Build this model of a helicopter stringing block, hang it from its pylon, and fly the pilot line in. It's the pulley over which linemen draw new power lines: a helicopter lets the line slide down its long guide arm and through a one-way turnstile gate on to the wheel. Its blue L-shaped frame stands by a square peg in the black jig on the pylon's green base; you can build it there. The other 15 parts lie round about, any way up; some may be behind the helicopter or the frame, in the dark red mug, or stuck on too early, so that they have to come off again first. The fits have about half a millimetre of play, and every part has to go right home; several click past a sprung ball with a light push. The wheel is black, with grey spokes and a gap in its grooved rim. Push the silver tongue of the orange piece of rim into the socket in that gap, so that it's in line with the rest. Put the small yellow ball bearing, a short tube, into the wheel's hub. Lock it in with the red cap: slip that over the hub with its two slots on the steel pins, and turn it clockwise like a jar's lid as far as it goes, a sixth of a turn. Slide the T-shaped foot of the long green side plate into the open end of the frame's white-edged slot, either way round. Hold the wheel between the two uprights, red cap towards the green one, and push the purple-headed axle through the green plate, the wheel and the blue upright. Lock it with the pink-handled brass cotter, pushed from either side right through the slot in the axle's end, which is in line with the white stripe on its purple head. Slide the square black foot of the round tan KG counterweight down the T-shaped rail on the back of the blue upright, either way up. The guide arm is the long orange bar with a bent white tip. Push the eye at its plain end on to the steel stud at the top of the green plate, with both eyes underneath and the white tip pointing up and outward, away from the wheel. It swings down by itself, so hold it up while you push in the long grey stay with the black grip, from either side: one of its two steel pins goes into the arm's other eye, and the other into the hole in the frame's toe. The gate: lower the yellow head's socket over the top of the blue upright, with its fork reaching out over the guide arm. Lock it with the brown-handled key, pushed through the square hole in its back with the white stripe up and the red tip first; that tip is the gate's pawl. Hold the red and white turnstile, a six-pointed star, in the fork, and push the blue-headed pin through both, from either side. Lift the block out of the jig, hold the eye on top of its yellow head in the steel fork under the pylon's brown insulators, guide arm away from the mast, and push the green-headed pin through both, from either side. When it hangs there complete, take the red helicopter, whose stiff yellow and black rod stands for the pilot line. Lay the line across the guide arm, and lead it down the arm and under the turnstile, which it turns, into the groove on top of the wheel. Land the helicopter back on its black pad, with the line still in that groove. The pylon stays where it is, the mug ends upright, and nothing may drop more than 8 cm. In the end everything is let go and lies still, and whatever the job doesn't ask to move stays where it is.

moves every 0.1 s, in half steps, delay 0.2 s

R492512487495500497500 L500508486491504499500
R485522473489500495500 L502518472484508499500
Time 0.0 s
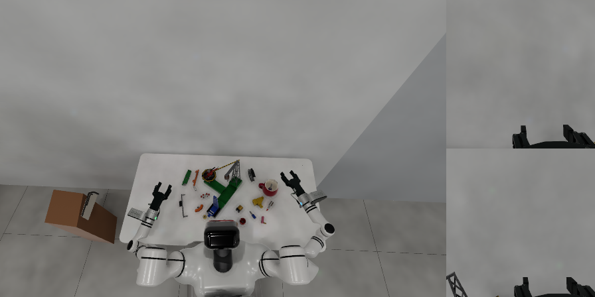C559 R582793389460509591585540534062e579776275 L419803376533488594589472465062e425778276

R473544452473500486500 L494526457472514502500
R467556438462502481500 L488526448459518503500
R464560429453502473500 L485528441449518514500
R465562427444502469500e528480432 L494536438444518522500
R466558430443498466500e553474462 L508540440443514529500
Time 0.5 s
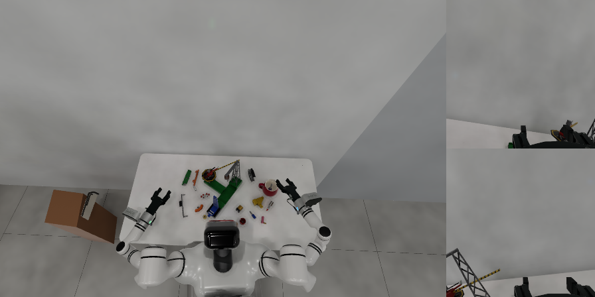C559 R576802379462532587589539524062e576777266 L419806367545510589584461462062e424778268

R470556431443496463500 L517544444442510531500e473480445
R471554433442496465500 L526544448444504535500e473480455
R464548439443494466500 L522544450446502540500
R464550436444494469500 L528544456447498538500
R461550434444492469500 L533544460447496538500
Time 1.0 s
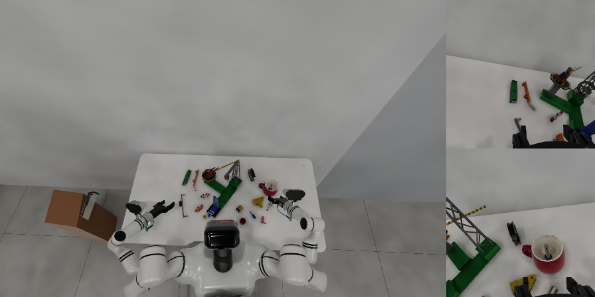C559 R567818361478580555597523505062e583774266 L425817353543563565590464476062e418775258

R461548437451494473500 L533542462448494540500
R460546441459494479500 L532538468451492539500
R470536452473496486500 L530530474458492532500e505500605
R478526465484498491500e495496521 L528526478465492527500e508494593
R490514483492500497500e512490511 L514522480474494521500
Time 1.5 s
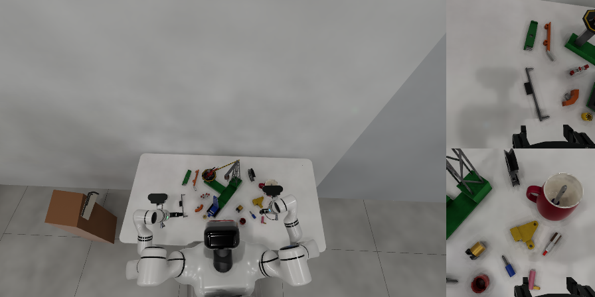C559 R558831344497599515600502503062e581773289 L433829342513595527599487497062e417775272

R498504496 L511514484483496515500
L507508490491498506500
L506502499e490494508
Le488494504
hold
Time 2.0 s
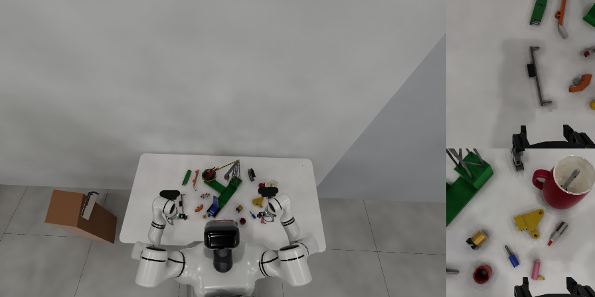C559 R556833341499600510600500503062e581772291 L436833337500600510600500503062e420774286

hold
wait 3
R503496514502488497500 L499502516503500499500
R507492529503474492500 L499504533506502499500
R507486546505456486500 L498500559514506497500
R507484553506442485500 L498498577521508495500e479486510
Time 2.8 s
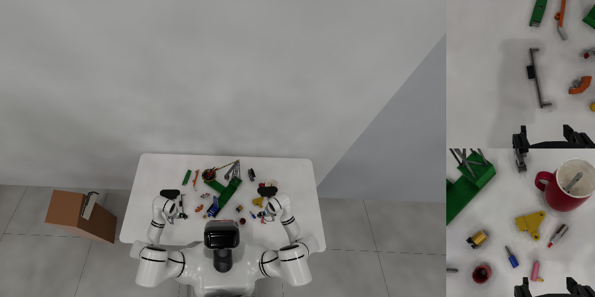C559 R557833343501599510600499509062e582771293 L436834339500599511600500502062e418774287

R508478559505428479460 L495496599529512493482e474488502
R511476561505418472460 L492496614536516493482
R507474563503414471469 L492500621542516492489
R508474562500414468488 L492508621546516493500
R510474560498416467500 L492518616545514495500
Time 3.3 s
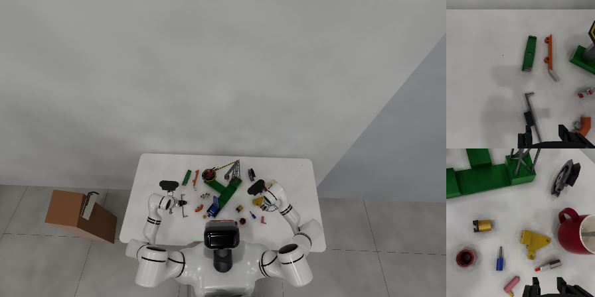C559 R559828356511598517573480566027e586762306 L436833364508593535599495490046e414772287

R507476556497416466500 L495526609543514494500
R509480555495416462500 L502532592535510495500
R507480556493416461500 L503534573529506496500
R509484555488420460500 L512526552521506498500
R511488554487422459500 L509520536512502496500
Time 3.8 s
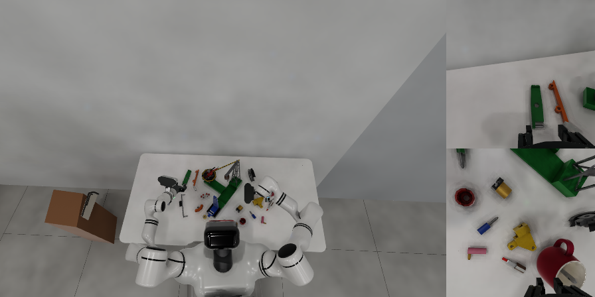C559 R561823370523593527495473596020e585750318 L434839391517574565597499475045e415773285

R511496547488434465500 L511510520507502497500
R512504540490446469500 L507502507
R509510526492462477500 L504498501
R506514519494472484500
R503510509497486493500
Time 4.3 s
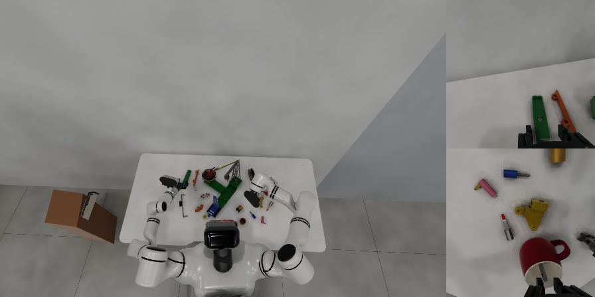C559 R564822382534588534435495576020e580742326 L435842398520568570596500473045e416772288

R501504503
hold
hold
hold
hold
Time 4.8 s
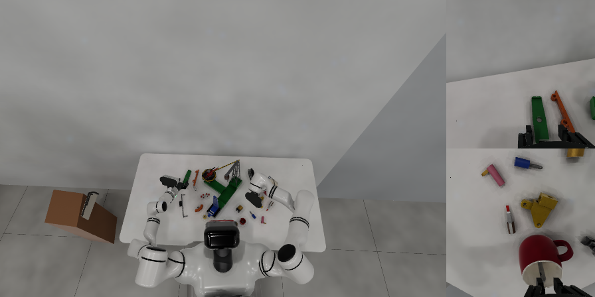C559 R565824383535587536429500570020e579742326 L435842398520568570596500473045e416772288

hold
R502512504 L501506506498500499500
R506524509 L502512511497502498500
R512532511 L503512517
R514536512 L501508520499500497500
R514536512 L502508518
R512532511 L501508520498502499500
R512528508 L504508519
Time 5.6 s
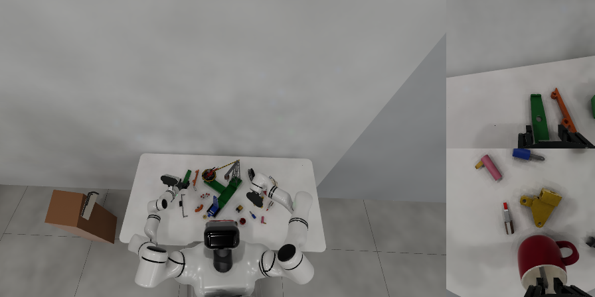C559 R567830386535587536429500570020e578744326 L437846400522570568596497472045e416771292

R510524507 L502506521
R505514503498500499480 L504508519
R502504501499500497480 L505510518
R497500501500500500491 L506508519
R498500499500500500492 L506508519
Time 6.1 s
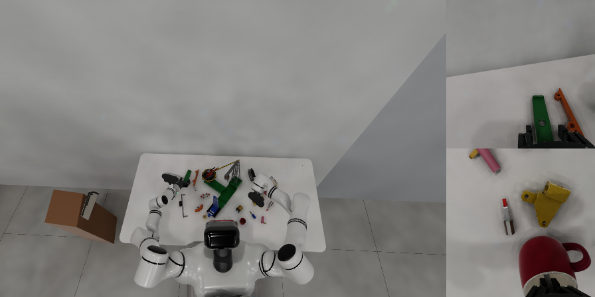C559 R569836388535587535429500570010e577746325 L437849403523570567596497471045e418769299

R498482499500500500492 L507506517
R498466499 L506508516
R501444503 L504502512501498498470
R501432503 L504500505501498498470
R499424504 L502500501500500500481
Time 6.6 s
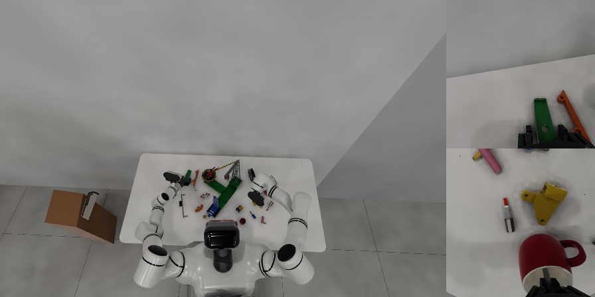C559 R569831388535587535429501570009e578744326 L438852407523570568596497471040e422767304

R501420503 L499500502501498498489
R501434503 L499492502500500500489
R501452503 L499484502500500500489
R500476500 L494480501
R499490502 L491482499
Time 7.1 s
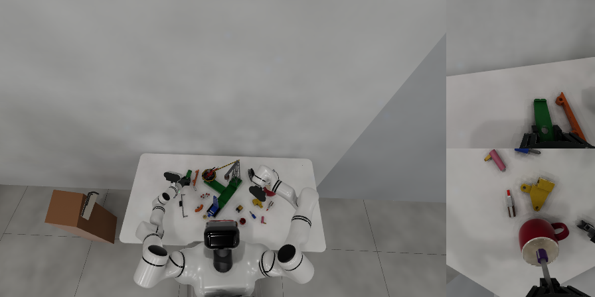C559 R569815388535587535429500570009e581736328 L439851407523570568596495472028e422767304

L493482500e476494493
L494480501e476492496
L491478503
L491480503
L493490500
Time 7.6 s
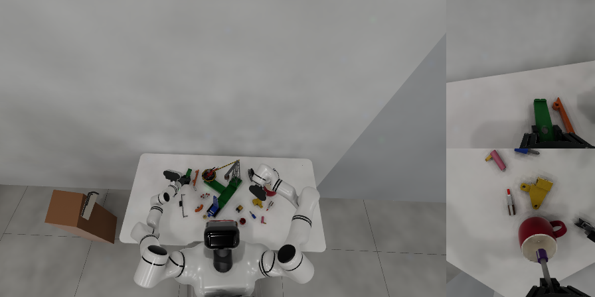C559 R569813388535587536429500570009e582735328 L439846407523570568596496471028e418767302

L494496501
hold
L496498502
hold
hold
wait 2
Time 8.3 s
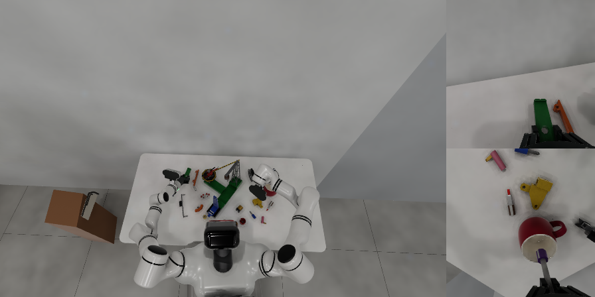C559 R569813388535587536429500570010e581735328 L439845407523570568596497471028e416766301

hold
R485502490498500503491 L507496490503510507490
R470506480498502506491 L515492479504520512490
R445506464498502513491 L519486465507536522490
R428504453495502518491 L520480458510548531490
R411496439491506523491 L518472449515560537490
R400490431492510526491 L519468445521570544490
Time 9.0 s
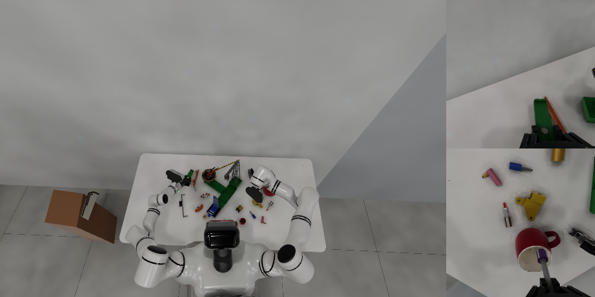C559 R561813383530589534430497571009e581736328 L443842402528570566587510452028e412766298

R388488427491510530491 L513464443523570545490
R390490424490512532491 L512462440527572545490
R390494424489516536491 L510466439531572546490e457476463
R390500424487520540491 L509470438531568546490e463478462
R393512423484524540491 L513472439533568544490
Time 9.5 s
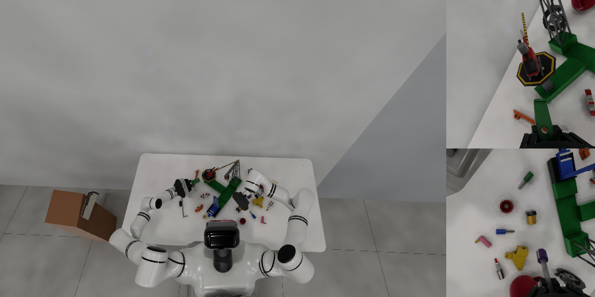C559 R536810366509597524442485580009e577740328 L449832389541570559528552419028e399759291

R393518423483526542491 L513474439537570545490
R393532423481530545491 L511480442540566544490
R393542426480534550491 L514484444540564547490
R399554432479538551491 L516492448542564548490
R402562435476540552491 L519494452546566549490
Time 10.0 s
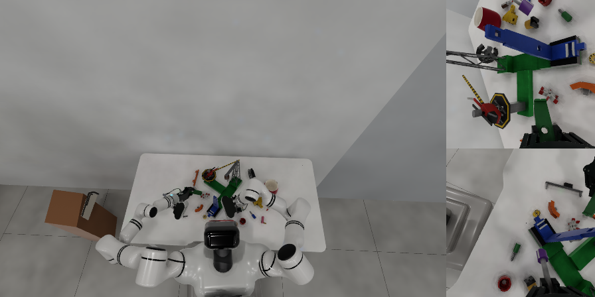C559 R508815347476596513471480594009e574754320 L454825373547569554453572449028e391753283

R408572439476540552491 L521504456546562549490e496502471
R411580443475540553491 L527508461545562551490e505514472
R418584450475540553491 L537518465544558550490
R421582455477540555491 L540524470545558551490
R439566465480532547491e501510432 L540526477538550543490
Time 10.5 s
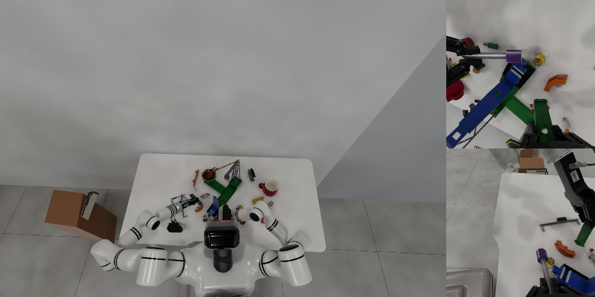C559 R484832333438578510509494599009e575774292 L459826362547569555413545518028e389751277

R457556478481526538491e501502474 L540522484533540537490
R482544495490516522491 L532514488522528528490
R492538497491512513491 L529508486515518517490
R493528500495506507491 L516502494509510508490
R497528501496504502491e495500514 L508500496
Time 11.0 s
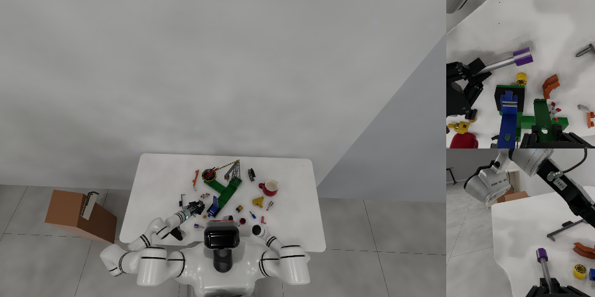C559 R473847327419556516527512595009e573778277 L467831358544569558418503558028e394759274

R497514498e504498515
R500504500
hold
hold
hold
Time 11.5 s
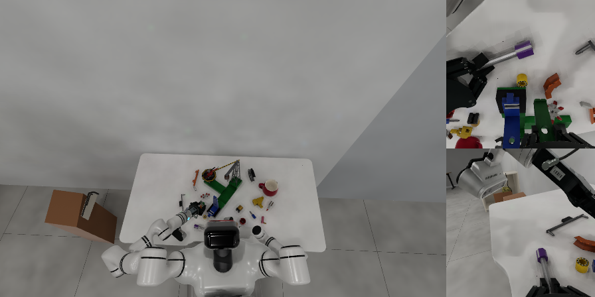C559 R472851327418555517529514595009e572778278 L469831357544568558420500560028e395760273

hold
R498500499500500500514 L510500492
R498500499500500500507 L520500485
R514490497500500500505 L525502481
R528482495 L523502482
R542478492498502496500e561478506 L512502489
R547474489496506492500e574470512 L503502495
R553462500492514480500
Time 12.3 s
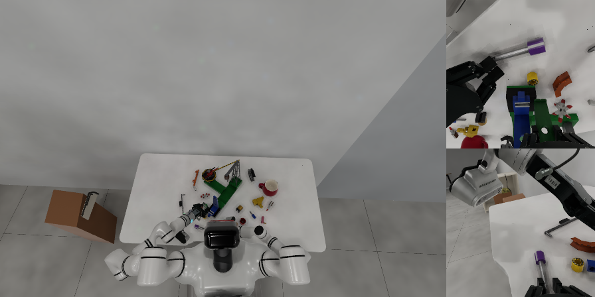C559 R475848326418555517530515594017e575777277 L473831354544568559420500560028e398763271

R560454508486522468500
R555450516492520470500
R559458527497520473500e496504463
R534480518502510487500
R507498500
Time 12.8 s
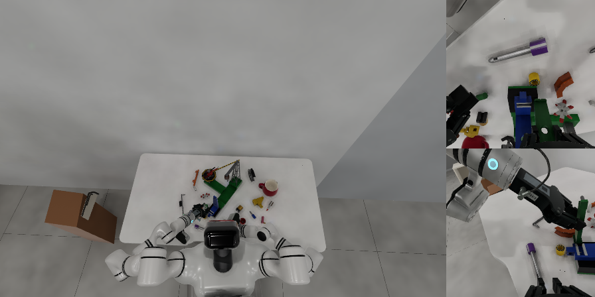C559 R487838326431570520546520587017e585773275 L473831354544568558420500560028e398763270

R503502499
hold
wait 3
L502500501499494502490
L502500504499490502490
L505500503498494499490
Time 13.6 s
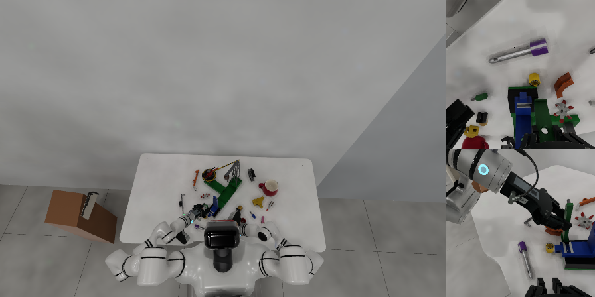C559 R490837327434572522549518586017e585773273 L473831354543568559420500560028e398763270

hold
L503500499
L505500496
L509500494
L510500492
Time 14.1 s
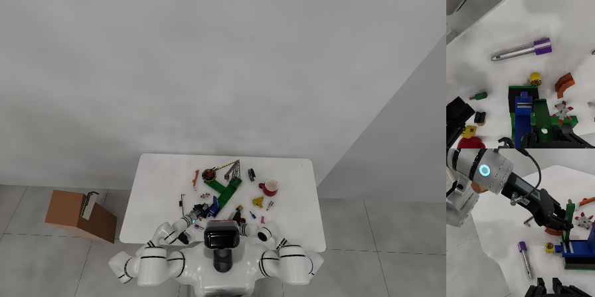C559 R490837327434572522549518586017e585773273 L474831354541569560418500557028e401766268

L509500494
L509500494
L506500495
L505500496
L505500496
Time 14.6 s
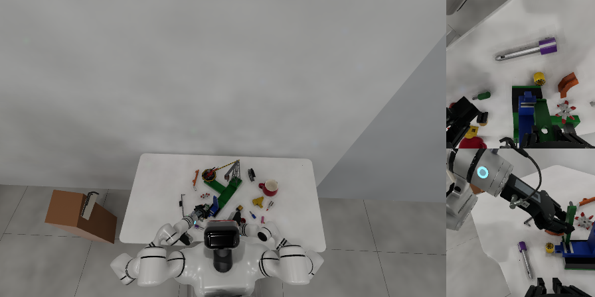C559 R490837327434572522549518586017e585773273 L475831353541569560418499557028e403767267

L505500496
L504500498
L504500498
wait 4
L509502494
L515502489
L521502483
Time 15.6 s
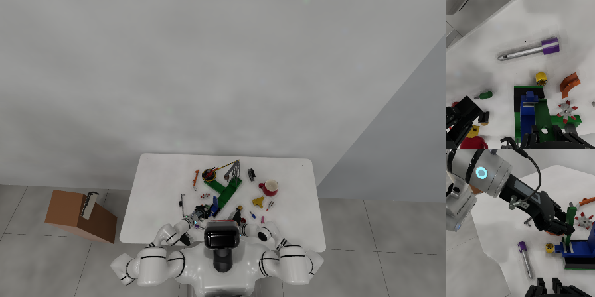C559 R490837327434572522549518586017e585773273 L476831352541569560418500557028e403767267

L525504481
L517502485
L521502483
L519502484
L507502493
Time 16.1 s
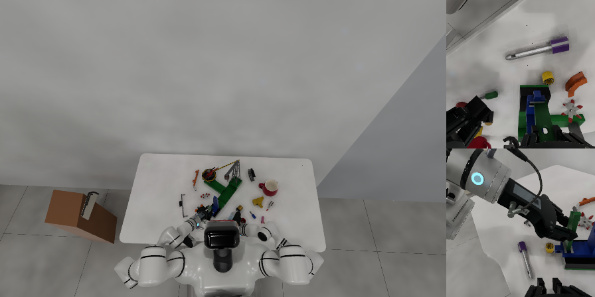C559 R490837327434572522549518586017e585773273 L480831350541569560418499557028e407770264

L505502493
L505502493
L505502493
L505502493
L505502493
L505502493
L505502493
L505502493
L505502493
L505502496
L505502496
R518502505498498496500 L502502497
R538502509498498492500 L500500500
R570496519498498482539 L500500500500500500514
R588492520497496473539 L500502500500500500508
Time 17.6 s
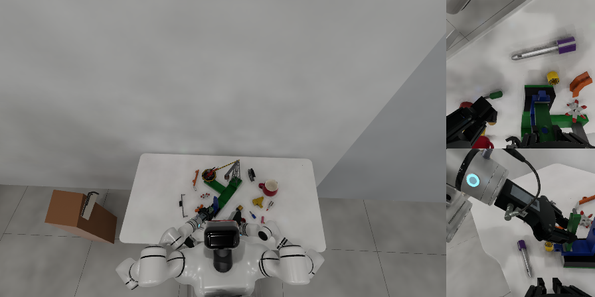C559 R492837328436573522549517586017e587772275 L481831349541569560418499557028e408770263

R612488531497494462528 L499500502
R625486530495492455509 L494498505
R614492532495490455500 L488488496
R596502530495490458500e498474574 L482478487
R557518523496492471500e483492546 L476470479
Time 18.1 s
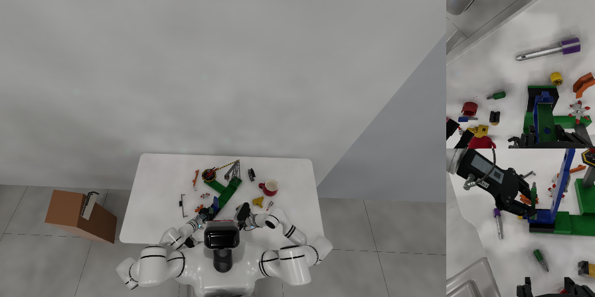C559 R518836333460590516549507587055e594766287 L482831348542569559418500557036e407770263

R526530515498496482500 L472468473502502501500
R504520505498498492500 L488460465512516494500
R500506500 L504452456520528489500
L513472453524532487500
L521492456526532487500
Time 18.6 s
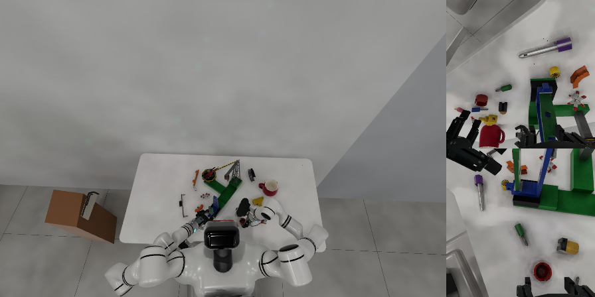C559 R528839337477597512546500589055e591764297 L481821341550563559423501564035e400763258

L513506463520522492500
L512502472515514493500
L507500486508506496500
L497502498
L495500504
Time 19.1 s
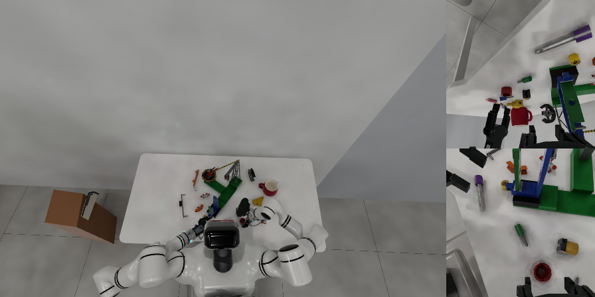C559 R528839337477597512546500589055e591764297 L486819331567548557437496578035e393755254

L495502504
L496500502
L498500503
L498500503
hold
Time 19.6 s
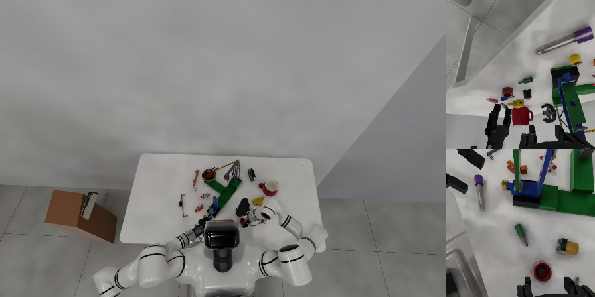C559 R528839337477597512546500589055e591764297 L486819331568547557438496578035e393755254

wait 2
R496518502
R492536504501502498500
R488548506
R487550505
R488544506
R489536505
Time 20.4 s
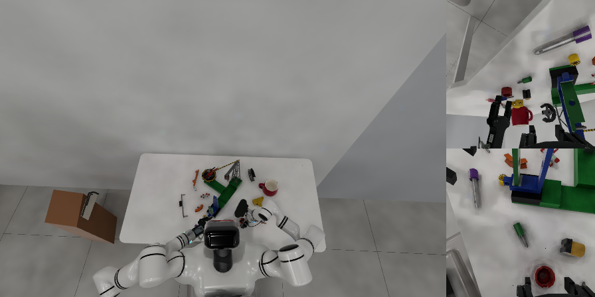C559 R527847338478597512547499588055e589766297 L486819331567547557438495578035e393755254

R493520503502502501466
R497506501502502501466
R497500501502500501477
R497498501500500500488
R497498501500500500489
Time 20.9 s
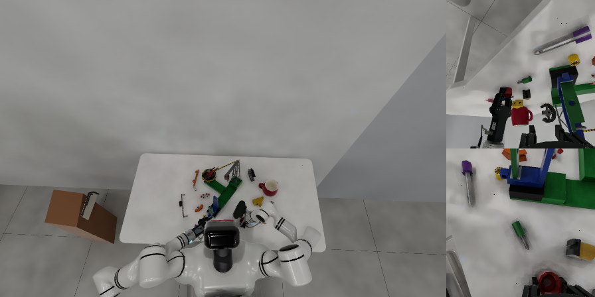C559 R525853339478597513548499588033e586768295 L486819331567547557438495578035e393755254

R496500502502500501489
R499500502
hold
hold
hold
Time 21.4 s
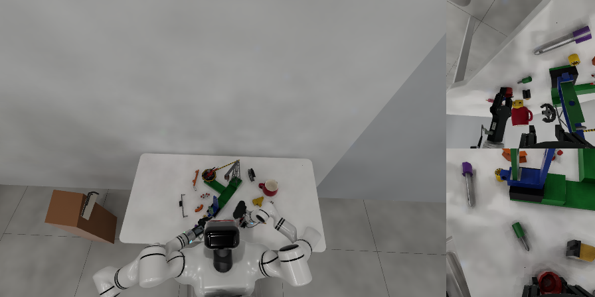C559 R525853339478597513548499588033e586768295 L486819331567547557438495578035e393755254

R500484500
R500468500
R501462503
R502464504
R501478503
R501492503
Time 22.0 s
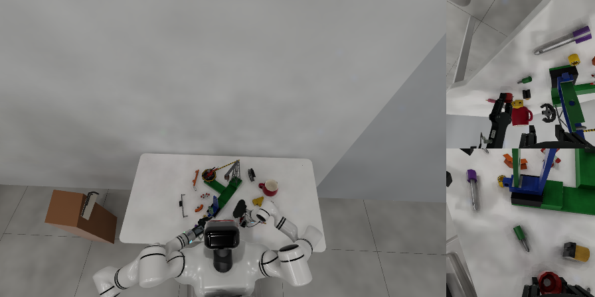C559 R525847339478597513547499588033e587767296 L486819331567547557438495578035e393755254

hold
hold
R498494499497508508490 L504500501490502500500
R495490497495514514490 L509502501478502500500
R496488495493526524490 L514496505464500499500
R493486493491534535490 L515496506451500498500
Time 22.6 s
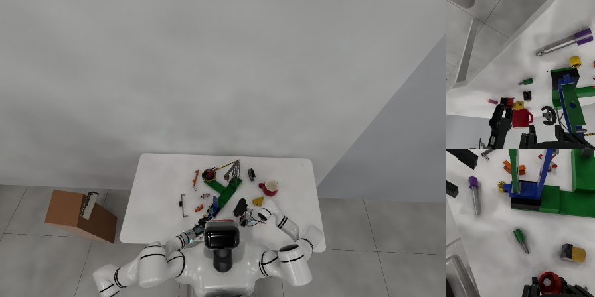C559 R524845339475596513550502587033e588767295 L486820331567550554437500578035e392754259

R496484492485542543490 L523486506439496497510
R494484491479546548490 L523482509431492501510
R497486493472548551490 L529470508427486503507
R497484493467548555490 L526470508425480506500
R496484495464546555490 L529468503425470506500e551442608
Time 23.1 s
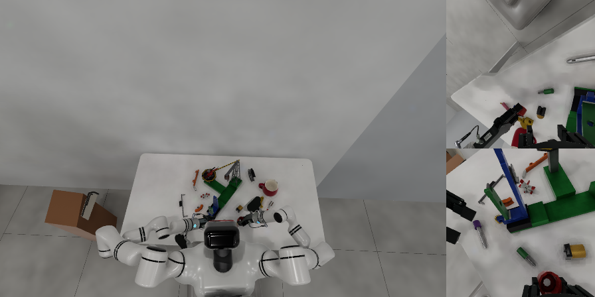C559 R521840337446583513568534565033e594768281 L491818332566570526432542561044e389744291

R495484494460542555490 L532468500425462506500e554472576
R491482492456534553490 L536472486425456506500
R490480493456530553490 L536474486427450508500
R488478496461524546490 L536482486431446505500
R489480495465518539490 L534490487431440505500
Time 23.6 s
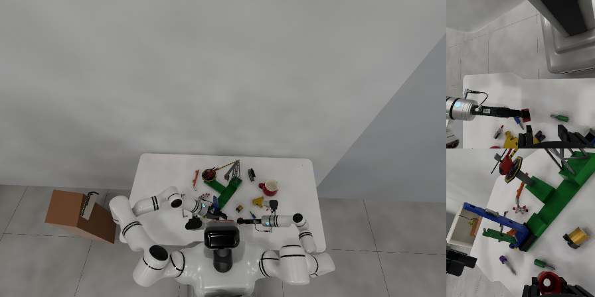C559 R520836335417555513556580521033e592770274 L498811332559580494419559496045e400732316

R489482498476510527490 L531502487434436501500
R492486497482506519490 L527510489438432498500e499540484
R494490501490502510490 L521528495441430491500e483560461
L519538501447430485500
L511552505449430479500
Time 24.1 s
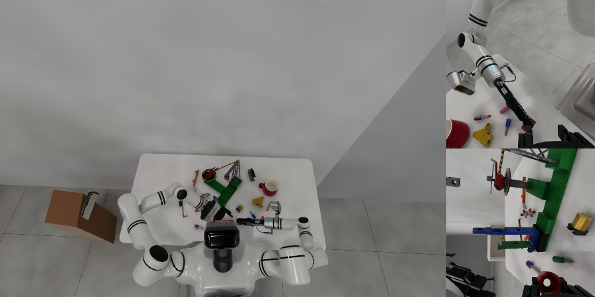C559 R518832333407535513534594495033e588772280 L506811330566573483445533423045e405737318

L510558510453434473500
L508560510460444470500
L513550509467454470500
L515532503474468477500
L518518498483480483500
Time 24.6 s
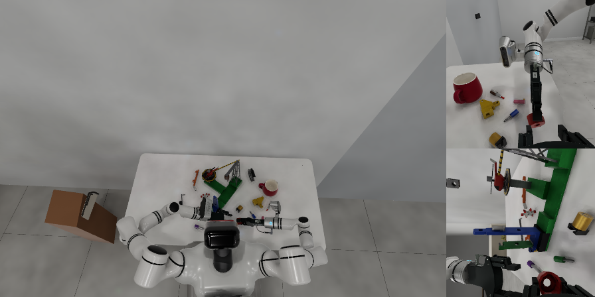C559 R518832333407534513533594494033e587772281 L508824333585553500498503400045e403757300

L512506501492490490500
L504502498496496495500
hold
hold
hold
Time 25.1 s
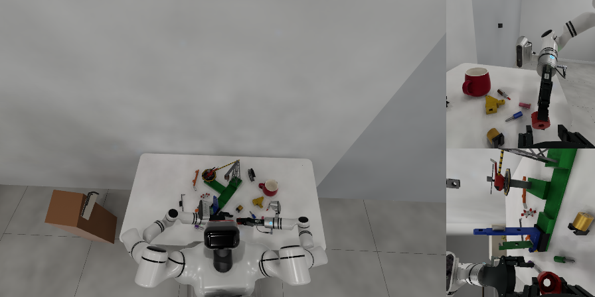C559 R518832334407534513533594494033e587772281 L511827333590544506510492401045e407766292

hold
L513506502
L528512502496500499500
L535514502
L538514502
L533514501
L529512500
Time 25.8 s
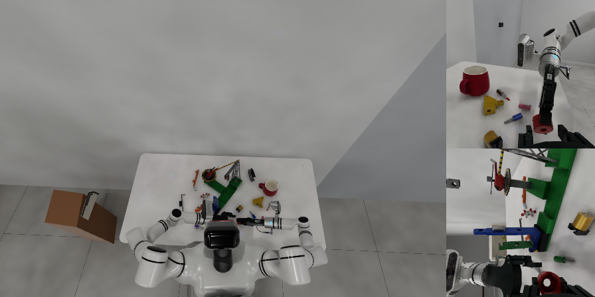C559 R518832334407534513533594494033e587772281 L515830334590544505511490401045e411767293

L516506501499500502476
L507502500499500502476
L502500501502502501485
L500500500502502501489
L500500500500500500489
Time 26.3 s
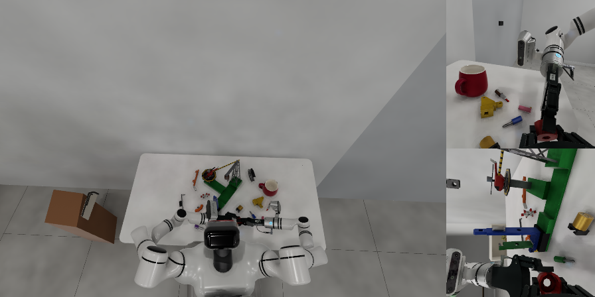C559 R518832334407534513533594494033e587772281 L520832334590544505511489401034e415769295

L500500500500500500489
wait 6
R498502499500500500514
R498500499500500500507
hold
hold
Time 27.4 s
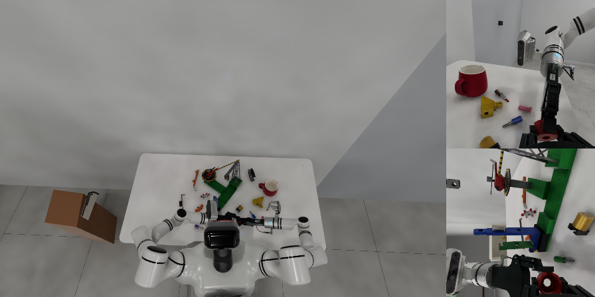C559 R518832333407534513533594494038e587772281 L520832334590544505511489401034e415769295

hold
hold
R512500508
R520496516
R523492526
R523490526
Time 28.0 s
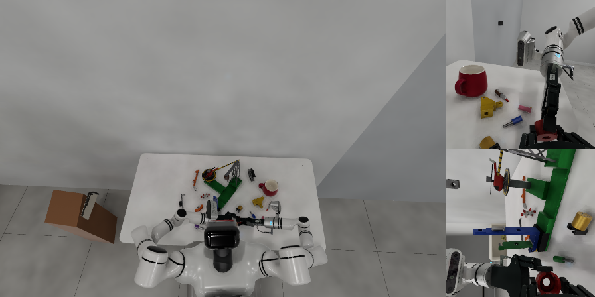C559 R519832334407534512533594494040e588771282 L520832334590544505511489401034e415769295

R522490525
R520490524
R511494515 L481502496488496499490
R504496508 L463506494477490498490
L434510493456480501490
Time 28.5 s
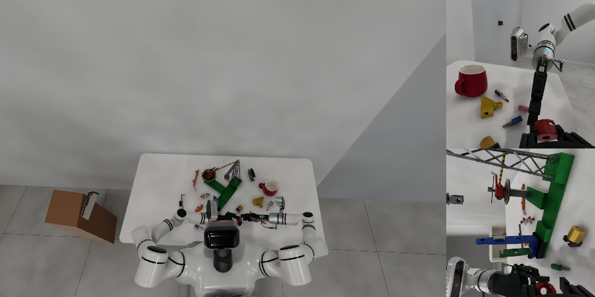C559 R524830339407534513533594494040e589769289 L520832334590544504511488401034e414768295

L419508488440472500490
L405508486424464501490
L402508481414458501490
L400508487414454504490
L401508488414452504490
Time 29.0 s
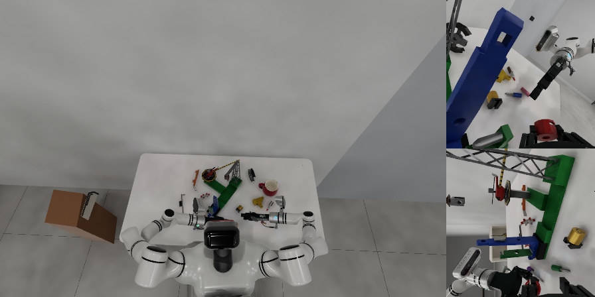C559 R524830340407534513533594494040e589769290 L503833331589545502532440427034e405764292

L406506491417448504490
L405508493418446506490
L407508494421442506490
L409508498426440505490e463462465
L412512497429436504490e465466459
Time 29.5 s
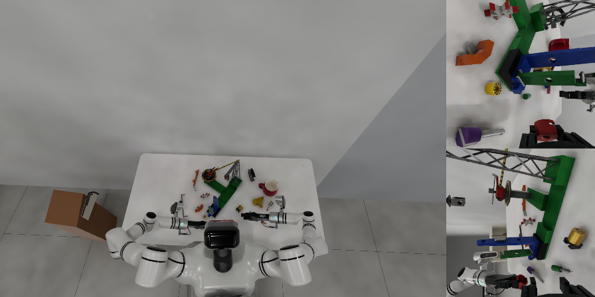C559 R524830340407534513533594494040e589769290 L479834328586551506550414511034e393754288

L415514497432434504490
L419514498436430502490
L420516500440428500490
L423518498443424495490
L427522500446422494490
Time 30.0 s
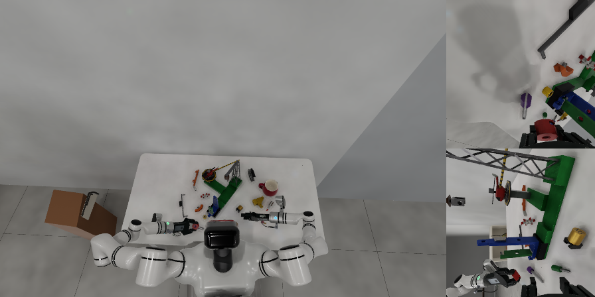C559 R524830340407534513533594494040e589769290 L459836328577560521519447582034e385744280

L436526497451422493490
L442526499457424492490e497498437
L459528493466434489490e507514434
L471530492477444491490
L490530493484462491490
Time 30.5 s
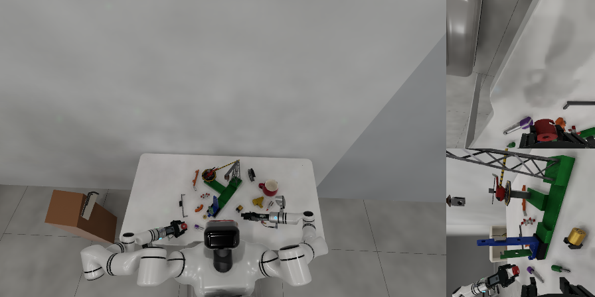C559 R524830340407534513533594494040e589769290 L443842329561569540454489588034e383740269

L496530499491480496490
L497532501497490498490
L501532498e520534485
L504518498e515524486
L505506496
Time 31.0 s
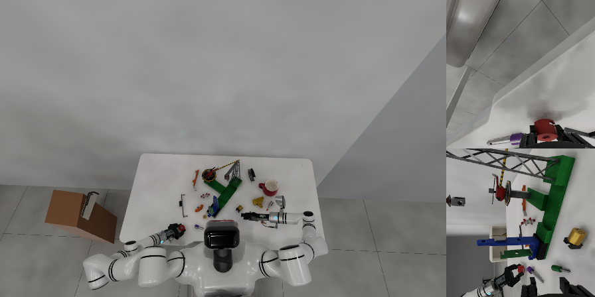C559 R524830340407534513533594494040e589769290 L440849329553570547434500575034e385745263

hold
hold
hold
L501500498500500500514
L501500498500500500508
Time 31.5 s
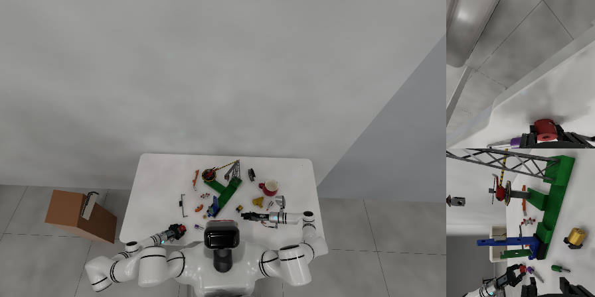C559 R524830340407534513533594494040e589769290 L440851329553570547434500575034e387748261

hold
hold
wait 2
L490488493
L481476485
L473472479491506503500
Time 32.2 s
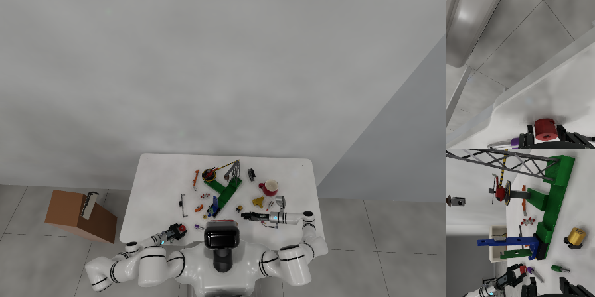C559 R524830340407534513533594494040e589769290 L441850328554570547434500575041e386747262

L473472479482514505500
L477468494474528509500
L483466503464536509500e481416643
L498454520462542513481
L506452526460546516480
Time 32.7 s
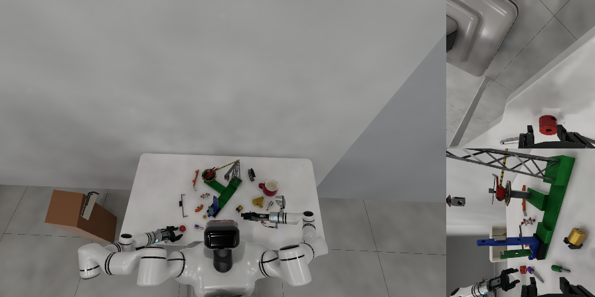C559 R524830340407534513533594494040e589769290 L437844322557578527442514580041e382734275

L538440543464546517488
L566432560469542517500e587472641
L590448574493518514500e565478586
L589472586517496514500
L564504580534476511500
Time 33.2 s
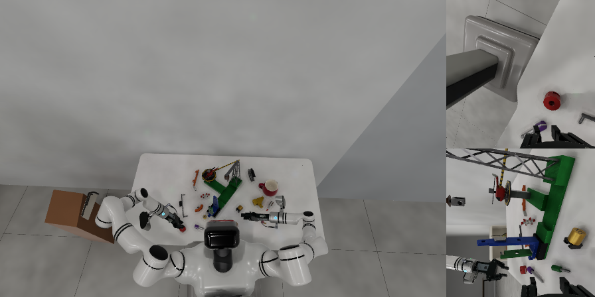C559 R524830340407534513533594494040e589769290 L445831331547587483464536586023e393720311

L539524588546464507500
L515536566541466504500e490522490
L512534552538476502500
L511534530529484500500
L511530530529482500500e457622414
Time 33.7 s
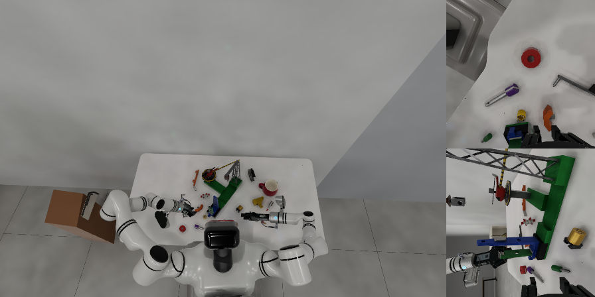C559 R524830340407534513533594494040e589769290 L456835349540590517440511579023e396719315

L505522525523486502500e468598430
L494514515513490502500e483558454
L493508500
L497502498
hold
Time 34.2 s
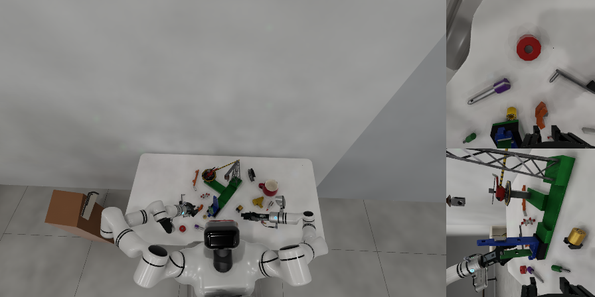C559 R524830340407534513533594494040e589769290 L458839353537587533434500575023e391735304

hold
L503512507
L508524513503498499500
L518532513e517542497
L519536511
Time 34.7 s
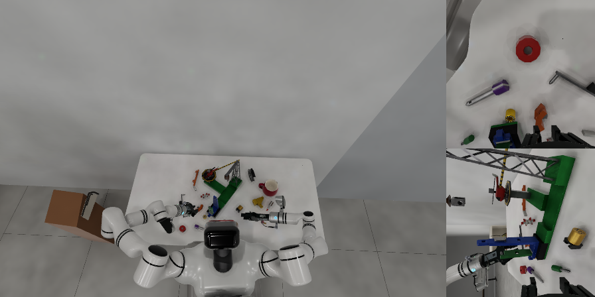C559 R524830340407534513533594494040e589769290 L458841354537587533433500574023e392736304

L518536510
L518532510
L519526508
L516522509e517528497
L511512502498500499478e509520494
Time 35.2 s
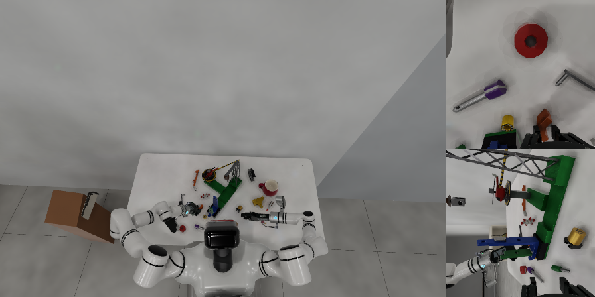C559 R524830340407534513533594494040e589769290 L462849357537587534433500574023e396744305

L502508497497498498478
L498504496499500502487
L495504497499500502487
L496504495499500502487
L496504495
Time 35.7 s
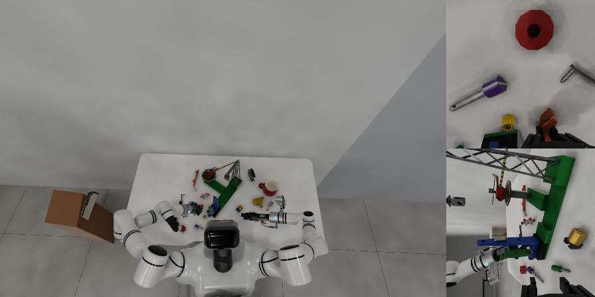C559 R524830340407534513533594494040e589769290 L464851358538586534433500574014e398747305

L495504497
L497488498
L497472498
L501460503
L503458509
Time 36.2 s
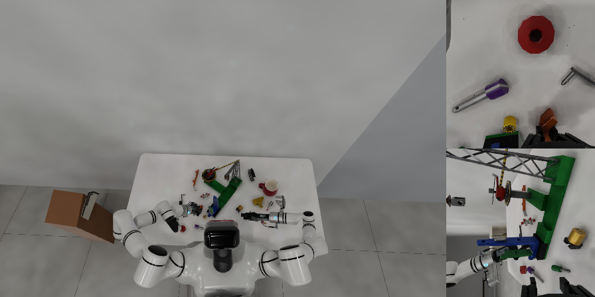C559 R524830340407534513533594494040e589769290 L463850357537587533433501574014e397746305

L502474508
L502486508e496500495
L504492505e497506493
L505496503
L508496503
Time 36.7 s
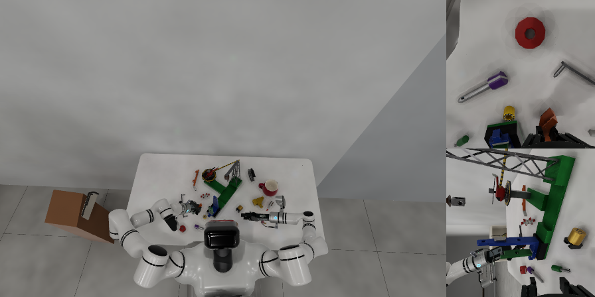C559 R524830340407534513533594494040e589769290 L462844358536587533433500574014e395743305

L507494505
L505496503
L505496503
L503498502
hold
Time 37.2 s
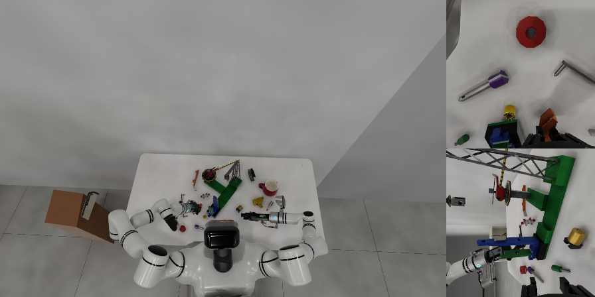C559 R524830340407534513533594494040e589769290 L463844358537587533433500574014e395743304

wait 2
R498500496489506502500 L506490485500506493490
R495500494476510503500 L510480471500510486490
R494502491455518505500 L492462448503514478490
R492502490441524508500 L478444434505518472490
R494502488428530509489 L468452448504508481490e449482411
R497502491455518505489 L480436479512512479490e446562332
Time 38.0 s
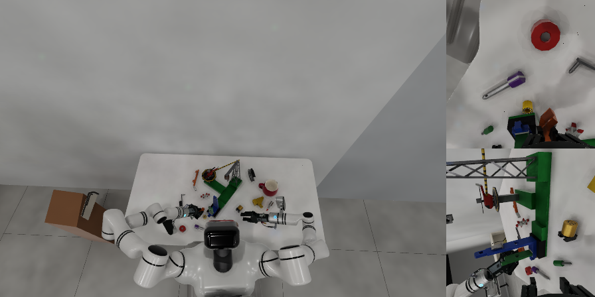C559 R523829339407534514528590467040e590769287 L466839347552580529442507581014e390736303

R500502490452518506493 L494416438522532472490e443608252
R497500491423530510500 L517410395534546468490e457636210
R496500488414536511500 L543406367549556468490e487658192
R496500488413536513500 L584452378560560480490e529690226
R496500488415536514500 L610502404571556496490e573712271
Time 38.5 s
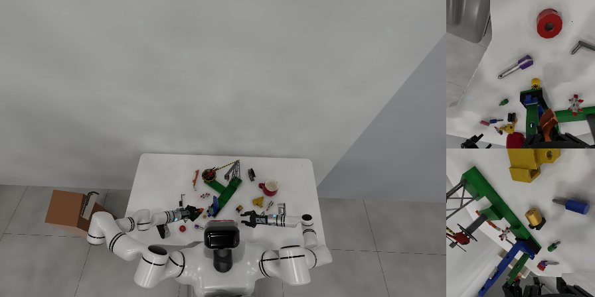C559 R522829337408535515506553415030e591769281 L468822344570563534452506587014e385730295

R496500492415536514500 L622558446574546510490e610716330
R495500489415536514500 L624600489576536521490e637702386
R492502490415536514500 L612620517567524527490e642666435
R490502490415536514500 L609606525553516522490e631622476
R486504495429532512500 L585548508528510509490
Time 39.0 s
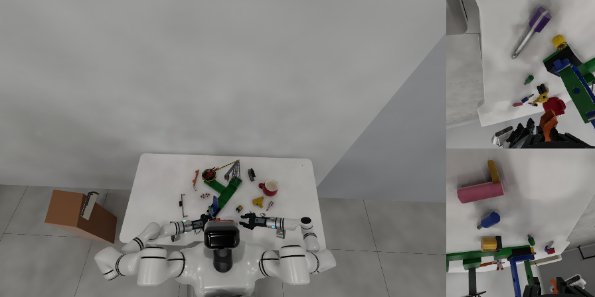C559 R521829335408536518471472408030e594768276 L490825332583547531484467593014e392757271

R485506497442526511500 L549518502515506506490
R484508499457518509500 L522508503509504504490
R483506500469514506500 L507504500
R487502501486508503500
R494500498
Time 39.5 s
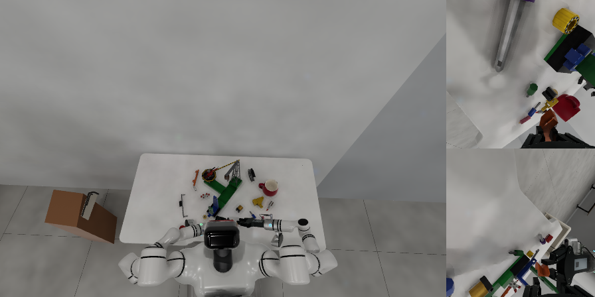C559 R518830334409537519458426447030e594768275 L506835334581547534495447585013e409771268

hold
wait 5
R486508500
R472514502501500503500
R466514503
R467514506501502503500
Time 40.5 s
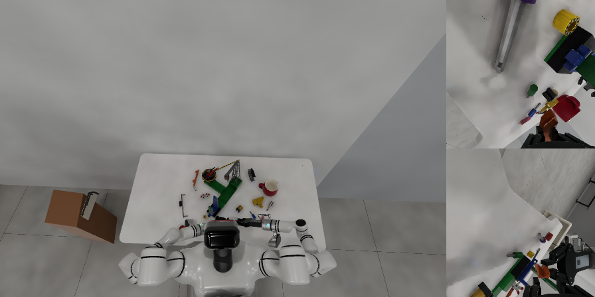C559 R515831334409537520458424451030e593769274 L505835334581547535495447585013e409771268

R469512506
R472512505
R484506506500500500479
R495502504501500498479
R502500501501500498487
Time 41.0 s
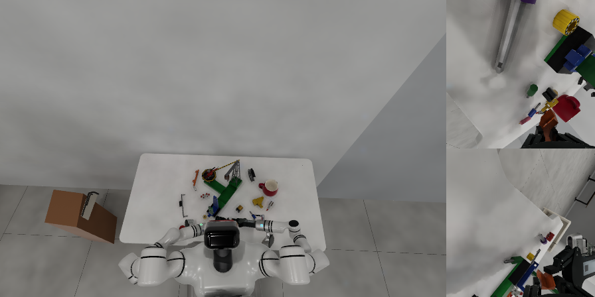C559 R507834335409536521459423451026e588772276 L505835334581547535495447585013e409771268

R501498498500498500490
R501500498500498500490
R500500500500500500490
hold
hold
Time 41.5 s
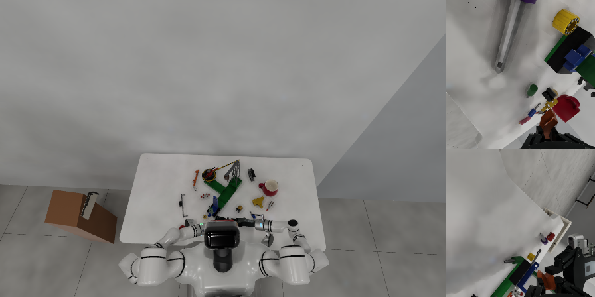C559 R507834335409536521458424450019e588772276 L505835334581547535495447585013e409771268

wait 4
L500500500500500500514
L500500500500500500506
hold
hold
hold
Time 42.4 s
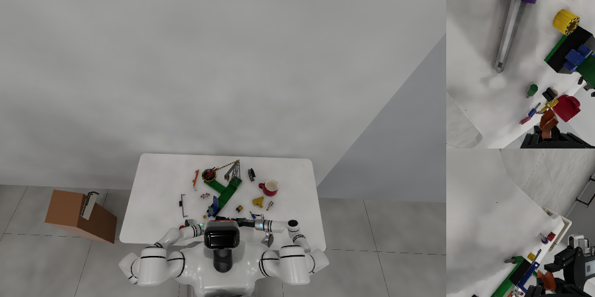C559 R507835335409536521458424451019e588772276 L505835334581547535495447585020e409771268

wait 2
L489494498
L478488492
L474486489
L472486488
L487494474504510501500
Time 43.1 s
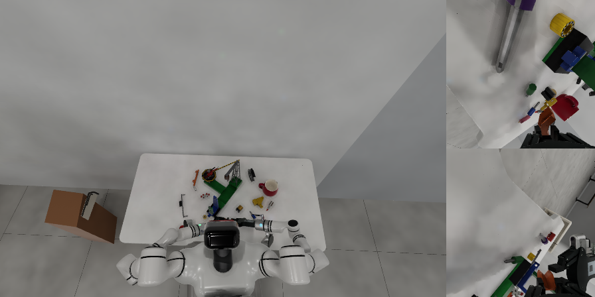C559 R507835335409536521458424451019e588772276 L503834333581547535495447584019e407770267

L498502460509518501500
R486498495493494495490 L496500432512532501500
R471496492486490493490 L488494412518544503500e476482500
R450494488479486485490 L454480405521552505510e447460510
R439494480472484478490 L427466406524556507511
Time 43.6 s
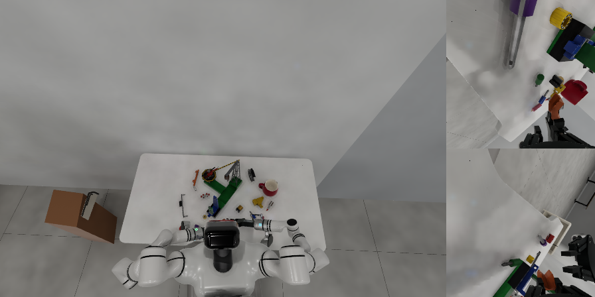C559 R505834334409538518458422454019e589771278 L501832322586545523511439579019e404767264

R426488473461486468490 L398452439519542511507
R423486471451490461490 L386444465511530515500
R422482475450502463490 L377446502503510517500e430400510
R451488490473504476490 L424470508498500511500e458434508
R451490490468510476490 L423472520495492511500
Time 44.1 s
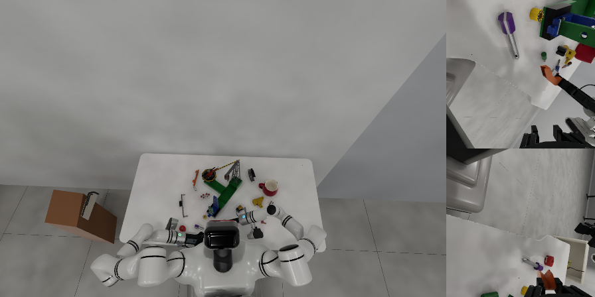C559 R488832328421560492441421486019e589764298 L479821306586551499541431559029e390752265

R446494494444540471490 L407468543481472514500
R432484499444550476490 L385478571469452520500
R447494507445560484490 L408502573462438520500e475424512
R451496515449566494490 L429520575458430519500e482430526
R456502518450568502490 L461530556461440514500
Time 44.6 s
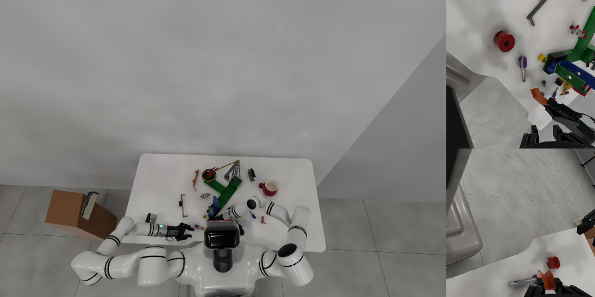C559 R475830326431571485430442542019e578759314 L457815317578562510530449580029e381735266

R456502518451568507490 L483534549469448513500
R459502518460560509490 L503528527477464508500
R459500513469550510490 L506518519488478506500
R465498505476536510490 L505508511495490504500
R470498501484524509490 L501500506e500490514
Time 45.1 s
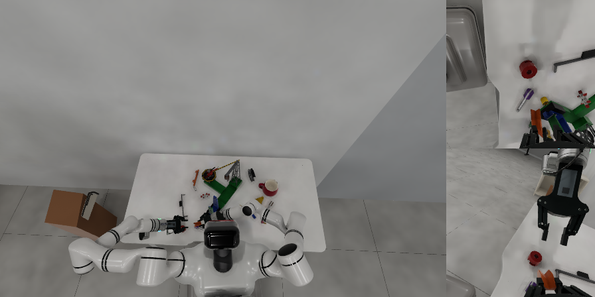C559 R464830331424565498473472592019e574765309 L450823328563575523490479597029e379726274

R484500501492512504490 L498498503
R494500501
hold
hold
hold
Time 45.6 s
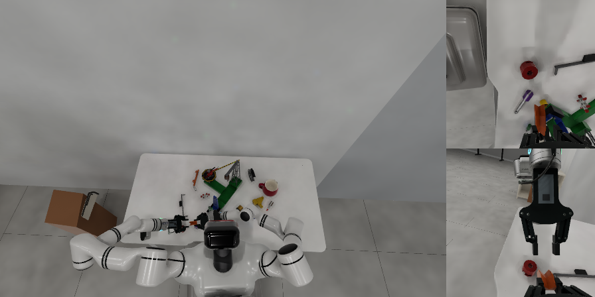C559 R459830331421562502488481597019e572769305 L450823329561576523488480597029e379725277

L508512506501500498500
L517524507502500494500
L524528504502500494500
L525528503499500494500
L524524504
L524520507
L517512504501500498480
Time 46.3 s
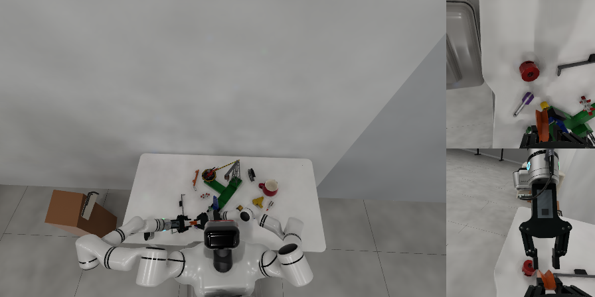C559 R459830331421562503488481597019e572769305 L454829330563574524487480597029e380731278

L506504502501500498480
L501502498500500500488
L501500498500500500490
L501500498500500500490
L500500500500500500490
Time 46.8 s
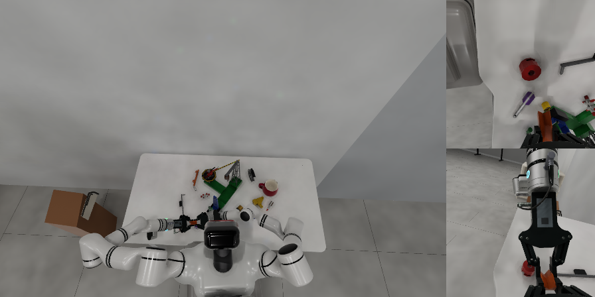C559 R459830331421562503488480597019e572769305 L456831331564573524487479597020e381734279

hold
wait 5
R500500500500500500514
R500500500500500500508
hold
hold
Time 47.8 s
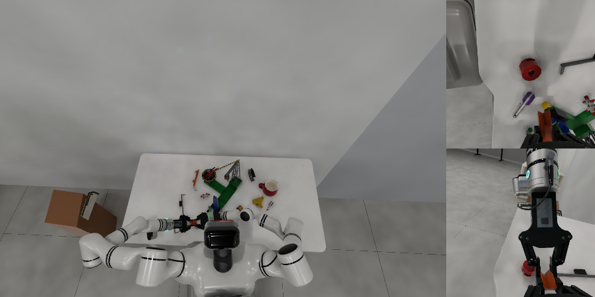C559 R459830331421562503488481597024e572769305 L456831331564573524487479597020e381734279

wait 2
R513490499
R524480500
R532480503
R532482503
R535486512505496496500
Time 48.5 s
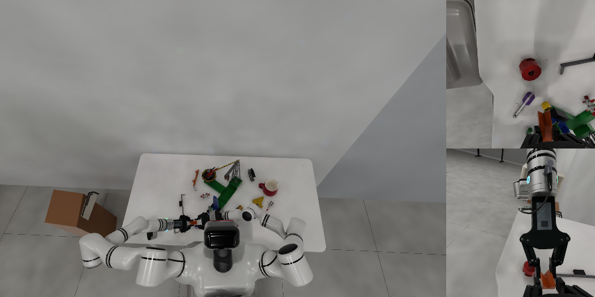C559 R462827331421561502488481597027e575768305 L456831331564573524487479597020e381734279

R539490525508492491500
R551468525515482486500
R563442522523472482500
R577420522533460477515
R587410521541452472515
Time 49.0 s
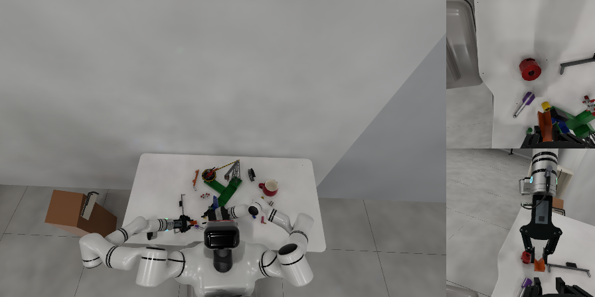C559 R472821334425567500477475594027e582761309 L456831331564573524487479597020e381734279

R599420537548448470510
R607434550550444469500
R609460571548448470500
R605480584547450471500
R602504595543456474500
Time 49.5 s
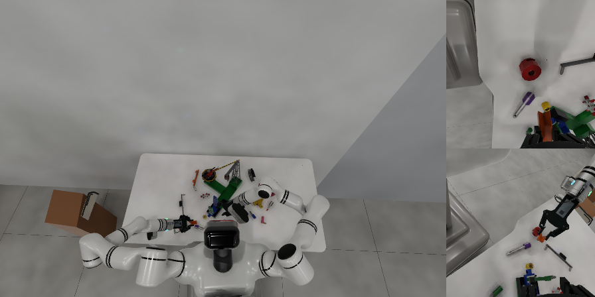C559 R496802342445583499432455558041e590739321 L456831331564573524487479597019e381734279

R595514598540462477500
R592528603539468476500
R588536605536472476500
R583542606536474476500
R580544606535478478500
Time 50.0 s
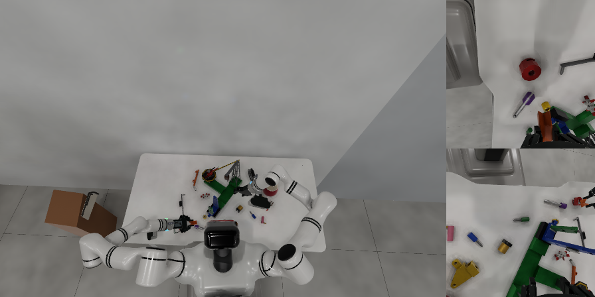C559 R520805366462591515408461508041e593730323 L456831331564573524487479597019e381734279

R572550603531480476500
R568552603533482474500
R551548589530482474500
R541544577525486478500
R523536555520490482500
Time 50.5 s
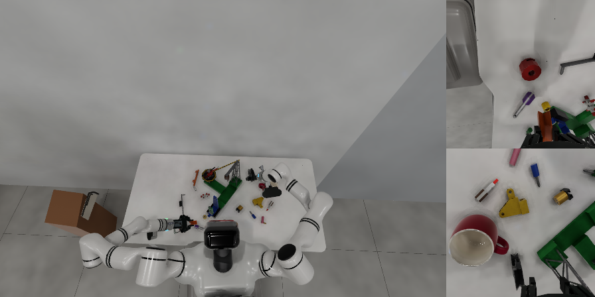C559 R538817392477590537404485478041e592734323 L456831331564573524487479597019e381734279

R512528540517494485500
R500516517510496492500
R501506506
hold
hold
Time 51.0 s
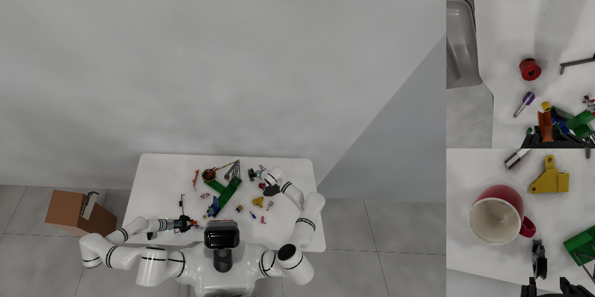C559 R543824403485587548404500471041e587739323 L456831331564573524487479597019e381734279

hold
R501510506
R499520512
R498524513497498501500
R493524514
R491522516
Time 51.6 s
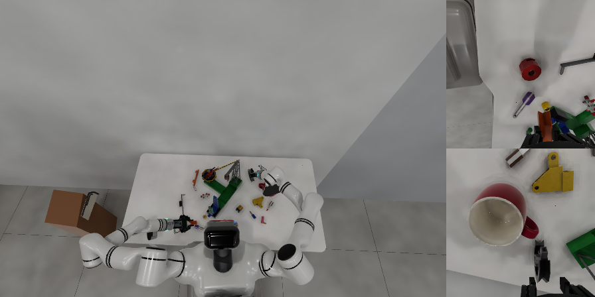C559 R543827404486587548405500470041e586740324 L456831331564573524487479597019e381734279

R490522515
R493522514
R493520514
R492518512
R492518512
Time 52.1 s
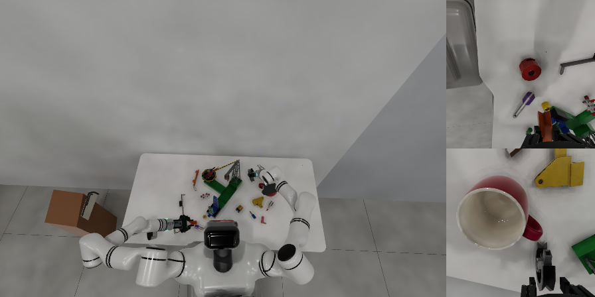C559 R542833407485587547405500470041e580743325 L456831331564573524487479597019e381734279

R494510508500500500467
R495500504500500500467
R496496502502500501478
R499498502502500501490
R502498501500500500490
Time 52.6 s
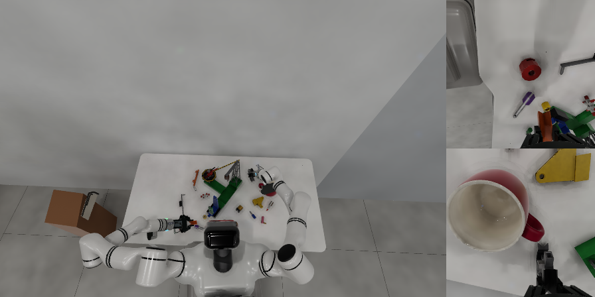C559 R541836409485587547405500470020e576745326 L456831331564573524487479597019e381734279

R503498502500500500490
hold
hold
hold
hold
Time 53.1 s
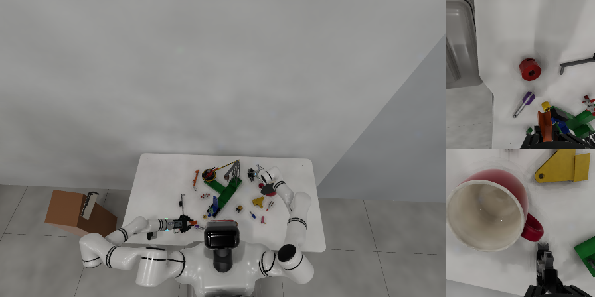C559 R541836409485587547405500470020e577745326 L456831331564573524487479597019e381734279

R500484500
R500468500
R502462501
R502464501
R501478503
R499492502
hold
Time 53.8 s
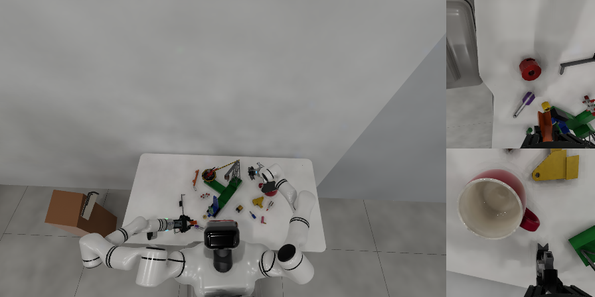C559 R541829409484587547405499470020e580742326 L456831331564573524487479597019e381734279

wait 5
R499498484497510508490 L515492506508510498490
R498498467491522516490 L530482513518520498490
R502500451485536529490 L545460519534534497490
R503498443478550538490 L555444519547546496490
R502500438470562547490 L565428516560554498490
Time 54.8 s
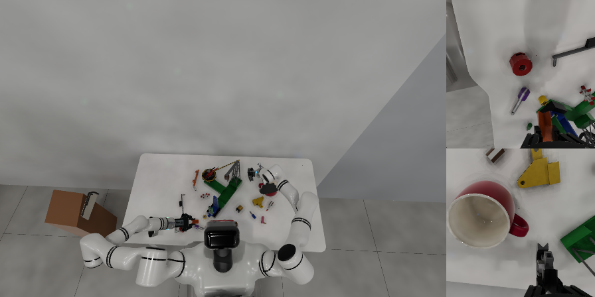C559 R540828405482587545402490481020e583742324 L460828333567570525498469595019e381735279

R498498436466570552490 L571420510568560501490e503508502
R500498437462574552490 L574422510573560504490e504504512
R500498437458572551490 L573426514576558506490
R499498438454572549490 L577438519581556510490
R498498436452572545490 L581446520583556514490
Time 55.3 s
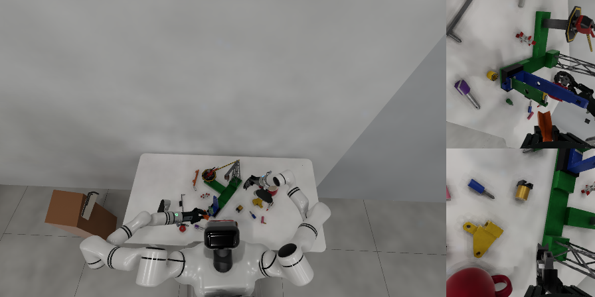C559 R539827390468588535424454546020e592747315 L476810337578557524540423550019e383738280

R496498439455562537490 L583458524584554519490e514496568
R495498441460554530490 L584464529586552523490e520478591
R496498449471538521490 L582478532584550529490
R496498456480524515490e510520468 L582488542585550535490
R502498477490512508490e504514481 L584498548585556542490
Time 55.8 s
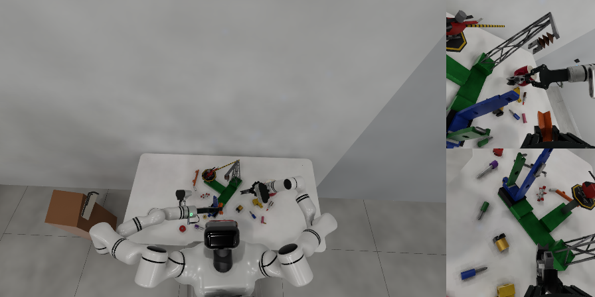C559 R538826375455586523481465592020e597752307 L496800342581553525559427464019e387739293

R500500493 L583512552582556547490
L575526557571552549490
L567536558563550553490e608500589
L556540556550548554490e613478583
L549540549538544551490
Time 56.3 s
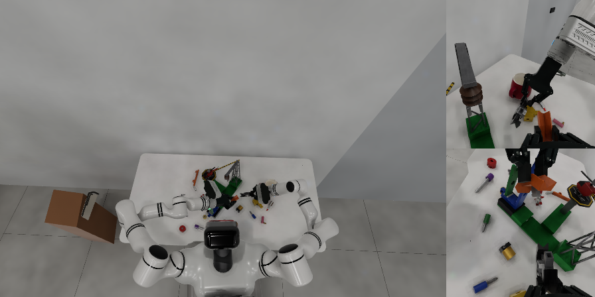C559 R538825371452585521490471595020e598754304 L513804356569566530543496410019e405740316

L537536535525530537490
L532530520515520525490
L526532511505512513490
L525530510
L518518503
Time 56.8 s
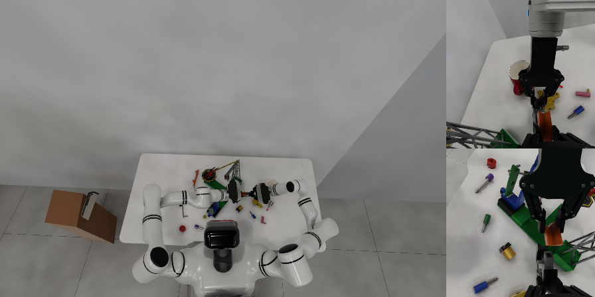C559 R538826371452585521490471595020e597754304 L522814366553579531511531405019e427735330

L509506497
L504500498
hold
hold
L504500498497496498490
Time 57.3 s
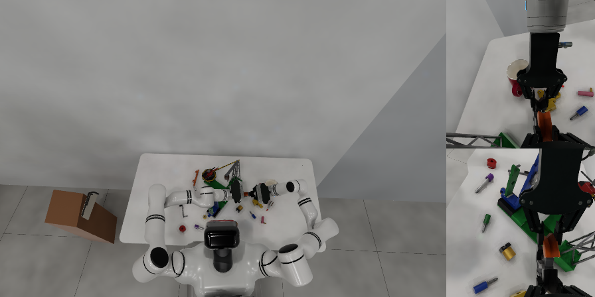C559 R538826371452585521490471595020e597754304 L525817367552580531509531405019e431736330

L503502495492494494490
L501500498493496495490
L499500502
L502502504
L504506505
L505508503
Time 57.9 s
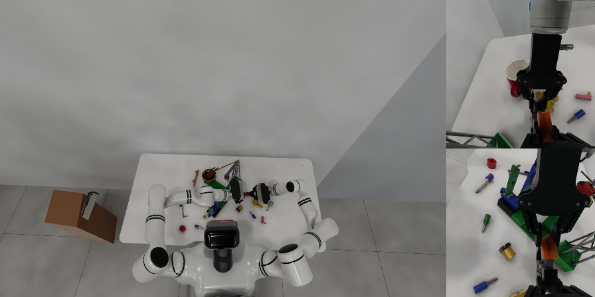C559 R538826371452585521490471595020e597754304 L525818366553579529512527404019e431736330

L506508502
L506508502
L507508500
L504504501
hold
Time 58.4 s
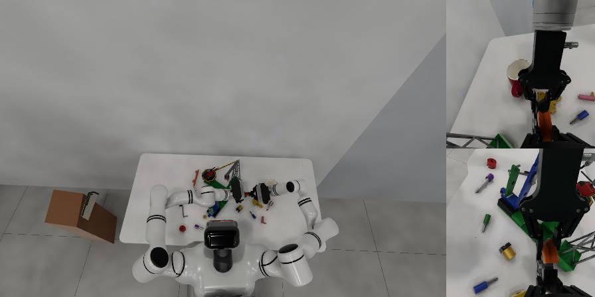C559 R538826371452585521490471595020e597754304 L526819368553579530513527405019e433737330

hold
hold
L504504501
L508508503
L509510501
L507510500
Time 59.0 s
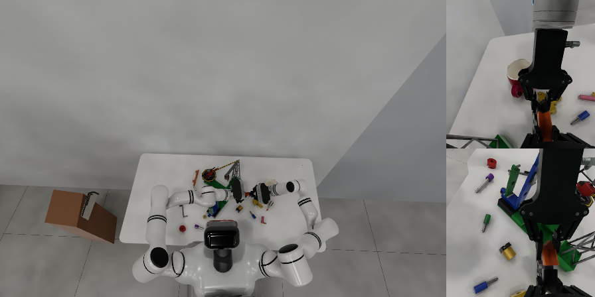C559 R538826371452585521490471595020e597754304 L527820368553579530513527405019e434738330

L506512499
L504512498
R496498499 L501508498
R494496498 L499506497
R493496500 L498504499
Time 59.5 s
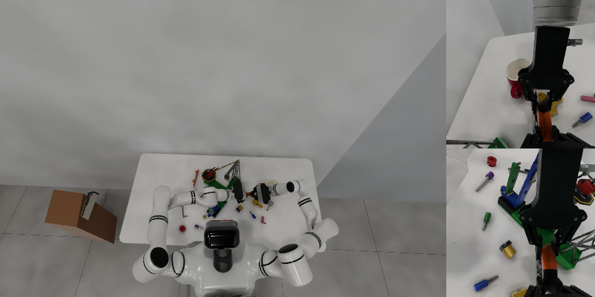C559 R539826371453586521490471595020e598754304 L528822368554579530513527405019e435739330

R493496500 L498504499
R493496500 L498504499
R494496501 L498504499
R494496501 L498504499
R494496501 L498504499
R494496501 L498504499
R494496501 L498504499
R494496501 L498504499
R494496501 L498504499
R494496501 L498504499
R496496499 L500502500
R496496499 L502500501
R494496501 L502502501500500500514
R493498500 L500502500500500500508
R496498499
R516508501
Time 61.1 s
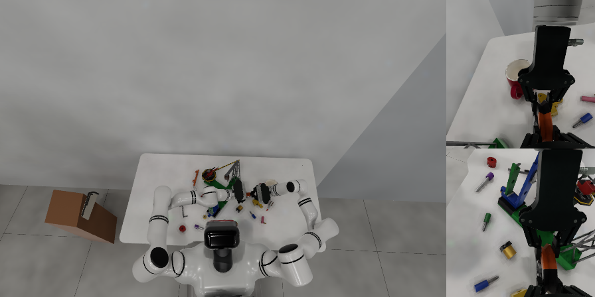C559 R538825370452585521490471595020e598754304 L529823368554579529512527405025e436739330

R513508502
R509506501
R506504499
hold
L493490495
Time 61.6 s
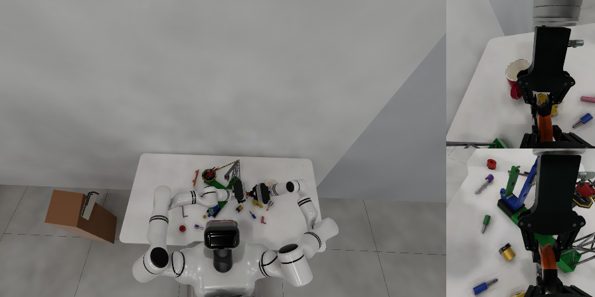C559 R538825371452585521490471595020e597754304 L529823368554579529513527405027e436739330

L486480493
L482474495
L480474498
L470480494499496502500
L460486492497494505500
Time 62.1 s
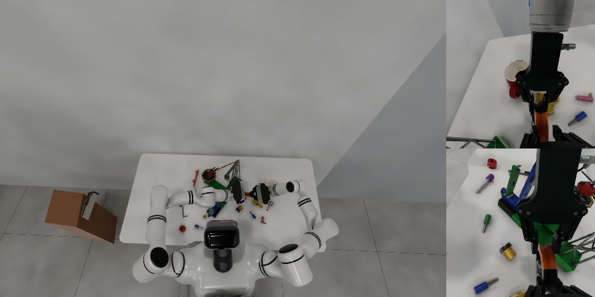C559 R538826370452585521490471595020e597754304 L527819366554579529512527404027e432737330

L445466489492494509500
L438438484489492509500
L425416478486490513515e454432500
L415410465485488514515e453424494
L402428452484486516510
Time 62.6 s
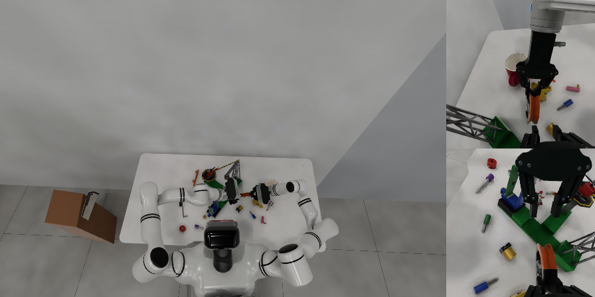C559 R538826371452585521490471595020e597754304 L515809361548584525515520403029e424728330

L392448442483488517500
L387496442483488517500
L389534445485486514500
L397576456486488513500
L411596470489490509500
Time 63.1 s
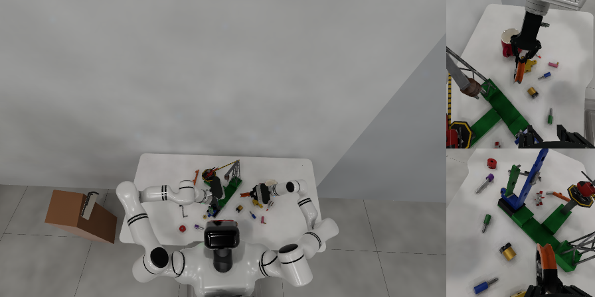C559 R538826371452585521490471595020e597754304 L490799347534593516523508403041e411715326

L430612485489492505500
L445618496491494503500
L462608505493494503500
L477594508494494501500
L494566508
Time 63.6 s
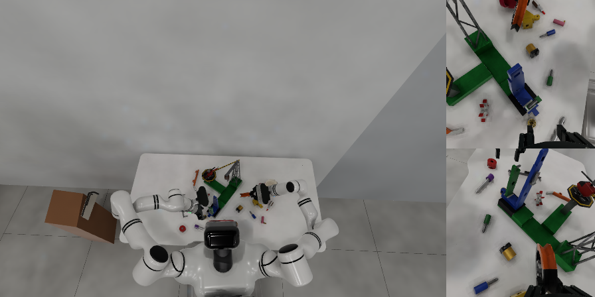C559 R538826371452585521490471595020e597754304 L470825342525596509529502404041e401726319

L499548504
L505524503
L502508501
hold
hold
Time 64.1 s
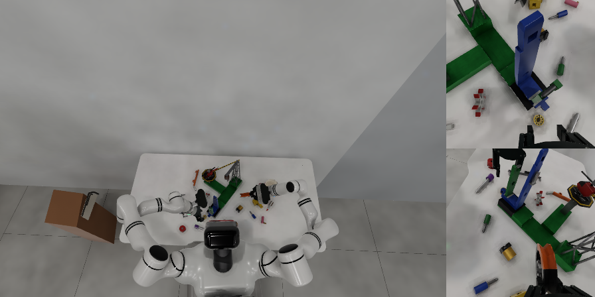C559 R538826371452585521490471595020e597754304 L467838344525596508531500405041e403735318

hold
L505512503
L508524503497500501500
L510536500
L513538502
L514536500
L510534500
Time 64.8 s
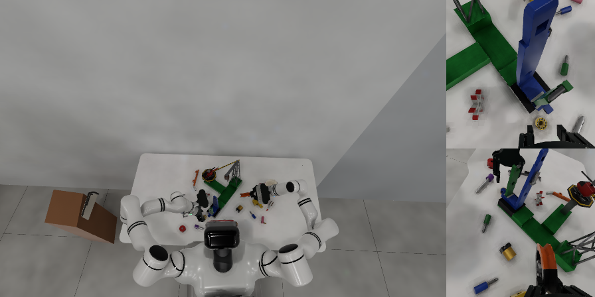C559 R538826371452585521490471595020e597754304 L469843345525597507531499405041e405738318

L510530500
L507526500
L506514499500500500467
L501506498500500500467
L501502498500500500479
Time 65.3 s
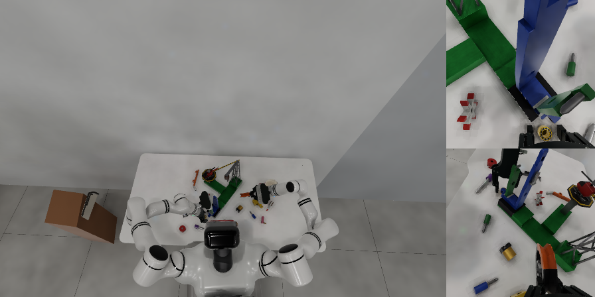C559 R538826371452585521490471595020e597754304 L471851345525597507531499405036e409743318

L500500500500500500490
L500500500500500500490
L500500500500500500490
hold
hold
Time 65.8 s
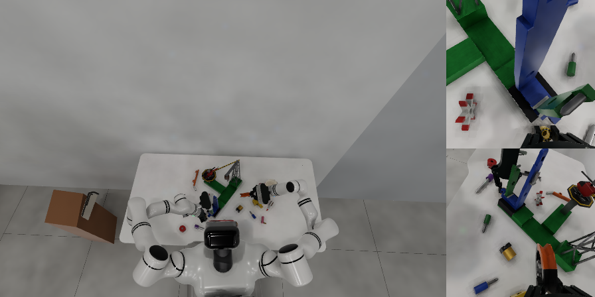C559 R538826371452585521490471595020e597754304 L471851345525597507531499405019e409744318

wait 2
L500484500
L500468500
L498462503
L497464505e488484499
L495478504
L496492502
L496500499
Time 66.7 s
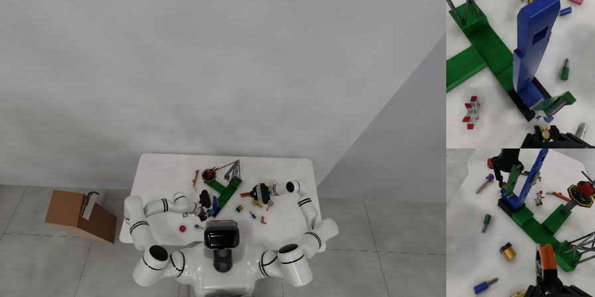C559 R538826371452585521490471595020e597754304 L472844345525596507530499405019e407741319

hold
hold
R492500490494508505490 L495490489502504497490
R484502477488516511490 L493482475506510492490
R475500463478528521490 L474474457507516486490
R471496458469536527490 L456470440510518482490
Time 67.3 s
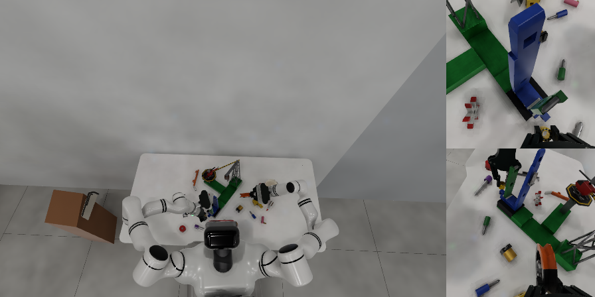C559 R538826369451585521494473596020e598755303 L472842343527596508528500404019e405739316

R469498454458544532490 L489452439511516476490
R465498452451550536490 L531434444514518473490
R466504450442552538490 L582432476513510475490
R468508451438552537490 L601446504509502484490e520550502
R468516451437548534490 L621456523508498488490e553576525
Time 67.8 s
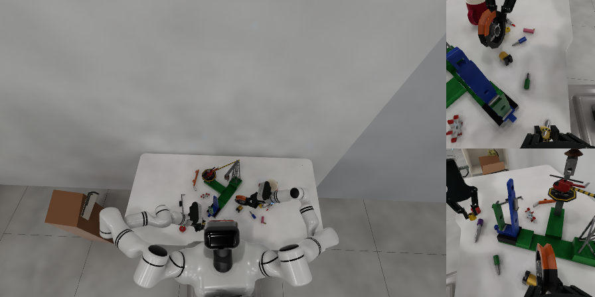C559 R530826359436576514535512593020e597760296 L474830330547588511512506401019e391735304

R468520451437544532490 L624466525506494492490
R469522454443536526490 L614478535506492495490
R469520457452530523490 L605488541508488496490
R473514462465520515490 L573510536506488499490e577560512
R479510466475512512490 L553524525503492499490e560550498
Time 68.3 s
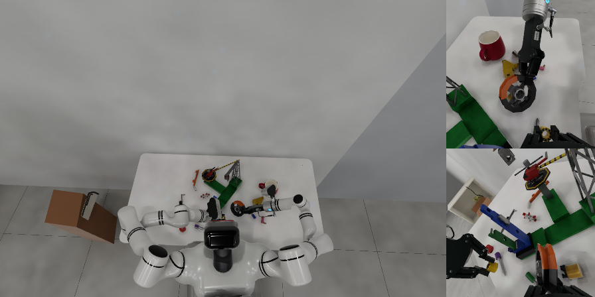C559 R523830347422562505555565552020e593765291 L501822337552583520520510403019e404749310

R485502483488506506490 L532532517500494500490
R493502493 L526528511
R496498499 L515514506
L507502500
hold
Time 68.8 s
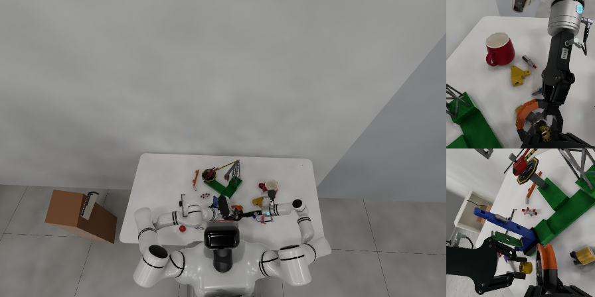C559 R520832342418557503554575537020e591768289 L511828343551583524526512404019e416758311

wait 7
L501502503499500497490
L502504504499500494490
L500510507
L500514507
L502512504
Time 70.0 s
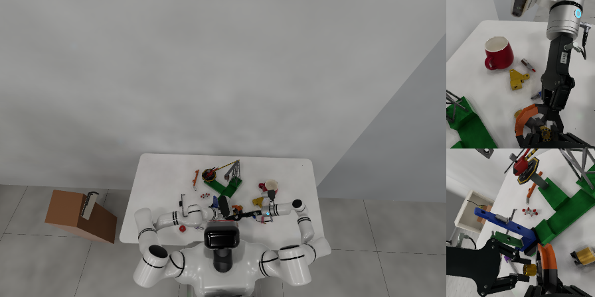C559 R520832342418557503554575537020e591768289 L512828343553581524525512404019e416759311

L505506503
L504502505
L505498506
L504498505501500498490
L505498503503500495490
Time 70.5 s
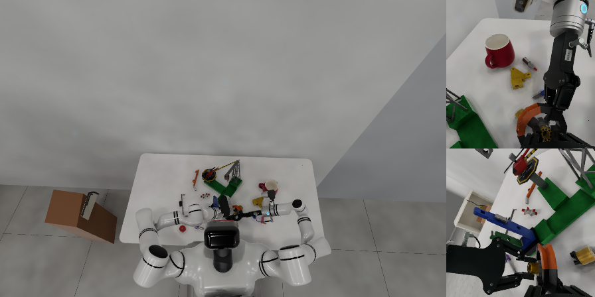C559 R520832342418558503554575537020e591768289 L513830344553581524526511404019e417759311

L503498502506500492490
L503496502506498492490
R497498498 L502496501506498492490
L503498502505500489490
L503498502505500489490
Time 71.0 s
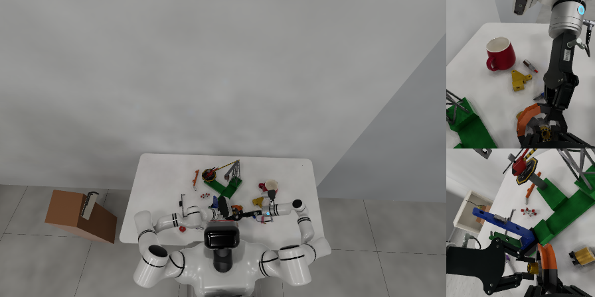C559 R520833342418558503555575537020e591768289 L513830345556579527526514404019e415761308

L501496503505498489490
R497496498 L501496503508498488490
R497496498 L501498503509498487490
R497498498 L502500501509498487490
R497498498 L501500503507498486490
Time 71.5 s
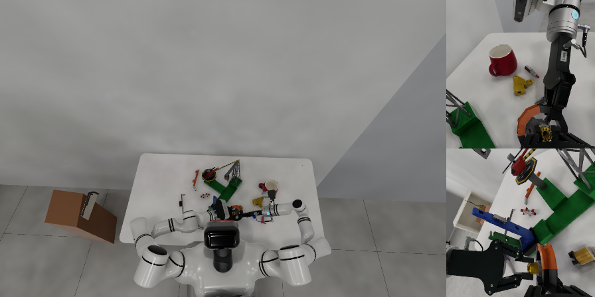C559 R520833342419558503555575537020e591768289 L513830345562572531527517405019e412763302

R496496499 L501500503506498487490
R494494498 L501500503507498490490e494512467
R494494498 L501502503507500490490
R494496498 L501502503505498489490
R492494497 L501502503505498489490
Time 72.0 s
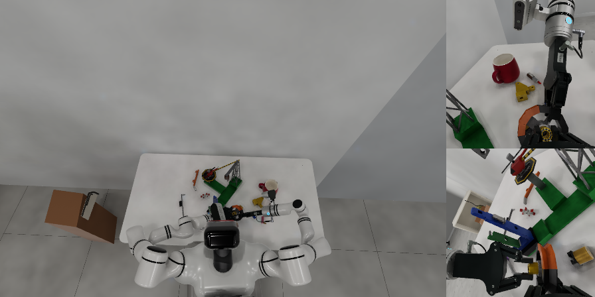C559 R521833342419558504555575537020e591768289 L513830345569563536529521407019e409766294

R492494497 L502502501507498490490
R493494495 L500502500503498495490
R493494495
R492494497
R494494498
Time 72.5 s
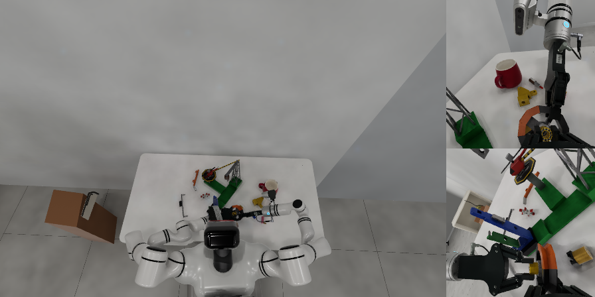C559 R521833342419558504555575537020e591768289 L514831345573557539531523408019e408767289

R494494498
R494494498
R494496498
R494496498
R494496498
R494496498
R494496498
R494496498
R494496498
R494496498
R494496498
R494496498 L502500501
R494496498 L502500501500500500514
R494496498 L502500501500500500508
R496498499
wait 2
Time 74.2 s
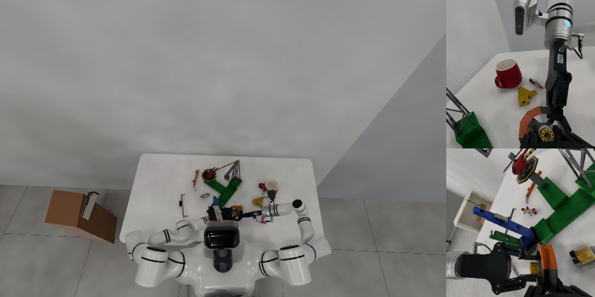C559 R520833342418558503555575537020e591768289 L514831345572557539531523408027e408767289

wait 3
L492492494
L481486489
R503502502 L474486489
R511508505 L468490490
R509508504 L468496490500504510500
R508506503 L464506492502510518500
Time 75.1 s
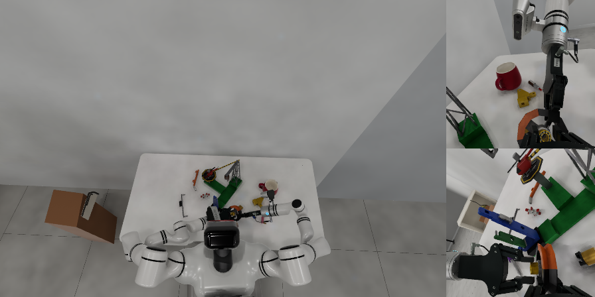C559 R518831341417556502553576537020e591768289 L511827343573556539531523408026e405765289

R506504502 L457502492504524529500
R504502501 L446496490505534538500
L438486491508546545500e484386611
L432484489509554550500e505364613
L435478492509560547530
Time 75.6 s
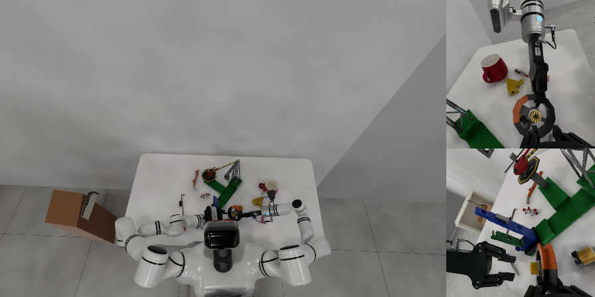C559 R519832342418557503554576537020e591768289 L502826339566571526505530405026e400750302

L439476494509566543530
L443472505508568537519e546394553
L447472502506570533500e535448527
L449482486501572527500
L449488486500576524500
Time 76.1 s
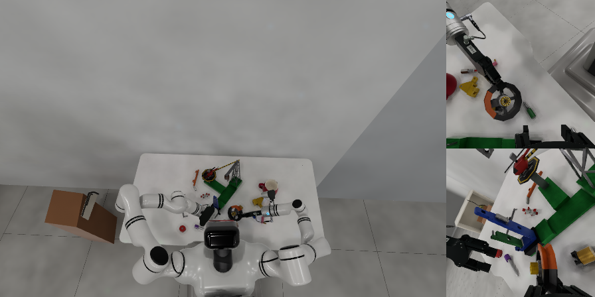C559 R520832342418557503554576537020e591768289 L487822335541591500438528427055e408720324

L452492489499578519500
L453494487500582514500
L450500488499584509500
L451504490499588504500
L450510492500586500500
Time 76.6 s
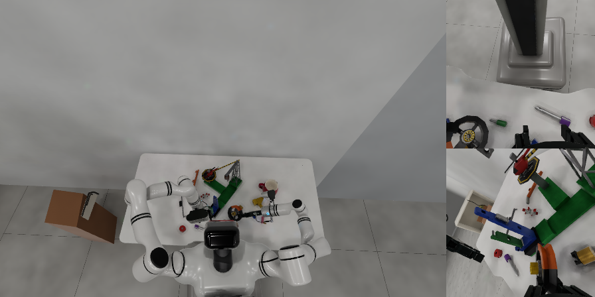C559 R520832342418557503554576537020e591768289 L473820332516597480401515492055e415717329

L450512492499588497500
L444520493502588494500
L442526492504588491500
L438532491507588490500
L437534496509588487500
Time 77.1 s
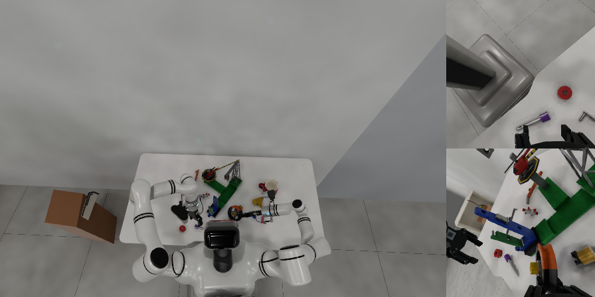C559 R520832342418557503554576537020e591768289 L460823330499597476431517570055e417720329

L437540496515584486500
L435544496517580485500
L446542494518568488500e434526452
L455538498518554491500e439532448
L473532496513538492500
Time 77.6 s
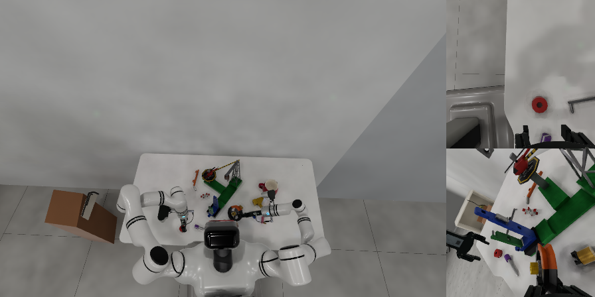C559 R520832342418557503554576537020e591768289 L445833329497599490506510599055e406722323

L482524497509524497500
L493512500506510499500
L497504498e489514488
Le492512490
L496502495
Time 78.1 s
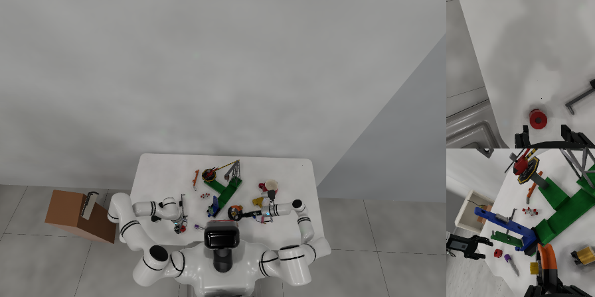C559 R520832342418557503554576537020e591768289 L441839329500600500532500595055e398727316

hold
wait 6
L498512499
L497526498
L496536495
L499540494e498548479
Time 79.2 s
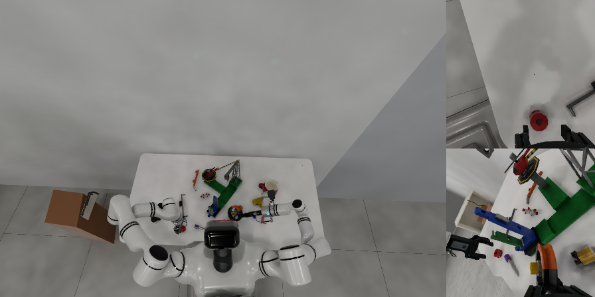C559 R520832342418557503554576537020e591768289 L440841328500600500532500595055e398729315

L502540497e499552477
L502540494
L501534496
L504530498
L504518498498500499466
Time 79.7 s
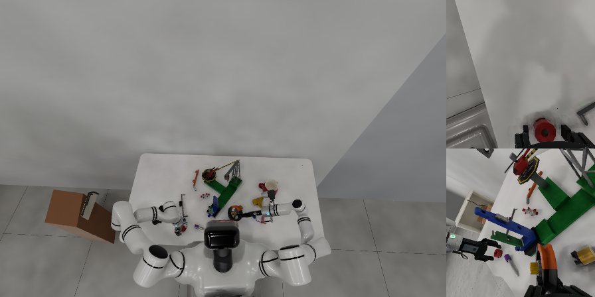C559 R520832342418557503554576537020e591768289 L439850328500600500532500595055e398738311

L504506498498500499466e500514490
L503500499500500500477e497510491
L499502497500498500489
L501502498500500500489
L502500501500500500489
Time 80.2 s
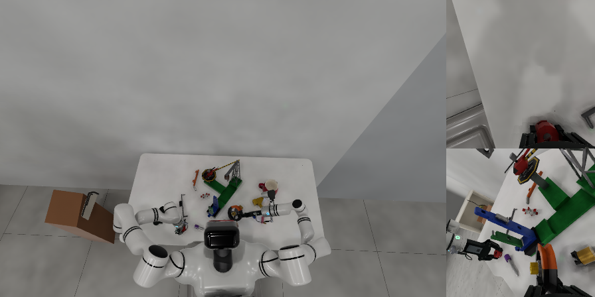C559 R520832342418557503554576537020e591768289 L439853328500600500531500595034e398741310

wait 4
L500484500
L500468500
L496462502
L493464503
L493478503
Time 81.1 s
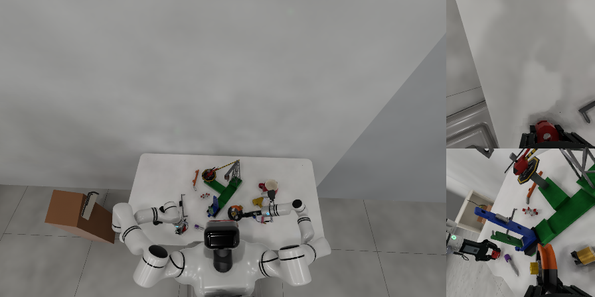C559 R520832342418557503554576537020e591768289 L440849327501600499531500595034e398740310

L495492504
L496498502
hold
L497498501
L497498501
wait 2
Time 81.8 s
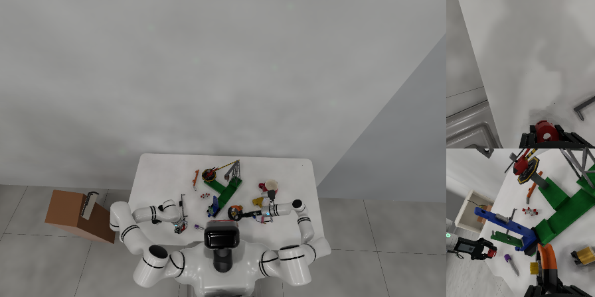C559 R520832342418557503554576537020e591768289 L440846327500600500531500595034e396737310

hold
R484496491496496502490 L502486508505494493490
R468494483495492504490 L502472518508486488490
R451486454491488506490 L492454529511476481490
R443478431485484507490 L485438536512468472490
R434486406480482508490 L500420524506462463490
R426498396477484508490 L526408508499460456490
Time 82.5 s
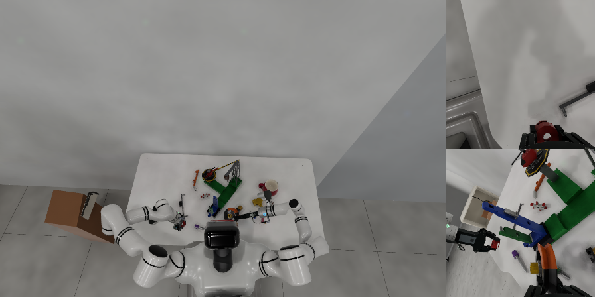C559 R513830336417555496550579536020e589769289 L441838332512599507520491598034e391732305

R406516418472496510490 L560428500488472460490
R388528451470506508490 L577456497477484470490
R382520509475518507490 L575494501479496481490
R384506551481524506490 L560524505484500489490
R401494565488522504490 L537536499491502496490
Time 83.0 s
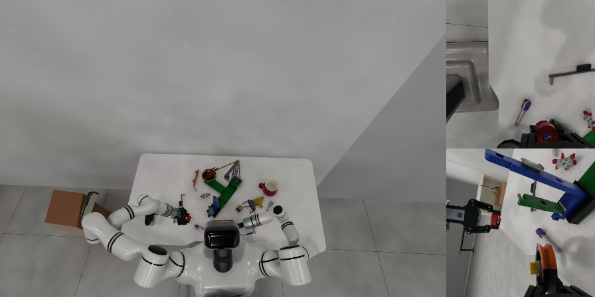C559 R491833319413546482543588518020e580774287 L452822335540592505494497600034e384724297

R415486553491518503490 L528532498
R437486532496514502490e483498517 L514520497
R451492515498510503490e498496511 L507508500
R476498503 L502502501
R492500502
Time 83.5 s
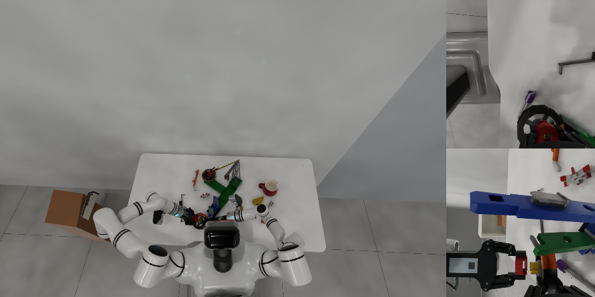C559 R470832331410542493542591501020e569776292 L460827335543590500494503600034e389731303

R497498498
R497498498
R497498498
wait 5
L500498500501500503490
L501496498502500508490
L503496499
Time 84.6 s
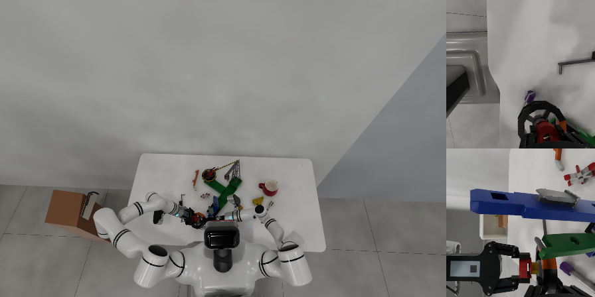C559 R468831331409542494542591501020e569776293 L460828335542591500494503600034e389731303

hold
L497504501
L500508500
L503510499
L504508501
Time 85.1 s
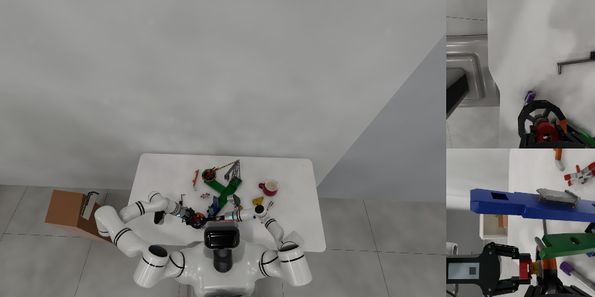C559 R468831331409542494542591501020e569776293 L460828335540592500495502600034e390730305

L504508501
L504510501
L503506499
hold
hold
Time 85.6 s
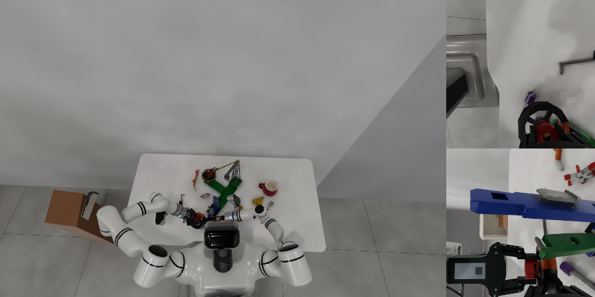C559 R468831331409542494542591501020e569776293 L461830335540592500495502600034e390732305

hold
L502506501
L504510501
L506512499
L506512499
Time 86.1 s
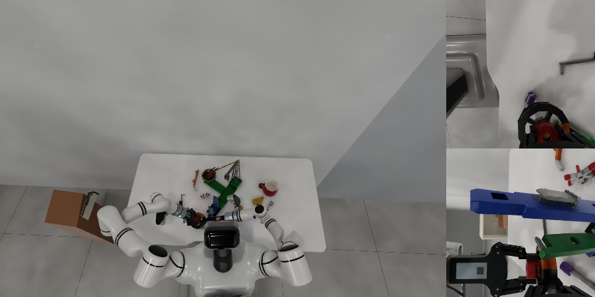C559 R468831331409542494542591501020e569776293 L461831335539592500494502600034e391732305

L504508498
R498494499 L501504498
R498494499
R497494501
R496494499
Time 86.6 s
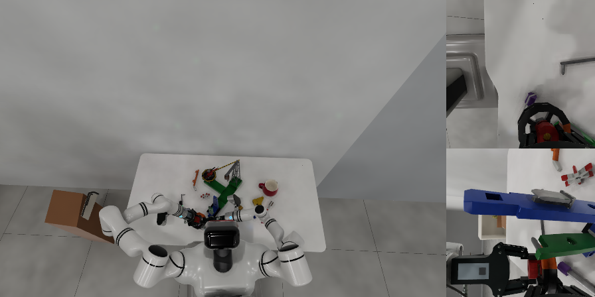C559 R469832331410543494543590501020e569776293 L462832335539592501494502600034e391734305

R497494501
R498494499
R498494499
R497496501
R496496499
R496496499
R498496499
R498496499
R497496501
R498498499
R498498499
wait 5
L501506496499500494490
L500510493498500492490
L500510493497498493490
L500508490
L501506496
L501506498
L499506497
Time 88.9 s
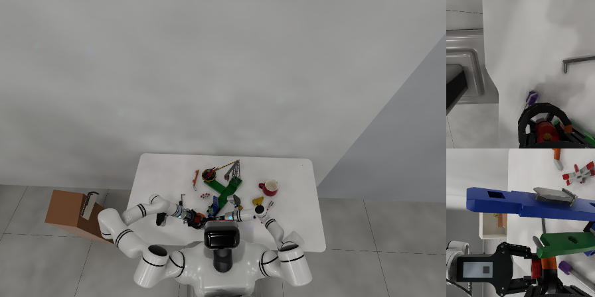C559 R468832331409542494542591500020e569776293 L462833335544590500495502600034e390735303

L499504494
L500504493
L499504494
L499504494
L499504494
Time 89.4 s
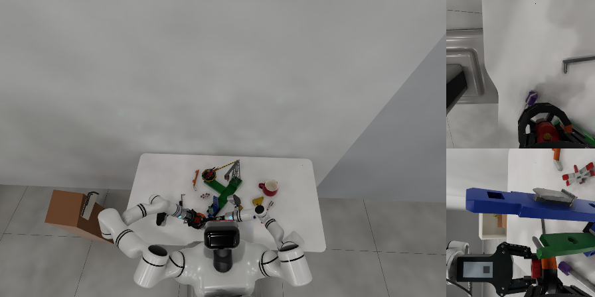C559 R468832331410542494542591501020e569776293 L462833335544590500495502600034e390735303

L499504494
L499504494
L499504494
L499504494
L499504494
L499504494
L499504494
L499504494
L499504494
L499500497504510498490
L497496501511522495490
L497498501517532497490
L498500499520538499490
L499502497522544500490
L498502499522546500490
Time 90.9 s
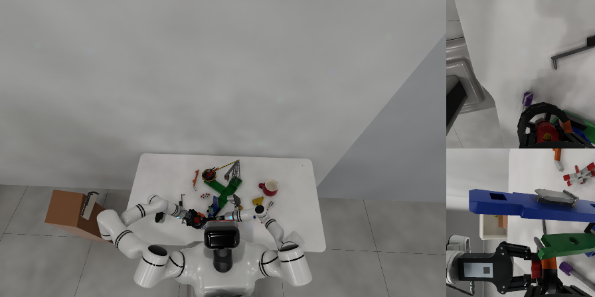C559 R468832331409542494542591500020e569776293 L462833335545589500515492599034e390736302

L498502499522544500490
L501502498522544500490
L501502498522546500490
L501502498522546500490
L501502498522544500490
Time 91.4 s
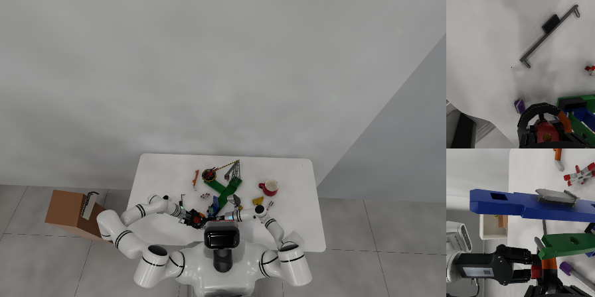C559 R468831331409542494542591501020e569776293 L462833335545589500554472579034e390736302

L499502497522542500490
L501502498517534500490
L501502498513526499490e501494506
L499502497506512499490e501494506
hold
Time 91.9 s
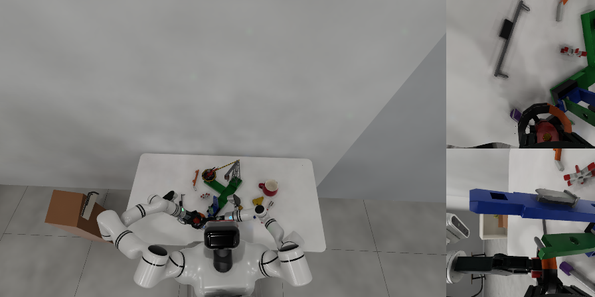C559 R468832331409542494542591501020e569776293 L462833335545589500578460548034e390736302

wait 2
L498500499
L500500500
L500500500500500500514
Re510496507 L500500500500500500508
Re510496507
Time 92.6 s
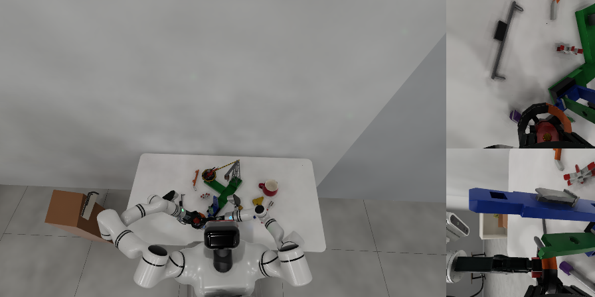C559 R468831331409542494542591500020e569776293 L462833335546589500579459545035e390735303

R503506499
R503504499
R503504499
R502504501
R502504501
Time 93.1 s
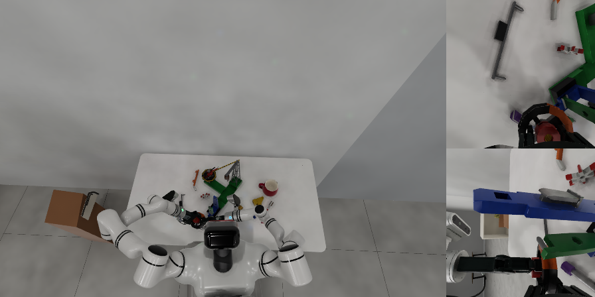C559 R468831331409541494541591501020e569775294 L462833335546589500580459545041e390735303

R502504501 L497484493
R502504501 L492468487
R503504502 L485464487
L485464487
R519500494498498496490e530488513 L487480491
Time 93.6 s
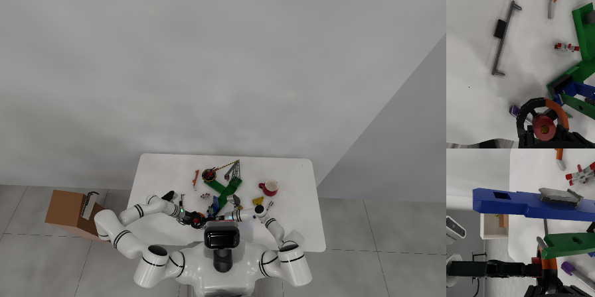C559 R468831331409541494541591501020e570775294 L462829333546589500579459545041e388733302

R534500487498496496490e542482517 L492494497
R558504472497492493490 L494504498506510502500
R573504458496488492490 L493510500512522504500
R593502440501482491490 L492514502518538505500
R602500430505480489490 L492514502522552508500
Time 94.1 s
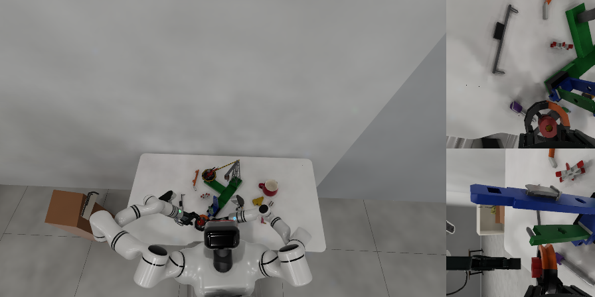C559 R476831327411544489545589501020e578771295 L460826332545589500582458539041e387730300

R599490452532470486490 L492512502528566509488
R590476479556462485490 L492512502532578510488
R560472532571468488490 L490512500532582510493
R540478569577476490490e544462499 L490512500531582512500
R531484575569484492490e534472489 L491512503529584510500
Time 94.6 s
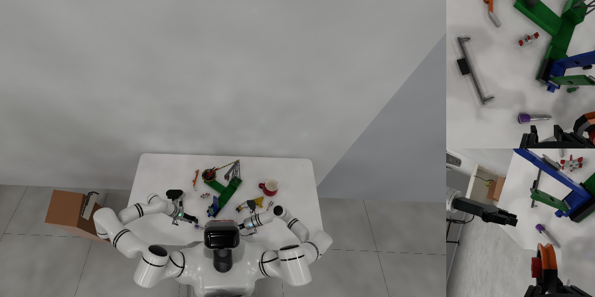C559 R498828317420558483549579537020e595764290 L458829332539592498589462476030e389730303

R534492560559490492490 L493510503528586509500
R535498537542496495490 L491512503526586508500
R532498520527498497490 L492512502525586510500e519488528
R522500508512500496490 L493516503520584509500e523490530
R508500506 L498516506520586506500
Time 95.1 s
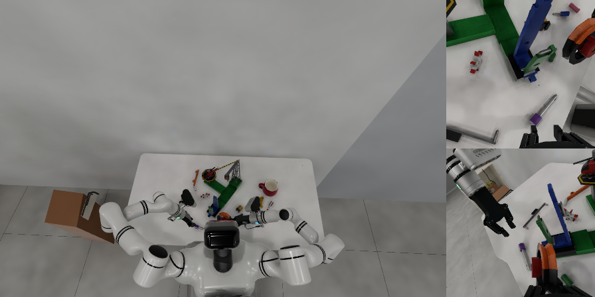C559 R506825331425566506546545577020e603758286 L456833332528596496544483412030e392730309

L498520503515570506500
L497524501513560506500
L499522502509544504500
L503520499505530503500
L502512501503514502500
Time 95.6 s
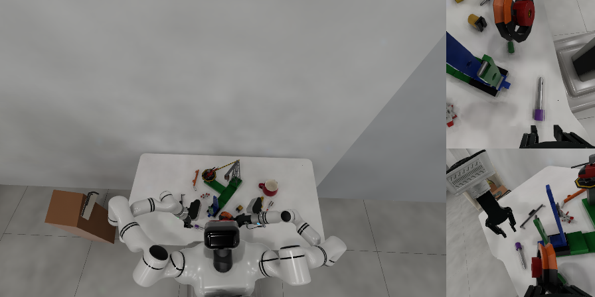C559 R508825332426566508546542578020e604758284 L455838332520598495479499402030e397730314

L502504501
hold
hold
hold
L504512498500498500500
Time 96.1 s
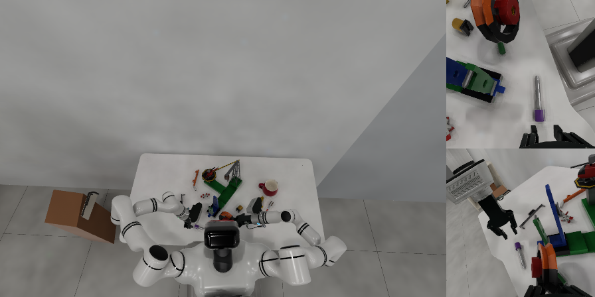C559 R508825332426567509547542578020e604758284 L455840332518598495470500404030e399732316

L508526496497494501500
L509538494497494501500
L511542495
L511540495
L509536497
L507530497e508536488
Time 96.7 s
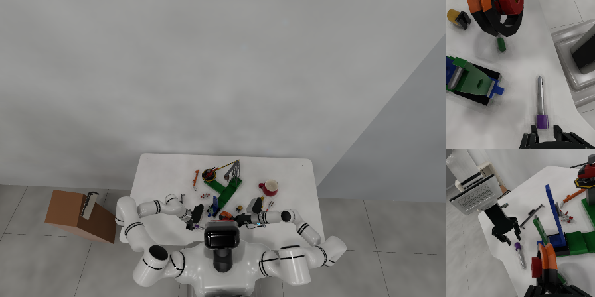C559 R508825332426567509547542578020e604758284 L457847332518598494473499404030e402737316

L505526496e505534486
L502516494499498502479
L499506497499498502479
L498502499500500500487
L498500499500500500490
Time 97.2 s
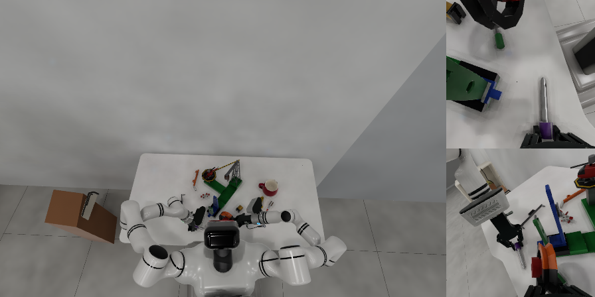C559 R508825332426567509547542578020e604758284 L459853331518598494474499403021e404743314

L497500501500500500490
L497500501500500500490
hold
hold
L499484502
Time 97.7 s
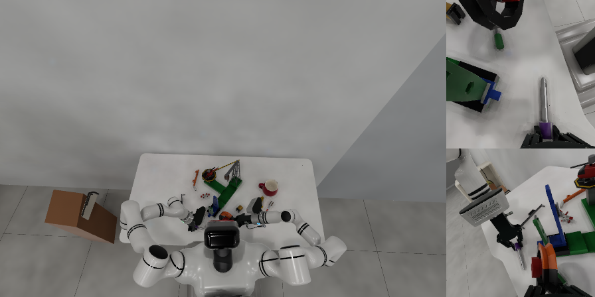C559 R508825332426567509547542578020e604758284 L459853331518598494474499404020e404743314

L499470502
L501462503
L499462502
L499478502
L499492504
hold
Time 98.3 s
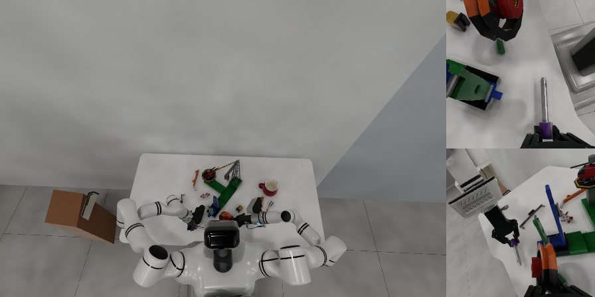C559 R508825332426567509547542578020e604758284 L458846331518598494474499403020e402739315

hold
R499498504507502505490 L501492498497488498490
R498494511514506507490 L506484495495476494490
R499490512523512509490 L506480487489456488490
R501486513533514508490 L507476483484444484490
R499514512541514504490 L503474478475430483490
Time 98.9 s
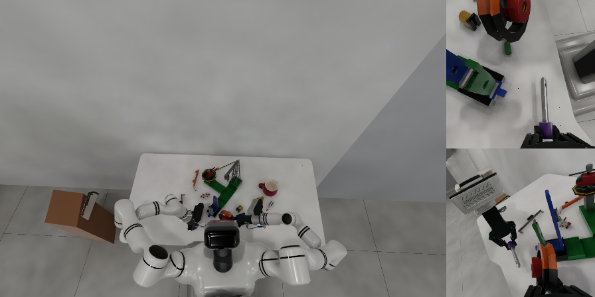C559 R508824334424563516547537580020e602760278 L459844330522597494487497401020e399738313

R498540513549514500490 L505472475469420478490
R489552512537512496490 L506472477464420478490
R480550518525512495490 L505474479460420480490
R472526519514506497490 L508478491463432484490
R470510516 L511484498466444486490
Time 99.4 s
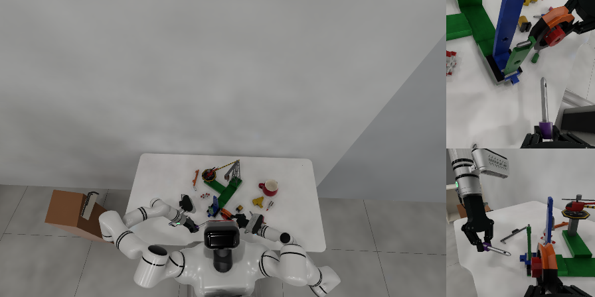C559 R507830339427552545554503584020e593767258 L462837325544590491548468418020e390738301

R482500512 L514488507475460487490
R492500502 L516494511481474492490
L513496506491488496490e505498511
L509498501
hold
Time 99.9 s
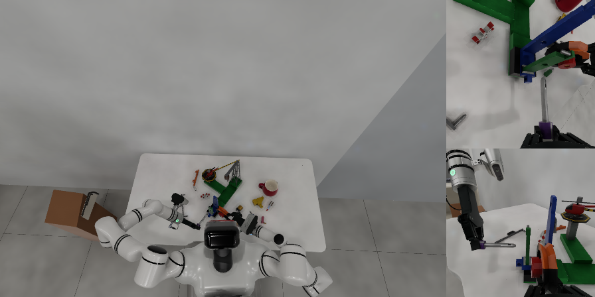C559 R503832342428550548556501583020e588770258 L464834326556582490570447452020e388740297

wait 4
R502500501
R502500501501498498490
R502500501
hold
R494500505
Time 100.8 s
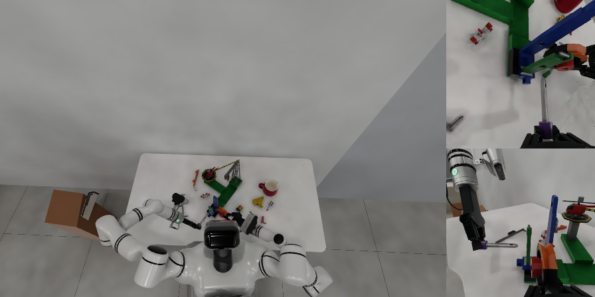C559 R502832341428550548556500583020e588770258 L465833326556582490570447452020e389739298

R486500513
R480500515
R478498514
R478498514
R478498514
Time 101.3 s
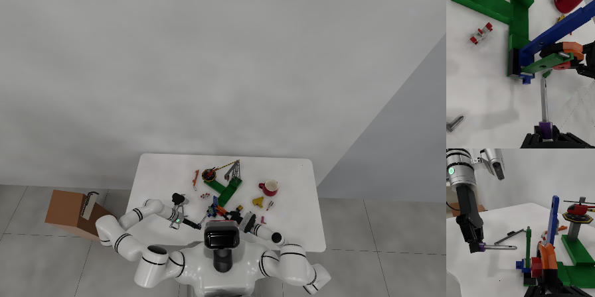C559 R500832343428551548556500583020e587771261 L465833326556582490570447452020e389739298

R487500508
R495500504
hold
hold
hold
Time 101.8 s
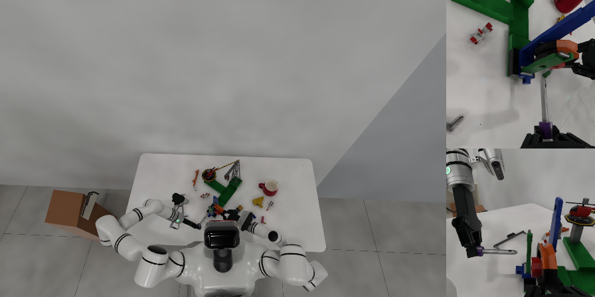C559 R497833345428551548555500583020e586773263 L465833326556582490570447452020e389739298

R495496504
R494496505
R491496506
R490498508
R490498508
R491500506
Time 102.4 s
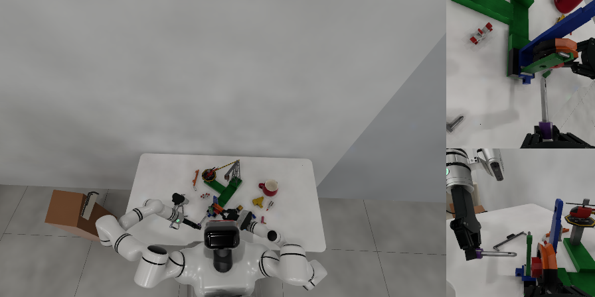C559 R496832346428551548555500583020e585773264 L465833326556582490570447452020e389739298

R495500504
hold
hold
hold
R494500505499502502490
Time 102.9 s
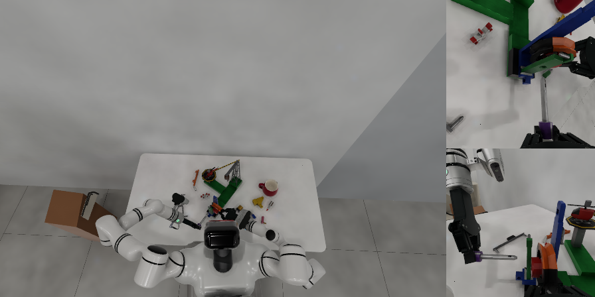C559 R495832347428550548555500583020e584774265 L465833326556582490570447452020e389739298

R486500510
R484498513
R484498513
R485500511
R483500510
R491500506
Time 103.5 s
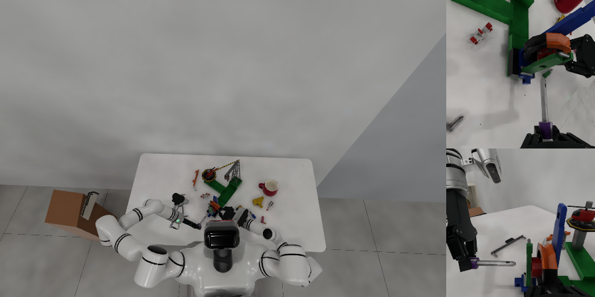C559 R491832350428550548556501583020e582775267 L465833326556582490570447452020e389739298

R496498502e507498507
Re510496507
hold
hold
hold
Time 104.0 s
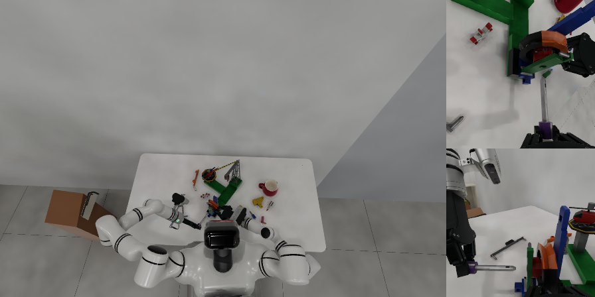C559 R490832351428550548556501583020e581775269 L465833326556582490570447452020e389739298

hold
R501502498 L507498505
R501502498501500503490 L510498510499498502490
L514498515
L513500516
L508500510
Re509496508
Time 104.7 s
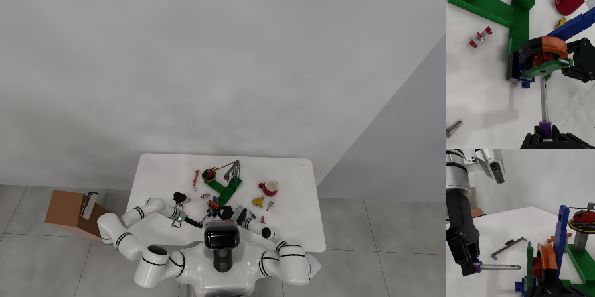C559 R490832351428549548556501583020e582775270 L467833328556582491571447453020e390739300

Re509496508
hold
hold
hold
hold
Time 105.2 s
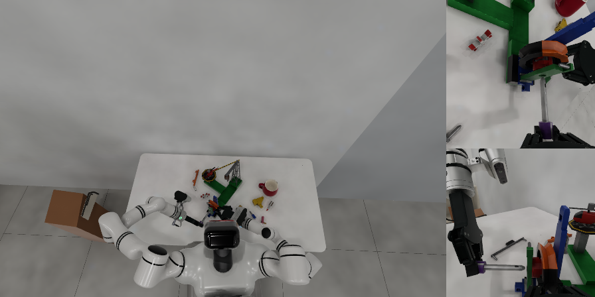C559 R490832351427549548556501583020e583775270 L467833329556582491571447453020e391739301

hold
hold
L502502501503500499490
R500502500 L501502503504500498490
L503500502
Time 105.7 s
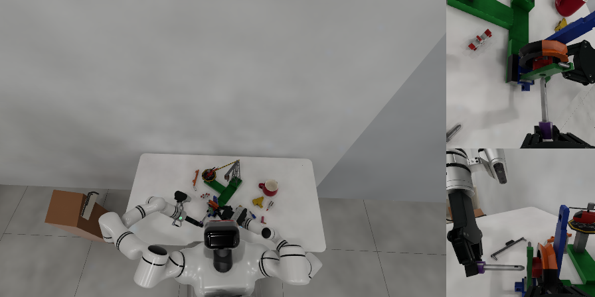C559 R490832351427549548556501583020e583775271 L467833329556583491571447453020e391739301

L505500506
L506500509
L508500510
Re509496511 L508500510
Re511496512 L506498509
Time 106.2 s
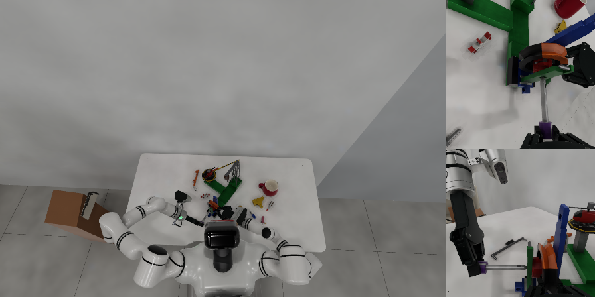C559 R490832351427549548556501583020e583775271 L468833330556582492570447453020e391740301

L504498505
hold
hold
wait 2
L508500510
L514500519
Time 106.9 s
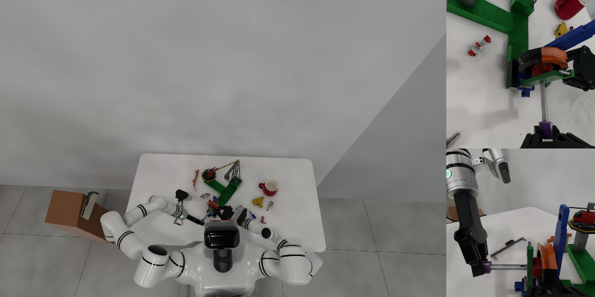C559 R490832351427549548556501583020e584774272 L469833331556582492570447453020e392740302

L519500525
L519500525
L518500527
L516500523
L510500514
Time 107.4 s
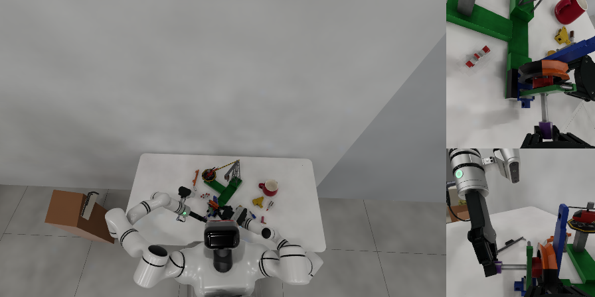C559 R490833351428549548556501583020e584774272 L473833336556582492570447452020e395741306

L504500505
hold
hold
hold
R500500500500500500514 L504500508
R500500500500500500507 L510500517
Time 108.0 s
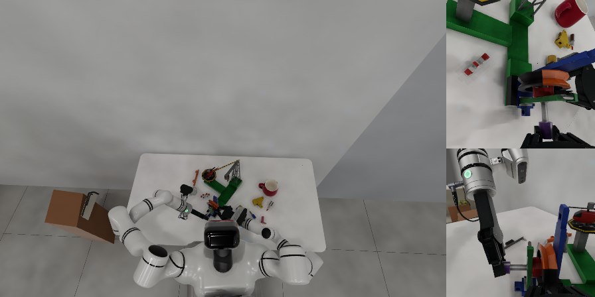C559 R490832351428549548556501583020e584774272 L474833338557582492570447452020e397742308

L515498520
L515500520
L514500522
L515500520
L512498521
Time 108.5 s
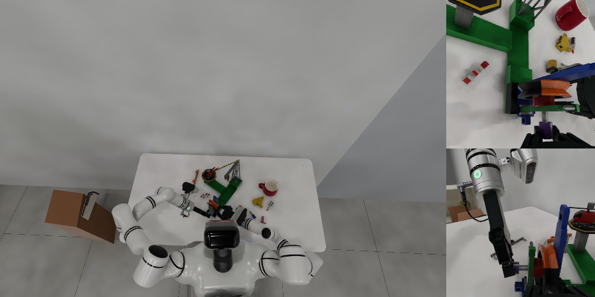C559 R490832351427549548556501583027e584774272 L477833342556582491570447453020e400743311

L511494520
L506494512
Re507496507 L504496508
Re507496507 L503498507
L503496507
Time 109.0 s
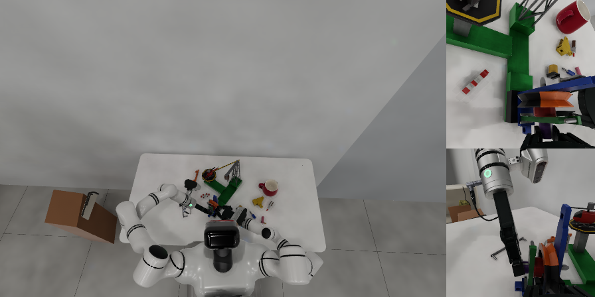C559 R490832351427549548556501583027e584774272 L479833345556582491570447452020e403743314

L503496507
L503498507
L503498507
L503498507
L504498505
L504498505
L504498505
L502498504
L502498504
L502498504
L502498504
L502498504
L502498504
L502498504
L502498504
R513492492 L502500501
R527482482 L500502500
R533480477504492491500
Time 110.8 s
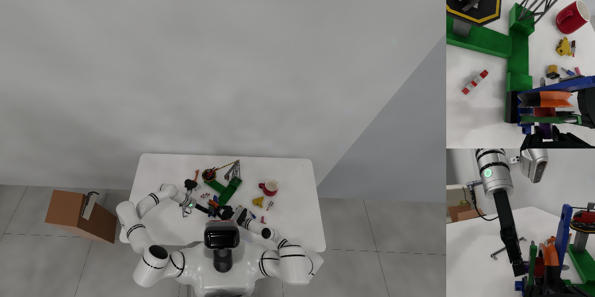C559 R490832350427549548556501583027e586773273 L479833345556582491570447452020e403743314

R535482478509484484500
R536488483523466470500
R538494490532452457500e539472542
R541496497540438452500e542460570
R543498501542430454500
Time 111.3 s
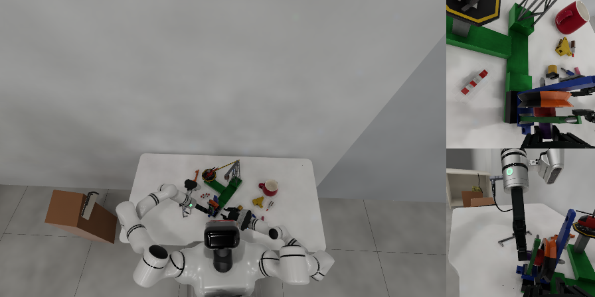C559 R498828345428556541540485590027e595767274 L479833345556582491570447452020e403743314

R547500503542426456500
R544502504543422459500
R545504505539422464500e508456566
R543504505542422468500e497468554
R543504505541420472500
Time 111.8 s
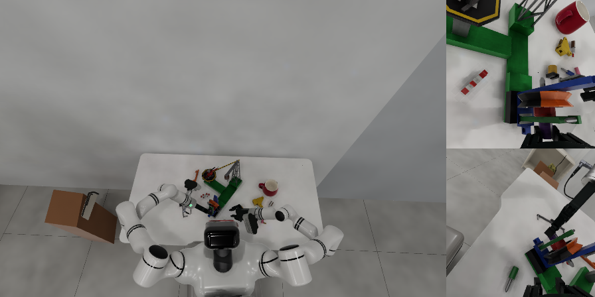C559 R509829345433572520465447577027e603754294 L479833345556582491570447452020e403743314

R545504505540418474500
R544504506538418477500
R544504506539416478500
R543504505539414483500
R543504505536414483500
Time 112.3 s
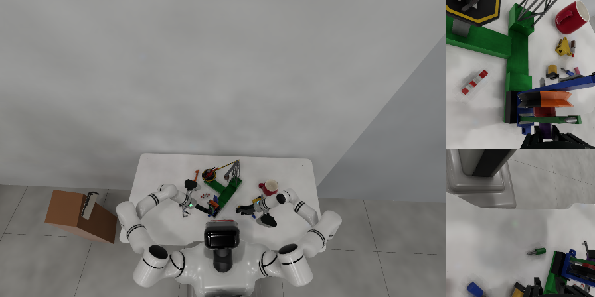C559 R521830345444583502417444505027e601746307 L479833345556582491570447452020e403743314

R544506504535414485500
R543504505536410486500e484492523
R545506502532410486500
R539506503531412487500
R538506502530410489500
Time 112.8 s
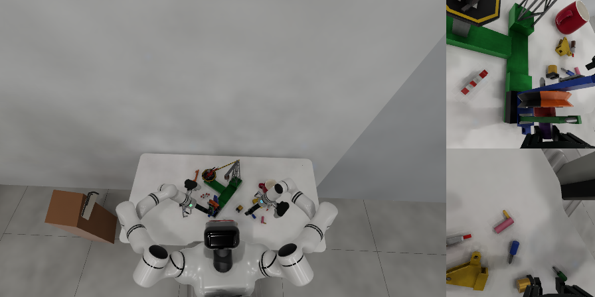C559 R532832346459591491442467425027e598741314 L479833345556582491570447452020e403743314

R542506500528408488500
R540506501524408487500
R539506500522408486500
R537508499520408485500
R537508496517406485500e490500508
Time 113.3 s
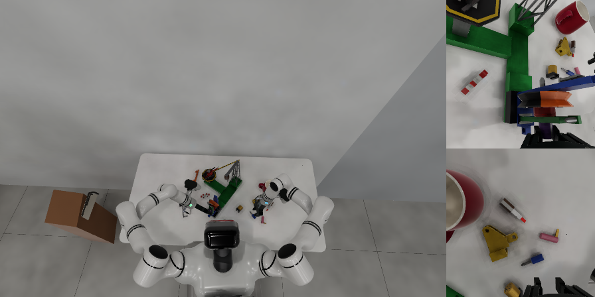C559 R542834346478597488520493402027e595738319 L479833345556582491570447452020e403743314

R535510495514406483500e487504508
R529514493511410484500
R522516493507420483500
R517518497504432483500
R507516497504450488500
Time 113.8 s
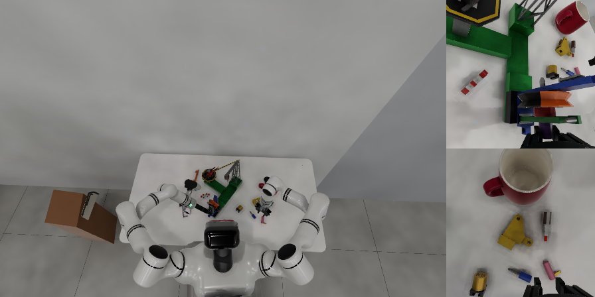C559 R552836346501600493586496449027e592736322 L479833345556582491570447452020e403743314

R504514498501464491500
R501508498501480496500
R497502501
hold
hold
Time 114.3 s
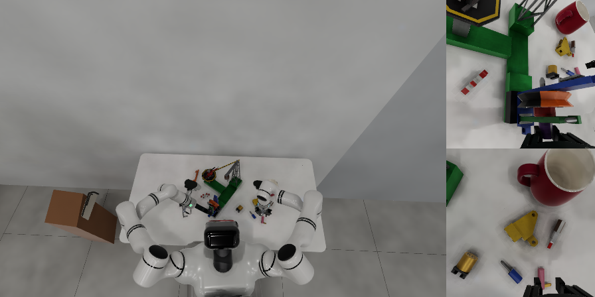C559 R554839345511599497597489481027e588737324 L479833345556582491570447452020e403743314

hold
R501520498
R504540498
R506554495
R506556495
R503548495
R505540496
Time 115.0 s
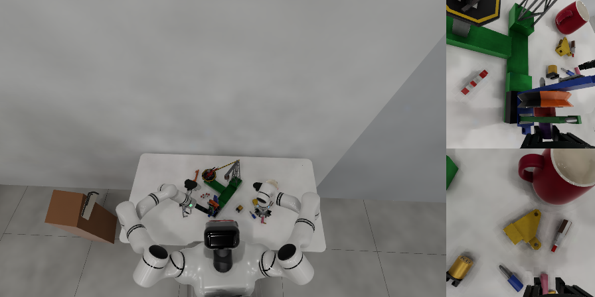C559 R554847345511599497598489481027e587741323 L479833345556582491570447452020e403743314

R502522497500502500479
R502508497500502500479
R500502500500500500488
R498502499499500502493
R498502499499500502493
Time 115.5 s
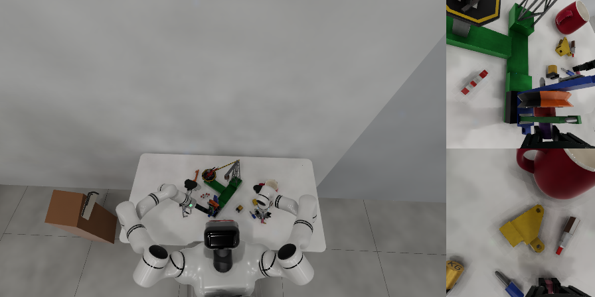C559 R555853345511599497597488480013e585745322 L479833345556582491570447452020e403743314

R501502498500500500493
R501500498
R498500499
R498486499
R500470500
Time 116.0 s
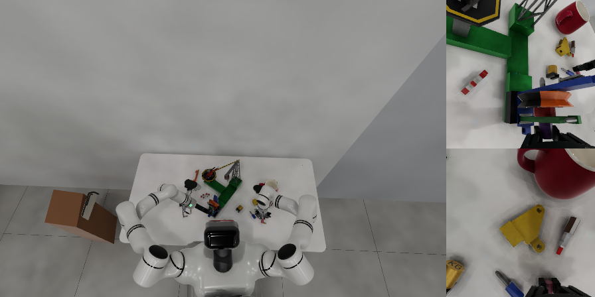C559 R555853345511599497598489481013e586744322 L479833345556582491570447452020e403743314

R502460501
R502460504
R501476503
R502490504e502502497
Re501506496
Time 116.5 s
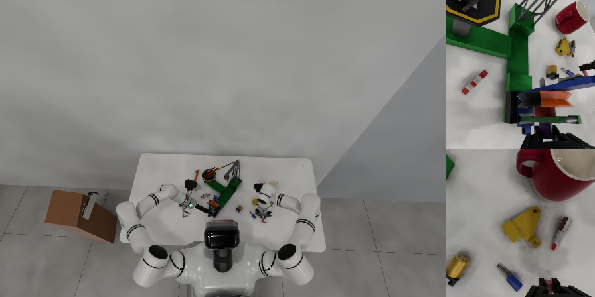C559 R555847344511599497598489481013e587741322 L479833345556582491570447452020e403743314

hold
hold
hold
hold
hold
hold
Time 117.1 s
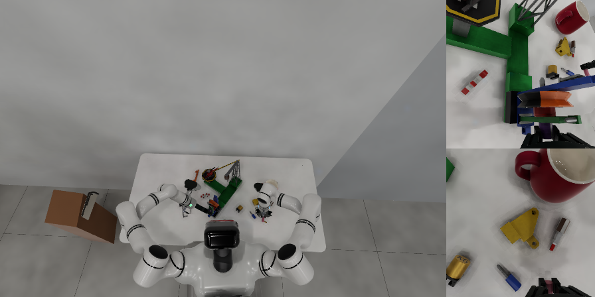C559 R555846345511599497597489481013e588741322 L479833345556582491570447452020e403743314

R484494509505506503490
R470486516510512507490
R449474528523520513490
R434466539531528519490
R419462546539530527490
R410460552546530532490
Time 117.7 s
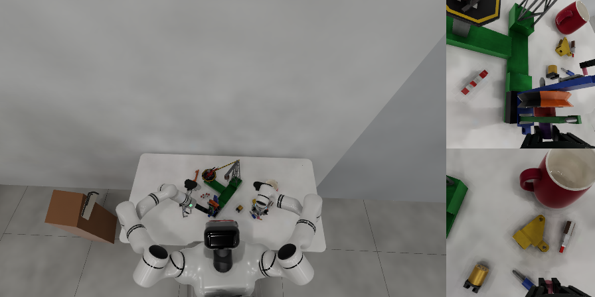C559 R547842349505600507595498468013e589742321 L479833345556582491570447452020e403743314

R404464548548524536490
R400468545548520540490e498590428
R403476538543512544490e504594403
R408480534539506549490
R418482531536498554490
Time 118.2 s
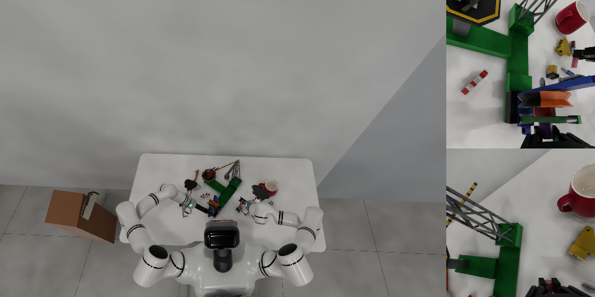C559 R523832363481585549578544456013e590755309 L479833345556582491570447452020e403743314

R428488523531492553490
R441492518524486553490
R448490515520482555490
R463490508513480555490
R468490497509478555490
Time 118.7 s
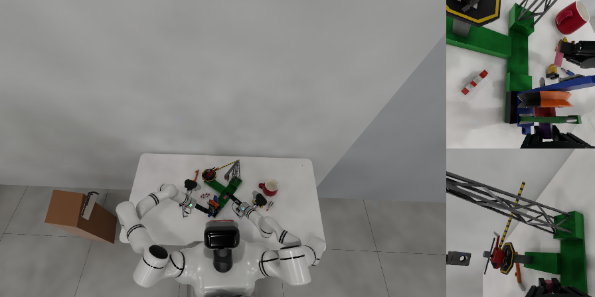C559 R502826372443548567548585479013e589769286 L479833345556582491570447452020e403743314

R473490486505480545490
R473490476501484534490e472506534
R473492472500492517490e490502515
R478496472
R485498480
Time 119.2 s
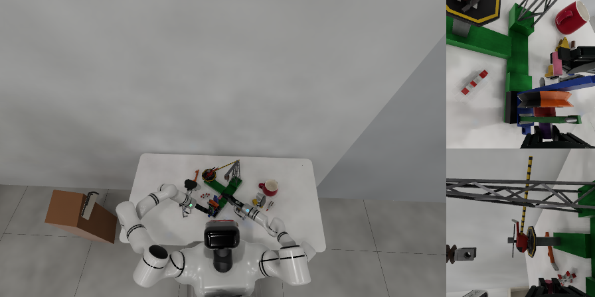C559 R495824369421519558516598490013e579775282 L479833345556582491570447452020e403743314

R497502493
hold
hold
R501502498501500506490
R503504499502498508490
R502502501502498508490
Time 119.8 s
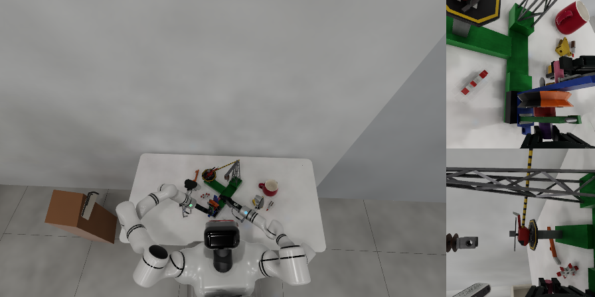C559 R493824366420517557514599490013e578776281 L479833345556582491570447452020e403743314

R503498502502500508490
R502498501501500506490
hold
R499500502
R499506502
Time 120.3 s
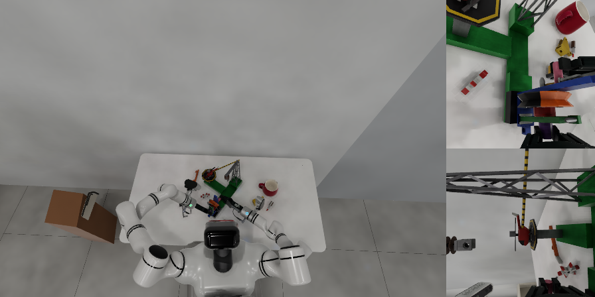C559 R493825366419513557509599491013e575776283 L479833345556582491570447452020e403743314

R499508502
R499508502
hold
hold
hold
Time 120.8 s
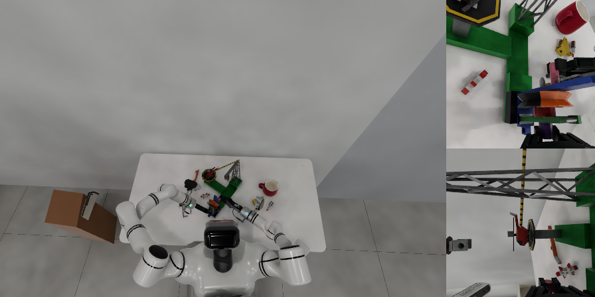C559 R493826367419513557509599491013e574777285 L479833345556582491570447452020e403743314

hold
hold
hold
R499504502
R497510501
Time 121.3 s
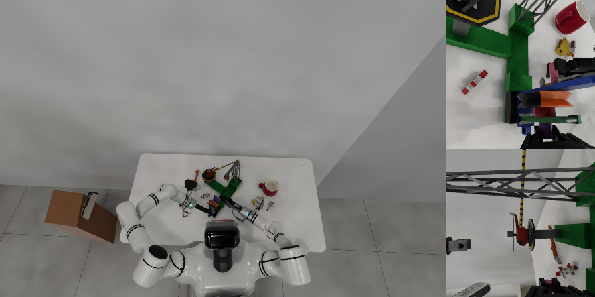C559 R493826367419512557509599491013e573777285 L479833345556582491570447452020e403743314

R497514501
R497514501
R500516500
R501516498
R502512497
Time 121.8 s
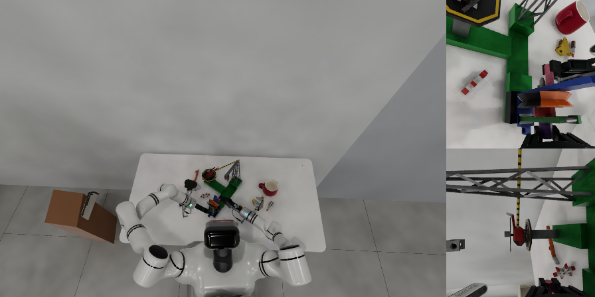C559 R492829367419512557508599491013e570777287 L479833345556582491570447452020e403743314

R502508497
R502508497
R502508497
R502508497
R502508497
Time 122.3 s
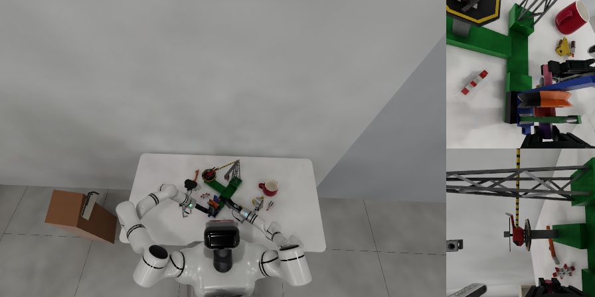C559 R492829367419511557507599491013e568777289 L479833345556582491570447452020e403743314

R502508497
R501508498
R501508498
R501506498
R501506498
R501506498
R501506498
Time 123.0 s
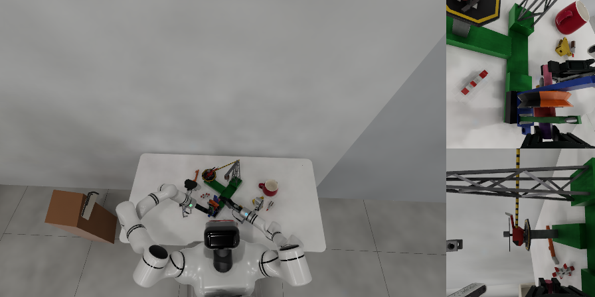C559 R492830367419511557508599491013e568777289 L479833345556582491570447452020e403743314

R501506498
R501506498
R501506498
R501506498
R501506498
R501506498
R500504500
R498502499500500500490
R498502499500500500514
R500502500500500500508
hold
R497494501
R497496501
R497496501
R497496501
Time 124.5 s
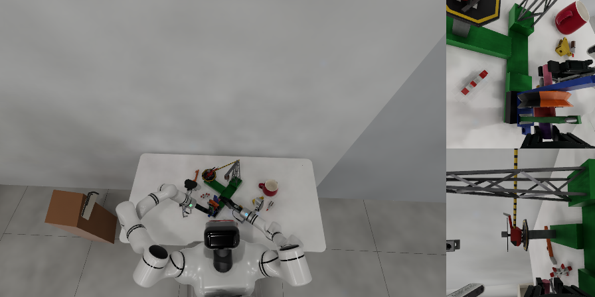C559 R493831367419512557508599491021e568777289 L479833345556582491570447452020e403743314

hold
R511496491 L500502500497500498490
R526494484 L500502500495500494490
R541496480498504496500 L500502500491498492490
R543496476497508491500 L501502498492498490490
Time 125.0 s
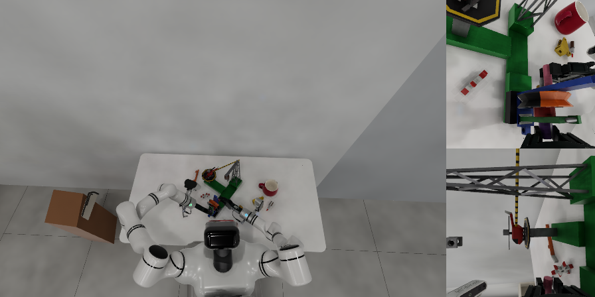C559 R493830365418511556508599492020e570777287 L479833345557581490569445453020e403744314

R549494471492516480528 L501502498492498490490
R552494470487524469528e577472393 L501502498492498490490
R553494473478526461518e574460415 L501502498491498492490
R547498474467528460500 L501502498491498492490
R542496488465524456500 L501502498496498495514
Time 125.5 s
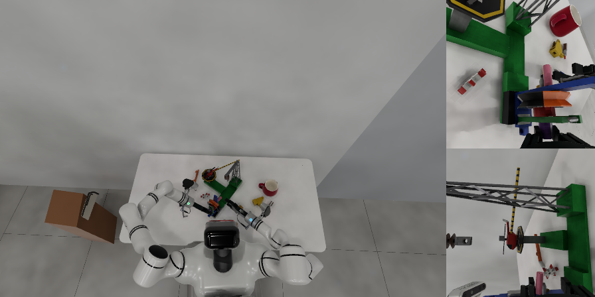C559 R503828359429529564524596483046e585774271 L479833345564575486564437456020e406747313

R533500491458518459500 L501502498498498499508
R530504499454510458500 L498502492
R524506500451504459500e481478669 L495504489
R520504506451498461500e452468664 L486492493
R513504509451496466500 L475478495
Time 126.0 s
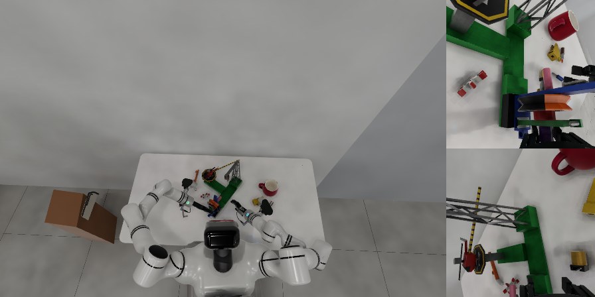C559 R514830356460574554549568445047e594765285 L480833347567573486563434458028e407748313

R515510510452490467500 L458464500503502499500
R513512509454488468500 L446460501508502498500
R513516506461490473500 L431450518520502499500
R505516503467488477500 L424440533527500499500
R503518499475490483500 L443434558528498509500
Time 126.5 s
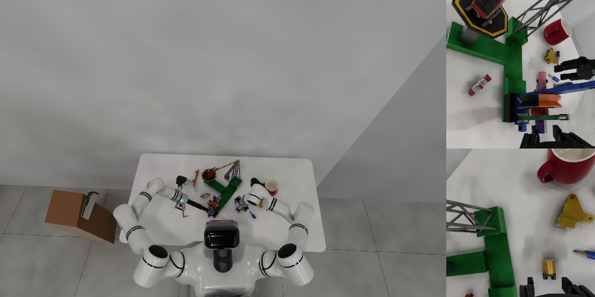C559 R520835357486598514568520430047e579754319 L472824349568572489561436454027e401743312

R496516499484494489500 L467434572524498519500
R494508498491498496500 L491442576519504525500
R493500500 L495458570510506531500
R496498499 L494472547502506526500
R496498499 L491476530500504517500
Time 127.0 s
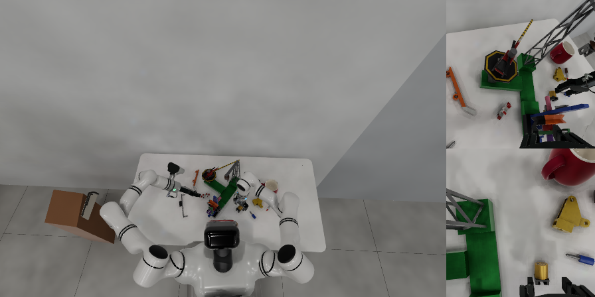C559 R522839357497600497574500433047e565749327 L463809366559581506569454444027e395731312

R496498499 L488494506498502511500
R496498499 L493500495
L491506492
L491506492
L493506493
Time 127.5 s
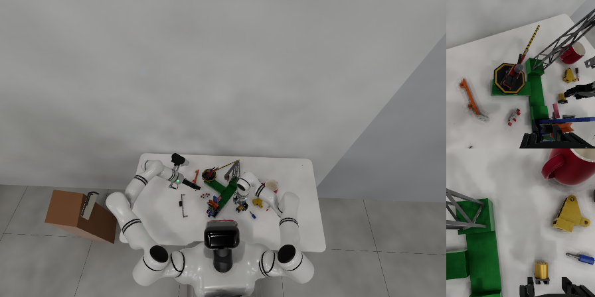C559 R521839357497600497574500433047e565749327 L463805372551586506572462442027e401725319

L494504491
L496502495
L498502496
hold
hold
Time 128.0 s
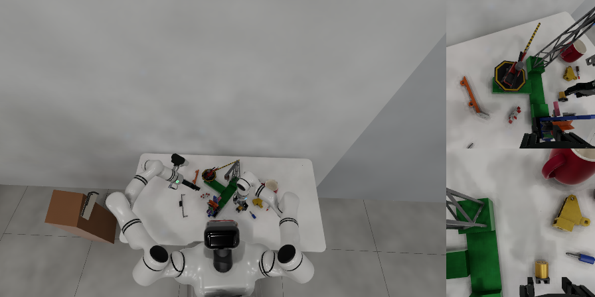C559 R521839357497600497574500433047e565749327 L462805372550586505572462442027e401725319

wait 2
R500520500
R500538500
R501552496
R501556496
R501550496
R502542494
R501524496499502497466
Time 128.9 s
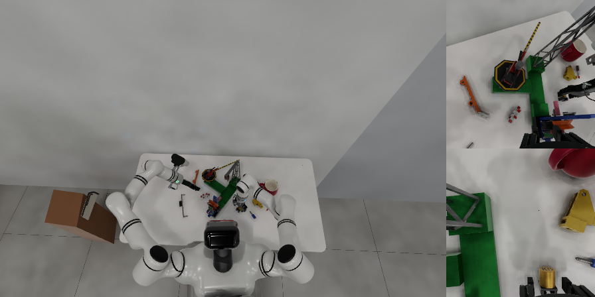C559 R521849357496600497574501433047e562752325 L462805371550587505572462442027e401725319

R502510497499502497466
R500502500501500498477
R503502499500500500489
R501502498500500500489
R501502498500500500489
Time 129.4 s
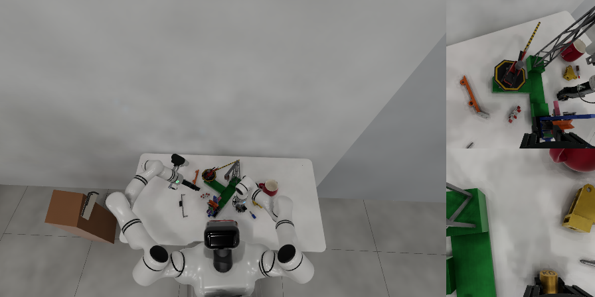C559 R521853357497600497573500432026e560754324 L462805371550587505572462442027e401725319

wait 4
R501486498
R501470498
R502462501
R501462503
R501476503
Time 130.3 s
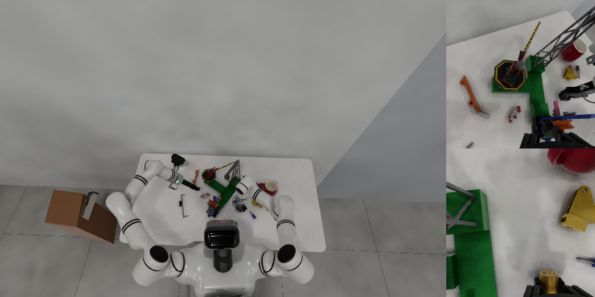C559 R521849357497600497574500432026e561753324 L462805371550587505572462442027e401725319

R499490502
hold
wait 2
R493482503505500496490
R489468505512500494490
R482442505518494491490
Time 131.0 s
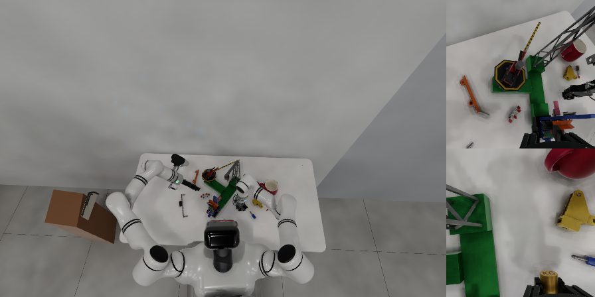C559 R521845357498600498573500432026e563751326 L462805371550587505572462442027e401725319

R480422501521492488490
R455406515513490492490
R439400528505488496490
R422402543497490501490
R417410547493490503490
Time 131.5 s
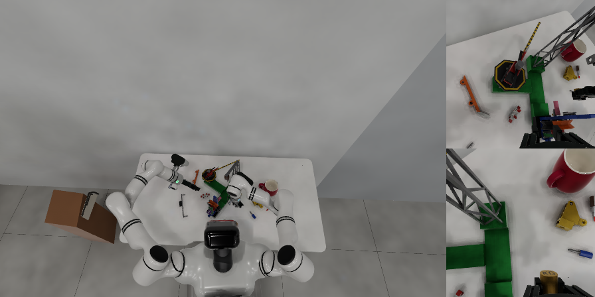C559 R514827358505599509576502435026e557744329 L462805371550587505572462442027e401725319

R420430545491492506490
R425448535488492506490
R443476505489496505490
R454496478
R469512467
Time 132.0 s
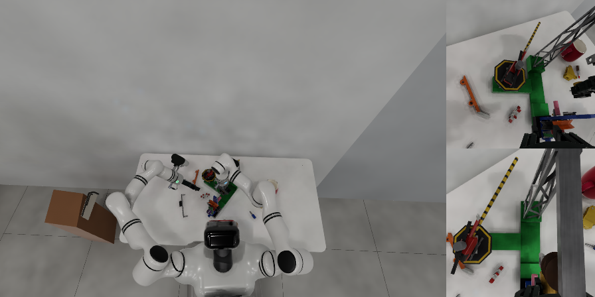C559 R496810368501600501581500442026e536728332 L462805371550587505572462442027e401725319

R476512471
R491508484
R501504496
R504502501
hold
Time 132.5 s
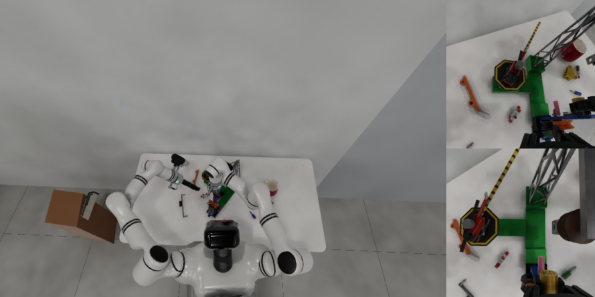C559 R489811363500600500581500442026e531728330 L462805371550587505572462442027e401725319

hold
R503502499
R504504501498502499490
R503504502
hold
R494502498
R495506497
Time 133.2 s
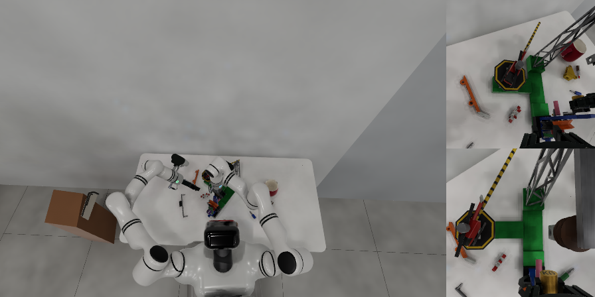C559 R491812363501600499581499441026e531728330 L462805371550587505572462442027e401725319

R497510498
R498512499
R500512500
R502512501
R502506501
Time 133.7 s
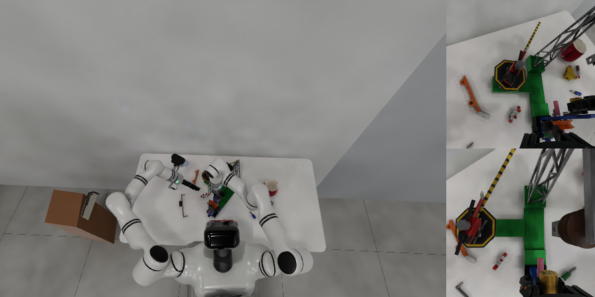C559 R490814363500600499581499441026e530728329 L462805371550587505572462442027e401725319

hold
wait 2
R502510501
R504520501
R503524499
R503524499
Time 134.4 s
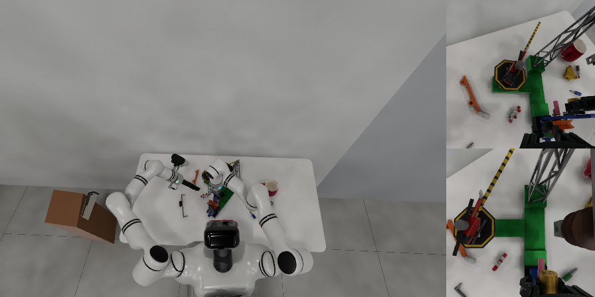C559 R490816363500600499581499441026e530729329 L462805371550587505572462442027e401725319

R503522499
R506520499
R504512501
R504510498
R505510496
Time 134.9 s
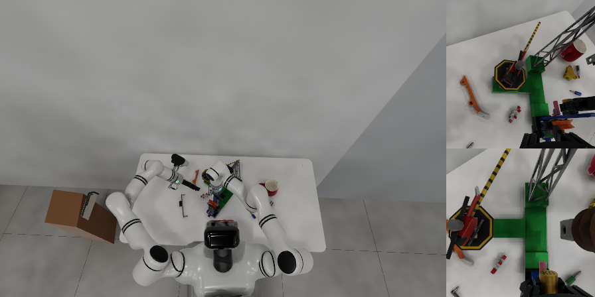C559 R490820363500600500581500441026e530731328 L462805371550587505572462442027e401725319

R503510495
R503510495
R503510495
R503510495
R503510495
R503510495
R503510495
R503510495
R503510495
R503510495
R502506497 L492512494499496502500
R502502501 L483524486497492505500
R502502501500500500514 L467542474489482512486
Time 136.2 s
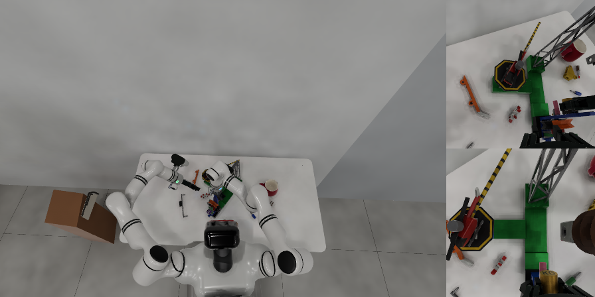C559 R490820363500600500581500441026e530732328 L462806371550587505572462442027e401725318

R501502498500500500507 L457552468485474519486
L442566457481462528491
L434574452477450533500
R502482501 L434576452481446535500
R500464500 L440574456485446539500
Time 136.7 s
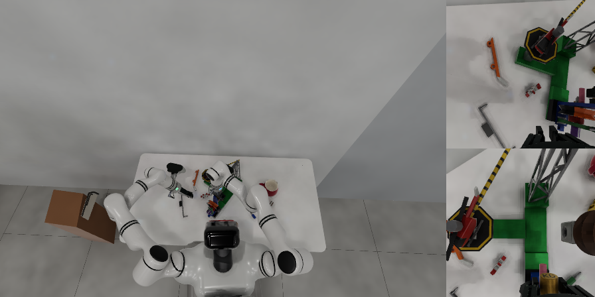C559 R490820363500600500581500441033e530731329 L451819362533594502590469470014e399724317

R497448505503498507500 L458568466490458532500
R497440508505496513500 L474564475495468525500
R508442523510494531500 L490550486497478515500
R513444534511492547500 L499538494499490509500
R519440515509498557500e675542497 L505520503501496503500
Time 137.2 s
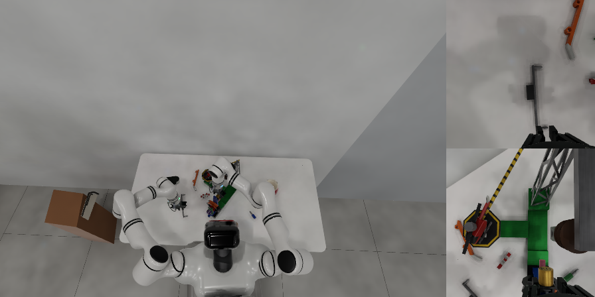C559 R490809364493600503582508444032e540731331 L437837352505600499599496515014e403726320

R511434491507502563500e667552470 L506506502
R492444448500514563500 L505500503
R476456422494526561500 L503500502
R457492422491528548500 L503500502e496512495
R452526440491532535500 L505500503e496512495
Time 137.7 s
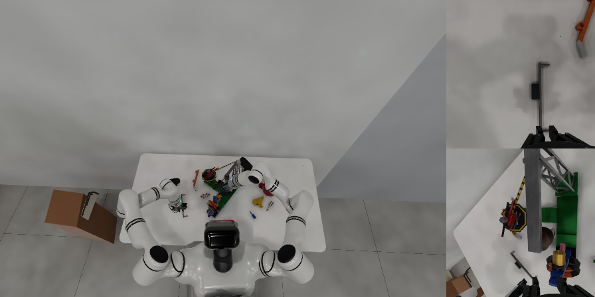C559 R489794361445583511564551442032e575744326 L437841351502600498598498518014e405728321

R455530457491526523500 L501502496
R466520472493522514500
R482506490498512506500
R493502493
Re495508494
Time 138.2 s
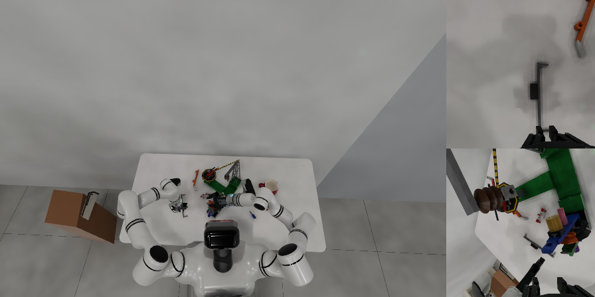C559 R479797350430569521536558427032e580762310 L438841351502600499598498518014e405730321

hold
hold
hold
hold
L500514500499498502500
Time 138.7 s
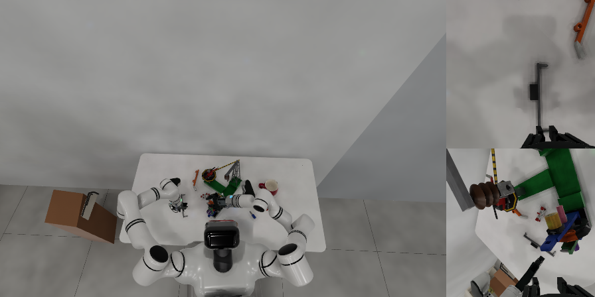C559 R479798349430568521535558427032e579764309 L438841352502600499598498518014e405730320

L500526500
L501538498
L501542498502500501500
L502540497
L502538497
L500532500
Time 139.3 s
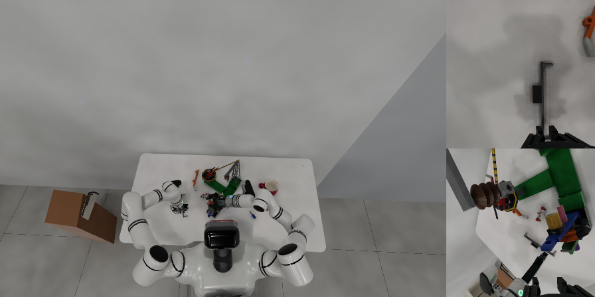C559 R479797349430568521535559427032e579764309 L438848351501600499598499519014e407735321

L500528500
L502516501500500500487e506522495
L501506498500500500487e502514494
L499502497500500500495
hold
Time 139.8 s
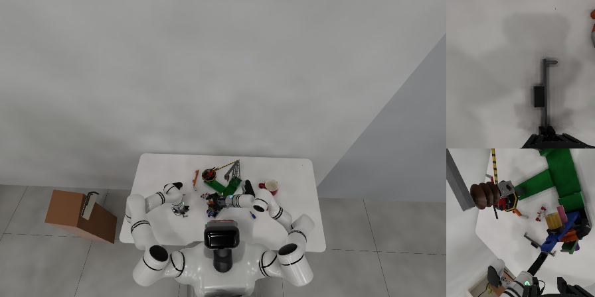C559 R479797349430568521535559427032e579764309 L438854352501600499598499519005e409740320

hold
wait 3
L498486499
L498470499
L497460505
L499460509
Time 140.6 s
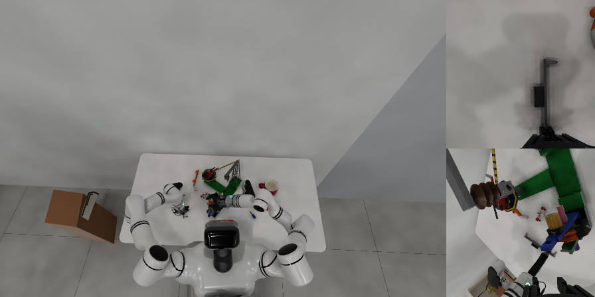C559 R479797349430568521535559427032e579764309 L438853350501600498598499519004e408740320

L498476506
L498490506
L499496504
L499498504
L499498504
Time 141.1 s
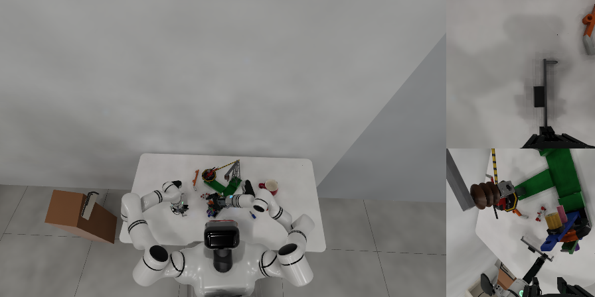C559 R479797349430568521535559427032e579764309 L438847351501600499598499519004e406736320

L501498506
L501498506
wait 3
R495506494508490498500 L508494498497486498498
R488512489518482495500 L517486497495472497498
R485520483530470492511 L530478499491450496498
R485522480541458490511 L537474499487434494498
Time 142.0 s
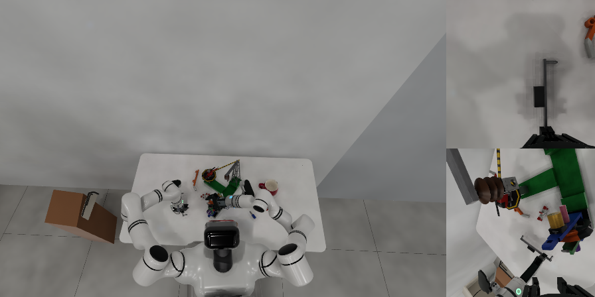C559 R478798349430568521539562432032e579764308 L439846351502600498597499526004e407735320

R485524475550448488507 L543470501485420494498
R487526476558440487500 L542470500481408496498
R488528475562438484500e516490501 L538468505480406498498
R487526476563438486500e512490504 L533470506479406502498
R485524475562438487500 L524472507478406507498
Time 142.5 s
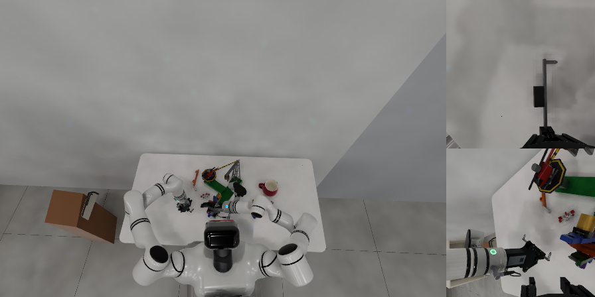C559 R474804343428567519566574490042e583762309 L448839352511599489554503584003e410734323

R488526479565438487500 L523472506477404508498
R484526481565438487500 L519476504476404513498e525476520
R481528482564440488500 L518478503477406516498e528474519
R477526487556448490500e488486521 L520478502482408522498
R478528490546456490500e482492519 L520482492482410526498
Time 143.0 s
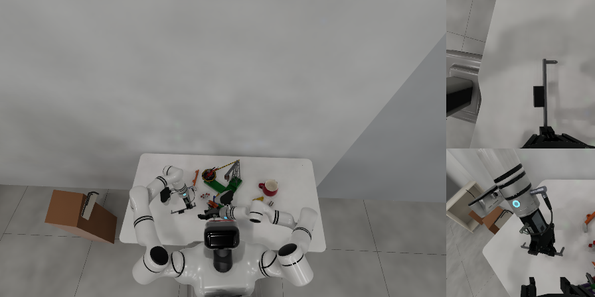C559 R470810337426565516556548568042e585757313 L453832353516597481466523591003e416731327

R476522496532470496500 L523484484486424524498
R478520500522478496500 L523488484491434523498
R487512501511490498500 L521488488495456518498
R494502498 L518486495498470513498
L511492495498486506498
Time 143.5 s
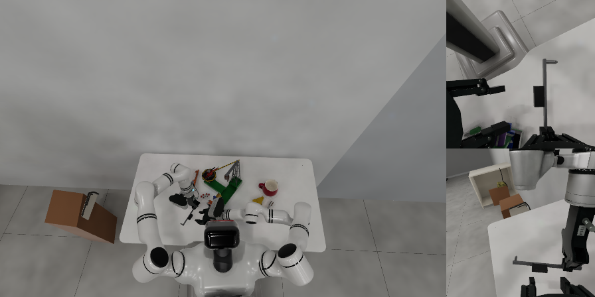C559 R464816335425565514533518593042e581755317 L458828351510597479410518539003e421726330

L505498496
hold
hold
hold
R491510503
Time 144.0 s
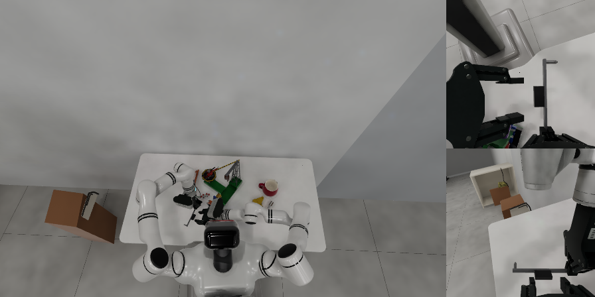C559 R464816335425564514533517593042e580755317 L460826350508597479406515530003e423724331

R479520505499500502500
R472524505
R472522502
R474518502
R478518504
R486510503499500502477
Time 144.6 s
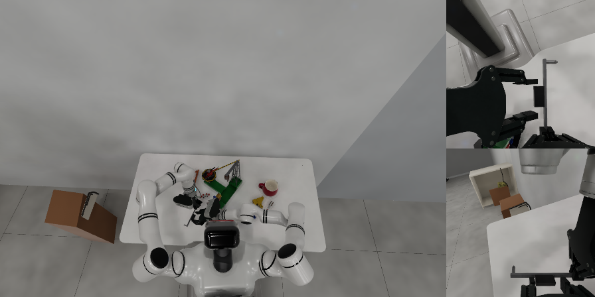C559 R459821336424564514533518593042e575757317 L460826350508597479406515530003e423724331

R494502501499500502477
R499500502500500500484
R499500502500500500489
R499500502500500500489
R499500502500500500489
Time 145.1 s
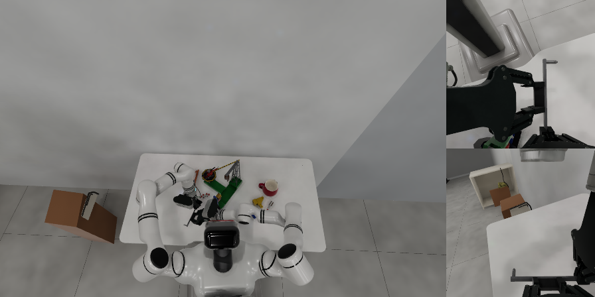C559 R457822337424564514533519593031e573758318 L460827350508597479406514530003e423724331

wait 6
L500500500500500500514
L500500500500500500508
L500500500500500500505
hold
hold
hold
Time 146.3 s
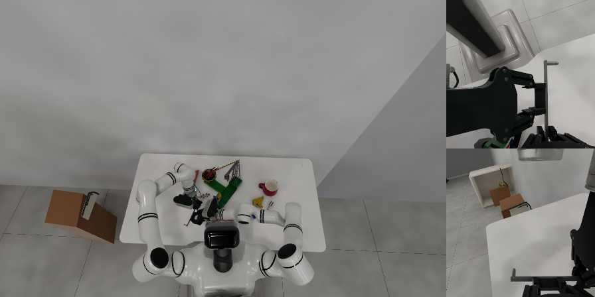C559 R457823337424564514533519592031e573758318 L460826350508597478406515530011e423724331

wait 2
L499488504
L498474506
L497466508
L496468509
L496482517508494496500
L498494523515488493500
L493492532523478484500
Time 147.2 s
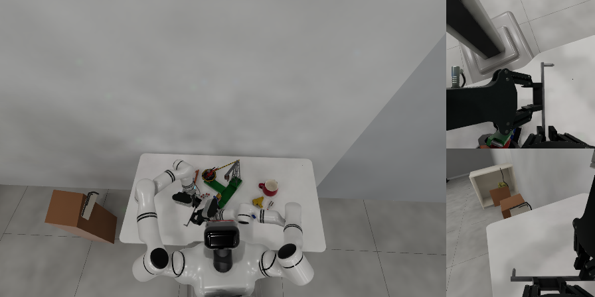C559 R457822337424564514533519593031e573758318 L460821351509597479406515530011e420721330

L493482539528472478500
L482474544529458469506
L482470544527450461506
L474476541518442456500
L473484539511440452500
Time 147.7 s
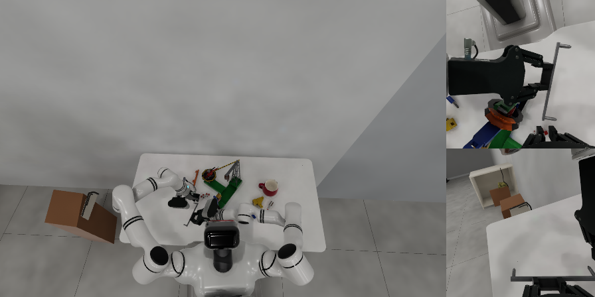C559 R457822337424564514533519593031e573758318 L461817360531595505405530510014e403718320

L474496538499436448500
L473508535489434446500
L477520537480434445500
L481528535474432443500
L486536534467432443500
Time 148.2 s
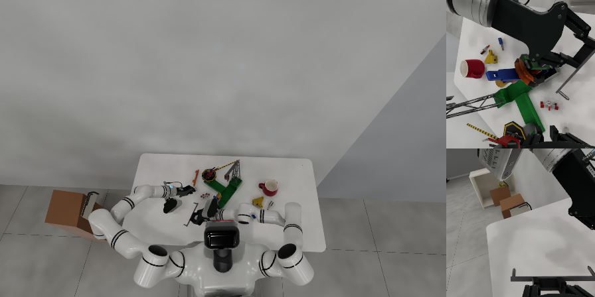C559 R457822337424564514533519593031e573758318 L456813371559574533435567465016e387729300

L488542535464432443500
L490546539462432447500
L492550540458430449500e528548498
L494550544460430453500e527538504
L494552544460428456500
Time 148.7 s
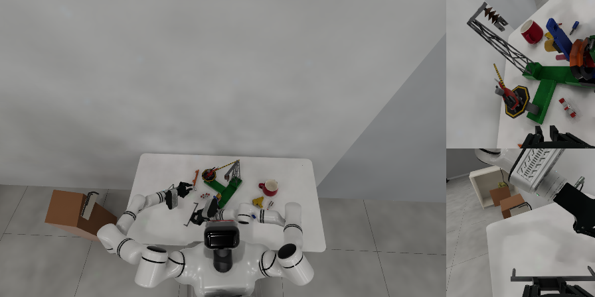C559 R457822337424564514533519593031e573758318 L452823381564556553506564424016e391749293

L499550543462426459500
L500552542462426464500
L506546541468428468500
L508538542474428475500
L514532532479436478500
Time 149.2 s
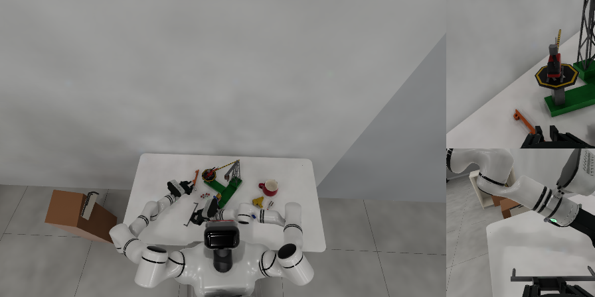C559 R457822337424564514533519593031e573758318 L450836392543557570574522437016e399757294

L514526529484446484500
L510518521489460488500
L510514514493472493500e548532501
L503508507497486498500e529522496
L505508496497496498500
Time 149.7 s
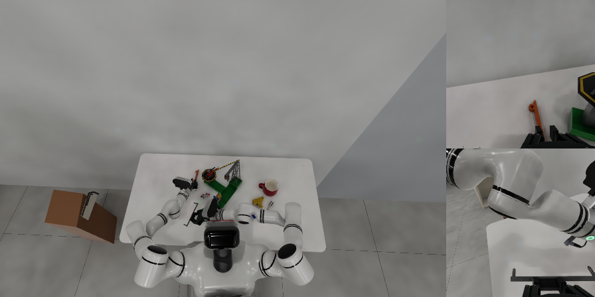C559 R457822337424564514533519593031e573758318 L452842400516563576597502478016e410764299

L495506497
L494502498
L494500501
L494500501
hold
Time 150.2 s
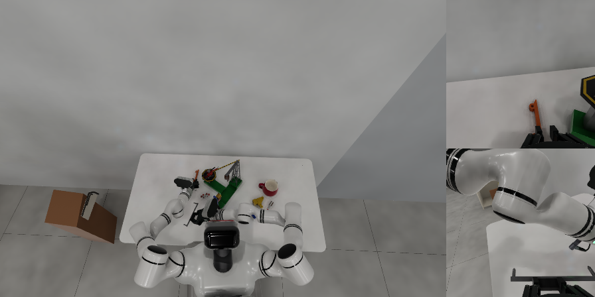C559 R457822337424564514533519593031e573758318 L453843400514564575598500481016e413766299

hold
hold
hold
L502506508
L501512516
L511514520
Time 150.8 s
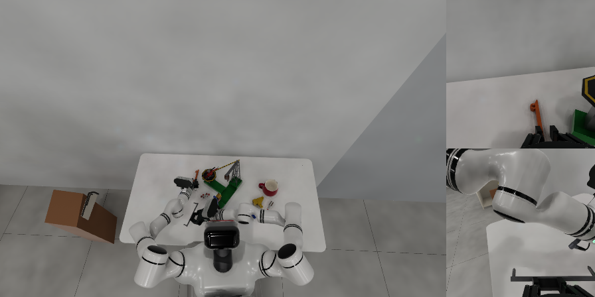C559 R457822337424564514533519593031e573758318 L452844401514565575598501481016e414766299

L512512521
L512514521
L512514521
L514512519
L515512517
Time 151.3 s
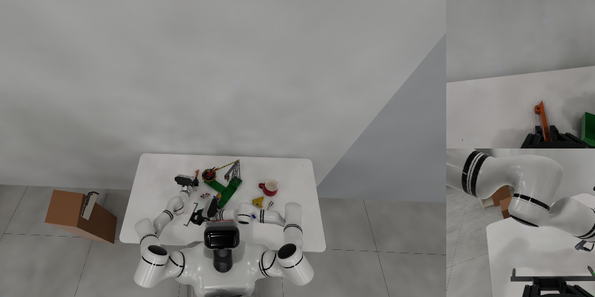C559 R457822337424564514533519593031e573758318 L451848406513565575598501482016e419766303

L513512516
L513514514
L511510515
L514510515
L513504509499500497484
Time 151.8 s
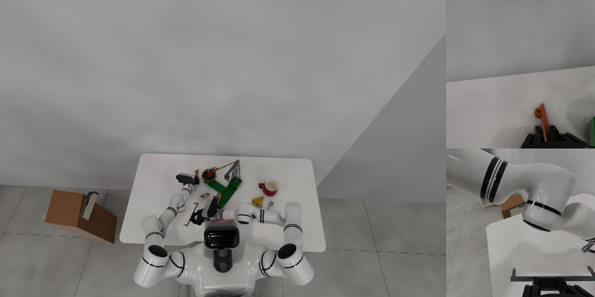C559 R457822337424564514533519593031e573758318 L452851410513565575598501482016e426767307

L513500502499500497484
L507500497501500498493
L504500498501500498494
L505504496498500499494
L506502499498500499494
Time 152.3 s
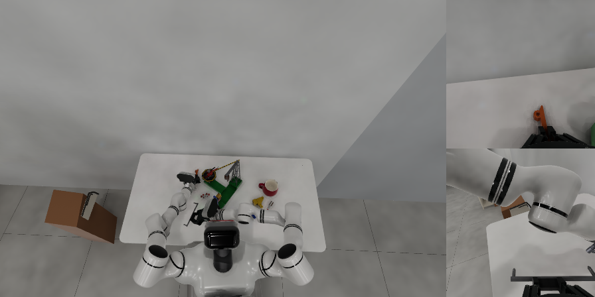C559 R457822337424564514533519593031e573758318 L453852412513564575598501482007e429766308

hold
hold
L498490499
L498482499
L496474502
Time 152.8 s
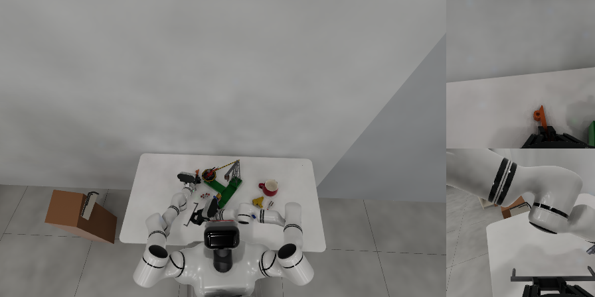C559 R457822337424564514533519593031e573758318 L454852411514565575598500482008e429766309

L492474502
L494476501
L493478500
L496488499
L496496499
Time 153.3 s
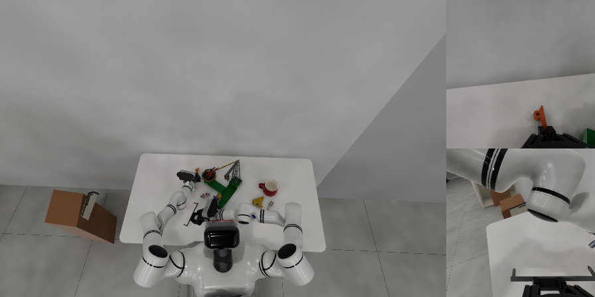C559 R457822337424564514533519593031e573758318 L454846411514565575598500482008e423764309

hold
hold
hold
hold
hold
hold
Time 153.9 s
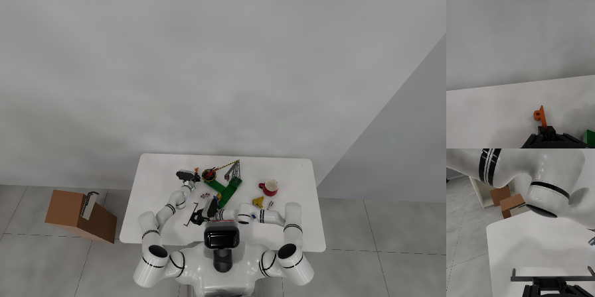C559 R457822337424564514533519593031e573758318 L454845411514565575598500482008e420763309

R508498491492502502490 L498496482496504502494
R516496484481502504490 L495490465491508506494
R514488469461506507490 L466488440481508506494
R508480457450512509490 L443486424473510508494
R507480444439520514490e522486500 L438474404460504502494
R508484435429526519490 L450460393451498490494e428374520
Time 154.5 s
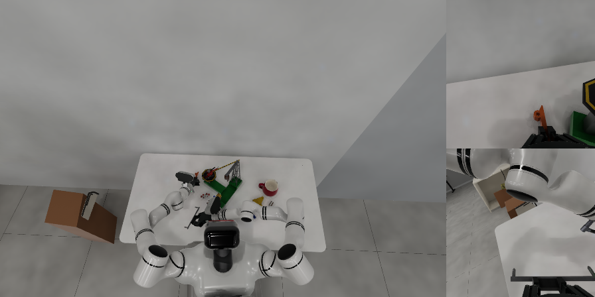C559 R458820331422562504535539585031e576754319 L452844401517573567597501475008e411755310

R539502454427536528490 L488440394447486471494e443386505
R565516477433544534490 L516432392446472455494
R593532503443544536490 L544428401449470443494
R602530524461538539490 L551430416454468437494
R592524542473532535490 L546444430459468433494
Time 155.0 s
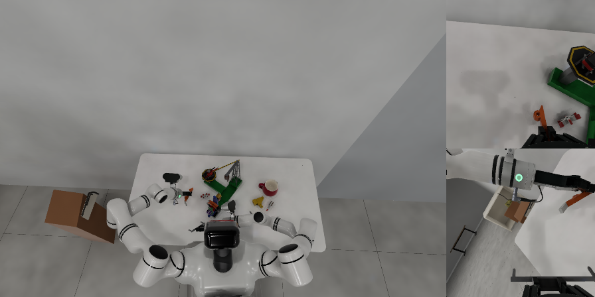C559 R468820321409542496535582545031e586765301 L450833373533589532595470486008e395732311

R575518540482524529490 L540454438462472432494
R539508535491516523490 L541464448465478432494
R514504529494510520490 L545468453467482431494
R499498516496504512490 L539474464473486437494
R495496507 L536480469478490444494
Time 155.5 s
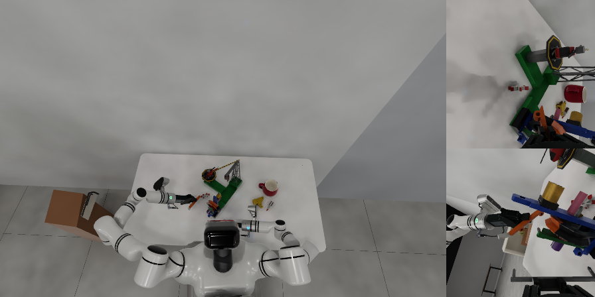C559 R486826330402518511520595525031e581774283 L461819358574565517561424521007e390741298

R497496501 L531488480485494458494
L529494483492498470494
L528494488497500483494
L529496486499500494494
L524498487
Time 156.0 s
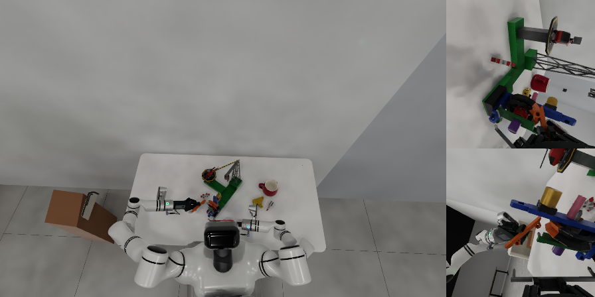C559 R486825331402515512517596524031e578775286 L467816352592535515528411535007e398755297

L515504486
L507504493
hold
hold
hold
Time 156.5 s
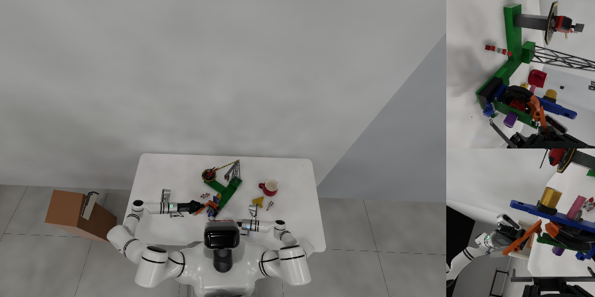C559 R486825331402514512517596524031e578775286 L472815349593534514527410535007e397756293

hold
L498502499498494499494
L498500496497492498494
L495500497497494501494
hold
L503500499
L508500496
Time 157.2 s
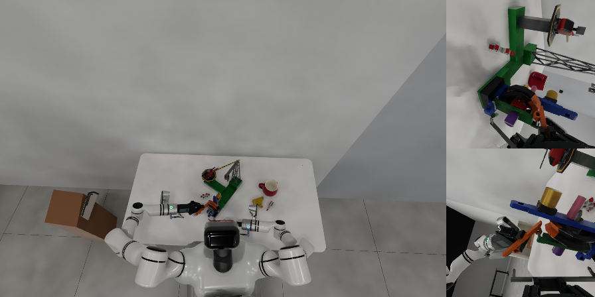C559 R486825331402514512517596523031e578775286 L472815348592534517526411538008e396756290

L509500494
L507502493
L507502493
L507500493
L502500497
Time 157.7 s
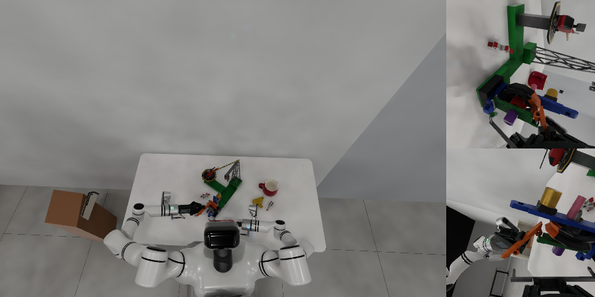C559 R486825331402514512517596523031e578775286 L474815347592534518526411538008e395756289

hold
hold
hold
L506500495
L513500492
L515500489
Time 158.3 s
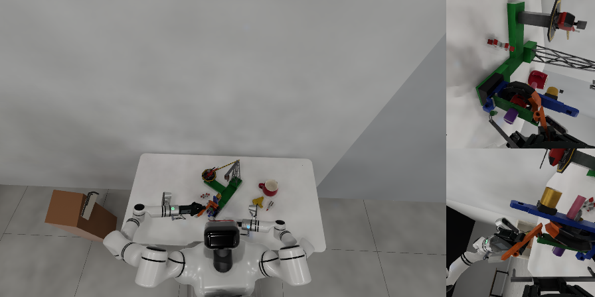C559 R486825331402514512517596523031e578775286 L475815346592534518526411538008e395757288

L514502487
L508502491
L503502495
hold
hold
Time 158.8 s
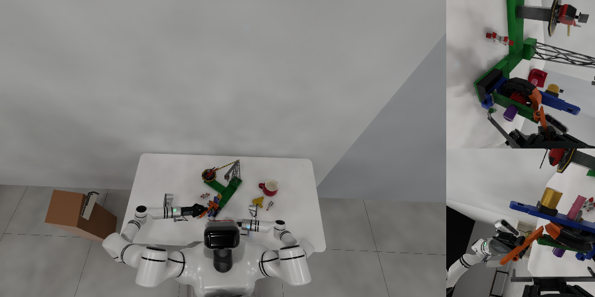C559 R486825331402514512517596523031e578775286 L477815345592534518525411538008e395757286

L505500493502500501494
L508500488503498502494
L504500491
L499498497
L501500496
L501502496
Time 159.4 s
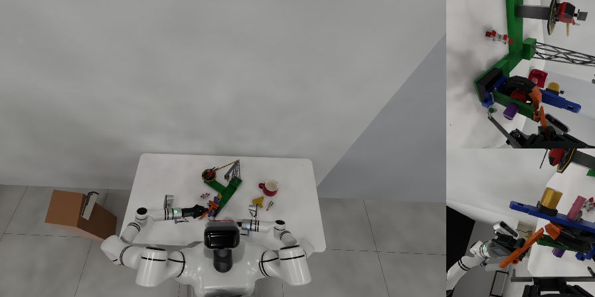C559 R486825331402514512517596523031e578775286 L478815344592535520526411537008e394757283

L502502497
L502500497
L502500497
L502500497
L502500497
L502500497
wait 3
R498504499504500501490 L501502498
R497506498506500502490 L500502500
R484502509
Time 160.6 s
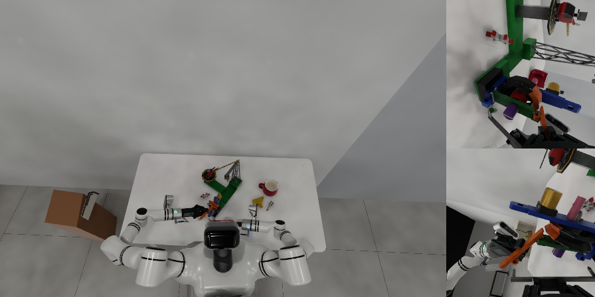C559 R486825331402514512517596524031e578775286 L478815343592535520526411537008e394757283

R472498519
R479496517
R493500507
hold
hold
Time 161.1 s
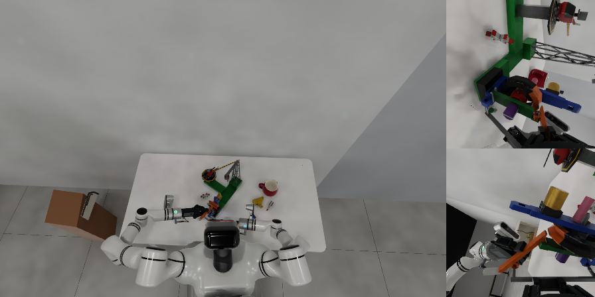C559 R482826333402513512516595526031e574776288 L478815343592534520526411537008e394757283

hold
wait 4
R502498501503500499490
R501498503
hold
hold
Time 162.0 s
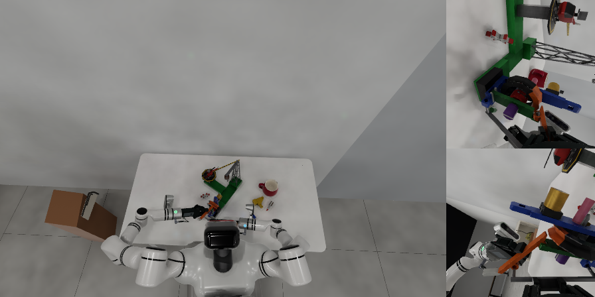C559 R482826333402513512516595527031e574776289 L478815343592534520526411537007e394757283

R497502505
R489502512
R484500513 L505502496
R479498512 L510502492
R481498514 L509502494
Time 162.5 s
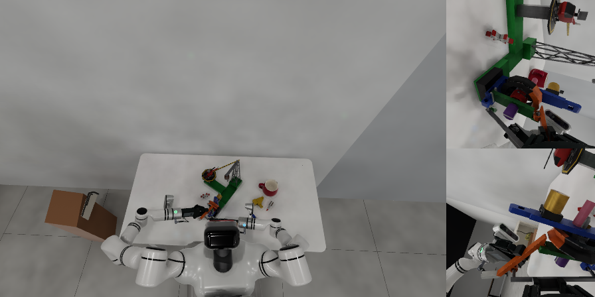C559 R481826335402513512516595527031e573776290 L478815343592534520526411536007e394757283

R480498515 L506502495
R483494515e500494517 L506502495
R484490516e503494517 L506502495
R486490513 L507500493
R490490510 L508500491
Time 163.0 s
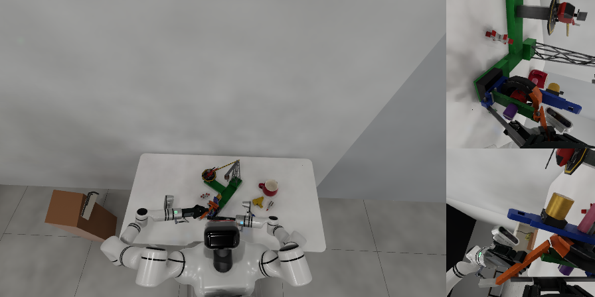C559 R478825337402514512517595526031e571775293 L478815344591535521526411536007e394757283

R490490510 L508500491
R492490509 L510500490
R492490509 L510500490
R492490509 L510500490
R492490509 L510500490
R492490509 L510500490
R492490509 L510500490
R492490509 L510500490
R492490509 L510500490
R492490509 L510500490
R492490509 L510500490
R490490510503500502490 L510500490
R490490510504498505490 L510500490
R490490510504500505490 L510500490
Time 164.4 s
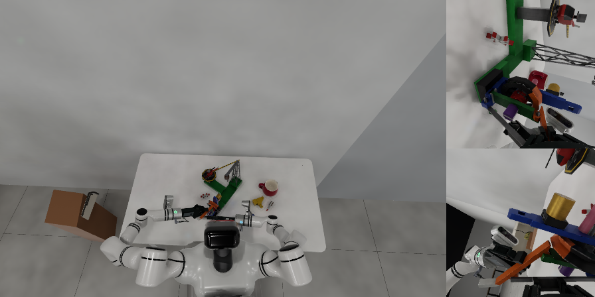C559 R477826337402515511517595527031e572775294 L478815344591535521526411537007e394757282

R490490510 L508500491
R490490510 L508500491
R490490510 L508500491
R490490510 L508500491
R490490510 L508500491
R490490510 L508500491
R490490510 L508500491
R490490510 L508500491
R490490510 L508500491
R490490510 L508500491
R490490510 L508500491
R490490510 L508500491
R490490510 L508500491
R490490510 L508500491
R495494507 L505502496498500499494
R499498502502500501490 L501502498
hold
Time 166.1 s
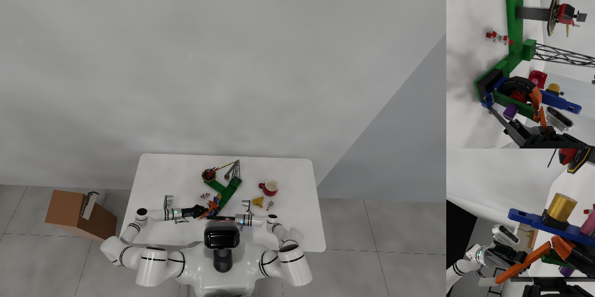C559 R477826337401513510516595528031e570774296 L478815344591535521526411537007e394757282

R498498503
R498498503500500500514
R498498503500500500512
R498498503500500500508
R497496501
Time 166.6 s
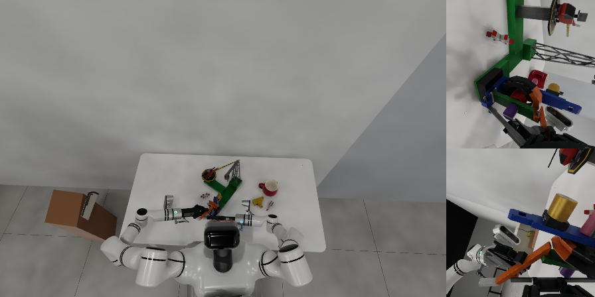C559 R477826337401513510516595528037e569774296 L478815344592534521525411537007e394757283

hold
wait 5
R513496499 L501502498501500503514
R526494498 L501502498501500503508
R532498496 L499502502500498500505
R533502494 L496496509
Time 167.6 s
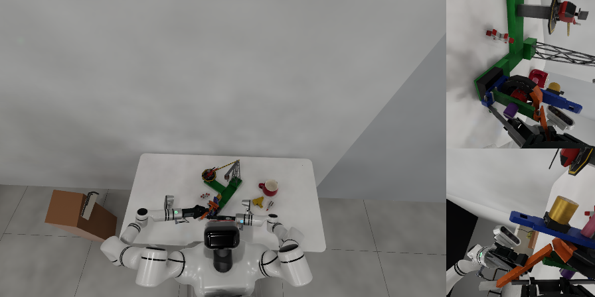C559 R478825338401513510515595529041e570774296 L479815343591535520526411537013e394757283

R521502495 L483494510
R509504497 L470490511
R504504498 L465490512
R504504498 L466488511
R504504498 L480492508
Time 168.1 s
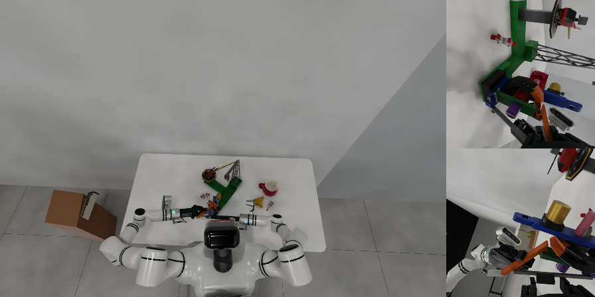C559 R483824337401512510515595529041e574774295 L475815343591535521526411538015e393756282

R504504498 L493494507
R503506499 L499494504
R501504498 L499494504
L501496503
L502496504
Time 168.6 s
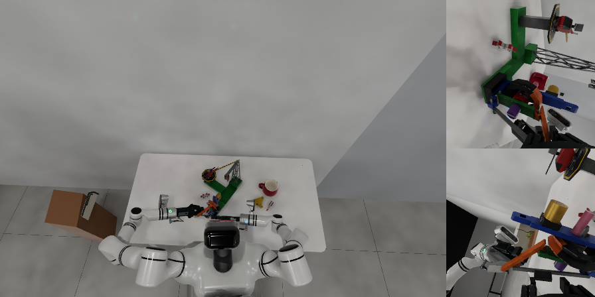C559 R483824337401513510515595528041e574774295 L471814344591535521526411538015e393755283

L501496503
L501496503
hold
hold
hold
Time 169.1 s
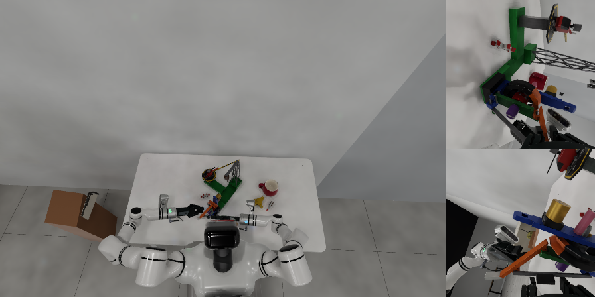C559 R483824337401513510515595529041e574774295 L471814344591535521526411537015e393755283

hold
hold
hold
hold
hold
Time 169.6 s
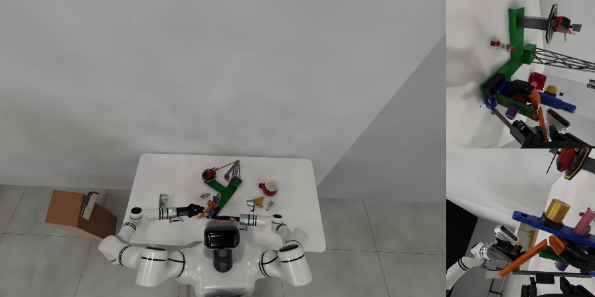C559 R483824337401513510515595529041e575773295 L471814344591535521526411537015e392755282

hold
R518504505502500494500 L493502503511502505500
R538508509501500488500 L488504504524504511500
R571510510503498475500 L481508504540504520500
R592510508503496463500 L476510503551506525500
R619512514505494447500 L472512502561510535500
R632512516504492437500 L471512504571512542500
R633508529507488434500 L471510504572516547500
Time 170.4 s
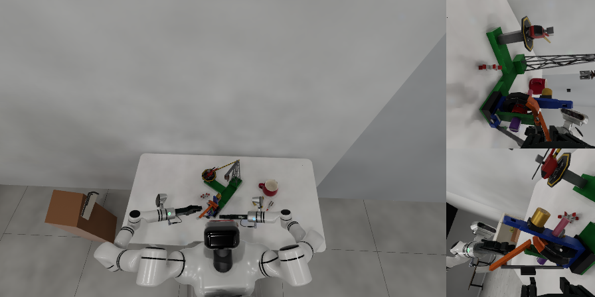C559 R498827339406534508535590528041e590765293 L468814346587541529542409503015e391754276

R628506537508486432500 L472512502568516549500
R620504551508484432500 L473510503568520552500
R617504559508484432500e491390584 L472512502566520555500
R609508568507484434500e462416583 L476510503561520557500
R601514565504482435500 L475510505557522559500
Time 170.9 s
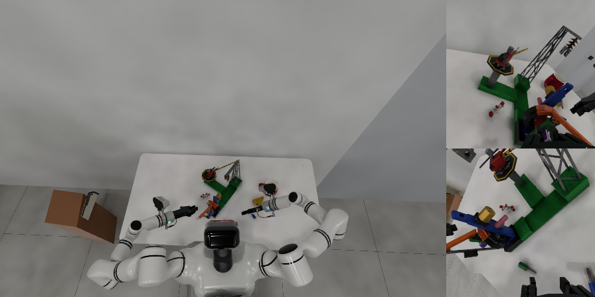C559 R531830347441581502576556533041e606736307 L461816348572552547569454444015e390753261

R582522554501484442500 L474508502547522555500
R561528545500486451500 L473508503540518547500
R533532523498490464500 L479508502528514534500e509502480
R514530512498492474500 L483508500516508523500
R501516503498494489500e476520510 L493504500508504513500
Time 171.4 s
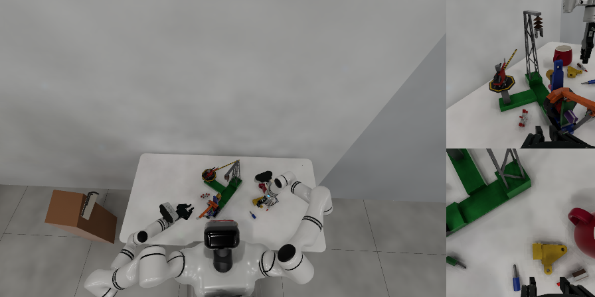C559 R553837360487599498590512542041e593725324 L455818349556558560563517424015e391752253

R497504501e496514499
hold
hold
hold
hold
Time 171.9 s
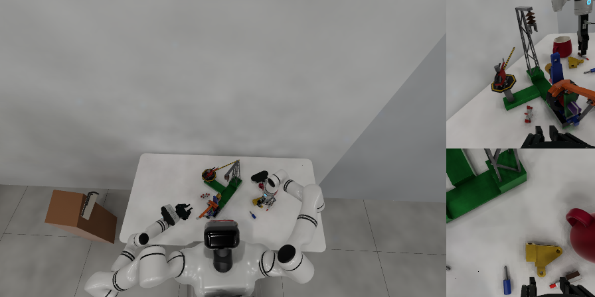C559 R555839361495600497589506544041e587728327 L453819350553559561559526424015e392752251

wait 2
R497512501
R496526499498500499500
R497536498
R497540498
R498540499
R498538499e488540492
R499532497e491538492
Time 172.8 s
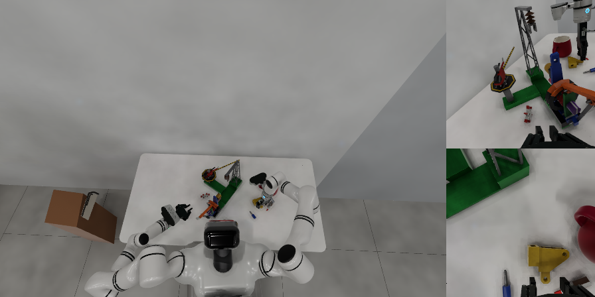C559 R554847360496600496589506545041e584733327 L453819349553559561559526424015e392752251

R499528494
R499516497498500499465
R499506502501500498465
R498500503501500498477
R499498502500500500492
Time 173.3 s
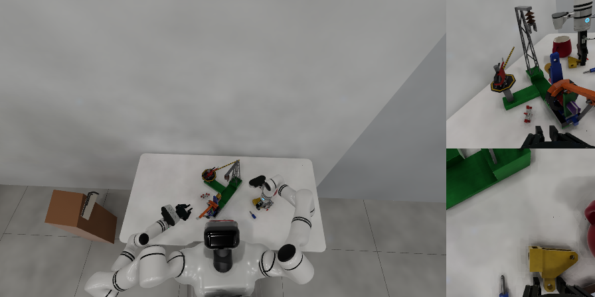C559 R554853360496600496590505544022e582739326 L453819349553559561559526424015e392752251

R499498502500500500492
R499498502500500500492
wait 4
R500484500
R500470500
R501462503
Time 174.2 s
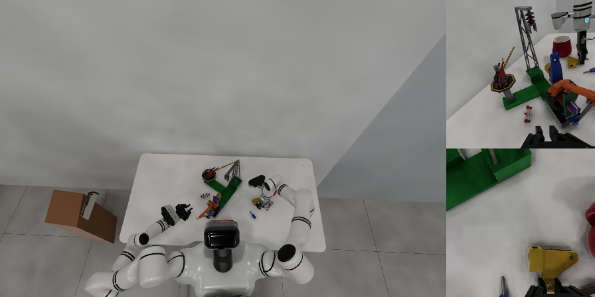C559 R553852360497600496589505544016e582739327 L453819349553559561559526424015e392752251

R499462502
R499478502
R499492502
hold
hold
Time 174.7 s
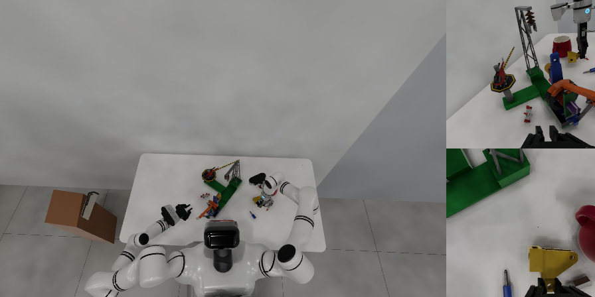C559 R554846360497600496589505544016e585733327 L453819349553559561559526424015e392752251

R487486498502508504490
R472474498503514507490
R453454497505526513490
R440438495507538517490
R428420492508550527490
R422410490508562535490
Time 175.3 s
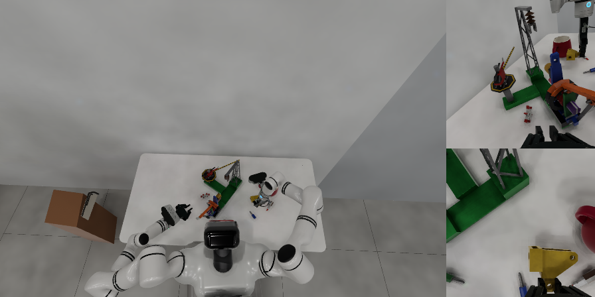C559 R546839359489599499595510528016e589729326 L453819349553559561559526424015e392752251

R422408490504568539490
R422412490501568544490e556490451
R427418493496566548490e552510449
R430424493492564550490
R431428494488560553490
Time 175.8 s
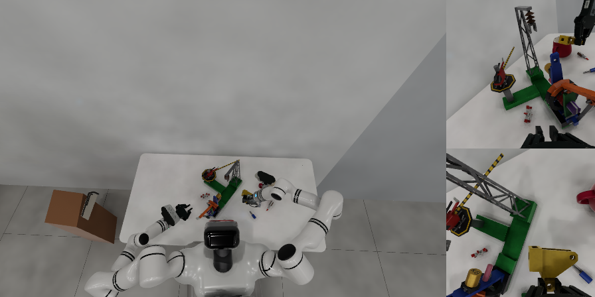C559 R525816356461590516585543470016e601722317 L453819349553559561559526424015e392752251

R430430495487558554490
R432434497482556558490
R429438494482550561490e505618423
R433442498478548563490e487634410
R433444498475546568490
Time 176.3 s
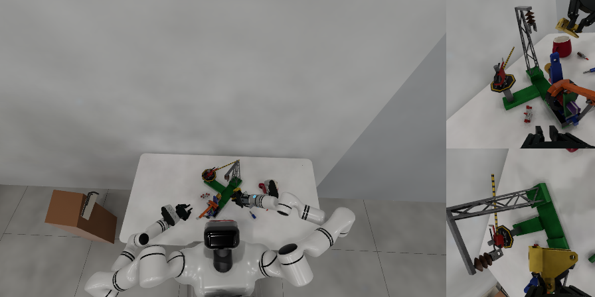C559 R507798355435568535528564428016e608735303 L453819349553559561559526424015e392752251

R437448500474542569490
R437448500473538571490
R444456503472532573490
R447466502472528573490e433560415
R462482503474522565490e464530458
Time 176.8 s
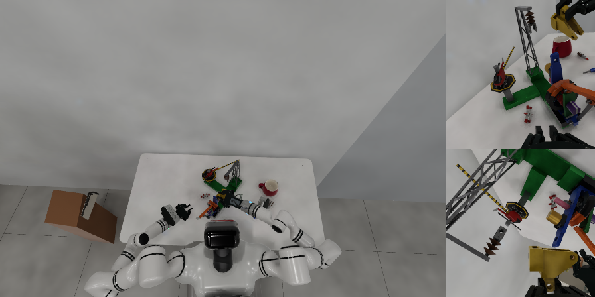C559 R490784355420532550464542416016e599763281 L453819349553559561559526424015e392752251

R471492504478516560490
R488514504487510537490
R494528501494504520490
R497528501498500511490e509484555
R498532499e503490541
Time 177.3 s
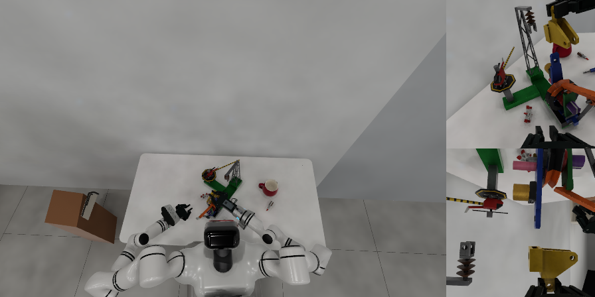C559 R482782356420503559441502420016e594768278 L453819349553559561559526424015e392752251

R500516500
R498504499
R500498500
hold
hold
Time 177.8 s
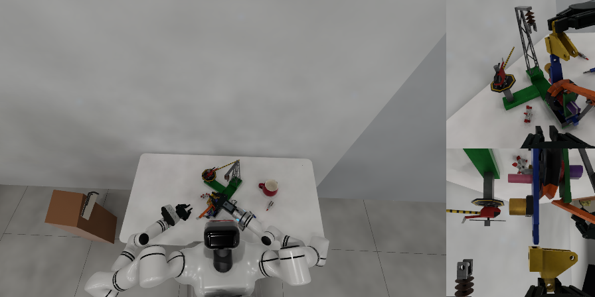C559 R482787356419501559441500419016e595766285 L453819349553559561559526424015e392752251

hold
R499500497502500501490
R498500496503500502490
hold
hold
R500502500
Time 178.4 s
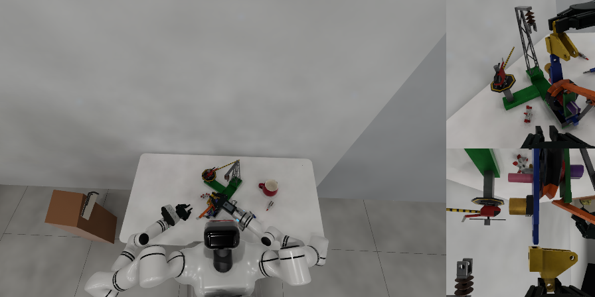C559 R482787355419500559441501419016e595766285 L453819349553559561559526424015e392752251

R500508500
R498510499
R498510499
R498510499
R498510499
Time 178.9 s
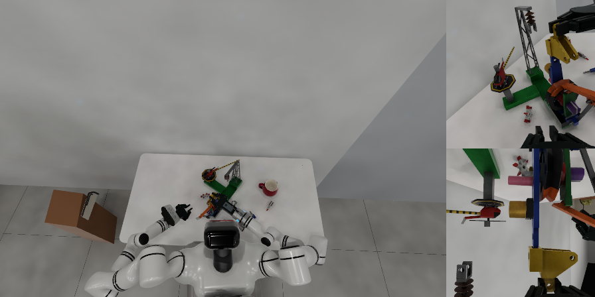C559 R482789355419500559441501419016e594766286 L453819349553559561559526424015e392752251

R500506500
hold
hold
hold
R500510500
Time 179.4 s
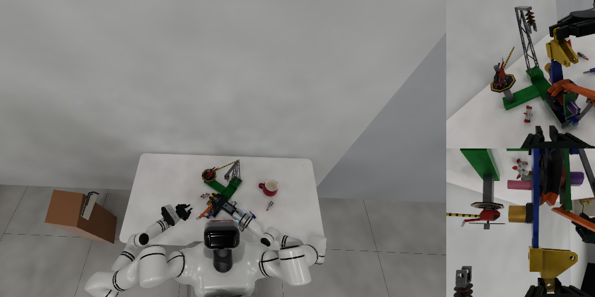C559 R482790355419500559441500419016e593766287 L453819349553559561559526424015e392752251

R500520500
R498524499
R498524499
R498522499
R499522497
R501512498
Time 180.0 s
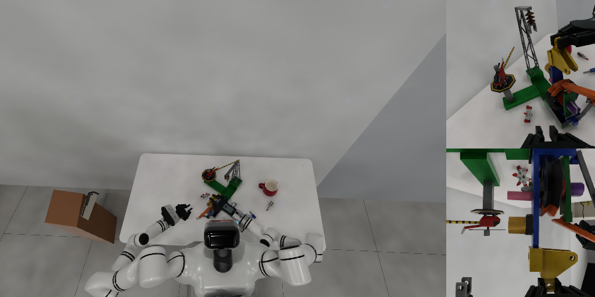C559 R482795355419499559441500419016e592767288 L453819349553559561559526424015e392752251

R501510498
R501510498
R501510498
R501510498
R501510498
R500510500
R500508500
R501508498
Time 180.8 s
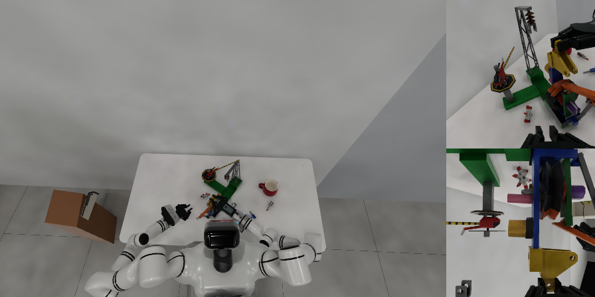C559 R482796355419498559441501419016e591768289 L453819349553559561559526424015e392752252

R501508498
R501508498
R501510498
R501508498
R500504500501500498490 L503494514493498493500
R500500500 L503490527486494485500
R502500501500500500514 L503484541478492480500
R502500501499502502507 L505484542468490476500
Re498504489 L503482541476494481500
R499492502 L505484535484498489500
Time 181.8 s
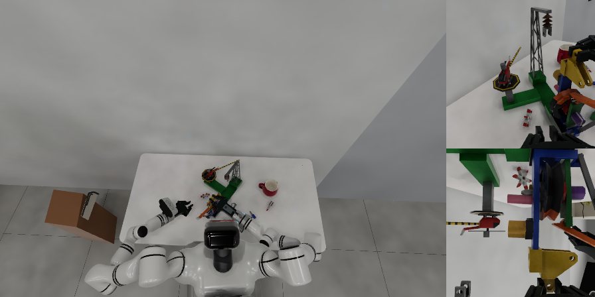C559 R482797355419498559441501419020e591768289 L454817355557560556566507425015e390752259

R515490493 L502492518490498493500
R527490482 L499494509
R540500477503504492500
R546502476504506483500
R563518493505514465500
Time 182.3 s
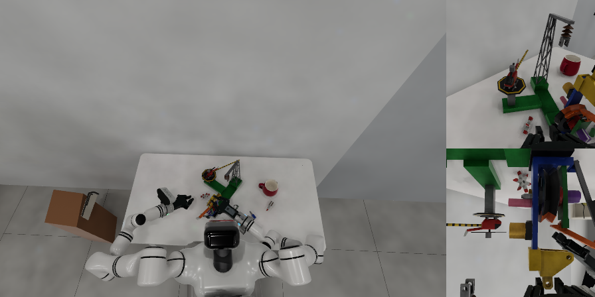C559 R485797353420499560440502420022e593767284 L455814360561561551568494427015e388751268

R577530512506520449500e508498365
R592542522502518441500
R601546526501516435500
R607548528501512432500
R610548527498508428500
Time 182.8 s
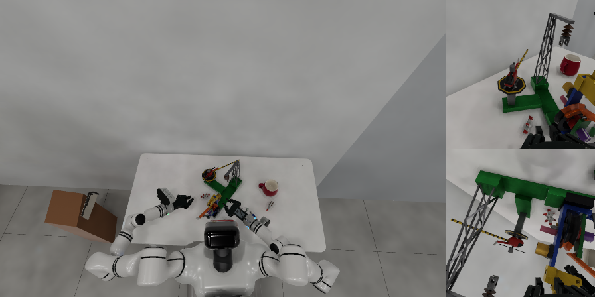C559 R502805353432527568441534427022e595766261 L455814360560561551568494427015e388751268

R609546525498498426500
R608540523496490429500
R603538523493482429500
R599534522491476428500e524510595
R597530521490470430500e529500605
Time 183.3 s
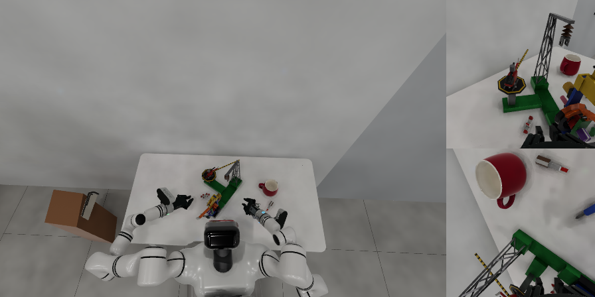C559 R528819357460566564475559424022e583772256 L455814360560561551568494427015e388751268

R594530519485468434500
R592532518482462434500
R584530519480456438500
R575530518478454441500
R570532519475452444500e495468591
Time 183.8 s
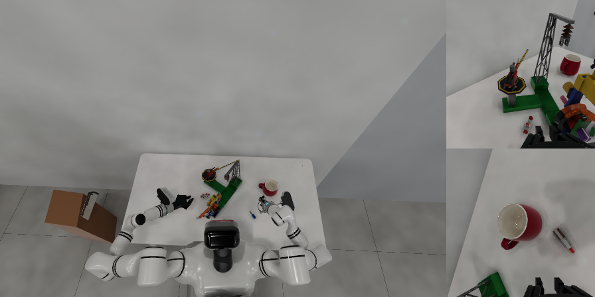C559 R552829360491589545535545418022e591769282 L455814360560561551568494427015e388751268

R552530516479456454500e483476574
R536528515482466463500
R523524513485474475500
R513518514490482483500
R502510508496490492500
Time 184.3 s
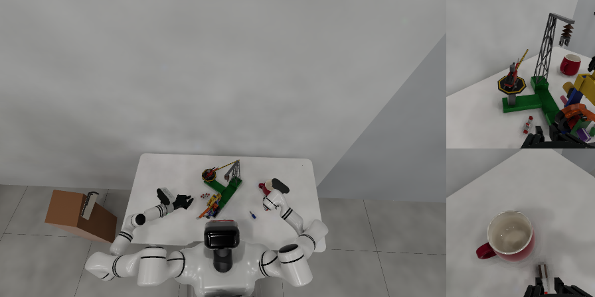C559 R567838362517595527576505435022e591761302 L455814360560561551568494427015e388751268

R494502505
R495500504
R498500503
R498498503
hold
hold
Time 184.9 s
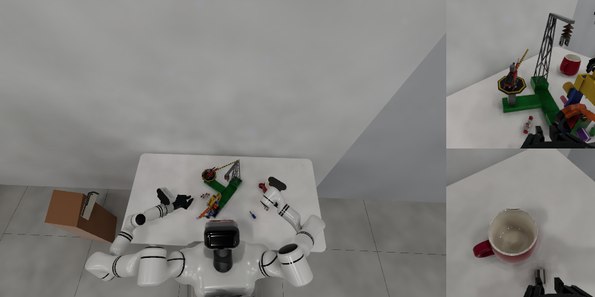C559 R568840363521595525580498440022e589760306 L455814360560561551568494427015e388751268

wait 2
R502512504
R503526507499502502500
R505536506
R507538507
R507538507
R508536506
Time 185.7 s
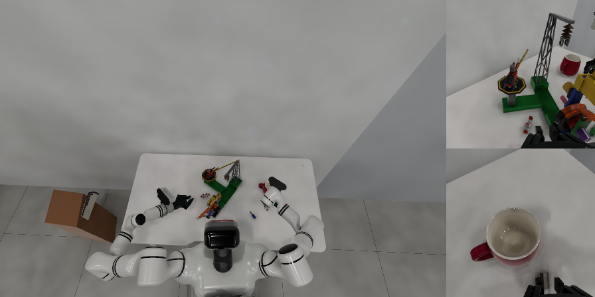C559 R568845365520595525579499439022e587761306 L455814360560561551568494427015e388751268

R507532505
R507528505
R503516502500500500484
R502504501500500500484
R500500500500500500491
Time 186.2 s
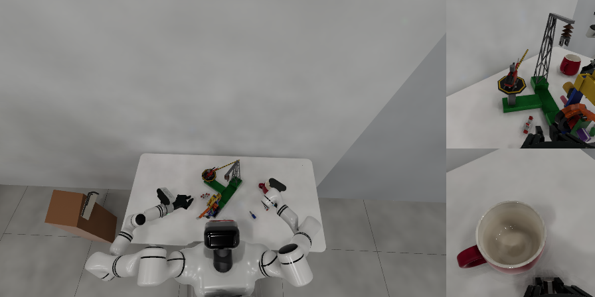C559 R570853367520595525579499439019e586763305 L455814360560561551568494427015e388751268

R500500500500500500492
R500500500500500500492
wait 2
R500486500
R500470500
R502462501
R502462501
R502478501
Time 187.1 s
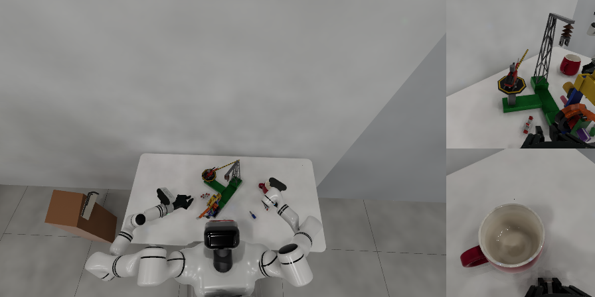C559 R570849367520595525579499439015e586762305 L455814360560561551568494427015e388751268

R501492503
hold
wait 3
R486492500498488499490
R470486501498474499490
R448482491498450499490
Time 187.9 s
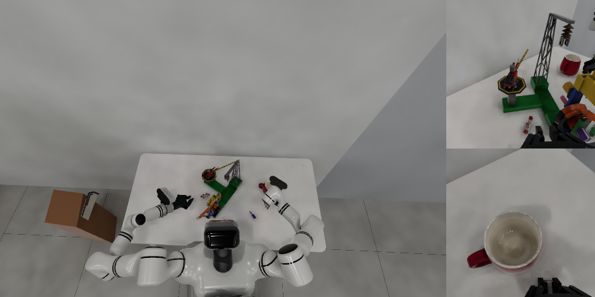C559 R570845367520595525580499440015e588760306 L455814360560561551568494427015e388751268

R438484477496434499490
R418476450494426498490
R406466435495420497490
R396454433494432498490
R397444441494448498490e464502531
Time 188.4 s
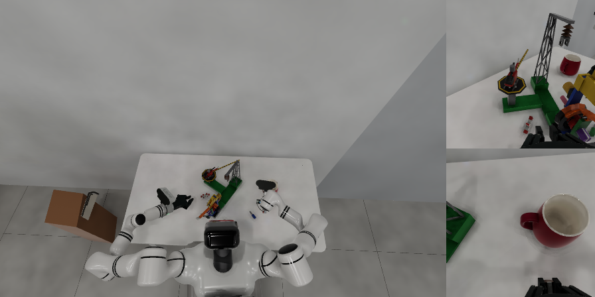C559 R553840361507596529599496490015e590758307 L455814360560561551568494427015e388751268

R389434457497464498490e432508545
R381430464497480501490
R382422491500498500490
R384420512500512500490
R394426548500532500490
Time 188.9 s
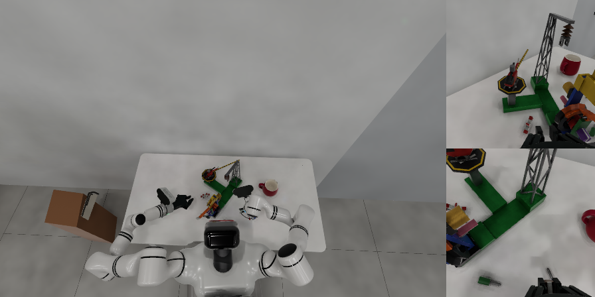C559 R527825348500597525597495522015e577756317 L455814360560561551568494427015e388751268

R405434571500550500490
R430452598502566501490
R448466615503576502490
R468482602503574502490
R475494578503568502490
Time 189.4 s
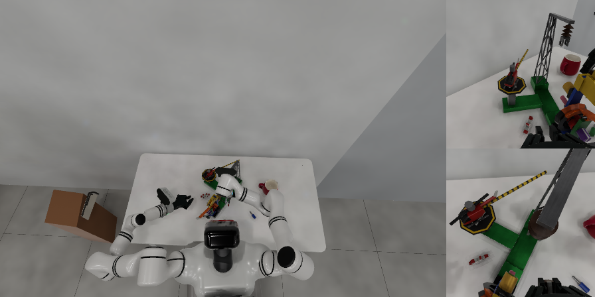C559 R506810365510597522597495478015e545744328 L455814360560561551568494427015e388751268

R480498530503544502490
R476496493503522502490
R485500487
R496500495
hold
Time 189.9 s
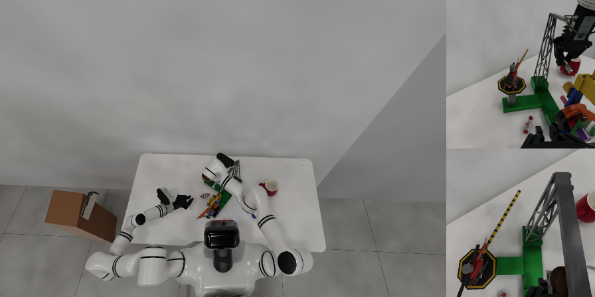C559 R500809376516597519580498440015e528731327 L455814360560561551568494427015e388751268

hold
R499502497499498502490
R498502496497496505490
R494500488
R490500483
R483500479
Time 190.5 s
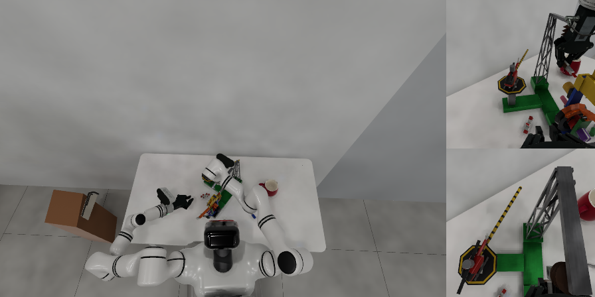C559 R499809375515597518581499441015e528732328 L455814360560561551568494427015e388751268

R484502477
R486502481
R489500488
R494500491e502492504
R494500491e504490505
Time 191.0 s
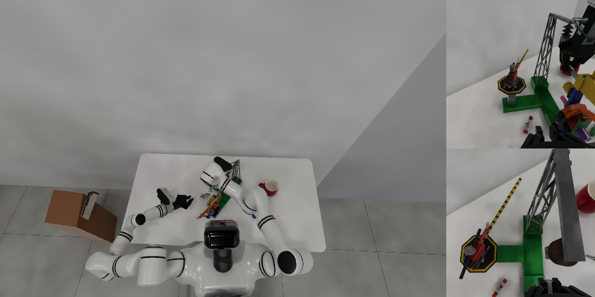C559 R496809370514598517581499441015e528733327 L455814360560561551568494427015e388751268

R493498495
R492498494
R493498495
R496500495
R498502496
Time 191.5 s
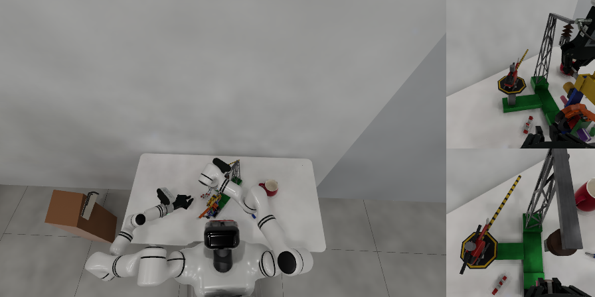C559 R495809369514597518580499441015e528732327 L455814360560561551568494427015e388751268

hold
hold
hold
R492502490
R488502482
R483502479
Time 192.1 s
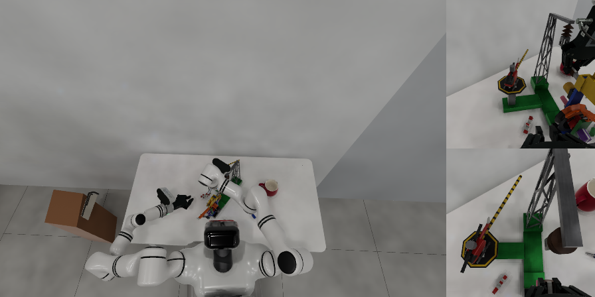C559 R494808368514597518581499441015e528732327 L455814360560561551568494427015e388751268

R480502476
R473504472
R468506468
R473508472495498504490e494492498
R493502495e502490504
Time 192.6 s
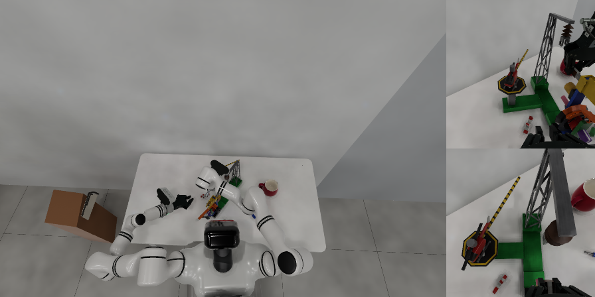C559 R492808366515597519580499440015e526732326 L455814360560561551568494427015e388751268

R495502497
R495502497
R495502497
R495502497
R495502497
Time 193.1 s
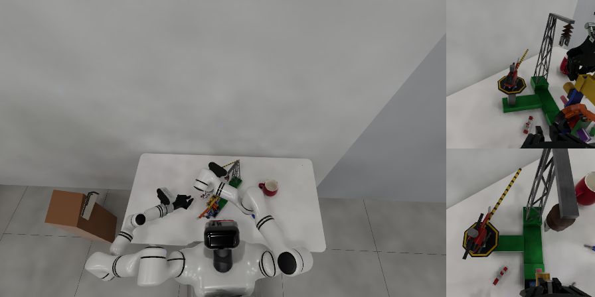C559 R491809364515597518580499440015e525731326 L455814360560561551568494427015e388751269

R495502497
R495502497
R495502497
R495502497
R495502497
R495502497
R498500499 L505506503491492496500
R500500500500500500490 L509510508481486489500
R502500501500500500514 L513510516470478484500
R500500500500500500508 L514514519457466478500
R500500500500500500505 L517514521449458475517
L516514523442452472517
R501482506e501476506 L514512522440448471511
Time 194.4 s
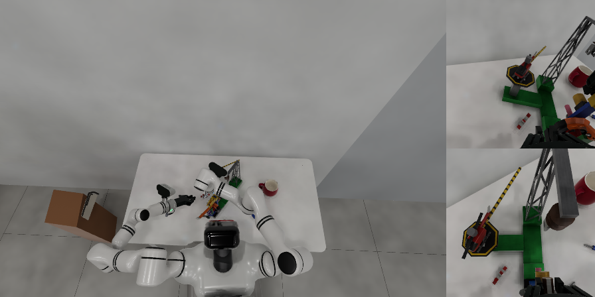C559 R491809363515597518580499440023e526731327 L457818363559566547580463452018e388749277

R503466507e503466509 L514512522437444471500e516500557
R518450510502486501500 L516514519438444474500
R530446502501474503500 L521510519439442475500
R569474485501460503500 L519512518440440478500
R595502468501448503500 L517512517439440480500
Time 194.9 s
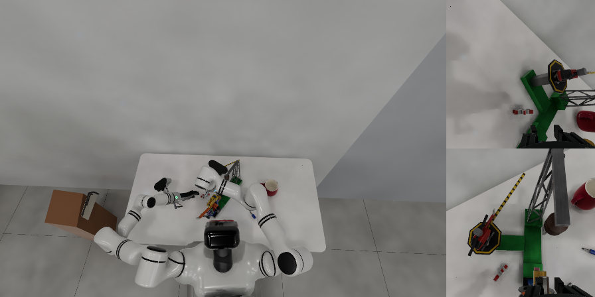C559 R492802364513597519585499447023e531728329 L460822368556575536570434529031e391748292

R613534456501444503500 L520512516440438481500
R611546455502446504500 L522514518441436483500
R610560454503450502500 L523518516443436487500
R604566455505452503500 L524518514445436489500e549506549
R598574456506456502500 L526520511454444490500e549512541
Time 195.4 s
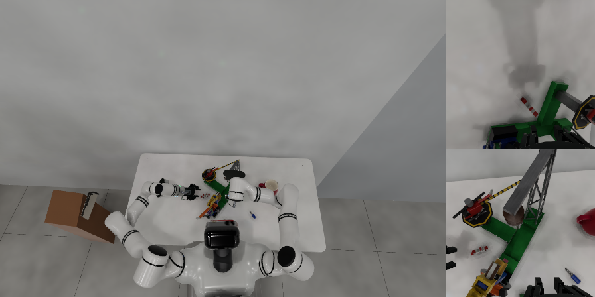C559 R514806355499597524600503493023e565738330 L462826373551583524520461590031e398746306

R597580458507458500500 L526524508460452492500
R591584460507458500500 L523524506472466495500
R585588464507462500500 L521520505480478498500
R568582472507468500500e573512388 L513512499488490499500
R554574479506474502500e546510408 L508502498
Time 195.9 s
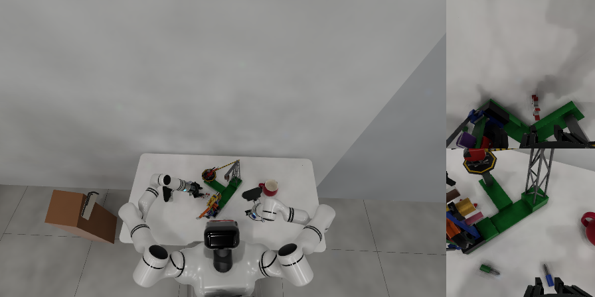C559 R536825345487595528593502537023e598745310 L467831376548586516475496597031e408747315

R531556490506482502500 L504500498
R521542498503488499500 L504502498
R506520502503492499500 L504502498
R506506502 L502502497
hold
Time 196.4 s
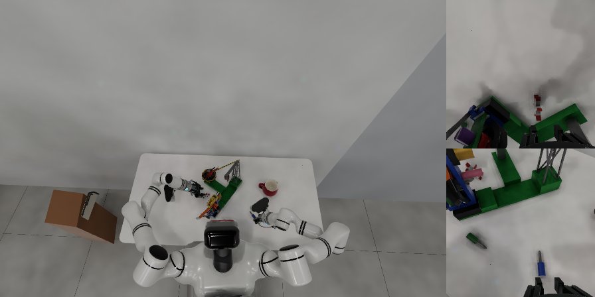C559 R545839341480594529584501555023e608747294 L468832376548587514472499596031e410747317

hold
hold
R498512506 L507512500
R494526508501498498500 L513524502
R492536509 L518532505
R489538512503498499500 L522534508
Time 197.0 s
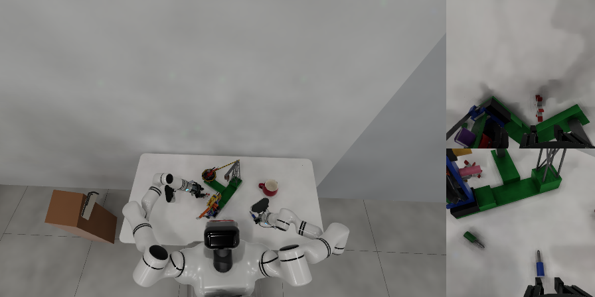C559 R545842342481594529583500555023e608748294 L469834376548587514472500596031e411748317

R491536513 L523532506
R490534510 L521530505
R492530509 L518526505
R492526509 L517522507
R495514507500500500482 L513510506503500499469
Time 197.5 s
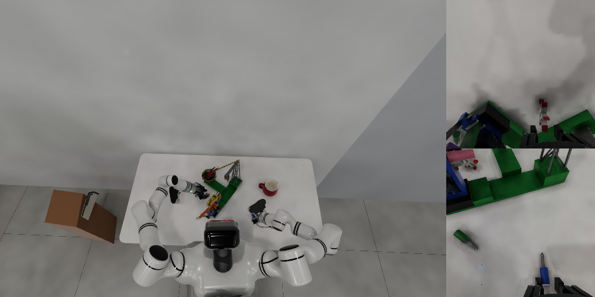C559 R544851344481593530583499556023e604753294 L473842377547587514472500596031e418751318

R498504503500500500482 L508500503503500499469
R498498503500500500491e496506495 L499500502500500500481
R499500502500500500493 L493502503500500500493
R500500500500502500493 L496502502502500501493
R501500498500500500493 L498500499500500500493
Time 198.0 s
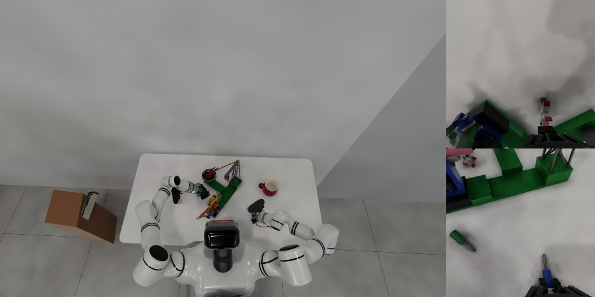C559 R543853346481593530582499557013e602755294 L475844378548587514472499596009e421752319

hold
L496502499
R500484500
R499468502
R501462503 L497486501
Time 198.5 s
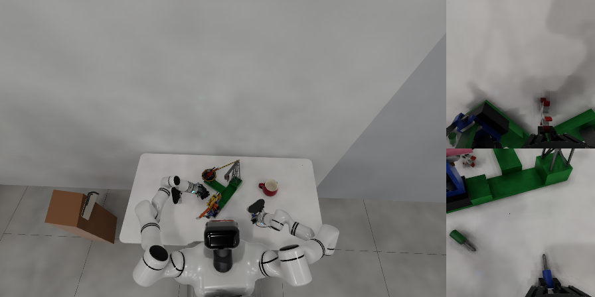C559 R543853345481593530583499556013e602755294 L475844378548586515472499596009e421752319

R501464503 L497470501
R502478501 L501460503
R502492504 L499462502
L499476502
L500492500
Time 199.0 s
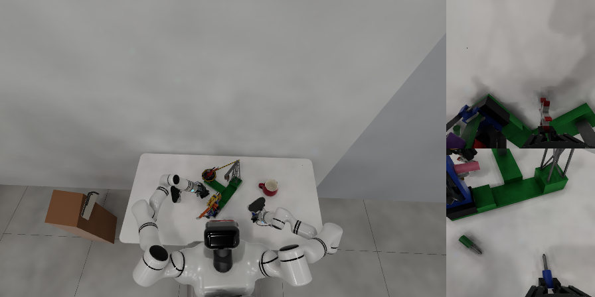C559 R542846345481593530583499556013e604753295 L475839378548587514472499596009e418750319

L503498499
L504498501
L503498502
L504496501
L504496501
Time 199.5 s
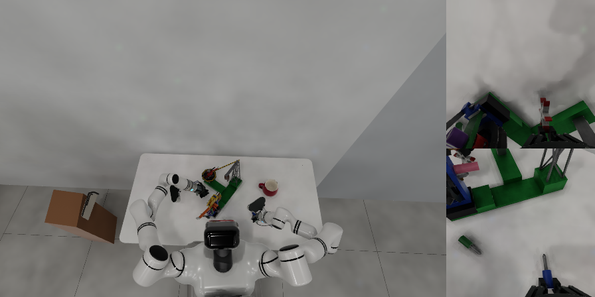C559 R543845345481593530583499556013e604752295 L474837377547587514472499596009e416749319

L503498502
hold
hold
hold
hold
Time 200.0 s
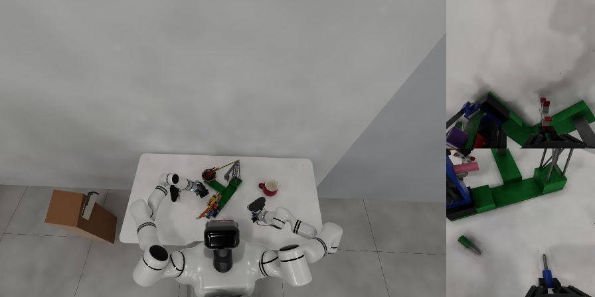C559 R543845346481593530583499556013e604752295 L474837378548587514472499596009e416749319

R486490495498500503490 L498486489504512505493
R473480493495498507490 L496474478506524509493
R452462489493496514490 L482454470508540513493
R443450485489494519490 L474438467512552518493
R425436478483490527490 L472416466515566520493
R413424474478488536490 L469406464518580523493
R409418473473488542490e504470522 L471404465520584521493
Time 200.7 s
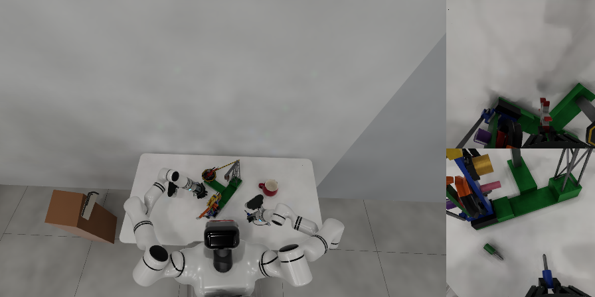C559 R533837342469593522580513559013e605749299 L473826370543590506507490599009e412742321

R411418475470490543490e497490515 L476406464519584518493
R411420475468490543490 L480414462519586518493
R408422475467488545490 L482422459520586516493
R415436485471490538490 L486436449519586515493e501466506
R424450494476490532490 L488448443516586516493e502474504
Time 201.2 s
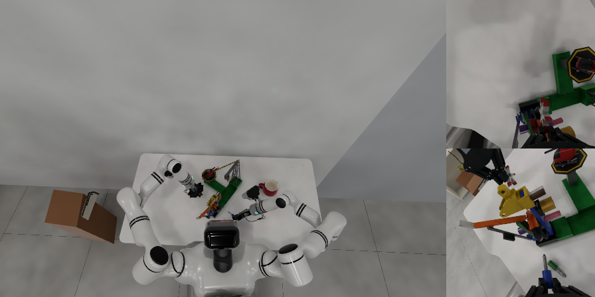C559 R510817335436577494559554560013e604744305 L467803360526596495577482561009e411726325

R443470502482492522490 L492468431516588516493
R458484508488496514490 L496480424516588516493
R478494504495498507490 L498506418514584515493
R491498499 L501526418511580515493
R498500496 L508538442508564513493
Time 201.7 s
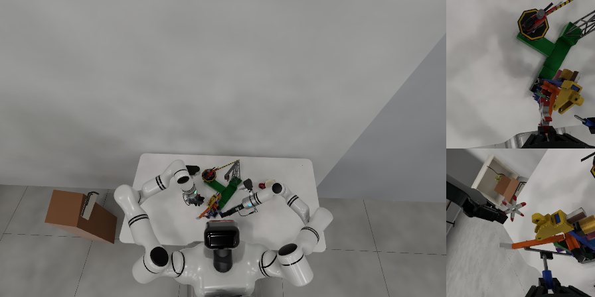C559 R496808335422560479542573553013e594750311 L466794342509599495598490483009e412720327

L516540470508550510493
L519530501504526505493
L522518518501508503493e528522509
L512508518e517516504
L503504502
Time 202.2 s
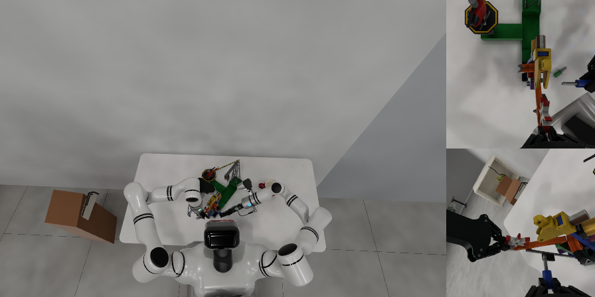C559 R495808335422559479542574553013e594750311 L469802334499600500582500442009e417723329

hold
hold
hold
L499502502501500498493
hold
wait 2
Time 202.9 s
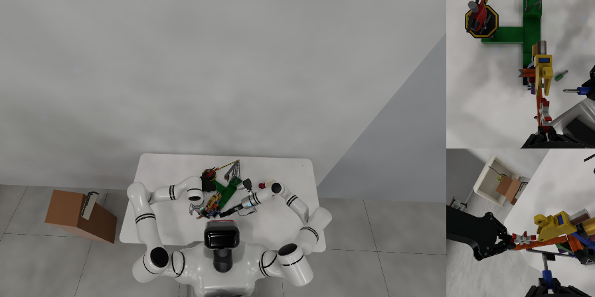C559 R495808335422559479542574553013e594751311 L470803335499600500582501442008e419725330

L504504508
L508508513
L508508510
L508506506
L507504507
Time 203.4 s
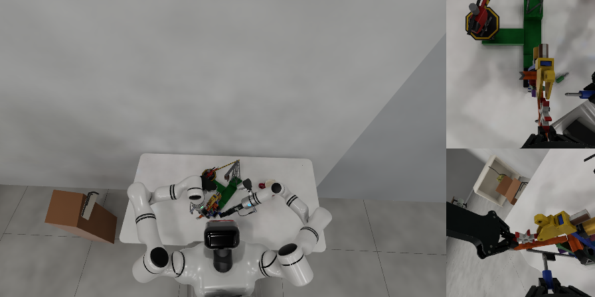C559 R495808335422559479542574553013e594751311 L471804337499600500582501443008e420725330

L507504507
L507504505
L505506503
L503504502
hold
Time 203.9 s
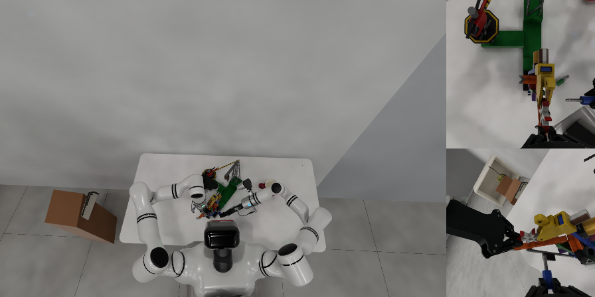C559 R495808335422559479542574553013e594751311 L472804338499600500582501443008e421725330

hold
hold
L504504505
L508506510
L511506512
L511506512
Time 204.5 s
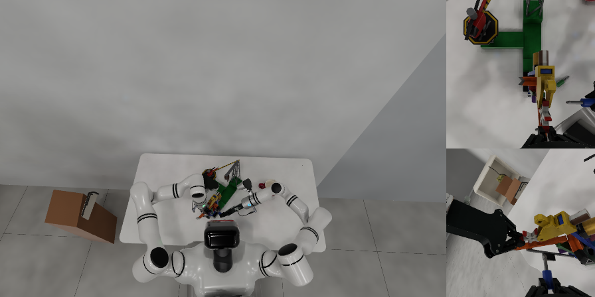C559 R495808335422559479542574553013e594751311 L473805339499600500582501442008e422726330

L509506511
L509508511
L505504506
hold
hold
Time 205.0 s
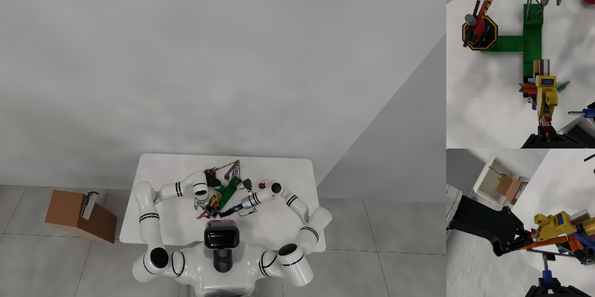C559 R495808335422559479542574553013e594751311 L475807342499600500582501442009e424726331

hold
R491502506
R482502512500502500490 L498500499
R476502517
R475502519
R484500513
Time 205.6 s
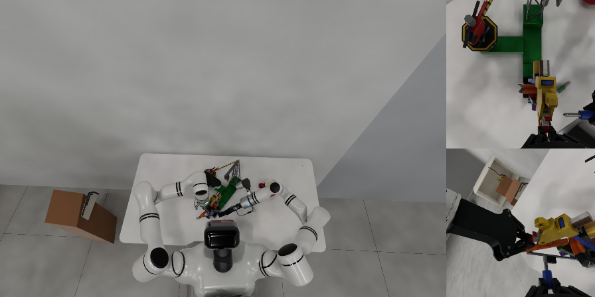C559 R493808336422559479542574552013e592751312 L475807342499600500582501442009e424727331

R495500507
hold
hold
hold
hold
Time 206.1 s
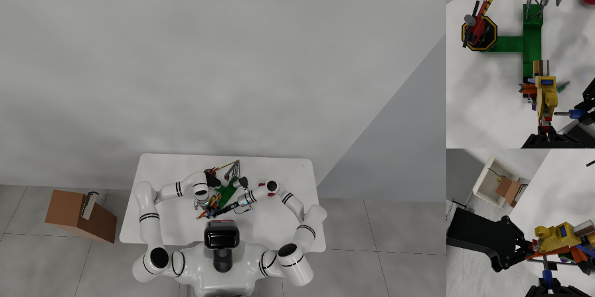C559 R490809338422559479542574552013e590751314 L475807342499600500582501442009e424727331

R499500502
R497500501502498501490
R495500504
R492498504
R491498506
R491498506
R491498506
R491498506
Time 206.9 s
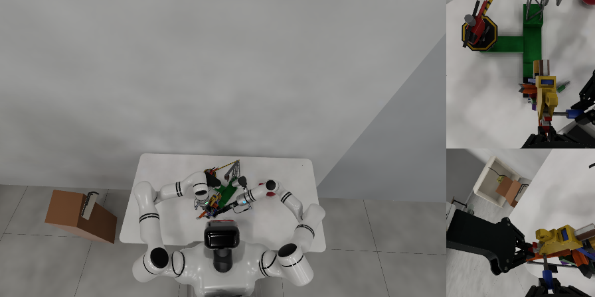C559 R489809339422559479541574553013e588751315 L475807342499600500582501442009e424727331

R494498505
R497498505 L504500498
R498498503 L504500498
R498498503 L504500498
R498500503 L504500498
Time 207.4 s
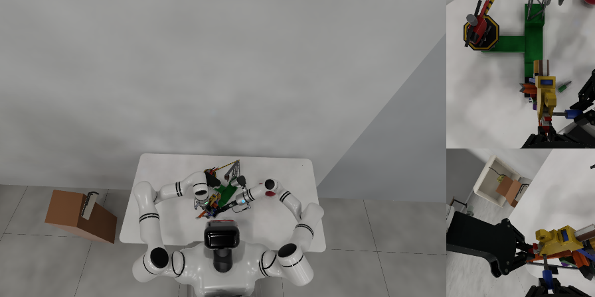C559 R488809339422559478541574553013e587751316 L474807342499600500582501443009e424726331

R498500503 L504500498
R498500503
R498498503
R498498503
hold
R498500503
R498500503
R498498503
R495498507
R493500507
R492500509
R490498510 L503500499
R493498510 L506500499
R493498510 L506500499
R494498508 L507500497
R494498508 L507500497
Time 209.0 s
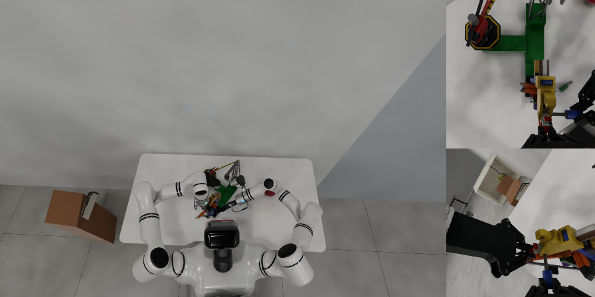C559 R487809339422559478541574553013e586751317 L474807343498600501582502443008e424727331

R494498508 L507500497
R494498508 L507500497
R494498508 L507500497
R494498508 L507500497
R494498508 L507500497
R494498508 L507500497
R494498508 L507500497
R494498508 L507500497
R494498508 L507500497
R500498507 L507500497
R504496505 L507500497
R503496507 L507502497
R501496503 L494504501
R499496504 L492500502
R499498504 L490496500
R501498503 L492494502
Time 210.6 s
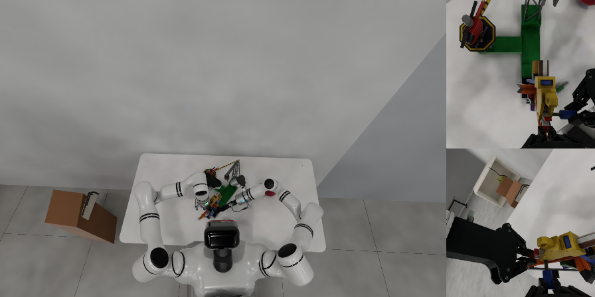C559 R487808340422559479541574553013e587751317 L476807342500600500581500442009e424727331

L494494505
L494498508
L496502509
L495506507
L494510505
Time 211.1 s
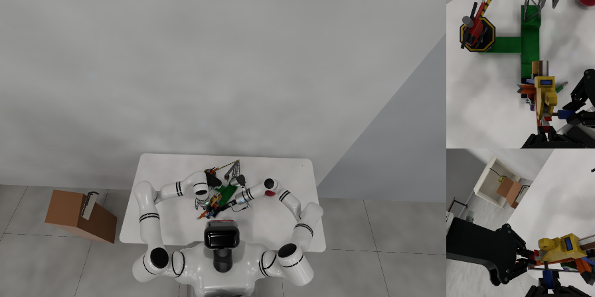C559 R487808340422559479541574553013e587751317 L476806342500600500582500442009e425726331

L491508503
L488508499
L487504498
L484500499
R499498502 L486500503
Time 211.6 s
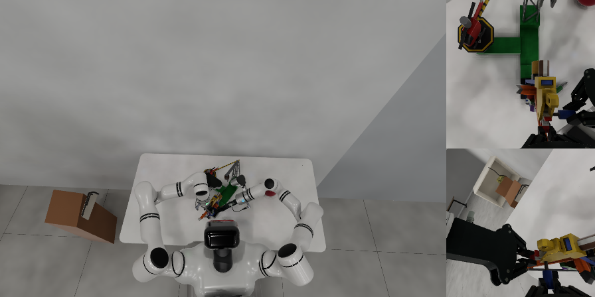C559 R488808340422559479541574553013e587751317 L477807342501600500581500442009e425727331

R499498502 L489500505
R495500504 L489500505
R492502504 L489500505
R493504503 L491500503
R497502501 L492500502
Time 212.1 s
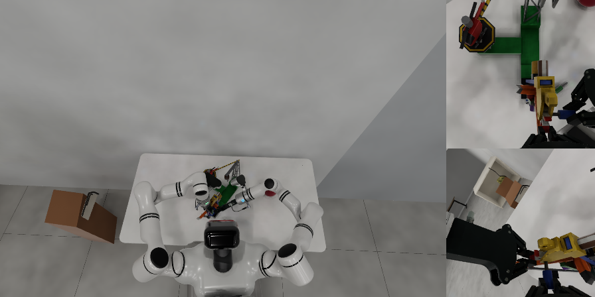C559 R487808340422559479541574553013e587751317 L476807342501600500582499442009e424727331

L492502502
L492502502
L493500503
L493500503
L494500501
L496502499
L497500501
hold
hold
R497502501
R496502502
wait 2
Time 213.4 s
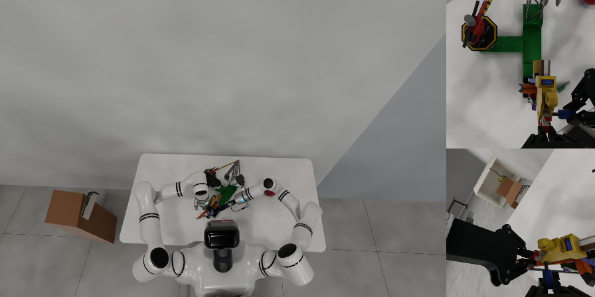C559 R486808341422559479541574553013e586751317 L475807342499600500582501442009e424727331

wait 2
R494500505 L502500501500500500514
R489500509 L502500501500500500509
R488498511 L501500498500500500506
R489498509
R490496510
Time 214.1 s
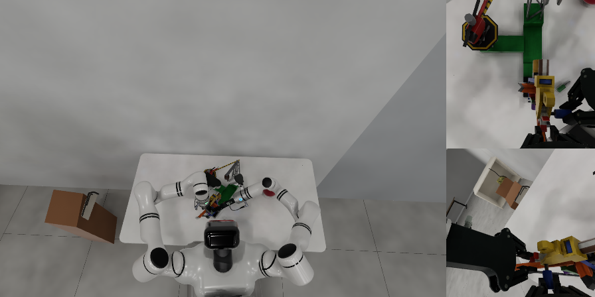C559 R484808342422559479541574553013e584751318 L475807342499600500582501443017e424726331

R491494513
R494494508
R497496501
hold
hold
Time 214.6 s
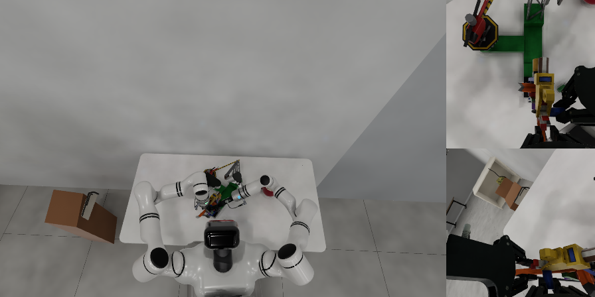C559 R483808344422559479542574553013e582750320 L475807342499600500582501443017e425726331

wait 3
R499500502
hold
R499500502500500500514
R499500502500500500508
R499500502500502500505
R501504498
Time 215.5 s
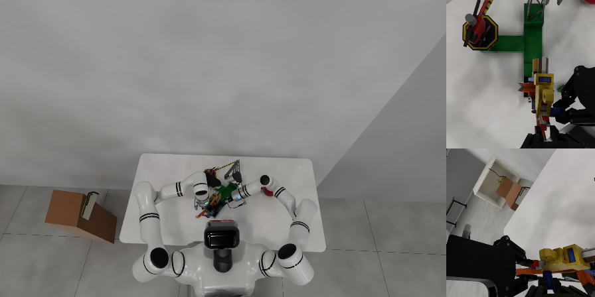C559 R483808344422559479541574553018e581750320 L475807342499600500582501442017e425726331

R504504498
R506506499
R503504499
R503502499
R512492504 L491496492
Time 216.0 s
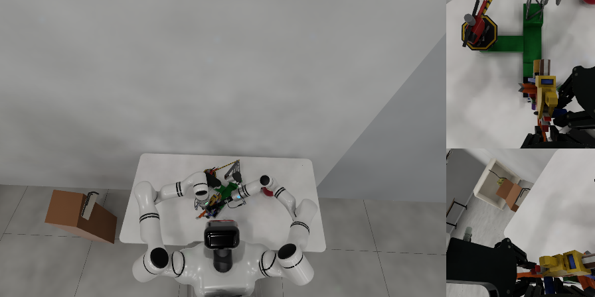C559 R482808344422559480541574553021e582750320 L475807342499600500582501442017e424726331

R521484505 L485494480
R524480507 L480492476
R523480506 L479492478
R523490502495508497500 L488492489497494491500
R522498496490518490500 L496492499493488483500
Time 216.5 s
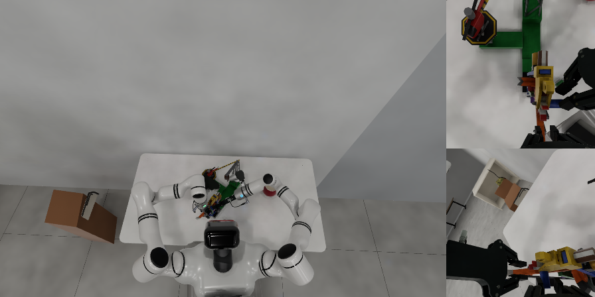C559 R487805345422559480542574553021e585748320 L473806338499600500582501442017e421726330

R536496493484536481500 L498480511485476473500
R549486493479546478500 L498468513479468466500
R552494492472558473500 L495456518471456461525
R547510491466568472500 L496448517465450456525
R535530488464570475500 L494446515458444459516
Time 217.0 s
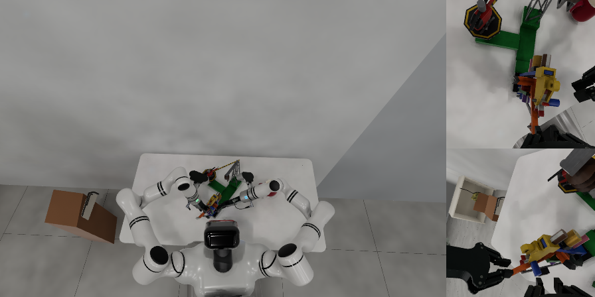C559 R495803344427568492565573522021e596742316 L473799339523597490588475459022e409728324

R522542489467564477500 L495450511453442463500
R510528492483538486500 L494472505472466481500
R502538494480542486500e479524512 L496476502468462483500
R502560494464568482500e460554516 L502464501453446477500
R496574485462572478500 L494468501443434477500
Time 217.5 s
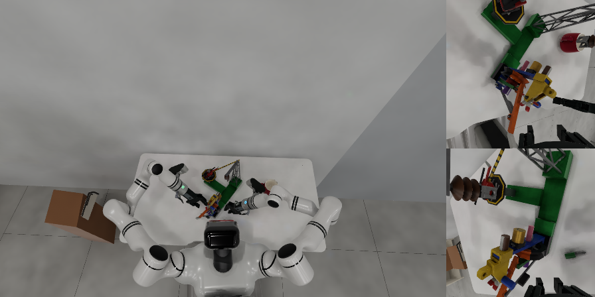C559 R503811342442581507572556460021e599733317 L473788342557579478582444510041e399732315

R490576486463572477500 L495472497443432480500
R486574488464570475500 L495484497444430483500
R487570491464568475500 L496494492444428486500e460538417
R487558491470558477500e404546512 L495506489447426488500e458538396
R488546492474550477500e411538506 L494514488452426489500
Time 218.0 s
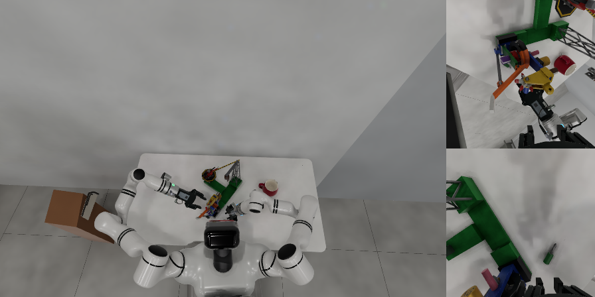C559 R503830340466594508531519407021e583746322 L474781342581557486545456578041e392737302

R487532494481536485500 L494526488459424489500
R488524496486524488500 L492532490465422488500
R493512495492512494500 L491542489474424485500
R493500495 L491548492483424483500
R497498498 L496552495492426480500
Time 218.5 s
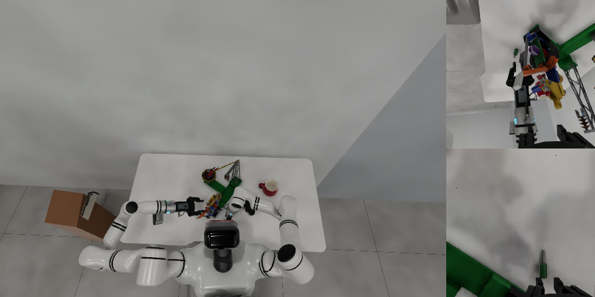C559 R502840339483599500497499400021e565753324 L474785339584548524478490597041e386744271

R497498498 L499550502503430478500
R497498498 L500542510509440480500
R497498498 L503534517512450479500
L504522519513464482500
L507512517509474484500
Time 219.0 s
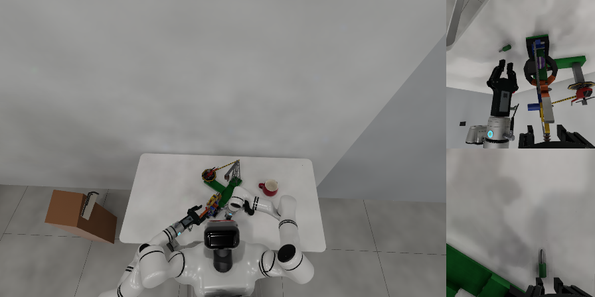C559 R501840339483599499496499400021e564753324 L474797339565534567429498570041e404754236

L505502511504488491500
L501500503499496494500
hold
hold
hold
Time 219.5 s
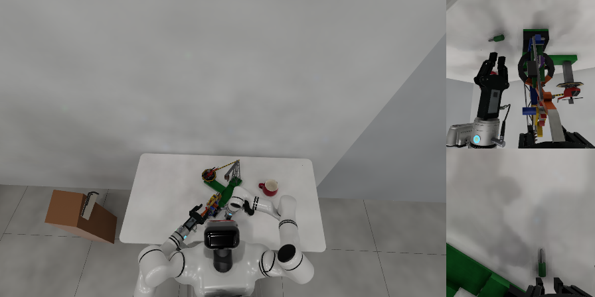C559 R501840339483599499496499400021e564753324 L475799342557526578419500559041e424760228

R497514501
R494526501
R494538501
R496542499498500499500
R496542499
R496538499
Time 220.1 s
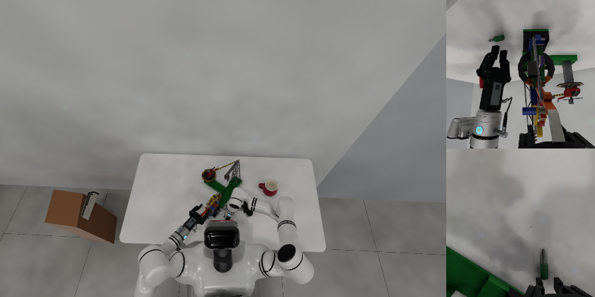C559 R500845339483599499496498400021e562755323 L475799342557526578419500559041e424760228

R496534499
R498530499
R500516500501500498485
R502506501501500498485e497494505
R502502501500500500492
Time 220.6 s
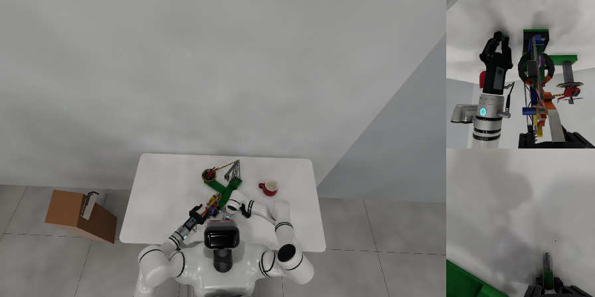C559 R498853339483599498496498400018e559757321 L475800342557526578419500559041e424760227

R503502502500500500493
R505502503501500498493
R505502503501500498493
R503502502
hold
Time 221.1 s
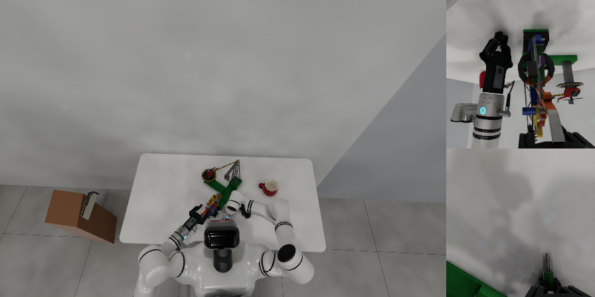C559 R498853339484599498496498400013e559757322 L475800342557526578419500559041e424760227

R503486502
R502470501
R497460501
R496460499
R497476501
R497492501
R497498498
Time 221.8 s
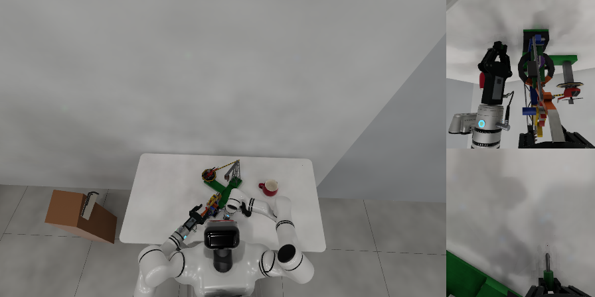C559 R499847339485599499496498400013e560754324 L475800342557526578419500559041e424760228

R497498498
R497498498
R497498498
R497498498
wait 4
R510484507502492504490 L508504510
R518470513504484505490 L515506520
R540450523510466507490 L521504529501500503500
R552432524515450510490 L522504532
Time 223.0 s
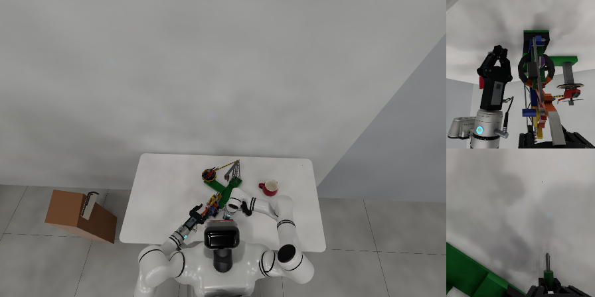C559 R499844339483598499501499400013e563752324 L476800343557526578419501559041e423761229

R563420536523434506490 L523504530
R564414542529418500490 L523506530
R552418548533412491490 L523506530
R541426550533414484490e520442514 L521504529
R530434545529414476490e494450520 L513500516502502501467
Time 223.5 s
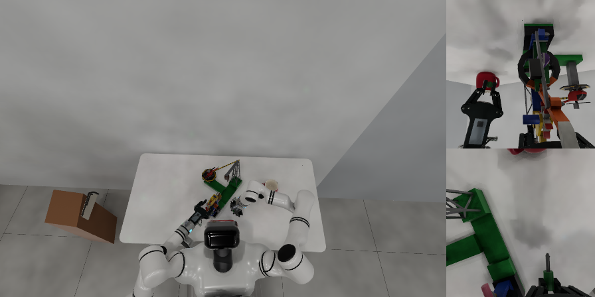C559 R513826347478598505558517420013e579740327 L481803350557527578419501559041e421766235

R526440543527416472490 L505498506503502502467
R519444540523418467490 L502498501502500501479
R520450538522420462490 L502500501501500498490
R516452533520420458490 L500500500500500500490
R517454529517422454490 L500500500498500499490e491498503
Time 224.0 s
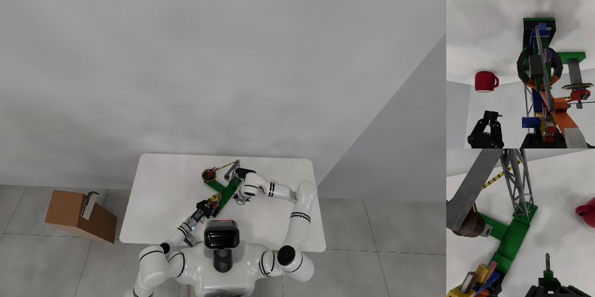C559 R520810358494598517599508491013e577725332 L483803353557526578420499559020e420768239

R515458525512426450490
R512462518511428449490e433474509
R505470513507438454490e438484506 L502492501
R502478511506448460490 L503486502
R498486511504464469490 L505480503
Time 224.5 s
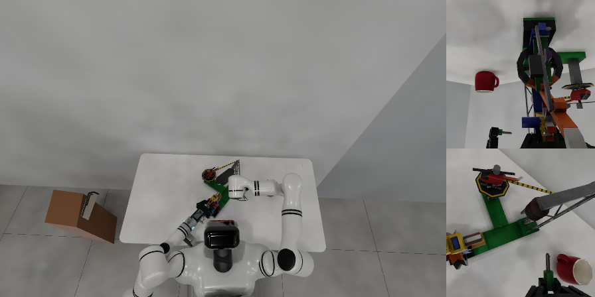C559 R524800364519593532577466554013e562714336 L483803353557527578419500559020e419768239

R494492508503476478490 L507474505
R495496507502488489490 L505480503
R499498504 L503488502
L501490503
L501490503
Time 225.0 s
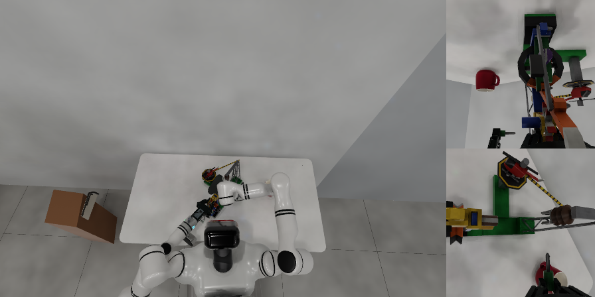C559 R523797365527587540553451569013e552712336 L484801353557528577420500560020e417767240

L501490503
L501490503
L501492503
L501496503
L502496501
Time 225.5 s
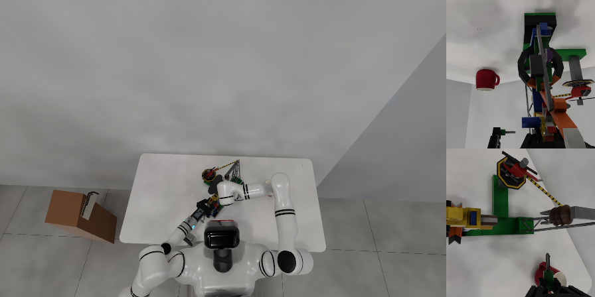C559 R524797366528587541553451569013e552712336 L484800353557527577420500560020e416767241

hold
hold
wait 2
L500492500
L500484500
L499482497
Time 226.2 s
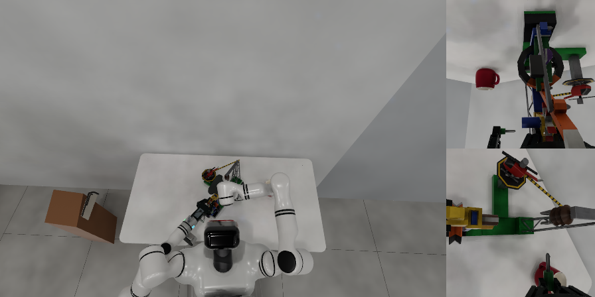C559 R524797366528587541553451569013e552712336 L484799353557527577420500559020e416767241

L499484497
L506494509
L514498522502498501490
L520502531501498498490
L522502532
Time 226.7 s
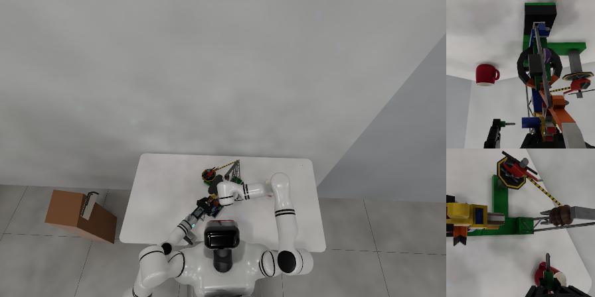C559 R524797366528587541553451569013e552712336 L485795354557526578419500559020e420768240

L522502535
L525504534501500498490e514520536
L525506534e507518539
L526506533
L525508534
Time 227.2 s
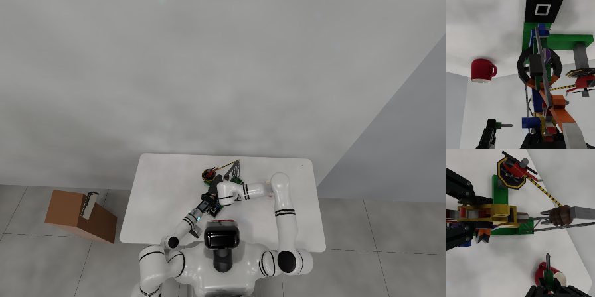C559 R524797366528587541553451569013e552712336 L490796363557525578419501558020e427774247

L526512533
L523518530e496510541
L522524528e483508542
L519522525
L515516525
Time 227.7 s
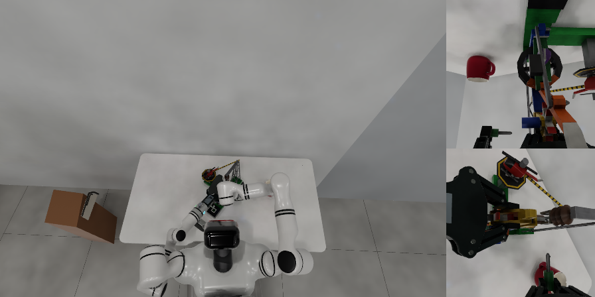C559 R524797366528587541553451569013e552712336 L496799371557525579419502558020e430778255

L509506516
L503502507
L499504502
L499504502
hold
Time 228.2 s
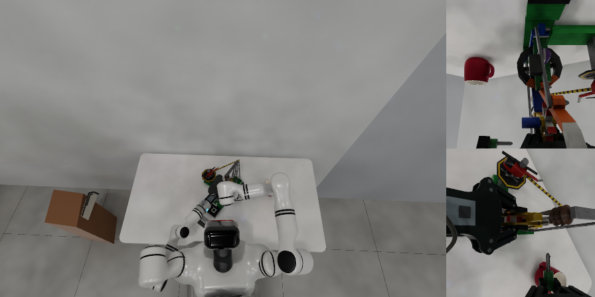C559 R524797366528587541553451569013e552712336 L499801374557525578419501559020e430779260

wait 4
R493498510 L499500502501502503490
R489494519502500497490 L499502502501504503490
R483492525 Le474496513
R482490526504500498490 Le476496510
R482490526504500498490
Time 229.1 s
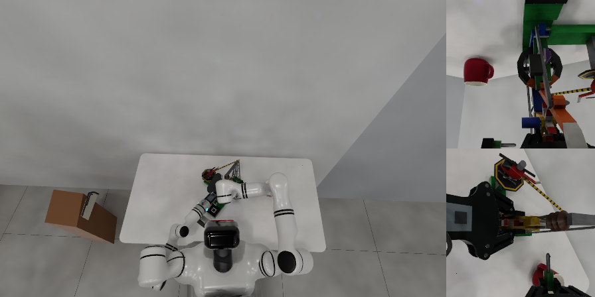C559 R523796368529586541552449569013e550712336 L499801375558525578420501559020e429779261

R480492525503500495490
R477494526
R476496525
R475498515
R474500506 Le483496507
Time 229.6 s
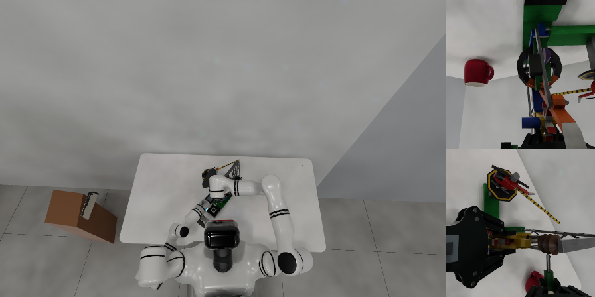C559 R518794375532584543550446568013e543712335 L498802375558525578420500560020e427778263

R481502499 Le485496507
R491502499
hold
hold
hold
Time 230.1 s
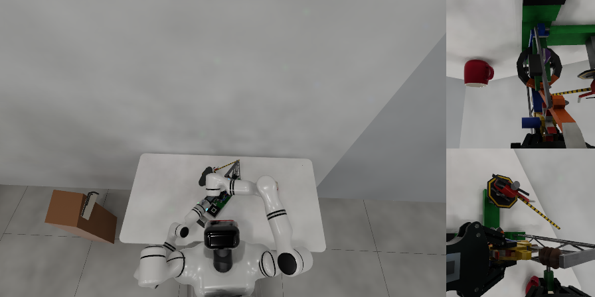C559 R515794377532584544550446567013e540712334 L498801375558525577420499560020e425778263

hold
hold
hold
hold
hold
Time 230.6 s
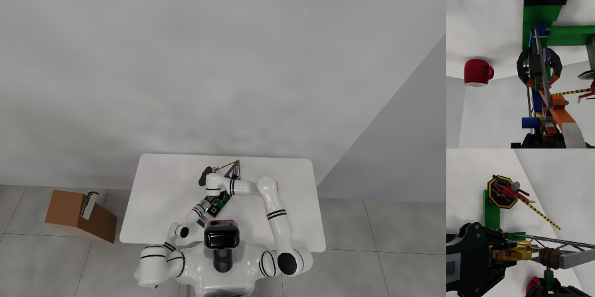C559 R514794377532584544550446567013e540712334 L498802375558525577420500560020e425778264

L503500502
L505500506
L508498510
L508498510
L509500508
L509500508
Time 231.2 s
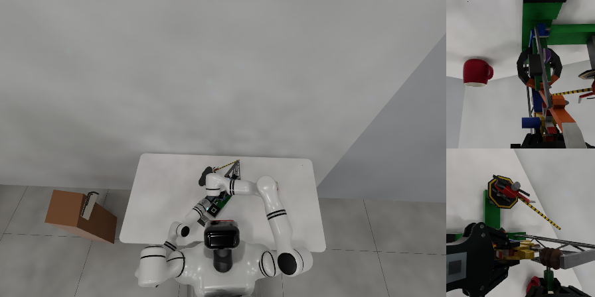C559 R514794376532584543550446568013e540712334 L499802376558525578420500560020e426778265

L504498505
hold
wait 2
L503498502
L505498506
L507498507
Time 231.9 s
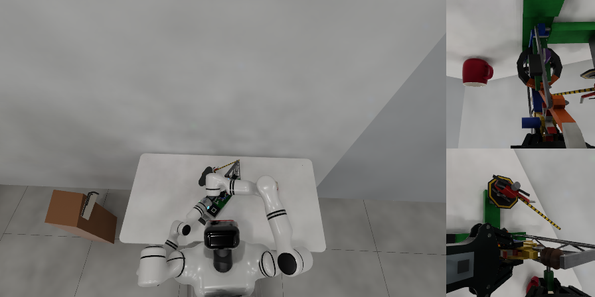C559 R514794377532584543551446568013e540712334 L500802377558526577420500560020e427779266

L507502507
L507502507
L507500507
L505500503
hold
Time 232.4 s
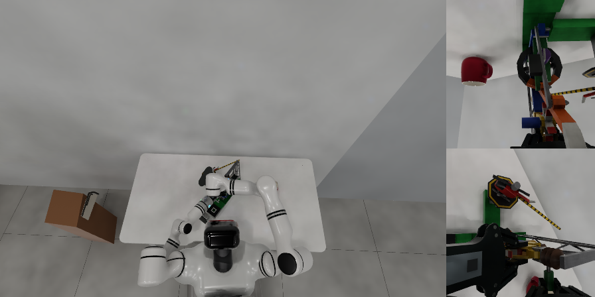C559 R514794377532584543551446568013e540712334 L502802379558525578420500560020e429779267

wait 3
L502500501
L503500502
R512498496502500497490
R522498493502500494490
R526504487500500493490
R521510480
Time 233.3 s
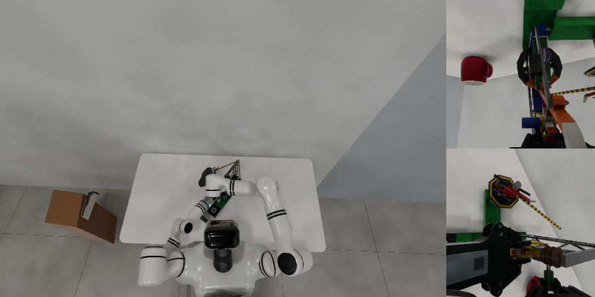C559 R515794376532584544550446568013e540712334 L502801380558525578420500560020e429779268

R507514483
R496514492 Le485498507
R495508497 Le485498507
hold
R502498504
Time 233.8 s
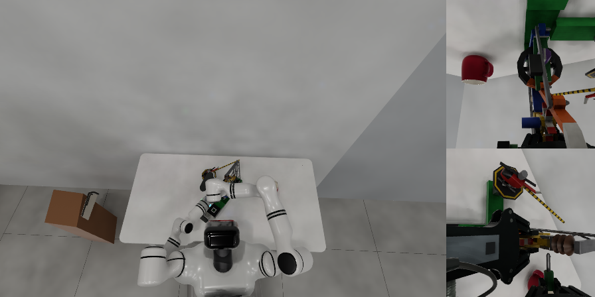C559 R517797372534583543548445568013e540714334 L502802380558526577420501560020e429779269

hold
hold
hold
hold
hold
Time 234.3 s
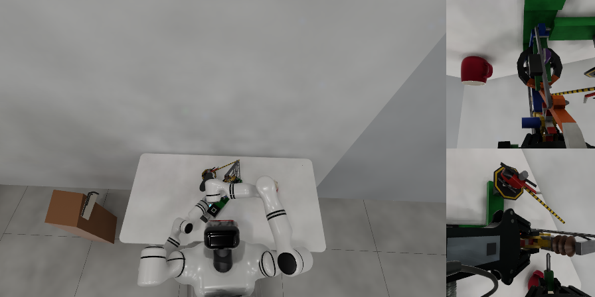C559 R517797372534583544548444568013e540714334 L502802380558525577420500560020e428779269

hold
R497500501502500504490 L497500498
R494500498504498505490 L496500495
R497500498 L496500495
hold
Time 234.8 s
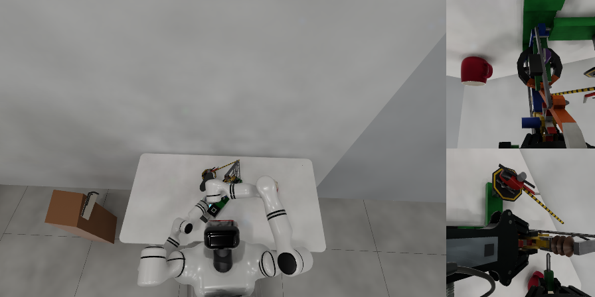C559 R516797372533583545549444567013e540714334 L502802379558525577420500560020e428779269

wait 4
R498502499
hold
hold
hold
R496500499
R493500503
R489500505
R488500506
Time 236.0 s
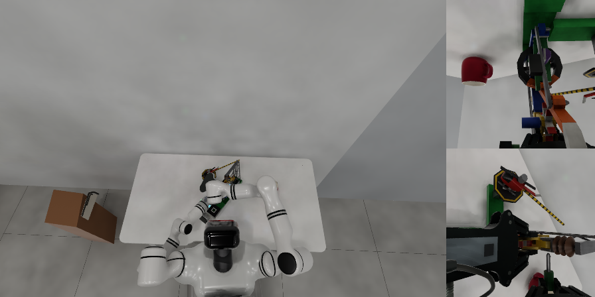C559 R516797372532583545549444567013e540714334 L502802379558525577420500560020e427779268

R488500506
R488498506
R487498505
R485500504
R488500504
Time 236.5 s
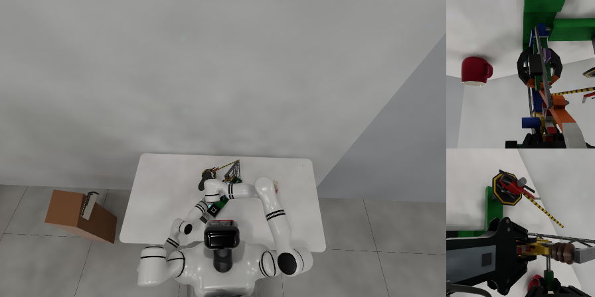C559 R514797374533583545549444567013e538714334 L502802379558525578420500560020e427779268

R488500504
R488500504
R488500504
R488500504
R488500504
R488500504
R488500504
R488500504
R488500504
R488500504
R488500504
R488500504
R486500503
R486500500
R486500500
R487500501
R489500502
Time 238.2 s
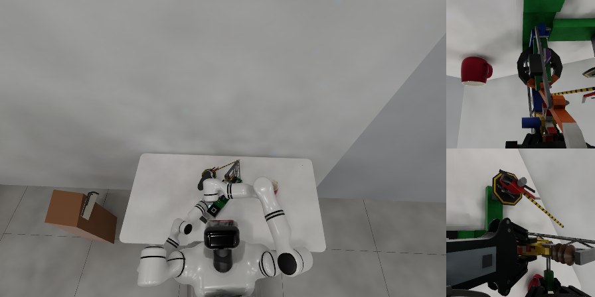C559 R514797374534583545549444567013e537714333 L502802379558525578420500560020e427779268

R488500504
R489500502
R494500498
R496500499
R496500499
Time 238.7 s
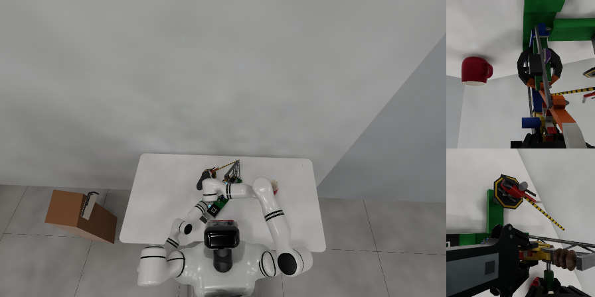C559 R512797374533583545549444567013e536714333 L502802379558525577420500560020e427779268

R497500498
R497500498
R497500498
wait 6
R495500504502500501490
R490500510
R486500513
R486498510
R486498510
R486498510
R491498506
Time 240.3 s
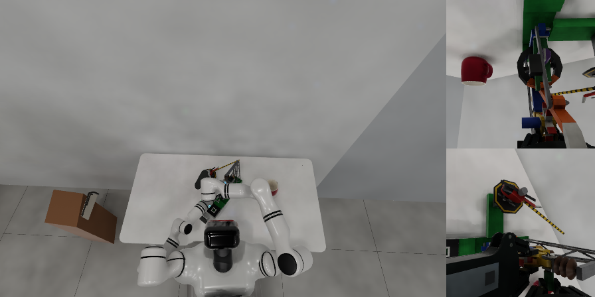C559 R510797376532583546549444566013e534715332 L502801379558525578420500560020e427779268

R491498506
R491498506
R491498506
R491498506
R491498506
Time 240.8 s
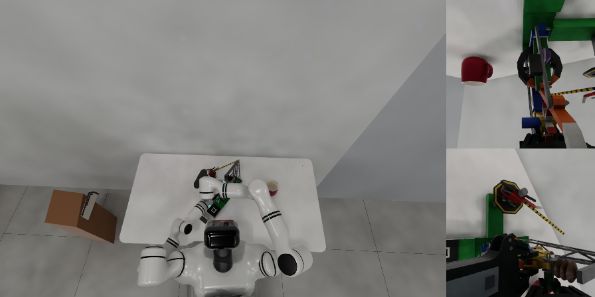C559 R509797376534583545549444566013e533715332 L502802379558525578420500560020e427779268

R491498506
R491498506
R491498506
R491498506
R491498506
R491498506
R491498506
R495500504502500501490
R499500502
R498500503502500501514
R498500503500500500505
hold
R509498501
R509500501
R509500501
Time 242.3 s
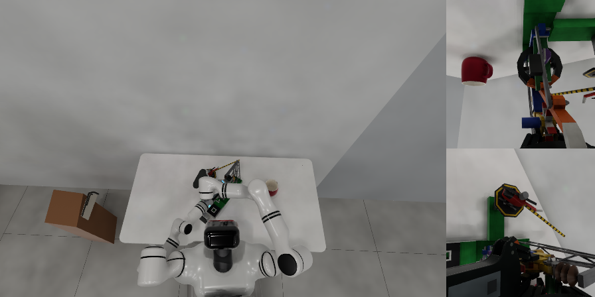C559 R508797377532583546549444566018e532715331 L502802379558525577420500560020e427779268

R507500500
R507500500
R504500501
R499490494
R494480488
R486468485 L500500500502498501514
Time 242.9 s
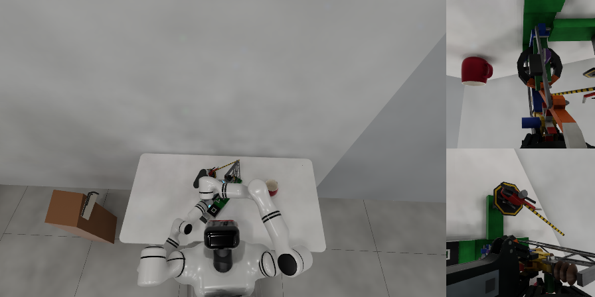C559 R509797376533583545549444566018e532715331 L502802379558525577420500560020e427779268

R484464484 L500500500502498501507
R486468485 Le491498506
R486472488 L498506499e485496507
R492484494 L486500485
R496492499 L477494470
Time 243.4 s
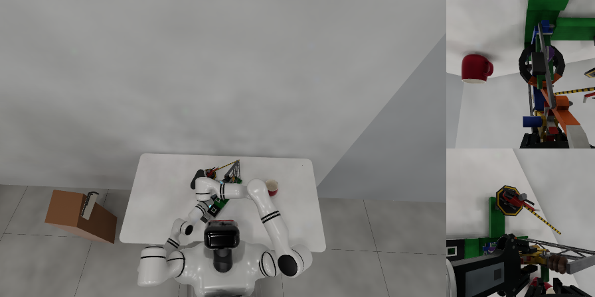C559 R506790372534583545549444566018e531711330 L502801379557525578419501559027e427779267

L466492457
L461492451
L463496455
L468496461
R517500497498494503500 L475490487487496491500
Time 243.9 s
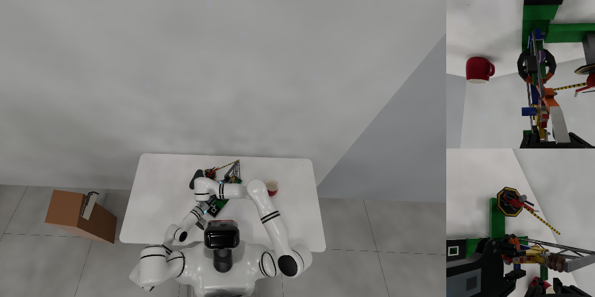C559 R506789372533583545549444566018e531710331 L496798370558524578420499560027e421776261

R536500493494488508500 L477486508478492482500
R566494482493474514500 L473472515464488475511
R582484469492464519500 L470462511448484469511
R587498497502452526500 L462470527439476482508e556528587
R579516530511442530500e745530451 L457490541435470496500e541514659
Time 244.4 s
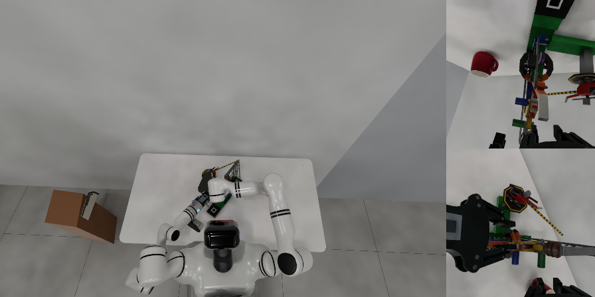C559 R514787369520586546543450575018e549709333 L488793369556533576417523551033e420775262

R561548564523442526500e717570422 L463502560442466513500
R539570588533448526500 L470508574452468530500
R527580577534456518500 L480514581463464540500
R528576565533466513500 L484510586471462546500
R519558540523474509500 L491508576482464544500e562402621
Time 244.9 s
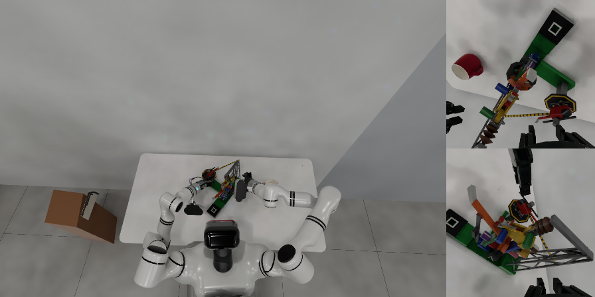C559 R526795383474575561511439579018e597718321 L479796380533573560407534510037e431772298

R521544522515482506500 L492502568492468540500e561406588
R509520511509490504500e513530475 L485502553498474530500
R504510501 L488496545502478521500
R495500497 L490494529505486511500
R497500498 L492486522509492504500
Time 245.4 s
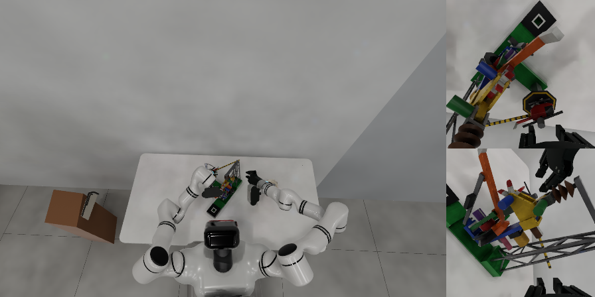C559 R530805392459562567502427568018e606731309 L478802392495588547401502486037e446753322

R497502498 L487488518509490501500
R497502498 L486490517507490500500e494494505
L486488517509490501500e492492504
L484486520509490501500
L491490513504494501500
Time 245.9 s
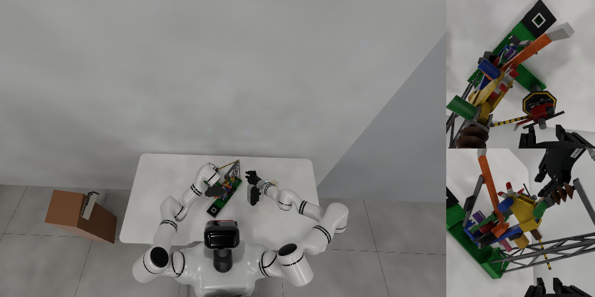C559 R530805392458562567502427568018e606732309 L479802393492588547401500484037e449751324

L494494508
L497496505
hold
hold
hold
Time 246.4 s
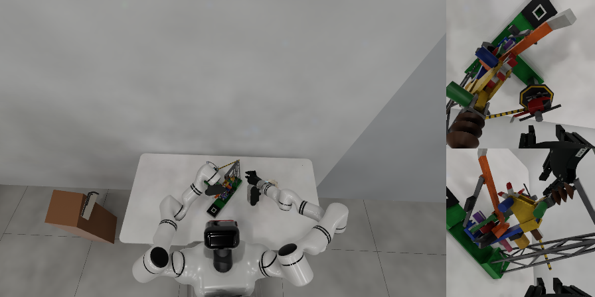C559 R530805392458562567502427569018e606732309 L478801395490586549402500481037e448750324

hold
L498512506
L496524512500502500500
L494534515
L494538515
L497536515498502499500e491492506
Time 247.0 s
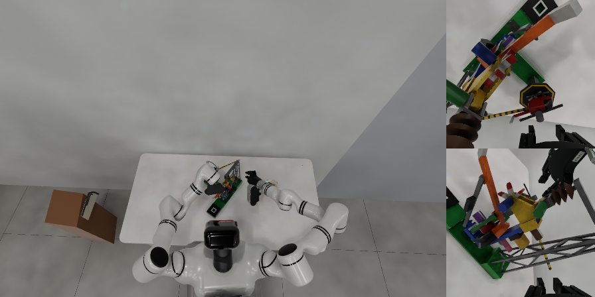C559 R530805392458562567502427568018e606732309 L477803398490586550402500481037e448750324

L497534515e490490508
L493528517
L495526514
L501514506499500502469
L503504499499500502469
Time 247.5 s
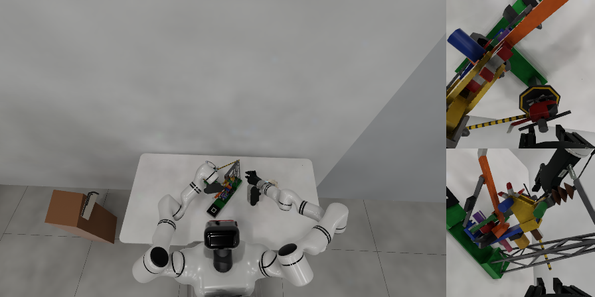C559 R530805392458562567502427568018e606732309 L476812402491587549402500482037e446750325

L504500501500500500481
L501502498500500500492
L503502499500500500492
L503502499498500499492
hold
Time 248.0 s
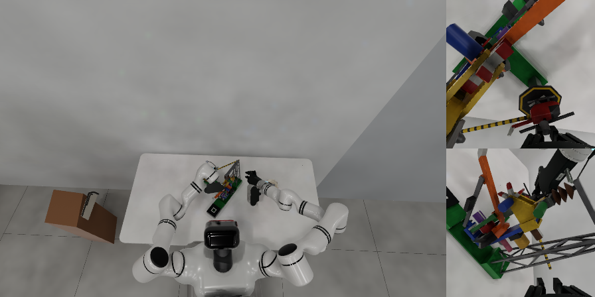C559 R530805392458562567502427568018e606732309 L476813402490587549402499481016e447749325

hold
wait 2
L501484498
L501468498
L498458503
L497460505
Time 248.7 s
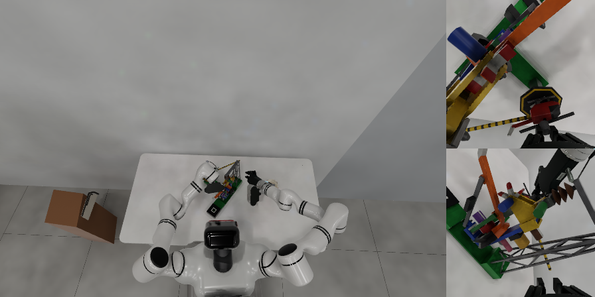C559 R530805392458562567502427568018e606732309 L476812402491587548402500481016e447749325

L496474502e489484509
L498488503e488490506
L495494504
L497494505
L497496505
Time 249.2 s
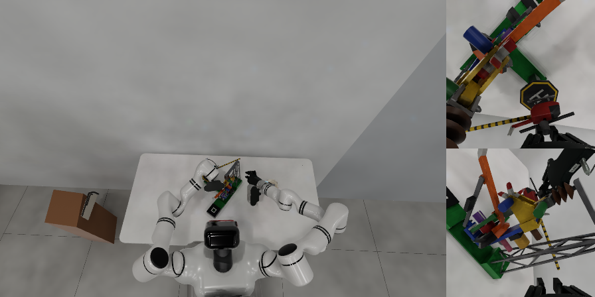C559 R530805392458562567502427568018e606732309 L477806402491587548402500481016e446746327

L498496503
L498498503
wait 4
L481496496499506502490
L463492494497510505490
L426492490493516507490
L410488489490526508490
L382478494487544508490
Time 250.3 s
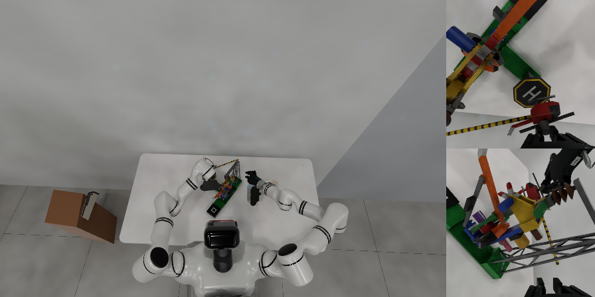C559 R530805392458562567502427568018e606732309 L472804402492587548401497489016e440745327

L374468500487562505490
L386464506493570495490
L413466506498574489490
L449478494503566485490e448482481
L475486487505558482490e470490487
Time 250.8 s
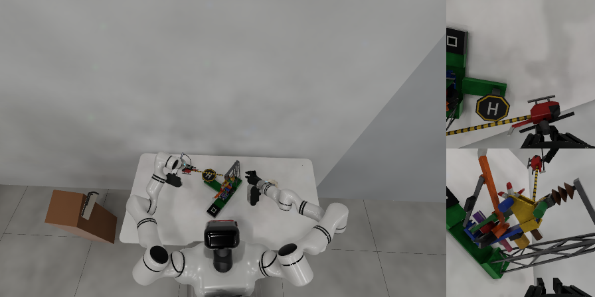C559 R530805392458562567502427568018e606732309 L447798401513591539411494545016e417740324

L504502473503542485490
L517502473504526488490
L530502470501516491490
L530504470
L535504471
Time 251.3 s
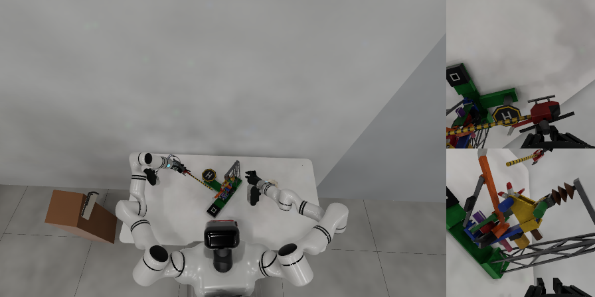C559 R530805392458562567502427568018e606732309 L444795397538587533436499577016e409739320

L534506472
L532508471
L532506471
L532506471
L532506471
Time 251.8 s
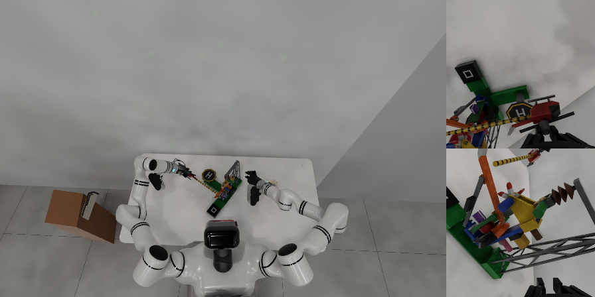C559 R530805392458562567502427568018e606732309 L452795391539586532437500578016e408744318

L532506471
L532506471
L530506474
L529506476
L516504484
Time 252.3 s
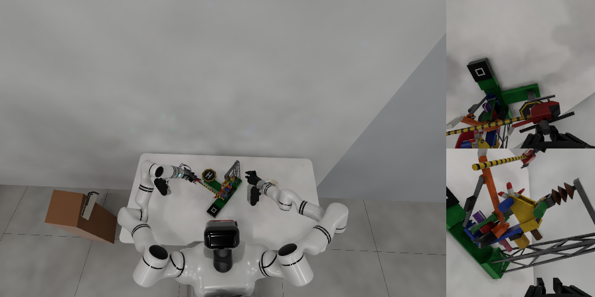C559 R530805392458562567502427568018e606732309 L460796385539586532437500578016e409747315

L506502492
L501502496
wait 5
L501508498
L501514496
L503516499
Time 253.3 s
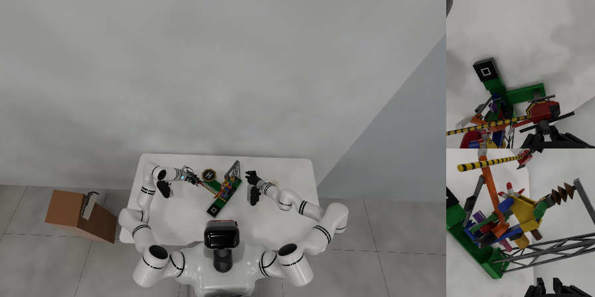C559 R530805392458562567502427568018e606732309 L462797382539586532437500578016e409749315

L505516503
L508514510
L508512510
L510508514
L511506515
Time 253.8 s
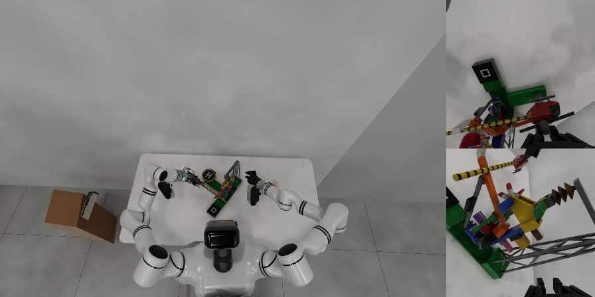C559 R530805392458562567502427568018e606732309 L463800383539586531437501578016e410751314

L511504515
L513502514
L513500516
L513500516
L511500515
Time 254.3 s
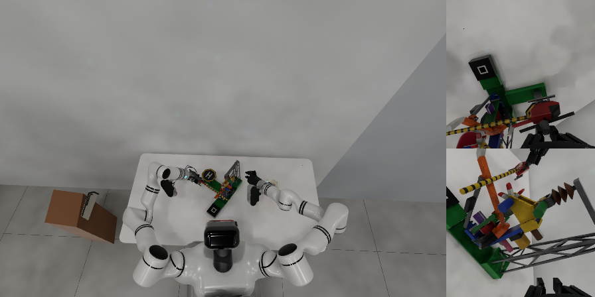C559 R530805392458562567502427568018e606732309 L466802386539586531437501578016e413750316

L513502514
L511504515
L511504515
L511506515
L513506514
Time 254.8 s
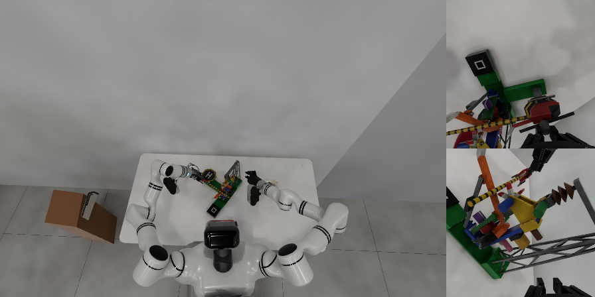C559 R530805392458562567502427568018e606732309 L468803389539586531437501578016e416749319

L513506514
L511506515
L511506515
L513506514
L513508514
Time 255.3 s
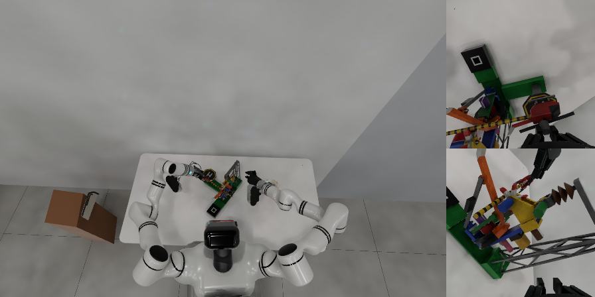C559 R530805392458562567502427568018e606732309 L470804393539586531437501578016e419749321

L510508514
L508510513
L509510511
L510512510
L509512511
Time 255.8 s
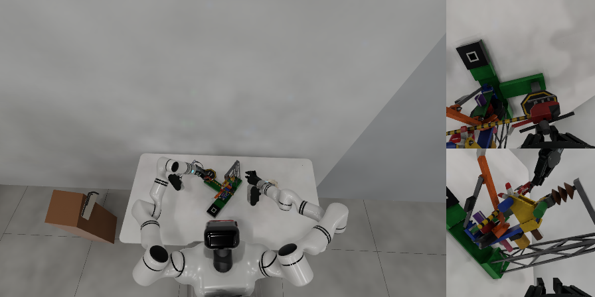C559 R530805392458562567502427568018e606732309 L472807395539586531437501578016e421748322

L509510511
L511508512
L510508514
L510506514
L510506514
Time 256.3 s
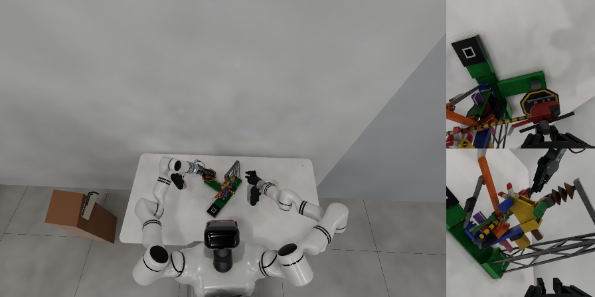C559 R530805392458562567502427568018e606732309 L475809398540586532437501578016e424747324

L511504515
L511506512
L510508510
L507512505
L505514503
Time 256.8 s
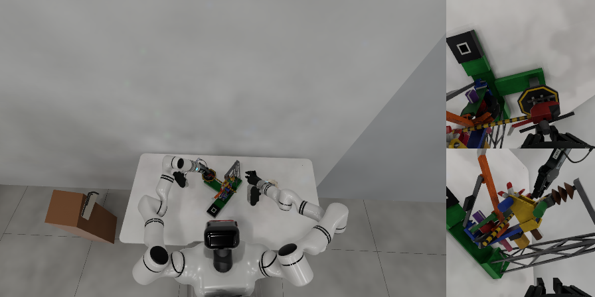C559 R530805392458562567502427568018e606732309 L476811401539586531437500578016e428746326

L501508503
L499504502
L498504499
L498504499
L498504499
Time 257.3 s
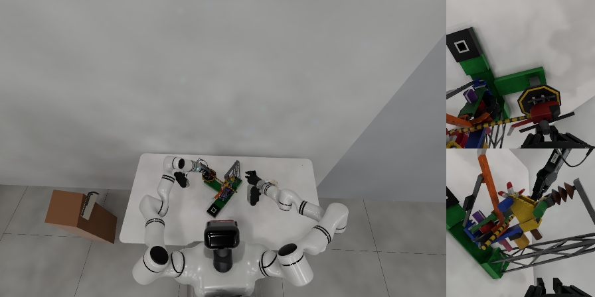C559 R530805392458562567502427568018e606732309 L477813402540586532437500578016e429746326

L498504499
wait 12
L498502499
L500502500
L500502500500500500514
L500502500500500500507
hold
hold
hold
hold
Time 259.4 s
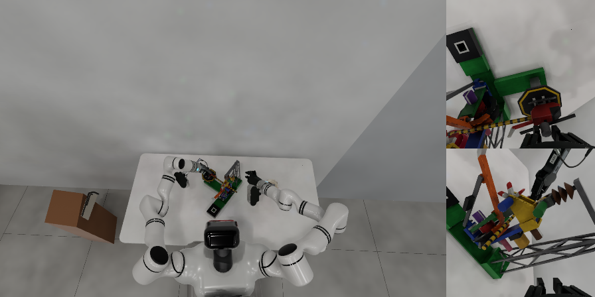C559 R530805392458562567502427568018e606732309 L477813402540586532437500578022e429746326

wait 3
L493484495
L488472489
L480466486
L477464484
L477462487
L479468488
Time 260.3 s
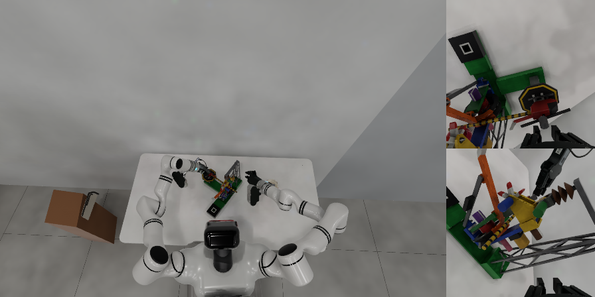C559 R530805392458562567502427568018e606732309 L476808400540586532437500578022e426746325

L487482491
L493496495
L497502498
hold
hold
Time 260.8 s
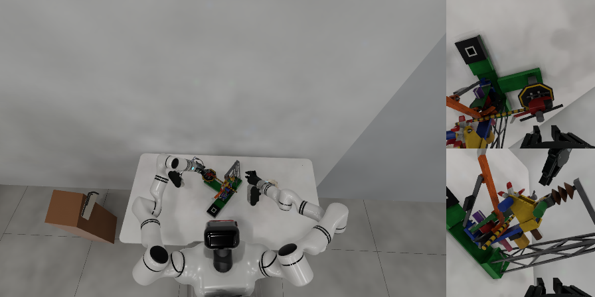C559 R530805392458562567502427568018e606731310 L473802398540586532437500578022e422745324

R489504485491502499500
R478510472483504500500
R465512452469508503482
R467520436456512504482
R456520416444524515492
R455520403437536524500
R445520401439540538500
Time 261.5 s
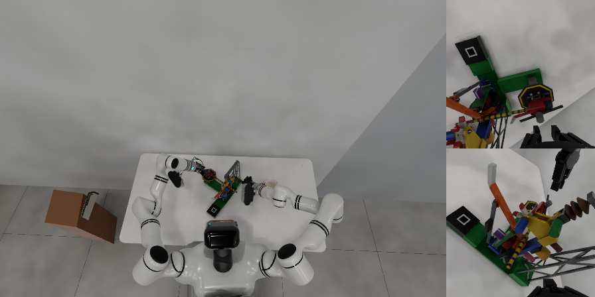C559 R523809380461577551512449585000e602725316 L473802398540586532437500578022e422745324

R437520408447544548500e519564469
R431520428454542556500e526592448
R428520443460540562500
R436514473470532557500
R442512489478524550500
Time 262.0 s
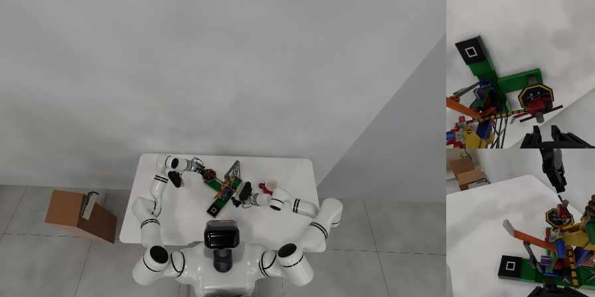C559 R507814359442576529552506585000e602733313 L473802398540586532437500578022e422745324

R458506505485518536500
R469504510487512525500
R483500507491506513500
R494500501493506507500
hold
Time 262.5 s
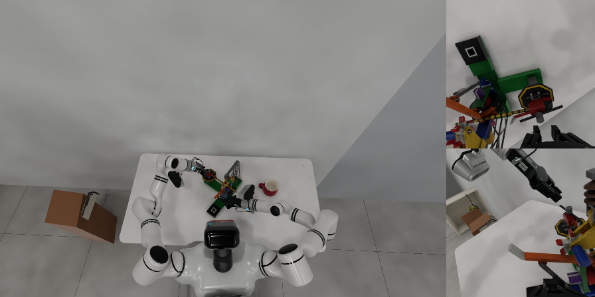C559 R495816357424558530556536574000e602746306 L473802398540586532437500578022e422745324

hold
hold
hold
R494498505
R485500511
R485500511
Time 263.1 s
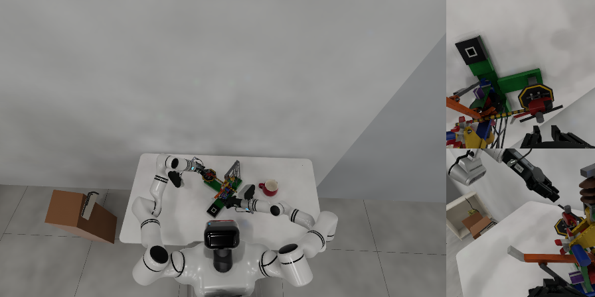C559 R495816358423557530557539573000e601748305 L473802398540586532437500578022e422745324

R487500508501498498500
R491500506
R491500506
R492500504
R492500504
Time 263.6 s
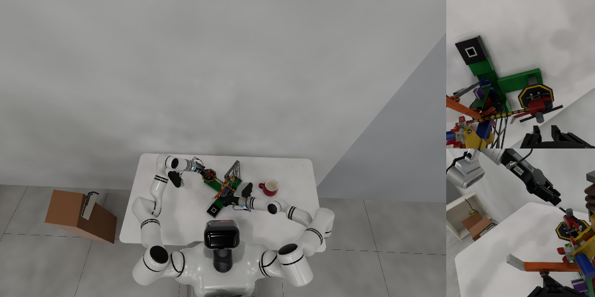C559 R492816360424557530557538573000e599748309 L473802398540586532437500578022e422745324

R495500504
hold
hold
hold
hold
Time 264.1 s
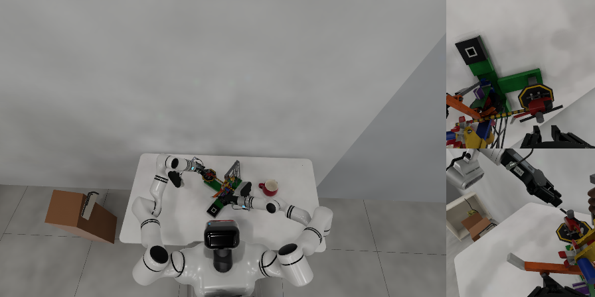C559 R491815361424557530557538573000e598747310 L473802398540586532437500578022e422745324

hold
hold
R497502501
R493502503
R495502504
R499500502
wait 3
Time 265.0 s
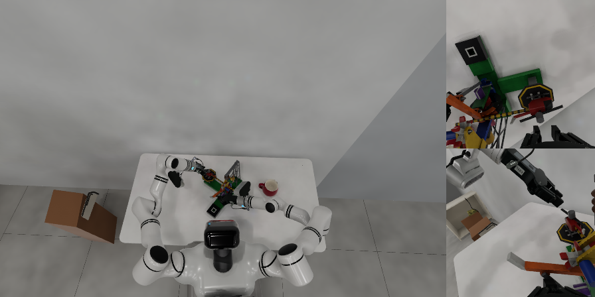C559 R490816361424557530557538573000e597748310 L473802398540586532437500578022e422745324

R505500496
R510500492
R513500492
R513500492
R520494489
R528490488
R534488487
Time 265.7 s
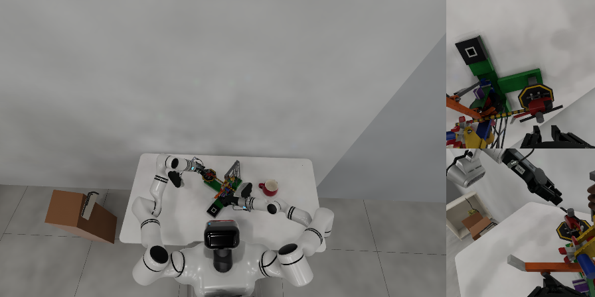C559 R492815359423557530557538573000e599748308 L473802398540586532437500578022e422745324

R534488487
R520492492
R508498496
hold
hold
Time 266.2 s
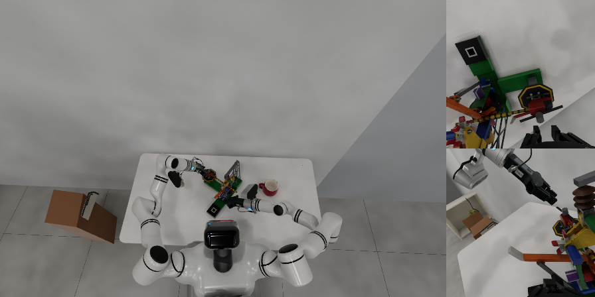C559 R498813357424557530557538573000e604746303 L473802398540586532437500578022e422745324

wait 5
R512490496498500499522
R525482493498500499522
R530478492500500500517
R528480490
R516488494
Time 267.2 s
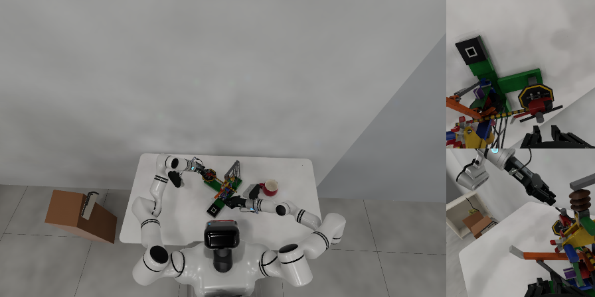C559 R501811355424558529557538573019e606744302 L473802398540586532437500578022e422745324

R506496499
hold
hold
hold
R505498511502498501479
R510498524503498499479
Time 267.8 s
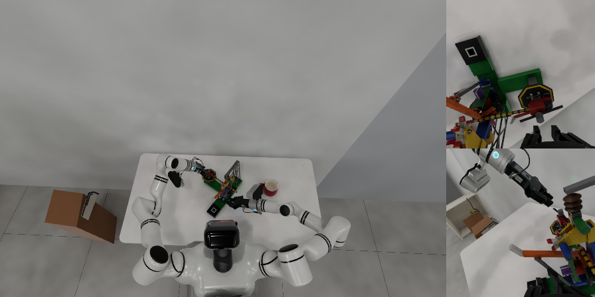C559 R504809355424558529557538573021e608743299 L473802398540586532437500578022e422745324

R517498539503500499489
R519496547507496497500
R510496541506496499500
R500496532
R495498514
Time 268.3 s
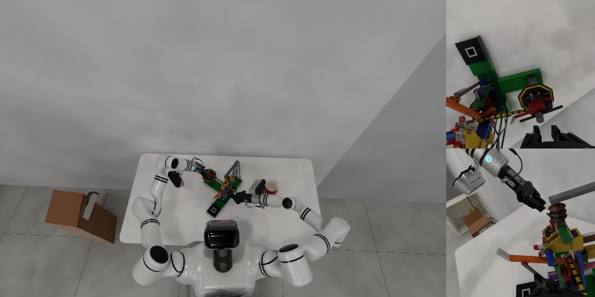C559 R508808362424558530555534576000e607745299 L473802398540586532437500578022e422745324

R495498507
hold
hold
hold
hold
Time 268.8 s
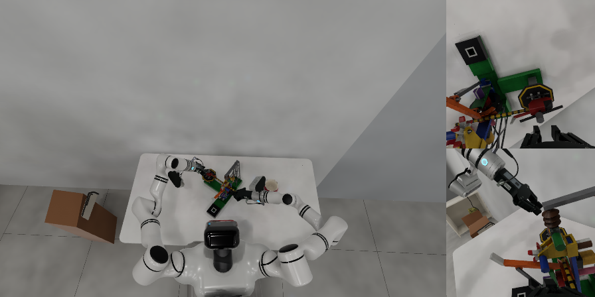C559 R508808365424557530555534577000e605746301 L473802398540586532437500578022e422745324

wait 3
R492498504501498498500
R483498510
R483500510
R489502509
R493502507
R494502505
R501502498
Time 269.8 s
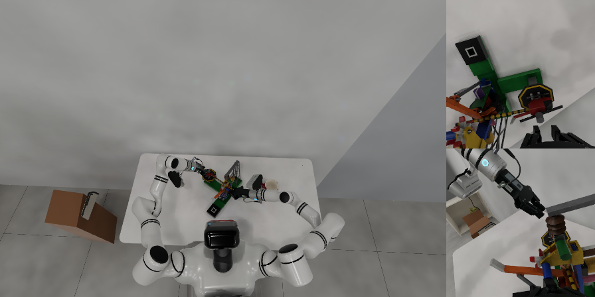C559 R505808367424558529554533577000e604746304 L473802398540586532437500578022e422745324

R509500494
R521496490500500500522
R528490488500500500522
R537484485500502500517
R545478480
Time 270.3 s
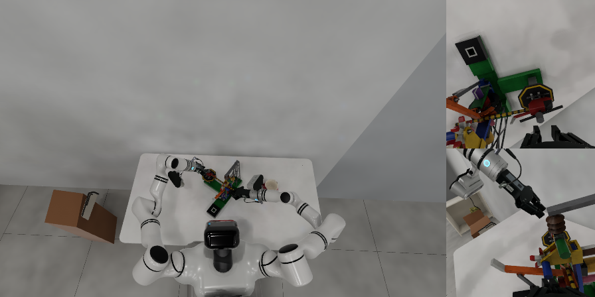C559 R506807366423557529554533578011e605745302 L473802398540586532437500578022e422745324

R544480482
R537484485
R521492490
R509498497
hold
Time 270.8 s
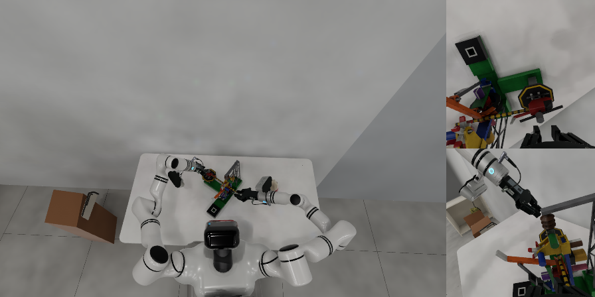C559 R515802362423557529554533577021e610742296 L473802398540586532437500578022e422745324

hold
hold
hold
hold
hold
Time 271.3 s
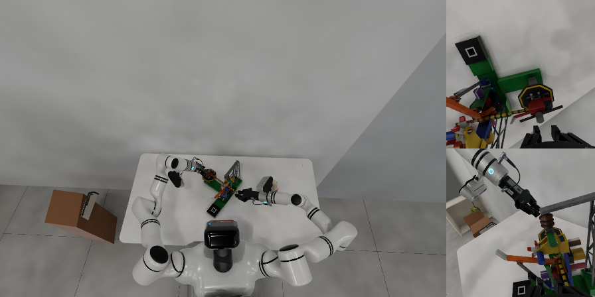C559 R516802362424557529554533577021e611742295 L473802398540586532437500578022e422745324

hold
hold
hold
hold
hold
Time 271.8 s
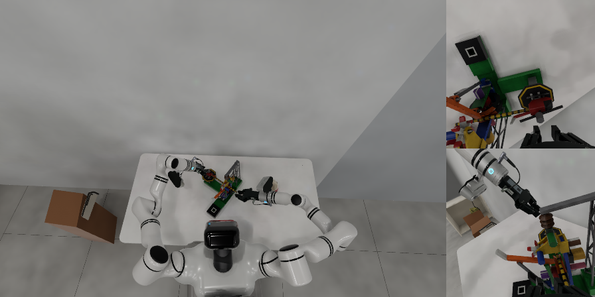C559 R516802362424557530554533577021e611742295 L473802398540586532437500578022e422745324

hold
hold
hold
hold
hold
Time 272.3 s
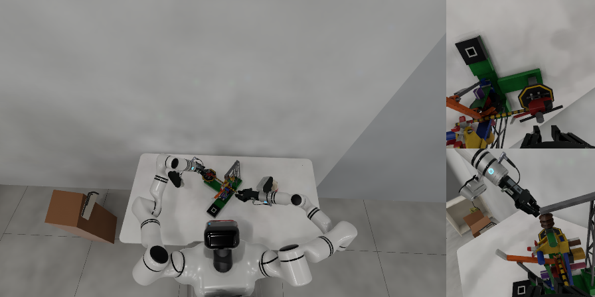C559 R516802362424557530554533577021e611742295 L473802398540586532437500578022e422745324

done
